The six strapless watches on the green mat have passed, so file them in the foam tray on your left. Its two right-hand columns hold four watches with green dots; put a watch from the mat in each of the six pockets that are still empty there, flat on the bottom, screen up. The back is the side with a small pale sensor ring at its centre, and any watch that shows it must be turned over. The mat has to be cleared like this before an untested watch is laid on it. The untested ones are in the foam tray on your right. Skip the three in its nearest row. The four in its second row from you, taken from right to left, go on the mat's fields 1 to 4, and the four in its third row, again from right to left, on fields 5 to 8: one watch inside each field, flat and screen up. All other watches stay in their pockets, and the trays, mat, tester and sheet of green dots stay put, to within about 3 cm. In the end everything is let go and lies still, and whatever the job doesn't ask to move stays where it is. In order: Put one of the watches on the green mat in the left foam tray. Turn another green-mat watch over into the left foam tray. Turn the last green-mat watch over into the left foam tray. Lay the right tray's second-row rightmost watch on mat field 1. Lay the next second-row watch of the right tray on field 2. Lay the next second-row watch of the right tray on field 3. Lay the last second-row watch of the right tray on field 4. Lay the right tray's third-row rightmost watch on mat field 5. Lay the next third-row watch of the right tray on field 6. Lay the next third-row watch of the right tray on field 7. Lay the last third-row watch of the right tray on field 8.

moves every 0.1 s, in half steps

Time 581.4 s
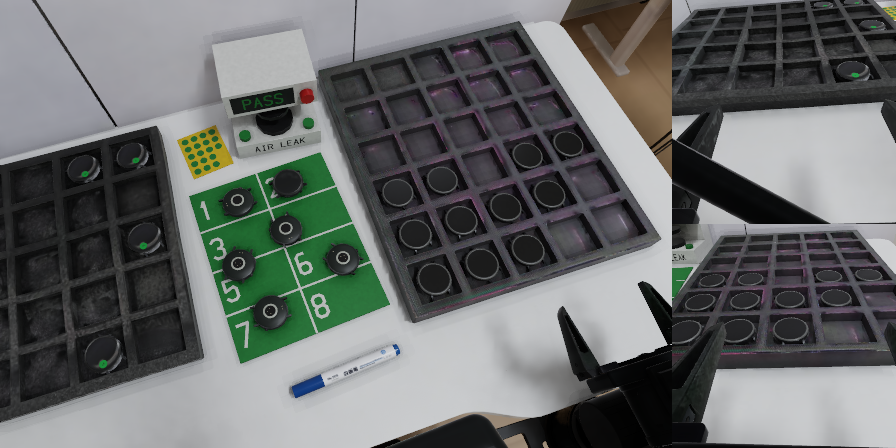C566 R576636287472503596596502528102 L420636233470509595595505530102

L502496505492504497460
R501496498 L505492510484506497460
R501494498 L510484525472512495473
R500496500 L512482534465516492492
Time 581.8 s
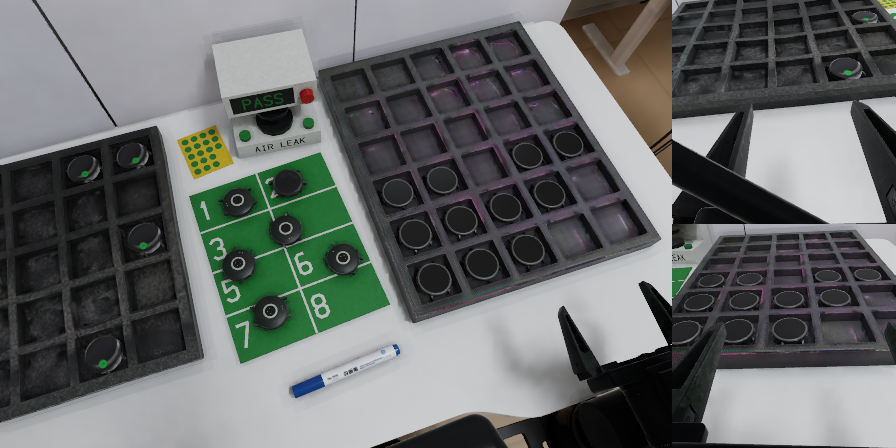C566 R577636287473503596596502527102 L421634235474516595596506526063

L513478549459518490500
L516478558456522491500
L513478566458518494500
L514482570461518495500
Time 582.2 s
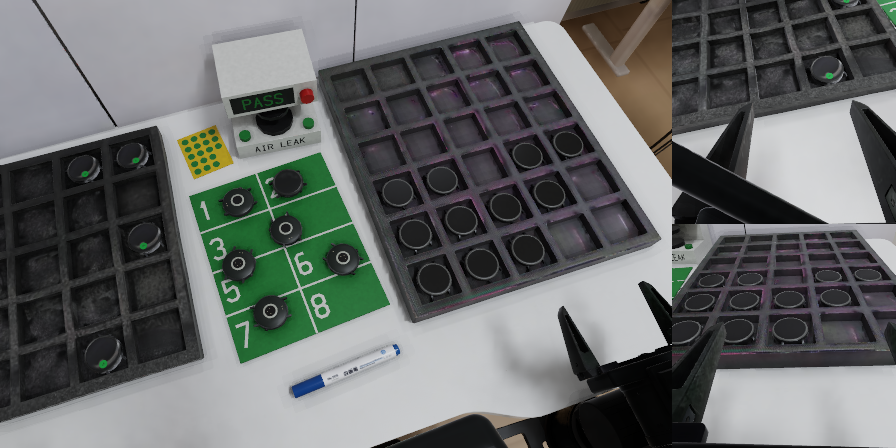C566 R577636287472503596596502528102 L423627245486540591599507512062

L524486576466524495500
L522490577468520495500
L517494578471516498500
L521496579473516499500
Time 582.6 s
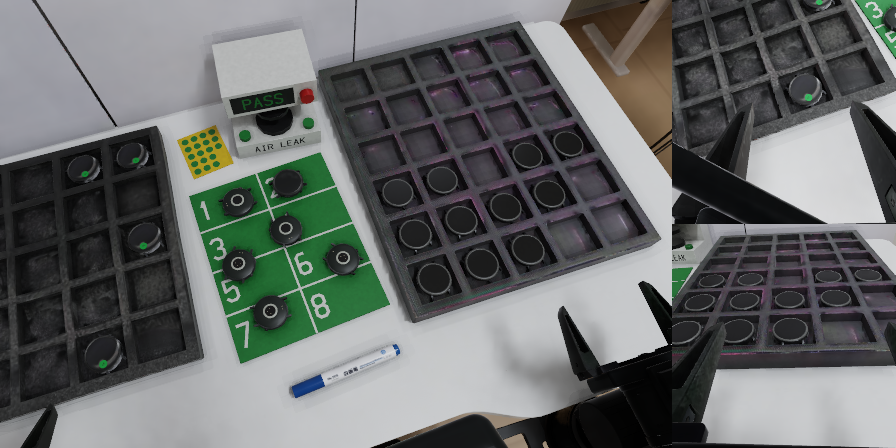C566 R577636287472503596596502528102 L426623259497554584600505500062

L524500578475516498500
L526502579479514499500
L528508577479514499500
L531510576481514500500
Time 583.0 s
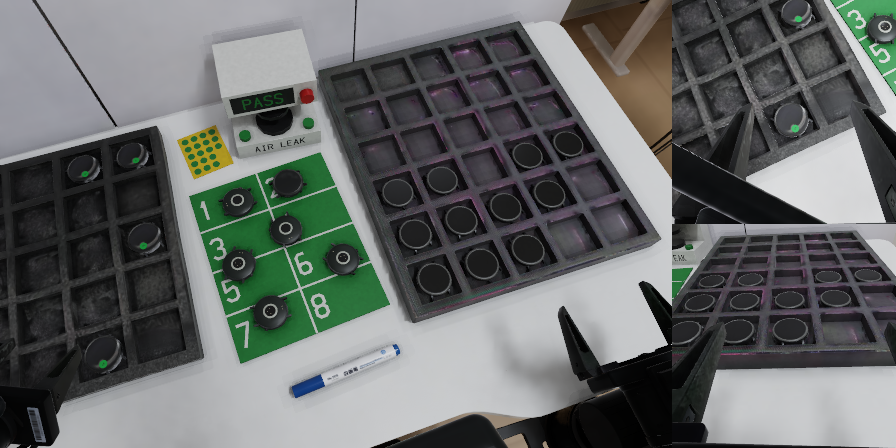C566 R576636287472503596596502528102 L431621273505563577599504490062

L531512576483514500500
L533516575483514500500
L535520576483514500500
L536522574485514501500
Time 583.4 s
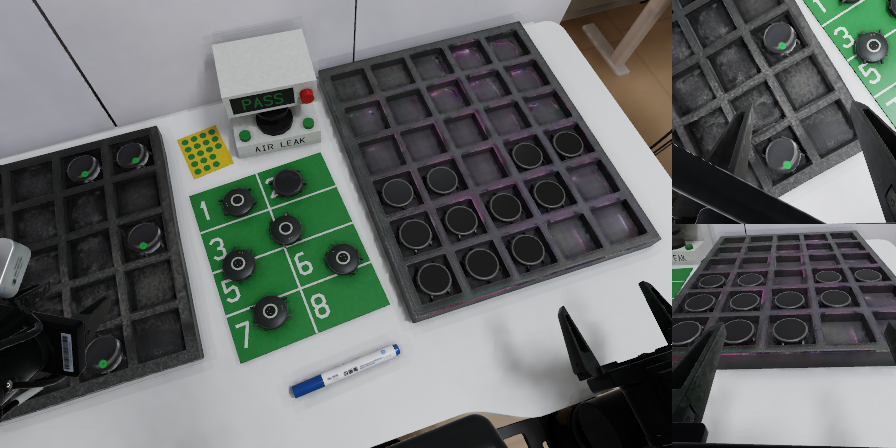C566 R576636287472503596596502528102 L436622286511569572598503482062

L538524573487512502500
L539526571487512500500
L543530570487514500500
L542532568487512500500
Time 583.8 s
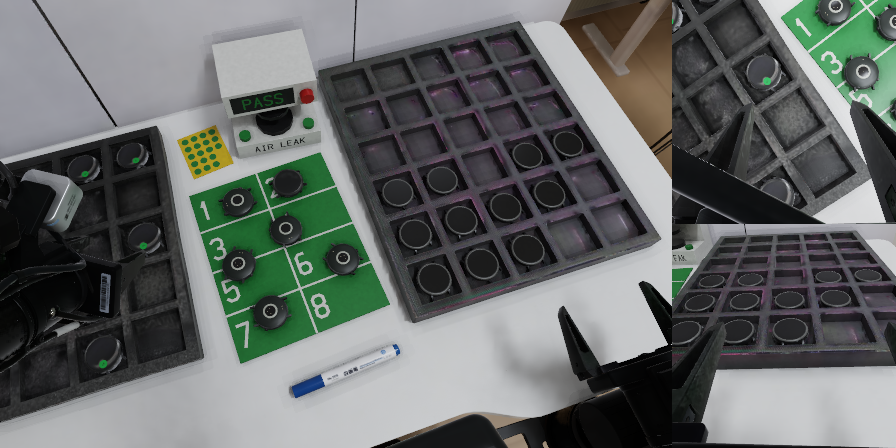C566 R576636287472503596596502528102 L442624299516573567597502475062

L545534566489512501500
L547536565489512501500
L548540563491512501500
L550542562491512501500
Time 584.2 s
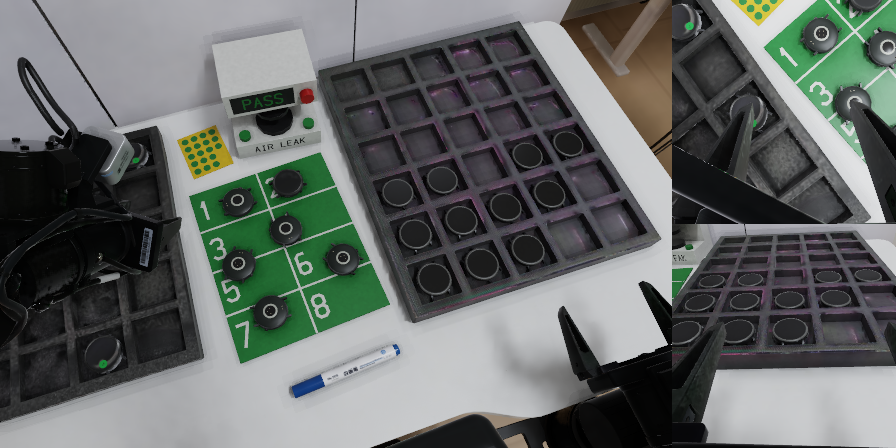C566 R576636287472503596596502528102 L450628311520575563595502468062

L552544558491512501500
L552546556491512501500
L554548553491512501500
L556550551493512502500
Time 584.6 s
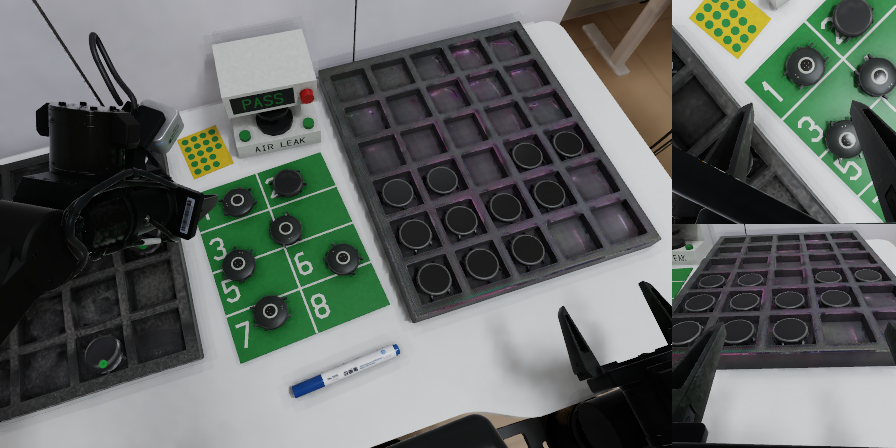C566 R576636287472503596596502528102 L458633321523577560592501462062

L557552549493512502500
L558554546493512502500
L557556543494512500500
L558558539496512501500
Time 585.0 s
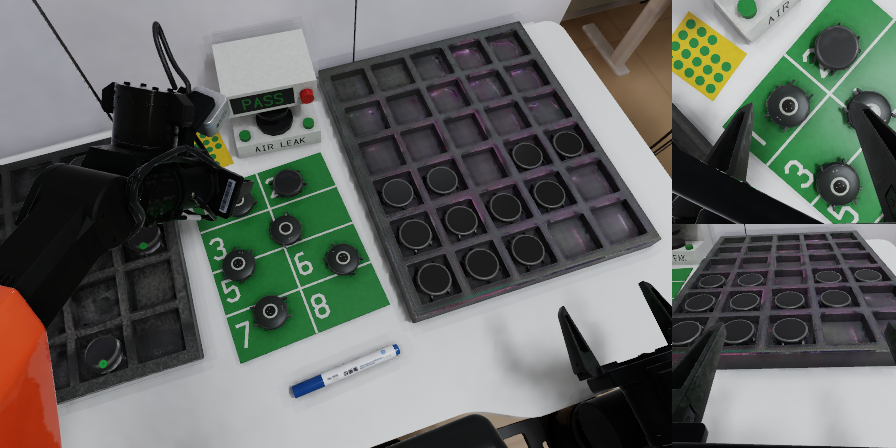C566 R576636287472503596596502528102 L468640330527578557590501456062

L552554533496510501500
L547550525496510501500
L538542518496508501500
L533536514496506501500
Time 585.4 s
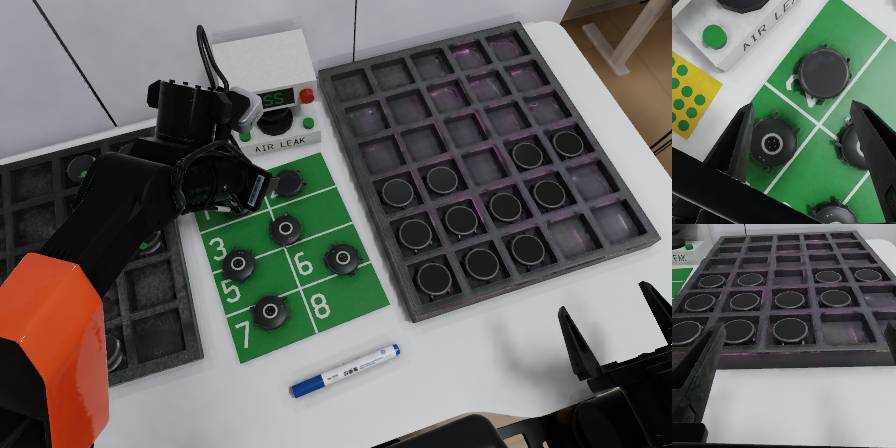C566 R576636287472503596596502528102 L474646335530578555588500452062

L528528510
L525524509497504501500
L521522507497504501500
L520520505
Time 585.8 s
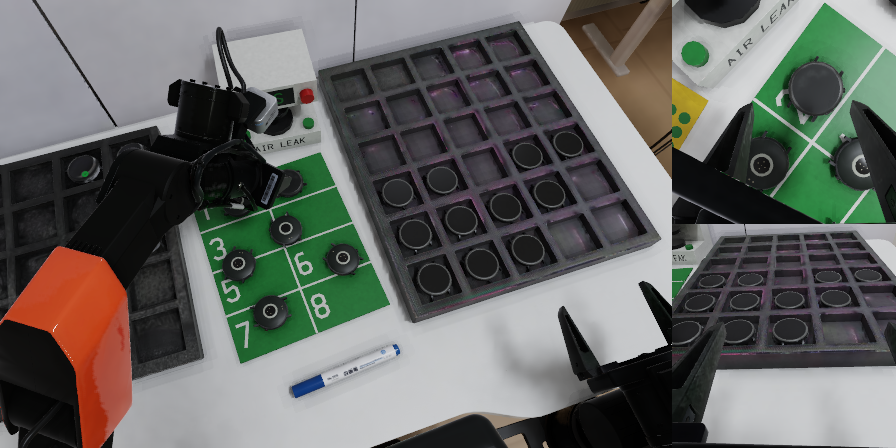C566 R576636287472503596596502528102 L478649337531578554586500450062

L518518504500504500500
L516516503
L512510502
L513512500
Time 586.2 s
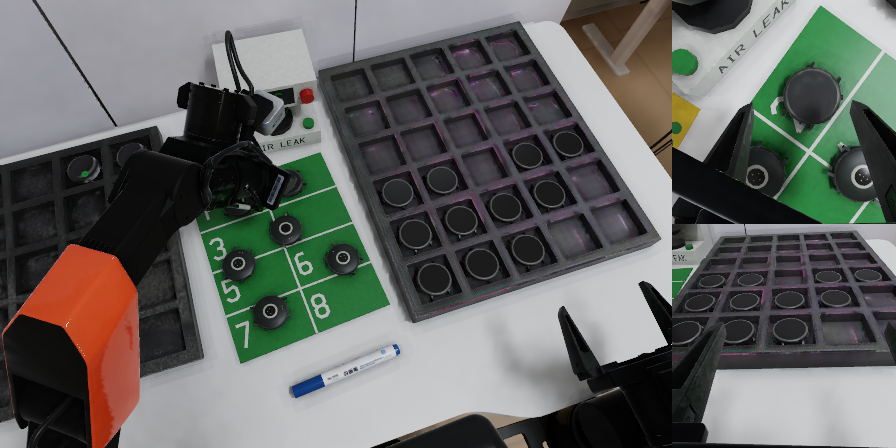C566 R576636287472503596596502528102 L480651338532578554586500449062

L516512503500504500500
L514508503
L508508501
L505506498
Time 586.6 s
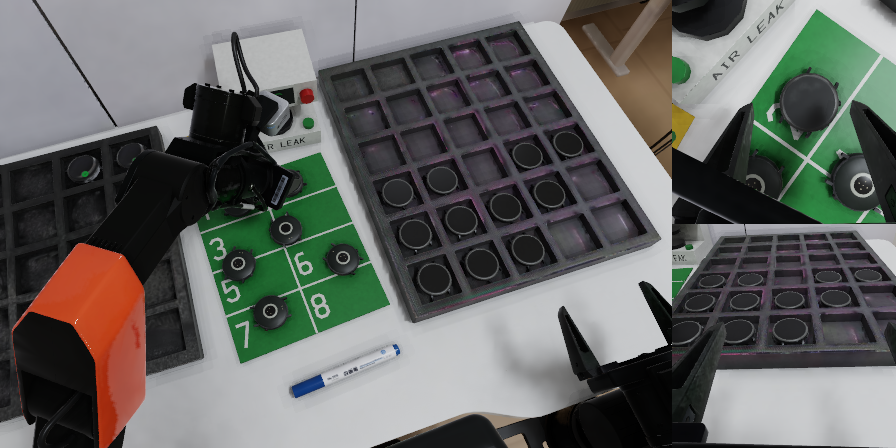C566 R576636287472503596596502528102 L481652339532578553585501448062

L505504498
L505502498
L505502498
L505504498
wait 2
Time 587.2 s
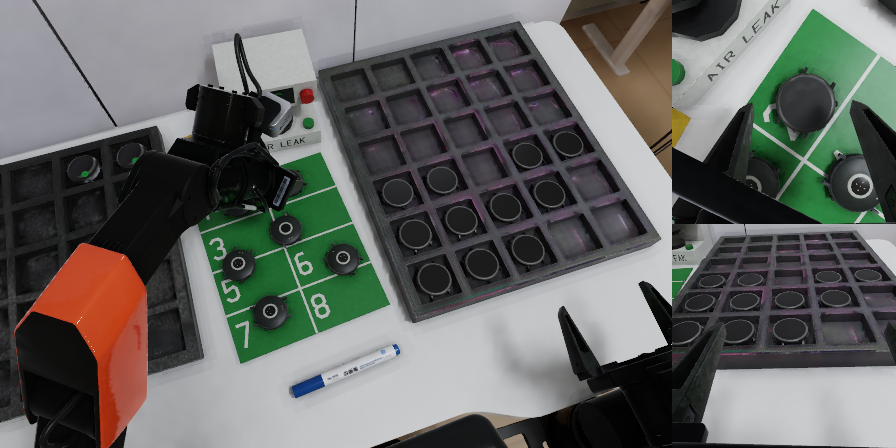C566 R576636287472503596596502528102 L482653338533578553585500447062

hold
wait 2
R493496502494496498460 L505512504
R488492504487492495460 L511524506
R477486511477486492472 L513532506
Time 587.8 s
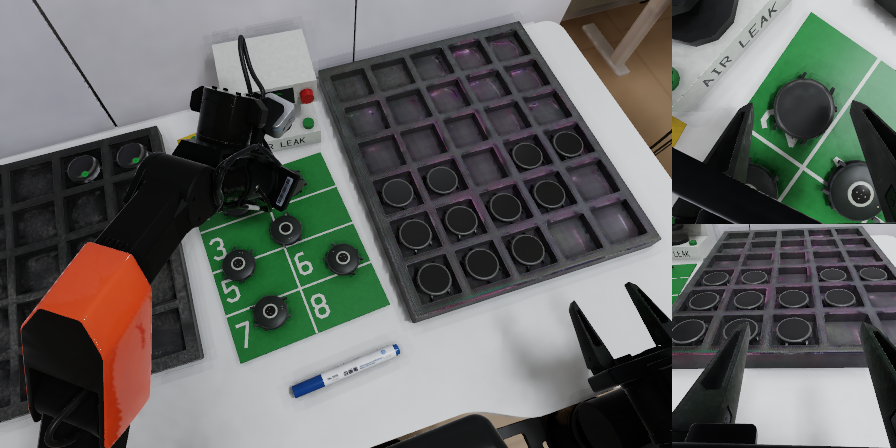C566 R575635287469508595595502531067 L483654339533578553585501447062

R469482515472480490491 L509532503
R464480519470478490500 L504528501
R457480519472478488500 L499520502
R454482524472478488500 L499512502
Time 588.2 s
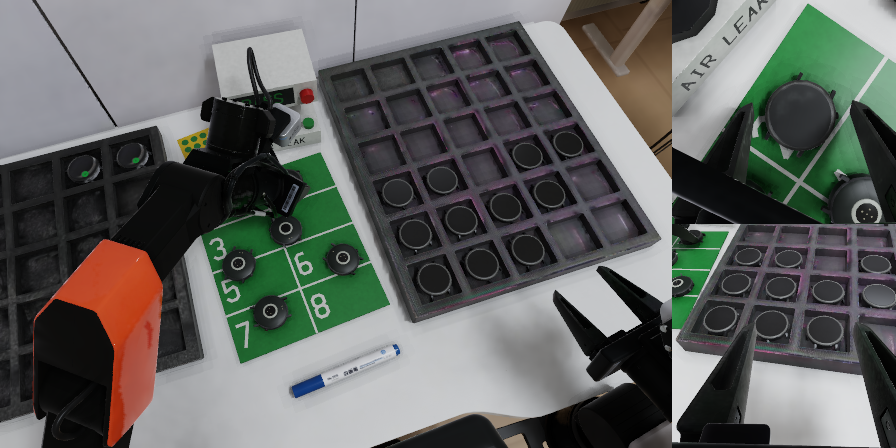C566 R567631290456528586589503545062 L484659339533578553584500446062

R456484529473484486500 L497506501
R448486528474480485500 L497502501500498500469
R436486525476476485500 L499498502500498500469
R435490524478478484500 L499498504500498500481
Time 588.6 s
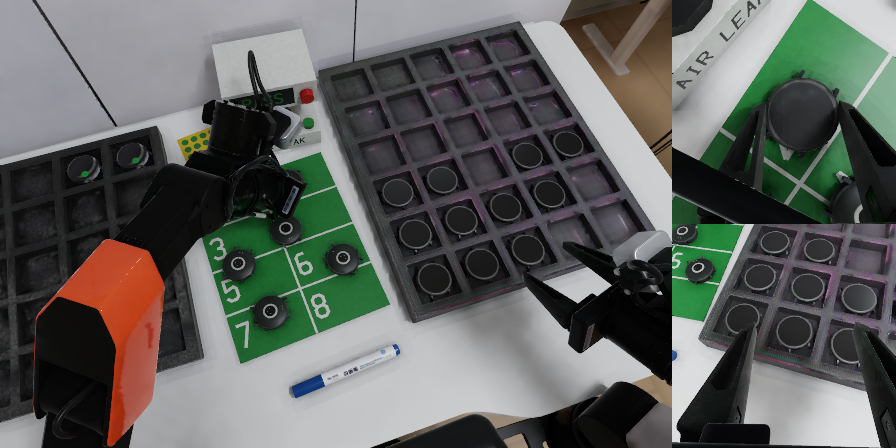C566 R557628296450546573583502556062 L484660339533578552584500446046

R436492525478480484500 L499500502500500500486
R434498519480480485500 L499494502500500500486
R434498519484484486500 L499486502500498500486
R433504515484484486500 L494464500
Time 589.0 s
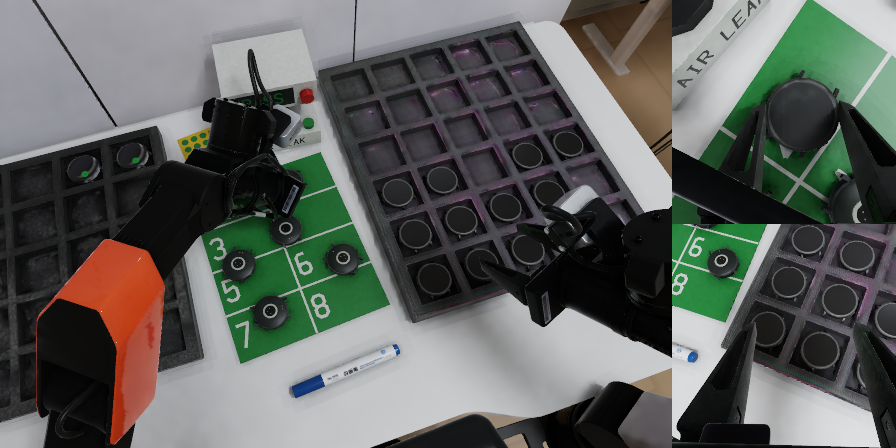C566 R545628299447559561576502565062 L484659339533579551585500447046

R433506515486484487500 L490446499
R434508513486484487500 L467440497
R433510511488484487500 L448442492
R432512506488484487500 L427446490503496499490
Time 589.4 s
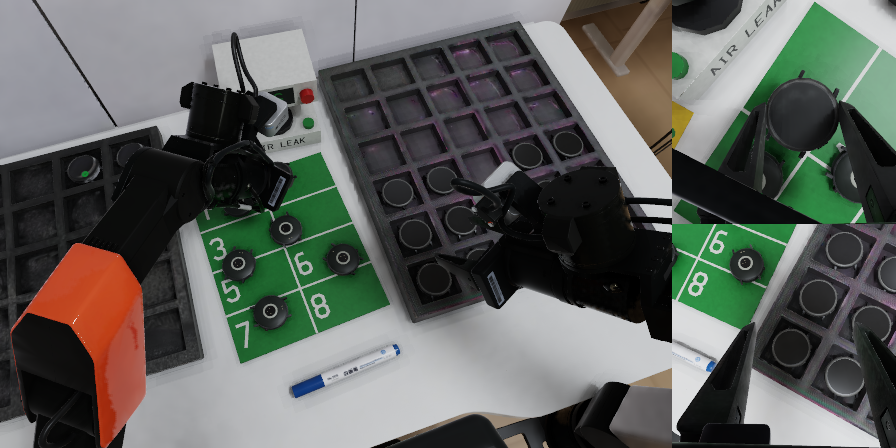C566 R533629302447569550569502572062 L479652337533579551585500447046

R433516504489486488500 L420448487503494499490
R434518502489486488500 L418454486504494499490
R435520499489486488500 L416458486504496499490
R436520497491486489500 L416462486504496499490
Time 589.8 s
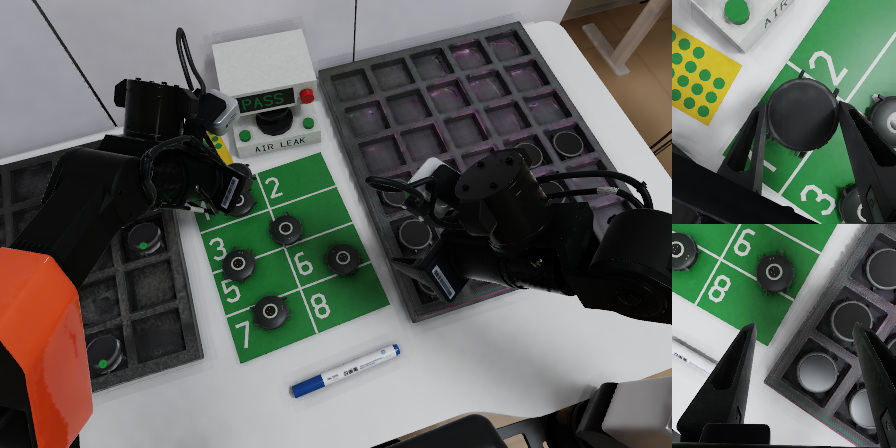C566 R520633302448576540562501578062 L465647334532580551585499448046

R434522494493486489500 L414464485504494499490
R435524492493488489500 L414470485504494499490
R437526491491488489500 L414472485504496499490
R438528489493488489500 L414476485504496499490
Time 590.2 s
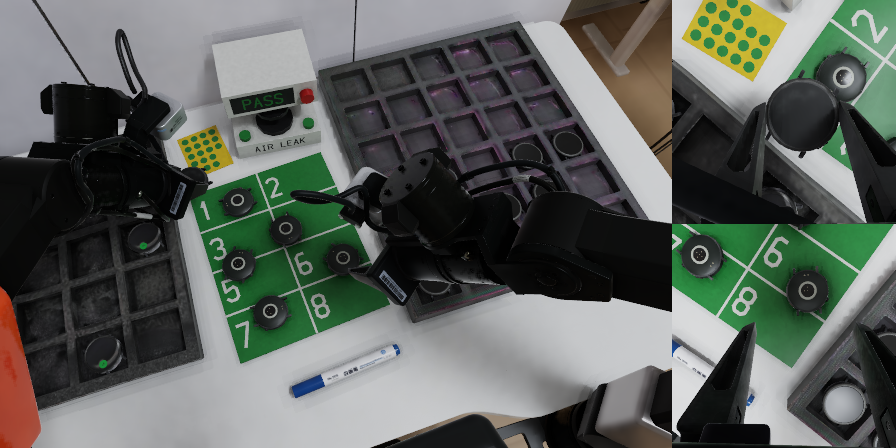C566 R508637301451581532555501583062 L451645330532580551586499449046

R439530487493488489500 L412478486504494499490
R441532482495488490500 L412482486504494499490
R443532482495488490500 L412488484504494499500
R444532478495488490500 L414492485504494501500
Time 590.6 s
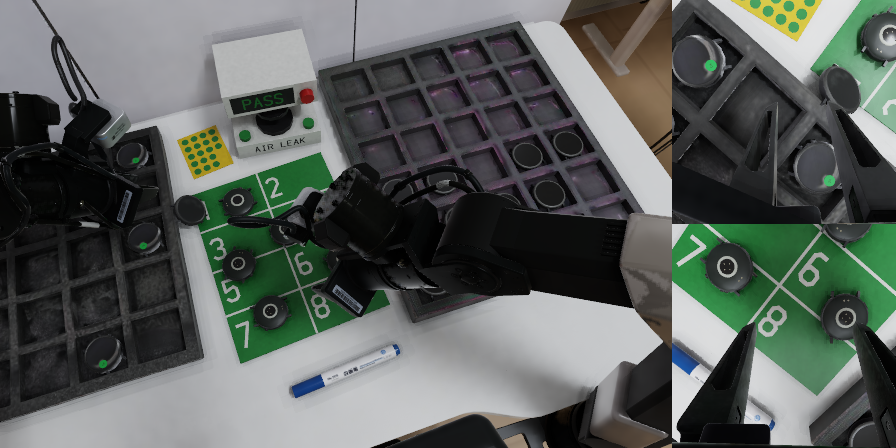C566 R497643297454585525548501587062 L436644328531579553587500450032

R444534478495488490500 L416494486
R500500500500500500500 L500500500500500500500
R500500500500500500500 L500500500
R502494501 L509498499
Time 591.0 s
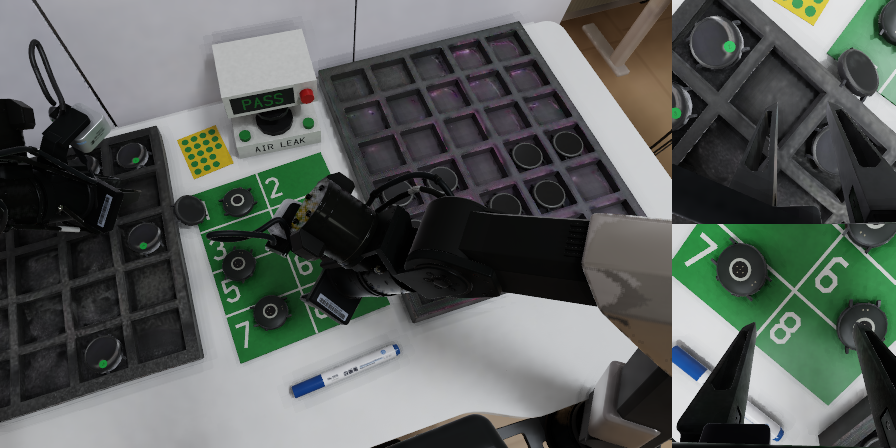C566 R494645296455586523546501589062 L432644326531579553586500450032

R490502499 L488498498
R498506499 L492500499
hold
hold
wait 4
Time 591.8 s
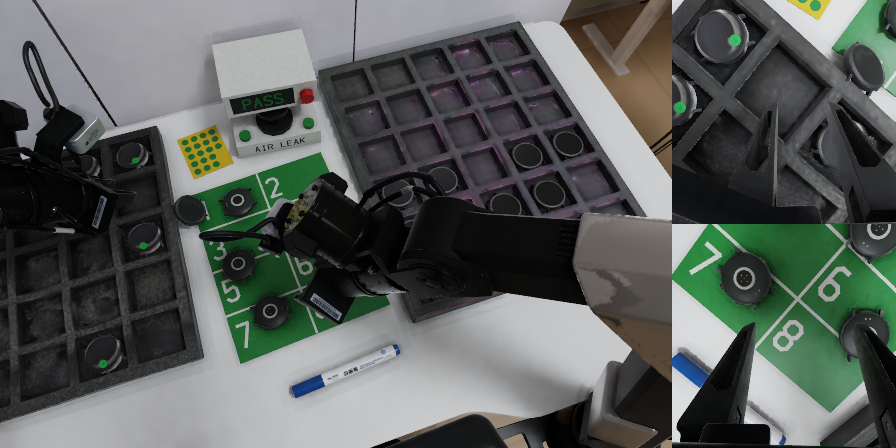C566 R493645296455586523546501589062 L431644326531579553587500450032

L504492501500502506526
L506486500498504512526
L527488501498506518516
L551496501497508520500
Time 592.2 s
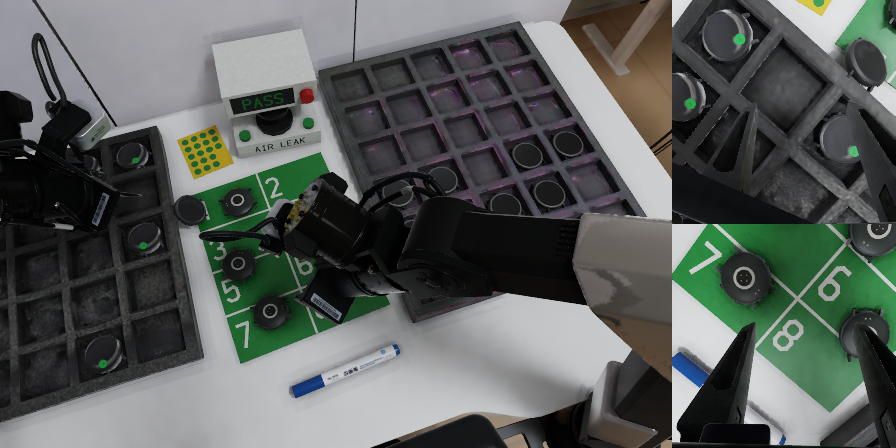C566 R493645296455586522546501589062 L432642326524582551586507449057

L566510500495512521500
L568518500495512521500
L561526502494512523500
L557530501494512523500
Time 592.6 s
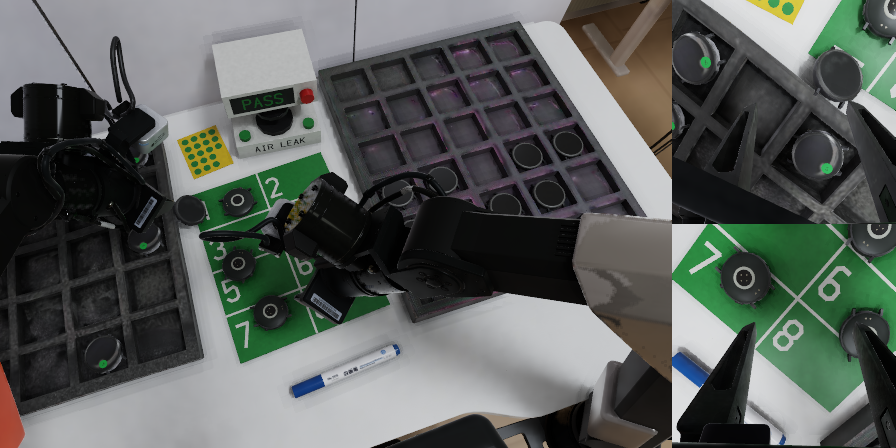C566 R493645296455586522546501589062 L442645326513587547581518444057

L548528502495512521500
L542528502493510521500
L531524502494510523500
L527524503494510523500
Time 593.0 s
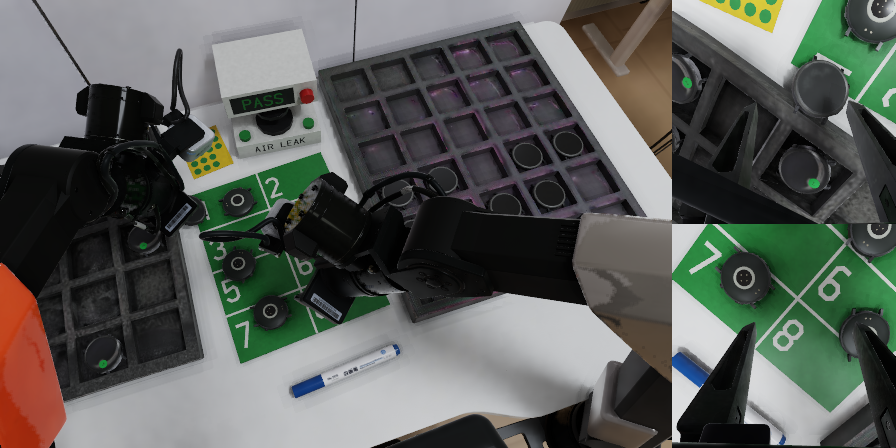C566 R493645296455586522546501589062 L447649326502590543573528438057

L523522502494510523500
L520518503494510523500
L518520504495510521500
L518520504495510521500
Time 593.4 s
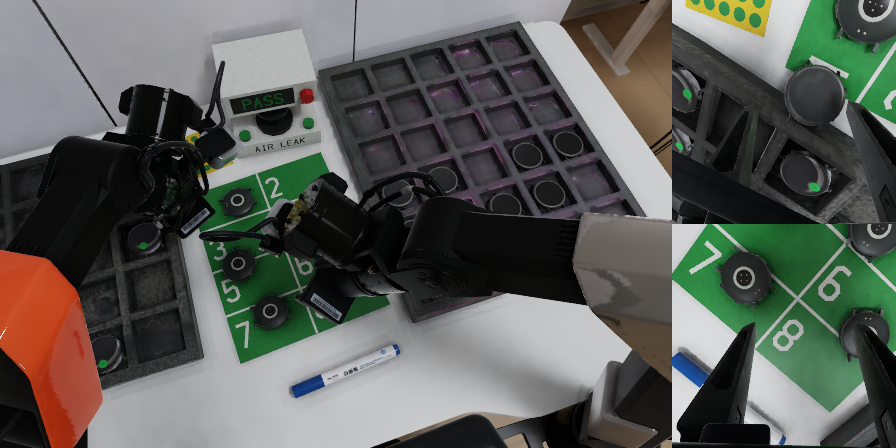C566 R493645296455586522546501589062 L449651327491591541565537433057

L514522503494508517500
L513522505495506513500
L508518503497504508500
L506510502
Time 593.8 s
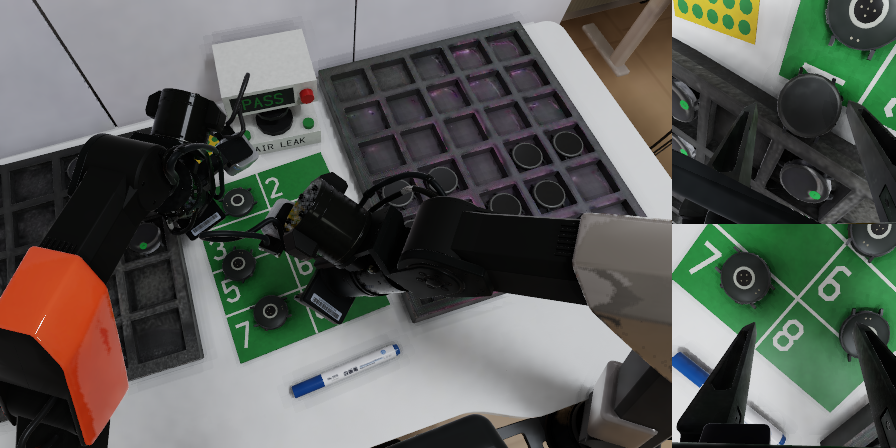C566 R493645296455586522546501589062 L451654327485591539559540430057

L504502501
L504500501
hold
L504498501
hold
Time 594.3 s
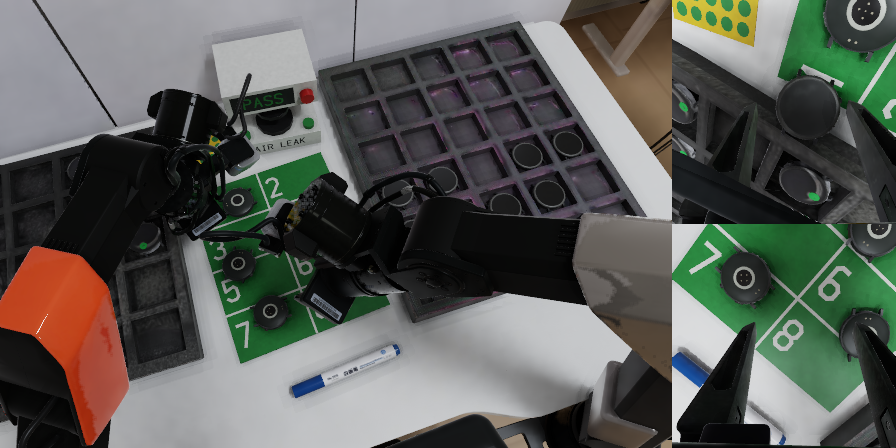C566 R493645296455586522546501589062 L451654327485591539559540430057

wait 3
L496508499504500501500
L494516498508502503500
L490514492507504505500
L489502494509502503500
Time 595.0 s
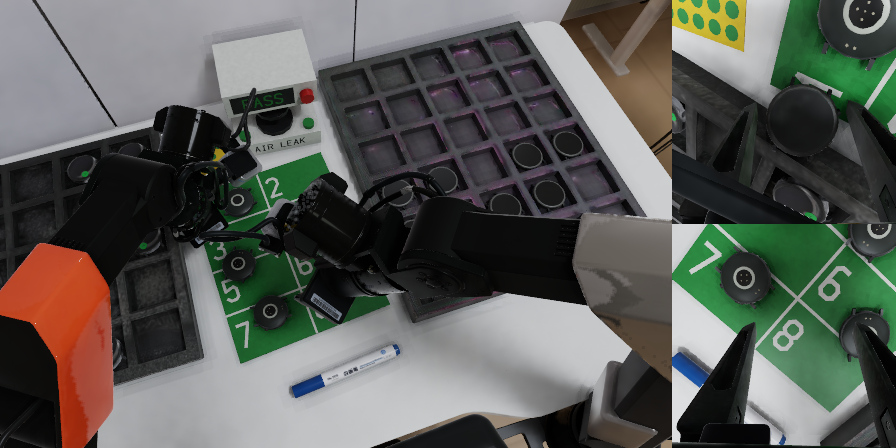C566 R493645296455586522546501589062 L450659327484590541557543430057

R498496499 L490496499508502501500
R496492499 L491498497
R491492495500498500500 L492498497
R489494494 L494498498
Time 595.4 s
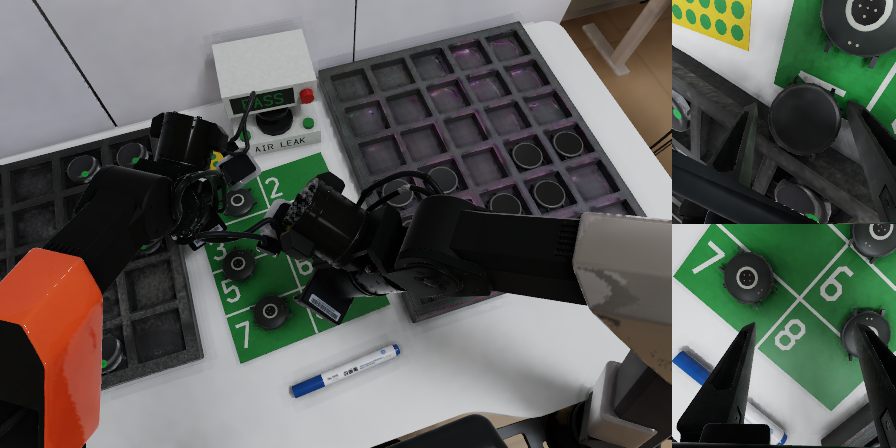C566 R492645295455587522545501589062 L450658327484588545556546431057

R487498494499498497500 L494498500500498500473
R489502494 L494498500500498500473
R487504495 L496498501500500500484
R489504494501498498500 L494498500500500500486
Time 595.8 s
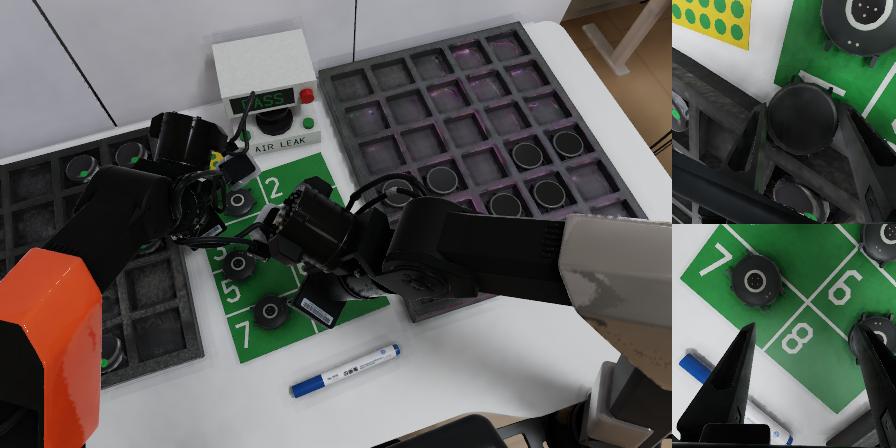C566 R490645294457588521544501590062 L450658327484588545556546431045

R487504495 L496490501500498500486
R487504494 L496482501500498500486
R489504494498498499500 L492466497500496494490
R489504494 L491448501503492484490
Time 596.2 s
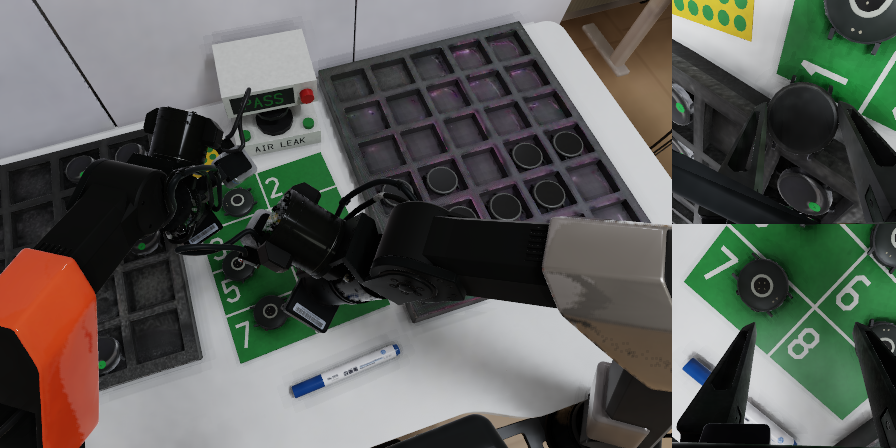C566 R489646293458588520544500590062 L449656326485589543558543431045

R489504496501498498500 L477438500505492480490
R489506494 L463434498507492481490
R487506494499498497500 L444444496505490480490
R489506496 L436450495505490480490
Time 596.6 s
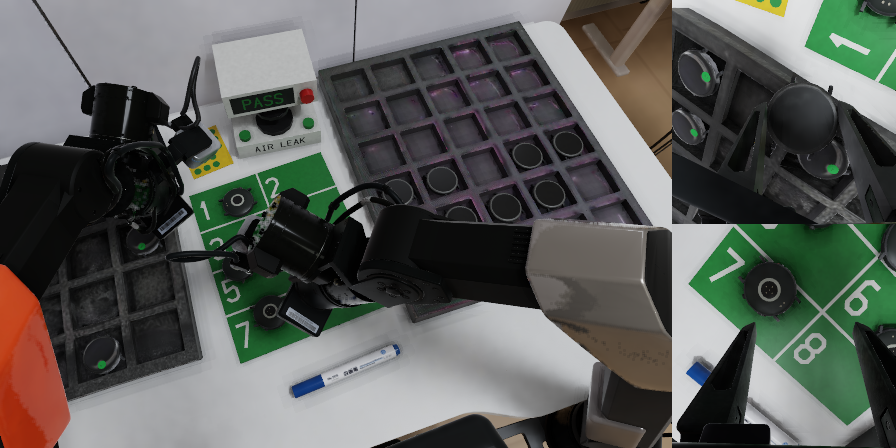C566 R487648292459589519542500591062 L442646326495590544567536435045

R489506496500498500500 L428464494507490481490
R489506494 L426472493506490483490
R489506494498498499500 L422482492504488482490
R489508494499496497500 L422488494504488482490
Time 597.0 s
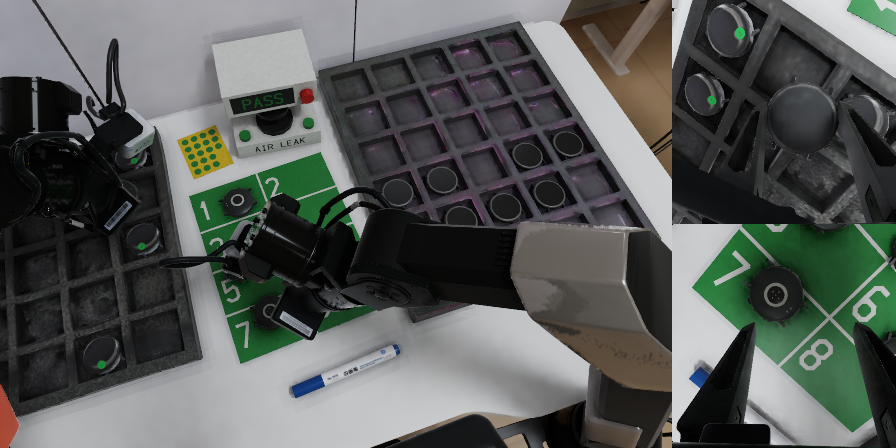C566 R485649292459589519541500591062 L430642325504589546575528440045

R491508497 L430496495506490483490
R491508495 L438500495506490483490
R489506496 L453502496505490480490
R489508494499498497500 L460502499505490480490
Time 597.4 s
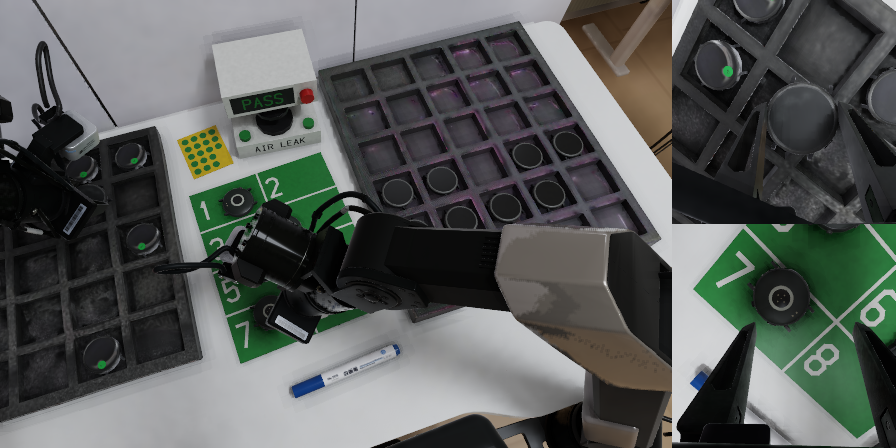C566 R484651291460590518540500591062 L420644324513586549581519444045

R489508496 L468506502506490483490
R491508497 L474506502506490483490
R493508495500498500500 L481506500504492482490
R491508495500496500500 L485504501504492482490
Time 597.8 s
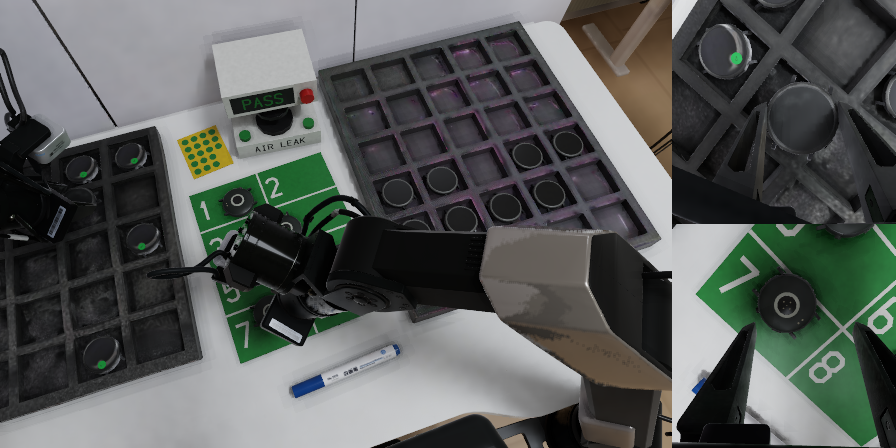C566 R482653290461591517540500592062 L415646324520583552586511450045

R491508497 L488504504507492481490
R491510497499498497500 L490508503507492481490
R492506497 L491504501504494489490
R492506497 L494504500502496494490
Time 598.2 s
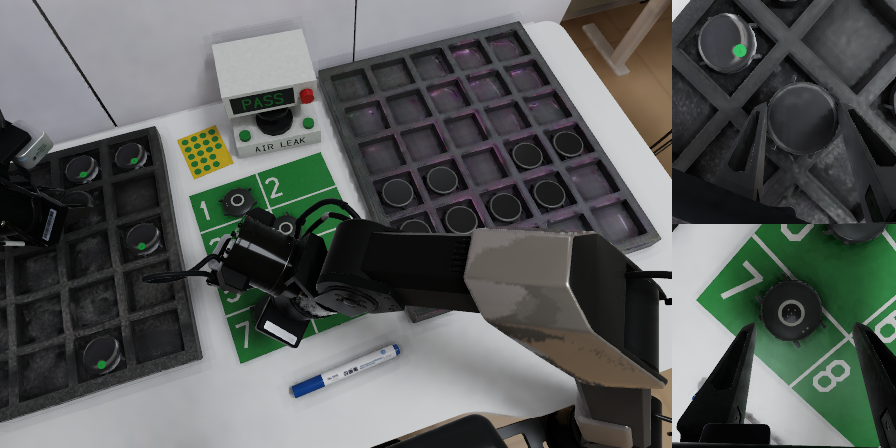C566 R481654290462591516539500592062 L413648324526580554589503454045

R495508496 L499504504503498492490
R497506497 L501502504502500494490
hold
hold
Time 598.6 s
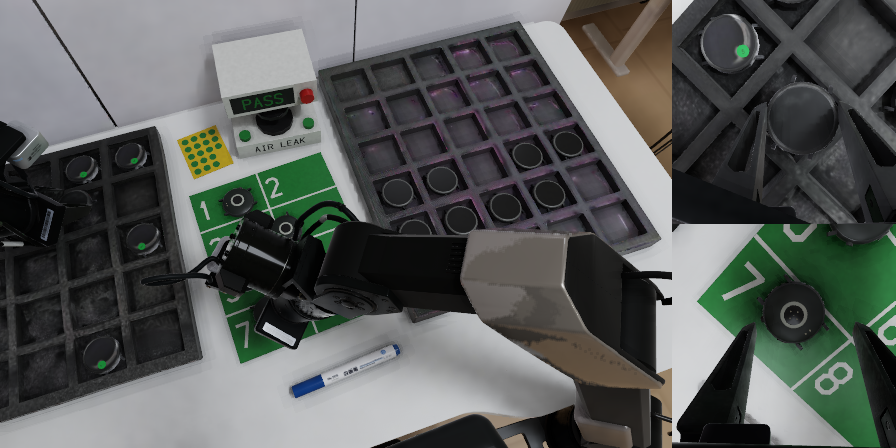C566 R481655290462591516539500592062 L413648324527579555589501455045

hold
hold
R492510497 L498512506
R486522493 L494522511
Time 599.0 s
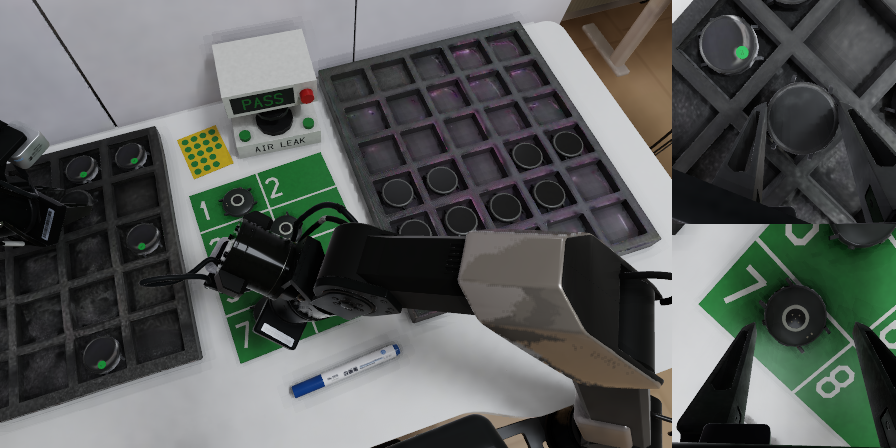C566 R480656290461591516538500592062 L413649325527579555589501454045

R487530494 L492530510
R493532495 L495530507
R498524499 L499526502
R500518500 L499520502
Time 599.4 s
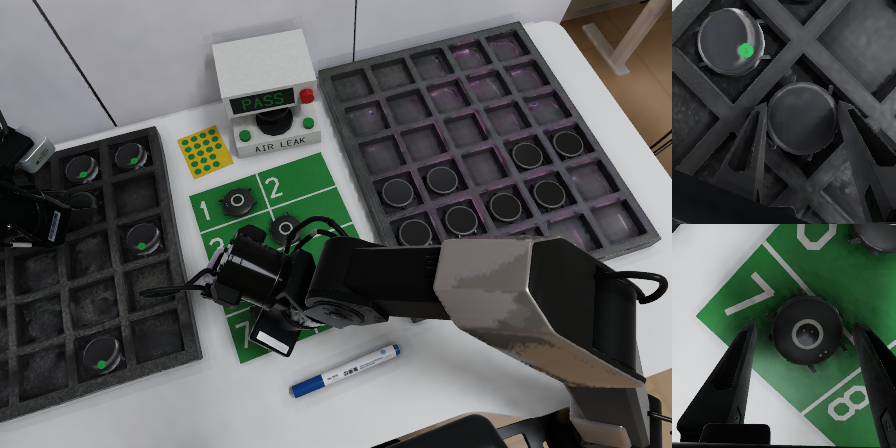C566 R478661289462591516538500593062 L412653326527579555589501455045

R500510500 L500512500
R500506500 L499506502
R500504500500500500468 L500502500500500500514
R500502500500498500468 L499500502502500501508
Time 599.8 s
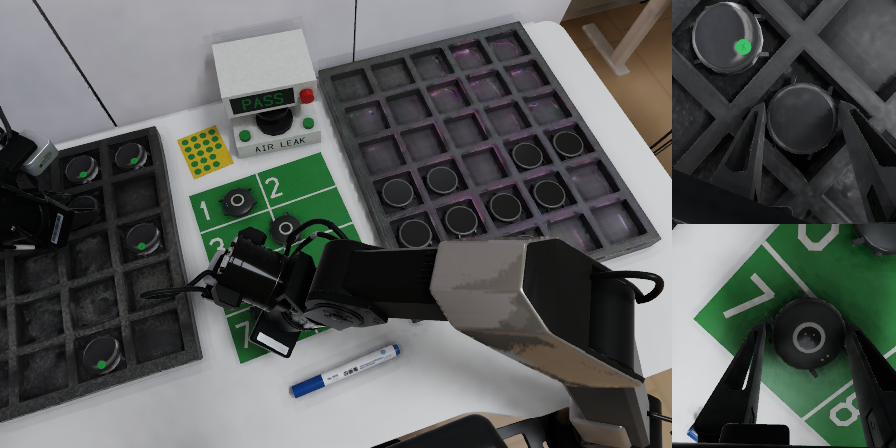C566 R478662289461591516538500593048 L412655326527579555589501455051

R502504501500500500480 L499492502503500499505
R502502501500500500485 L500482500
R502494501499500502485 L503468499500492487508
R502486501498502506485 L502458501500482475508
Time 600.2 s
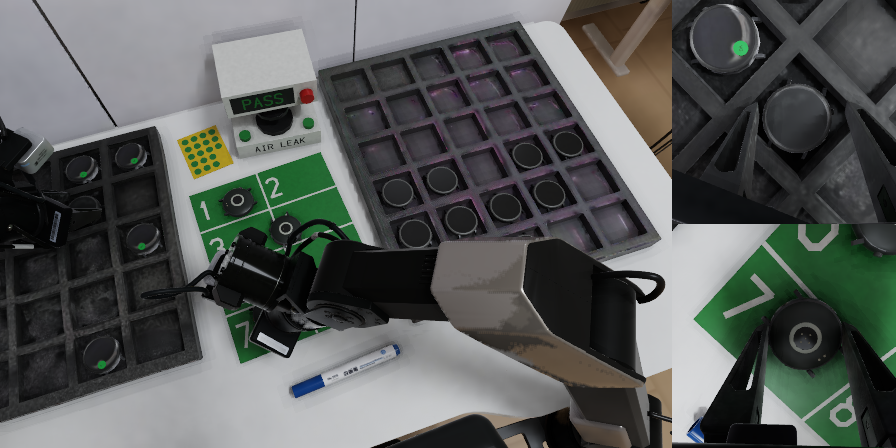C566 R478662289461591516538500593046 L413653326531577556590494458058

R496466505497504516490 L504450499500480468506
R494452506494504523490 L508450496501482466500
R485438518496506530490 L515450494501482466500
R481438525495508532490 L515452494498482468500
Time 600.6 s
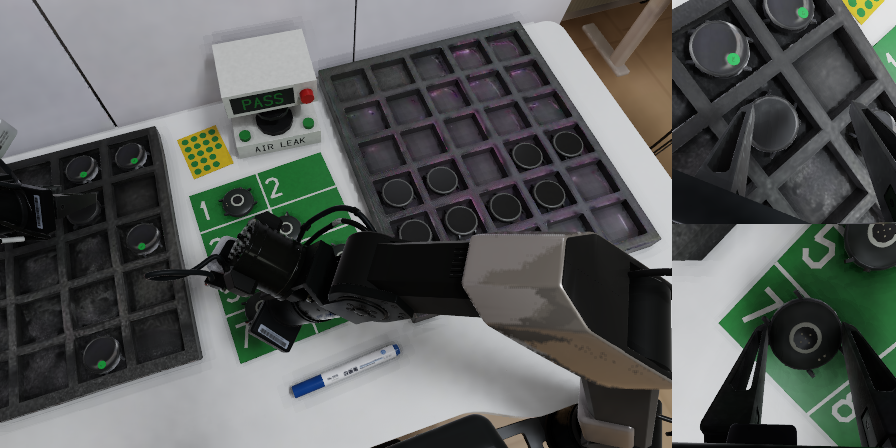C566 R476654289448585513539510592046 L415644326541569560591471471061

R479446529496506530490 L519452494498484468500
R479448531497506528490 L521456495499486466500
R476448532496506530490 L522456493499488466500
R474448533496506530490 L522456493499488466500
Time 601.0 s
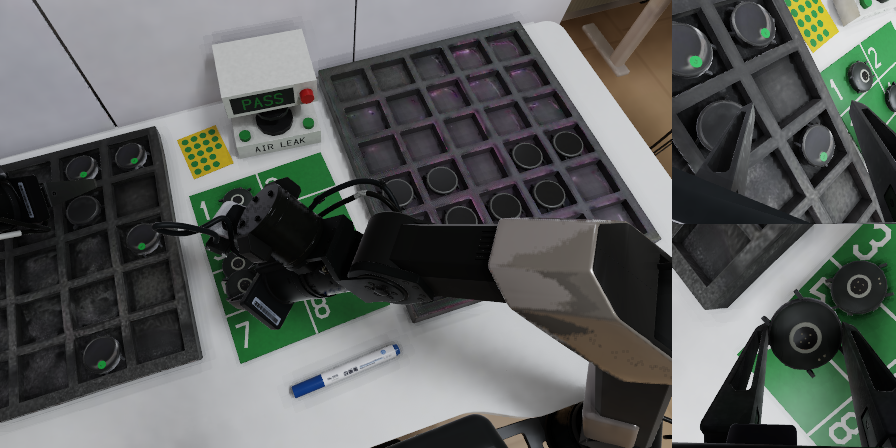C566 R471645294433574512538521590046 L420637325551559563583448481061

R475450536496504530490 L523456493497488465500
R475452536496504530490 L526458492497490465500
R474452538496504530490 L528458493497492465500
R475452536497504528490 L529460491497492465500
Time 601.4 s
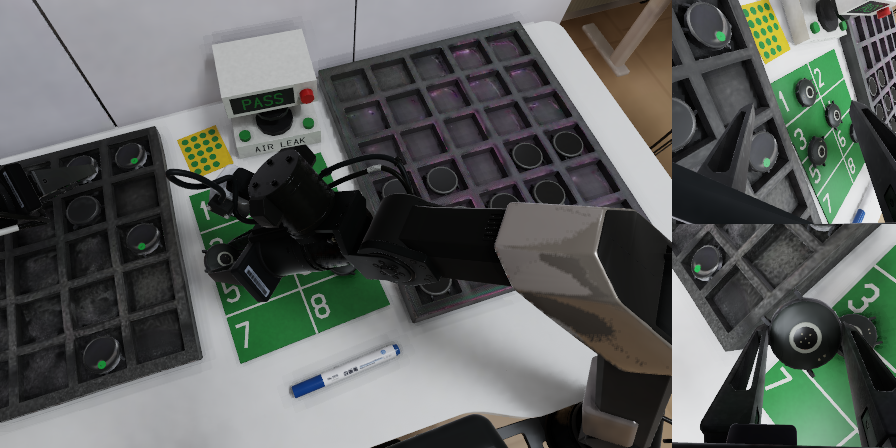C566 R466637299420560510535532588046 L425630324560546565567427490061

R474454538498504529490 L530460492495494465500
R474454538498502531490 L530460492495494466500
R475454540498502531490 L532458492495496466500
R475458540498502529490 L535460491495498465500
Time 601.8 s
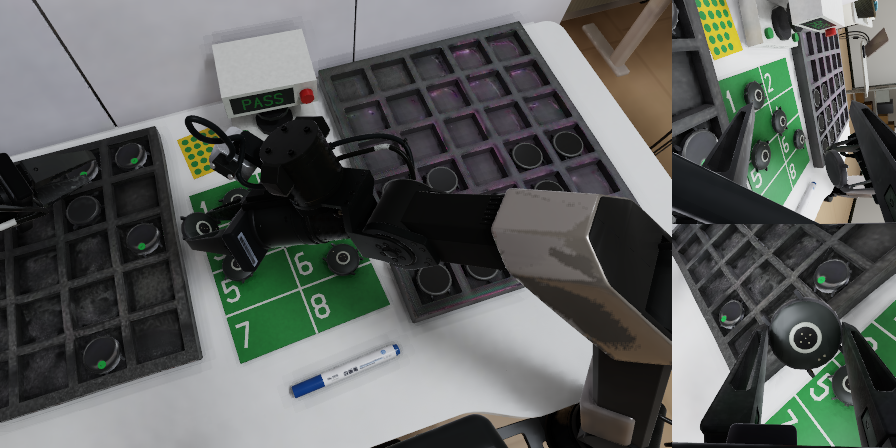C566 R460628305410543509528540587046 L430623323567533566546411498061

R476456538498502529490 L535460491493498464500
R476454538498500529490 L534462493493498466500
R477450541500500530490 L534462493493500466500
R479448541500500530490 L537462492493502466500
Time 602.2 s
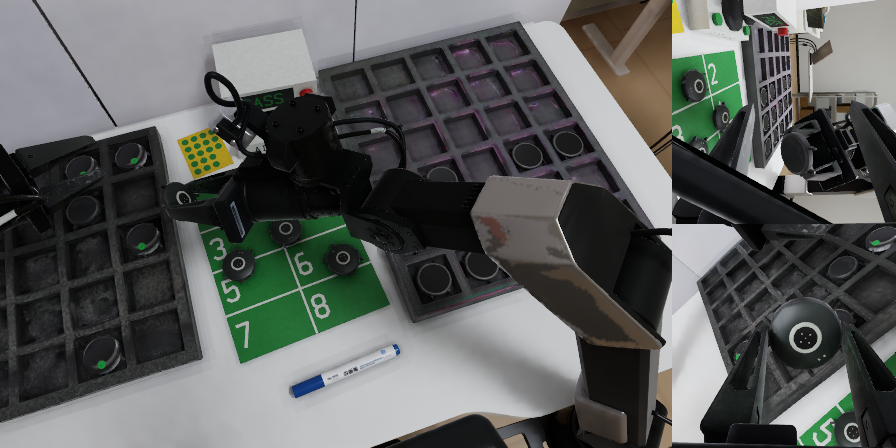C566 R456621311404526508519547586046 L435616322573519565521402506061

R482448540500500530490 L536464493491502465500
R484446539502500532490 L538464494490504467500
R489444537502500532490 L538466494490504467500
R494444536502498530490 L537466496488506466500
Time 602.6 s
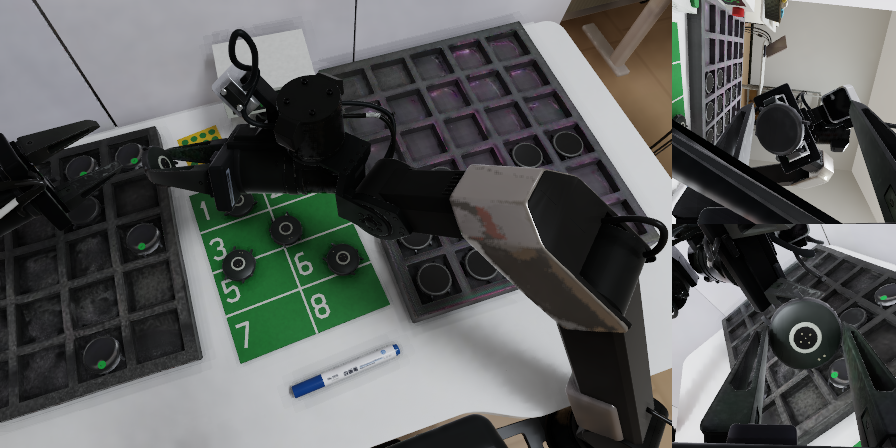C566 R452612317400506506508551586046 L441610321577506563495401515061

R503448528505498529490 L535468495488506466500
R507454523504498531490 L532472498488506468500
R510466514502498524490 L525484500490506475500
R511476510503500516490 L520492503491504482500
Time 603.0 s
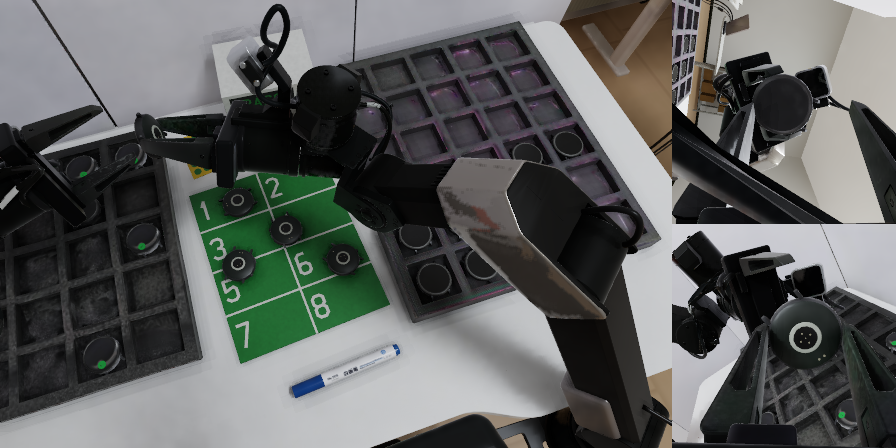C566 R453604320401488504498550587046 L446604321580495560476406524061

R508488507501500509490 L512500502494502492500
R505492504 L506502502
R505494504
R505496504
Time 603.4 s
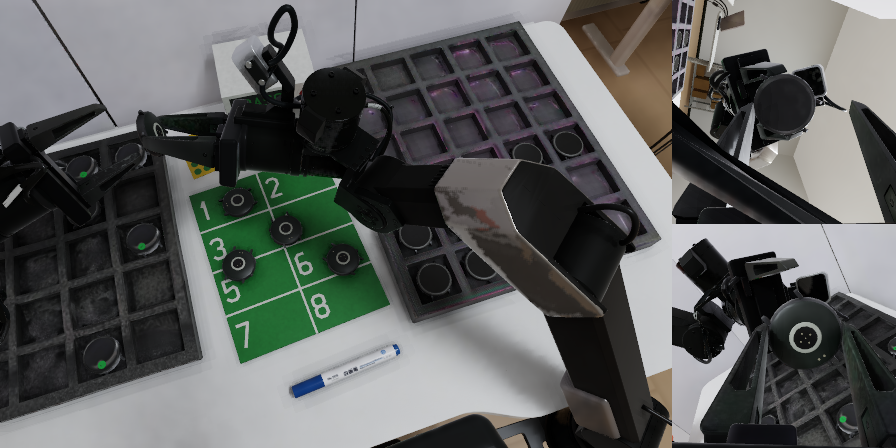C566 R453603321401486504496550587046 L447604321580494560474407525061

R503494503
R503496503
R501496503
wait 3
L515504501
L529508502
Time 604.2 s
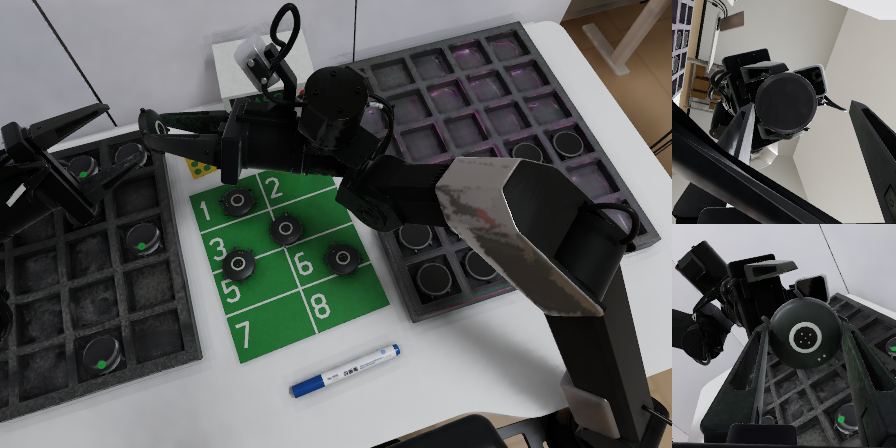C566 R454603321401486504496550587046 L448604321580494560474407525061

L537506502
L535502502
L527498501
L523496502
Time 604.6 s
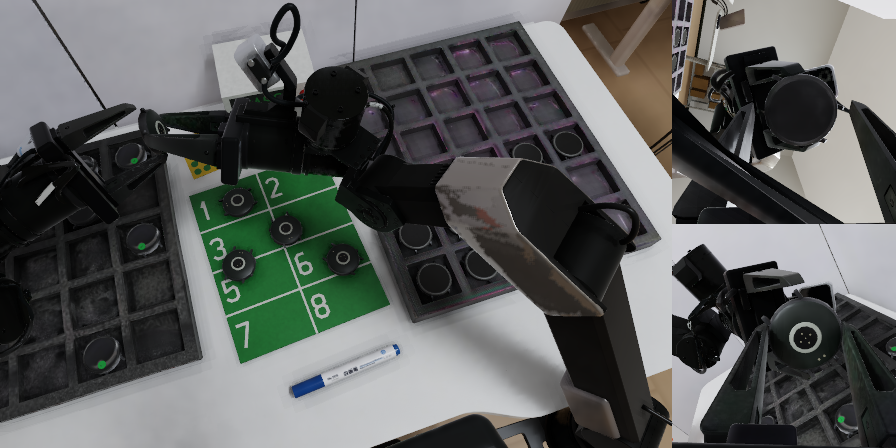C566 R454603321401486504496550587046 L454605322580494560473407526061

L515496501
L508496501
L503496499502500501469
L500498500502500501469
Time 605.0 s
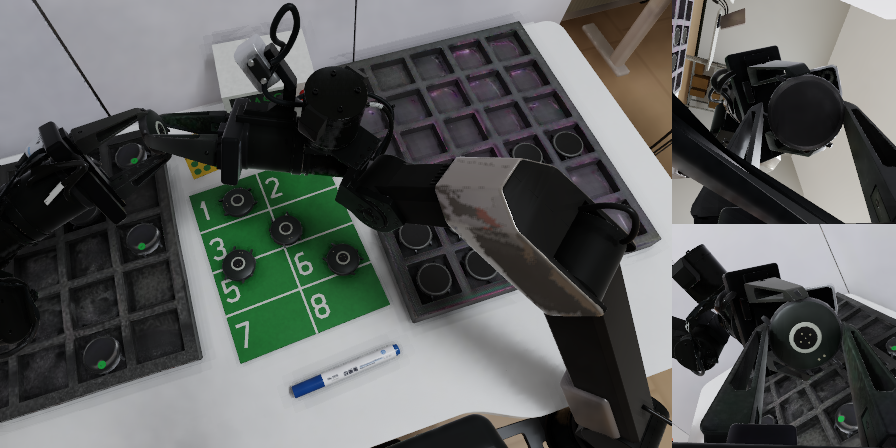C566 R454604321401486504496550587046 L455605322580494560473407526048

L500498500502500501481
L501498498500500500485
L501498498500500500485
L500498500502500501485
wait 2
R500500500502500501516
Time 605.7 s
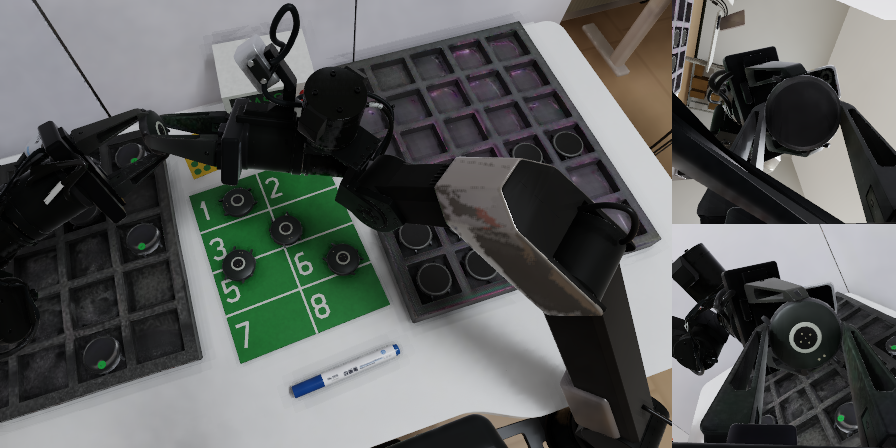C566 R454604321401486504496550587047 L455605322580494560473407526046

R500500500502500501516
R508500501501502496512 L494502498501500503490
R516502503500502494500 L486506497502500507490
R535506504501504485500 L472514497506498519490
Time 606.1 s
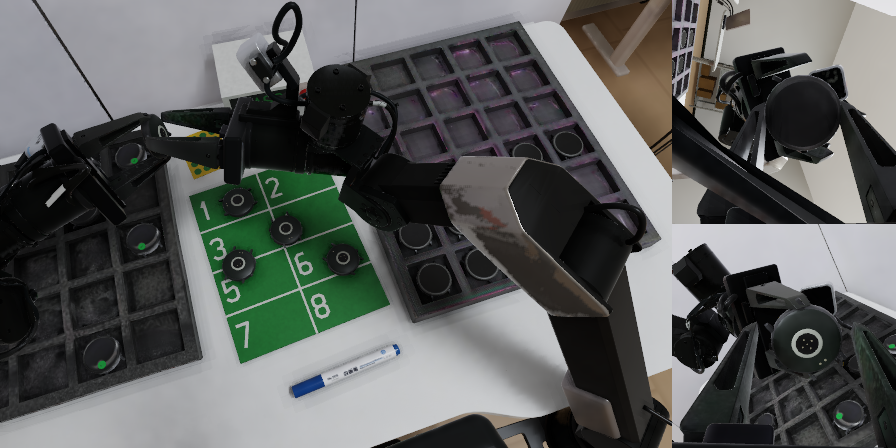C566 R455604321401488505498549587060 L455607322580497559478406525046

R552512503502506477500 L461518497513496530490
R561522496501506473500 L456514498514494534490
R563526490500506475500 L458514498513496536490
R560540485501506473500 L462516500511498536490
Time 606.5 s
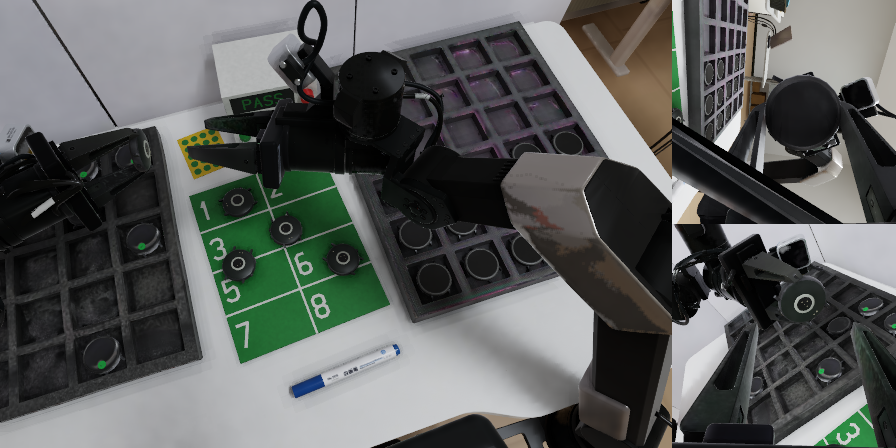C566 R466607320400504508510547588060 L448613321579512561503401515046

R559546482501506473500 L463520502510498533490
R557548482499504472500 L466524505509498535490
R555548481501504473500 L468528508508500537490
R553550480502504471500 L471532509507502536490
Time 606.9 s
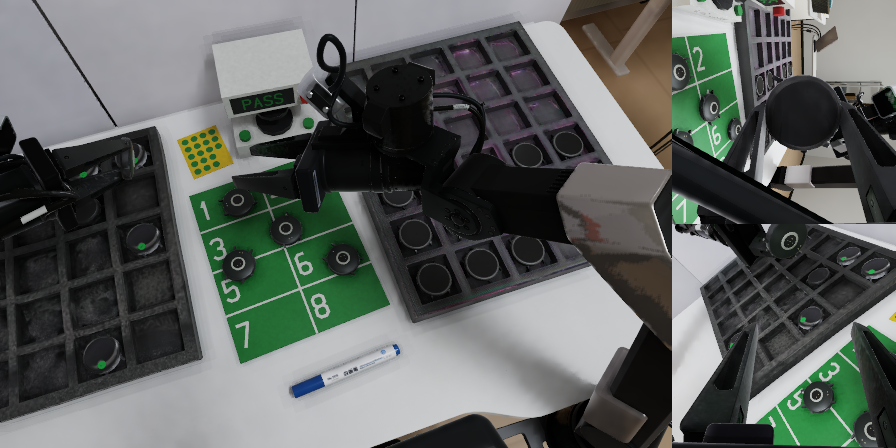C566 R476616317403522511520542588060 L443617322575526561529405505046

R552552478502504471500 L473538512505502534490
R550552479501504473500 L475542512503502535490
R548554478501502473500 L475544512503504535490
R548556478501502473500 L478542514503506535490
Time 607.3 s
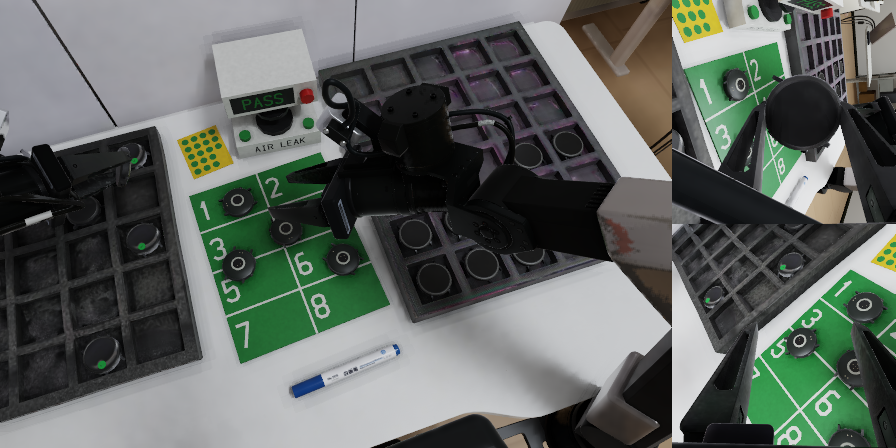C566 R485626313409539514529536589060 L439624323568542560553415499046

R548556478501502473500 L478544514503506535490
R546558478502500471500 L481544512503508535490
R543560479502500471500 L483546513503510535490
R541560480501500473500 L487546514501510534490
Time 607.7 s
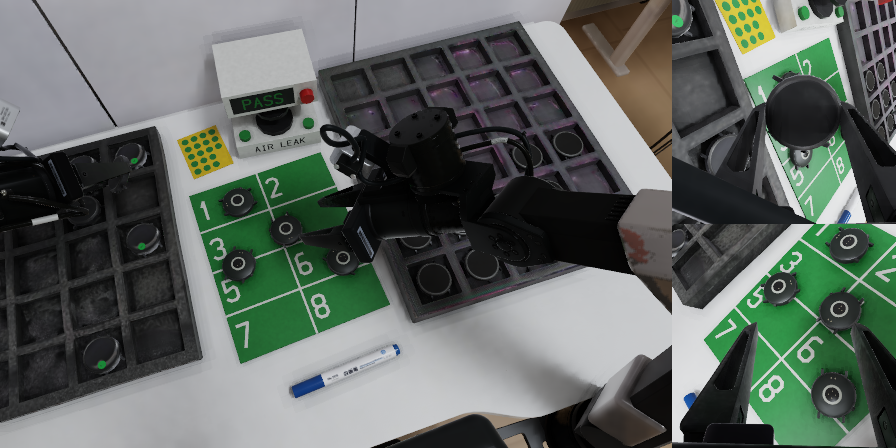C566 R494636310418555516536528589060 L435632325558556559573432492046

R539562478501498473500 L489546513501512534490
R532558481503498473500 L491546514500514536490
R527552484502496471500 L491546514499514534490
R518544485501496473500 L494544513499514534490
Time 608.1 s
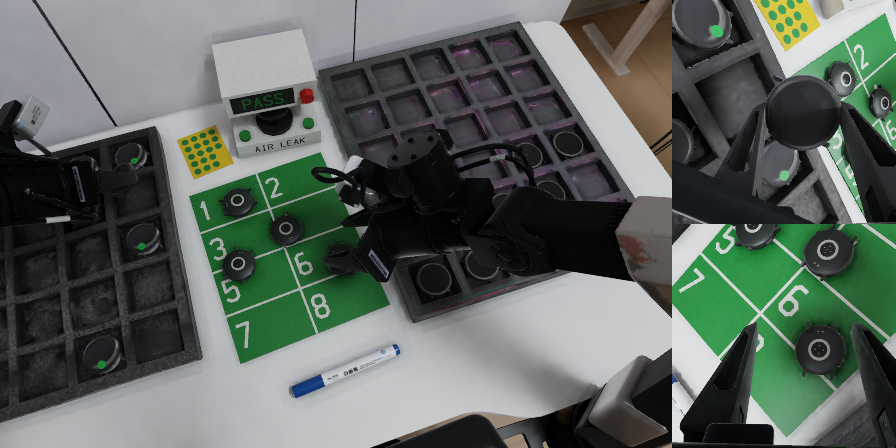C566 R501646307430569517540519590060 L432640328547569555587453483046

R514536490501496473500 L494542511499516534490
R507530492503496473500 L497534509499518534490
R506526494503496473500 L497528509499518534490
R502522494501494473500 L499524508498518531490
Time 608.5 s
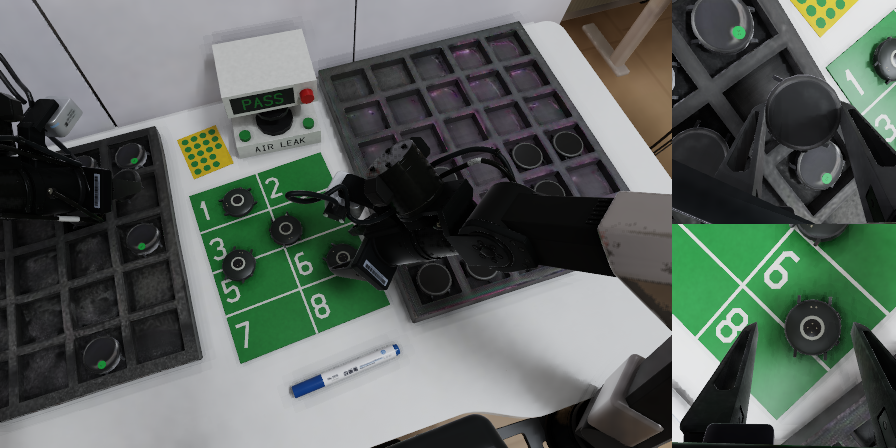C566 R503652306443580517542510590060 L431645329536579550593476472046

R501518496501494473500 L500522506498520531490
R499516497501492473500 L500522506498522531490
R499516497500492475500 L500522506496522530490
R498516499501494479500 L500522506496516524490
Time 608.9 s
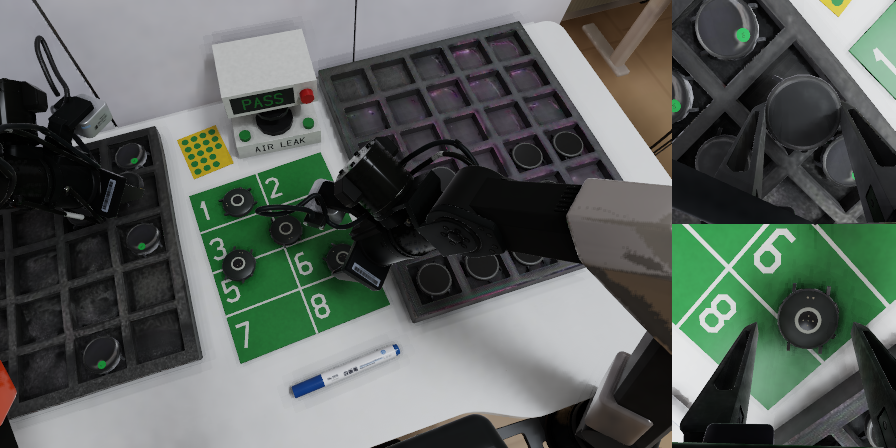C566 R503655307457589516539502592060 L430648330524586545591496458046

R498518499501496485500 L502522507497512516490
R497512497501496492500 L501518504497506508490
R499506497 L499510502
L497504501
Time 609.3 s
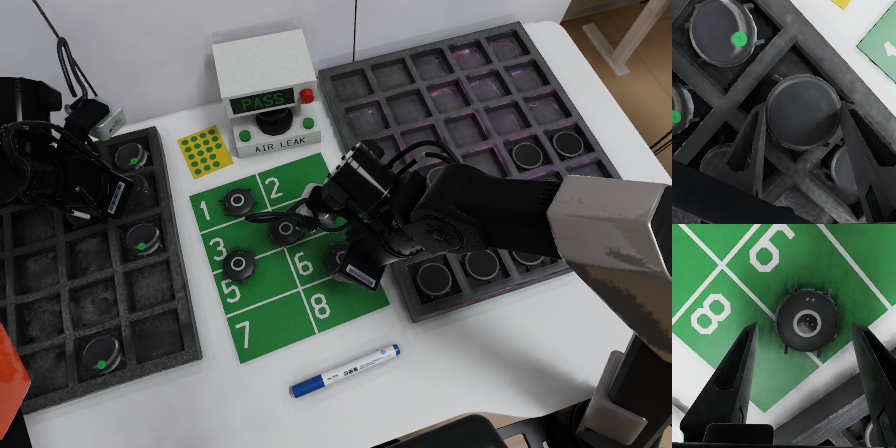C566 R503656307461591516538500592060 L430650330522588543589500455046

hold
R499502496
R501502496
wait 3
R499510502 L497508501
R495518507 L494516504
R497522508 L494518504
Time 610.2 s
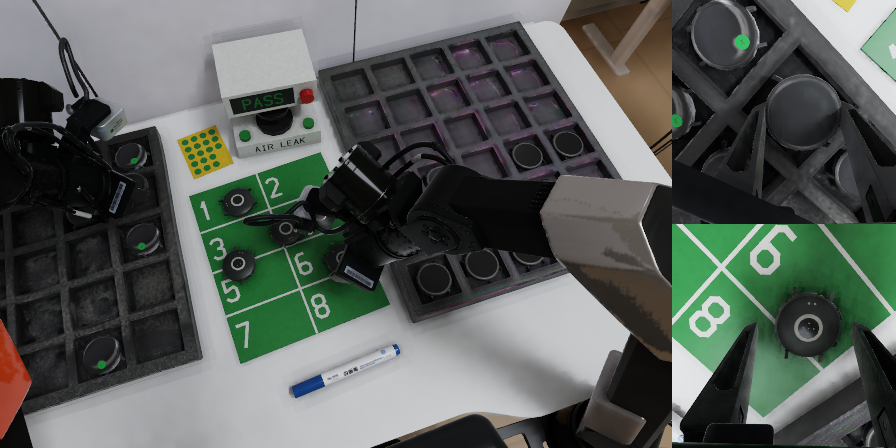C566 R502658307461591516537500593060 L430652331522588543589500454046

R500524506 L495520502
R501518503 L496518501
R501516503 L498514499
R503510503 L498506499
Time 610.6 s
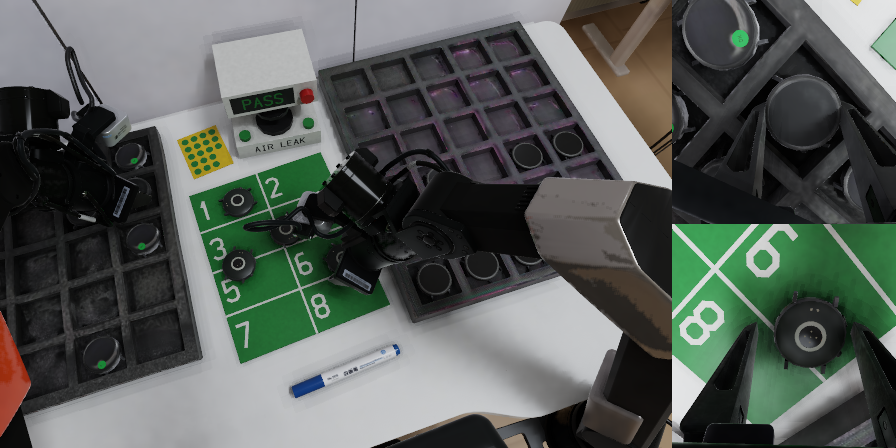C566 R502661307461591516537499593060 L430655331522588542589500455046

R503506503 L500502500
R503502503500502500470 L500500500500500500514
R501502504500502500470 L500498500500500500507
R501502503499502502481 L500498500500500500505
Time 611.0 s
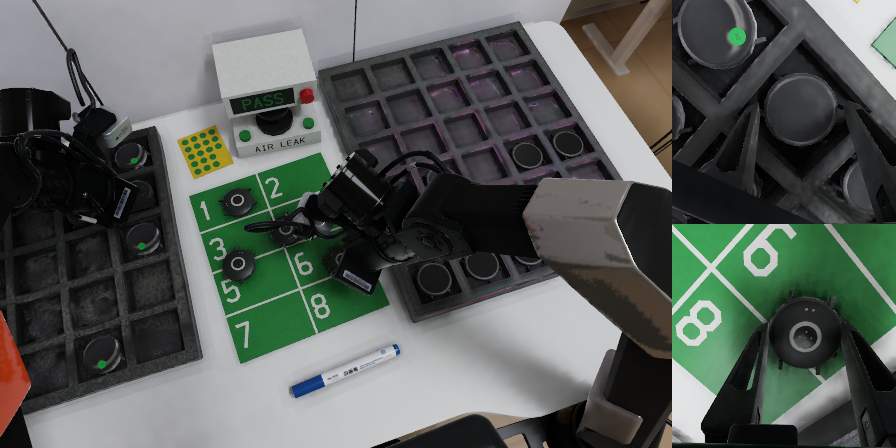C566 R502661307462591516537499593045 L430656331522588542589500454054

R501502503499502502485
R501502503500502500485
R501502503500500500485
hold
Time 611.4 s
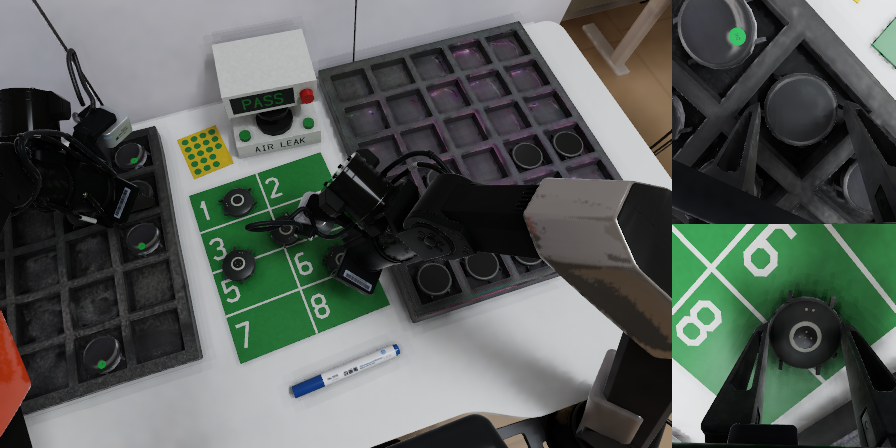C566 R502662307461591516537500593045 L430656331522588542589500454054

L498492499
L500484500
R500494500499502504490 L500472500502490488508
R499484502500502506490 L502468501502482475508
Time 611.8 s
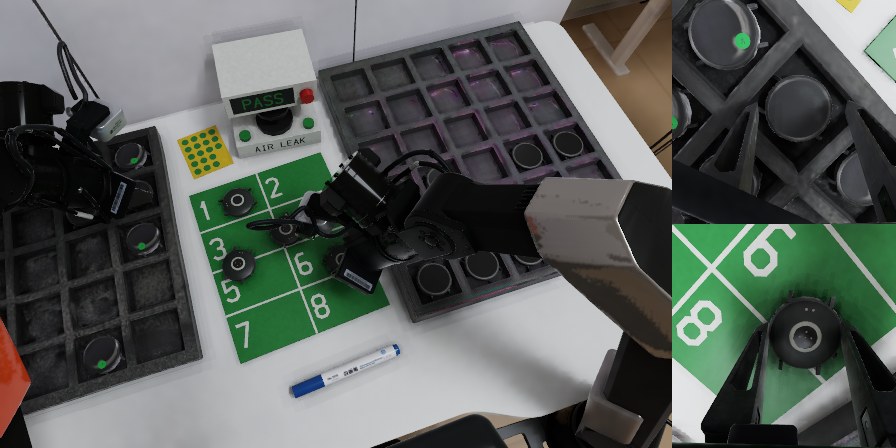C566 R502662307460591515537501593045 L430652331524587543591496458058

R493464502500504517490 L499464497502478469505
R486446504500504525490 L499456497505478468500
R475436506500504530490 L501454492504478465500
R468438508500506530490 L503454491504478465500
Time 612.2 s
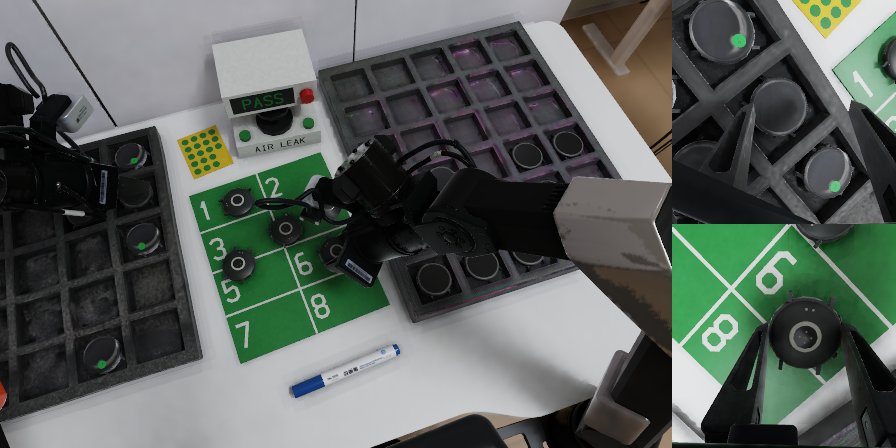C566 R499654308449584516540508591045 L431646331537579548592474472061

R459444507498504531490 L503454491503480467500
R456442510500502532490 L506454489503482467500
R453444513500502530490 L506454489502482465500
R454446511498502529490 L506456487500484464500
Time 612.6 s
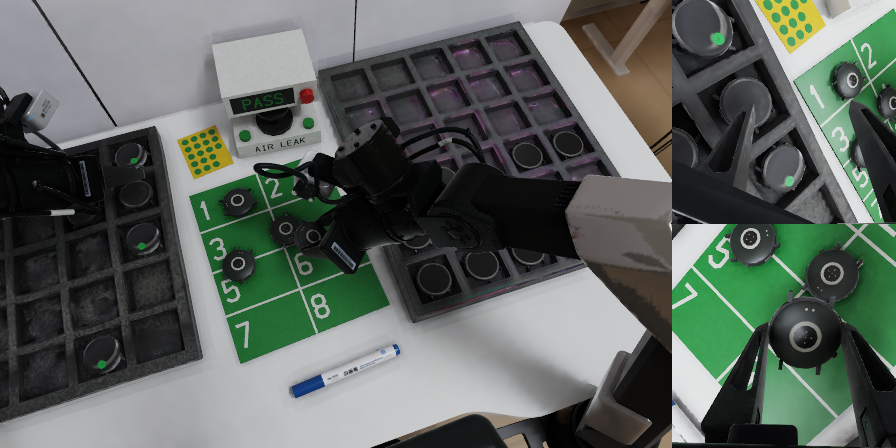C566 R491645310434573516540517590045 L433639329549569554586451484061

R452448511498502531490 L506456487500486464500
R452450511500502532490 L508456488500486464500
R449452512500500530490 L509458486498486463500
R450456510498500529490 L512458485498488463500
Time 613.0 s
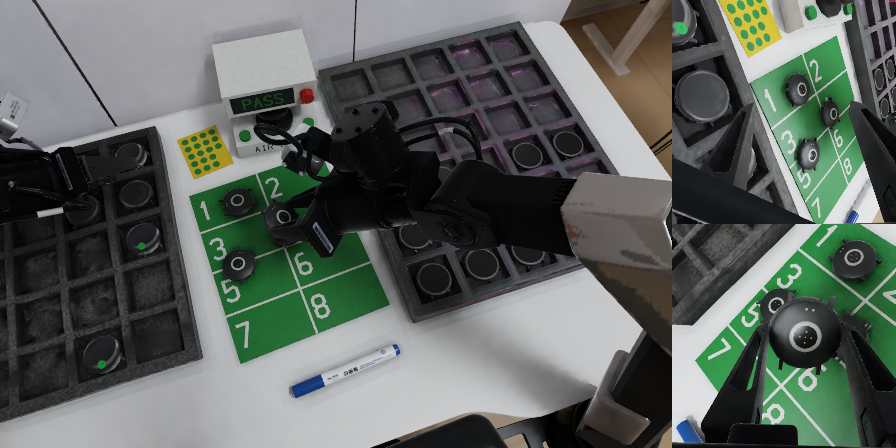C566 R482636313420558516538527589045 L435632327560555557571430493061

R448456510498498529490 L511458487498490463500
R448454510498498531490 L513458488499490461500
R448452510498498531490 L513460488499492461500
R449454508498498529490 L514460484496494463500
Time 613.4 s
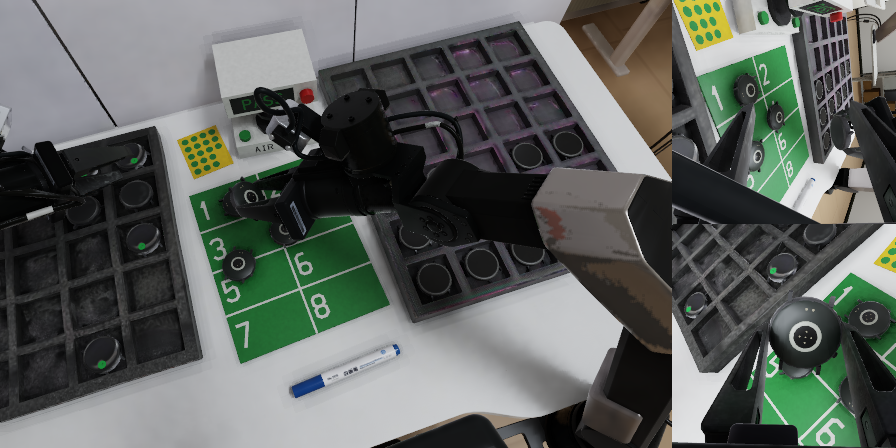C566 R473629316411542515532536588045 L438625325570539560549413500061

R449452506498496529490 L515460486495496465500
R449450506500494530490 L515460486495496465500
R451450508500494530490 L517462489494498462500
R451450506498494529490 L519464488492498461500
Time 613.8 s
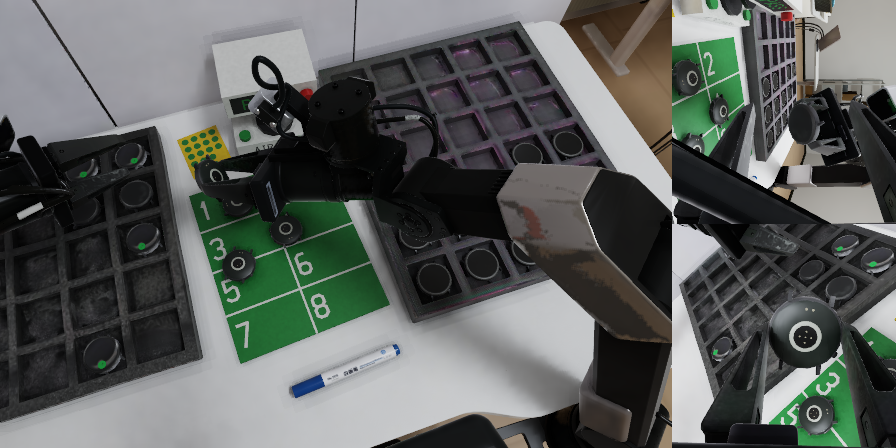C566 R464621318404524513523543587045 L442618323576523560523403508061

R452448504498494529490 L518466489492500463500
R454446505500494530490 L521466488493502466500
R470462500502496520490 L515478493498502480500
R479464499500496517490 L517484493498504482500
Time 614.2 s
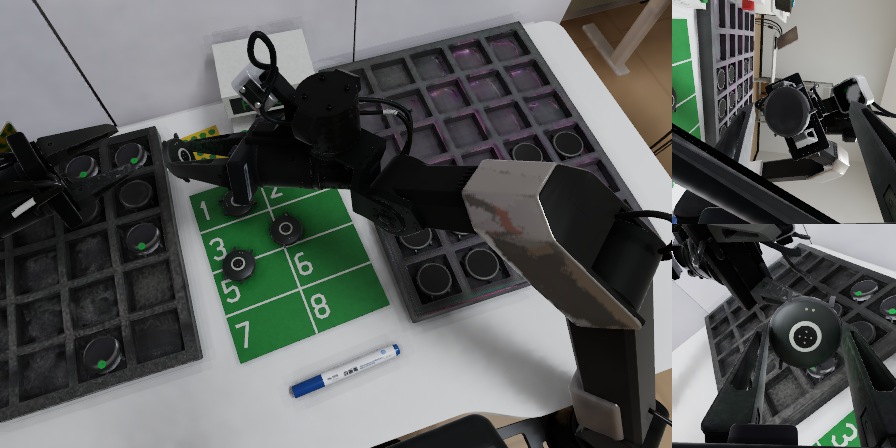C566 R457615321401510511514547587045 L444613322579510560502401513061

R481462500500494517490 L517482495493504478500
R481456500502494520490 L517484495494504481500
R487466500502496513490 L514490496496504488500
R492466499500496517490 L518488498492504480500
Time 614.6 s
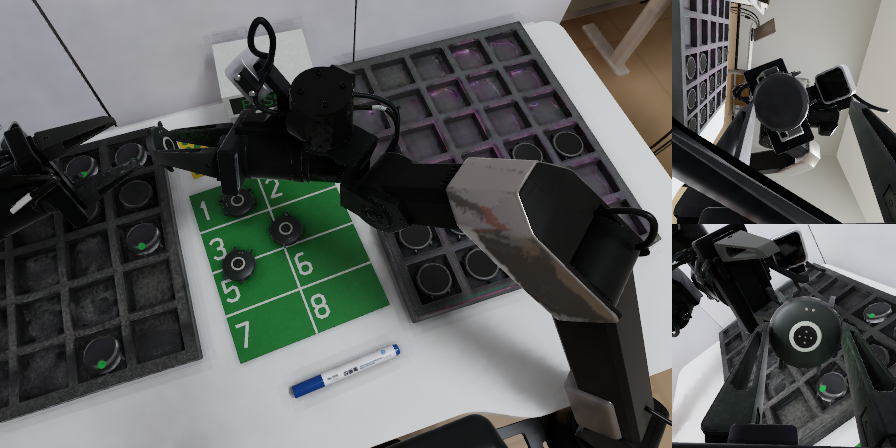C566 R454610321400500508507549587045 L446608321581502559490402517061

R496460501500494525490 L522482499486506468500
R500462500502494524490 L523486500488506473500
R506474500500494517490 L518496502491506482500
R506484500499496508490 L512502502494504492500
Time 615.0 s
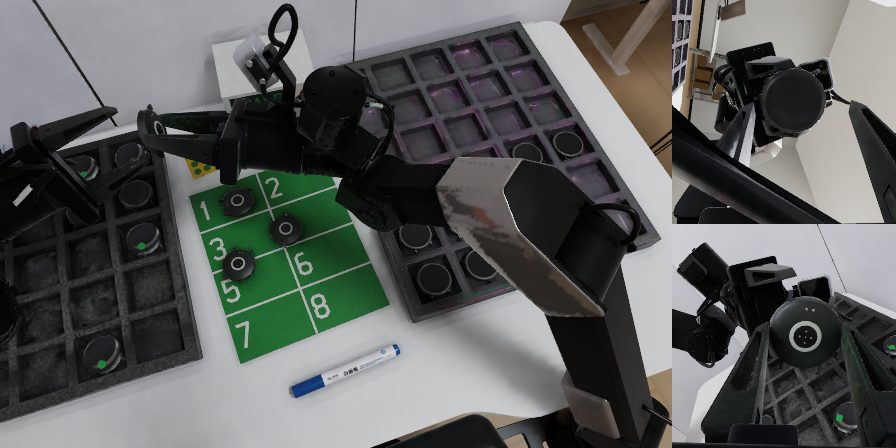C566 R454604321401486505497549587045 L449605321583492556475406525061

R503490499 L506504502
R501492496 L504504501
R501492496 L502504501
R501492496
R499492496
R499496497
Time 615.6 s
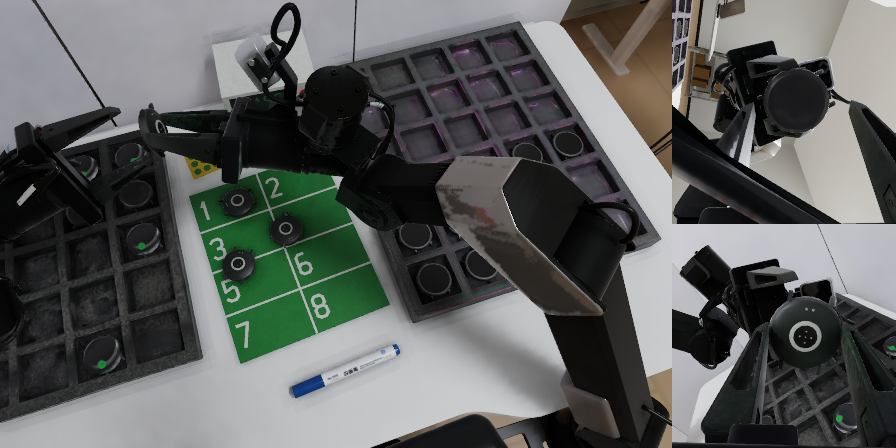C566 R454604322401486504497549587045 L450605321583492555474407525061

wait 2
L510498501
L519498500
L523496500
L523494500
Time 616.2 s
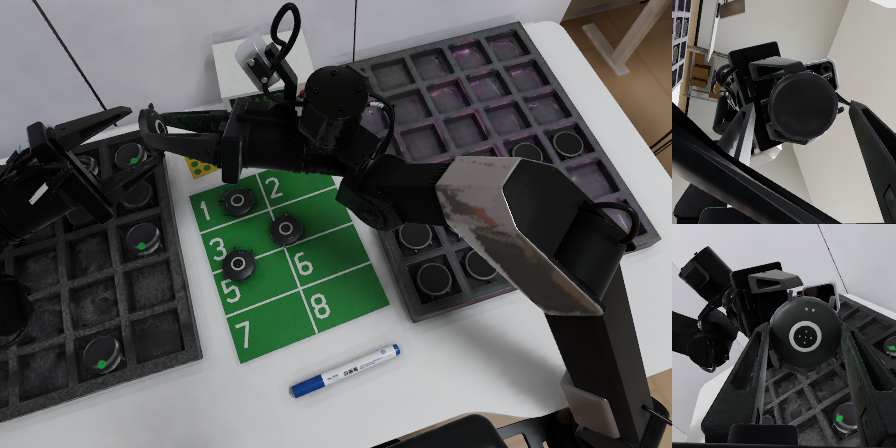C566 R454604322401486504497549587045 L453606322583492556474407526061

L519494500
L515492499
L509492499
L507492498
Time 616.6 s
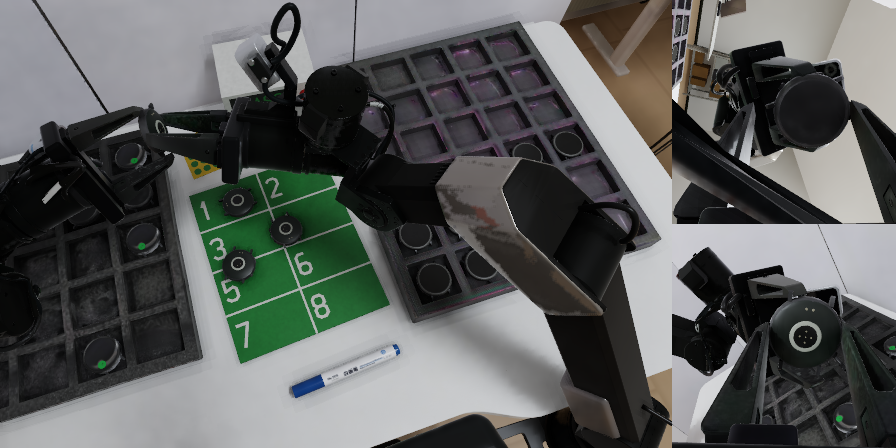C566 R454604322401486504497549587045 L455606322583493555474407527061

L503492499502500501470
L501492498502500501470
L501496496500500500481
L503496497500500500485
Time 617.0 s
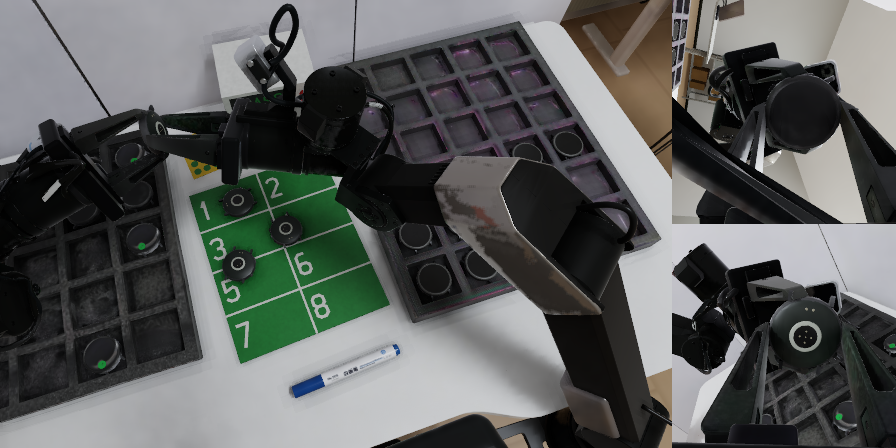C566 R454604322401487504497550587045 L455605322582492557473407526046

L503494497502502501485
L503494497503502499485
L503496497
hold
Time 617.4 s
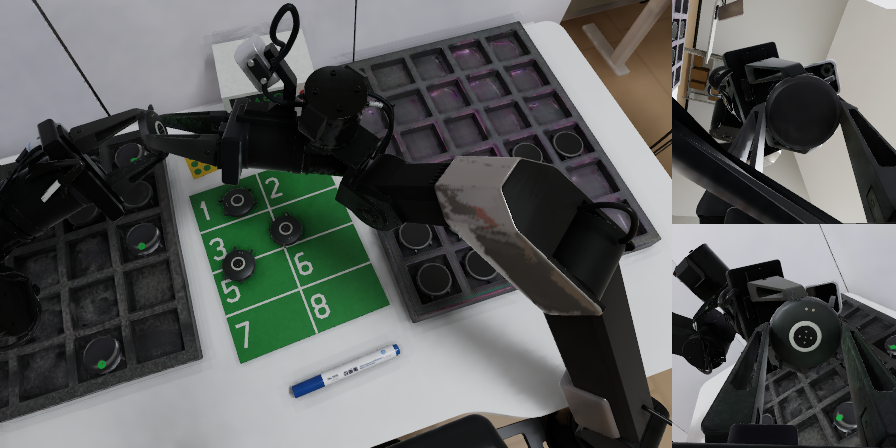C566 R454604321401486504496549587045 L455605322582492556473407525046

R502500501500502500516
R502500501500502500516
R508502503501502498513 L494504498501500504490
R516502501500500494500 L480508502502496507490
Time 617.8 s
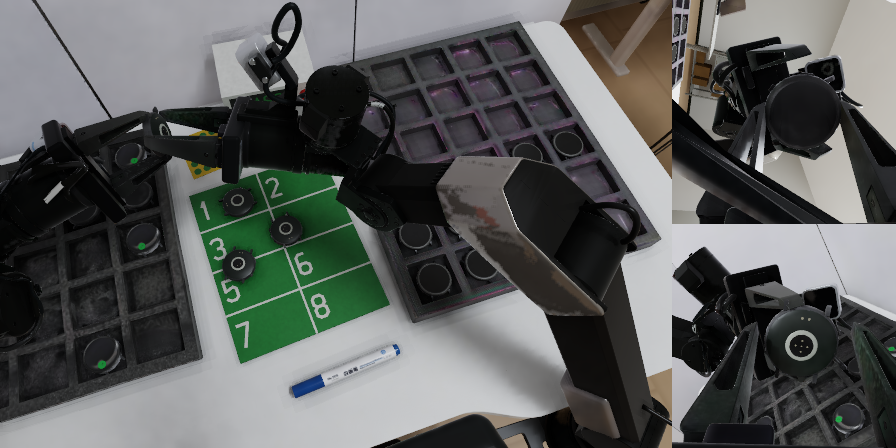C566 R454603322401486505497549587060 L456605321583493555475406525046

R532508500501500484500 L465516498508494520490
R546512503504502476500 L451520496513490530490
R545524499505504474500 L444522491512490534490
R539534490503504473500 L446516485513492536490
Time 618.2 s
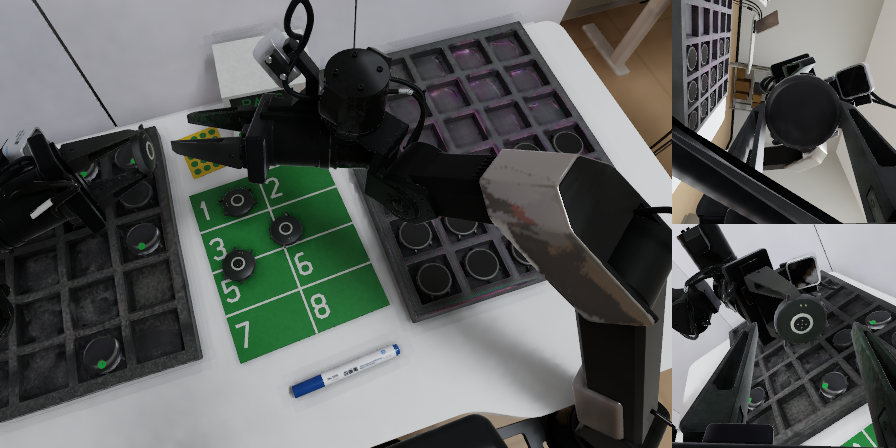C566 R461606321400500505505546589060 L449612320582506557496401516046

R529546485501502473500 L448518484511492536490
R525550483503502472500 L450520485511494536490
R519552483503500472500 L452524486509494535490
R515554480503500472500 L452528486507494536490
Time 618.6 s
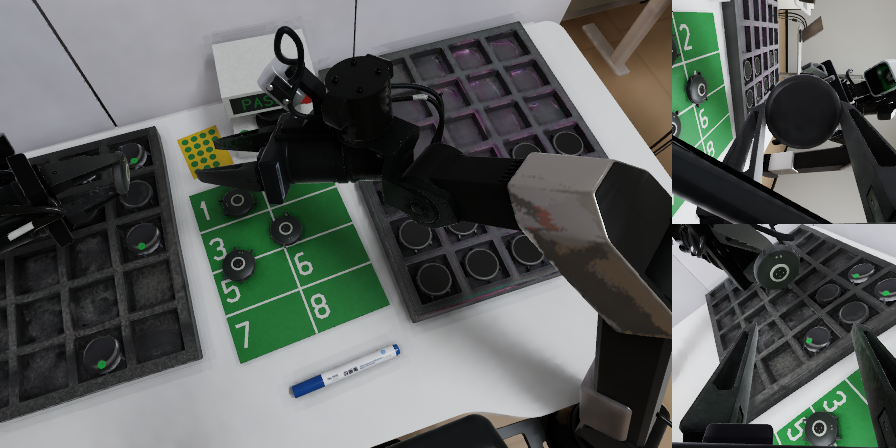C566 R466615319402519507515542590060 L442617316578521558521403507046

R514550479505500474500 L455530484506496538490
R509548474505498474500 L457530485506498538490
R507552473503496472500 L457532485506500538490
R505552474503496472500 L457536485504502537490
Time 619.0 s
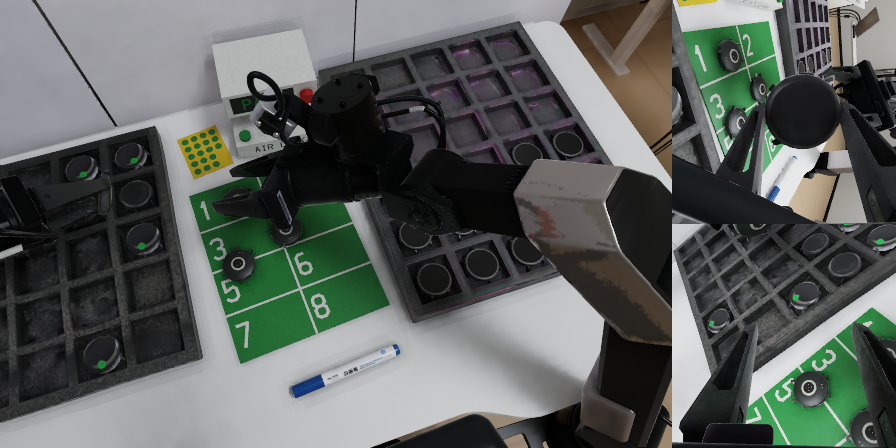C566 R468624315406534507521536591060 L436622313572536559544410501046

R503550478505496474500 L458538486502502537490
R502550477507496475500 L458542487502502537490
R502550477505496474500 L460546486500504536490
R500552477505494472500 L462546487500506538490
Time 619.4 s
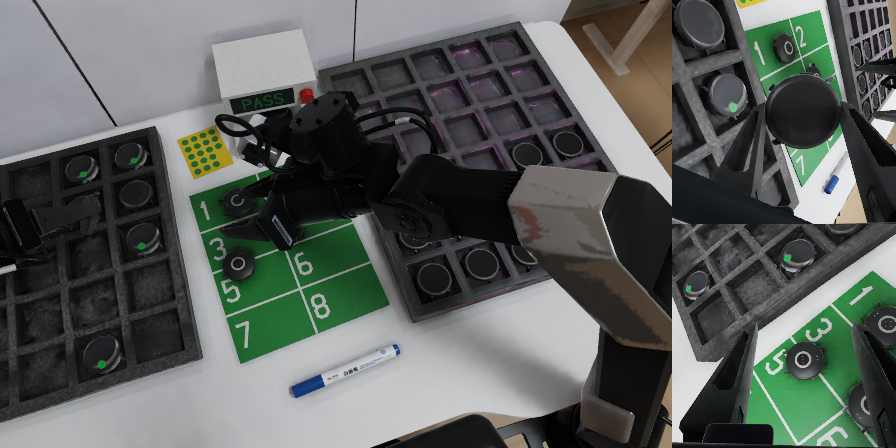C566 R469634311415551508525527593060 L429630310562553558569428493046

R497554478505494472500 L464548488500508538490
R497552478505494474500 L466548488498510535490
R496552480505494474500 L468550489496510535490
R496550482505492472500 L467550491496512535490
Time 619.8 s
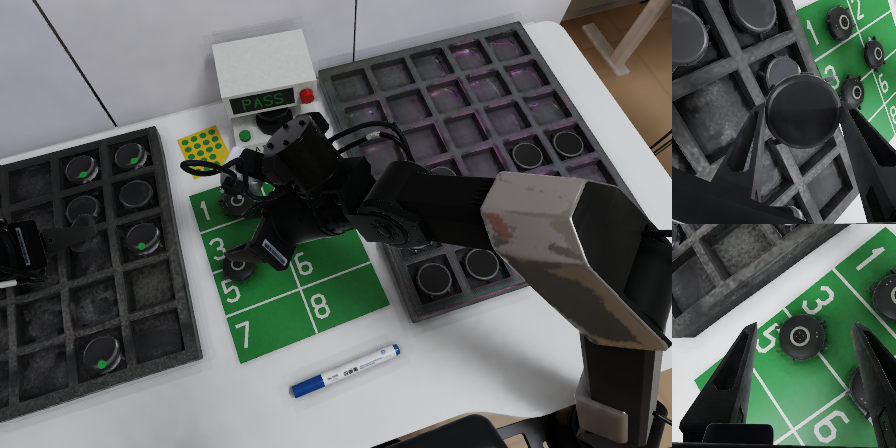C566 R469644308425566508526519595060 L424638308550567554584448485046

R495544483505492474500 L473546493496514535490
R494538485505492474500 L478542497496514535490
R495530490507492475500 L484534499496516535490
R493526491507492475500 L490530499496518535490
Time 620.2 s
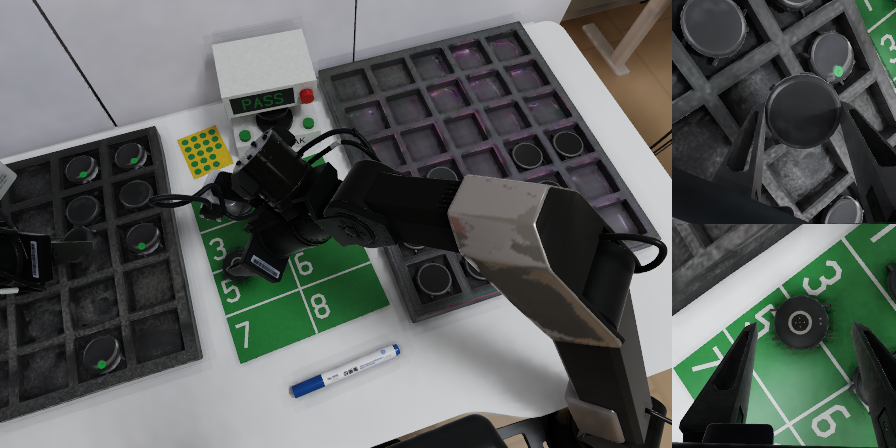C566 R468651306437578508525511596060 L419645307538579549593471476046

R494522492505490474500 L492524499495520534490
R494518494505490474500 L494522500493520533490
R495516496507490475500 L496522501493522532490
R494514494506490477500 L496524501494524530490
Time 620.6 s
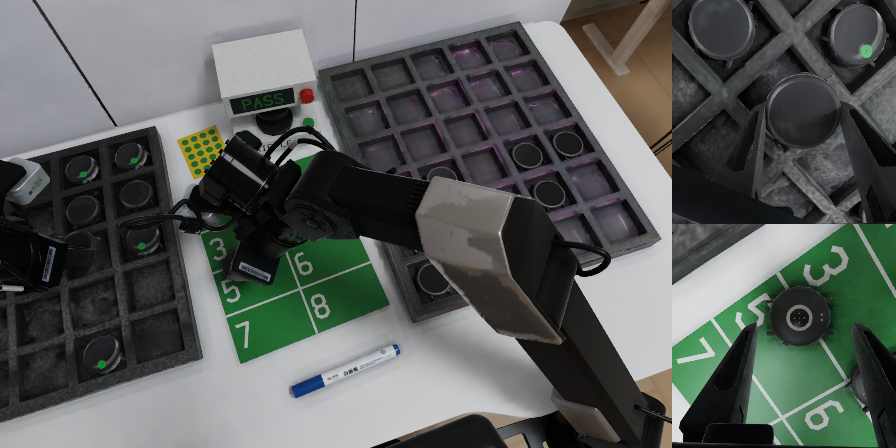C566 R468654306450586508521504598060 L418647307526586543593490464046

R494516494502492482500 L496524501494518523490
R493516495503494486500 L495522502494512517490
R496512499503496492500 L496516501495506509490
R497504497 L496510501
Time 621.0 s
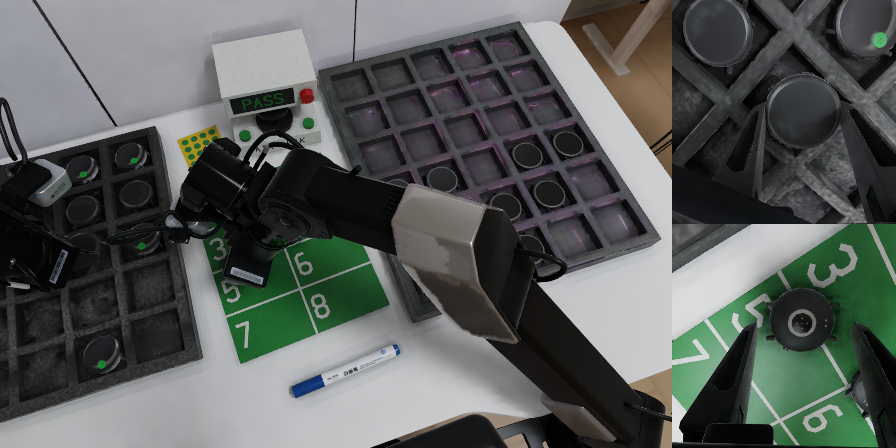C566 R467657306459591507518500598060 L418650308520590539589499455046

L494506498
L494506498
R501502496 L494506498
L494506498
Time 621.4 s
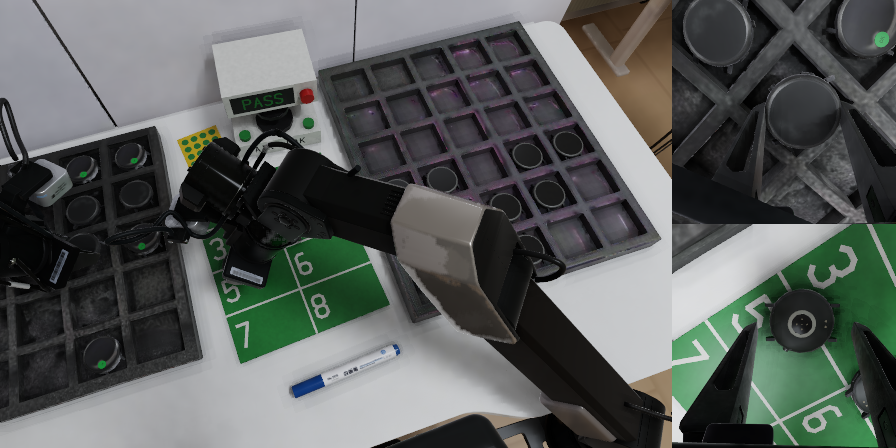C566 R467656306458591508518500598060 L418651308520590539589500455046

L496504499
L496502499
hold
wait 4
R497508501 L499508502
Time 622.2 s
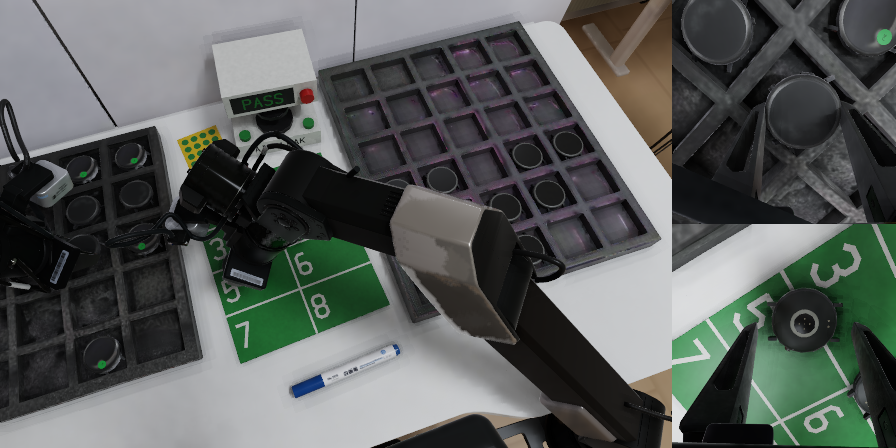C566 R467657305459591507517500599060 L418651307520590538589500455046

R496516501 L496516505
R496520501 L496520505
R496520501 L497522503
R497516501 L497520501
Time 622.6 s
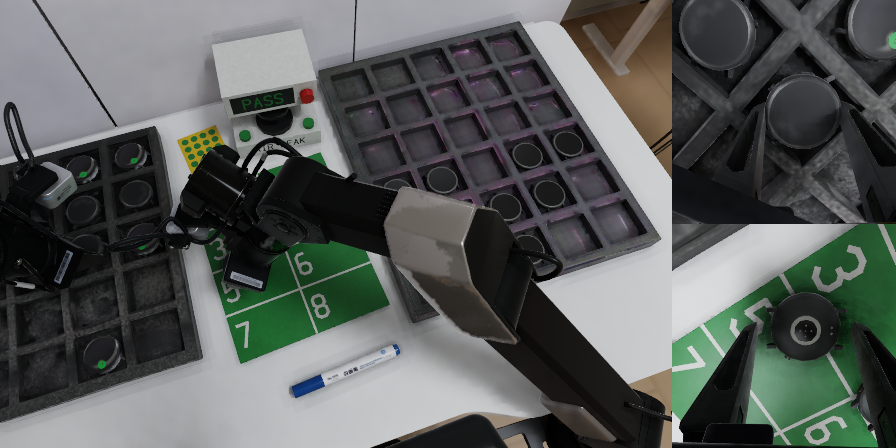C566 R466660305459591507517500599060 L418654308520590538589500455046

R500512500 L497514501
R500510500 L497508501
R500506500 L497506501
R499502502500500500469 L497504501502500501514
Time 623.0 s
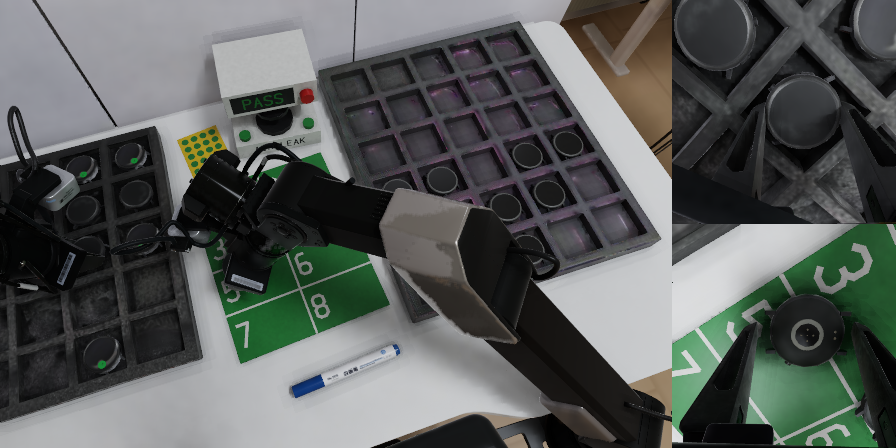C566 R466662305459591507517500599055 L417655309520590538589500455047

R499500502500500500469 L498502499500500500507
R499498502500500500481 L500492500
R499500502499500502485 L499484502
R499492502499502504485 L501470503502490488508
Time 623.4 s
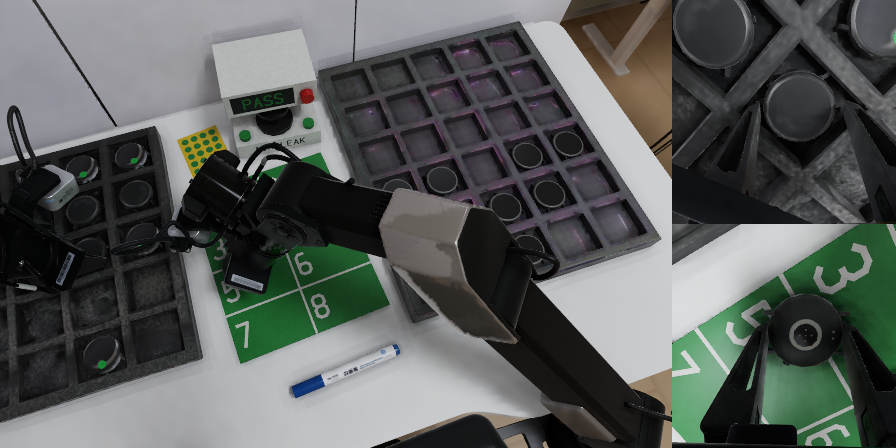C566 R466662305459591507517500599046 L418654308520590538589499455055

R499484502497504508485 L503460503507478475508
R497468501497506516490 L503456503507474468505
R497454503496508524490 L505452504507476468500
R495446509495510528490 L510454508505476468500
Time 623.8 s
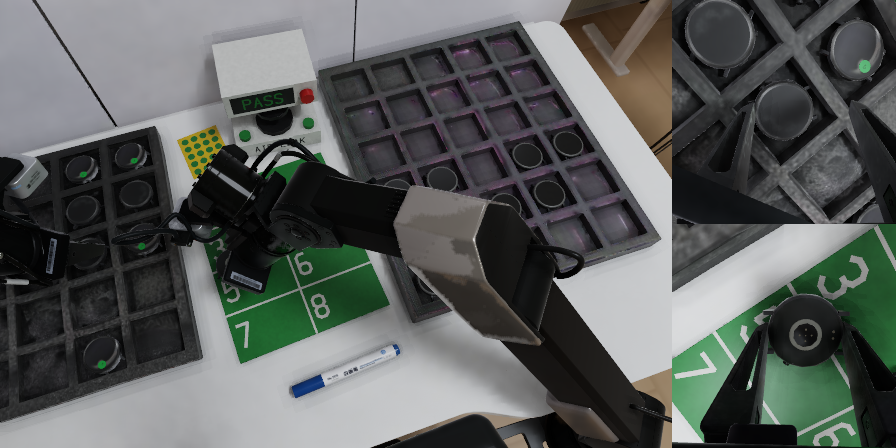C566 R465656305449586506519504598046 L419647309532584544593480470061

R494448513495510528490 L512454508505476468500
R491454514495510528490 L516456510505480468500
R491454514495510528490 L518456510505480466500
R490452518493508527490 L519458511504482465500
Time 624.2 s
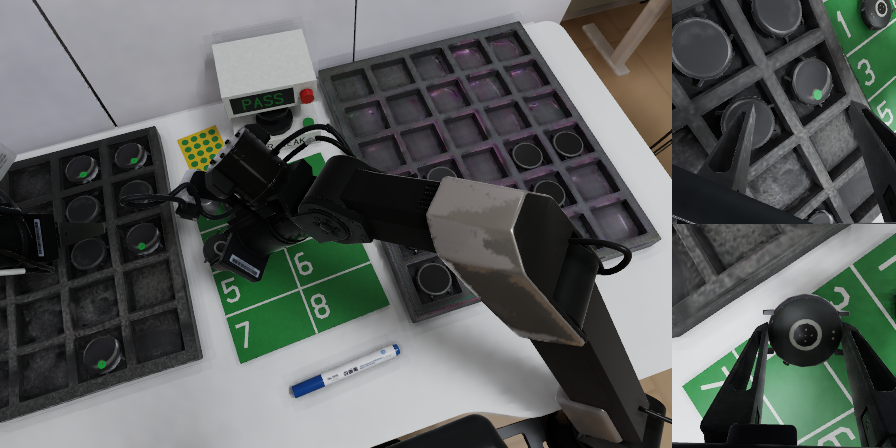C566 R462648306435575506524513596046 L423640311544574551589458484061

R488452517493508527490 L519458511504484465500
R486454521495508528490 L519460511502484465500
R487454519495508528490 L522460510502484463500
R487454519494508530490 L524462510500488462500
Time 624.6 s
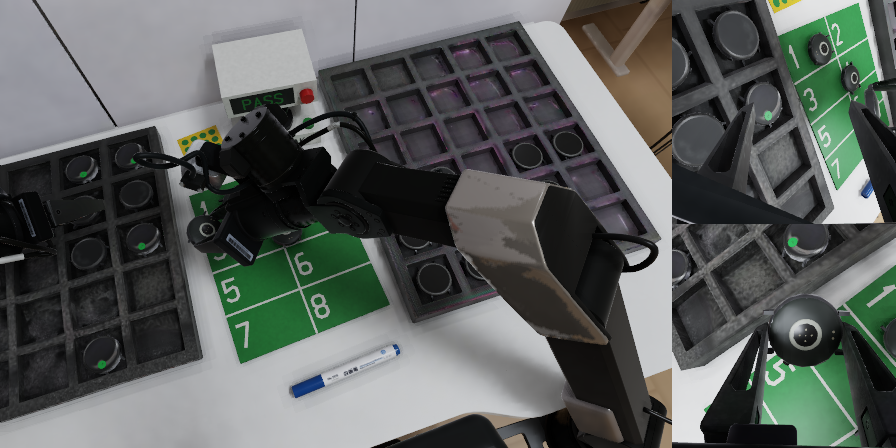C566 R459639309422562506525522594046 L428633314556560556576435493061

R487454519494506530490 L525462509500490464500
R486454521495504528490 L524464510500490464500
R488456521495506528490 L525464509499490461500
R488454521495506528490 L526464509499492461500
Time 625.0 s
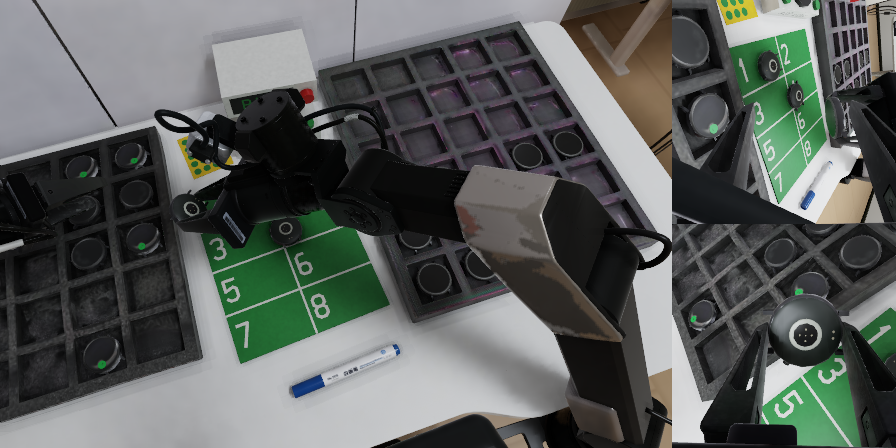C566 R456631312412546507523530592046 L432626316566545560556417501061

R488454521495504528490 L527464507498494463500
R488454521494502530490 L531464509496496463500
R488454521494502530490 L532464507496498463500
R490458522495502528490 L532464507496500463500
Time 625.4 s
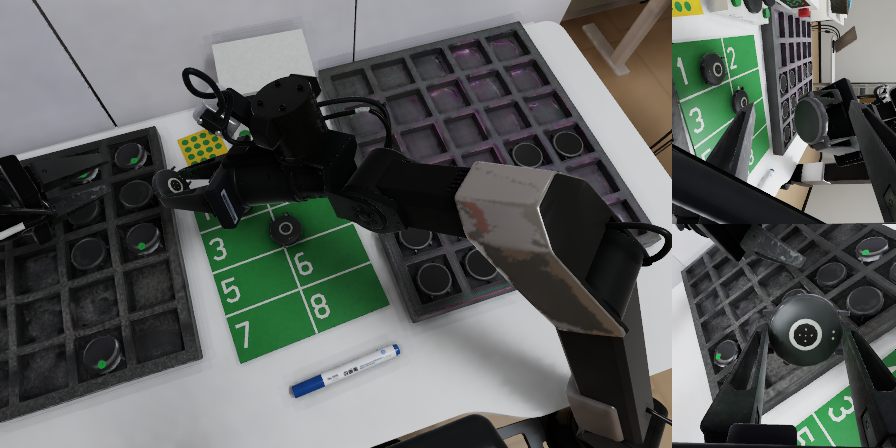C566 R453621315404528506517539591046 L437619319573528562531405507061

R492456523495502528490 L532466505494500462500
R495456521495502528490 L534466505494502462500
R497456520495500528490 L534468505493504464500
R500456519495500528490 L534470505493506464500
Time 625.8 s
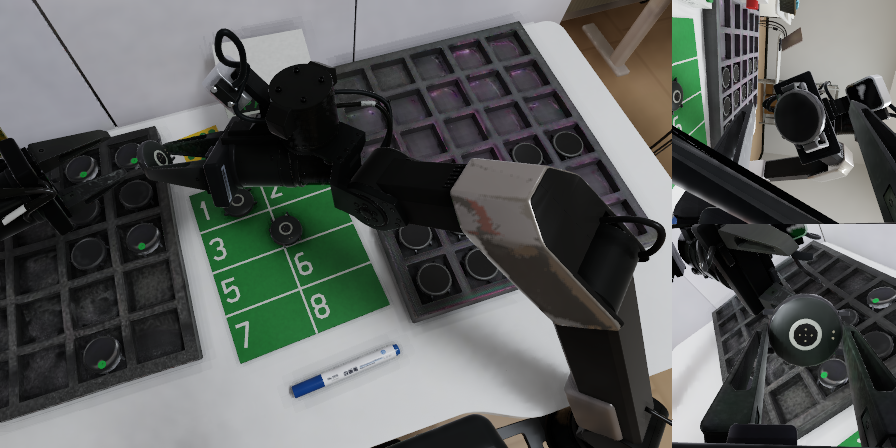C566 R452612318401509506509545589046 L443612320579510561503401513061

R504456520497500528490 L534472505491506465500
R509460516497500528490 L532482505486506466500
R512466515497498528490 L530484504485508465500
R513476511497498522490 L525488502490508473500
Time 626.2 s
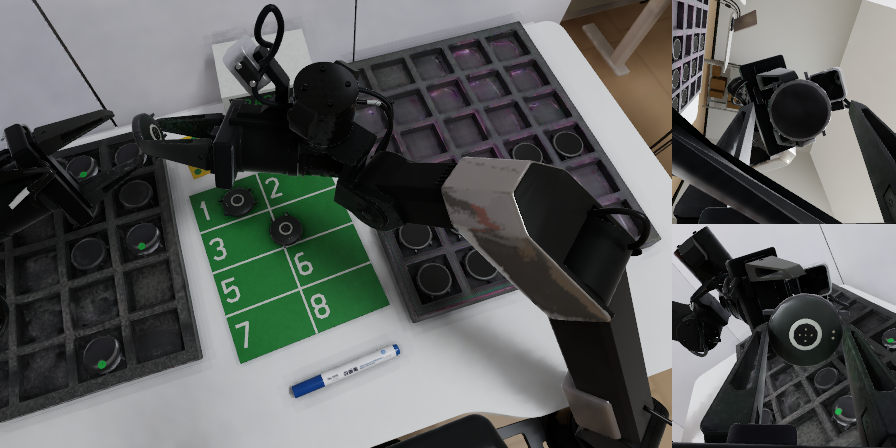C566 R452604320400492505500548588046 L447606321581497558481404522061

R512484508499500516490 L520494503494506481500
R509492505499500508490 L512502502495502490500
R505496504 L506506500
R502498505 L503504499
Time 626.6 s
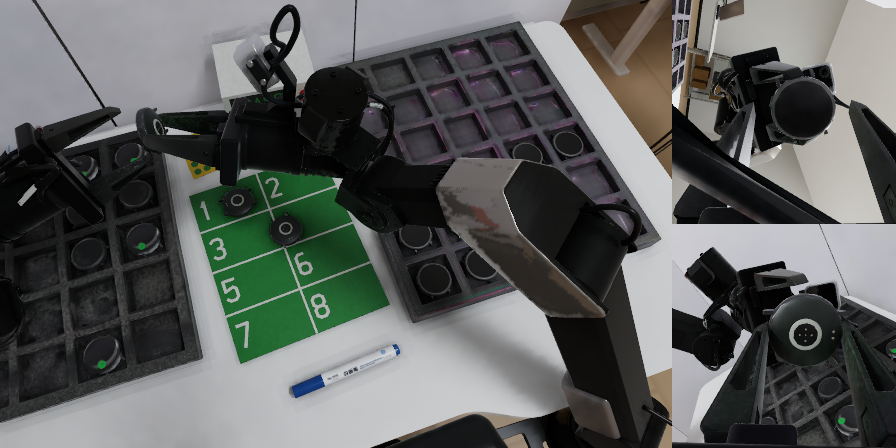C566 R454603321401485504497549587046 L450605321582492556474407525061

R502498505
R502500505
R503500503
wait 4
L509494499
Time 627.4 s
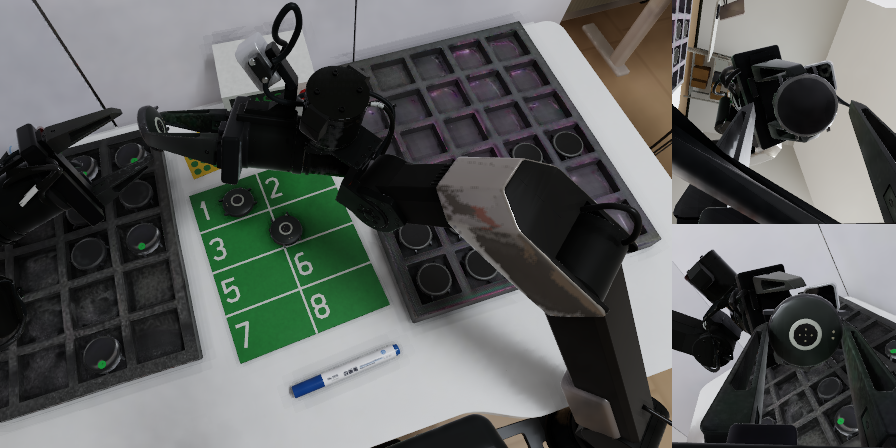C566 R454603321401485504497549587046 L450606321582492556474407525061

L515488499
L522486499
L522486497
L520488498
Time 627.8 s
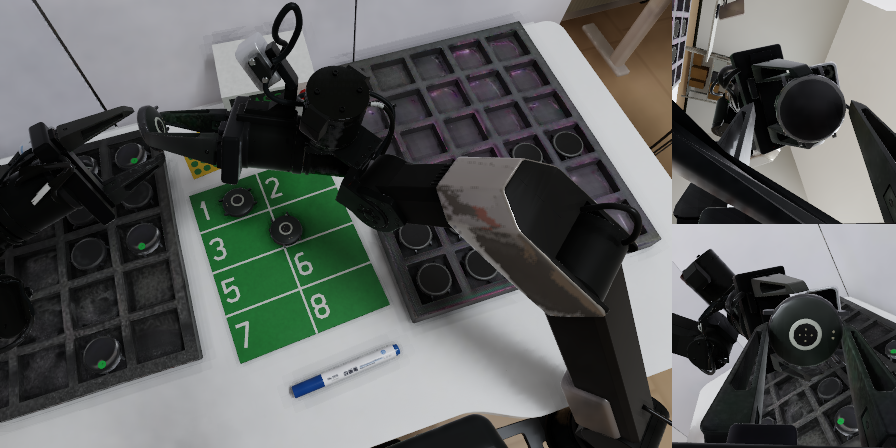C566 R454602321401485504496549587046 L453605321582492556473408527061

L515490499
L509492499
L506494500
L503494499500502500470
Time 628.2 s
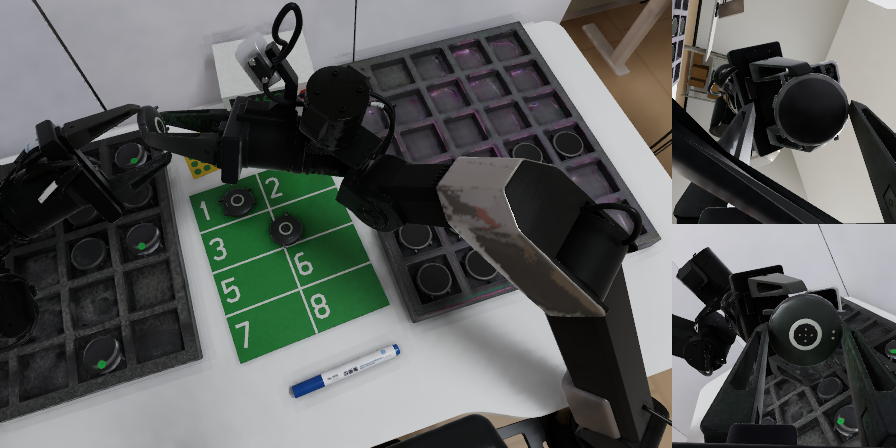C566 R454603321401485504497549587046 L455604322582492556473407527055

L503494499500502500470
L501498498500502500481
L501500498500502500485
R500500500500500500516 L503500499500502500485
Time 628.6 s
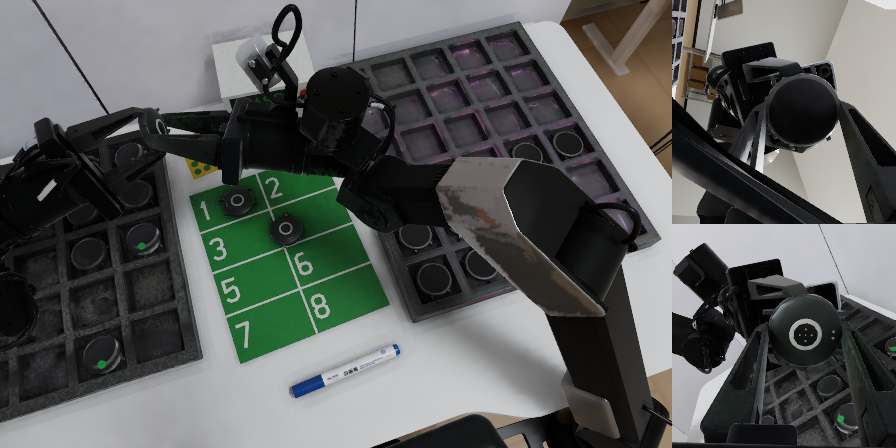C566 R454603321401485504497549587047 L455604322582492556473407526046

R500500500500500500516 L501500498500502500485
R508500503501500496512 L492502497502500505490
R516500503500502494500 L484504499504498508490
R532506505499504485500 L468512493508494520490
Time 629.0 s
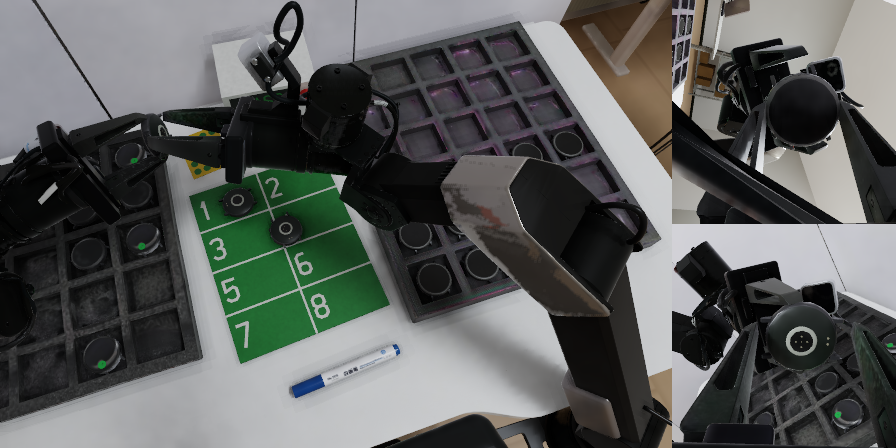C566 R455604322401487505498549587060 L455606321583494555476407527046

R547508504501506479500 L453516488515492531490
R550520502500506475500 L450518479515492535490
R547530499501506473500 L452516473515494535490
R540540495501506473500 L456518468512494534490
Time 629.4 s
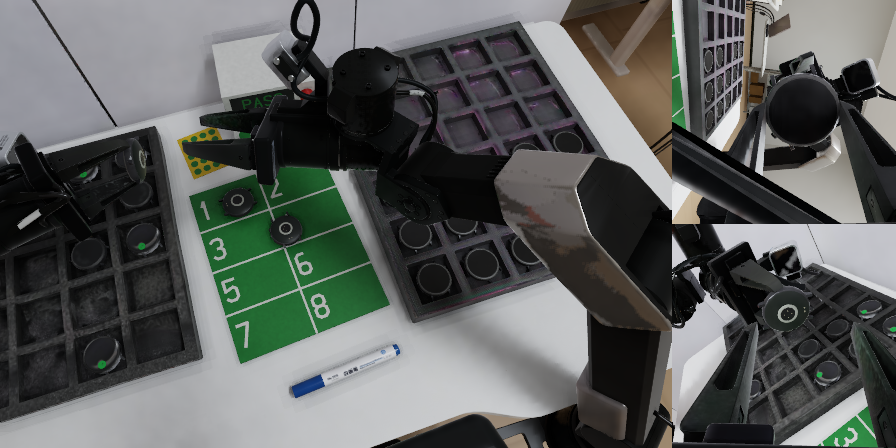C566 R464607322400504509510547588060 L447613317581510558502401514046

R538544494501504473500 L459518467511494536490
R534546493501504473500 L461522465510496537490
R534548493501504473500 L464522464510498537490
R530550492501504473500 L466524465508498537490
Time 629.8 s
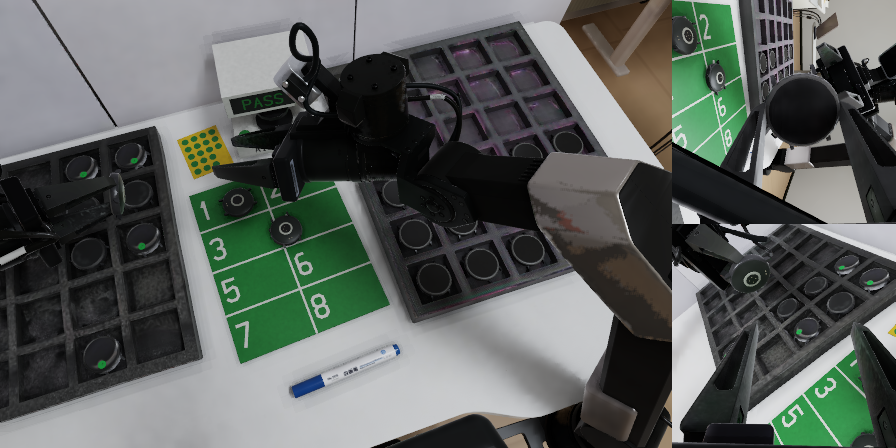C566 R470616320403522511520542588060 L441619310577526559528404506046

R528550493501504473500 L466526465507498536490
R526550492501504473500 L468528465507500536490
R525552490501502473500 L468530465506502538490
R521552488501500473500 L469532466506504538490
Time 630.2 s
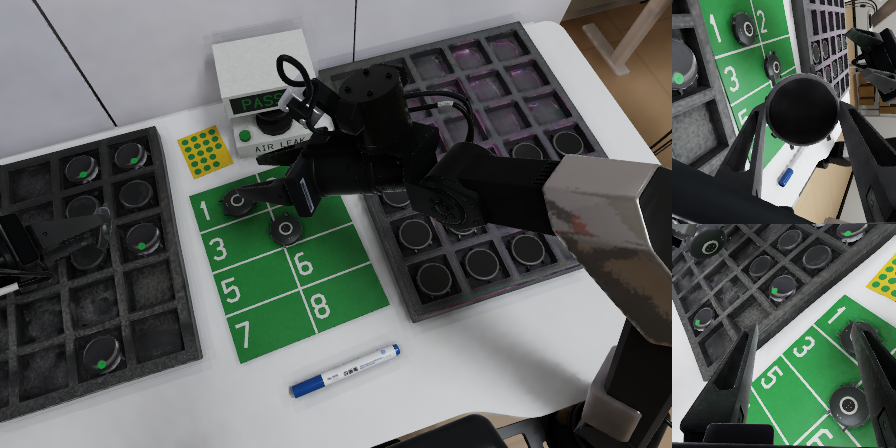C566 R475626320409539515530536588060 L435626303569543558553415500046

R521554488501500473500 L471532467504506537490
R518554489501500473500 L473534467504506537490
R515554488502500471500 L473536467504506537490
R513554488502498471500 L476538466502508537490
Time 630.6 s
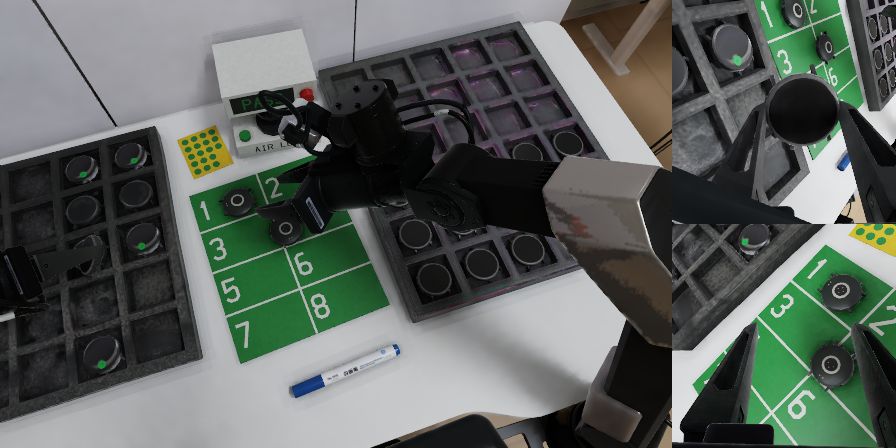C566 R480636318418555516537528589060 L430633298559558557574433492046

R510550489503498473500 L478542467500510536490
R510554491503498473500 L478540471500512536490
R509552493501496473500 L479540474500512536490
R506546494501496473500 L484536480500514536490
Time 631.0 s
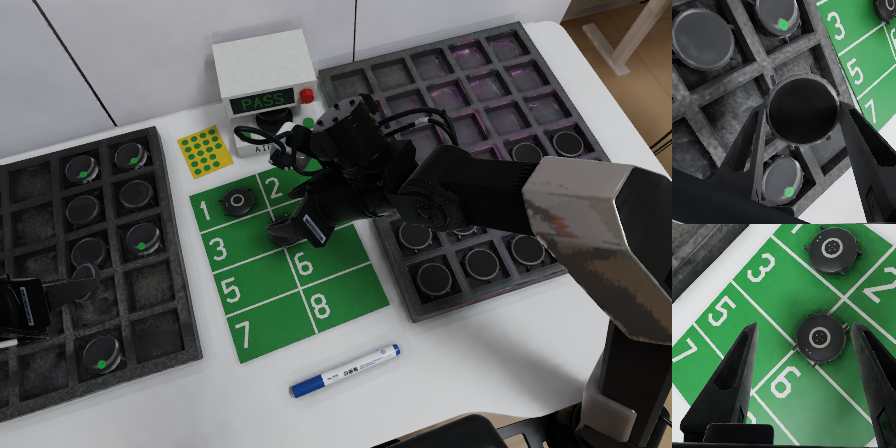C566 R482645318429569517540519590060 L426641293547571553588454484046

R503538497503496473500 L488532485498516535490
R499530496503496473500 L493524491499518534490
R497524497500496475500 L496522494499520534490
R497520497500494475500 L497520497497522533490
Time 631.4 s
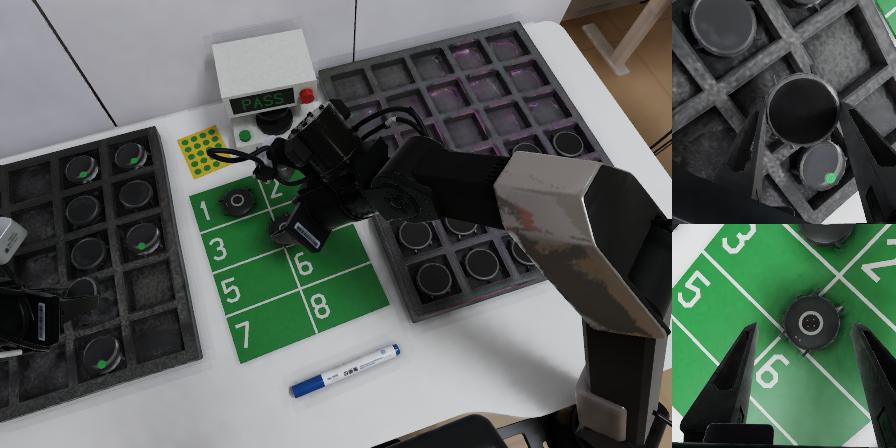C566 R483651318443580517541511590060 L424646290534581547593476473046

R497518497503494473500 L499518497495522532490
R497510497501496484500 L500510500498512518490
R495510496501494485500 L502512501496514518490
R498514499501494479500 L496516501495520526490
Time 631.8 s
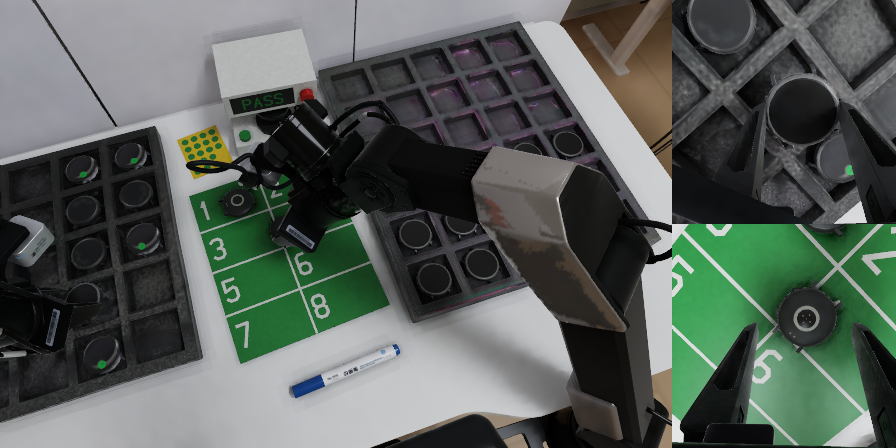C566 R484653318454587516540504592060 L423649290525587542592491462046

R496516499501496479500 L499518504496520524490
R494516498501496484500 L501518504496514518490
R497508497501496492500 L499512502497506509490
R497504497 L499506502
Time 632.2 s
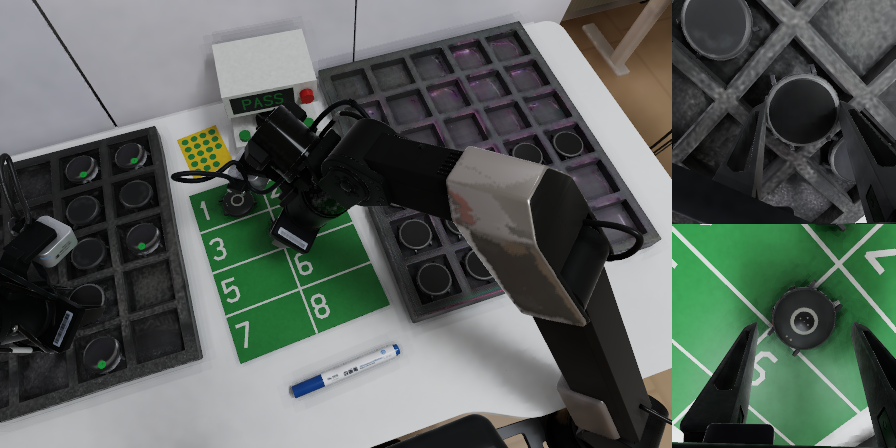C566 R483656319461591516539500592060 L423651290520590538589500455046

R498502495
R499500497
hold
hold
R499502496
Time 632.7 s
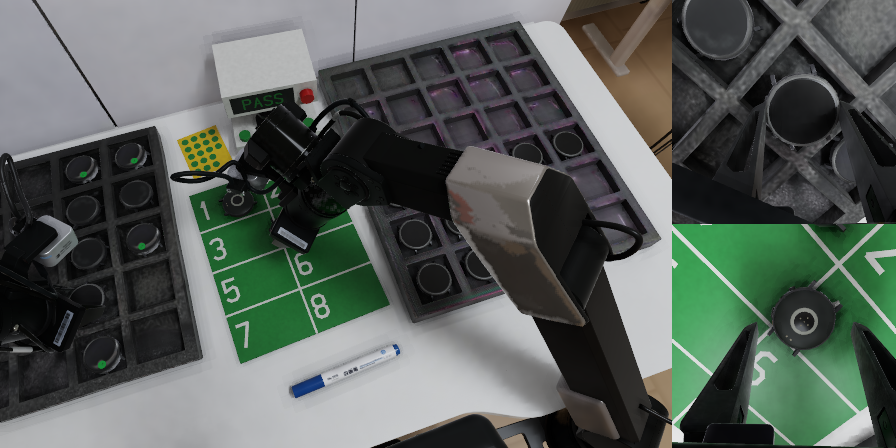C566 R483656318461591516538500592060 L423651290519590538589500455046

hold
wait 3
R499510504 L499508502
R496518505 L499516504
R496526505 L499520504
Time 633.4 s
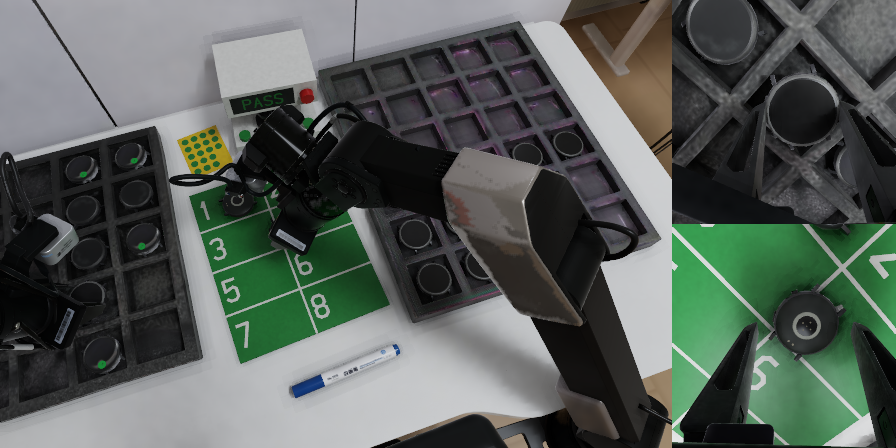C566 R482657318461591516538500593060 L423652291519590539589501455046

R499528504 L497522501
R501522503 L497518501
R503516503 L498514499
R503510503 L500510500
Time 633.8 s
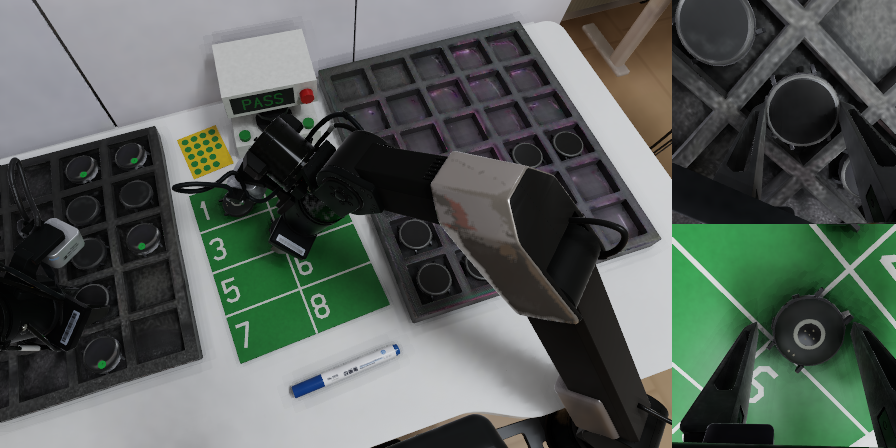C566 R482661318462591516538500593060 L423655291519590538589500455046

R501506503 L500506500
R501504503500500500470 L499504502500500500514
R501502503500500500470 L498502499500500500507
R502502501500502500481 L498494499
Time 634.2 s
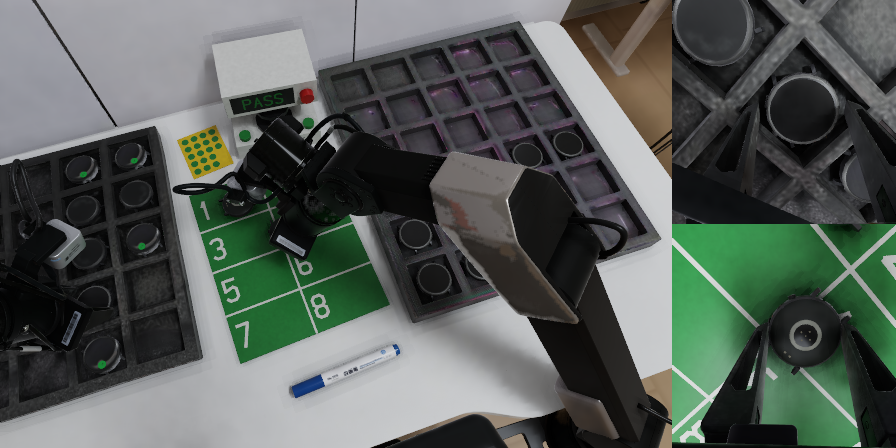C566 R482661318461591516537499593046 L423655291519590538589500455054

R502504501500502500485 L497484501
R502496501499502504485 L501470503503490486508
R500486500499502508485 L502456507507478475509
R497468501499504516490 L501452509507474468506
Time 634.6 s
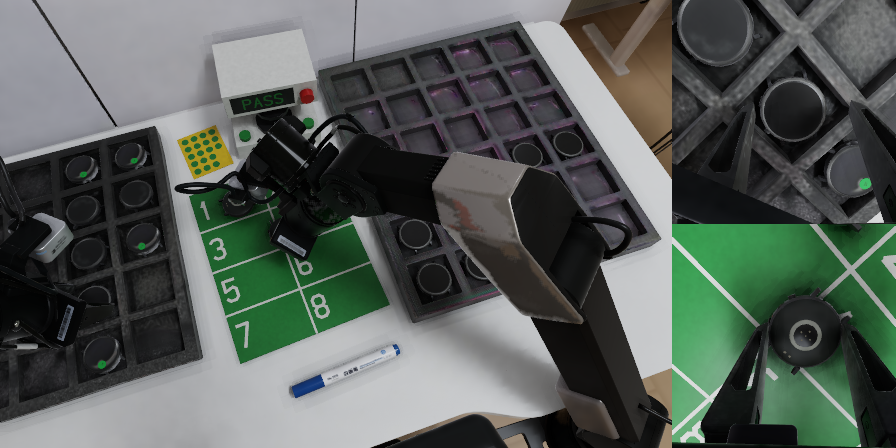C566 R482661318459590515538501593046 L424651292526588540592490462061

R493456502498506525490 L504450514507474468500
R487444506498506529490 L506454519505476468500
R485442507500506530490 L507458522503478467500
R481448506498506529490 L509460524504478465500
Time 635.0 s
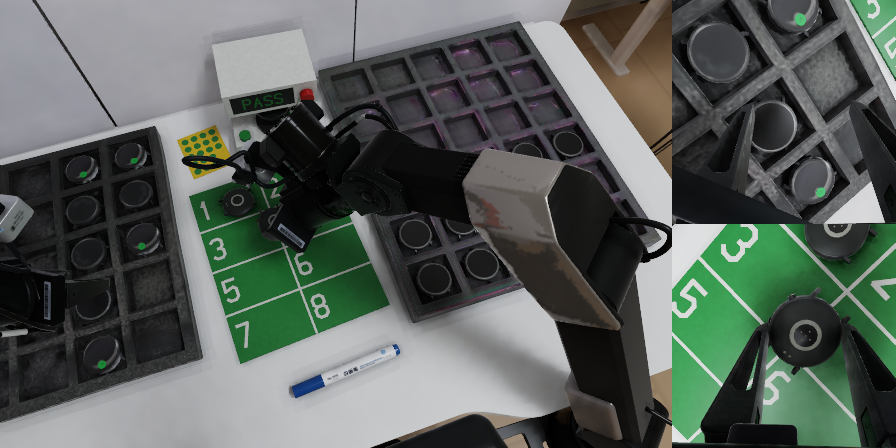C566 R479652318444581515539510591046 L426642295539579548592469476061

R479450505498506529490 L510464525504478465500
R477452505498506529490 L510466525502480465500
R475452504498504529490 L512466527502484465500
R473452505498504529490 L511468529500484464500
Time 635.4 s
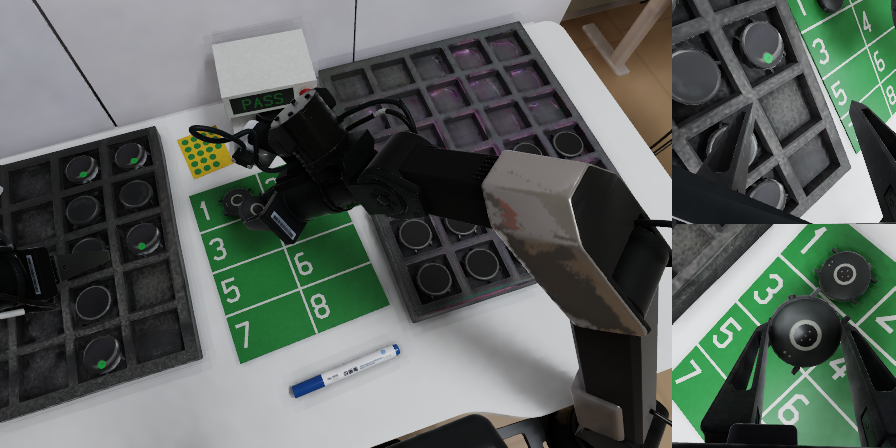C566 R473644318429569515539520590046 L430635300551567554584446488061

R472452507498504531490 L513470530498484463500
R471452505498502531490 L514470528498486463500
R473454505498502529490 L515470529500488464500
R473454505497502528490 L515470529499490461500
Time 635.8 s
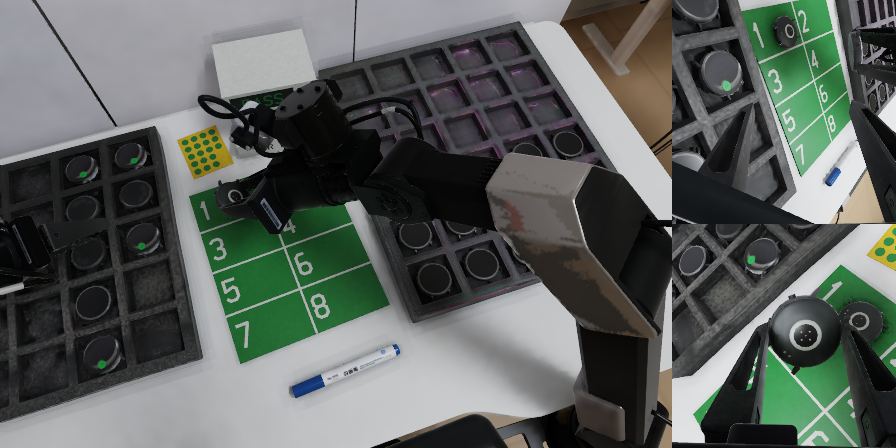C566 R467635319417554515535529589046 L433628306562553558567426497061

R471454505497502528490 L517472529497492461500
R471452505498500529490 L518474527496492463500
R469454504498498529490 L518474527496494463500
R471456505498498529490 L521474524494496462500
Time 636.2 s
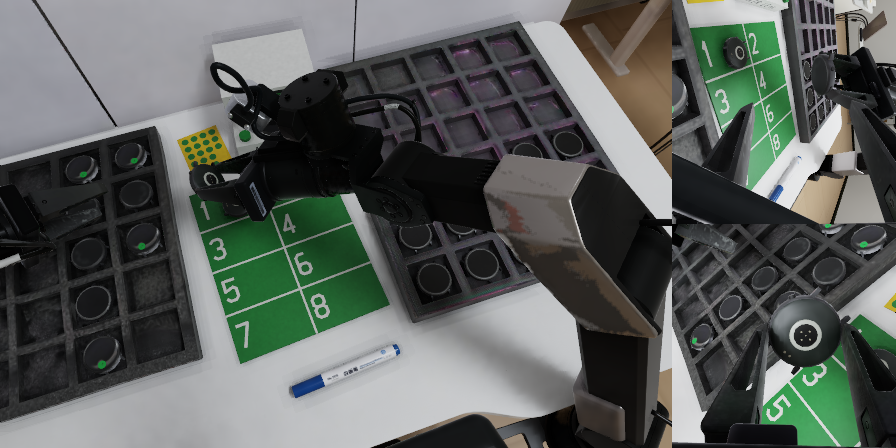C566 R462627319409539514529537588046 L436622311569538561547412502061

R471456505498498529490 L523474525492498461500
R473458503497498528490 L526474524492498461500
R473454503497498528490 L526476524492500461500
R476452502498498529490 L526476522492502463500
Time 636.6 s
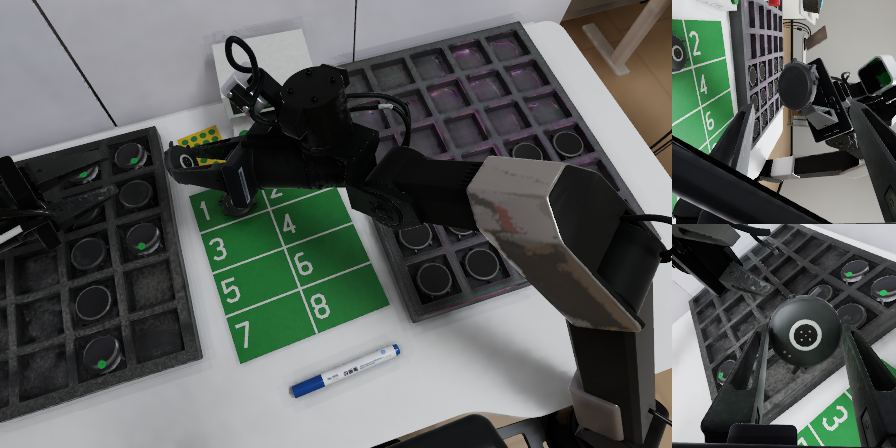C566 R456617321402519512519544588046 L441615316577519561517402509061

R478450503498496529490 L527476520492502463500
R482448502498494529490 L530476519490504463500
R486448504498494529490 L530478517489506464500
R496450505500496530490 L529482514487508464500
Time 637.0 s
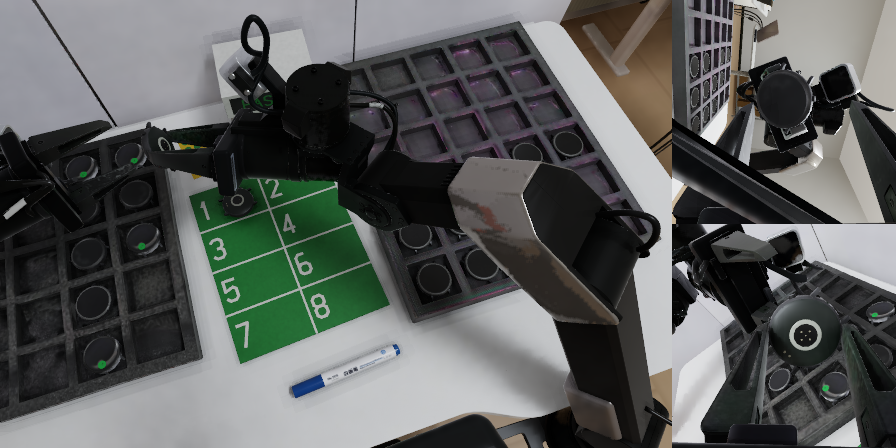C566 R453609321400500507507549587046 L446608320581502559490402517061

R503454503500494530490 L526484509487508464500
R509466505500496523490 L521492505488506475500
R510478508500498517490 L517498506491504482500
R507490505499500508490 L509498503495504490500
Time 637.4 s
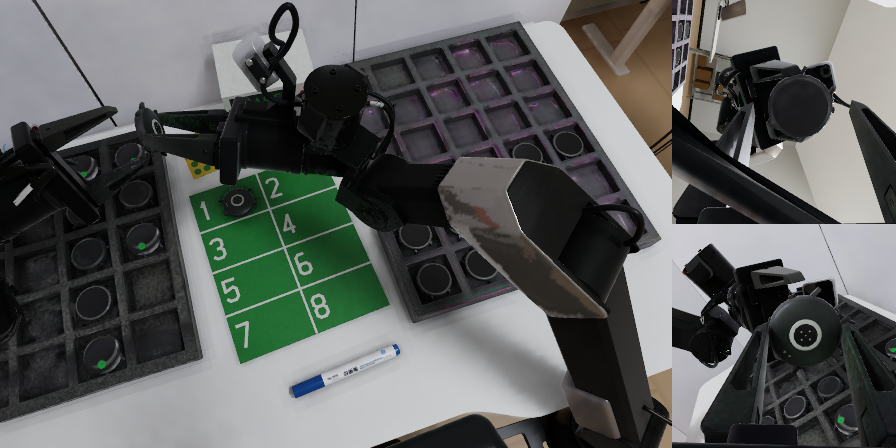C566 R454602321401486504497548587046 L449605321583492556475407525061

R505496504 L504504501
R503496503 L500506500
R503496503
R503494503
R503494503
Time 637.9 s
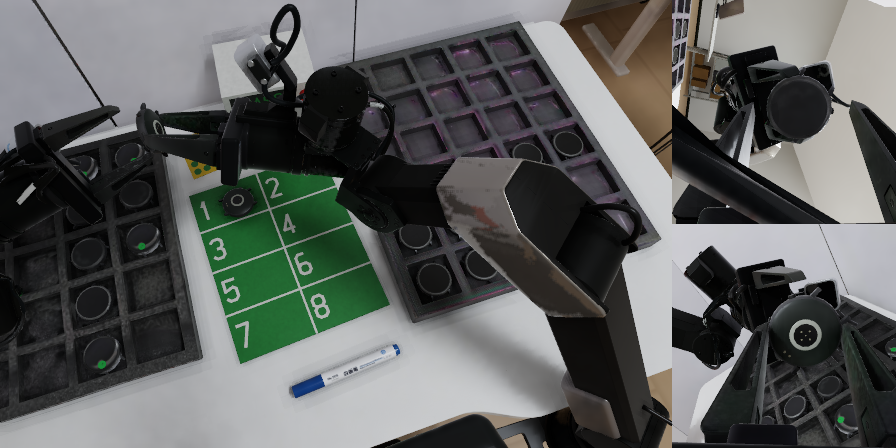C566 R454603321401486504497549587046 L450605321583492556474407525061

R501496503
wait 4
L510496497
L518494496
L525492496
L525490496
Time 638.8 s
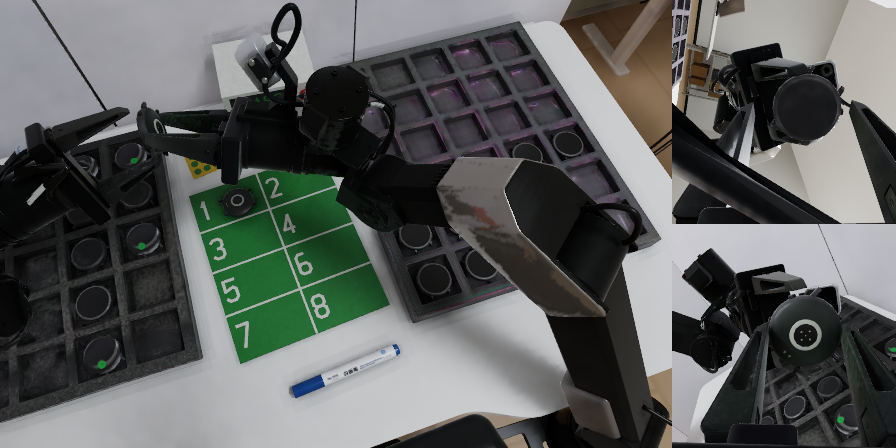C566 R454603321401486504497549587046 L452606321583492555473407527061

L520488496
L517490500
L511492499
L507494498
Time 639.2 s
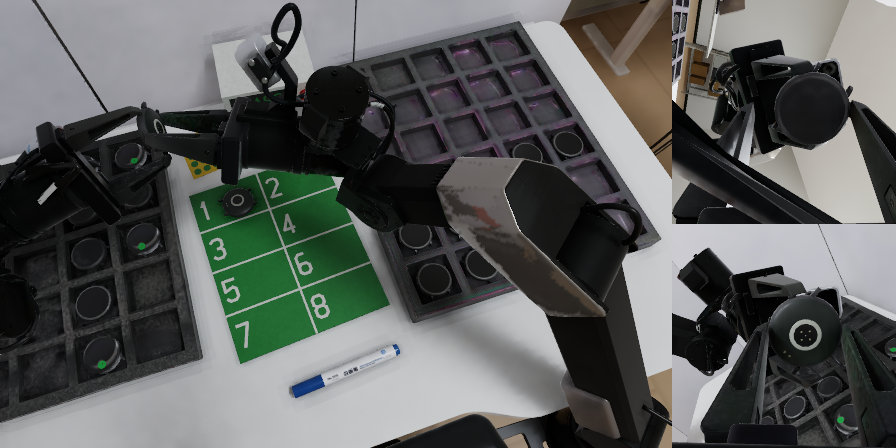C566 R454603321401486504497549587046 L455605321583492555473408527061

L504494499502498501469
L503492499502498501469
L503494497502500501481
L506494496500502500485
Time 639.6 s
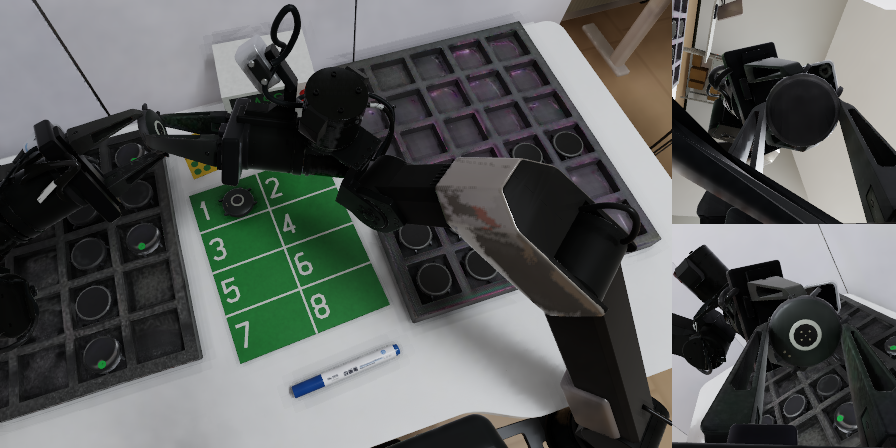C566 R454604321401486504497549587046 L454605322582492557473407526046

R500500500500500500516 L505494498500502500485
R500500500500500500516 L505496498502502501485
R500500500500500500512 L503498497
hold
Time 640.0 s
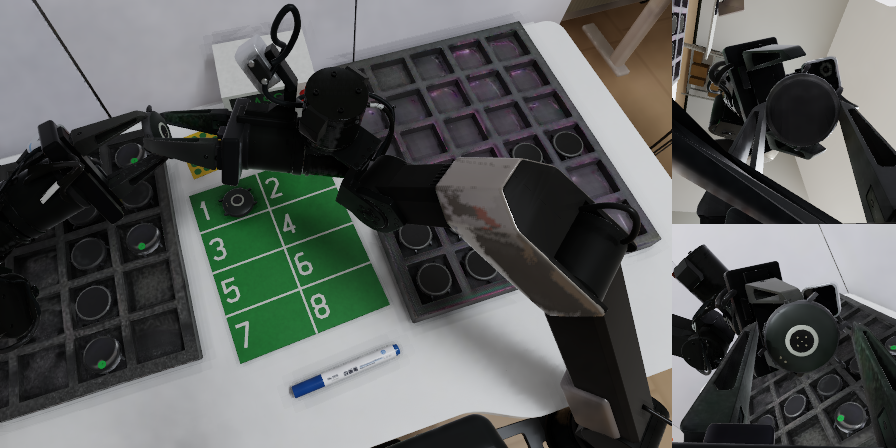C566 R454604321401486504497550587060 L456605321583492555473407527046

L496498501
L497498501
hold
R508500501501500498500 L491504501501498504490
R516500503501500496500 L484506499502498507490
R532504507502502488500 L473514493506498519490
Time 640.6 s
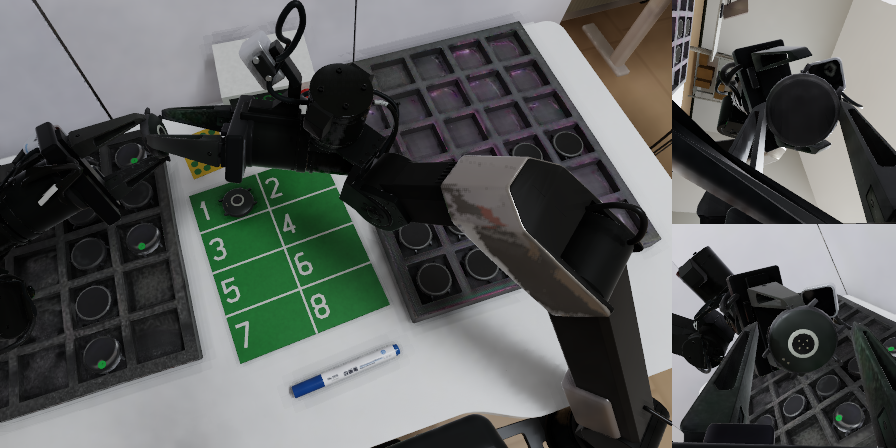C566 R456603322401487505498549587060 L454606321583495555478406524046

R542514508503504480500 L462520489512496532490
R540526507504506476500 L461522484512494534490
R533534507506504477500 L465518477512496534490
R525546507504504476500 L474522472509498535490
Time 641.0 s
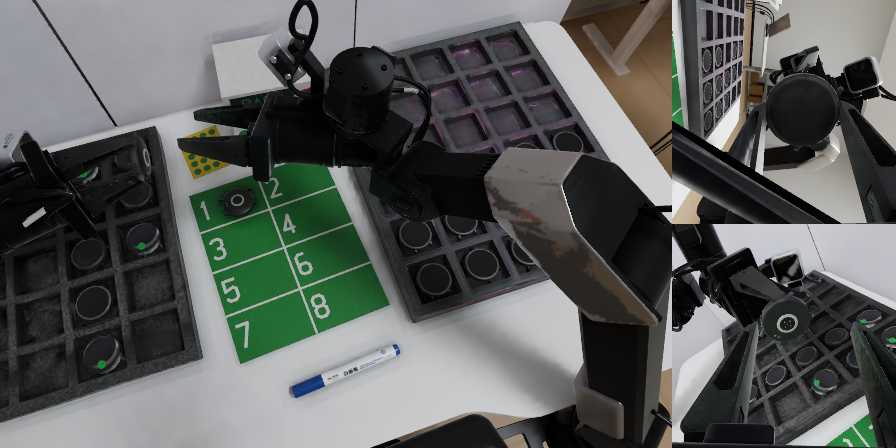C566 R462606323400501508507544590060 L448612317581510557502401515046

R521550507502504475500 L476524471509498535490
R513554505502502475500 L481524470509498535490
R511554504504502476500 L483526471507500536490
R507552505503502478500 L487528470507502536490
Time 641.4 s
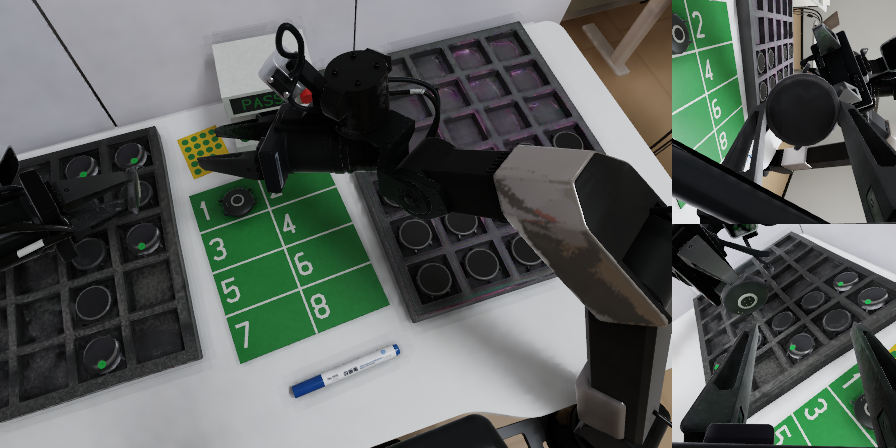C566 R465617324402517509515539591060 L445619312577527558528404507046

R505552504503502478500 L487528470507502536490
R504552506504502476500 L491532471505504535490
R502552505504502476500 L492532470505506535490
R499552504504500476500 L495532471505508535490
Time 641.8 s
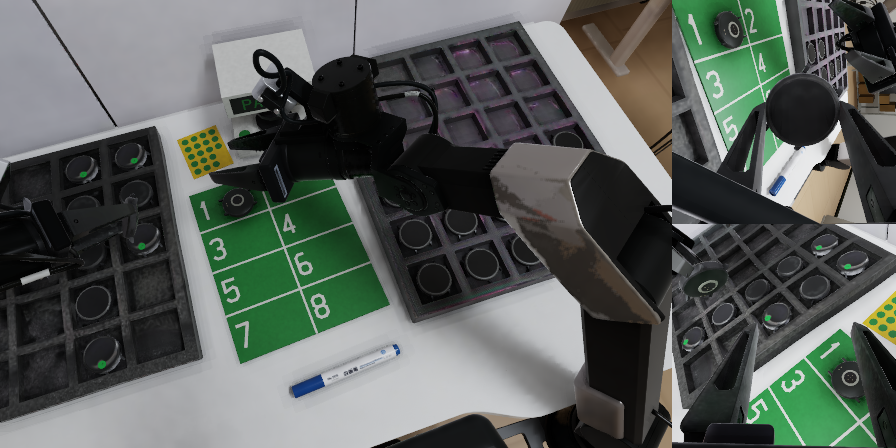C566 R466626326406531512523532592060 L443626306570544557553415500046

R497552501504500476500 L497534472502508537490
R497552501503498478500 L499536472502510537490
R496550499505498479500 L502538471503512535490
R494552500504498476500 L503538472503512535490
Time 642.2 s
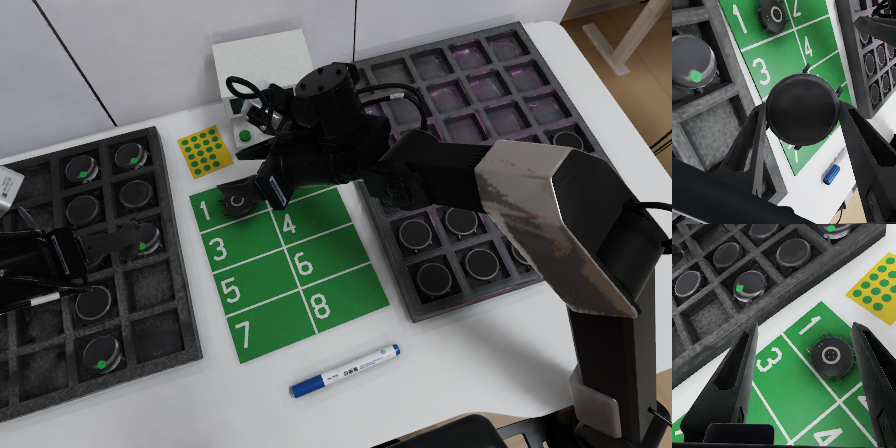C566 R466636327412545514528524593060 L441632302559558555573432493046

R494552500504496476500 L503542472500512536490
R492550499503496478500 L505540474501516534490
R493550502503498478500 L504542476501516534490
R492546499504496476500 L502540482499516534490
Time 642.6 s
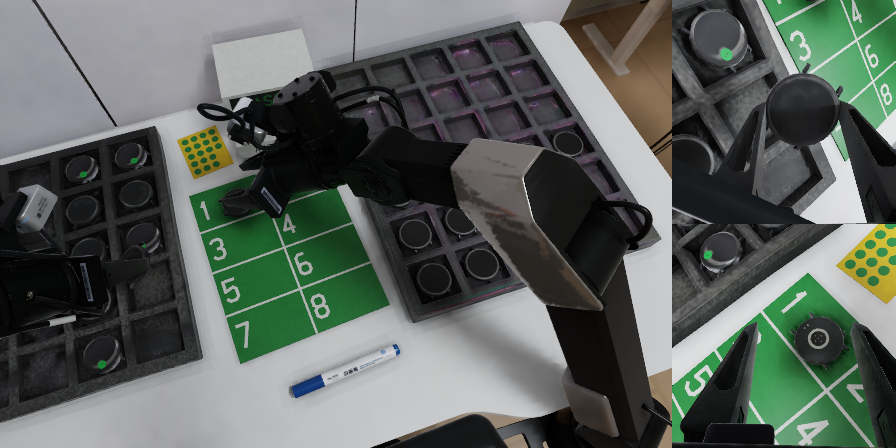C566 R466645328420558515530517594060 L440640298547571551587453484046

R492540499504494476500 L505536485497518533490
R492530499505494479500 L505532491497520533490
R494524500505496479500 L505530493497522533490
R494520498503496478500 L503526497497522533490
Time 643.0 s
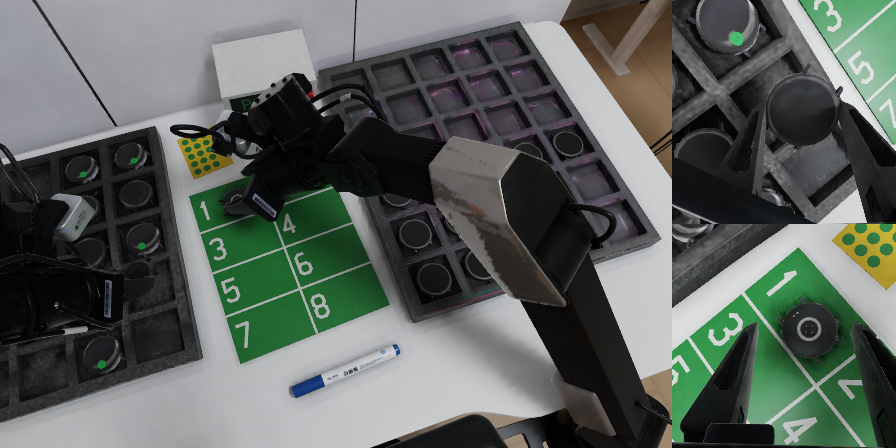C566 R465651329430569516530509595060 L440646296535582546593476472046

R495518496503494478500 L505522498495522532490
R494516498503494478500 L506520500495522532490
R494516498503494478500 L506522500495524532490
R492514497503494484500 L506524500494520523490
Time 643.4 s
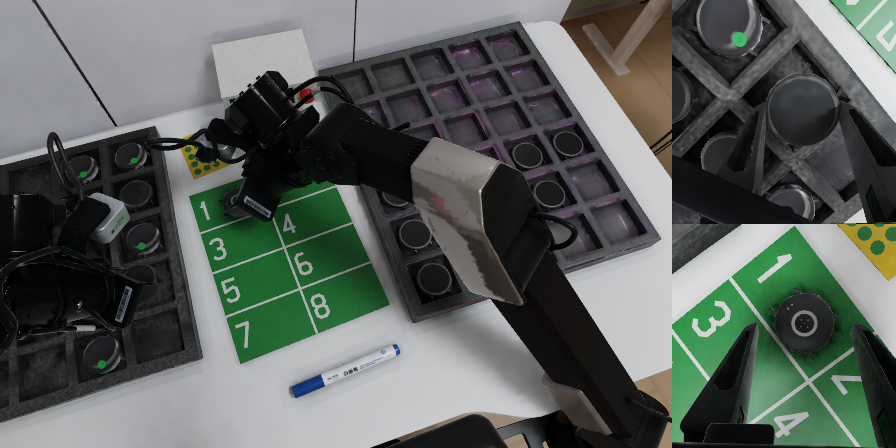C566 R465654330440578516528502596060 L440648296523588542592495460046

R492516497502494488500 L504524501495514515490
R494510498500496494500 L502518501495506509490
R495506496 L503510499
R498502495 L503506499
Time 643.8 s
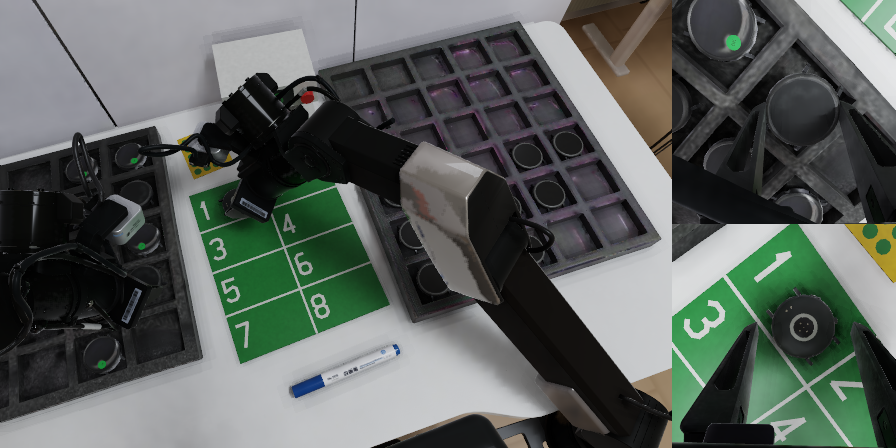C566 R465656330443581515526500597060 L440650296519590539589500455046

R498502495 L500504500
R498502495 L500506500
R499502496 L501506498
R499500496 L501504498
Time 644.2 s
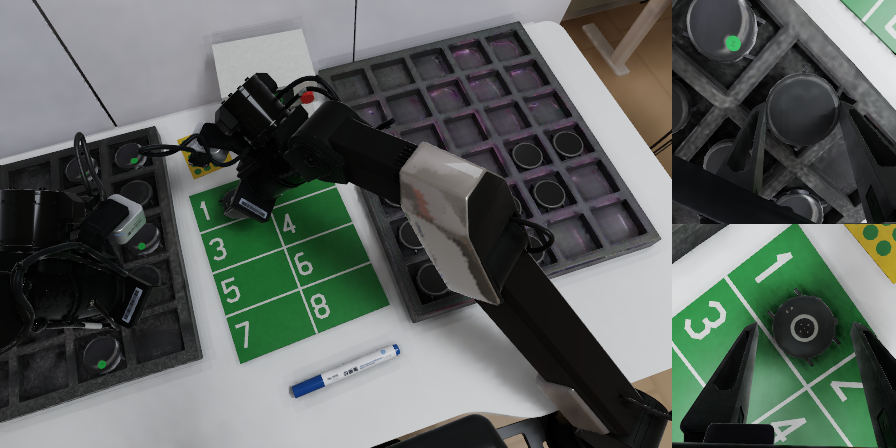C566 R464656330443581515526500597060 L440651296519590538589500455046

hold
hold
hold
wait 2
R499508502 L497508501
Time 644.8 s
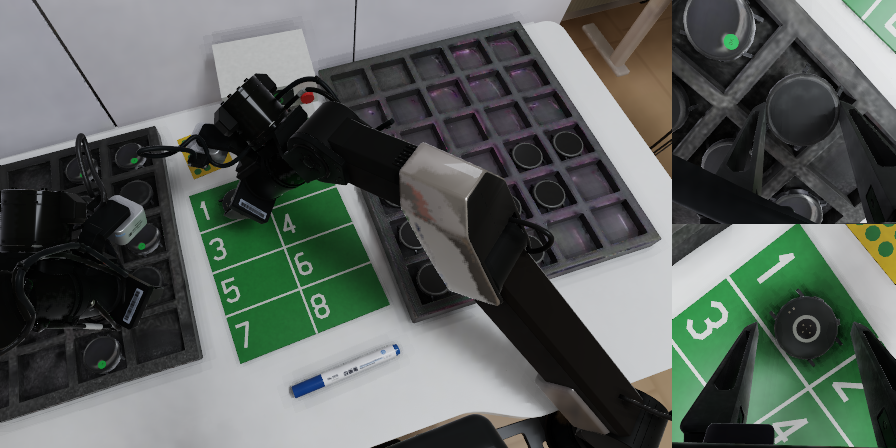C566 R464656330443581515526500597060 L440651296519591538589500455046

R497518503 L497514503
R497524503 L496518505
R499524504 L497520503
R501522503 L497518501
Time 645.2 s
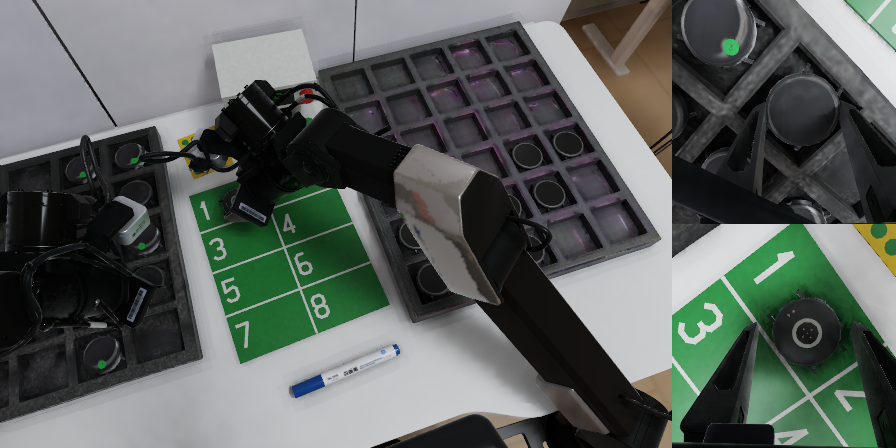C566 R464659330443581515525500597060 L440653297519590538589500455046

R502518501 L498516499
R502512501 L497510501
R501506503 L497506501
R501502503500502500470 L497502501503500499514
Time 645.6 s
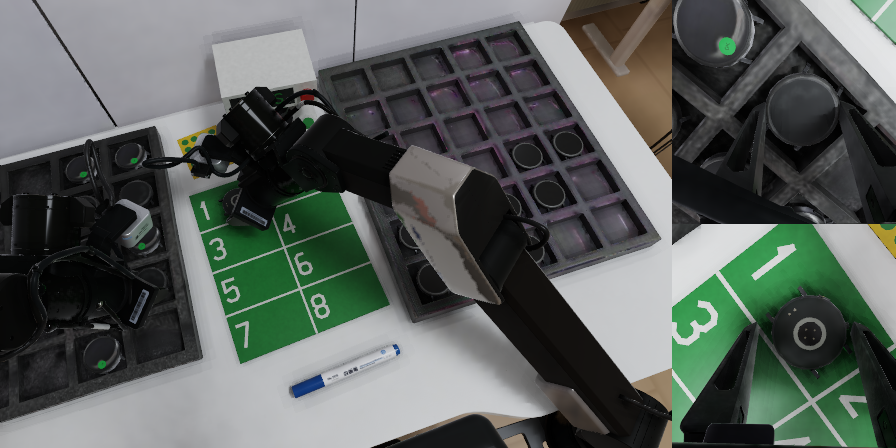C566 R464661330444581515525500597054 L440655297519590538589500455047

R501502503500502500470 L497500501501500498507
R501502503500500500481 L496492499
R502504501500500500485 L498484499
R500492500499502504485 L499470502502490488508
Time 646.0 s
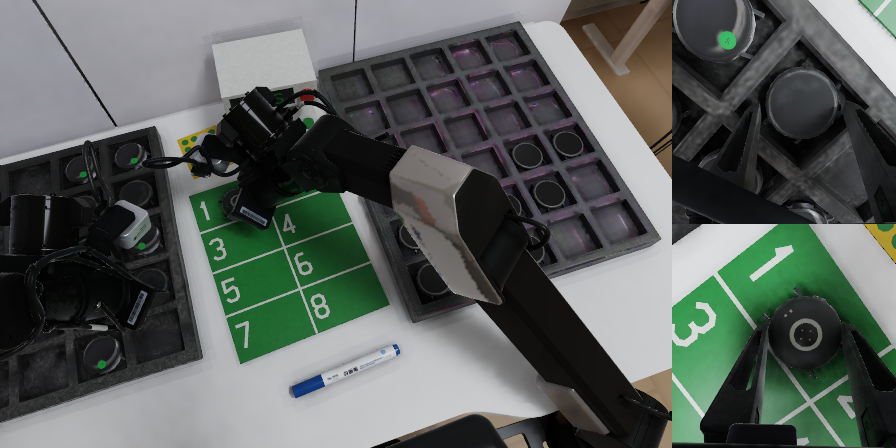C566 R464661330443581515526500597046 L440655297520591537589498455054

R500486500500502506485 L501462504505482474509
R498470499499504516490 L495456507505476468506
R496458499498508525490 L492454510505474468500
R496446501498508529490 L493454514505476468500
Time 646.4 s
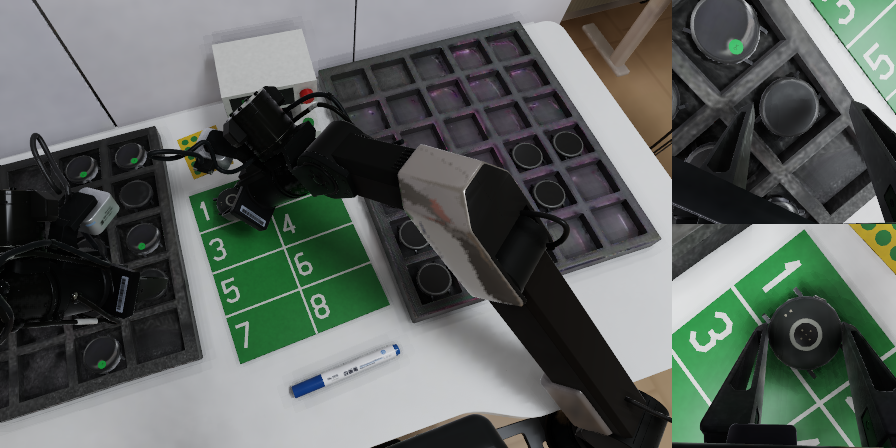C566 R462657329435574515528505596046 L441648298533584542593479469061

R497446501498508529490 L494456517503478467500
R496452501497508527490 L493458519503478467500
R492454497497506527490 L493460521504478465500
R491452497497506528490 L495462520502480465500
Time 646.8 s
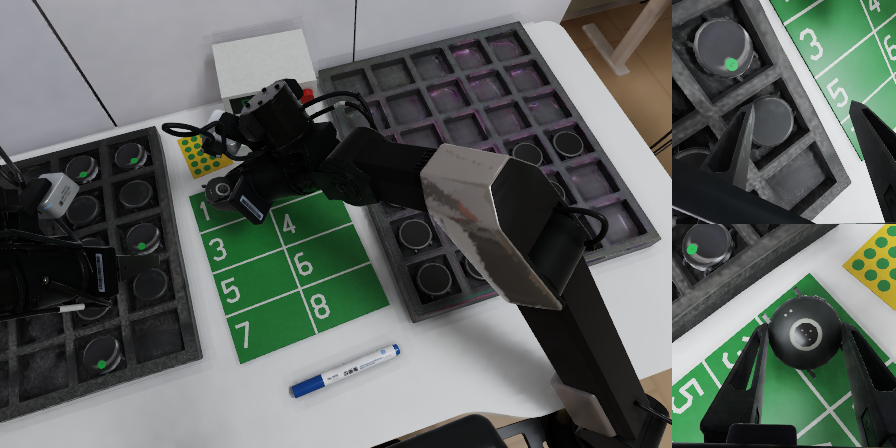C566 R460648328423561517531513594046 L441640301546575548588456483061

R491452497497506528490 L495462521502482465500
R489452496498504529490 L496462524500484464500
R487452494498504529490 L494466523500484464500
R488454492497504528490 L495468526498486463500
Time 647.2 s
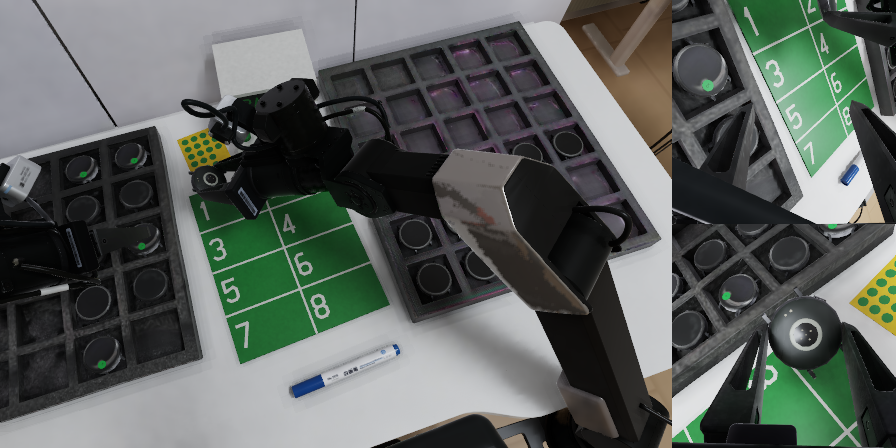C566 R458639327413546518531522593046 L442633305558561553575435492061

R488454492497504528490 L496470524498486463500
R486452491497502528490 L497470527496486463500
R486452487497500528490 L498470525496488463500
R486452487497500528490 L500472523495492465500
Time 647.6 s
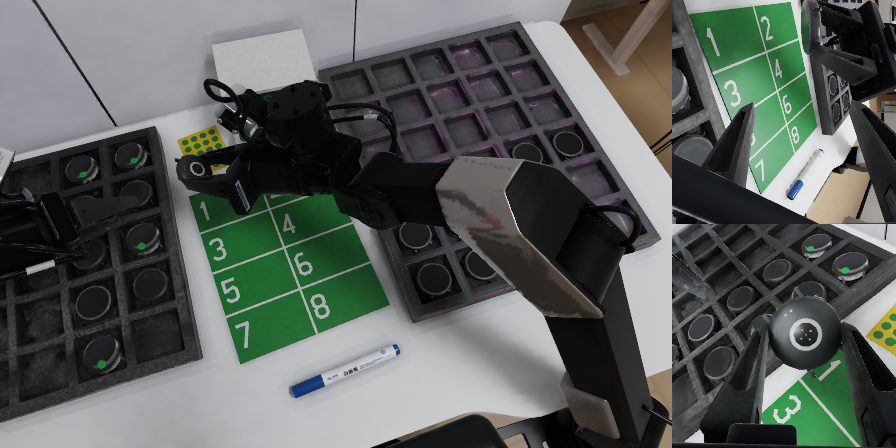C566 R455631326406529519528531591046 L442625310568546557556417500061

R486452487497500528490 L500472523495492465500
R488452487497500528490 L502472524494494462500
R489450488497500528490 L503474522494494462500
R489450488498498531490 L504476520492496463500
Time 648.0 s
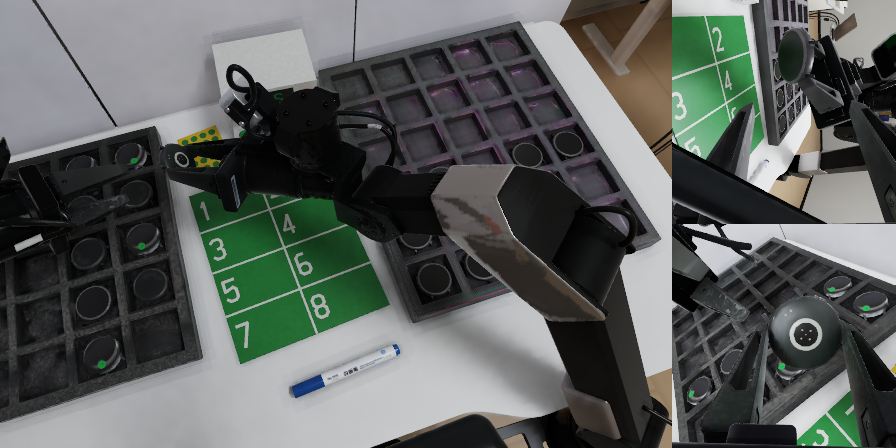C566 R453622324402511518521539590046 L443618315576529559531405506061

R489450488498498531490 L506474519492498463500
R493452489497498528490 L508474520492498463500
R495452490497498528490 L511476518492500463500
R499454491497496528490 L516476516490502463500
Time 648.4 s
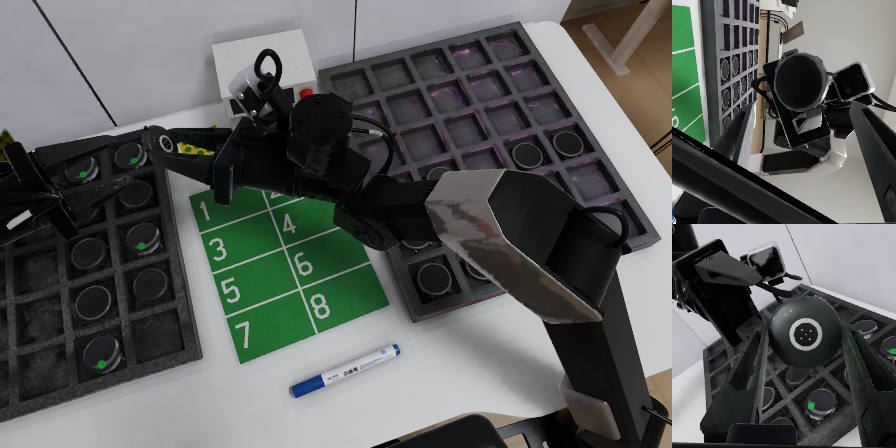C566 R452611323402491517512545589046 L445612319580511559504401514061

R503454492497496528490 L518476515490502463500
R508458496497496528490 L521480512489504464500
R510462497497496528490 L522484510488506466500
R511474499497496520490 L519490507490506473500
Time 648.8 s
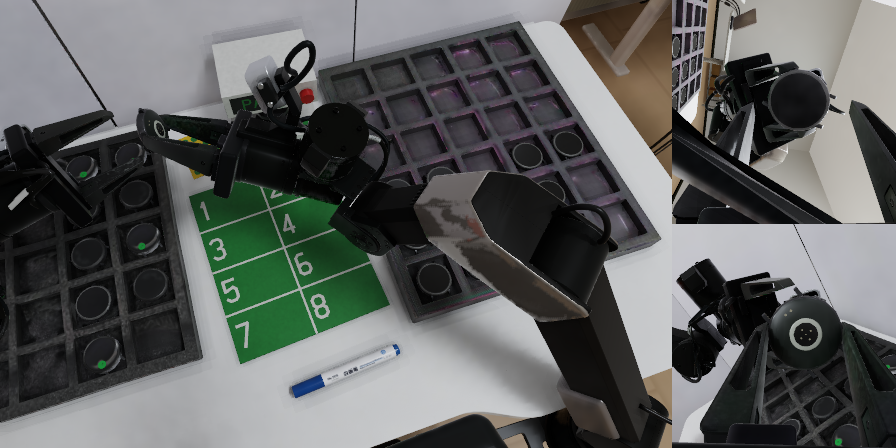C566 R453603321405474515500549587046 L448606321582495557479405522061

R510482501499498515490 L518496504491504482500
R506490502499500508490 L510502501494504492500
R503494503 L506502500
R503498503
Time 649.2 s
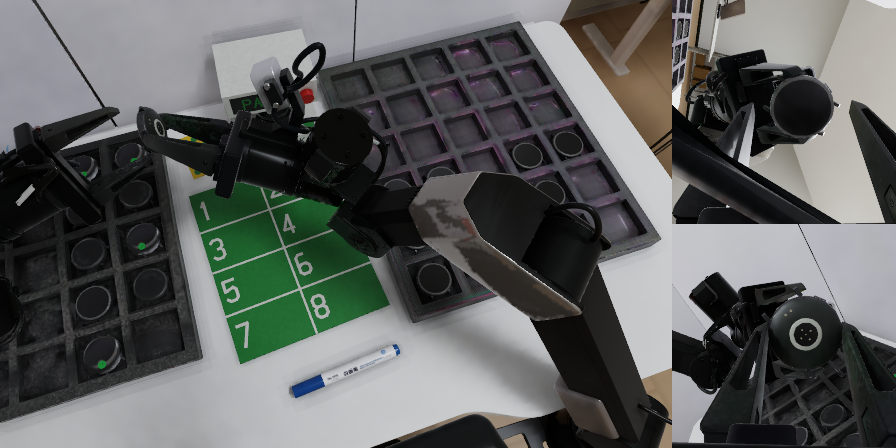C566 R454602321406470513497549587046 L449605321583493556474407526061

R503496503
R501498503
R503496503
R503496503
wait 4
L509496499
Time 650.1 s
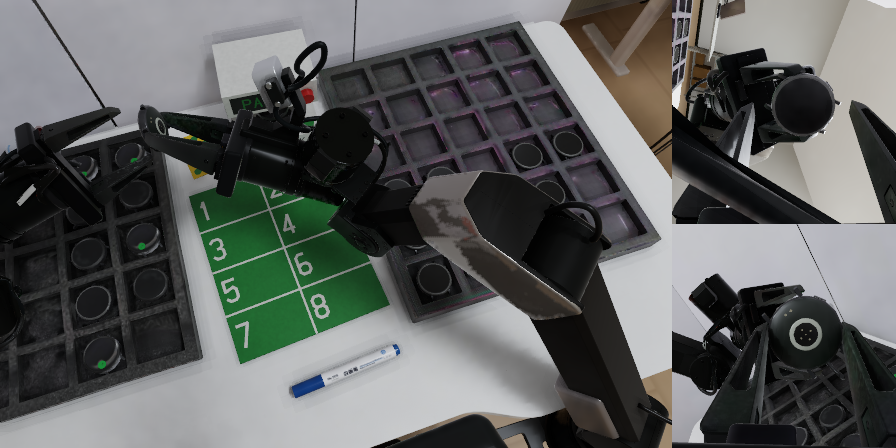C566 R454602321406470514497549587046 L450605321583492555474407526061

L516492497
L522490497
L522488499
L520488498
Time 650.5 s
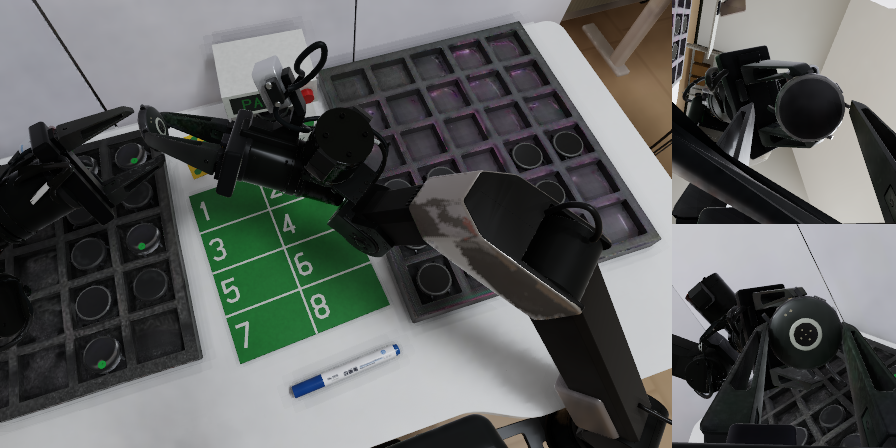C566 R454602321406470514497549587046 L453605321583493555474408528061

L515490499
L509492499
L506492500
L503492499502498501469
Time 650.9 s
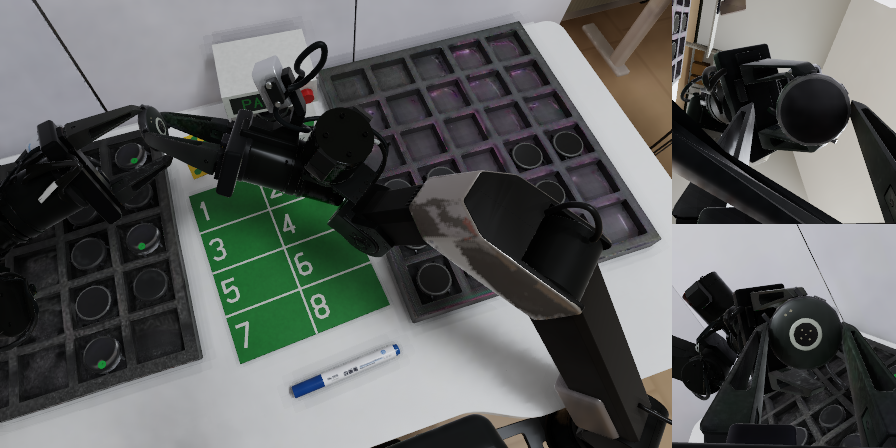C566 R454602321406470514497549587046 L455605321583493555474408528061

L501494498502498501469
L501496496502500501481
L503494497502502501486
R498500499500500500516 L503494497502502501486
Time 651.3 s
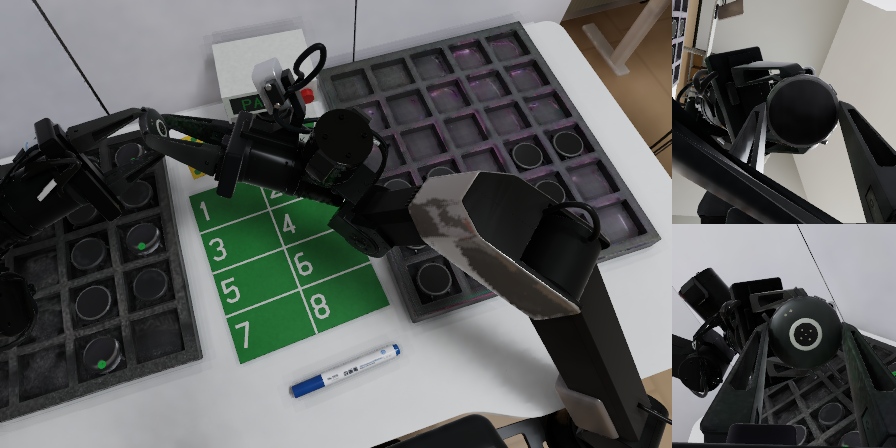C566 R454603321406470514497549587047 L455604322582493556473407527046

R498500499500500500516 L503496497502502501486
R500500500500500500512 L503498497
hold
hold
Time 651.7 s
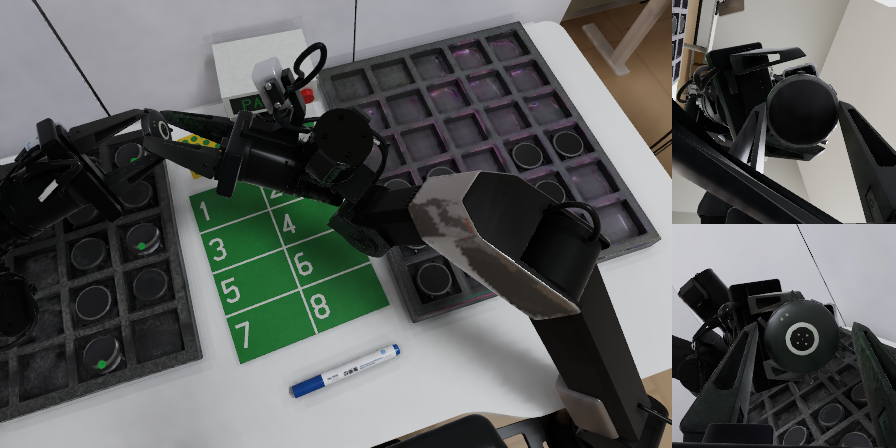C566 R454603321406470514497549587060 L455604321583492555474407527046

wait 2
R508500501 L490502499501498503490
R516500501501500498500 L484506499
R536502506503504491492 L477510494504498512490
R552504508506508487492 L471516492508496520490
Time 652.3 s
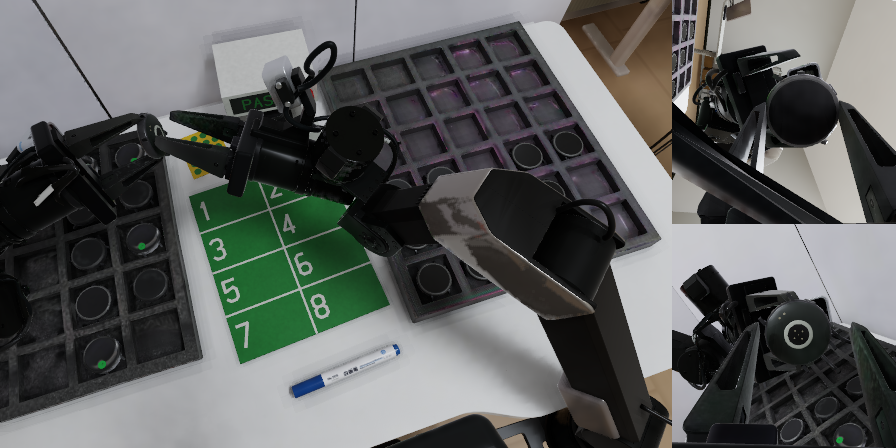C566 R458603322405473515500548588056 L453606321583496556480405523046

R567506508505510485494 L470516488507496522490
R571514508503508484500 L474512483507498523490
R576520505504508482500 L478514478507498523490
R578522506504508482500 L481510476507498523490
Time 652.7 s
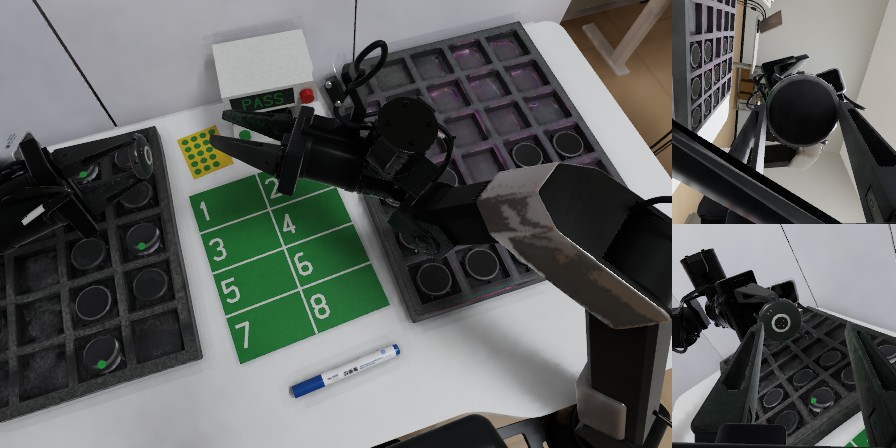C566 R472605323404482519510544589052 L449611317582507557497402517046

R575520505504508482500 L483510475507498522490
R575520505504508482500 L486512474505498523490
R575522503503508484500 L488514475507498523490
R575522505503508484500 L490512475505500523490
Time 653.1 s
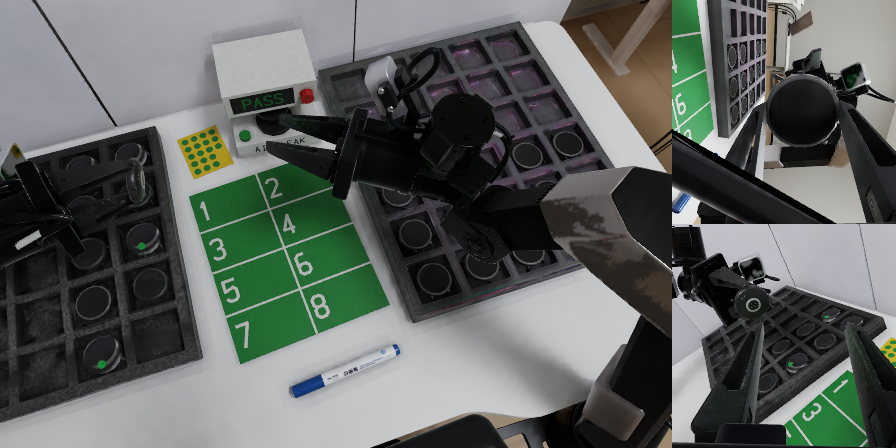C566 R486609324403492524519540590052 L447614312580518557513402511046

R575524505504508482500 L490512473505500523490
R575524505502506482500 L490514473505500523490
R573522504501506484500 L492514474505500523490
R575524505501508484500 L492514474504500525490
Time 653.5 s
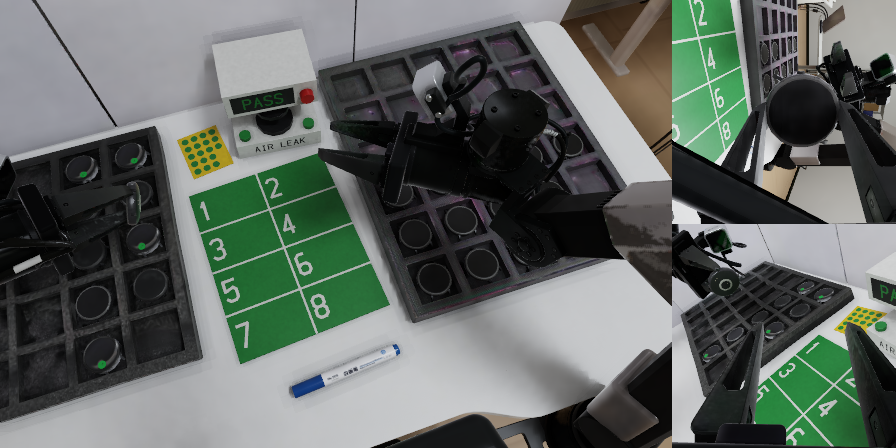C566 R498613325404502527526536590052 L446618308578527557528404507046

R575524503504506482500 L494514475504502525490
R573524502502506482500 L494512475503502522490
R575524505501506484500 L496514475503502522490
R575526505501506484500 L497516473504504525490
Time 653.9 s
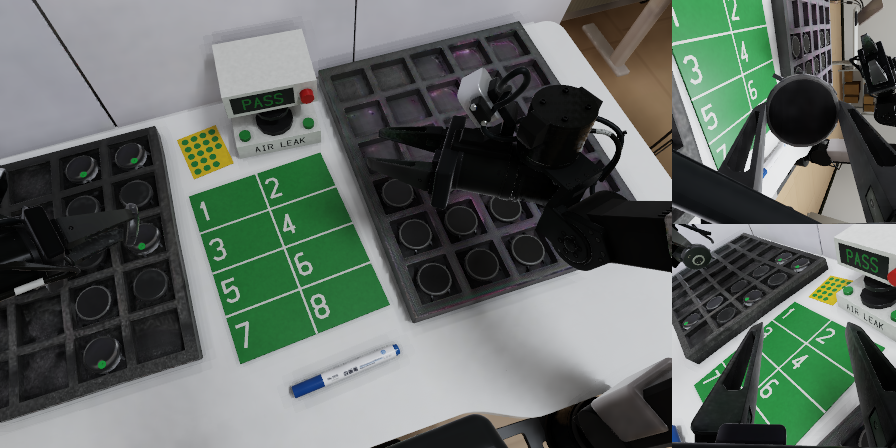C566 R513618325406514530533529590052 L445622303572540557547412503046

R574526507501508484500 L499516472502506524490
R573526504500506481500 L499518472502506524490
R573526502500506481500 L501518473502506524490
R573524504500506483500 L503518473503506522490
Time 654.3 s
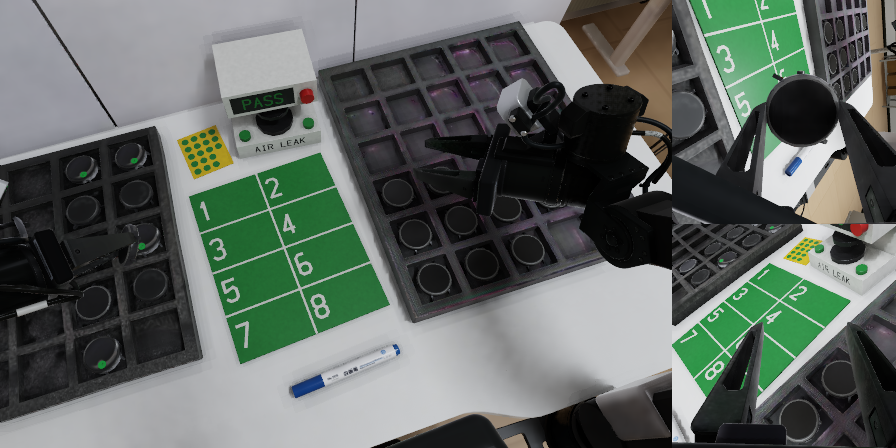C566 R527624326409526533539524589052 L444625298566550556562421498046

R572522506501504484500 L503518473503506522490
R574524507501504484500 L503520472502508524490
R571524508500506483500 L503520472500508523490
R571524508500506483500 L503520472501508522490
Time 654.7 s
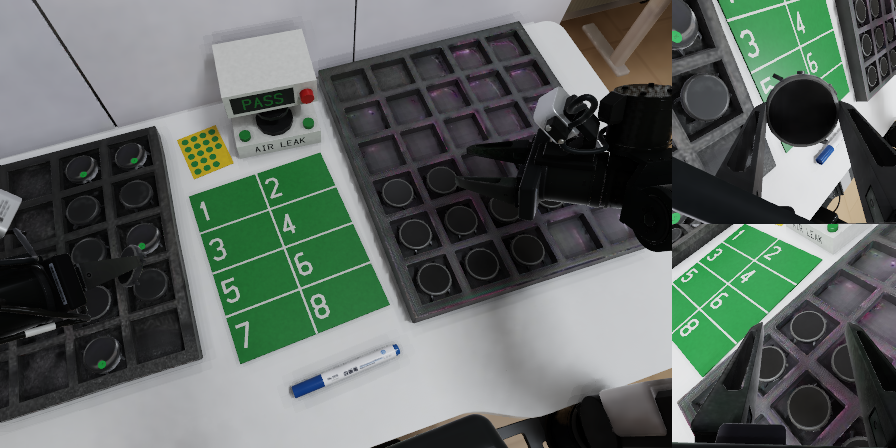C566 R541630326414536535543518588052 L444629294559560554574433493046

R572524506500504483500 L503522472500510523490
R569526507497504484500 L505522472500510523490
R569528509497504484500 L507522475501510522490
R571532510495504483500 L505522472501510522490
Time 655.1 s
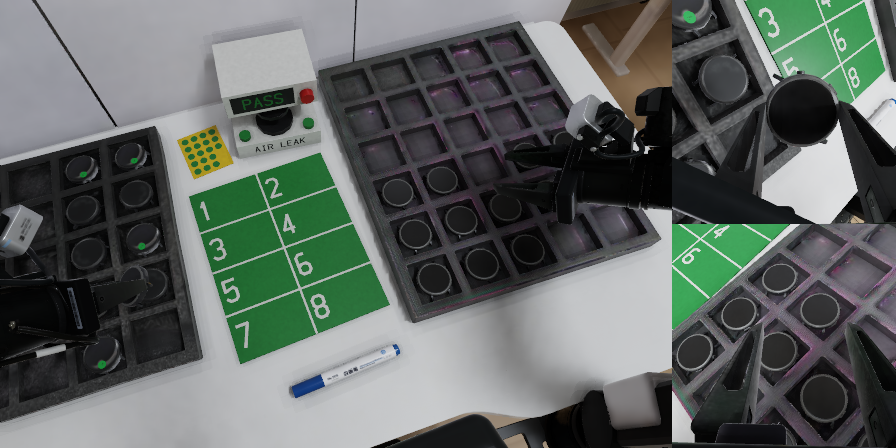C566 R554635327419546536546511588052 L444634289552568551583447487046

R569530507495504483500 L505522474500510523490
R569532509496504482500 L505526472500514525490
R565534508496504480500 L507530473500516525490
R551528507494504485500 L506526477498510518490
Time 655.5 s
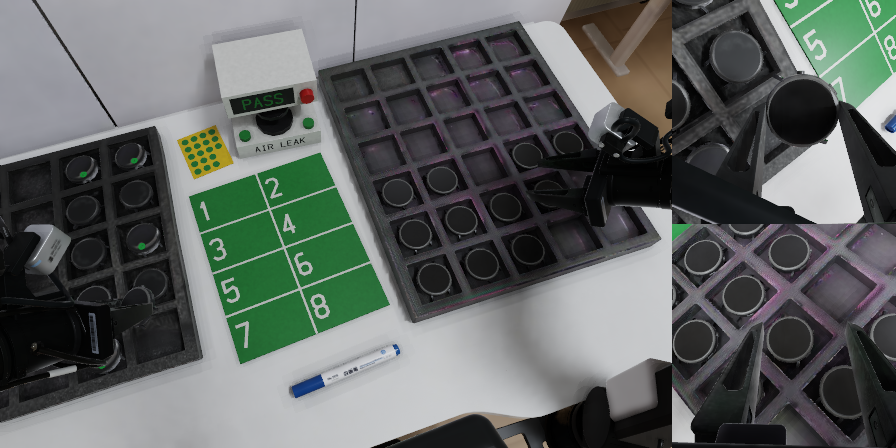C566 R567641328426557536548507588052 L444639285543576548590462480046

R540524506495502483500 L508528477499512521490
R536524506496500480500 L505530479500516525490
R527518507497500484500 L508526482500514519490
R521516505495498483500 L506522487499514521490
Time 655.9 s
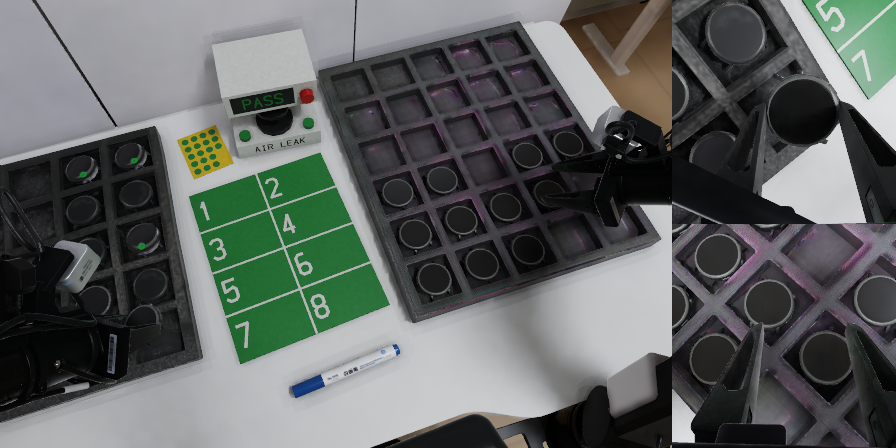C566 R573645329434566534549503587052 L444644281535582544593476472046

R520516505494498481500 L503522491500516525490
R513512505494498485500 L506518494498514518490
R508510503496498488500 L506520494497514516490
R506512502494496485500 L504522495495514520490
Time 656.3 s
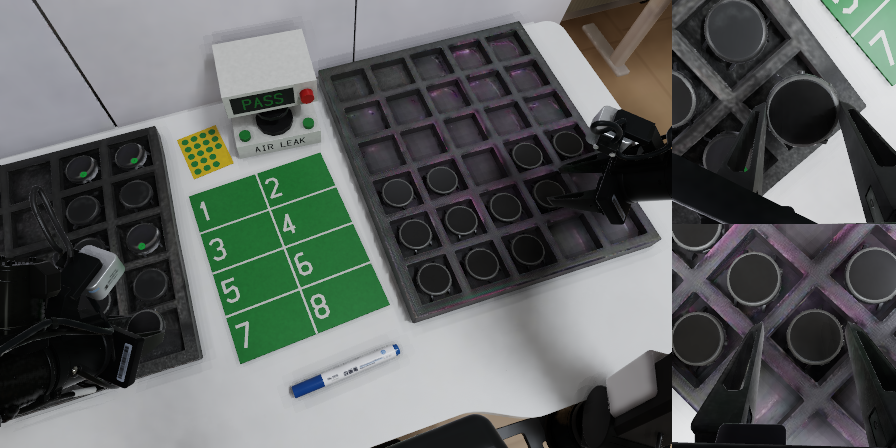C566 R576648329441575532549501587052 L445646281527586543592490463046

R506512502495496483500 L504522495495514521490
R503512503496496488500 L505522498496512518490
R502512505495496490500 L504522499495512513490
R501510504496496492500 L502518501497508508490
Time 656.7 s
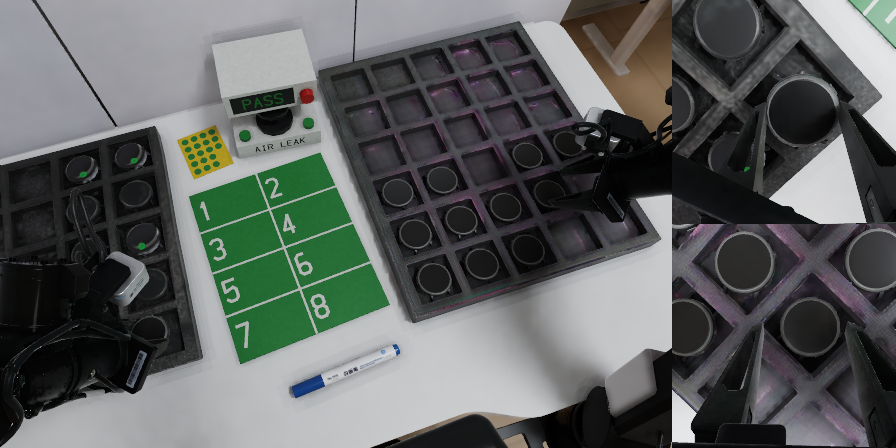C566 R578650330448580528547500588052 L445650280520590539590499455046

R499504502 L502512501
L502506501
L500504500
L500504500
L500504500
L499504502
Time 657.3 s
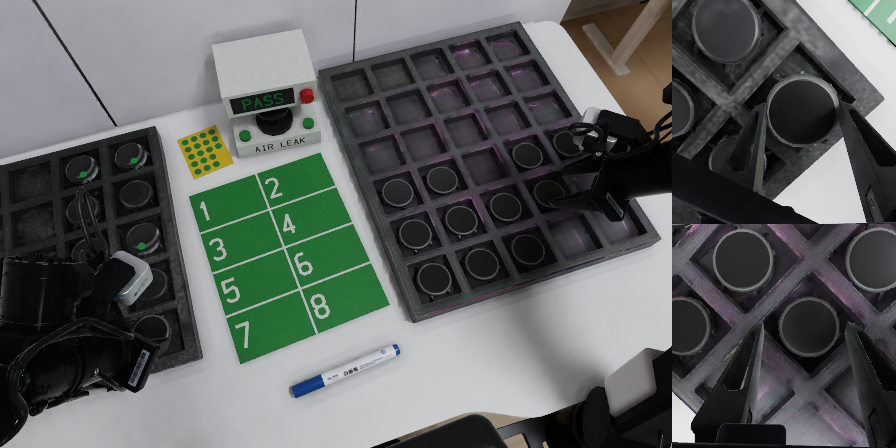C566 R578651330448581527547500588052 L445650280520590539589500455046

hold
hold
hold
hold
R498512506 L499508502
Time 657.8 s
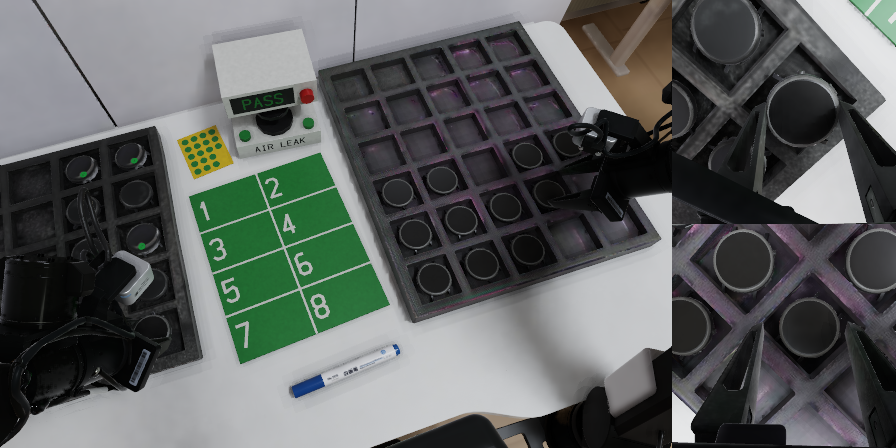C566 R578651330448581527546500589052 L445651281520590539589500455046

R499522510 L499516504
R499528508 L497522501
R501528503 L498522499
R500524500 L499518497
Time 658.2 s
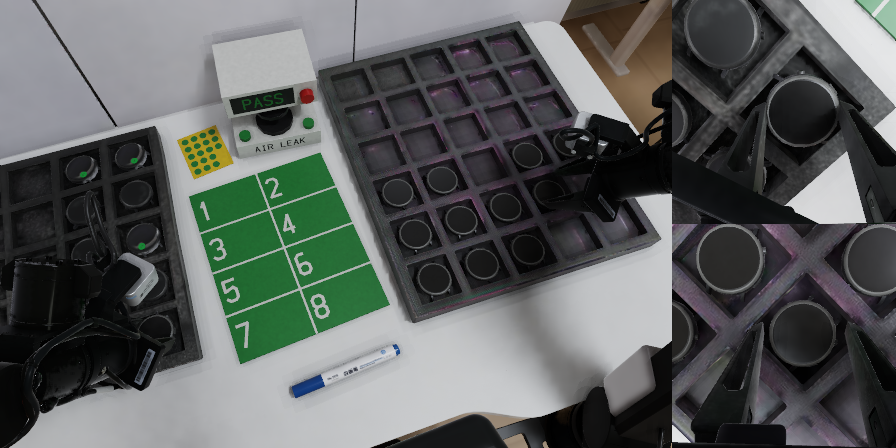C566 R577655332448581527546499589052 L445654281520590539589500455046

R500520500 L501516498
R501512498 L501510498
R501508498 L501506498
R501504498499502502478 L498502499497500501514
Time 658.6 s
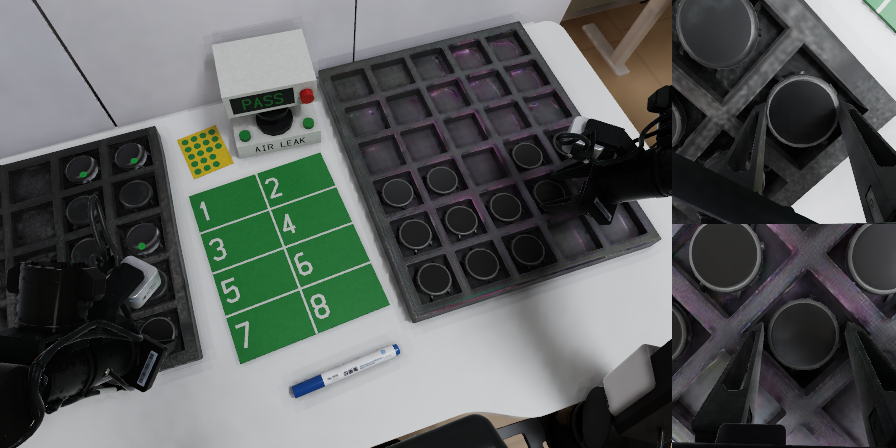C566 R577657332448581527546499589049 L445656281520590539589500455047

R500502500499502502478 L498502499498500499508
R500502500500502500485 L499502497498500499505
R501502498500500500485
R500502500500500500485
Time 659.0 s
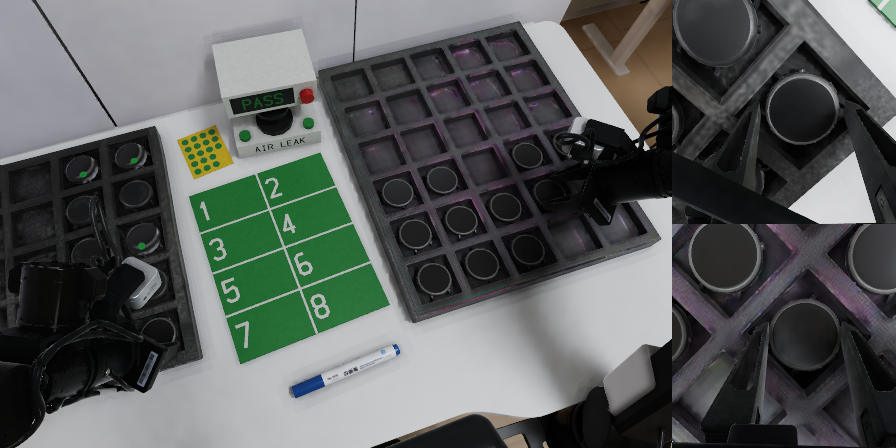C566 R577657332448581527546499589045 L445656281520590538589500455054

hold
hold
L500494500
L500488500
R500494500 L501482503
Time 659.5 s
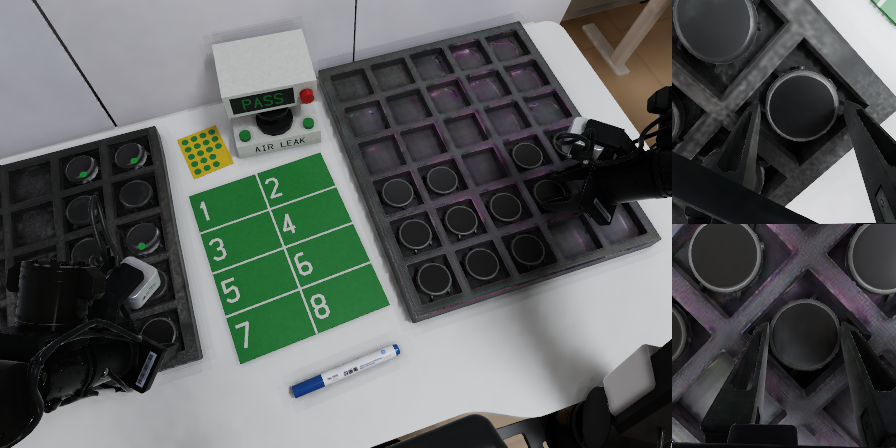C566 R577657332448581527546499589045 L445655280520591537589499455054

R500486500 L501480503502498501500
R489468501 L500478500504496499500
R478454501 L500478500506496500500
R453456501 L498476499507494498500
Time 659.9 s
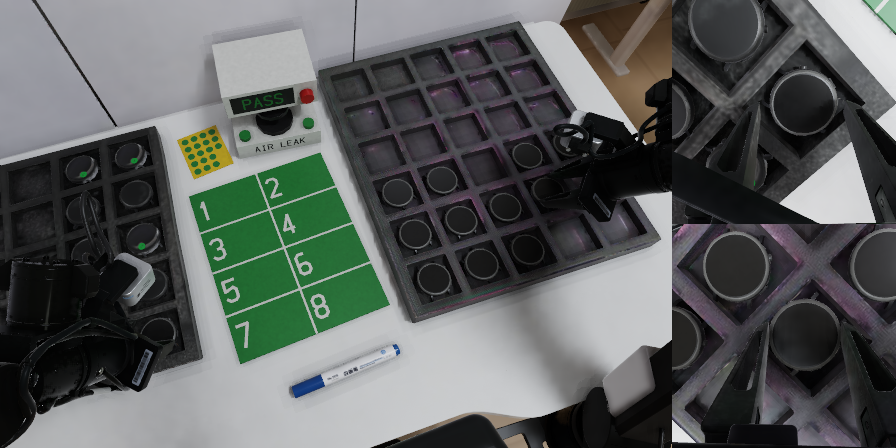C566 R575654331448582526547502588045 L444653280519590539590500457054

R434462500 L499476497507494498500
R422472498 L499476497507494498500
R422476498 L498478495507494498500
R421480496 L496478494507494498500
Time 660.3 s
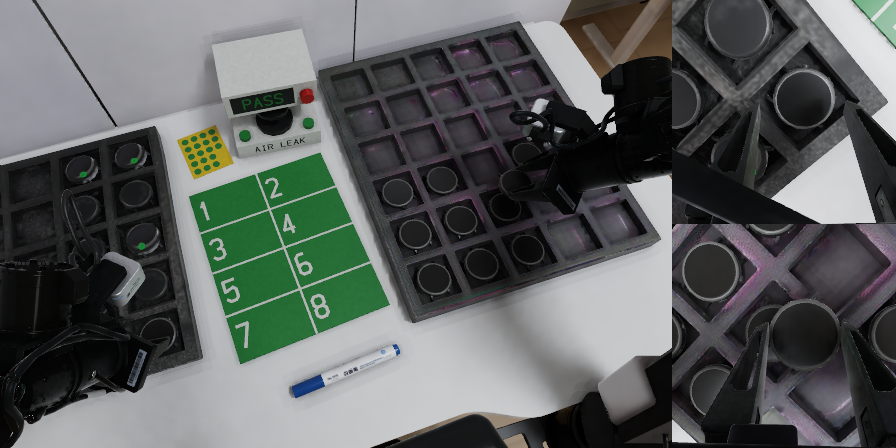C566 R563649331449582526548502588045 L444649280518589542592500460054

R420482498 L494478494507494498500
R421484496 L494478494507494498500
R421486496 L492480493506494500500
R418486497 L490482492506492500500
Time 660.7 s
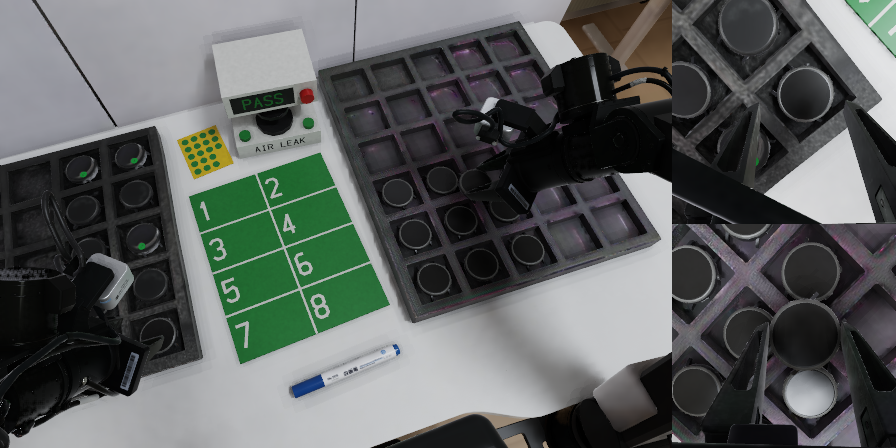C566 R547648331449582526548502588045 L443646280517587547593501463054

R418486497 L491482490507492498500
R418486499 L491482490507494498500
R420490500 L489482490507494498500
R418490499 L488482492507492498500
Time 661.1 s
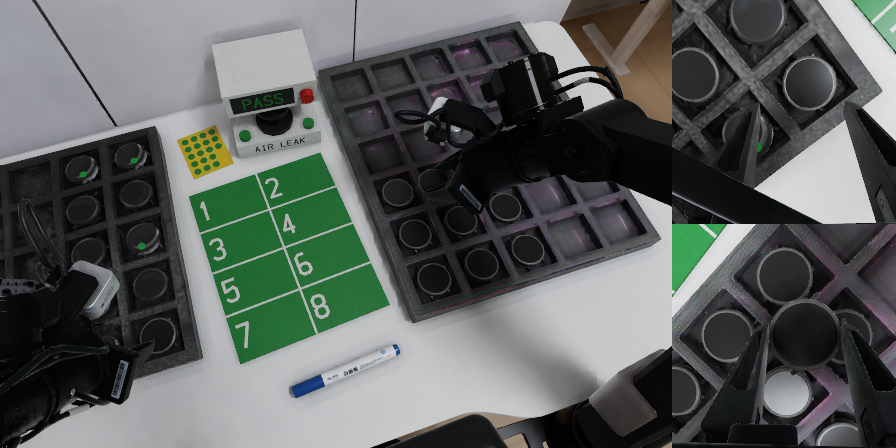C566 R532647330449582526547501588045 L441643278516585550594502467054

R418490499 L488484492507492498500
R418490499 L488484492507492498500
R418492499 L488484492507492498500
R420492500 L488484492509494499500
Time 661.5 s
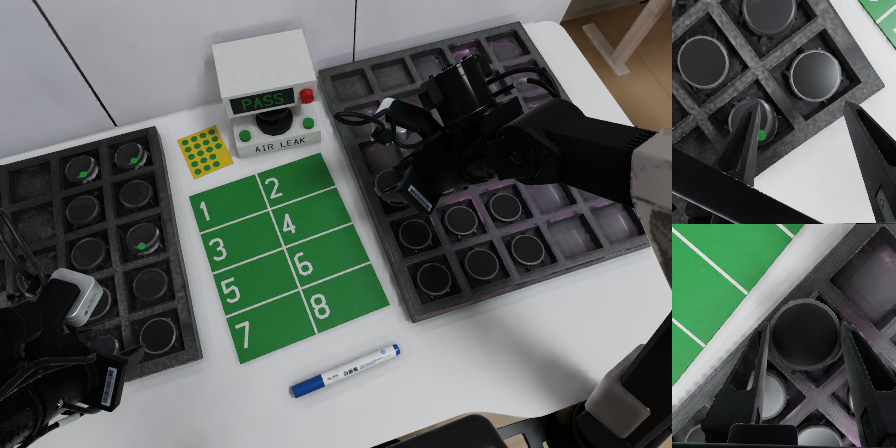C566 R517647330449582527547500588045 L439641276515584553596502471054

R417492501 L486484491509494499500
R417494501 L487484489507492498500
R418494499 L487484489507492498500
R420496498 L489486490507492498500
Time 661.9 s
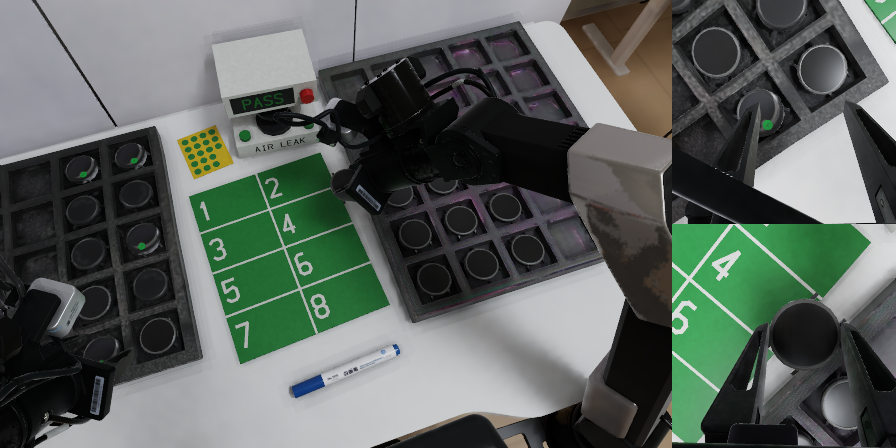C566 R502647331449582527547500588045 L437640274513582556597502475054

R420498498 L487486489507492498500
R420500500 L486486491509494499500
R420502500 L486486491509492499500
R420502500 L487488489507492498500
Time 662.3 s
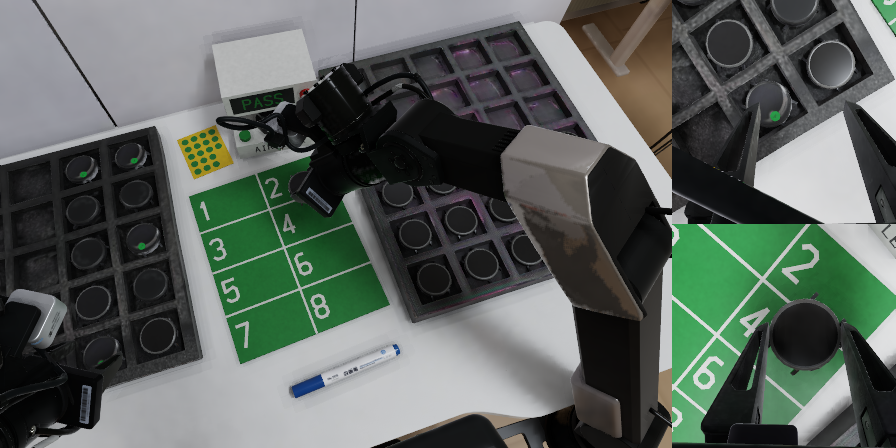C566 R487649331449582527547500588045 L435638272511580560598502479054

R420502500 L487486489507494498500
R420506500 L485486488507492498500
R424508499 L485486488509492499500
R441506499 L489488490507494498500
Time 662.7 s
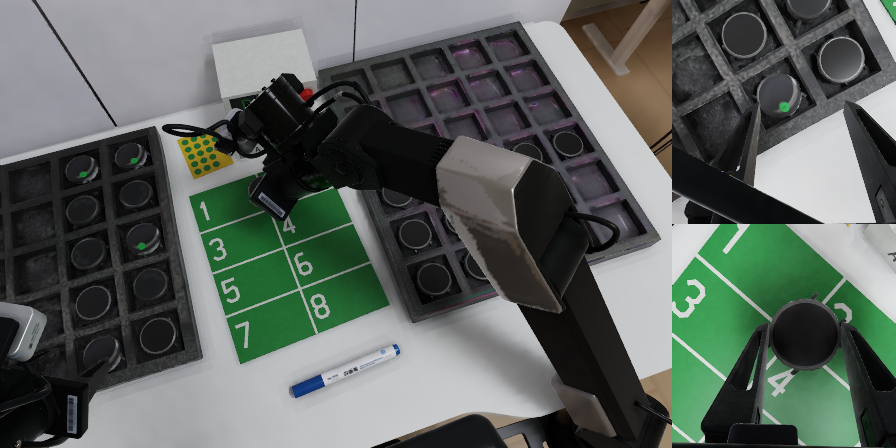C566 R473652331449582527546500589045 L432637270508578563599502484054

R453504501 L487486489507492498500
R459506503 L486486487507492498500
R468500502 L489490488507494498500
R475500500 L488488487509492499500
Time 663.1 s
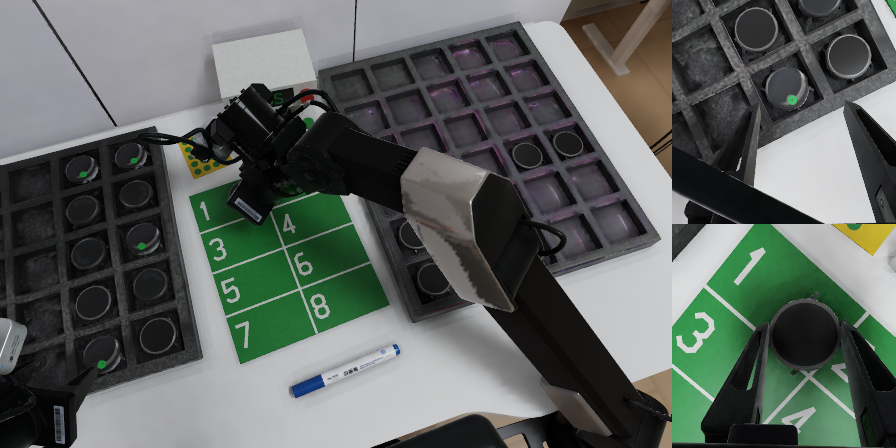C566 R466656331449582526546500589045 L430635268506575565599502488054

R478502501 L485488488509492499500
R483500500 L489488490507494498500
R485498499 L488488492507494498500
R489500501 L489488490507494498500
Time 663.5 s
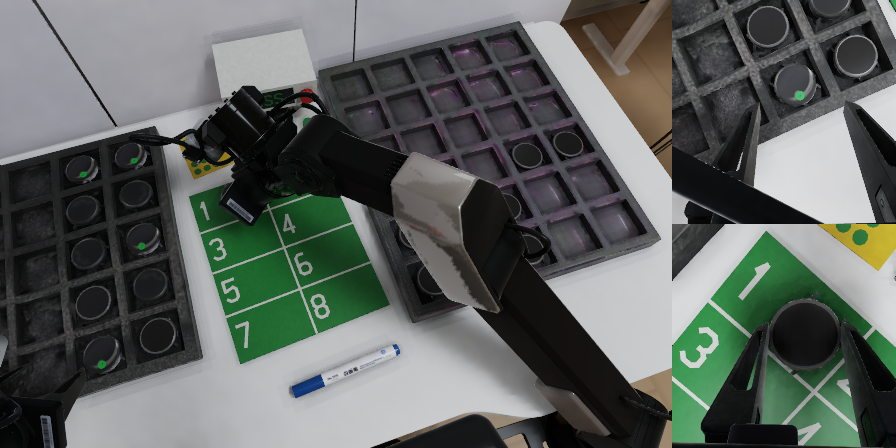C566 R464657332449581527546500589045 L427634267504573568600501492054

R487502500 L489488490507494498500
R489502501 L491488490507494498500
R490502499 L490488492507494498500
R494498500 L492488493504496499500
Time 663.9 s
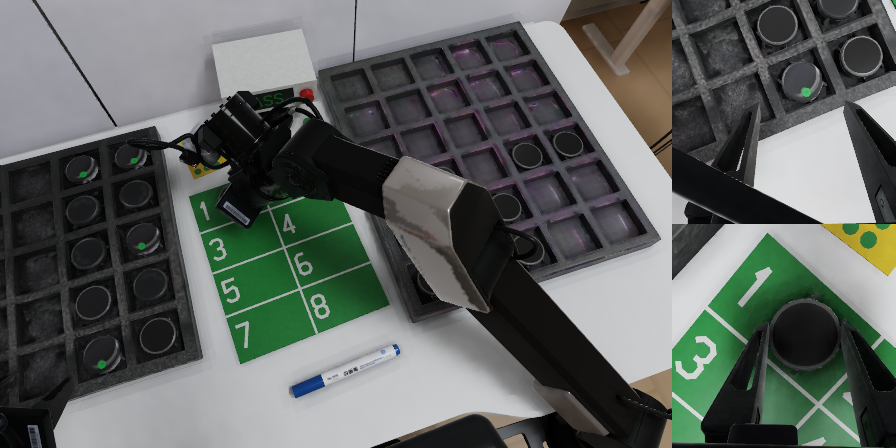C566 R462659332449582527546500589045 L425632265502571570600501496054

R496494501 L495492496
R498492499 L499496497
R498492499
R498490499 L503496499
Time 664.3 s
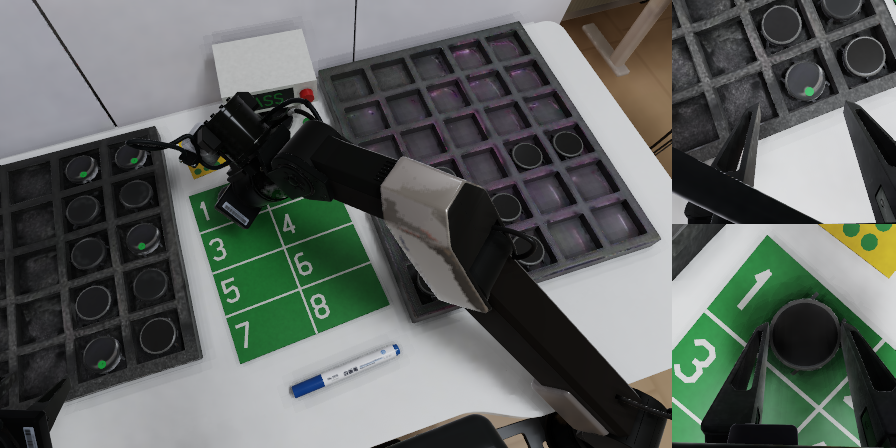C566 R462660332449582527546500589045 L425632265502571570600501497054

R498490499 L502496501
R498490499
R498492499
R499496497
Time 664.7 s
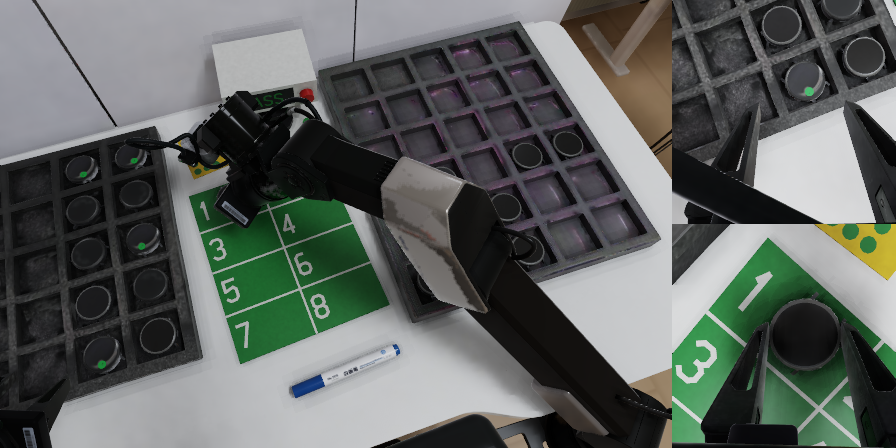C566 R462659332449581527546500589045 L425632265502571571600501497054

hold
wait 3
R500500500500500500514
R500500500500500500508
R500500500500500500505
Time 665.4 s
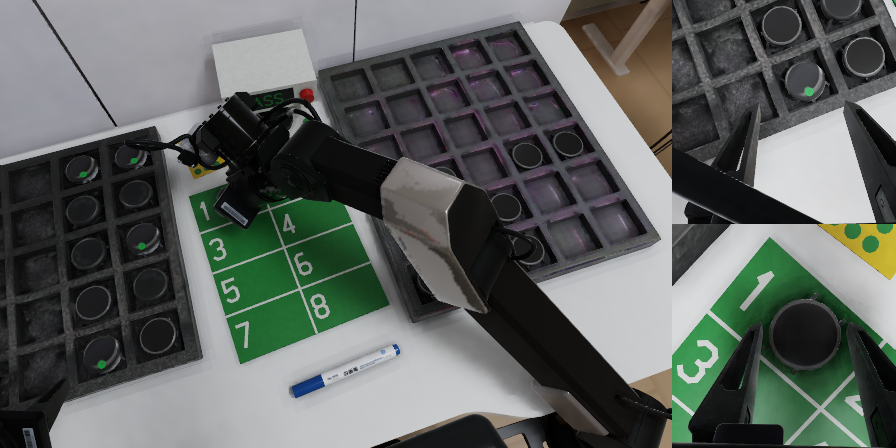C566 R462659332449581527546500589054 L425632265502571571600501497054

hold
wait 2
R500492500
R500484500
R511466499
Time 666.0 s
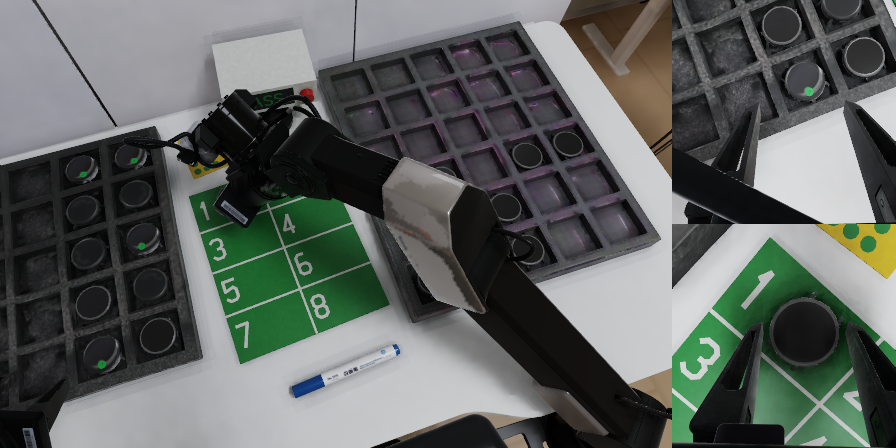C566 R462658332449582527546500589053 L425632265502571571600501497054

R520454498
R543458498499500497500
R560462498
R574476500
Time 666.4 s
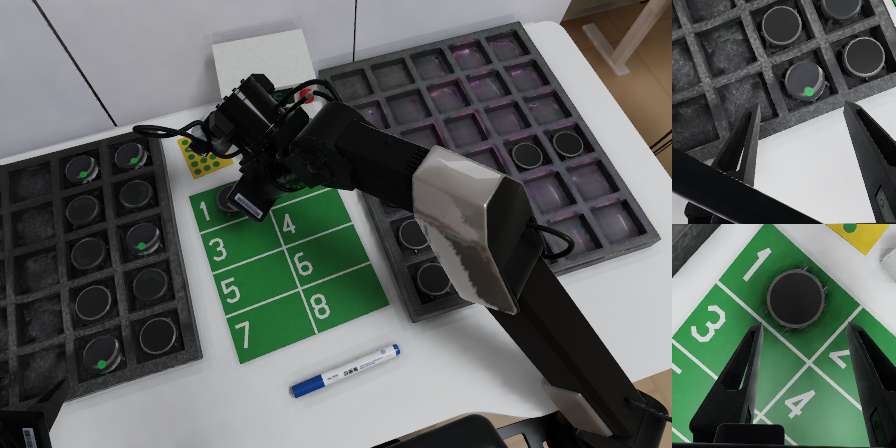C566 R469650330449582527546500589053 L425632265502571571600501497054

R578484500497502497500
R580490496
R577490497
R579492498499500497500
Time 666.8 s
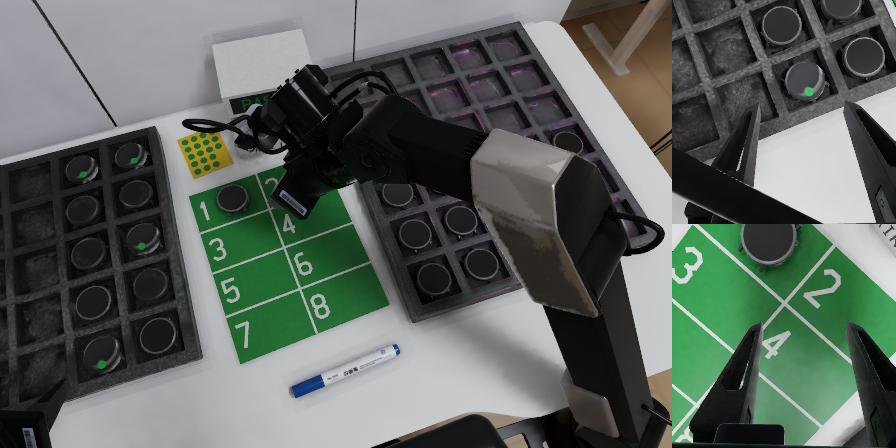C566 R484648329451583525546500589053 L425632265502571571600501497054

R579494498
R577496497499502496500
R578496495
R578494495499500497500
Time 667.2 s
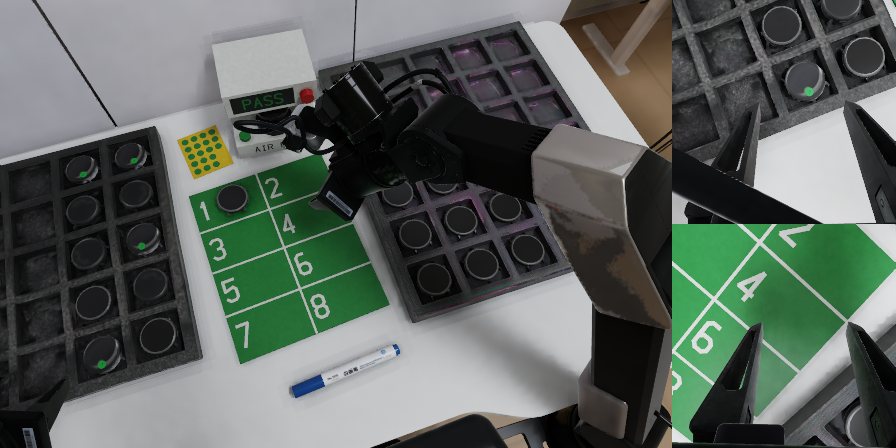C566 R498647328453584525546500589053 L425632265502571571600501497054

R579496498
R577498499497502497500
R577500497
R577500497
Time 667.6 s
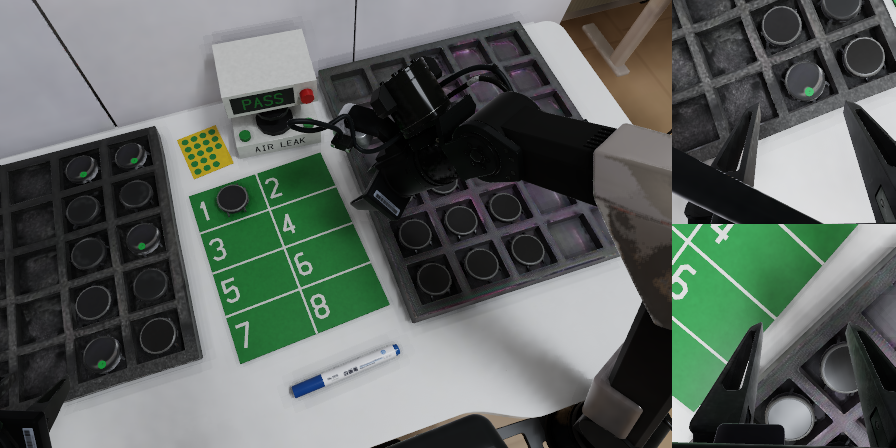C566 R512646327454585524546500589053 L425632265502571571600501497054

R578500495499502497500
R578500495
R578500495499502497500
R577502497
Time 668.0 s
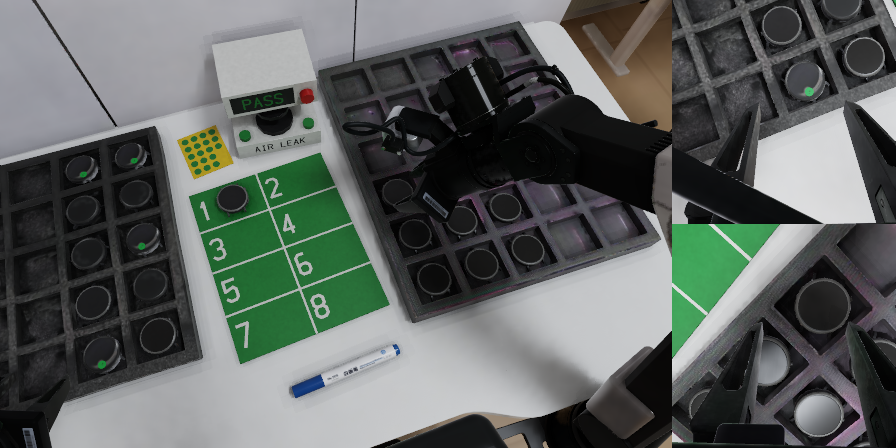C566 R526646326455586524546500589053 L425632265502571571600501497054

R577504497497502497500
R578506495
R578506495
R578508495499502497500
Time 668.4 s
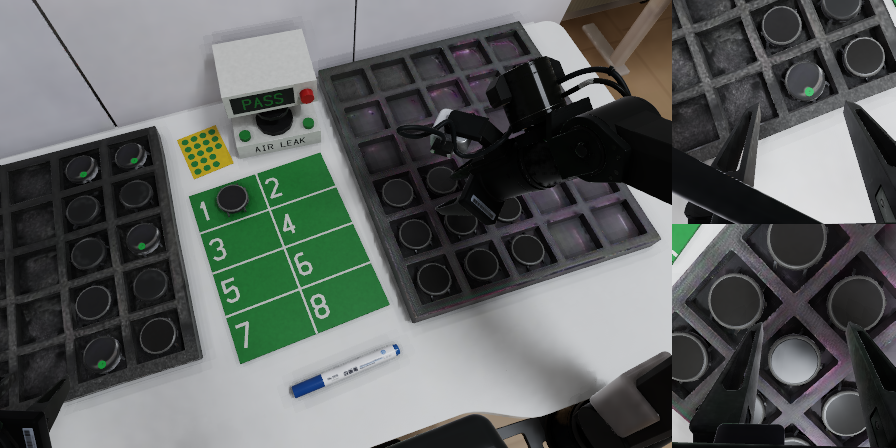C566 R540647326456587523545500589053 L425632265502571571600501497054

R577508497
R568510498497504497500
R559510499497504497500
R545508499
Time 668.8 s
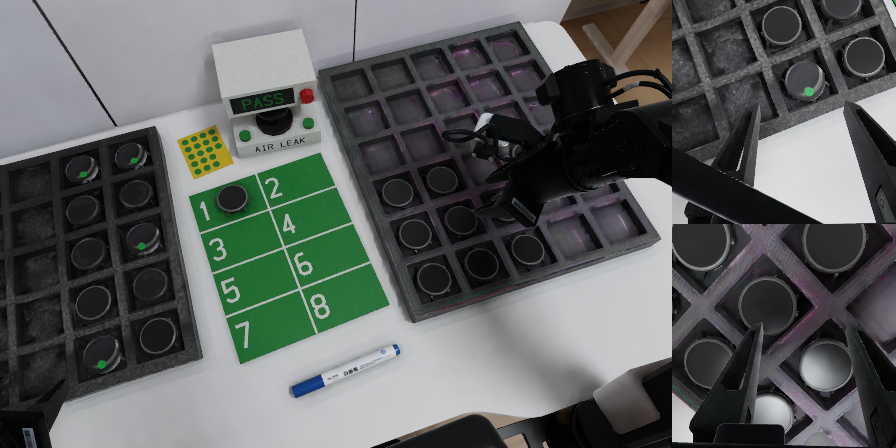C566 R552649325458588522546500589053 L425632265502571571600501497054

R539508499497502497500
R532508498
R528508499
R522508499499502497500
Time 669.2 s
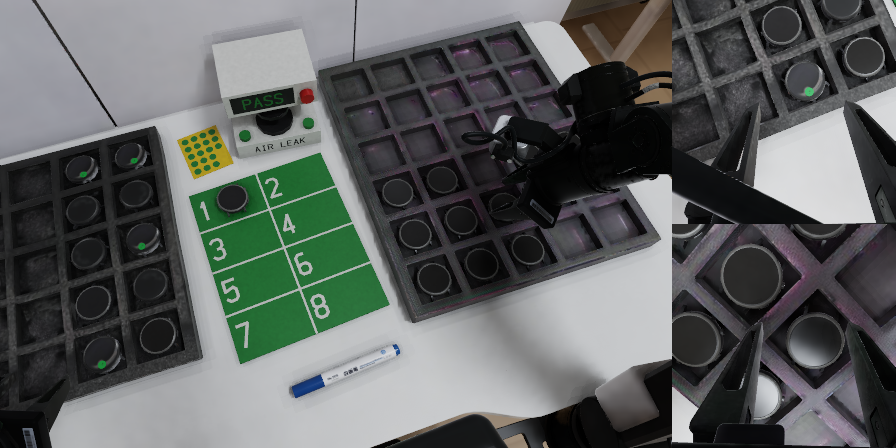C566 R557650325459589521546500589053 L425632265502571571600501497054

R519508500
R511504499
R513506500
R513508500497500497500
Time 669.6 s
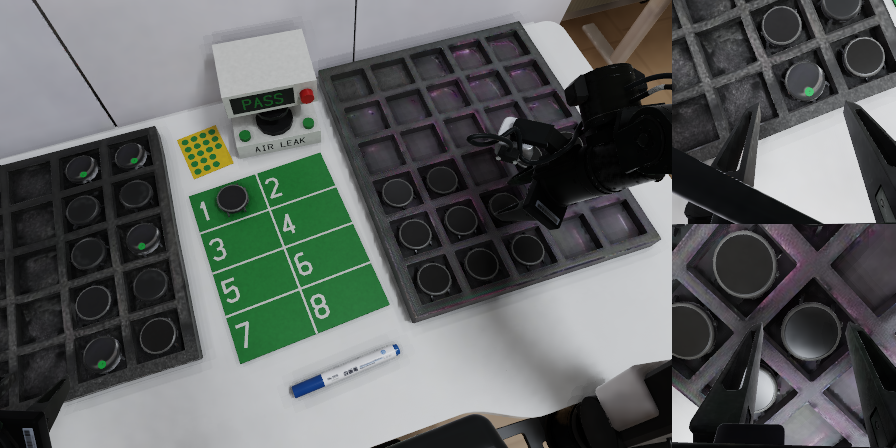C566 R559651325460589521546499589053 L425632265502571571600501497054

R515512501
R509514503
R508508503
R504504501
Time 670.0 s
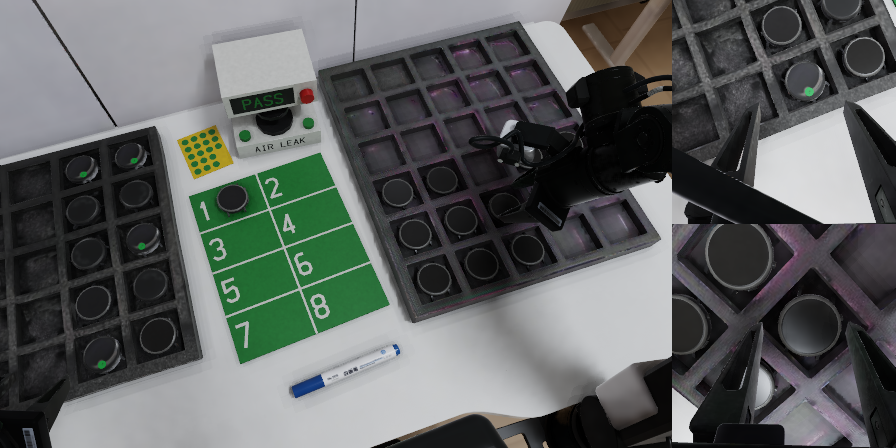C566 R560652325461590520546500589053 L425632265502571571600501497054

R504502501
hold
hold
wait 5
R501508503
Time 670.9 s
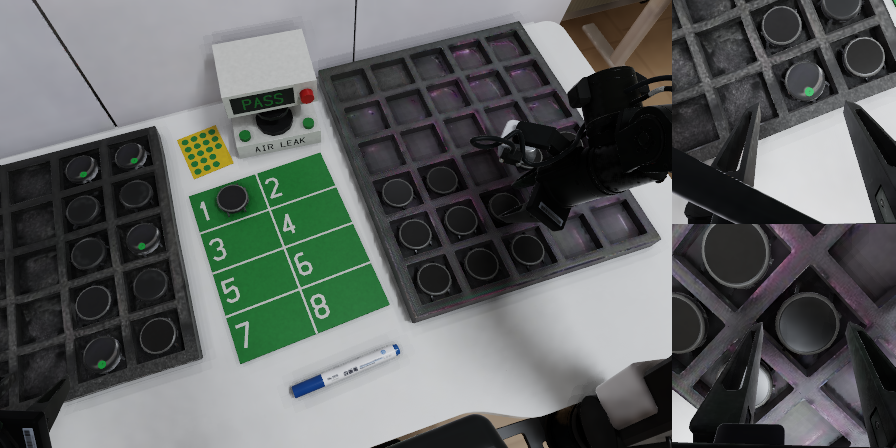C566 R561653325461590520546500589053 L425632265502571571600501497054

R502516505
R501522503
R501520503
R500516500
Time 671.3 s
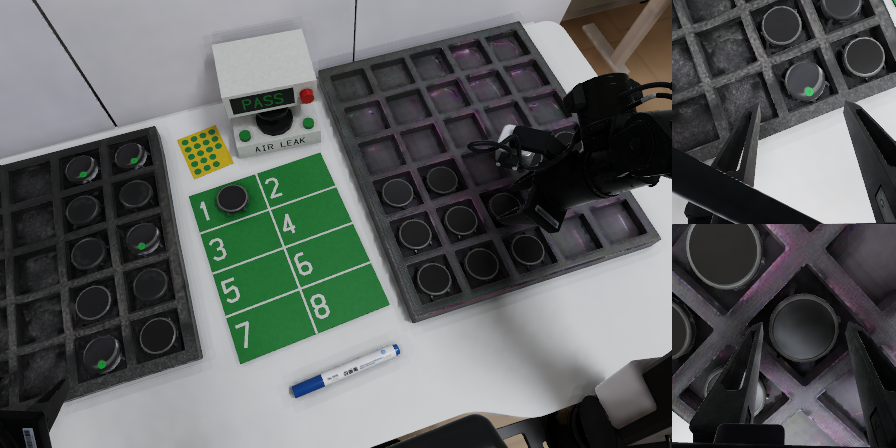C566 R561656326462590520546500589053 L425632265502571571600501497054

R500514500
R500508500
R500506500
R500502500500500500477
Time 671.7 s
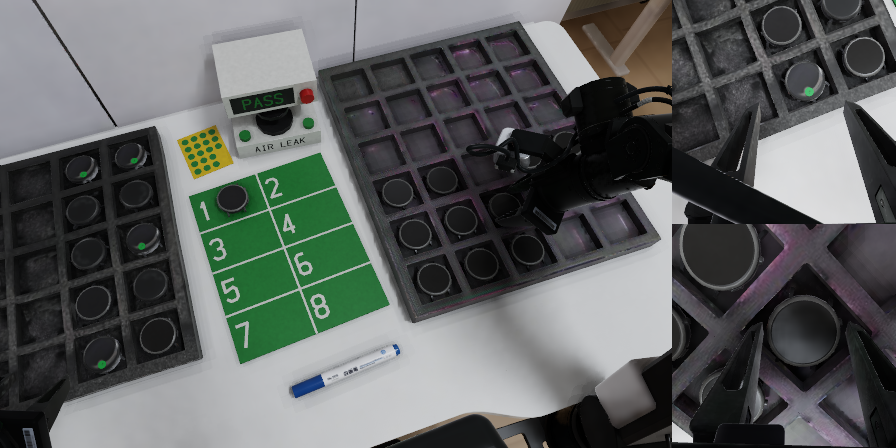C566 R561658326461590520546500589049 L425632265502571571600501497054

R500502500500500500477
R500500500500500500485
R500500500500500500485
R500500500500500500485
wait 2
R500492500
R500484500
R491468501
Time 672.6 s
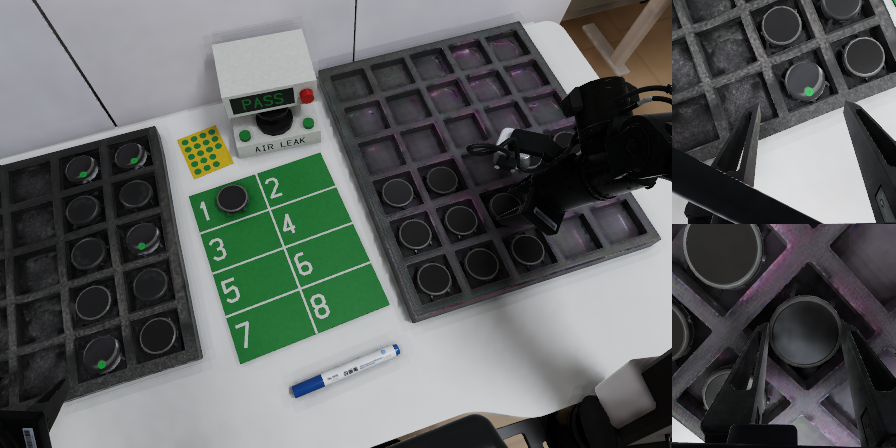C566 R561657326461590519546501589046 L425632265502571571600501497054

R481454506
R456454510
R435460511
R422472511
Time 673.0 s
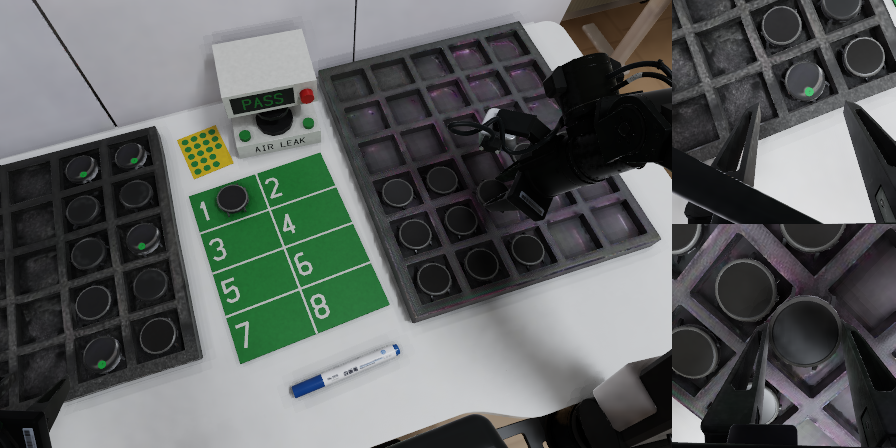C566 R553649328462590520548500588046 L425632265502571571600501497054

R421478513
R420486510
R420488510
R420490510
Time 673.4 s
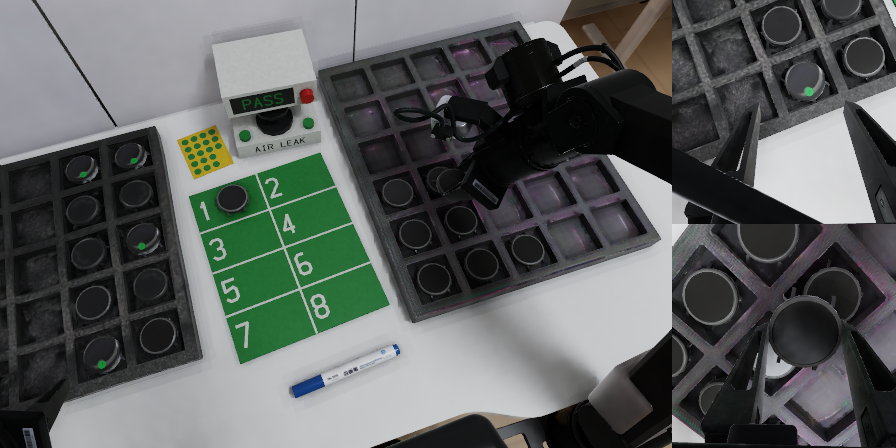C566 R539647330462590520547500588046 L425632265502571571600501497054

R420492512
R420494512
R418496512
R418498510
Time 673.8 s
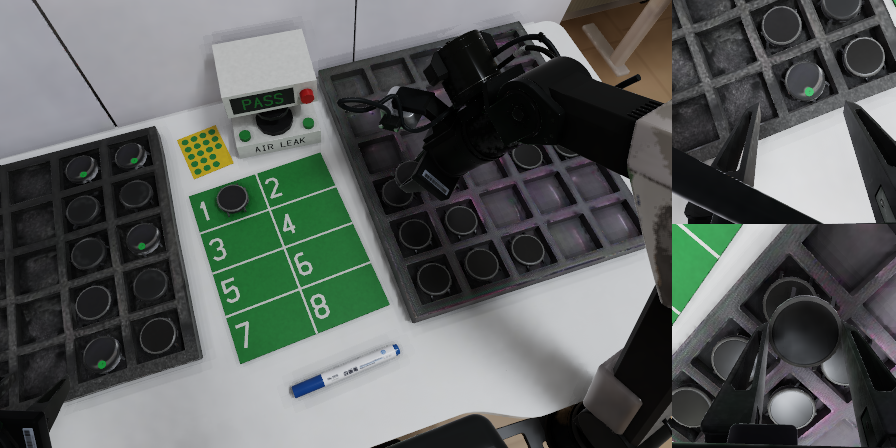C566 R525647333462590520547500588046 L425632265502571571600501497054

R418500510
R420502510
R420504512
R420506512
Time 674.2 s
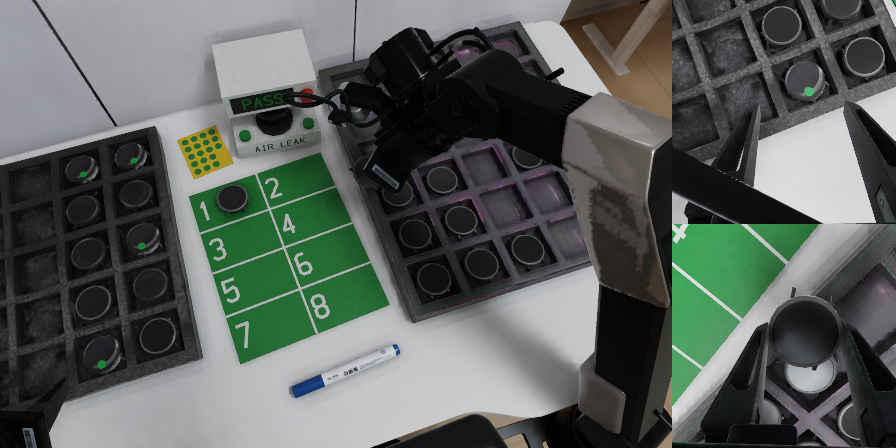C566 R510648336462590520547500588046 L425632265502571571600501497054

R420508510
R422512511
R425516510
R435518509
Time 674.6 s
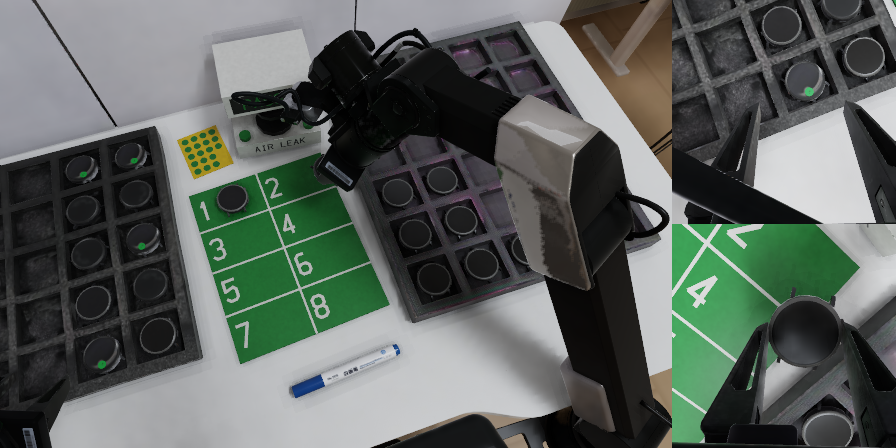C566 R497651338462590520547500588046 L425632265502571571600501497054

R444518508
R458516506
R465512505
R472512501
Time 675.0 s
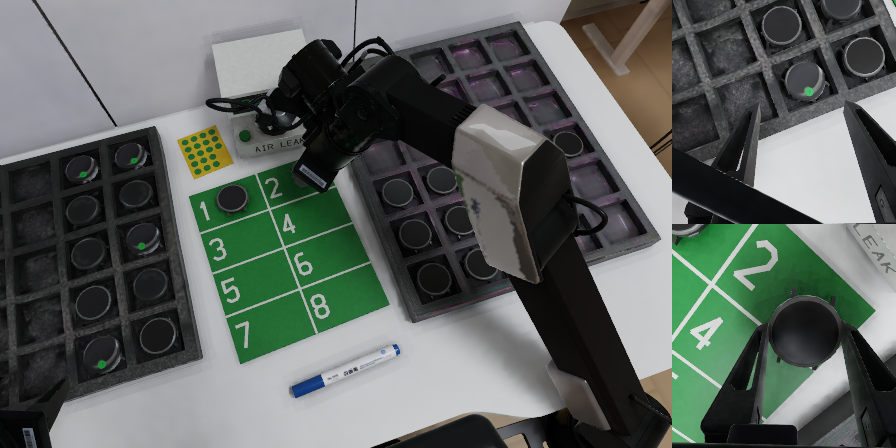C566 R489656340462590520546500589046 L425632265502571571600501497054

R477510500
R481508500
R485508499
R490504499
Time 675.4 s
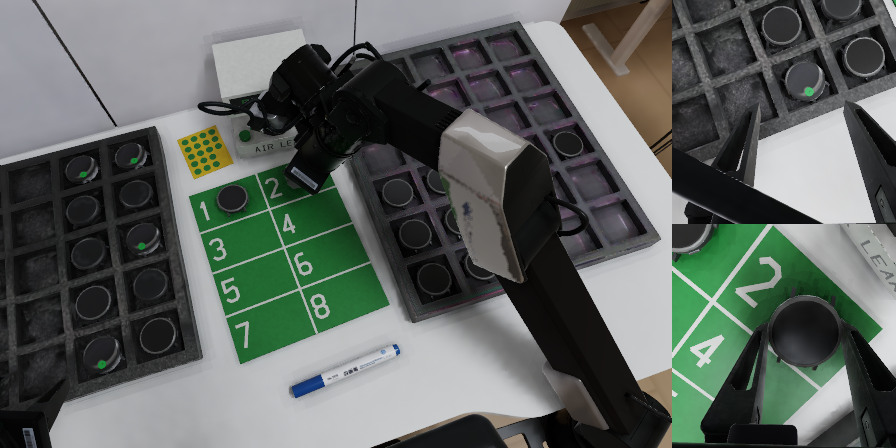C566 R487658341462590520546500589046 L425632265502571571600501497054

R490504499
R488506498
R488508498
R488512498
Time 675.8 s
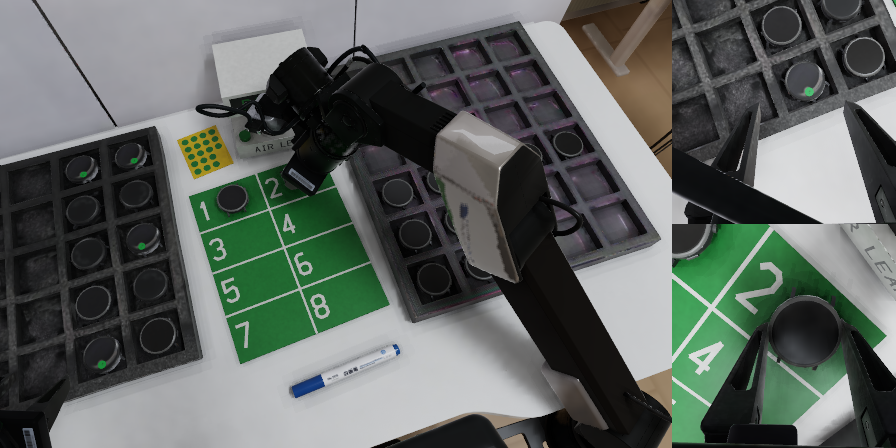C566 R486659341462590520546500589046 L425632265502571571600501497054

R492506497
R495500496
R496498494
R495496496
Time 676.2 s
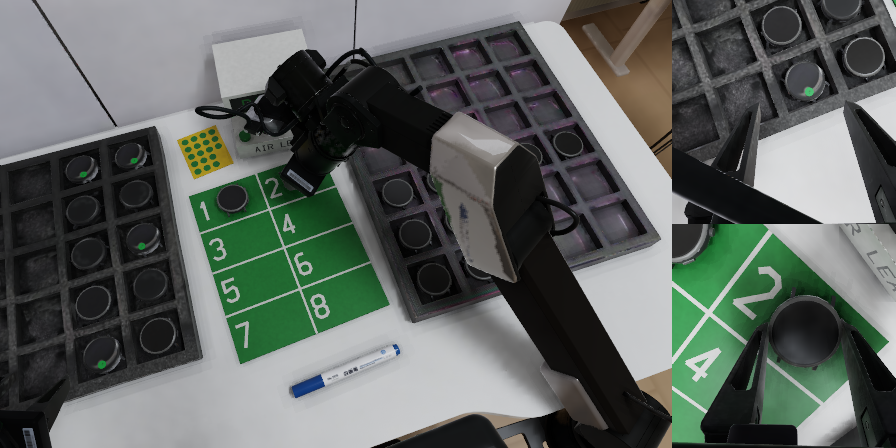C566 R485660341462590520546500589046 L425632265502571571600501497054

R495498496
R495498496
R497498497
hold
hold
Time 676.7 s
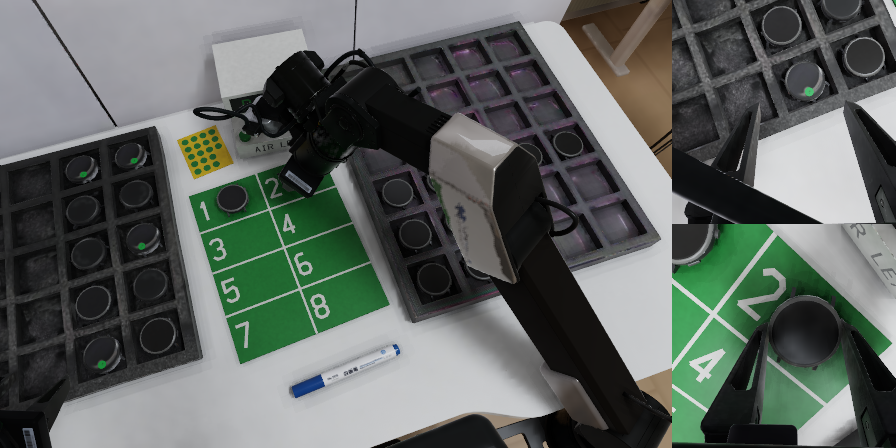C566 R485660341462590520546500589046 L425632265502571571600501497054

hold
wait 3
R500500500500500500514
R500500500500500500508
R500500500500500500505
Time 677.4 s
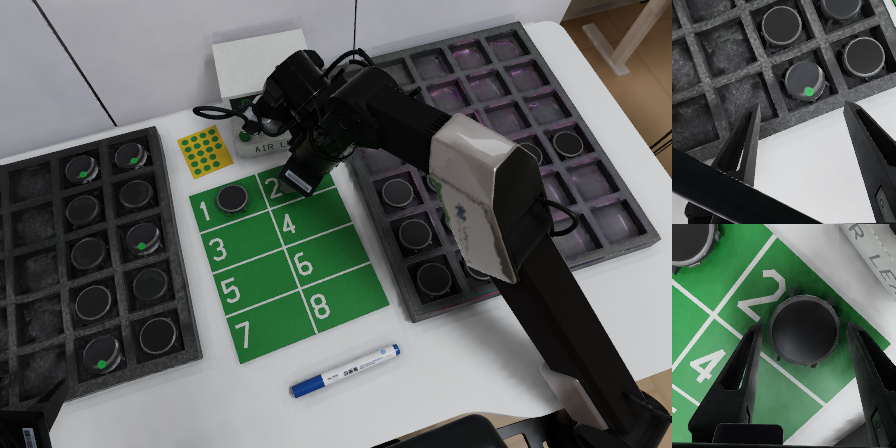C566 R485660341461590520546500589054 L425632265502571571600501497054

hold
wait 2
R501492498
R501484498
R508466496
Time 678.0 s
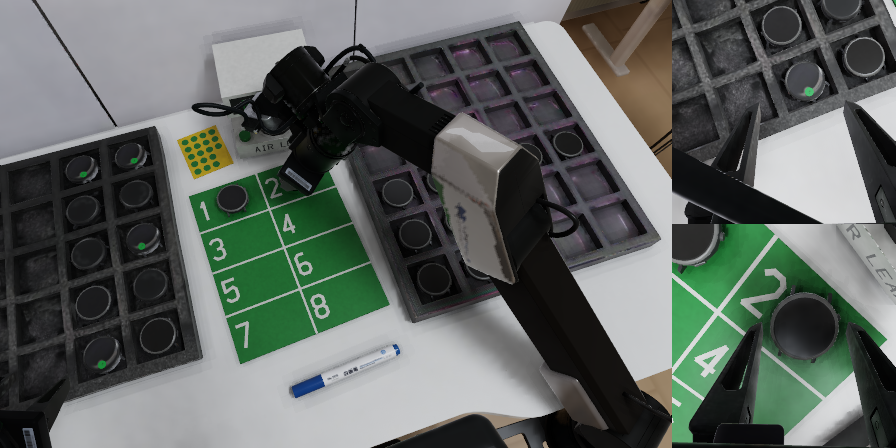C566 R485657341461590520546500589054 L425632265502571571600501497054

R515454494
R536456487
R555464483
R572470476
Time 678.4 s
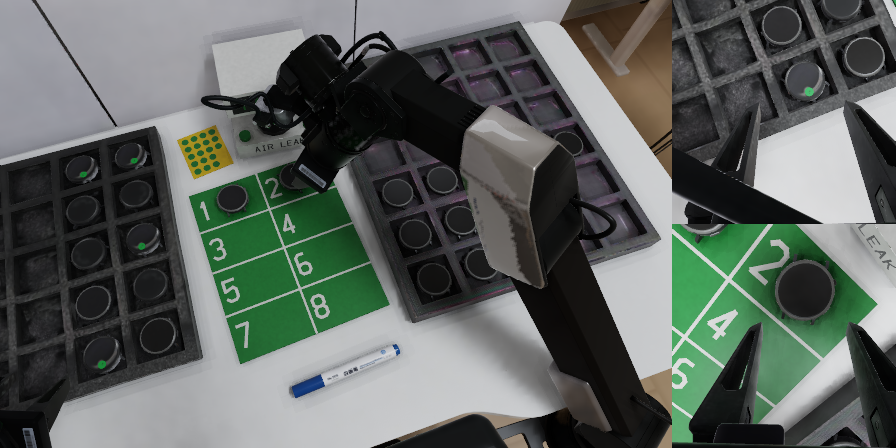C566 R491650337461590520546500589054 L425632265502571571600501497054

R576480476
R577490474
R575494473
R574494475
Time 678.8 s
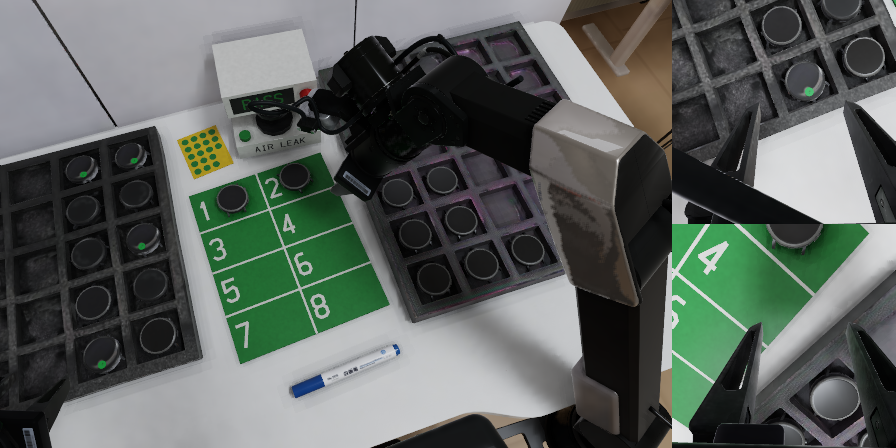C566 R503648333462590520546500589054 L425632265502571571600501497054

R574496475
R576498476
R577500474
R577502474
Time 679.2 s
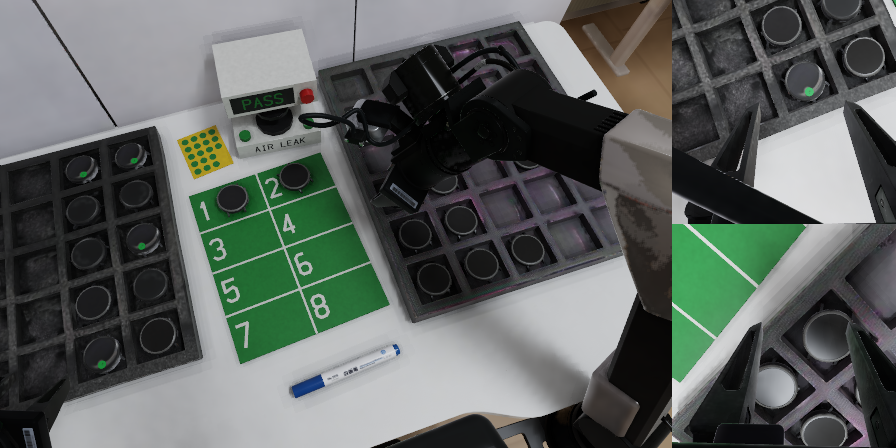C566 R518647328462590520546500589054 L425632265502571571600501497054

R577504474
R576506476
R574508477499502497500
R564510480
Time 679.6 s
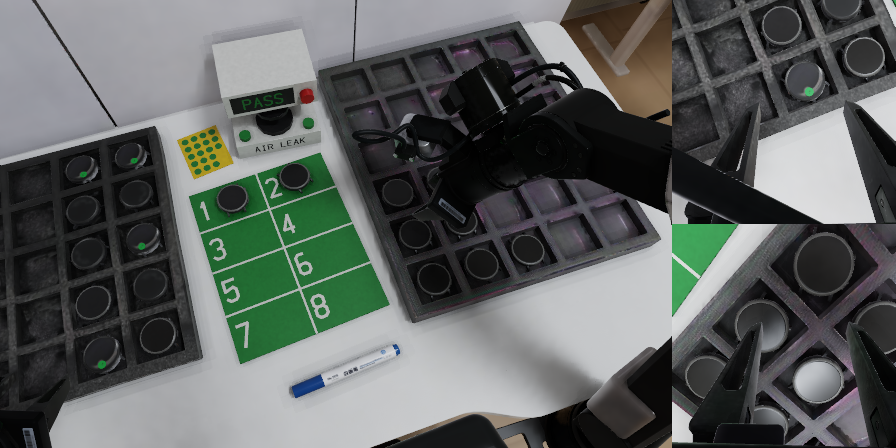C566 R532647323462591520546500589054 L425632265502571571600501497054

R555510483
R545510486
R537510490
R530510492
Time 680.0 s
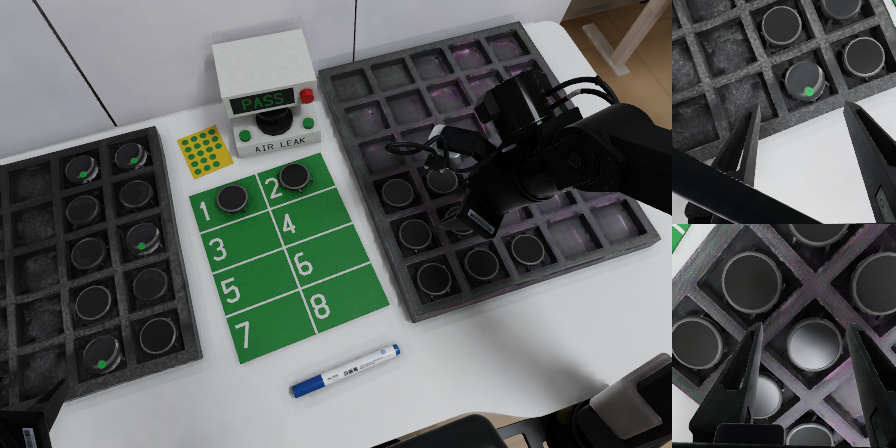C566 R539649321463591520546500589054 L425632265502571571600501497054

R525510494
R523510495
R518510496
R516510497
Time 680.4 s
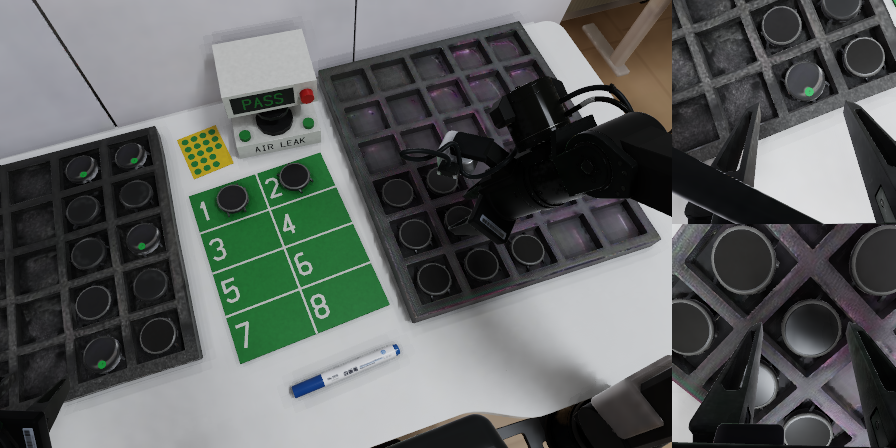C566 R543651320463591519546500589054 L425632265502571571600501497054

R513512498
R512514502
R510516501
R506510500
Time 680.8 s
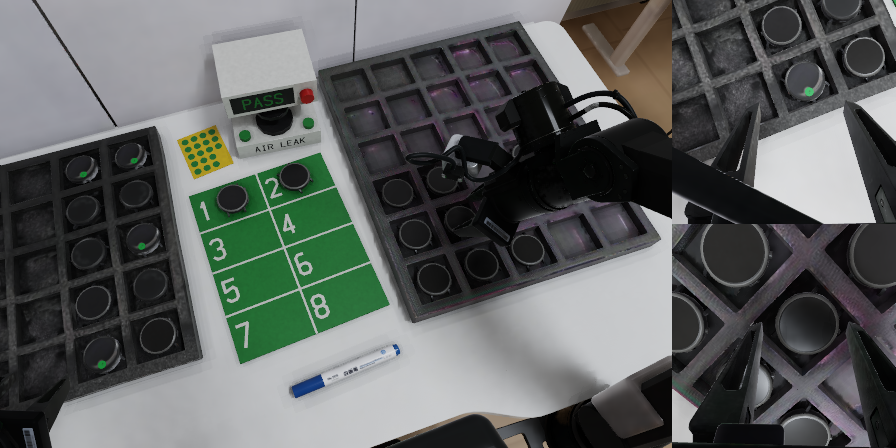C566 R544653320463591520546500589054 L425632265502571571600501497054

R504506499
hold
hold
R501508503
R501516504498500499500
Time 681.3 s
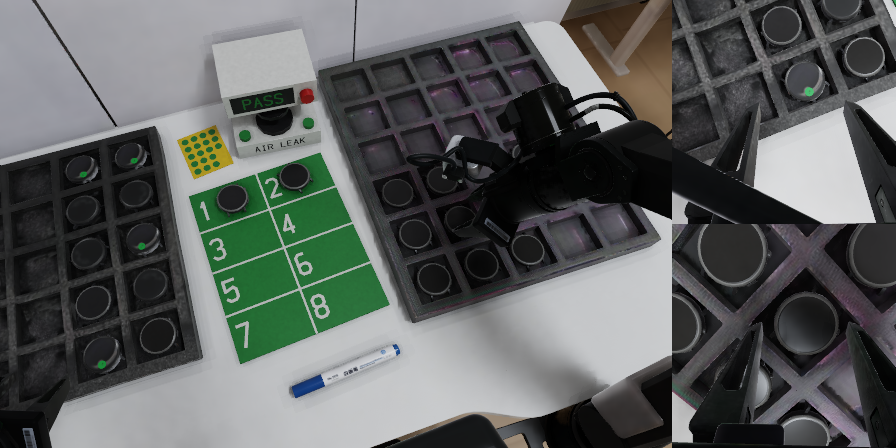C566 R544653320462590520546499589054 L425632265502571571600501497054

R501520504
R503522503
R504518501
R503516499
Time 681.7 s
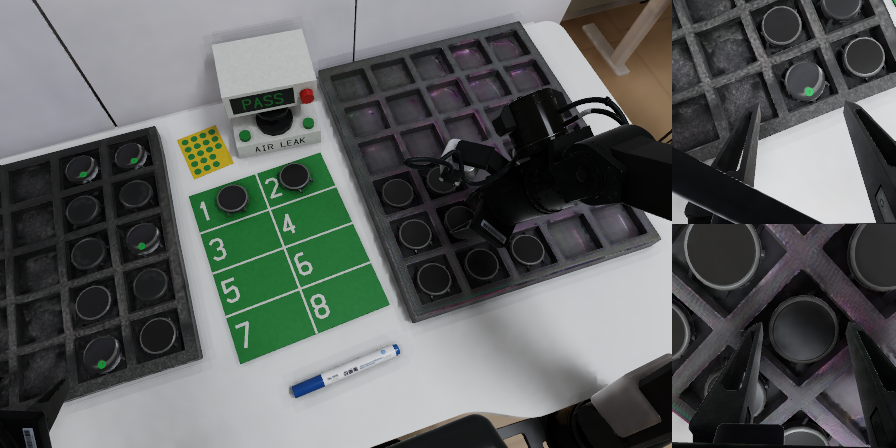C566 R545656321463591520546500589054 L425632265502571571600501497054

R501510498
R501508498
R500504500498500499476
R501504498498500499476
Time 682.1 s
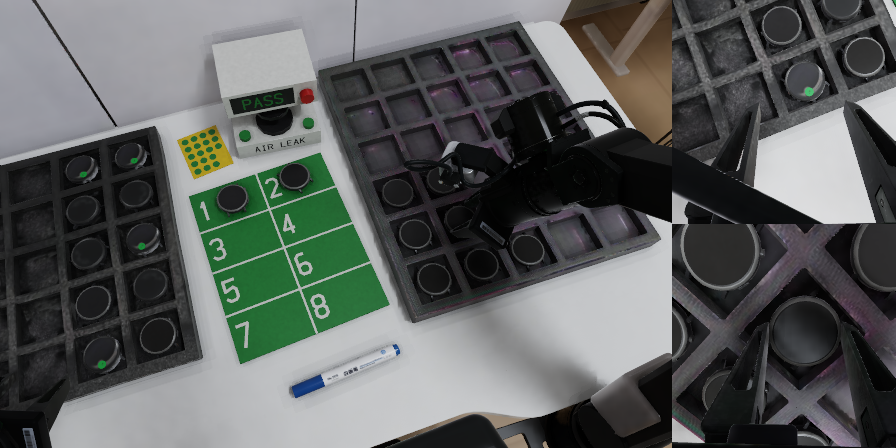C566 R545657321463591520546500589046 L425632265502571571600501497054

R503502499500500500485
R502502501500500500485
R503502499500500500485
hold
R500502500
R500494500
R500486500
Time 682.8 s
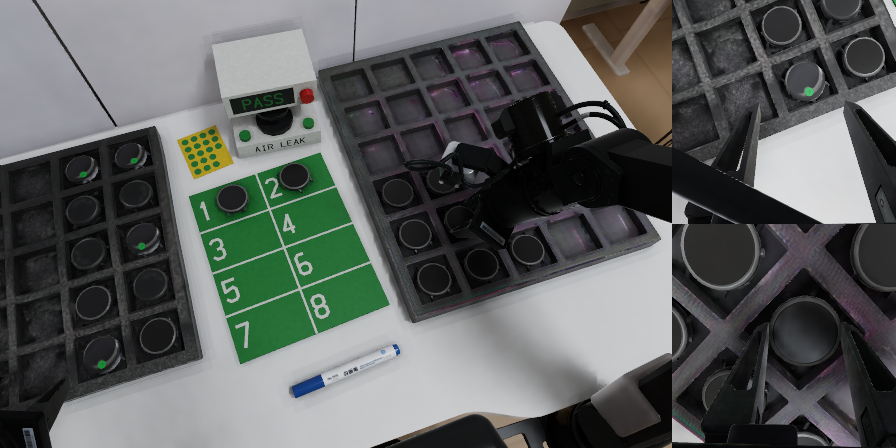C566 R545657320463591519546500589046 L425632265502571571600501497054

R490468499
R480452502
R453452501
R435460499
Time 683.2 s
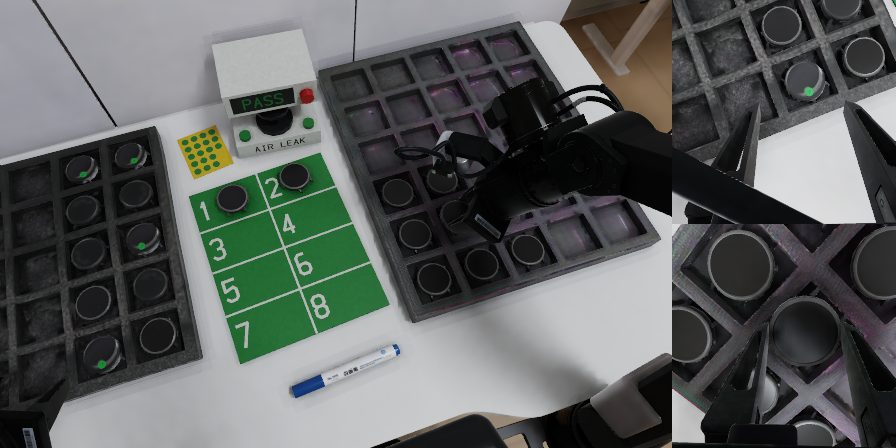C566 R540651320463591519548501588046 L425632265502571571600501497054

R422470494
R422478494
R420484493
R420486493
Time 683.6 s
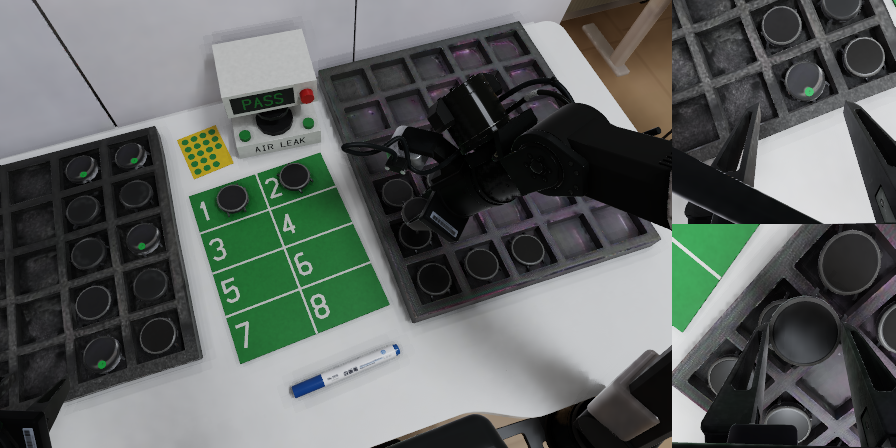C566 R526647319463591520547500588046 L425632265502571571600501497054

R418488493
R418490493
R418492493
R420494493
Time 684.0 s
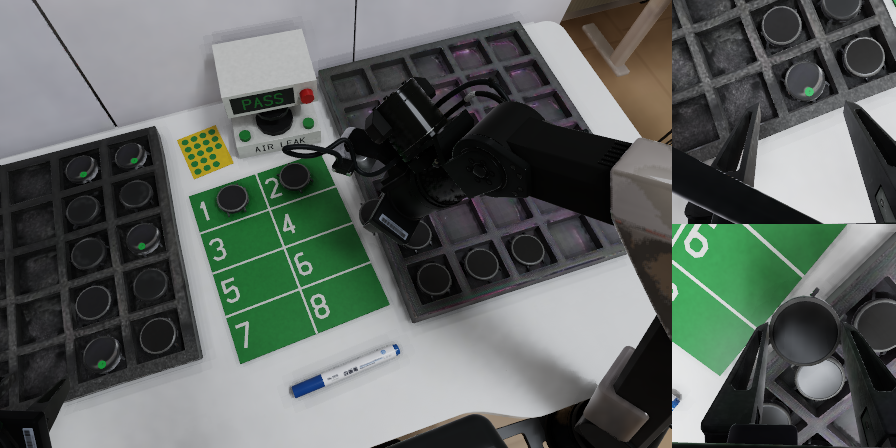C566 R512647318463591519547500588046 L425632265502571571600501497054

R420496493
R420498493
R418500493
R418502493
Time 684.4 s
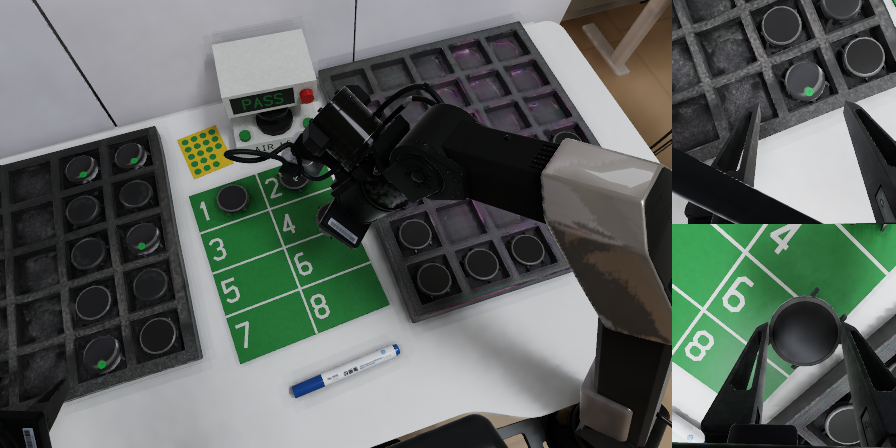C566 R498647317463591519547500588046 L425632265502571571600501497054

R418506493
R420508493
R422512494
R422514494
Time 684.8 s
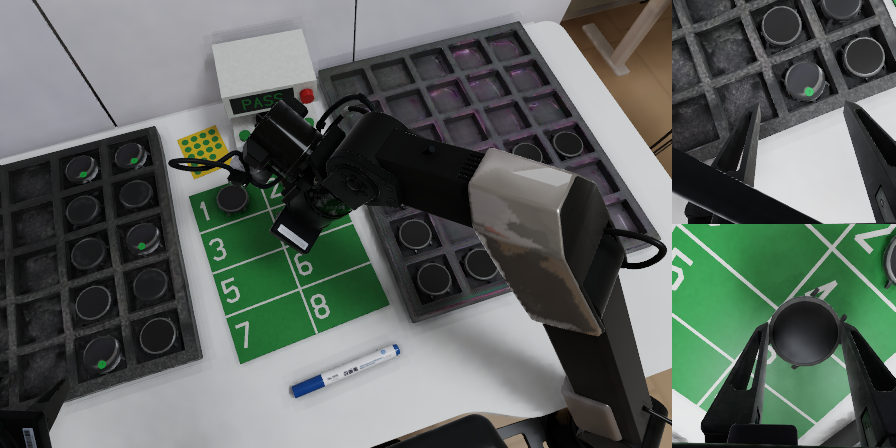C566 R485650316463591519547500588046 L425632265502571571600501497054

R432514495
R443514495
R456514498
R463512498
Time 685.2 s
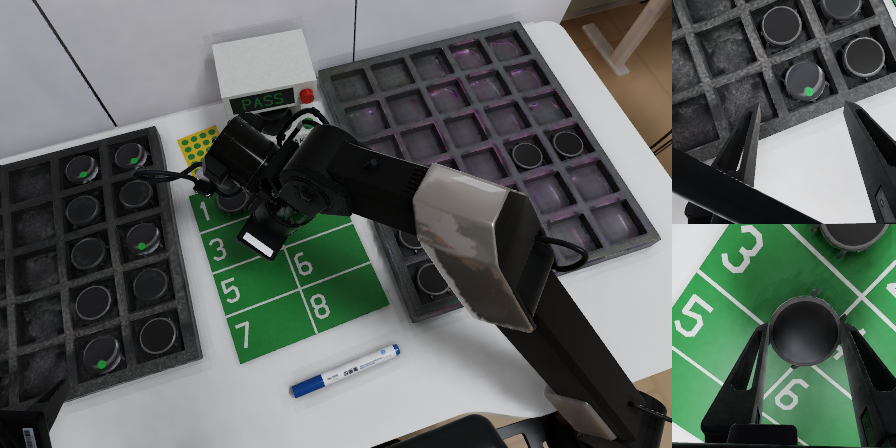C566 R474655316464591519546500589046 L425632265502571571600501497054

R471512498
R475508498
R482508498
R484506499
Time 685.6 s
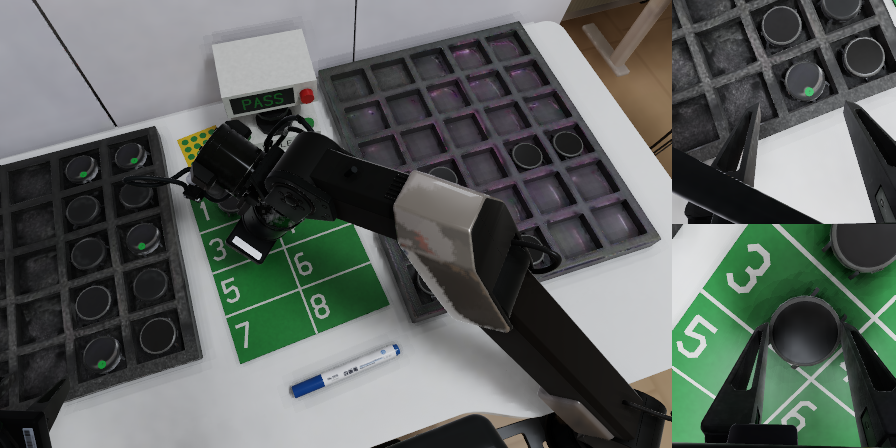C566 R471658316464591519546500589046 L425632265502571571600501497054

R485506499
R485504499
R488506498
R488510498
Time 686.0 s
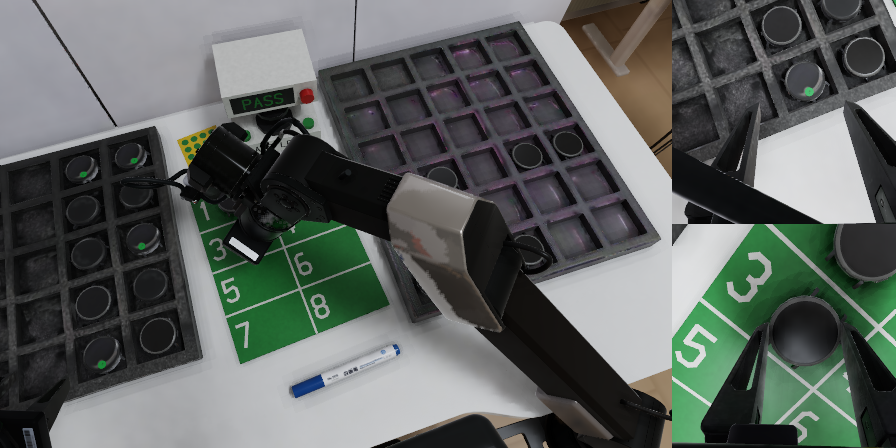C566 R469659317463591519546500589046 L425632265502571571600501497054

R490504499
R492498497
R495496496
R495496496
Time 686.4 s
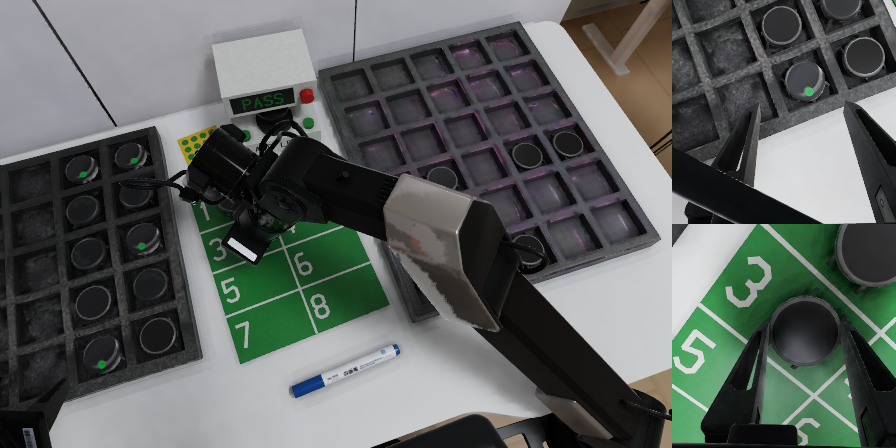C566 R469660317463591519546500589045 L425632265502571571600501497054

R495496496
R495494496
R497496497
hold
hold
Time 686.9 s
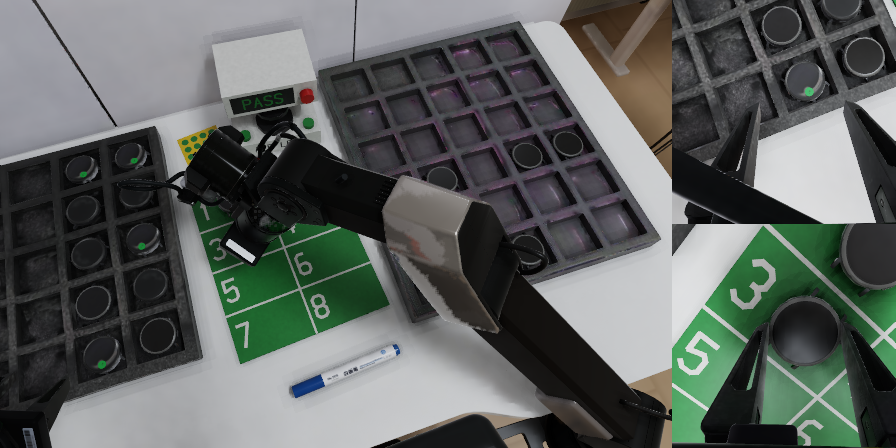C566 R468660317463591519546500589045 L425632265502571571600501497054

hold
R500500500500500500514
R500500500500500500508
R501492498500500500505
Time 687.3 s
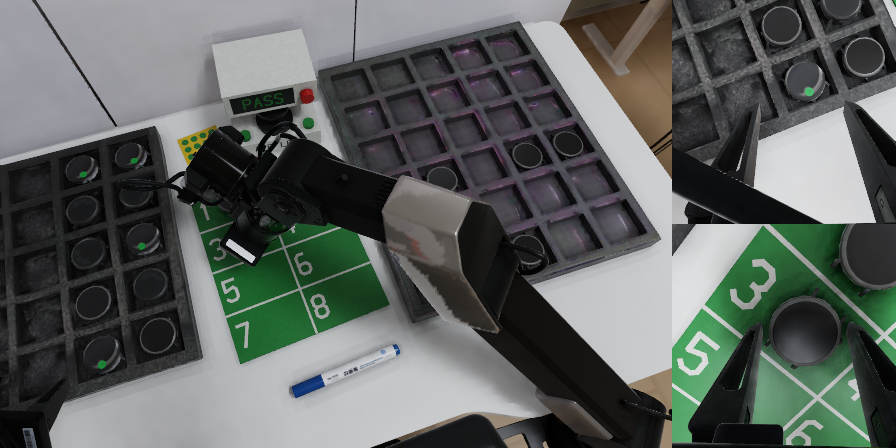C566 R468660317463591519546500589054 L425632265502571571600501497054

R503484499
R511466498
R520454496
R540454495
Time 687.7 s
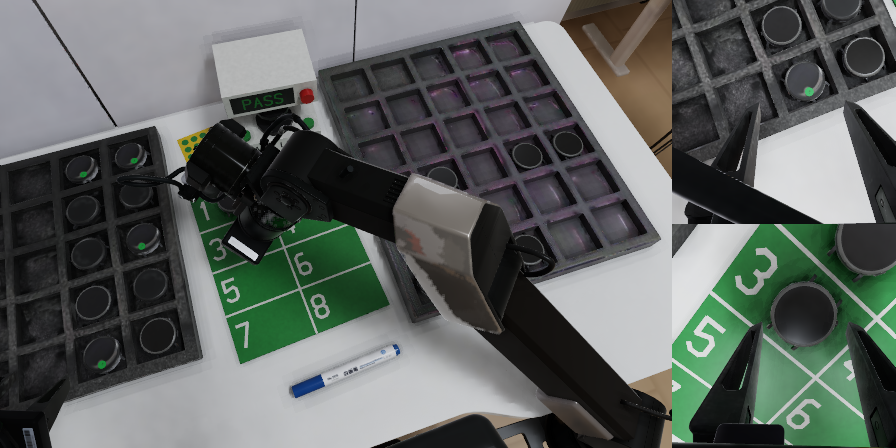C566 R470656316464591519546500589053 L425632265502571571600501497054

R554456497
R569470496
R574482500
R575488498
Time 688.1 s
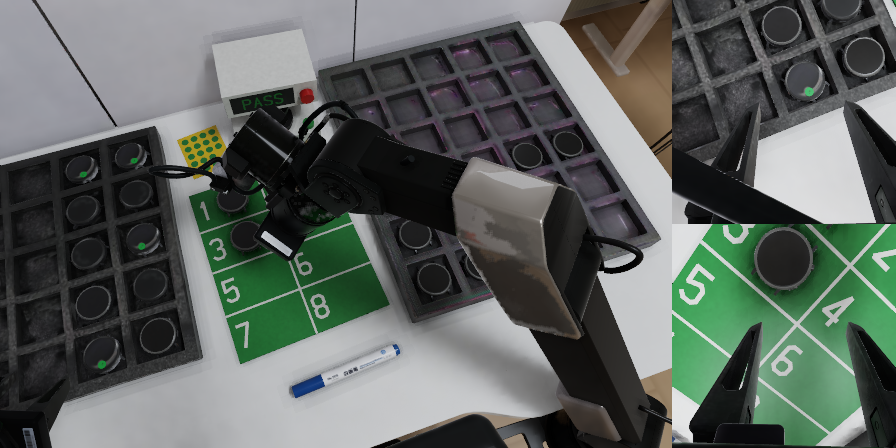C566 R482649314463591520546500589053 L425632265502571571600501497054

R575490498
R574492500
R574494500
R575496498
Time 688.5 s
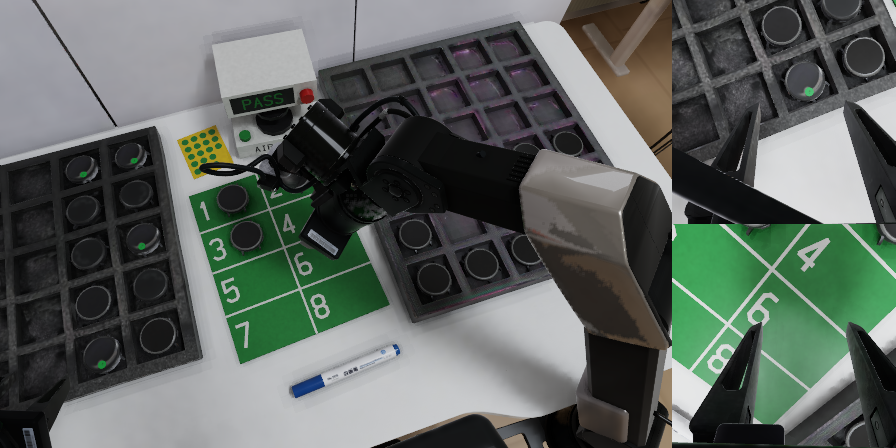C566 R495647314463591519546500589053 L425632265502571571600501497054

R575496498
R574498500
R574500500
R574504500
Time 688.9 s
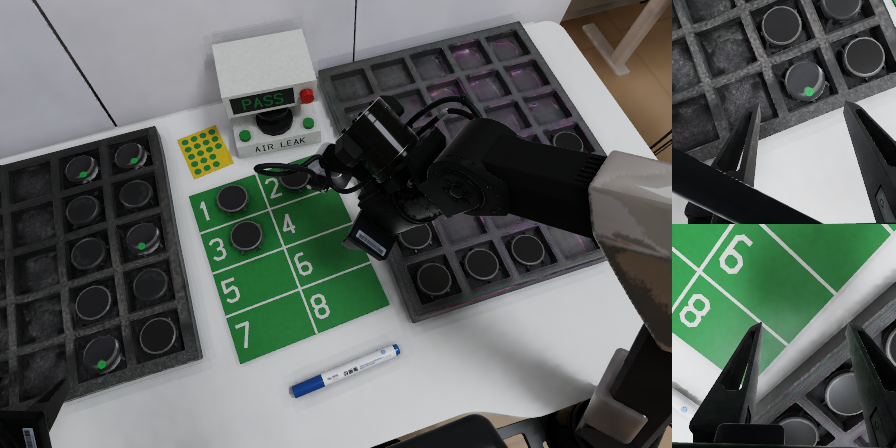C566 R509647313463591519546500589053 L425632265502571571600501497054

R574506500
R565508501
R557508501
R546510501
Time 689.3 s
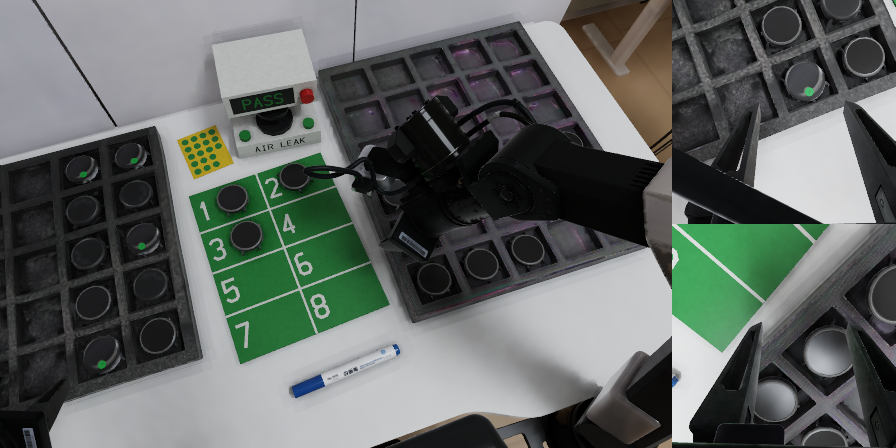C566 R520648313463591519546500589053 L425632265502571571600501497054

R541510504
R533508503
R527508503
R520508503
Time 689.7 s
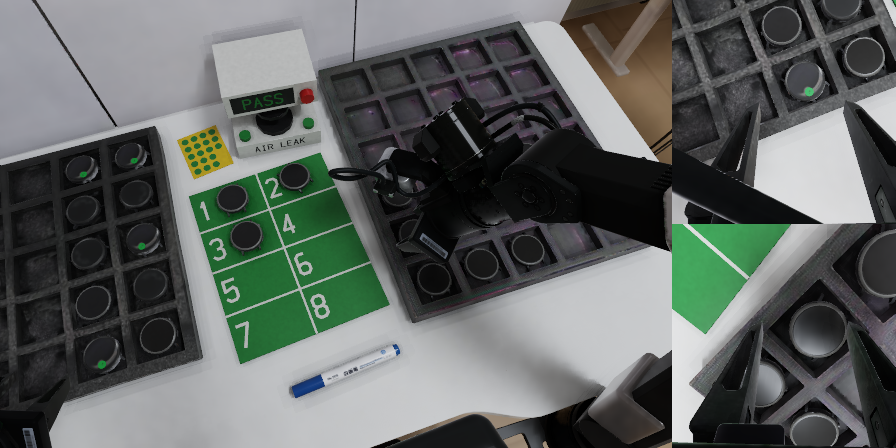C566 R525650314463591519546500589053 L425632265502571571600501497054

R518510504
R516510503
R514510503
R511512504
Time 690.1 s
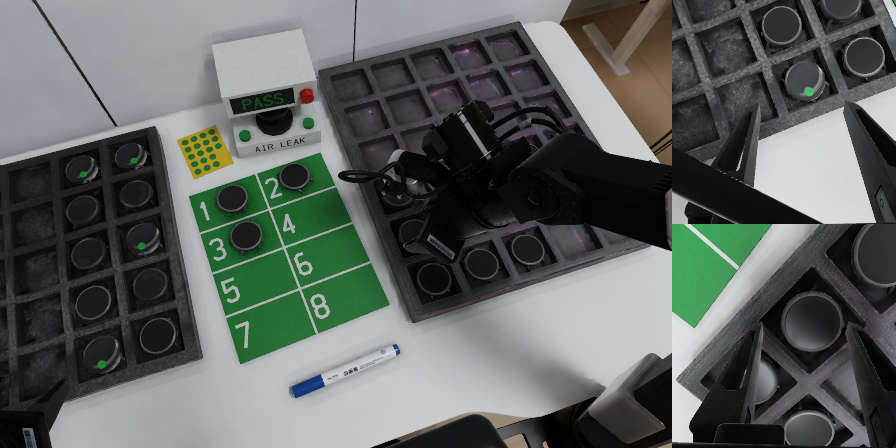C566 R527652314463591519546500589053 L425632265502571571600501497054

R509514505
R505508504
R504504501
hold
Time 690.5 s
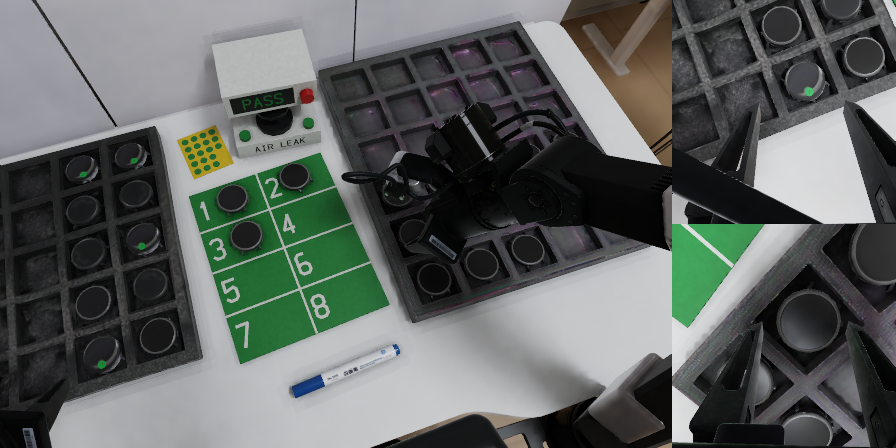C566 R528653314463591520546500589053 L425632265502571571600501497054

hold
hold
hold
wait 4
R499508504
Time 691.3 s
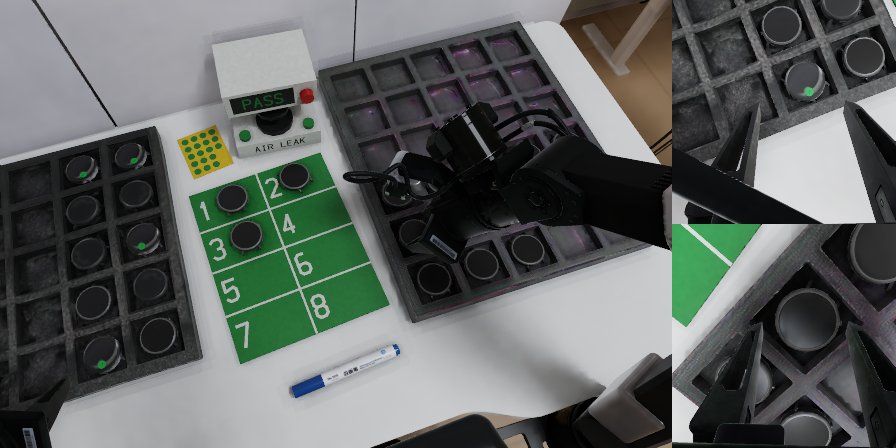C566 R528653315463591520546500589053 L425632265502571571600501497054

R498516506
R498518506
R501520503
R499516502
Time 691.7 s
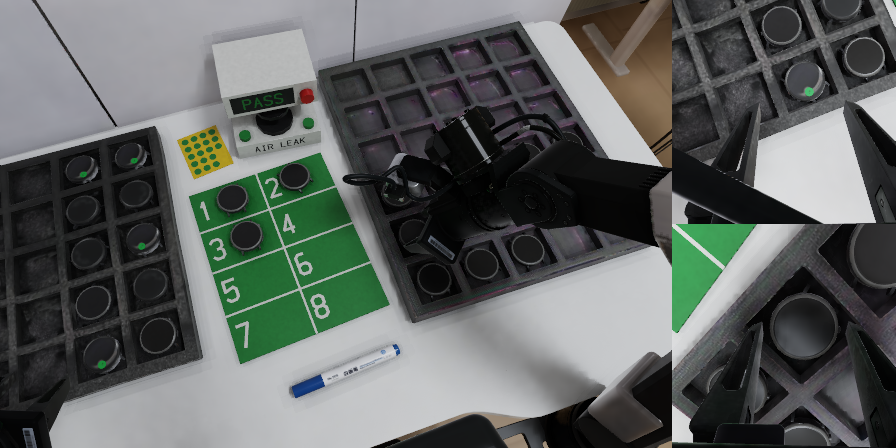C566 R528656315462591520546500589053 L425632265502571571600501497054

R500514500
R500510500
R500506500
R500504500498500499477
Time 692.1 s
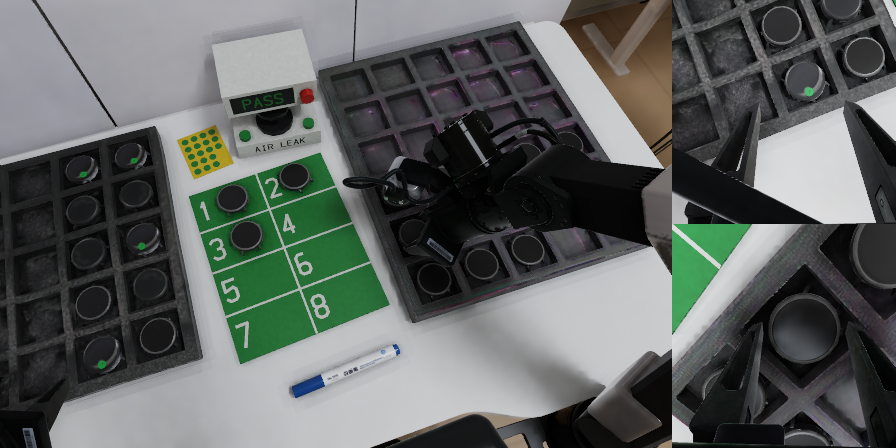C566 R528657315463591520546500589050 L425632265502571571600501497054

R500502500498500499477
R499500502501500498485
R499502502501500498485
R498494499500500500485
R500486500
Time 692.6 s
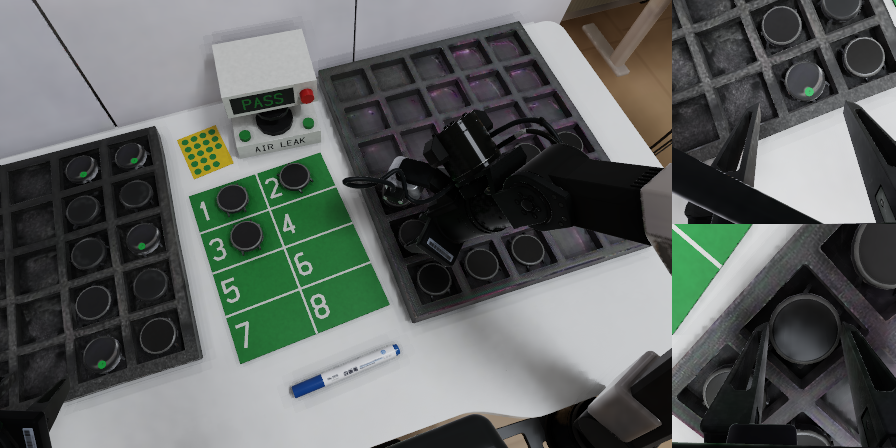C566 R528657315463591519546501589046 L425632265502571571600501497054

R493466502
R485448506
R460446512
R440452515
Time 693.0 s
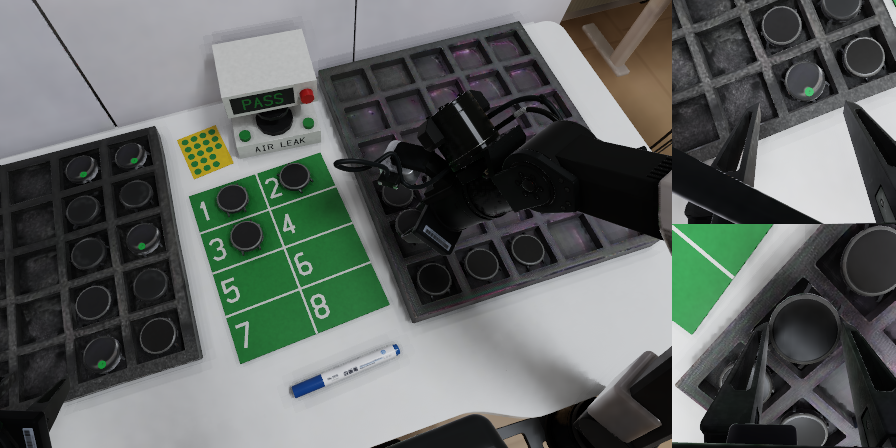C566 R525649317463591519547500588046 L425632265502571571600501497054

R425468516
R423482516
R420494517
R422500517
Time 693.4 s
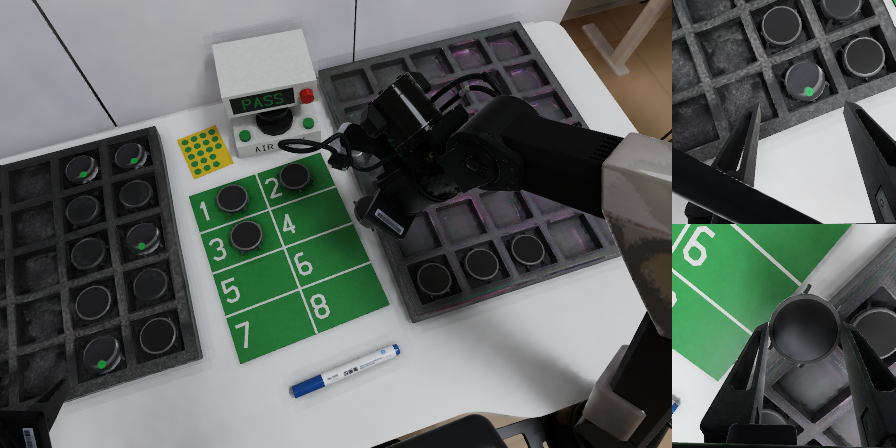C566 R511647320463591519547500588046 L425632265502571571600501497054

R425512516
R427518515
R438522513
R450522510
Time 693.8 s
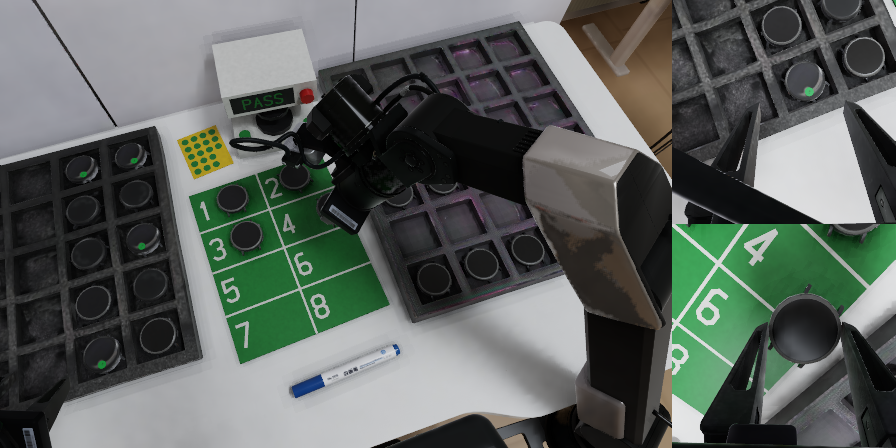C566 R499651323463591519546500589046 L425632265502571571600501497054

R463520508
R470520507
R477516507
R480514504
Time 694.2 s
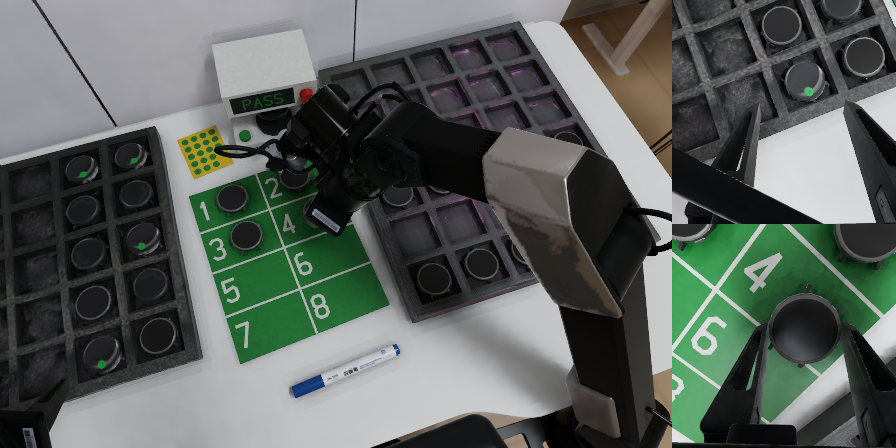C566 R494656325464592518546501589046 L425632265502571571600501497054

R484510503
R487508502
R489508501
R489510501
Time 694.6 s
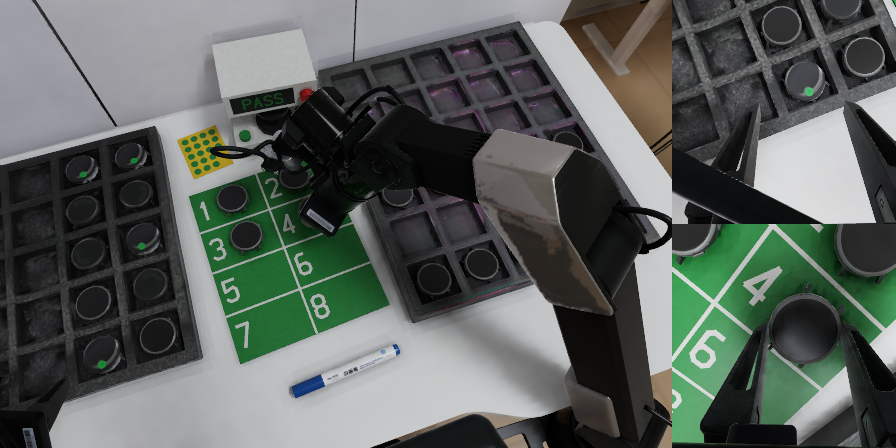C566 R492658325463591519546500589046 L425632265502571571600501497054

R489512501
R492512499
R494506498
R494500498
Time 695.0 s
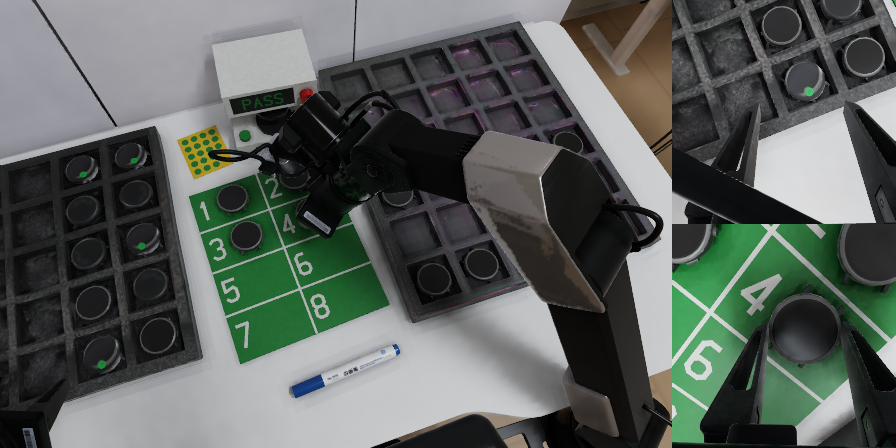C566 R491660326463591519546500589046 L425632265502571571600501497054

R495498496
R497498497
R497496497
R497496497
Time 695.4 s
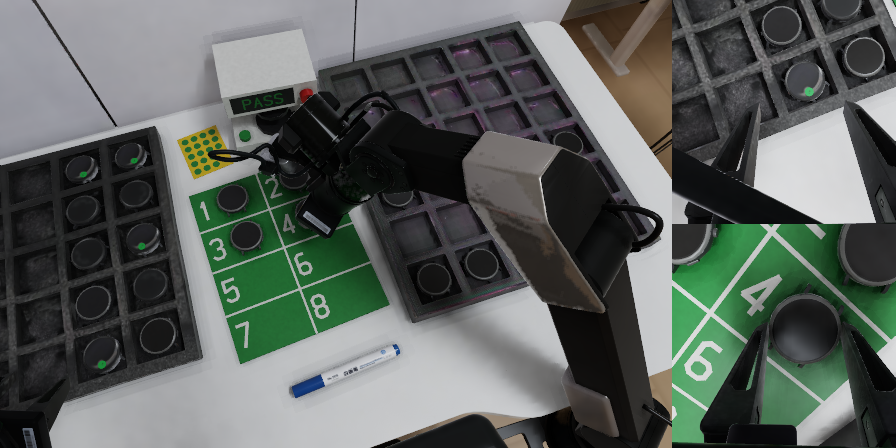C566 R491660326463591519546500589046 L425632265502571571600501497054

R496498499
hold
hold
hold
hold
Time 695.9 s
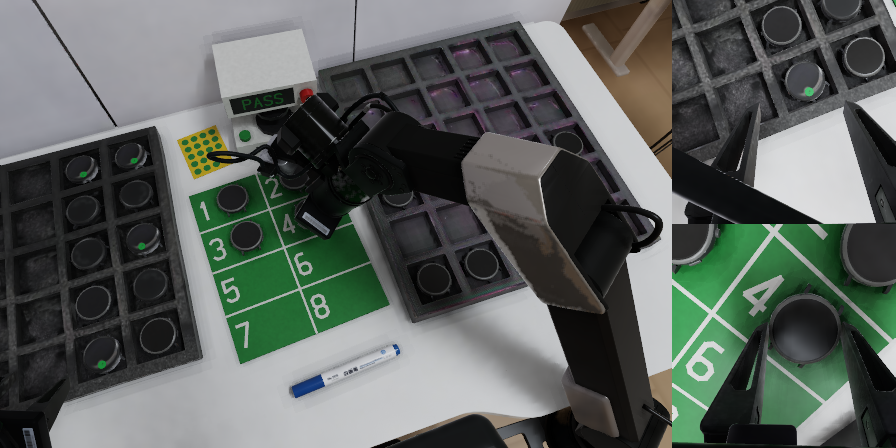C566 R491660326463591520546500589046 L425632265502571571600501497054

R500500500500500500514
R500500500500500500508
R500492500500500500505
R500484500
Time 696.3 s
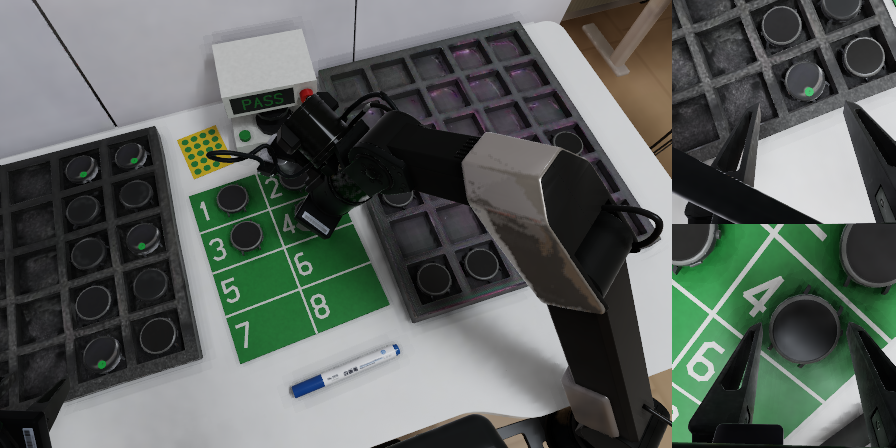C566 R491659326463591520546500589054 L425632265502571571600501497054

R509468503
R521456505
R544458513
R560460523
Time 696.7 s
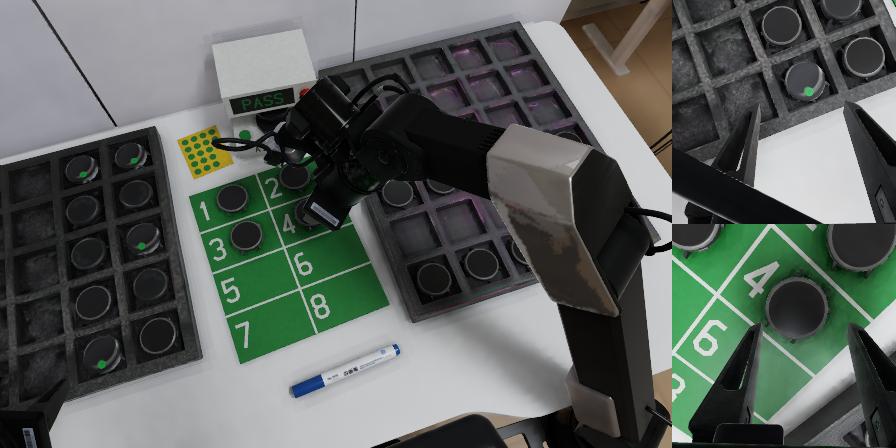C566 R495653326463591519546500589054 L425632265502571571600501497054

R574472526
R578484521
R579490521
R578490521
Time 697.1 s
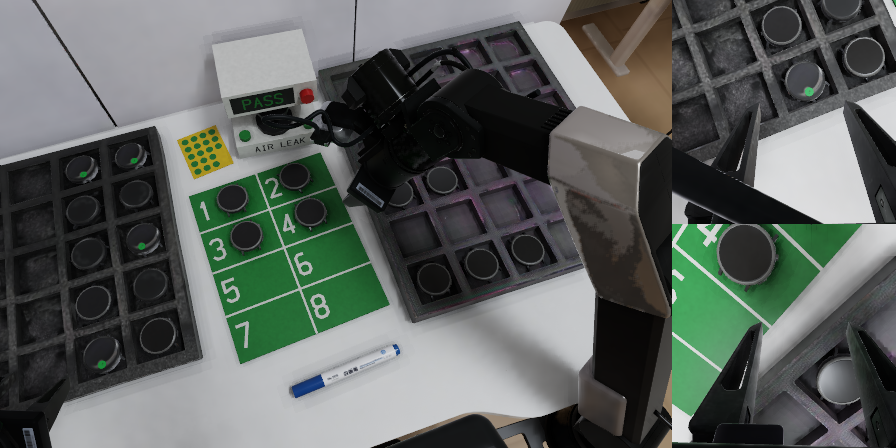C566 R509649330463591519546500589054 L425632265502571571600501497054

R578490521
R578492521
R579494521
R579496521
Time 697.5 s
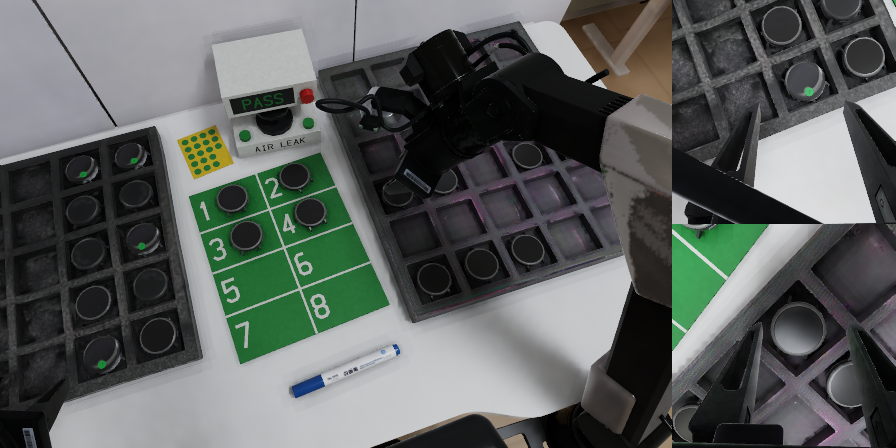C566 R523647334462591519545500589054 L425632265502571571600501497054

R579496521
R580496519
R580498519
R578498519
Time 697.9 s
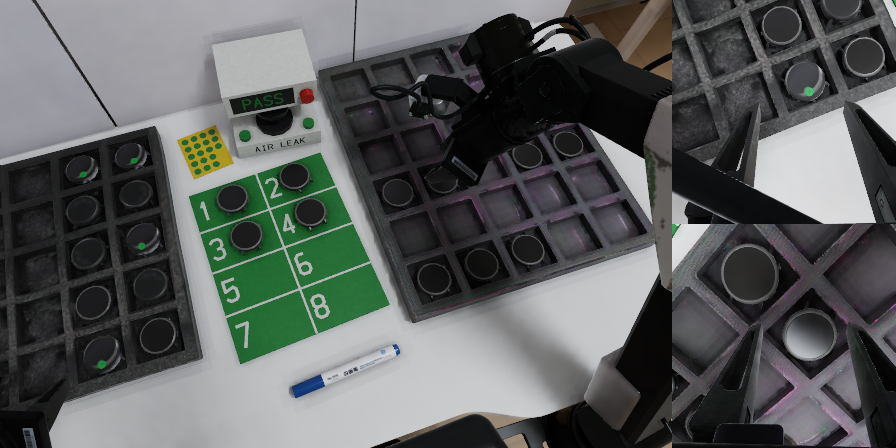C566 R537647338462591519545500589054 L425632265502571571600501497054

R578500521
R578500521
R579500521
R578502521
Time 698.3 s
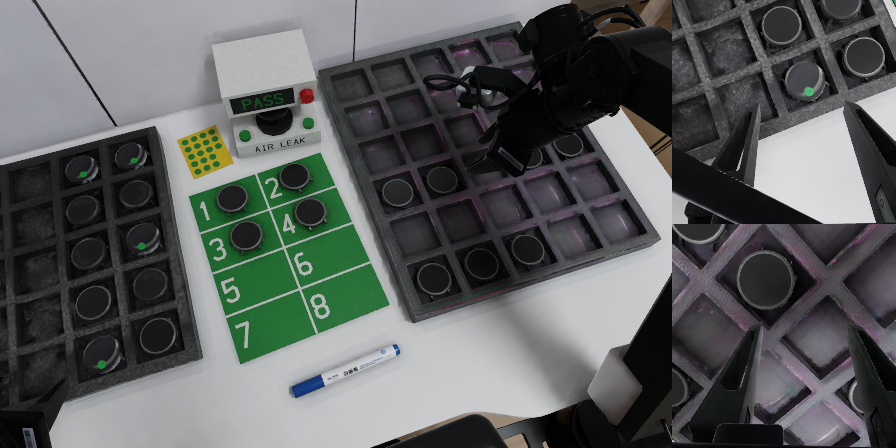C566 R551647341463591519545500589054 L425632265502571571600501497054

R577500522
R577502522
R579506523
R579506523
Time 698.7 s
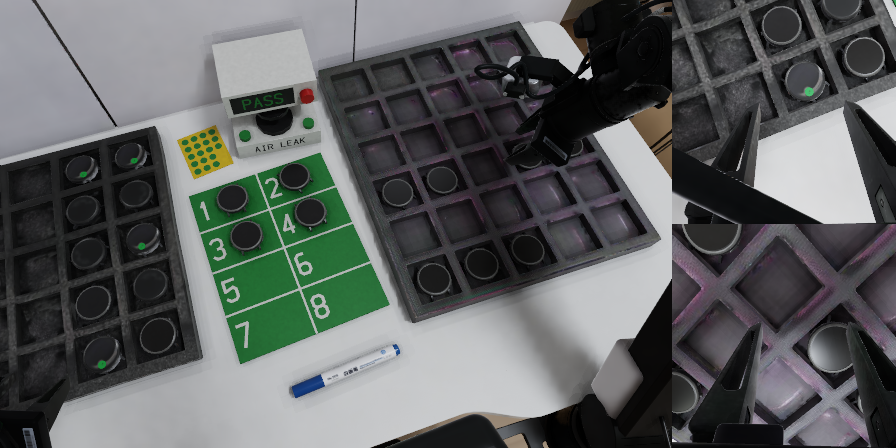C566 R565647345462591519545500589054 L425632265502571571600501497054

R577508522
R575508522
R565508520
R557508518
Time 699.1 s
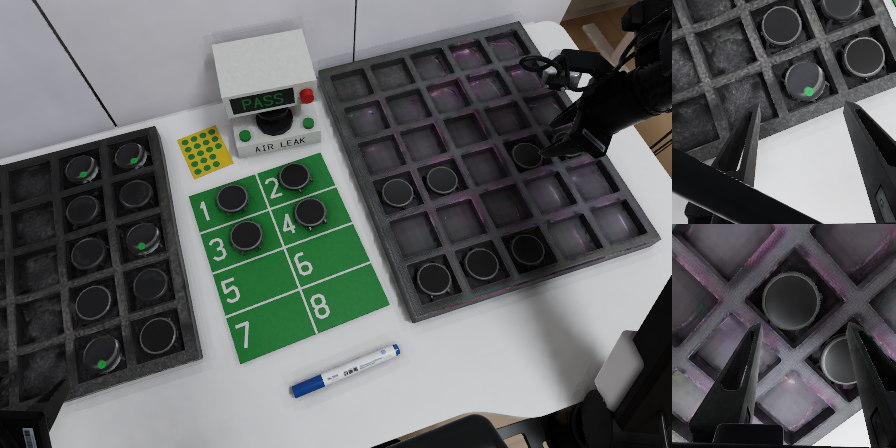C566 R578648348463591519546500589054 L425632265502571571600501497054

R544508513
R538508511
R530508510
R526508509
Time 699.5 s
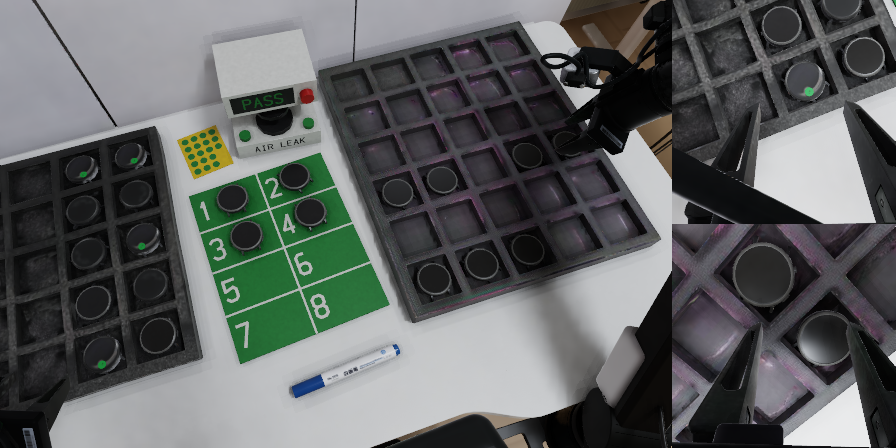C566 R584650350463591519546500589054 L425632265502571571600501497054

R523508508
R520506505
R518508504
R517508506
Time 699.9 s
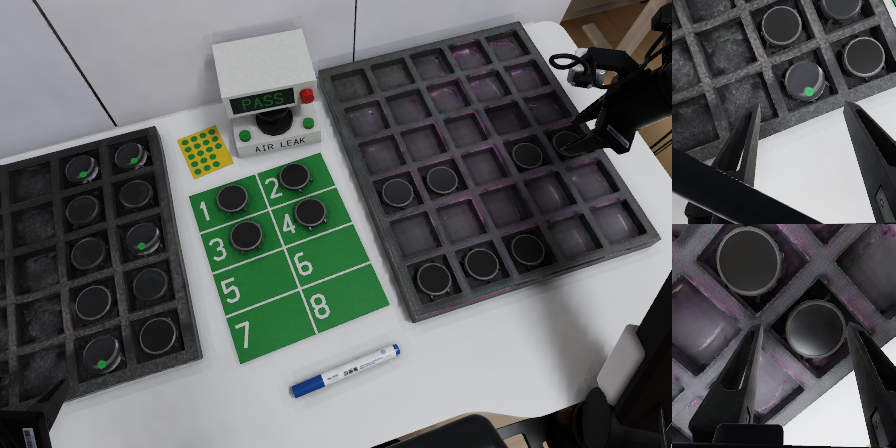C566 R587651351463591519546500589054 L425632265502571571600501497054

R515510505
R513512505
R509508503
R506504502
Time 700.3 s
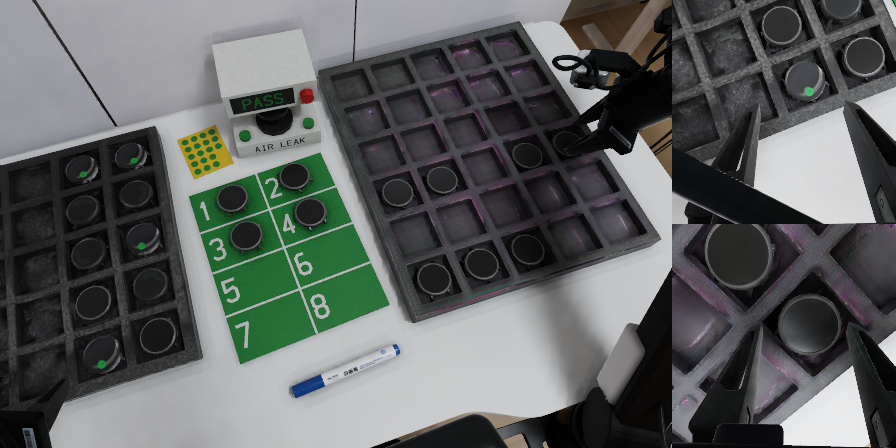C566 R588652352463591519546501589054 L425632265502571571600501497054

R504502501
R504502501
R504500501
R504500501
R504502499
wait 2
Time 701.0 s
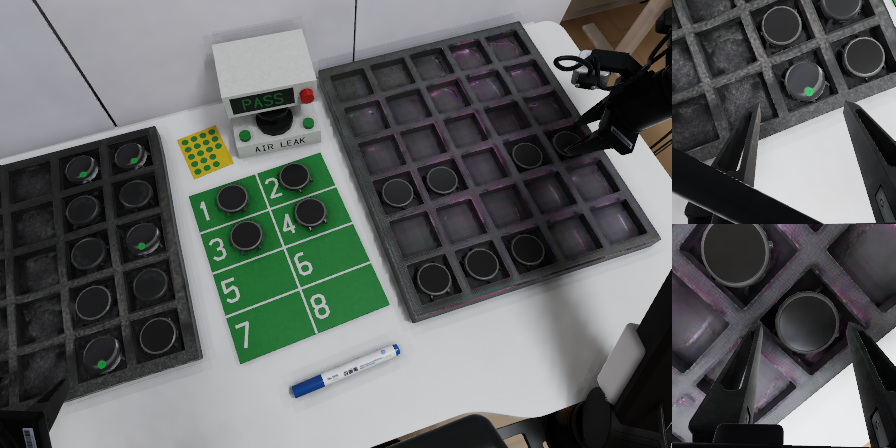C566 R589653352463591519546500589054 L425632265502571571600501497054

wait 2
R501508503
R501516504
R501522503
R500522500
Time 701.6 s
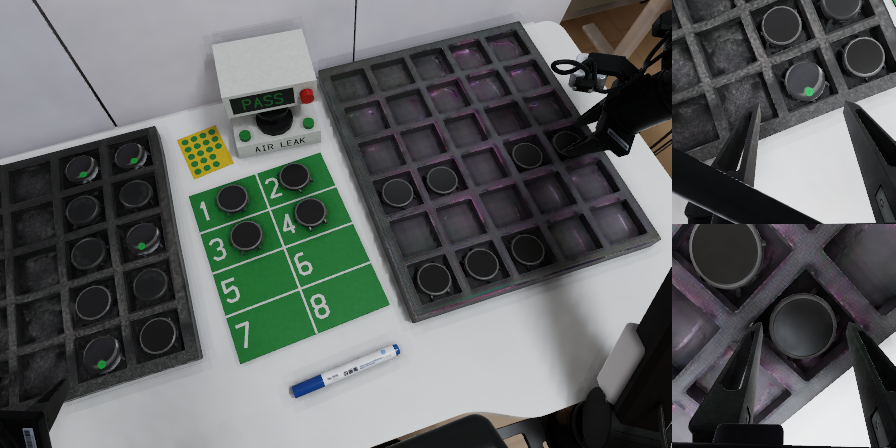C566 R589655353463591520546500589054 L425632265502571571600501497054

R500516500
R500514500
R500510500
R499506497
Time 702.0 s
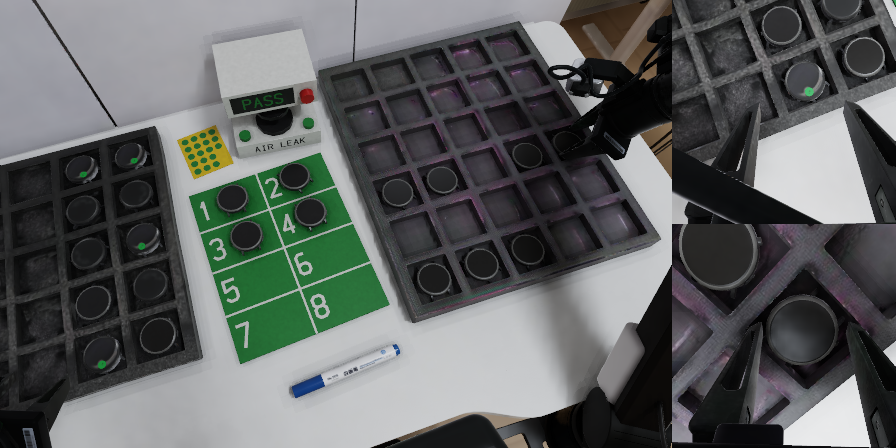C566 R589657353463591519546500589054 L425632265502571571600501497054

R499504497498500499476
R501502498500500500476
R500500500500500500485
R500500500500500500485
R500500500500500500485
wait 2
R500494500
R500484500
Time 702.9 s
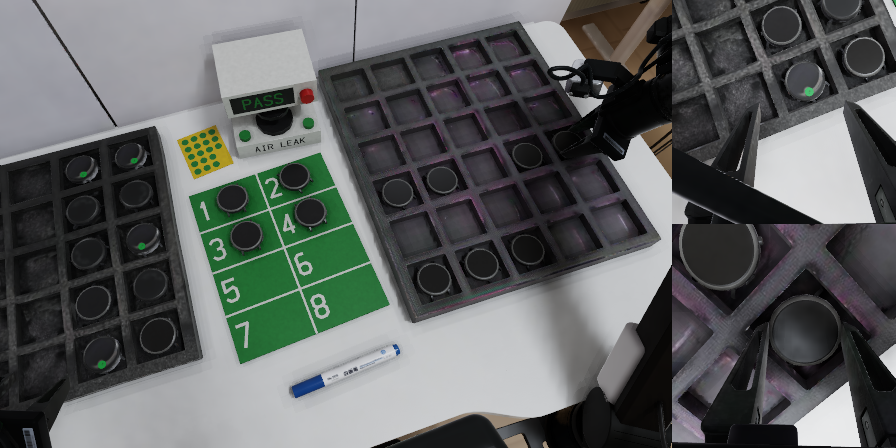C566 R589658353463591519546500589045 L425632265502571571600501497054

R489470494
R480458491
R458462481
R437464474
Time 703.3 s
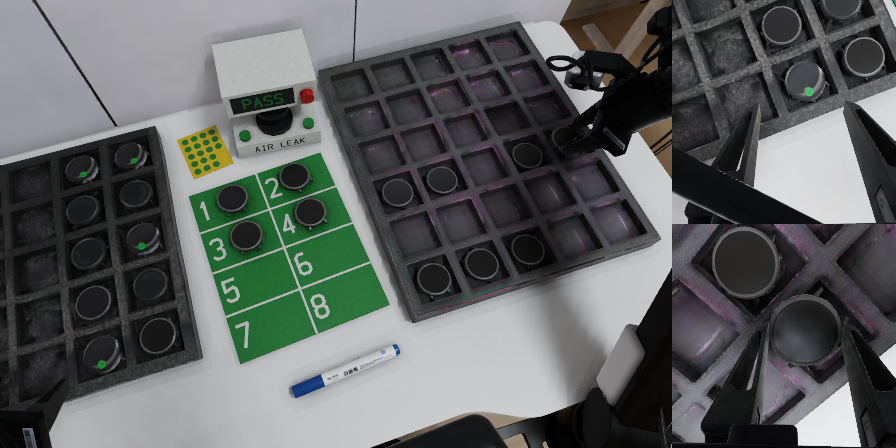C566 R585652351463591519547501588045 L425632265502571571600501497054

R427476466
R428482464
R428486464
R426488464
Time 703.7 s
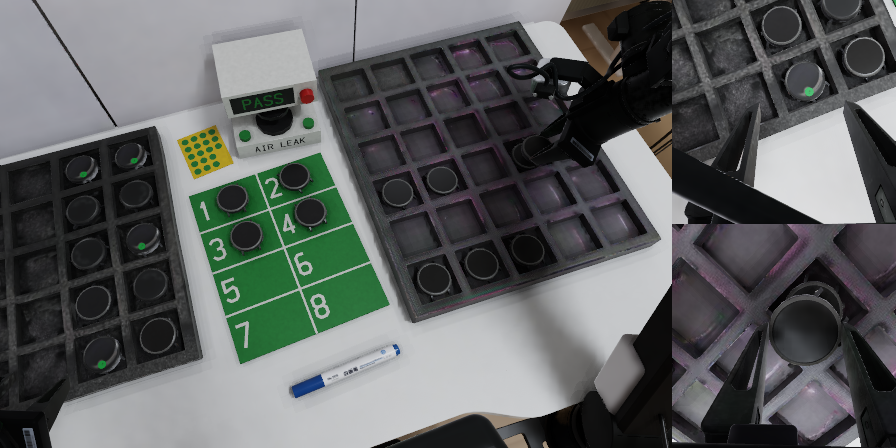C566 R572649344463591519547501588045 L425632265502571571600501497054

R426490464
R428490464
R428490464
R426492464
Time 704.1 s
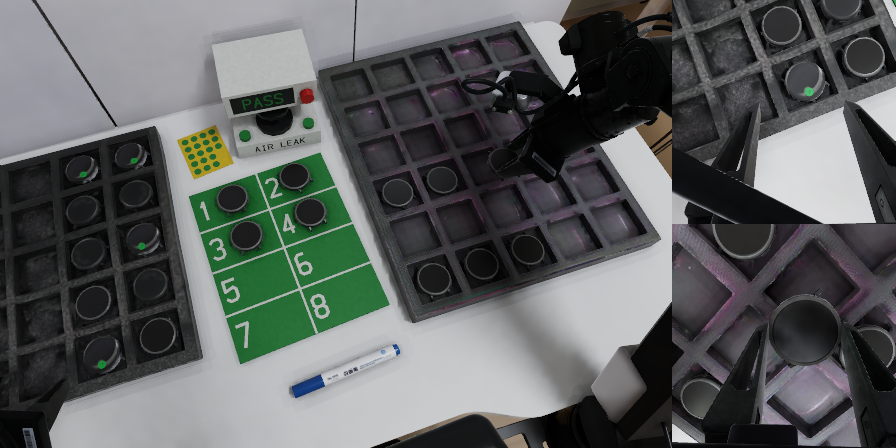C566 R558648338463591519548501588045 L425632265502571571600501497054

R426494462
R426494462
R426494464
R428494464
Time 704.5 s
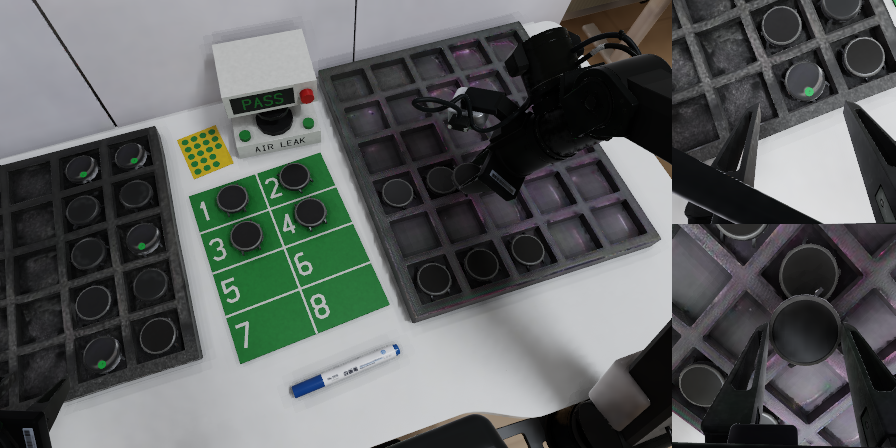C566 R545647331463591519548501588045 L425632265502571571600501497054

R428496464
R428498464
R426498464
R426498462
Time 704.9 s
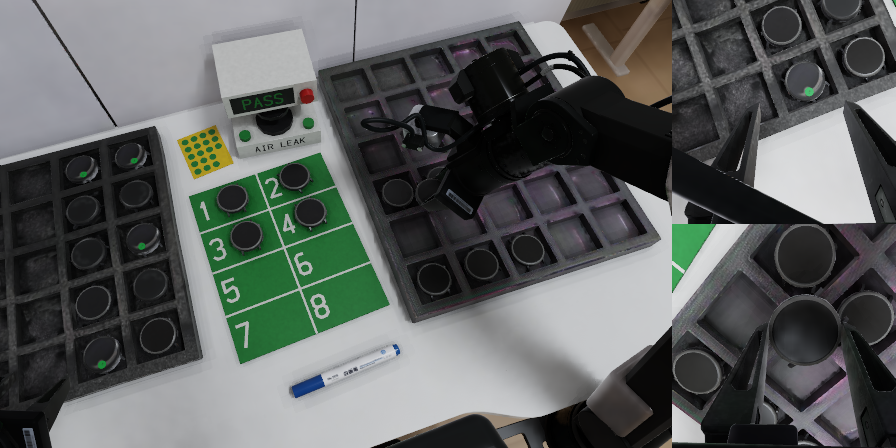C566 R532647325464591519548501588045 L425632265502571571600501497054

R426498464
R426500464
R426502464
R425502466
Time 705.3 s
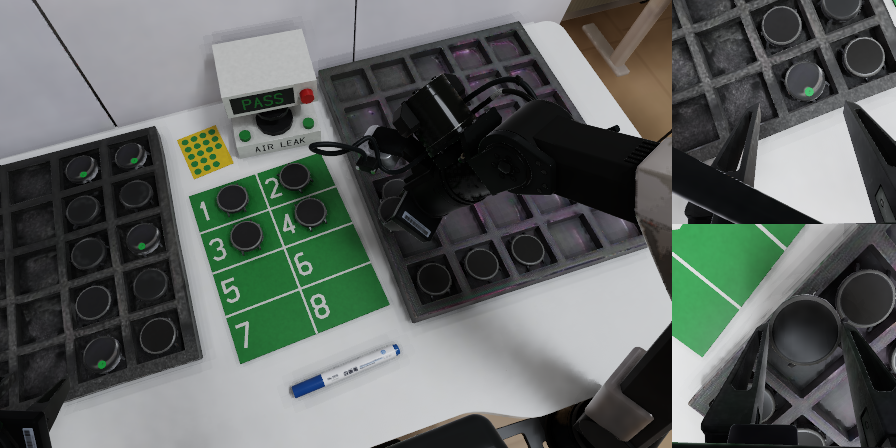C566 R519647318464591519547500588045 L425632265502571571600501497054

R424500467
R424502467
R424504467
R425504466
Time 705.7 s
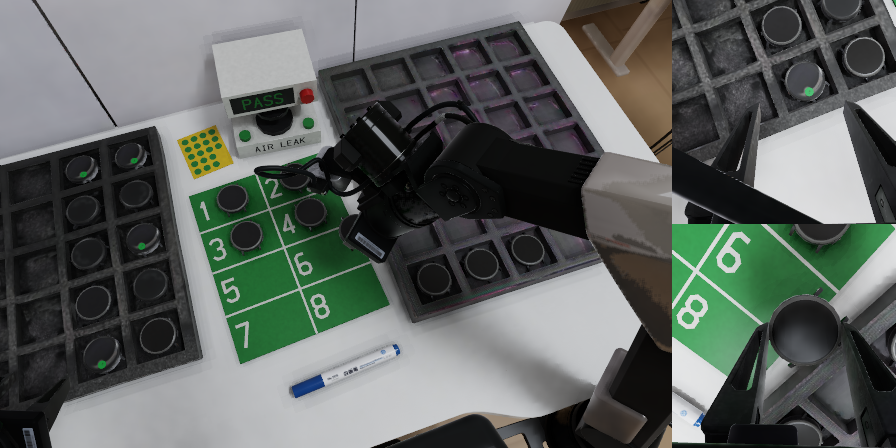C566 R505648312464591519547500588045 L425632265502571571600501497054

R423506467
R424508467
R426510468
R426512468
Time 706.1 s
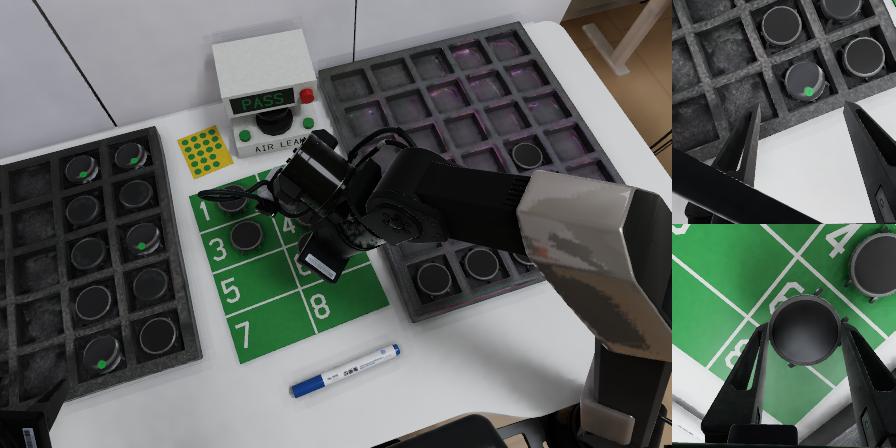C566 R491650307463591520547500588045 L425632265502571571600501497054

R428516469
R445514475
R454514480
R461512484
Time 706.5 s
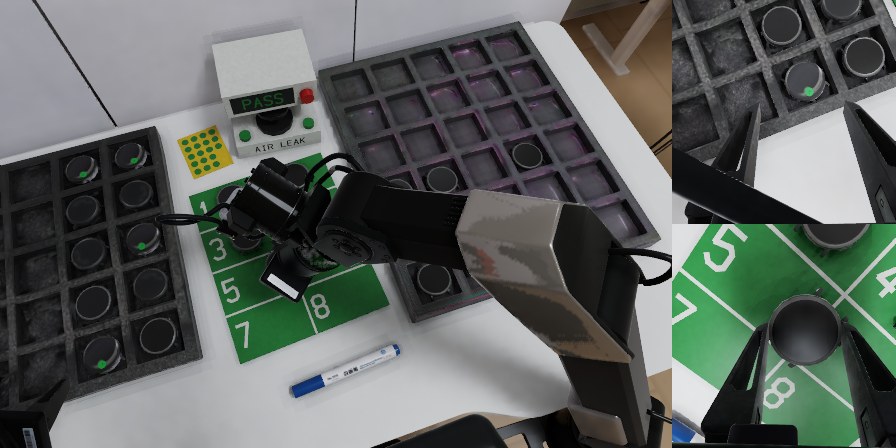C566 R482655303464591519547500588045 L425632265502571571600501497054

R469508487
R476508490
R479508493
R481506493
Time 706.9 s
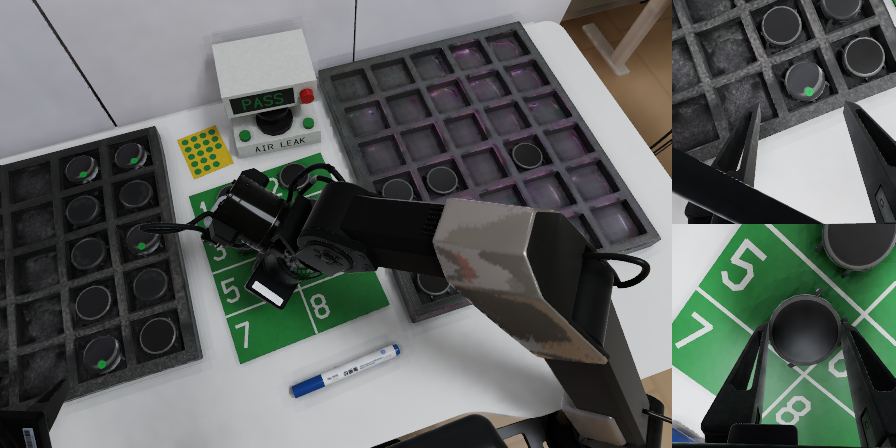C566 R478656302463591519546500589045 L425632265502571571600501497054

R486506493
R487508494
R487508495
R487510495
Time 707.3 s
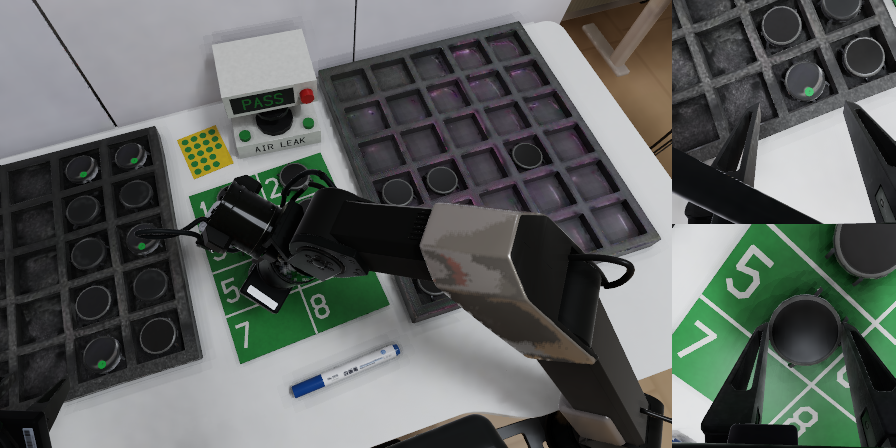C566 R476659301464591519546500589045 L425632265502571571600501497054

R486510497
R491506497
R494502498
R497498497
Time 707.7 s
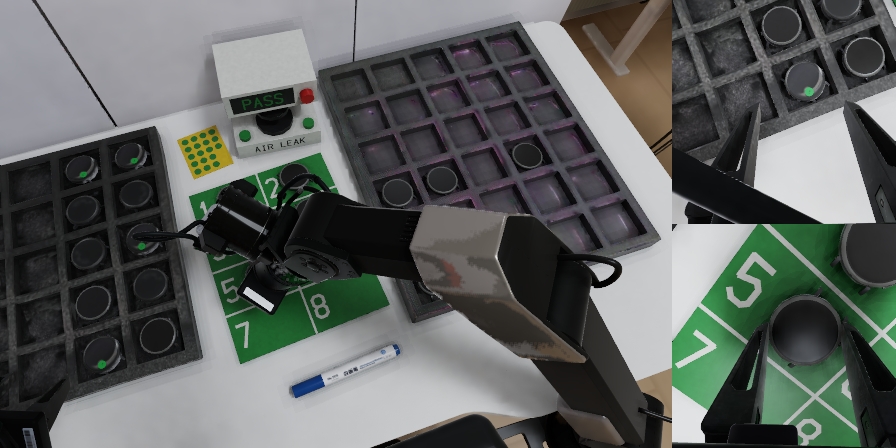C566 R475660301464591519546500589045 L425632265502571571600501497054

R497496497
R497496497
R497496497
R497498497
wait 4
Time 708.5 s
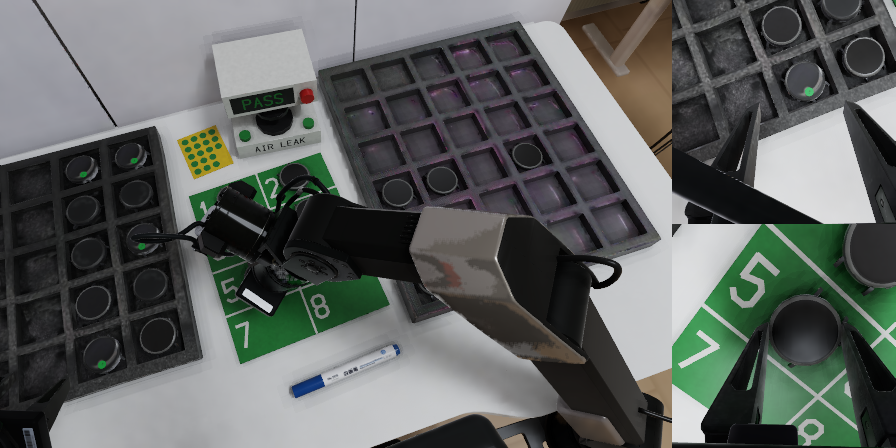C566 R475660301463591519546500589045 L425632265502571571600501497054

R500500500500500500514
R500500500500500500508
R500492500500500500505
R500484500
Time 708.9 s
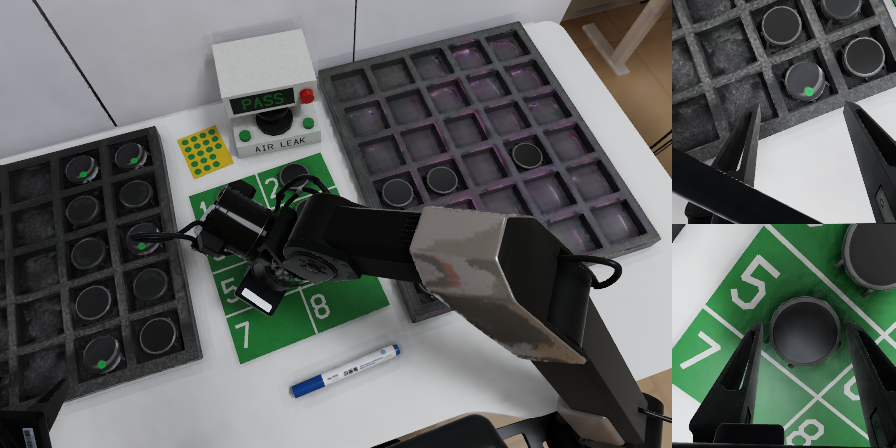C566 R474659301463591519546500589053 L425632265502571571600501497054

R509468505
R520458509
R541458521
R557462530
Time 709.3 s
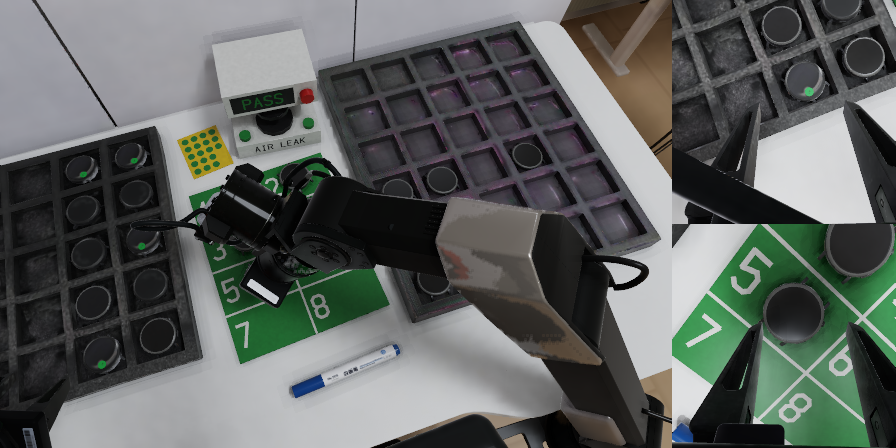C566 R477653302463591519545500589053 L425632265502571571600501497054

R570476537
R573486534
R573488534
R573488534
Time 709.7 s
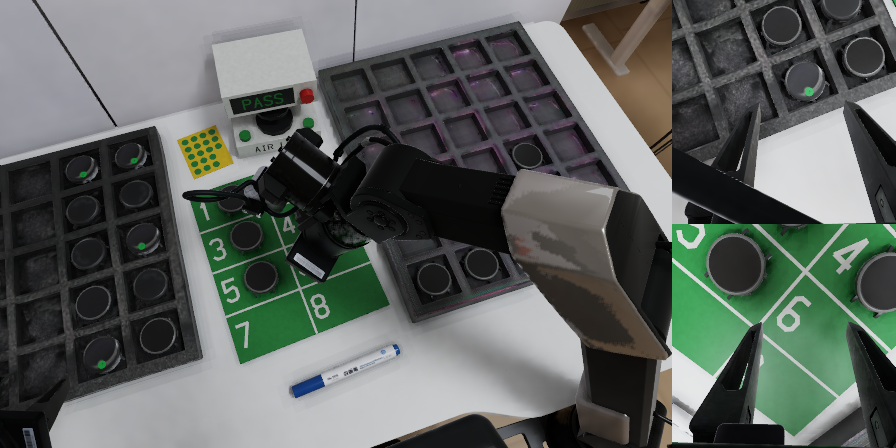C566 R491649309463591519546500589053 L425632265502571571600501497054

R573490534
R573494534
R575494534
R575494534
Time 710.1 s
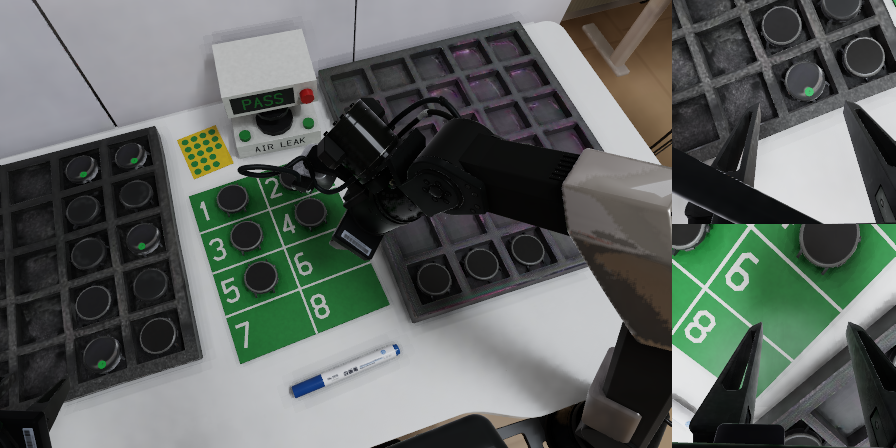C566 R505648315463591519545500589053 L425632265502571571600501497054

R573496534
R574496532
R574498532
R574498532
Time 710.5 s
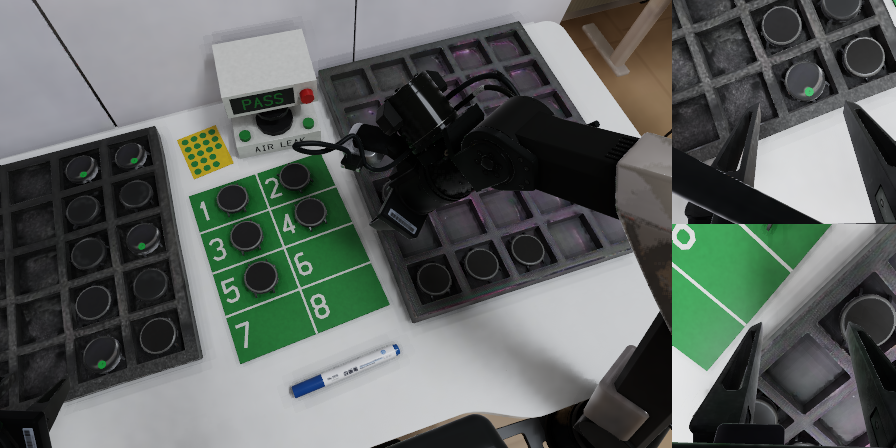C566 R517647321463591519545500589053 L425632265502571571600501497054

R574500532
R574500532
R576500533
R576502533
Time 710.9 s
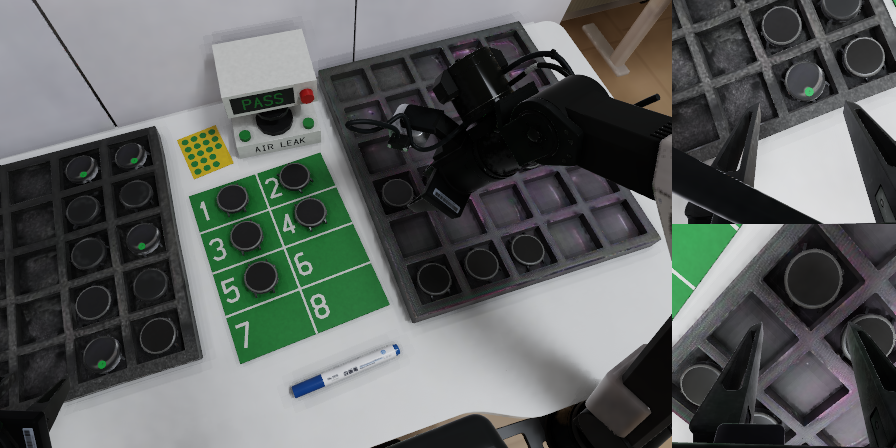C566 R530646327462591520545499589053 L425632265502571571600501497054

R574502532
R574502530
R574502532
R574504532
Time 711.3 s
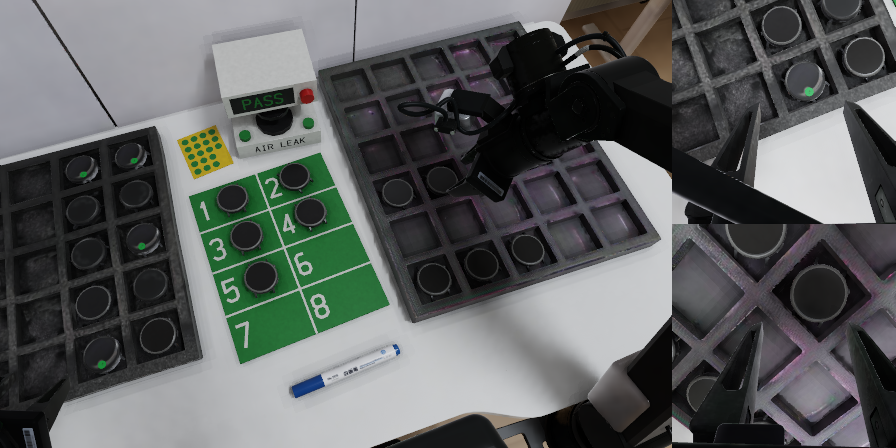C566 R544647333463591520545499589053 L425632265502571571600501497054

R573504534
R573508534
R571508533
R569508532
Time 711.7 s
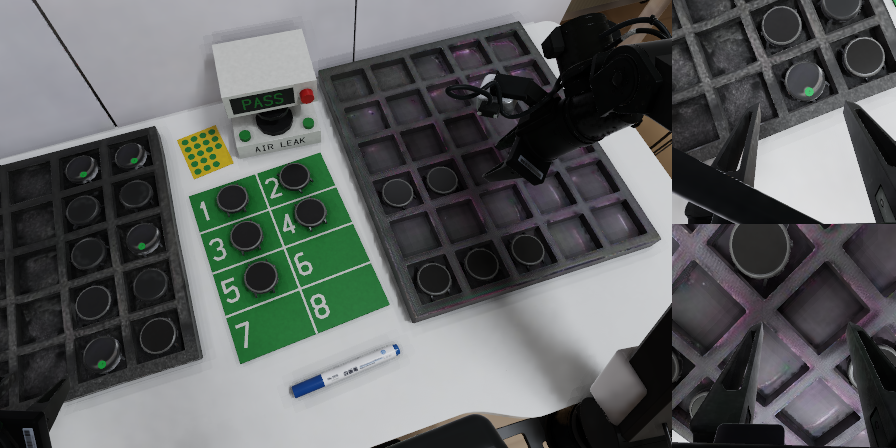C566 R557648339463591520545499589053 L425632265502571571600501497054

R560508527
R553510525
R542508519
R536508517
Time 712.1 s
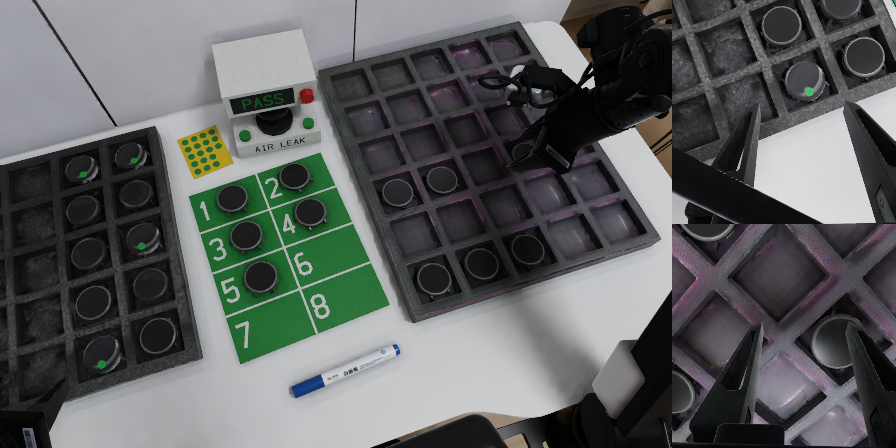C566 R566649343463591520546499589053 L425632265502571571600501497054

R529508514
R525508513
R520506509
R517506506
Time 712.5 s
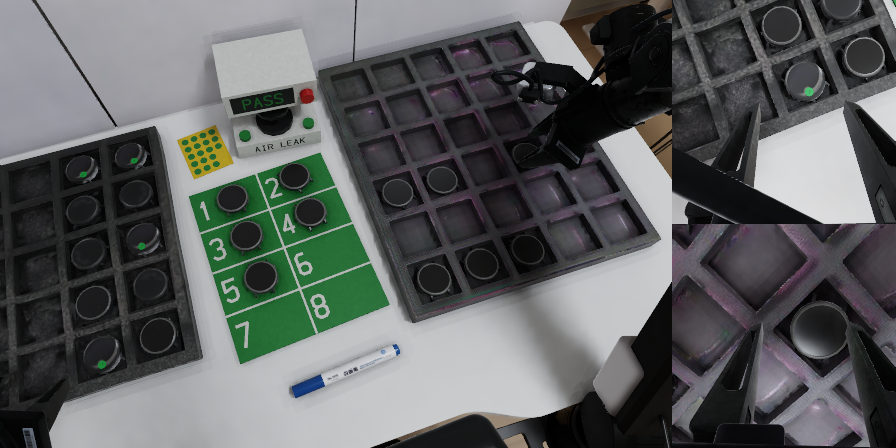C566 R570650345463591520546500589053 L425632265502571571600501497054

R515506505
R514508507
R514510507
R513512506
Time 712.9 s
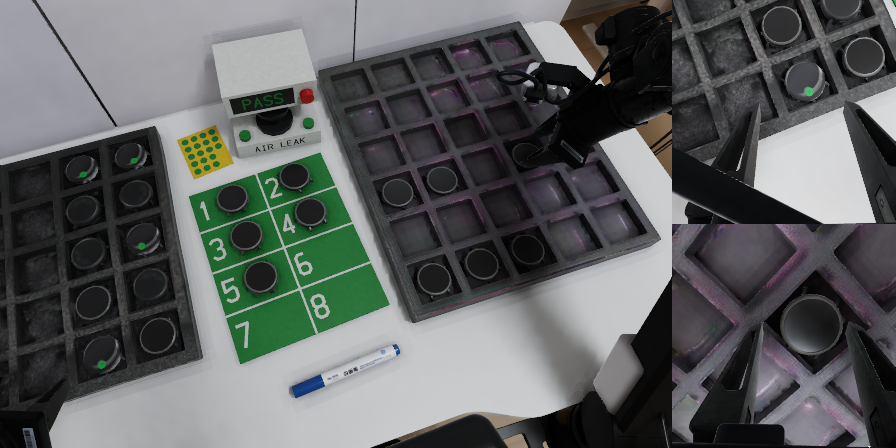C566 R572652346463591519546500589053 L425632265502571571600501497054

R508508503
R506504502
hold
hold
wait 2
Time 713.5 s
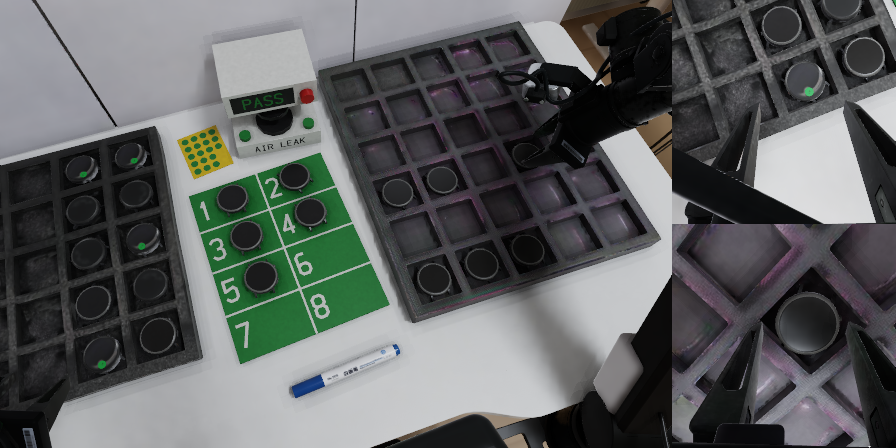C566 R572653347463591519546500589053 L425632265502571571600501497054

hold
hold
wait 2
R499508502
R501516504
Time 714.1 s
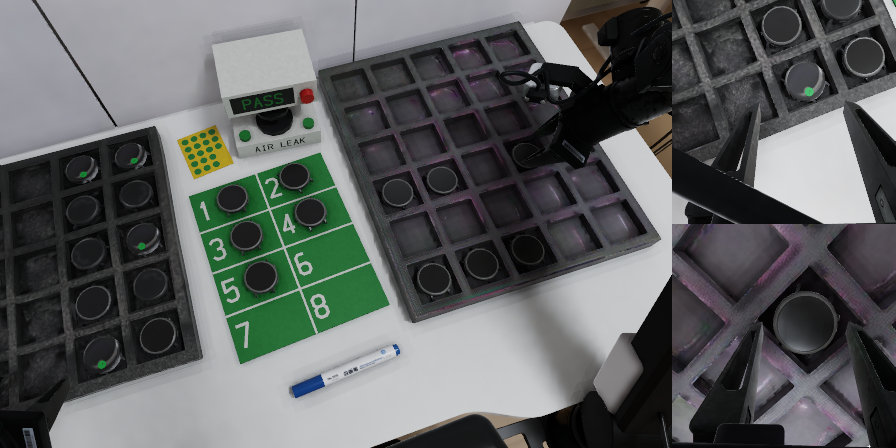C566 R573653347463591520546500589053 L425632265502571571600501497054

R501520504
R499522502
R500516500
R501514498
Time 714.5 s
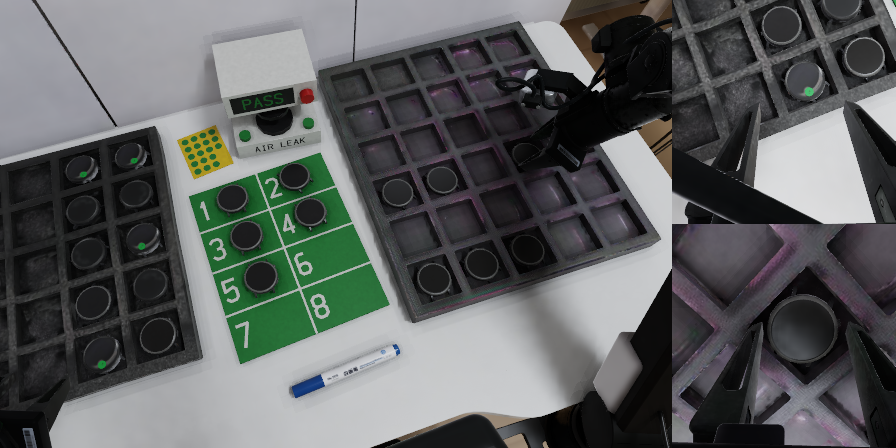C566 R573656348463591520546500589053 L425632265502571571600501497054

R501508498
R500506500
R500502500500500500477
R500502500500500500477
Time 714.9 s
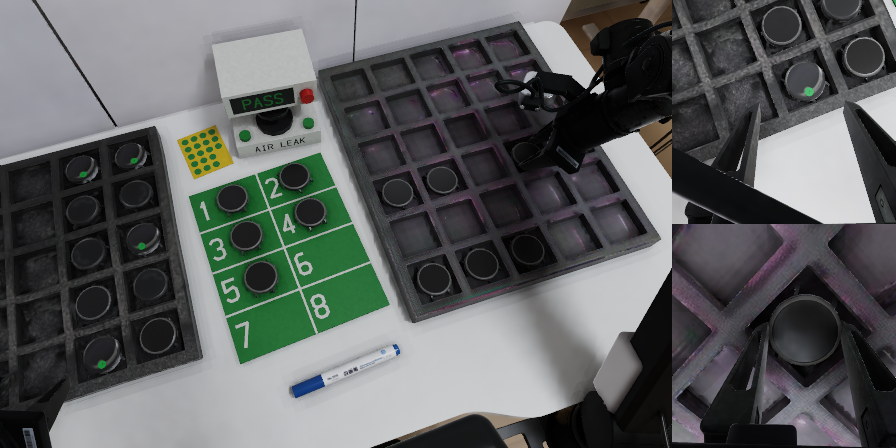C566 R573657348463591519546500589046 L425632265502571571600501497054

R498502499500500500485
R498500499500500500485
R498492499498500499485
R498486499
R491468497
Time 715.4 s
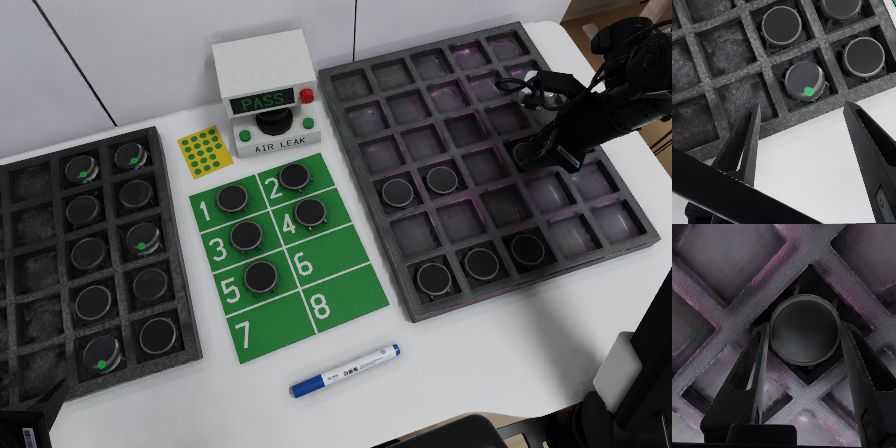C566 R573656347463591518546501589046 L425632265502571571600501497054

R482454492
R460456482
R442462471
R432472464
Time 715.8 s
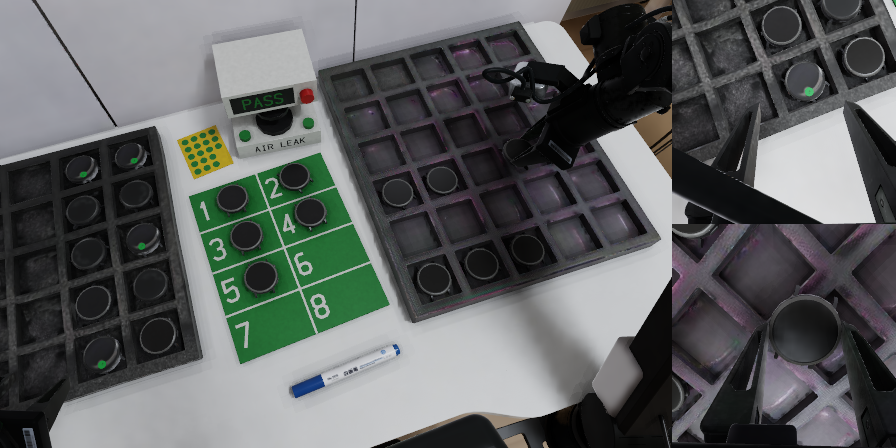C566 R565650344463591518547502588046 L425632265502571571600501497054

R431480461
R431486461
R431488461
R431490461
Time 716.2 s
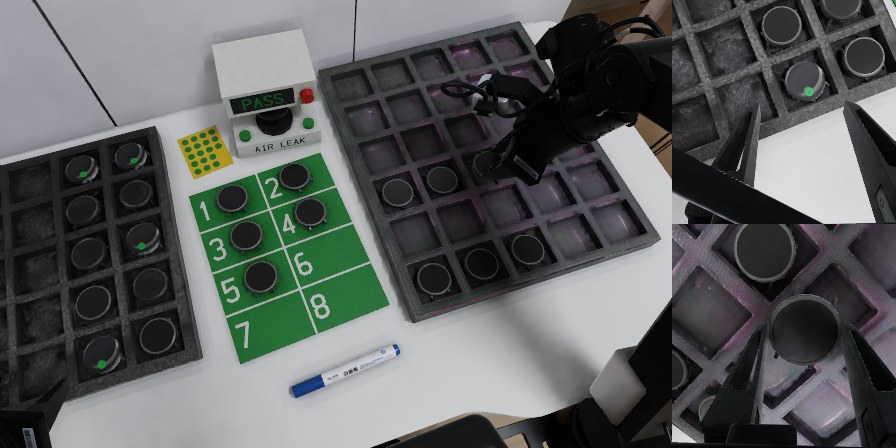C566 R553648337463591518547502588046 L425632265502571571600501497054

R429490461
R429492461
R429494461
R431496461
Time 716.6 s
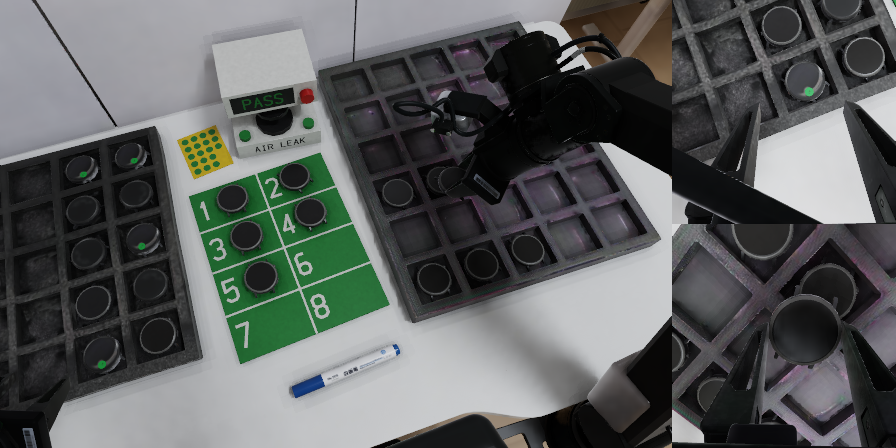C566 R540647330464591518547502588046 L425632265502571571600501497054

R429498461
R429500461
R429500461
R430502463
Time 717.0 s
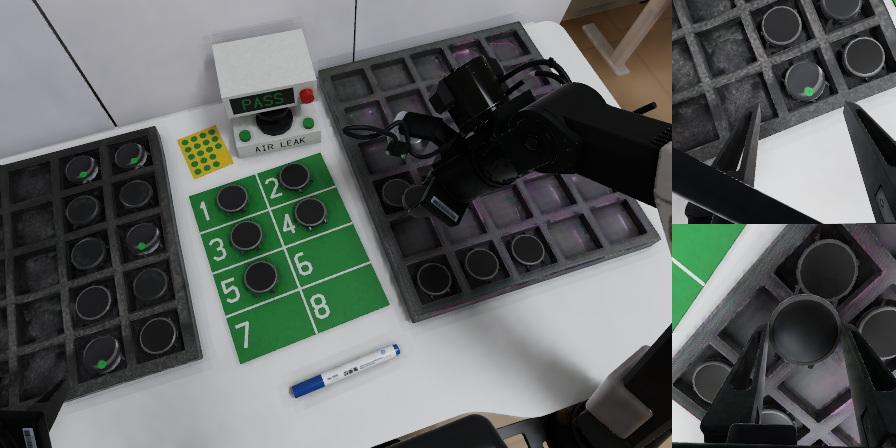C566 R527647323464591518547501588046 L425632265502571571600501497054

R428506462
R428508462
R428512462
R431516468
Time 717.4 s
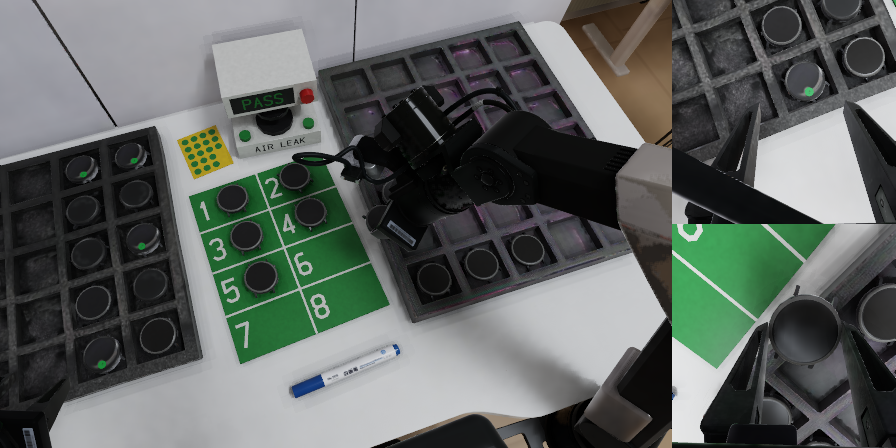C566 R515649316464591519547501588046 L425632265502571571600501497054

R431518468
R439516475
R448516478
R458514486
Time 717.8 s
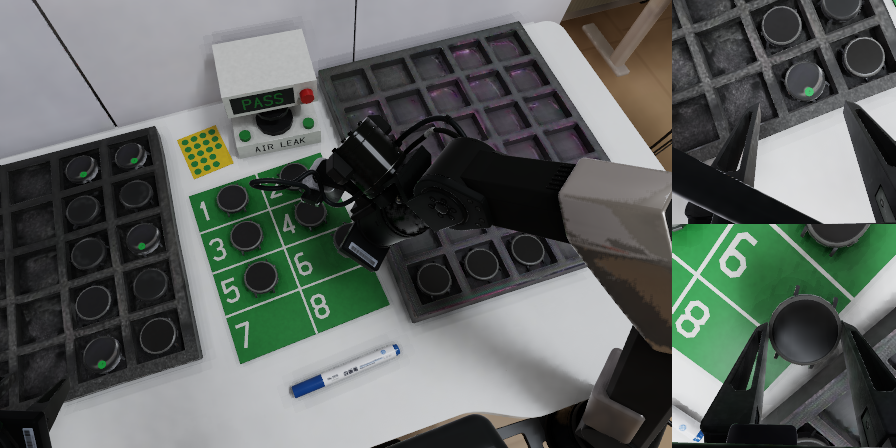C566 R504653312464591518547501588046 L425632265502571571600501497054

R466514488
R473512493
R477512494
R480510495
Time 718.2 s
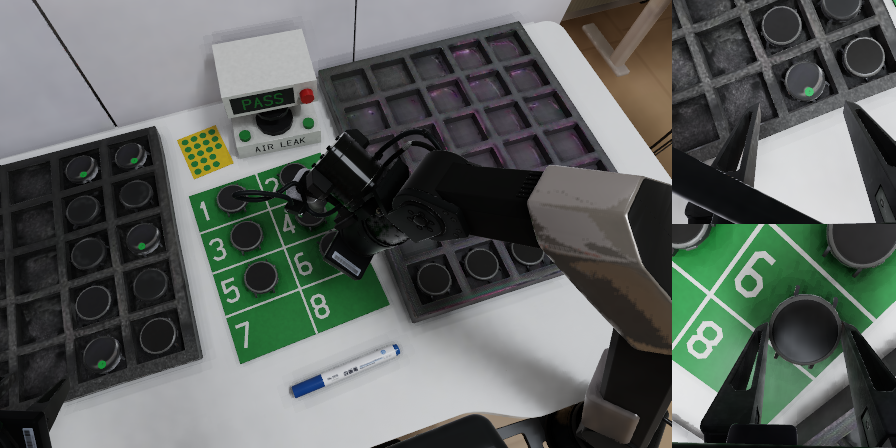C566 R500656310464591518546501589046 L425632265502571571600501497054

R485508495
R489508496
R488510498
R490512499
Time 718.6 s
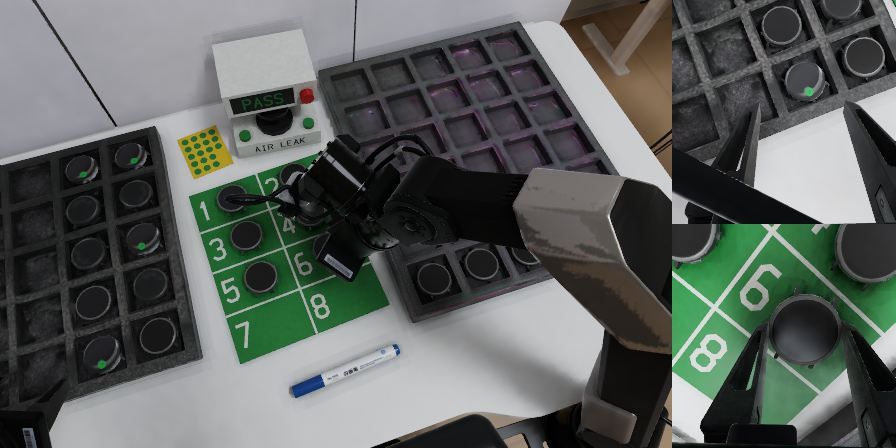C566 R498658310463591519546501589046 L425632265502571571600501497054

R492514499
R494508498
R497502497
R497498497
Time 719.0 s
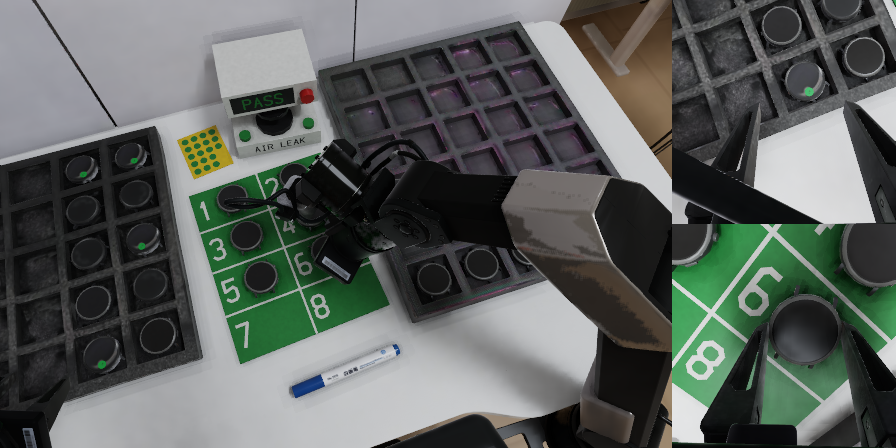C566 R497660310463591519546501589046 L425632265502571571600501497054

R496498499
R496498499
R496498499
hold
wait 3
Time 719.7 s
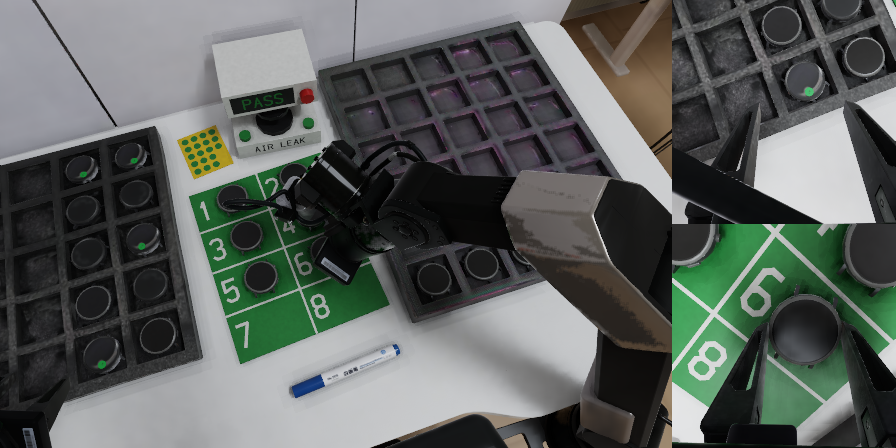C566 R497660310463591519546501589046 L425632265502571571600501497054

R500500500502500501514
R500500500502500501508
R501500498500500500505
hold
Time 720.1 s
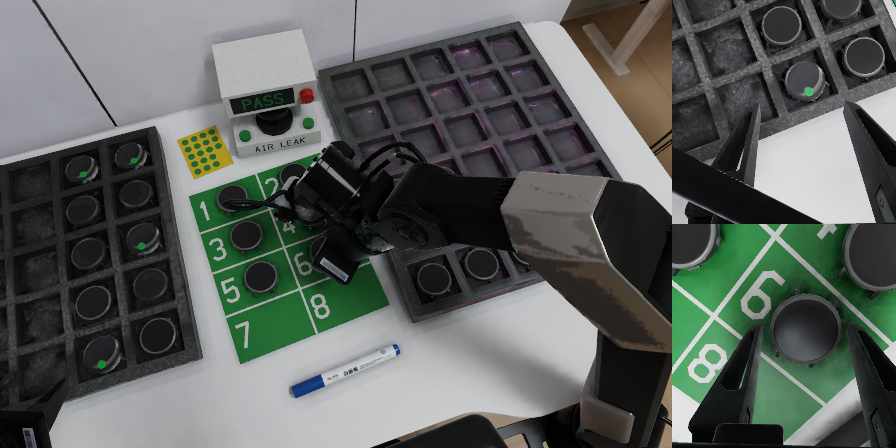C566 R497660310463591519546500589054 L425632265502571571600501497054

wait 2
R500492500
R500484500
R508466503
R512450508
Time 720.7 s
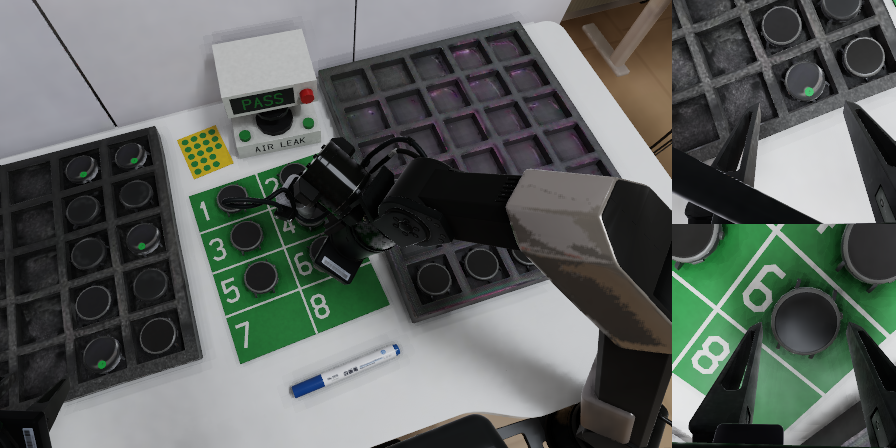C566 R498657310464592518546500589054 L425632265502571571600501497054

R531446521
R548454533
R562468541
R565474539
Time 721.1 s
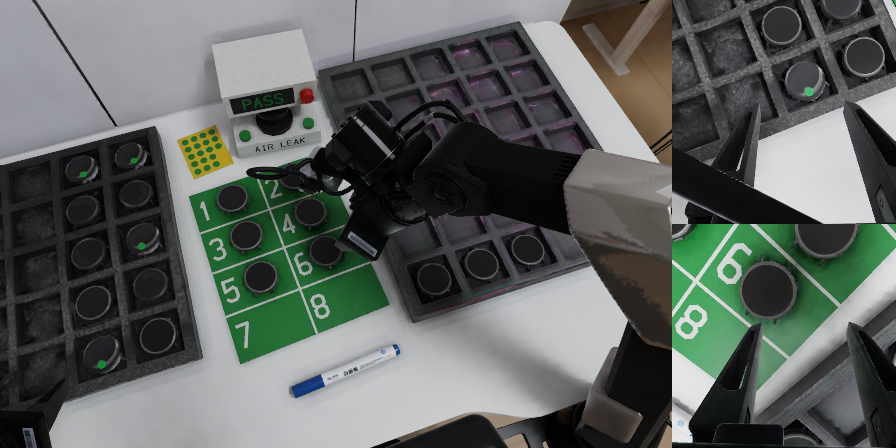C566 R506649315463591519545500589054 L425632265502571571600501497054

R567482540
R568486541
R571494539
R571498539
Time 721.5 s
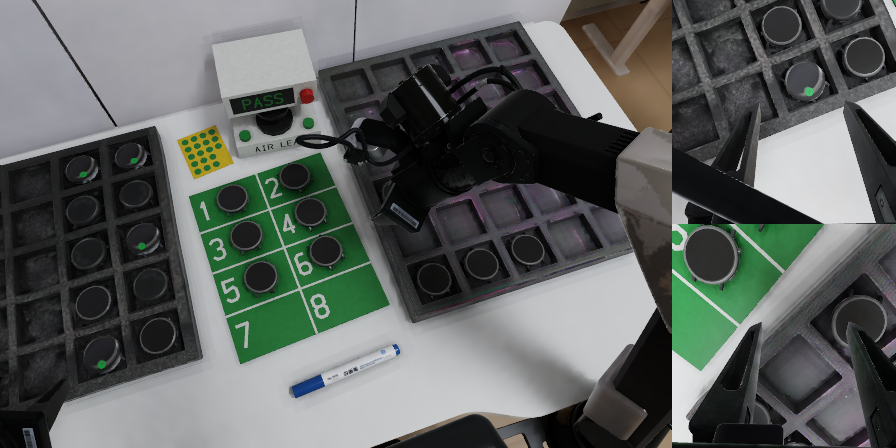C566 R518647323462591519545500589054 L425632265502571571600501497054

R569502539
R568504541
R562506536
R555508532
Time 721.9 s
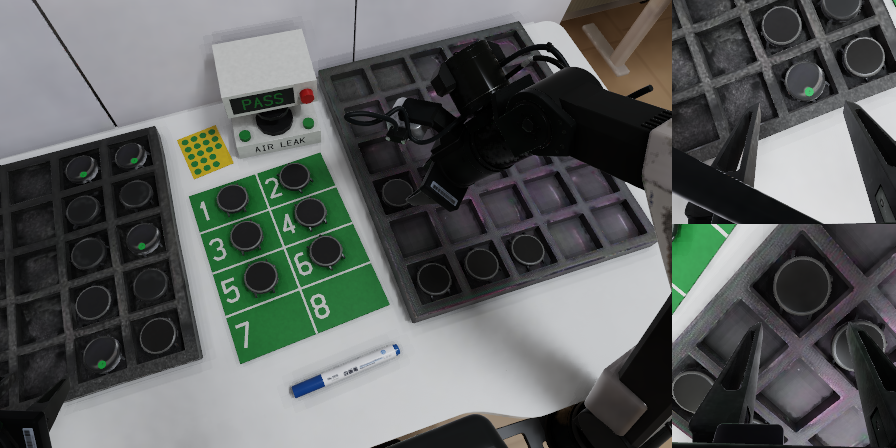C566 R530647330463591520546500589054 L425632265502571571600501497054

R544510526
R539510522
R530510517
R524512515
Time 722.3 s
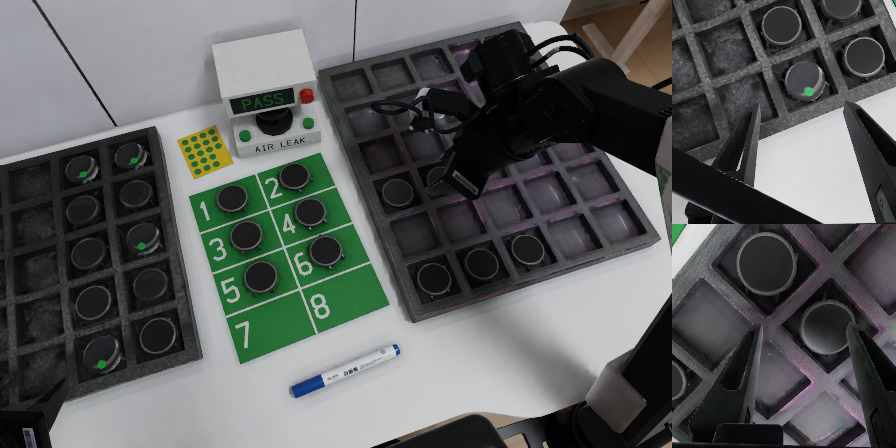C566 R536648333462590520546499589054 L425632265502571571600501497054

R519512511
R516512510
R514512509
R511512510
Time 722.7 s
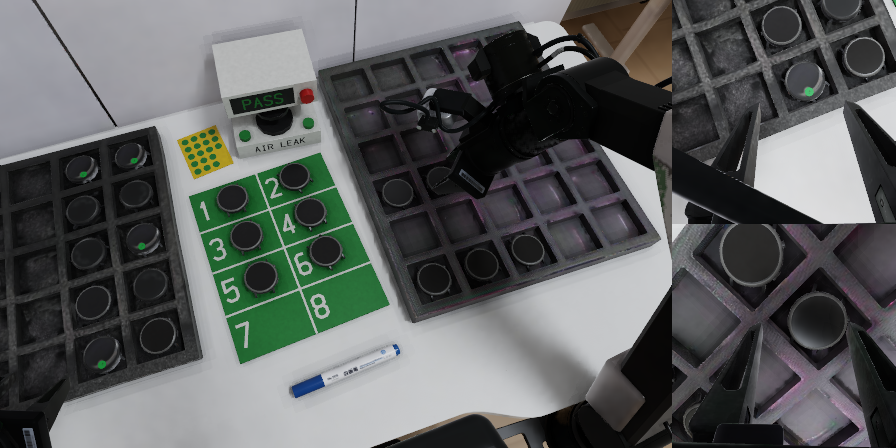C566 R538650335463591520546500589054 L425632265502571571600501497054

R509514510
R507516509
R506512506
R505508504
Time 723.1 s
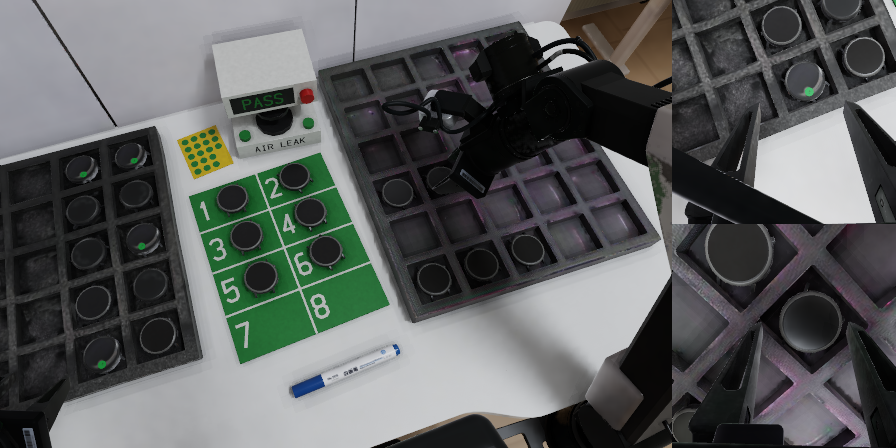C566 R539652336463591519546500589054 L425632265502571571600501497054

R504502501
R504502501
R504502501
R504500501
hold
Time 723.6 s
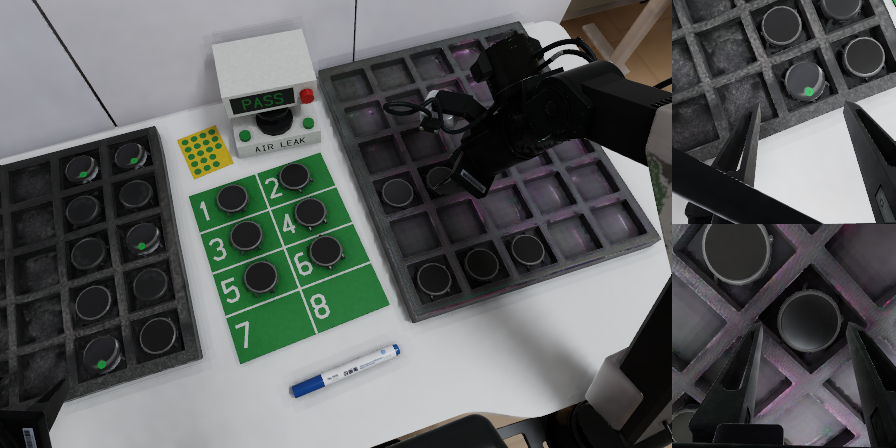C566 R539652336463591519546500589054 L425632265502571571600501497054

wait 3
R501508504
R500516506
R501524504
R501524503
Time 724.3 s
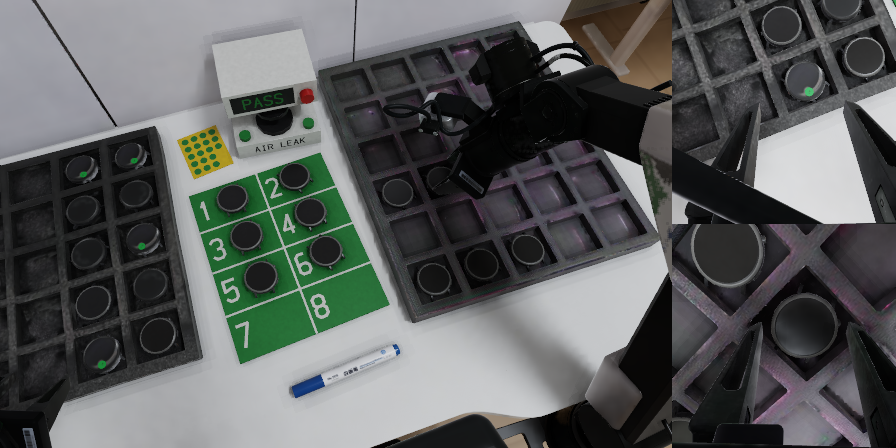C566 R540655337463591520546500589054 L425632265502571571600501497054

R502520501
R500516500
R501510498
R501506498
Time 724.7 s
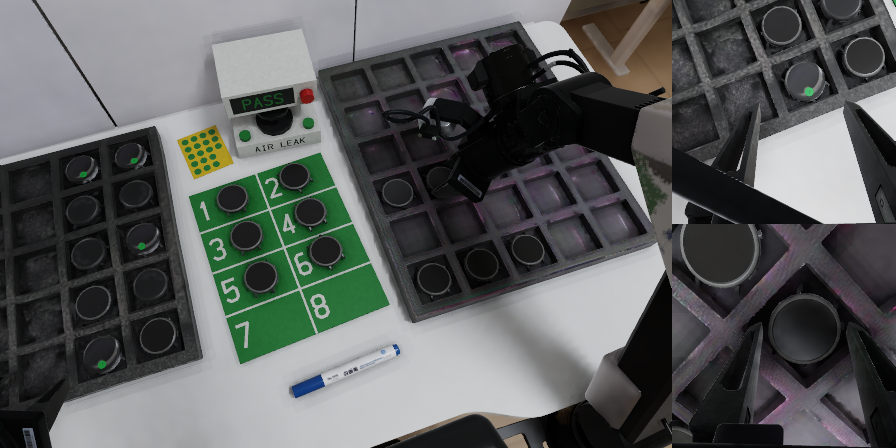C566 R540657337463591520546500589054 L425632265502571571600501497054

R500504500500500500476
R500504500500500500476
R500502500500500500485
R500502500500500500485
R500494500500500500485
R500486500
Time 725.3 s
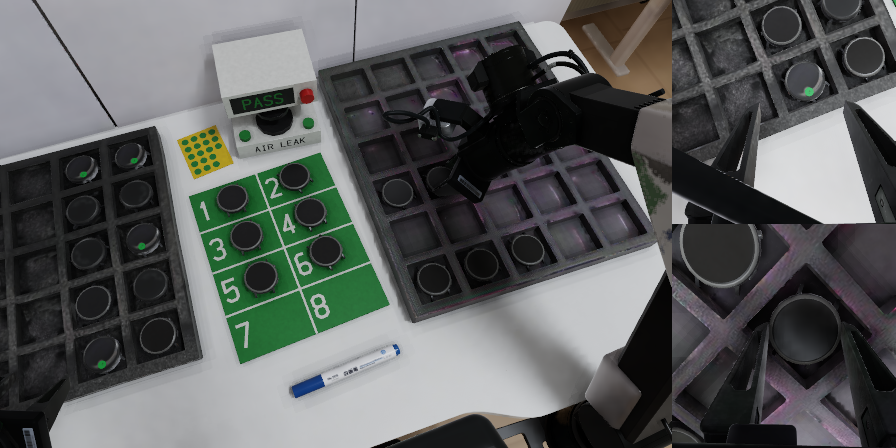C566 R540657337463591519546500589046 L425632265502571571600501497054

R492468493
R485454488
R467456474
R451460458
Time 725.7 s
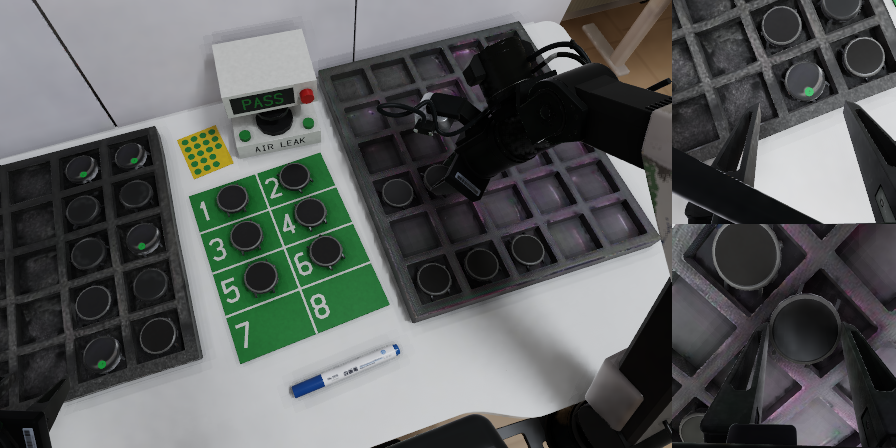C566 R537652334463591519547501588046 L425632265502571571600501497054

R442470446
R441478444
R441484444
R442488442
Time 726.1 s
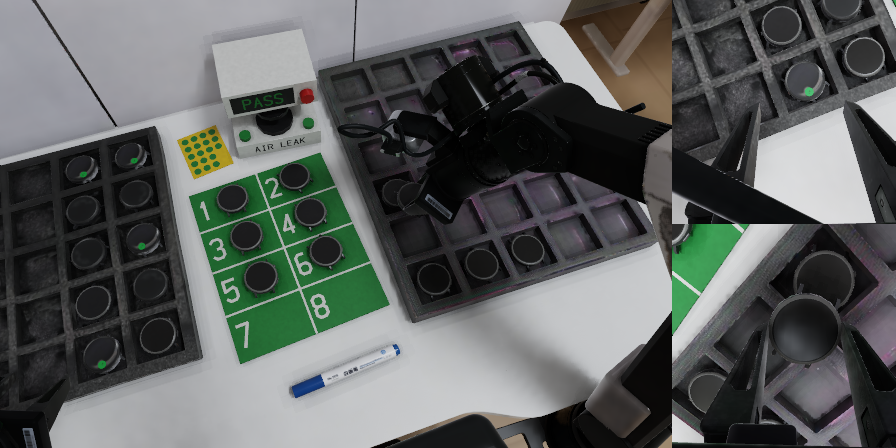C566 R526648324464591519547501588046 L425632265502571571600501497054

R442490442
R441490444
R441492444
R441494446
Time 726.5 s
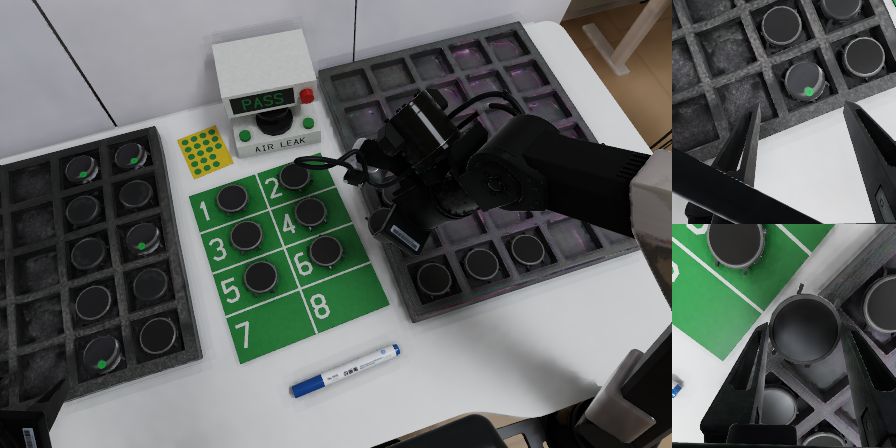C566 R516647314464591519547500588046 L425632265502571571600501497054

R439496445
R439498445
R439500445
R439502445
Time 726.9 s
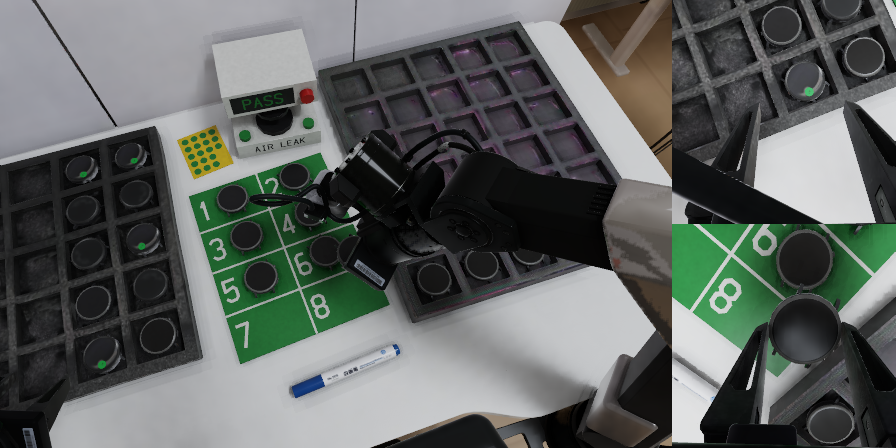C566 R505647303464591520547500588046 L425632265502571571600501497054

R436506446
R436506446
R437512449
R437514449
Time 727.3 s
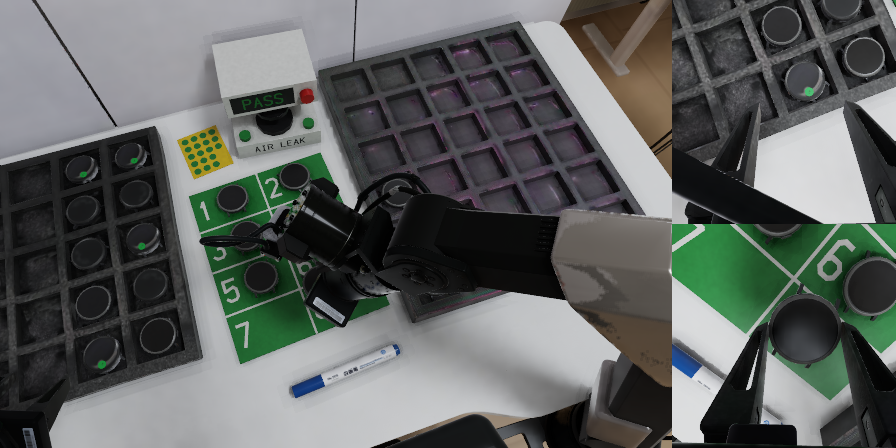C566 R496649295464591520547500588046 L425632265502571571600501497054

R443516457
R450516461
R461514472
R467514478
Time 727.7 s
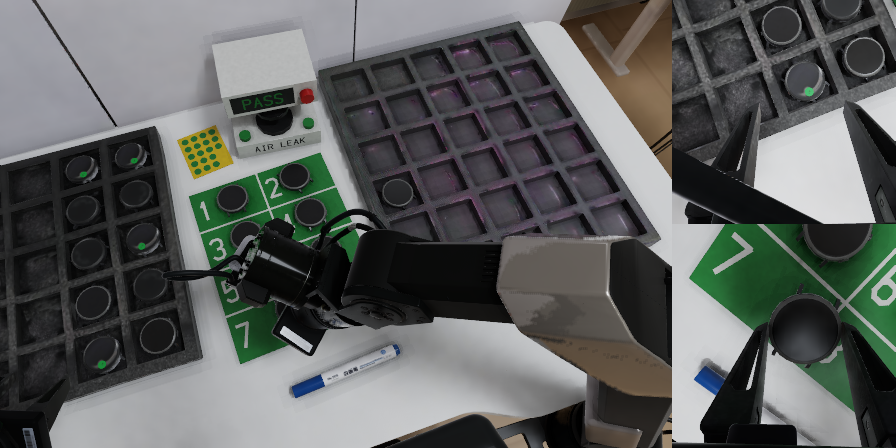C566 R486654288464591519546500589046 L425632265502571571600501497054

R474514485
R477514488
R482510490
R484508492
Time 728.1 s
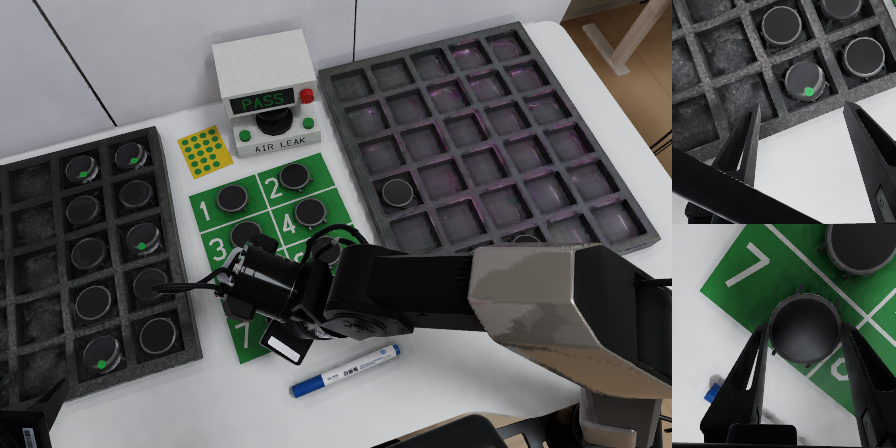C566 R483657286464591519546500589046 L425632265502571571600501497054

R486508493
R487508495
R489510496
R491512497
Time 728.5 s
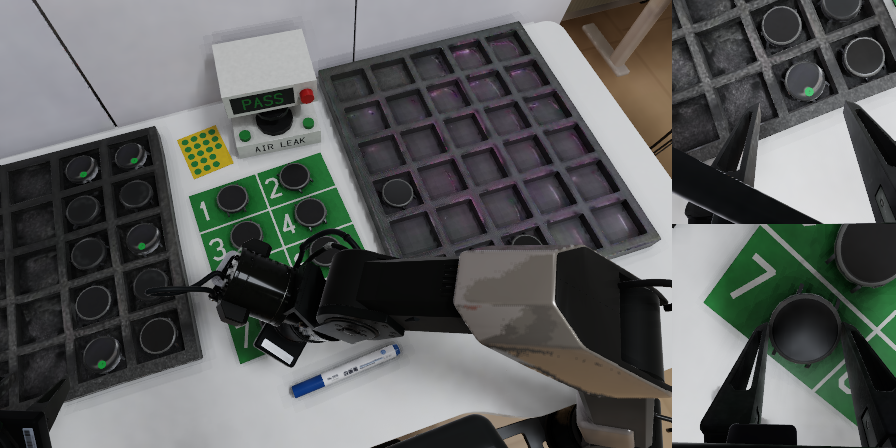C566 R481659286463591520546500589046 L425632265502571571600501497054

R493508495
R498504495
R498500495
R497498497
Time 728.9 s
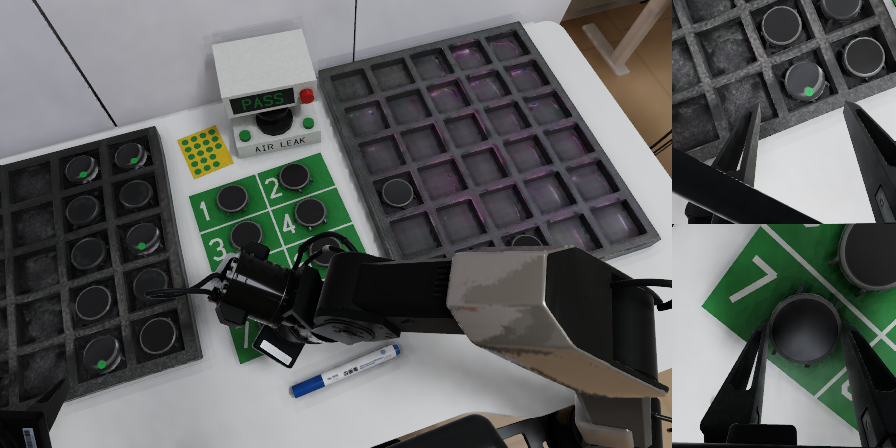C566 R480660286463591520546500589046 L425632265502571571600501497054

R497498497
R497496497
R497498497
hold
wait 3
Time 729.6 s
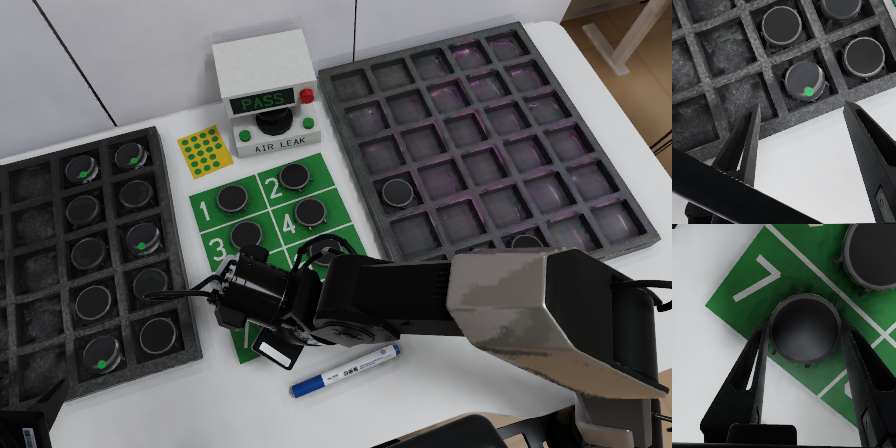C566 R480660286463591520546500589046 L425632265502571571600501497054

R500500500500500500514
R500498500500500500508
R500490500500500500505
R502484501
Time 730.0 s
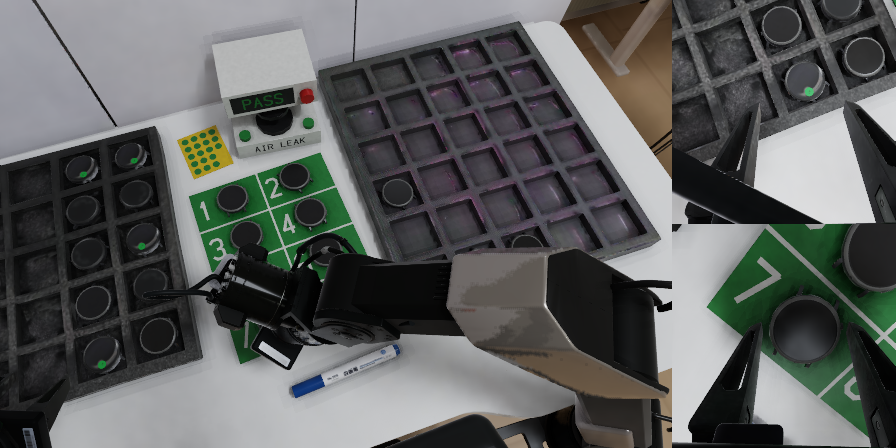C566 R480659286463591520546500589054 L425632265502571571600501497054

R506468506
R512454513
R526452528
R539456545
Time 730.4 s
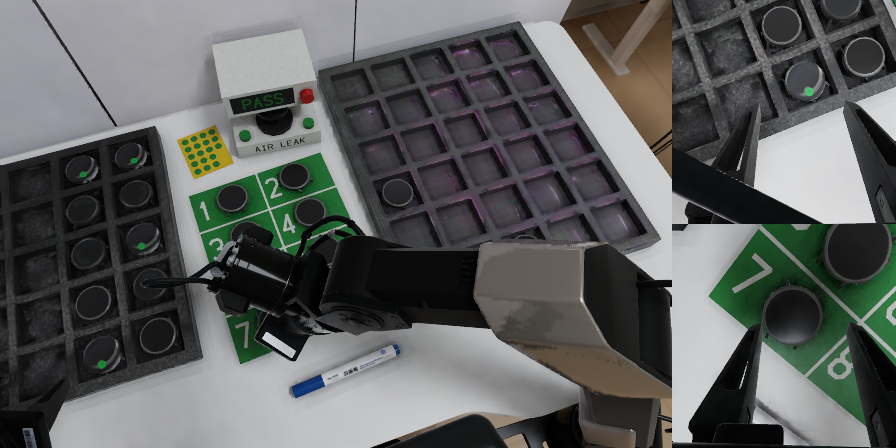C566 R483652288463591519545500589054 L425632265502571571600501497054

R551470554
R553478554
R556486553
R558490554
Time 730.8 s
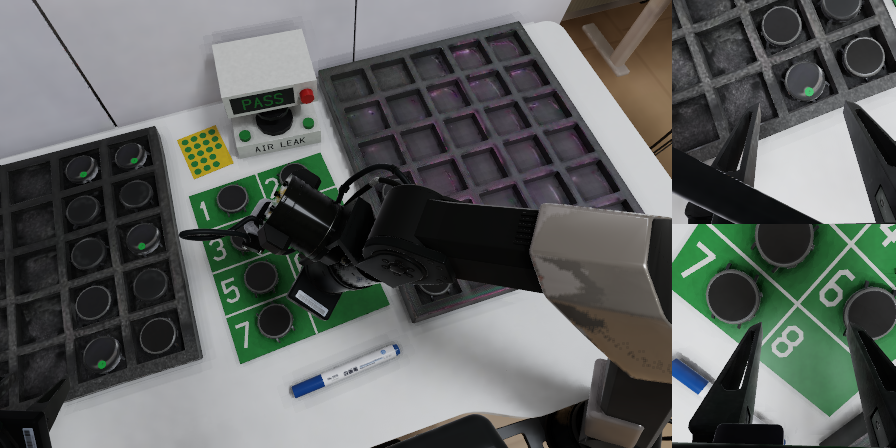C566 R492648298462590520546500589054 L425632265502571571600501497054

R558494554
R558494554
R558498554
R558498554
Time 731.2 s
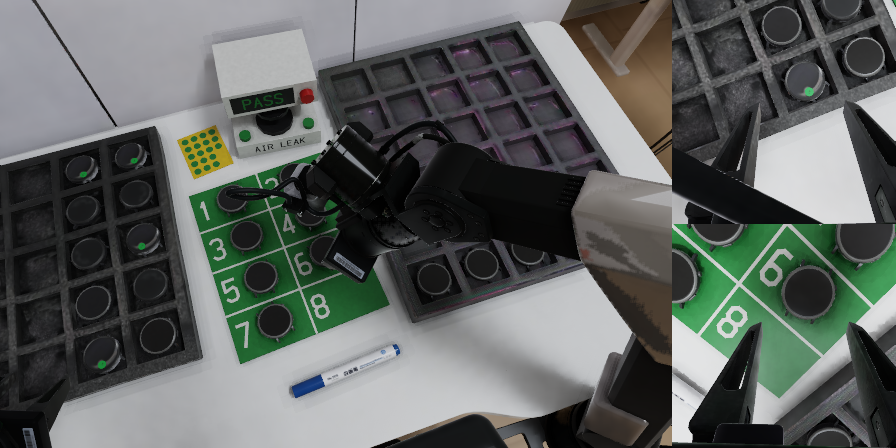C566 R502646308462590520545500589054 L425632265502571571600501497054

R557502556
R555502555
R558506554
R556506553
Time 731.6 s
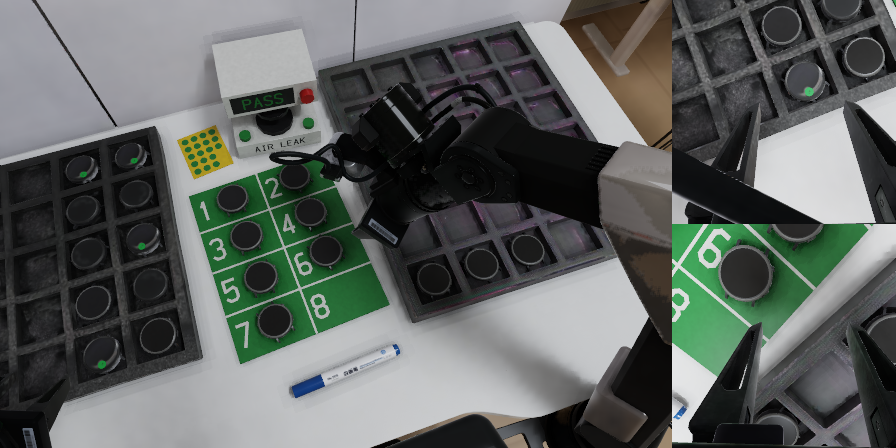C566 R510647317462590520545500589054 L425632265502571571600501497054

R549510547
R543510542
R533510533
R528510529
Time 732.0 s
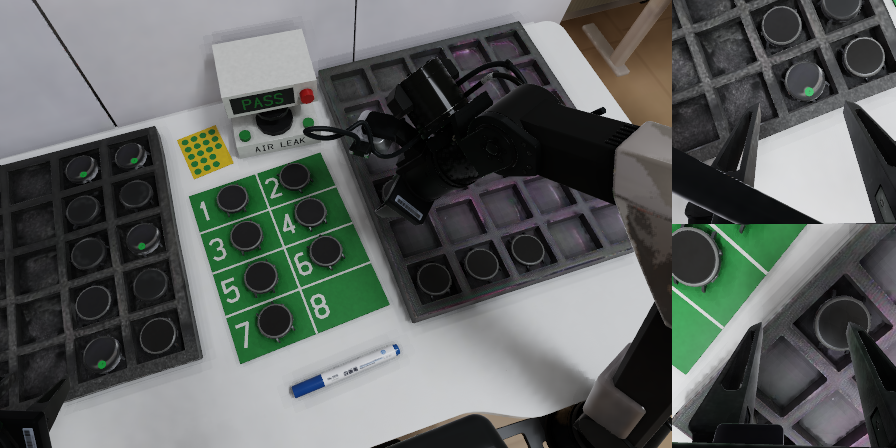C566 R519648325462590520546499589054 L425632265502571571600501497054

R522512522
R519512519
R516510516
R514510513
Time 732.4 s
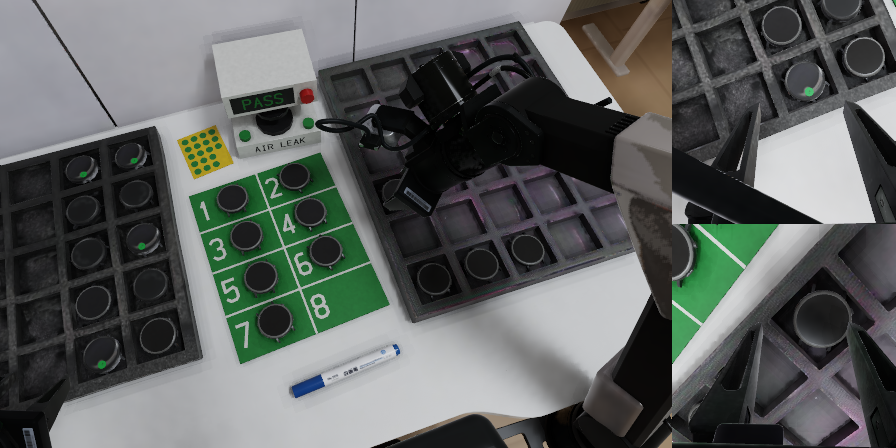C566 R521649329462590520546499589054 L425632265502571571600501497054

R512512513
R511514512
R509516510
R508516507
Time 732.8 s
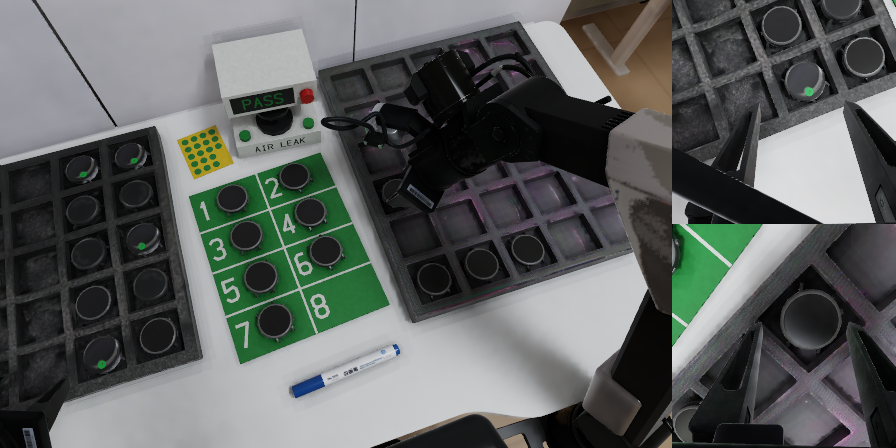C566 R523651330462590520546499589054 L425632265502571571600501497054

R505512504
R504506501
R504502501
R504502501
R504502501
R504502501
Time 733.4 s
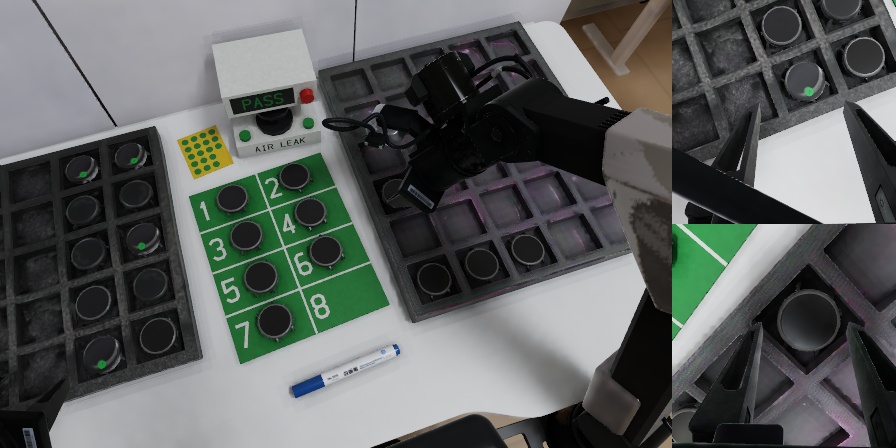C566 R523652331463591520546500589054 L425632265502571571600501497054

hold
hold
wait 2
R499510502
R498518506
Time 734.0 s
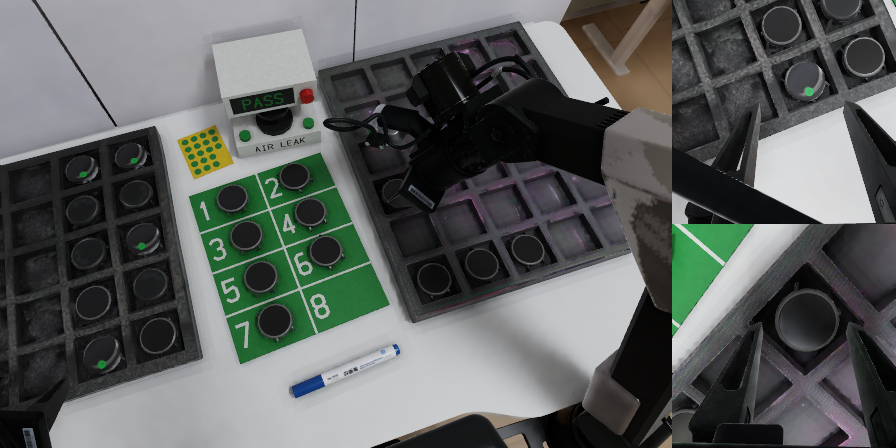C566 R523652331463591520546500589054 L425632265502571571600501497054

R498522506
R501522504
R499516502
R500514500
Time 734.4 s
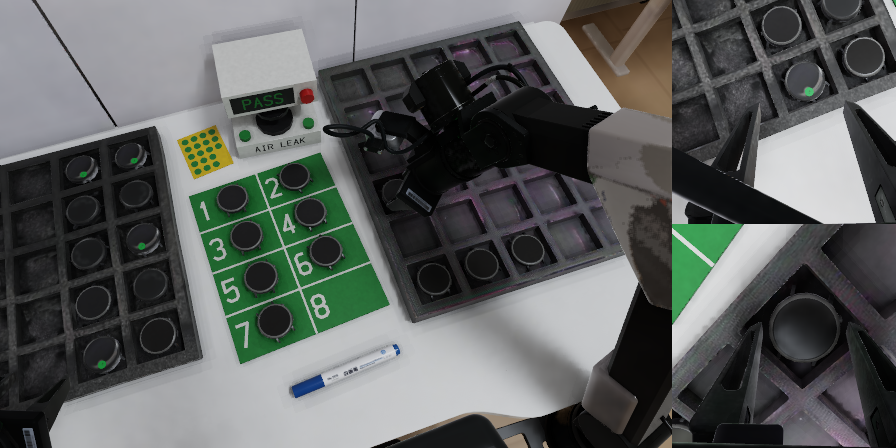C566 R523657332463591520546500589054 L425632265502571571600501497054

R500508500
R500504500
R500502500500500500476
R500500500500500500476
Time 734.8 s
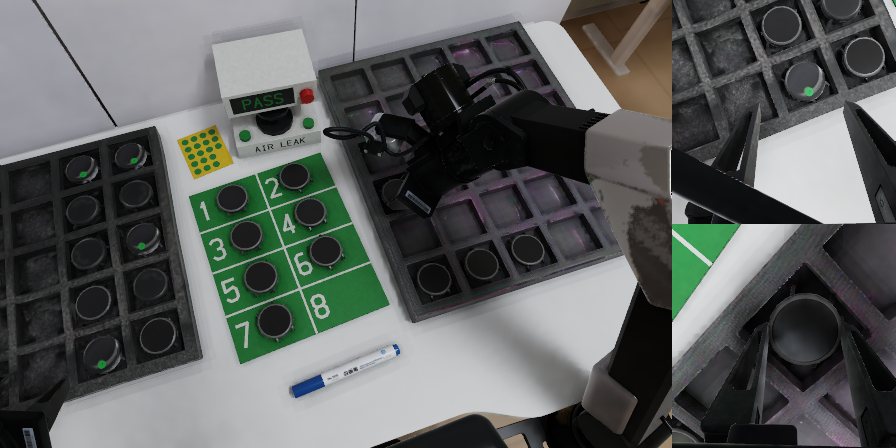C566 R523658332463591520546500589046 L425632265502571571600501497054

R500500500500500500485
R500500500500500500485
R500500500500500500485
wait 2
R499492502
R499484502
R496466494
R494450487
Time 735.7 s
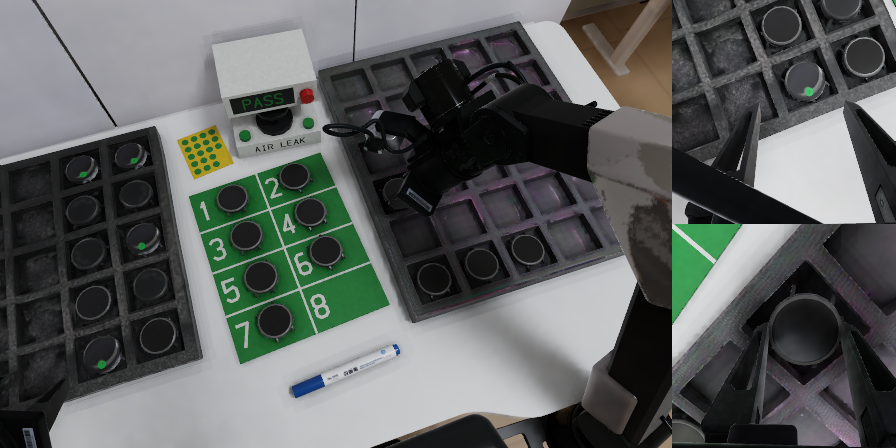C566 R523655331464591518546501589046 L425632265502571571600501497054

R483452469
R475454451
R471468437
R472476435
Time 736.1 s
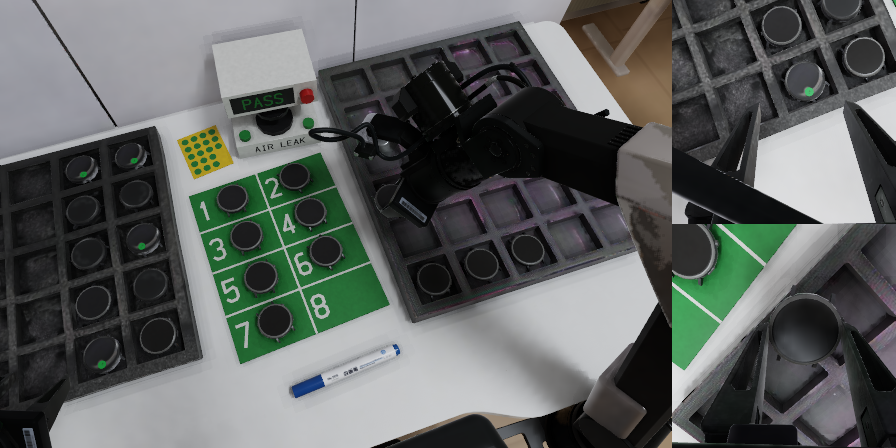C566 R519648323463591520547500588046 L425632265502571571600501497054

R471486431
R471492431
R469498430
R468502434
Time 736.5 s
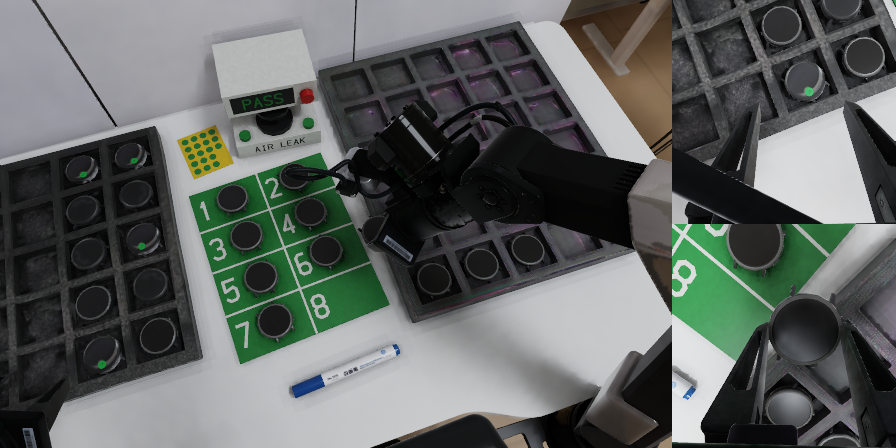C566 R514647310464591519547500588046 L425632265502571571600501497054

R466508433
R467514436
R470520445
R473522455
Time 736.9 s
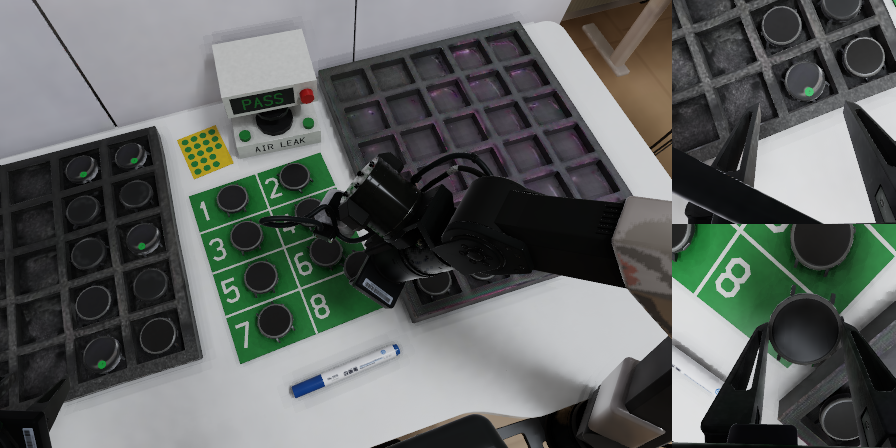C566 R508650300463591519547500588046 L425632265502571571600501497054

R479524469
R481524476
R486522485
R488522487
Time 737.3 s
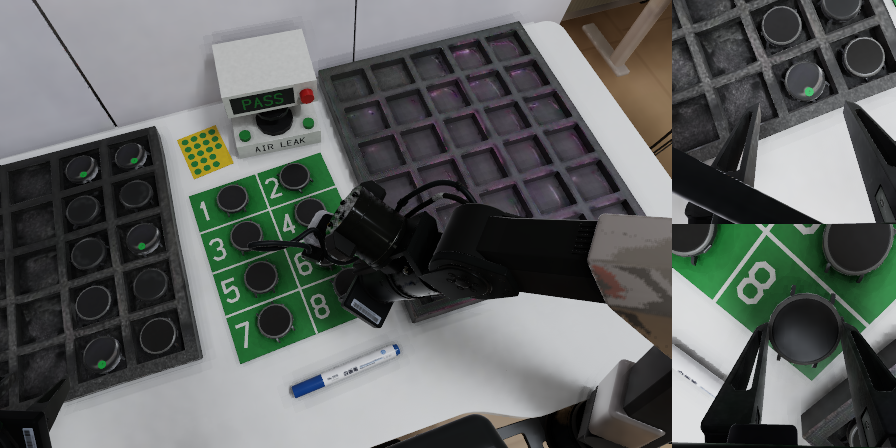C566 R505654296463591519546500589046 L425632265502571571600501497054

R490516492
R492514493
R493514495
R493514495
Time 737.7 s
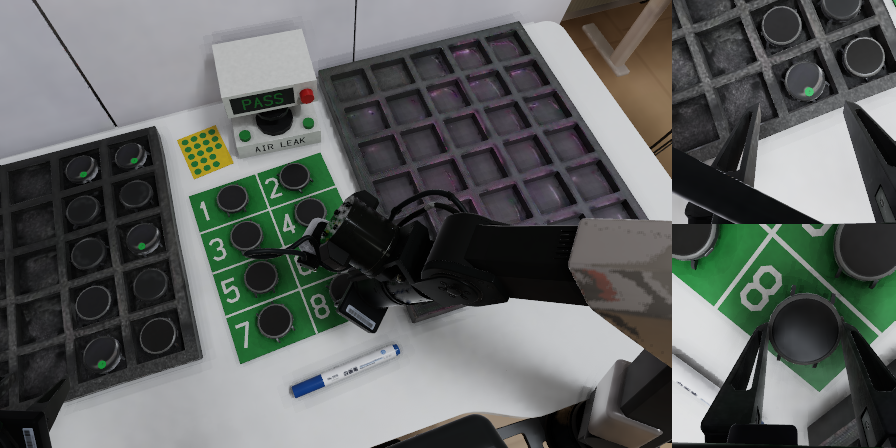C566 R504657295463591519546500589046 L425632265502571571600501497054

R492514497
R492514497
R494508498
R499504497
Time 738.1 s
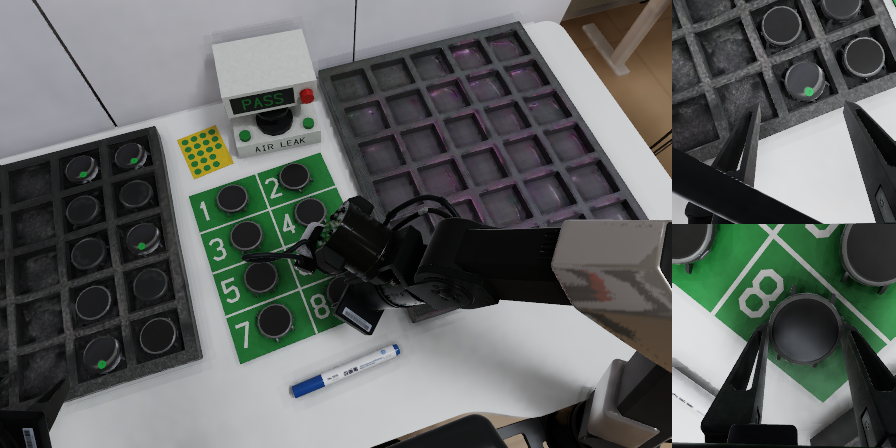C566 R503660295463591519546500589046 L425632265502571571600501497054

hold
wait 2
R496498499
hold
hold
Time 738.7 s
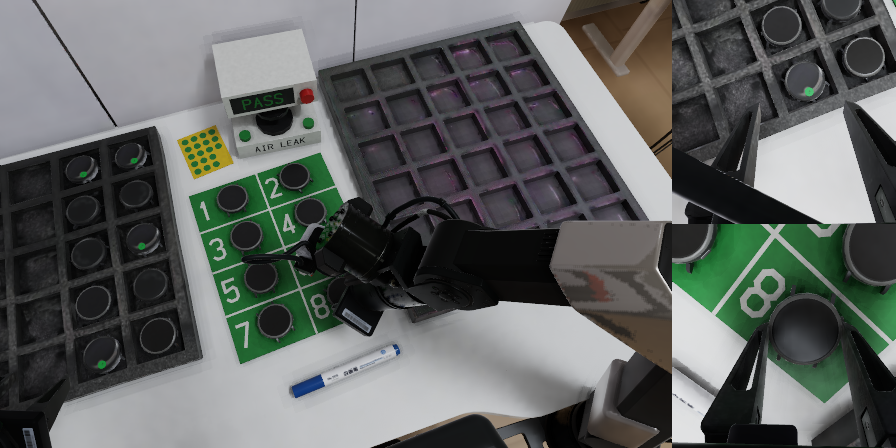C566 R503660295463591519546500589046 L425632265502571571600501497054

hold
hold
R500500500500500500514
R500498500500500500508
R500490500500500500505
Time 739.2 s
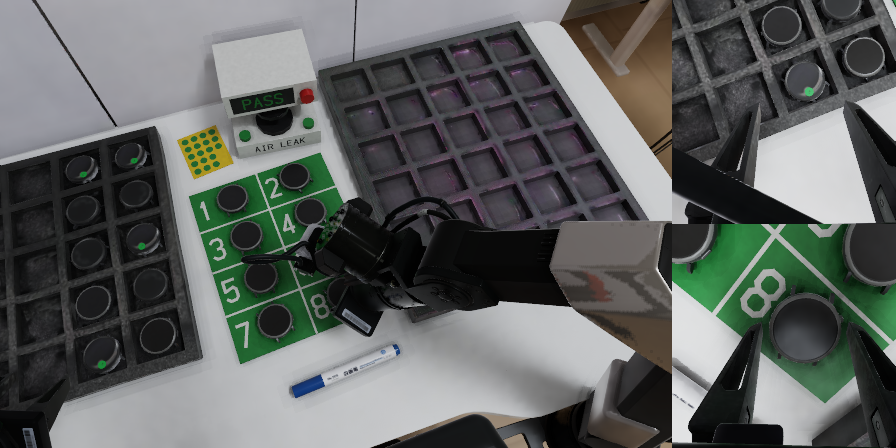C566 R503660295463591519546500589054 L425632265502571571600501497054

R501484498
R506466500501504503500
R512450502504508506500
R536438506506510506500
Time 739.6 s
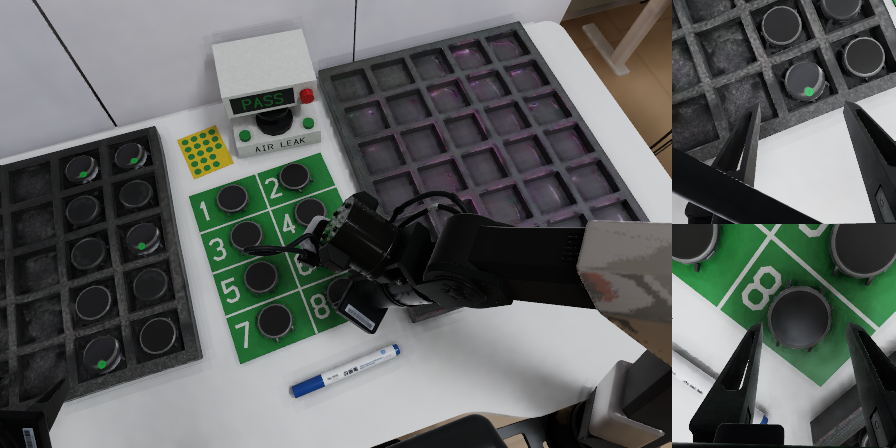C566 R504655295463590521549500587053 L425632265502571571600501497054

R559438508506510506500
R573448510506512508500
R576460514506512508500
R577472510504512506500
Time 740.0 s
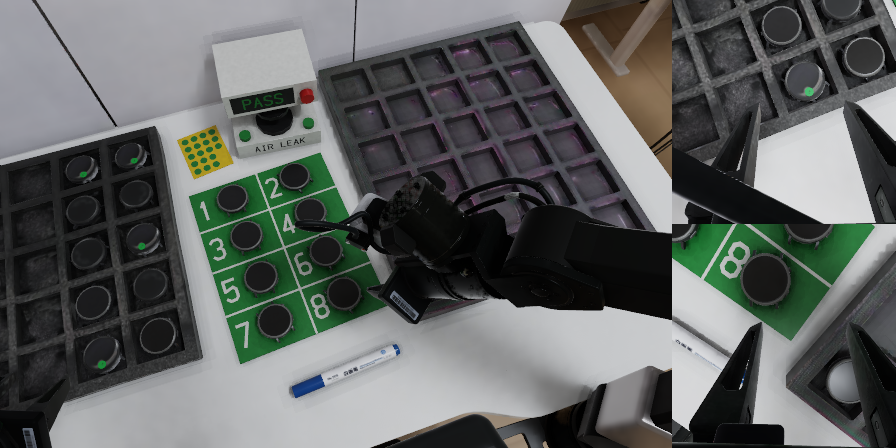C566 R517643297459586529556499583053 L425632265502571571600501497054

R577474510505512504500
R577476510506512506500
R577478510506510506500
R580480509504512506500
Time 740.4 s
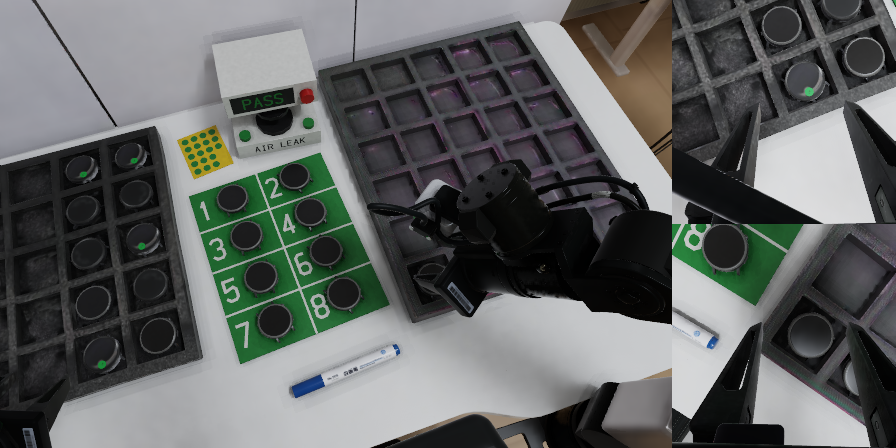C566 R531639299457583535561498579053 L425632265502571571600501497054

R579478510504512506500
R571482510504512506500
R561486508506514506500
R549490504506512506500
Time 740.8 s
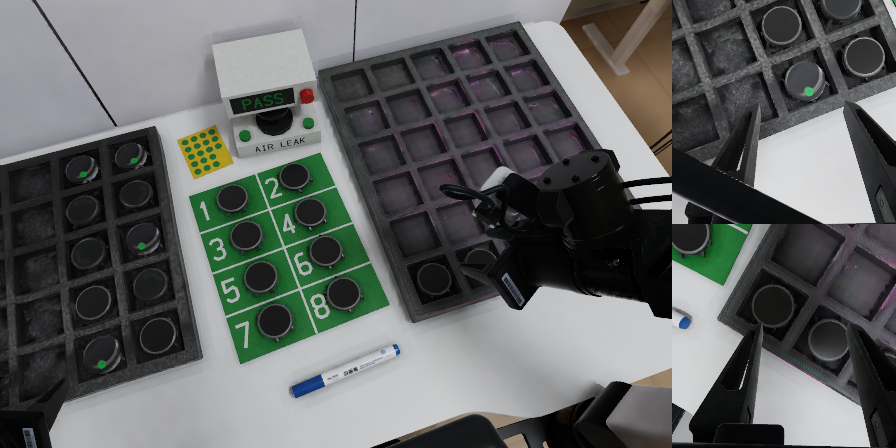C566 R543635300457580541567498574053 L425632265502571571600501497054

R543492504504512506500
R535492504504512506500
R528494503506512506500
R523496502506510506500
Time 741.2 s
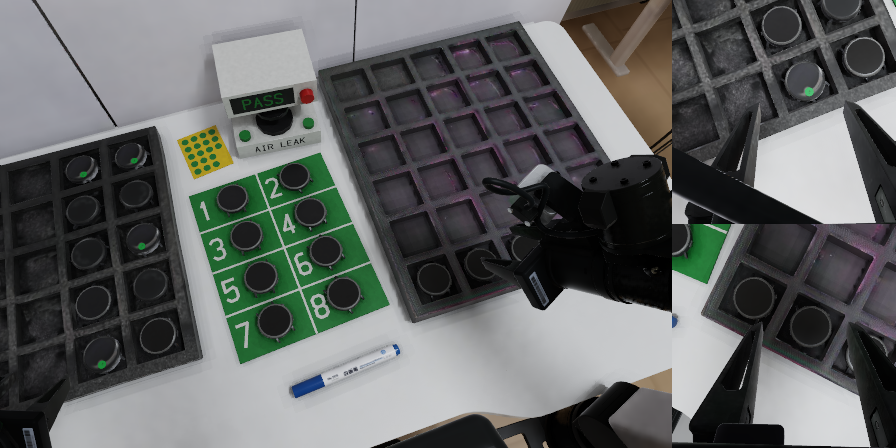C566 R549633301457577547572498569053 L425632265502571571600501497054

R520496503506512506500
R518496502504512506500
R518496502504512506500
R518498502504510506500
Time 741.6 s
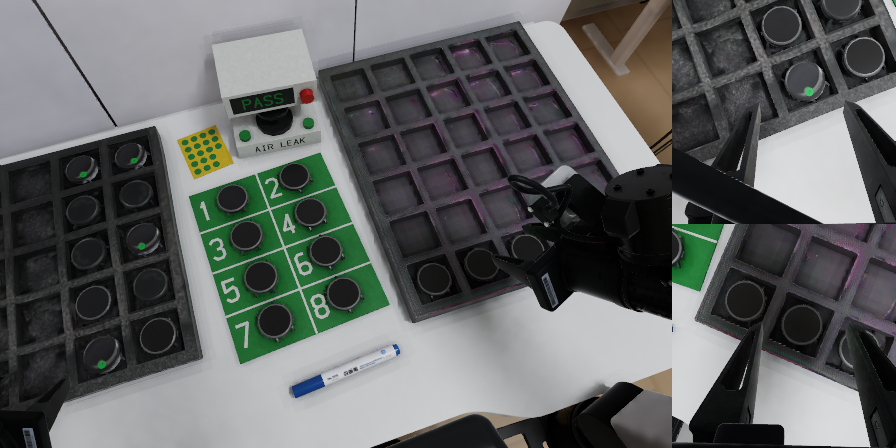C566 R552632302457573553577499564053 L425632265502571571600501497054

R518496502505508504500
R515498501503506503500
R508498501
R504502501
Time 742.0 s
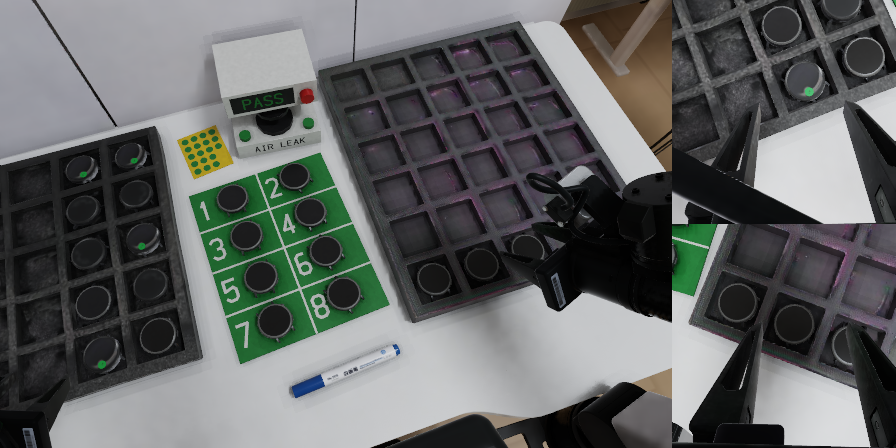C566 R554632302457571556579500561053 L425632265502571571600501497054

hold
hold
hold
hold
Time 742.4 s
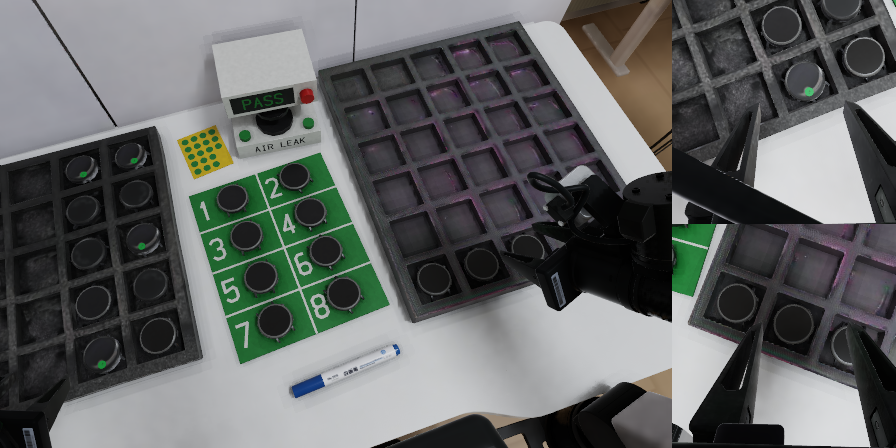C566 R554632302457571556579500561053 L425632265502571571600501497054

hold
hold
hold
hold
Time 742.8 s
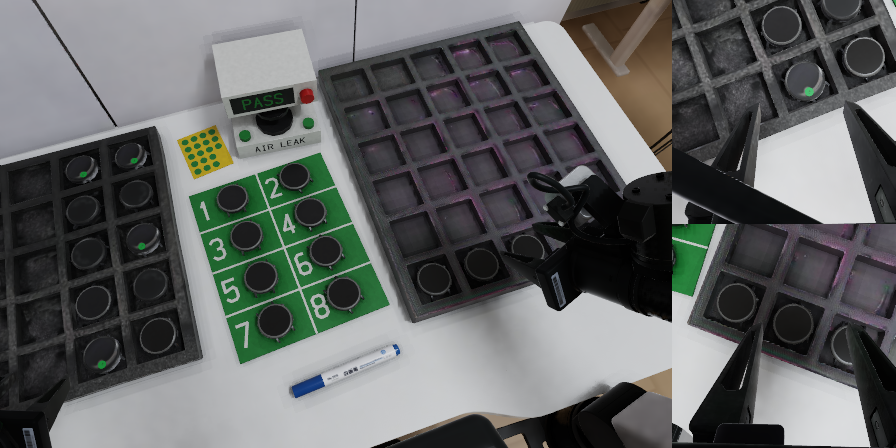C566 R554632302457571556579500561053 L425632265502571571600501497054

hold
hold
hold
hold
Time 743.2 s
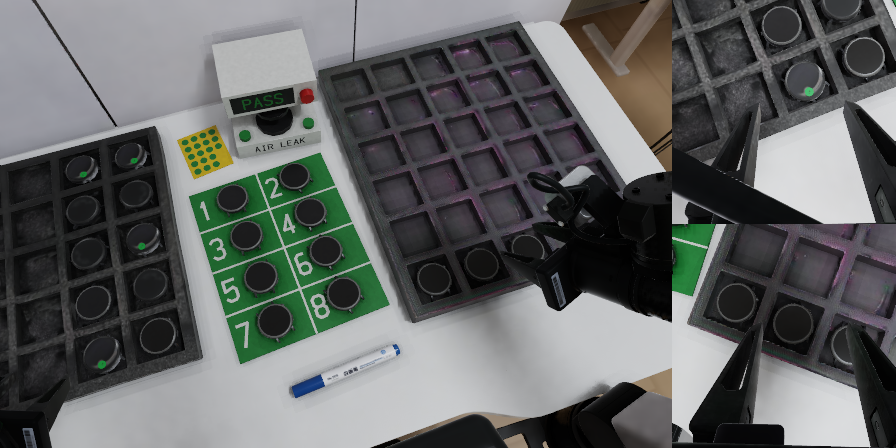C566 R554632302457571556579500561053 L425632265502571571600501497054

hold
hold
hold
hold
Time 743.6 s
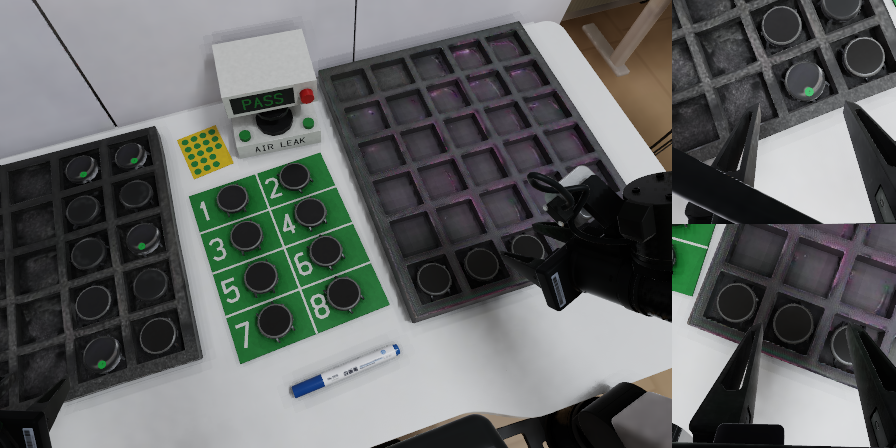C566 R554632302457571556579500561053 L425632265502571571600501497054

done
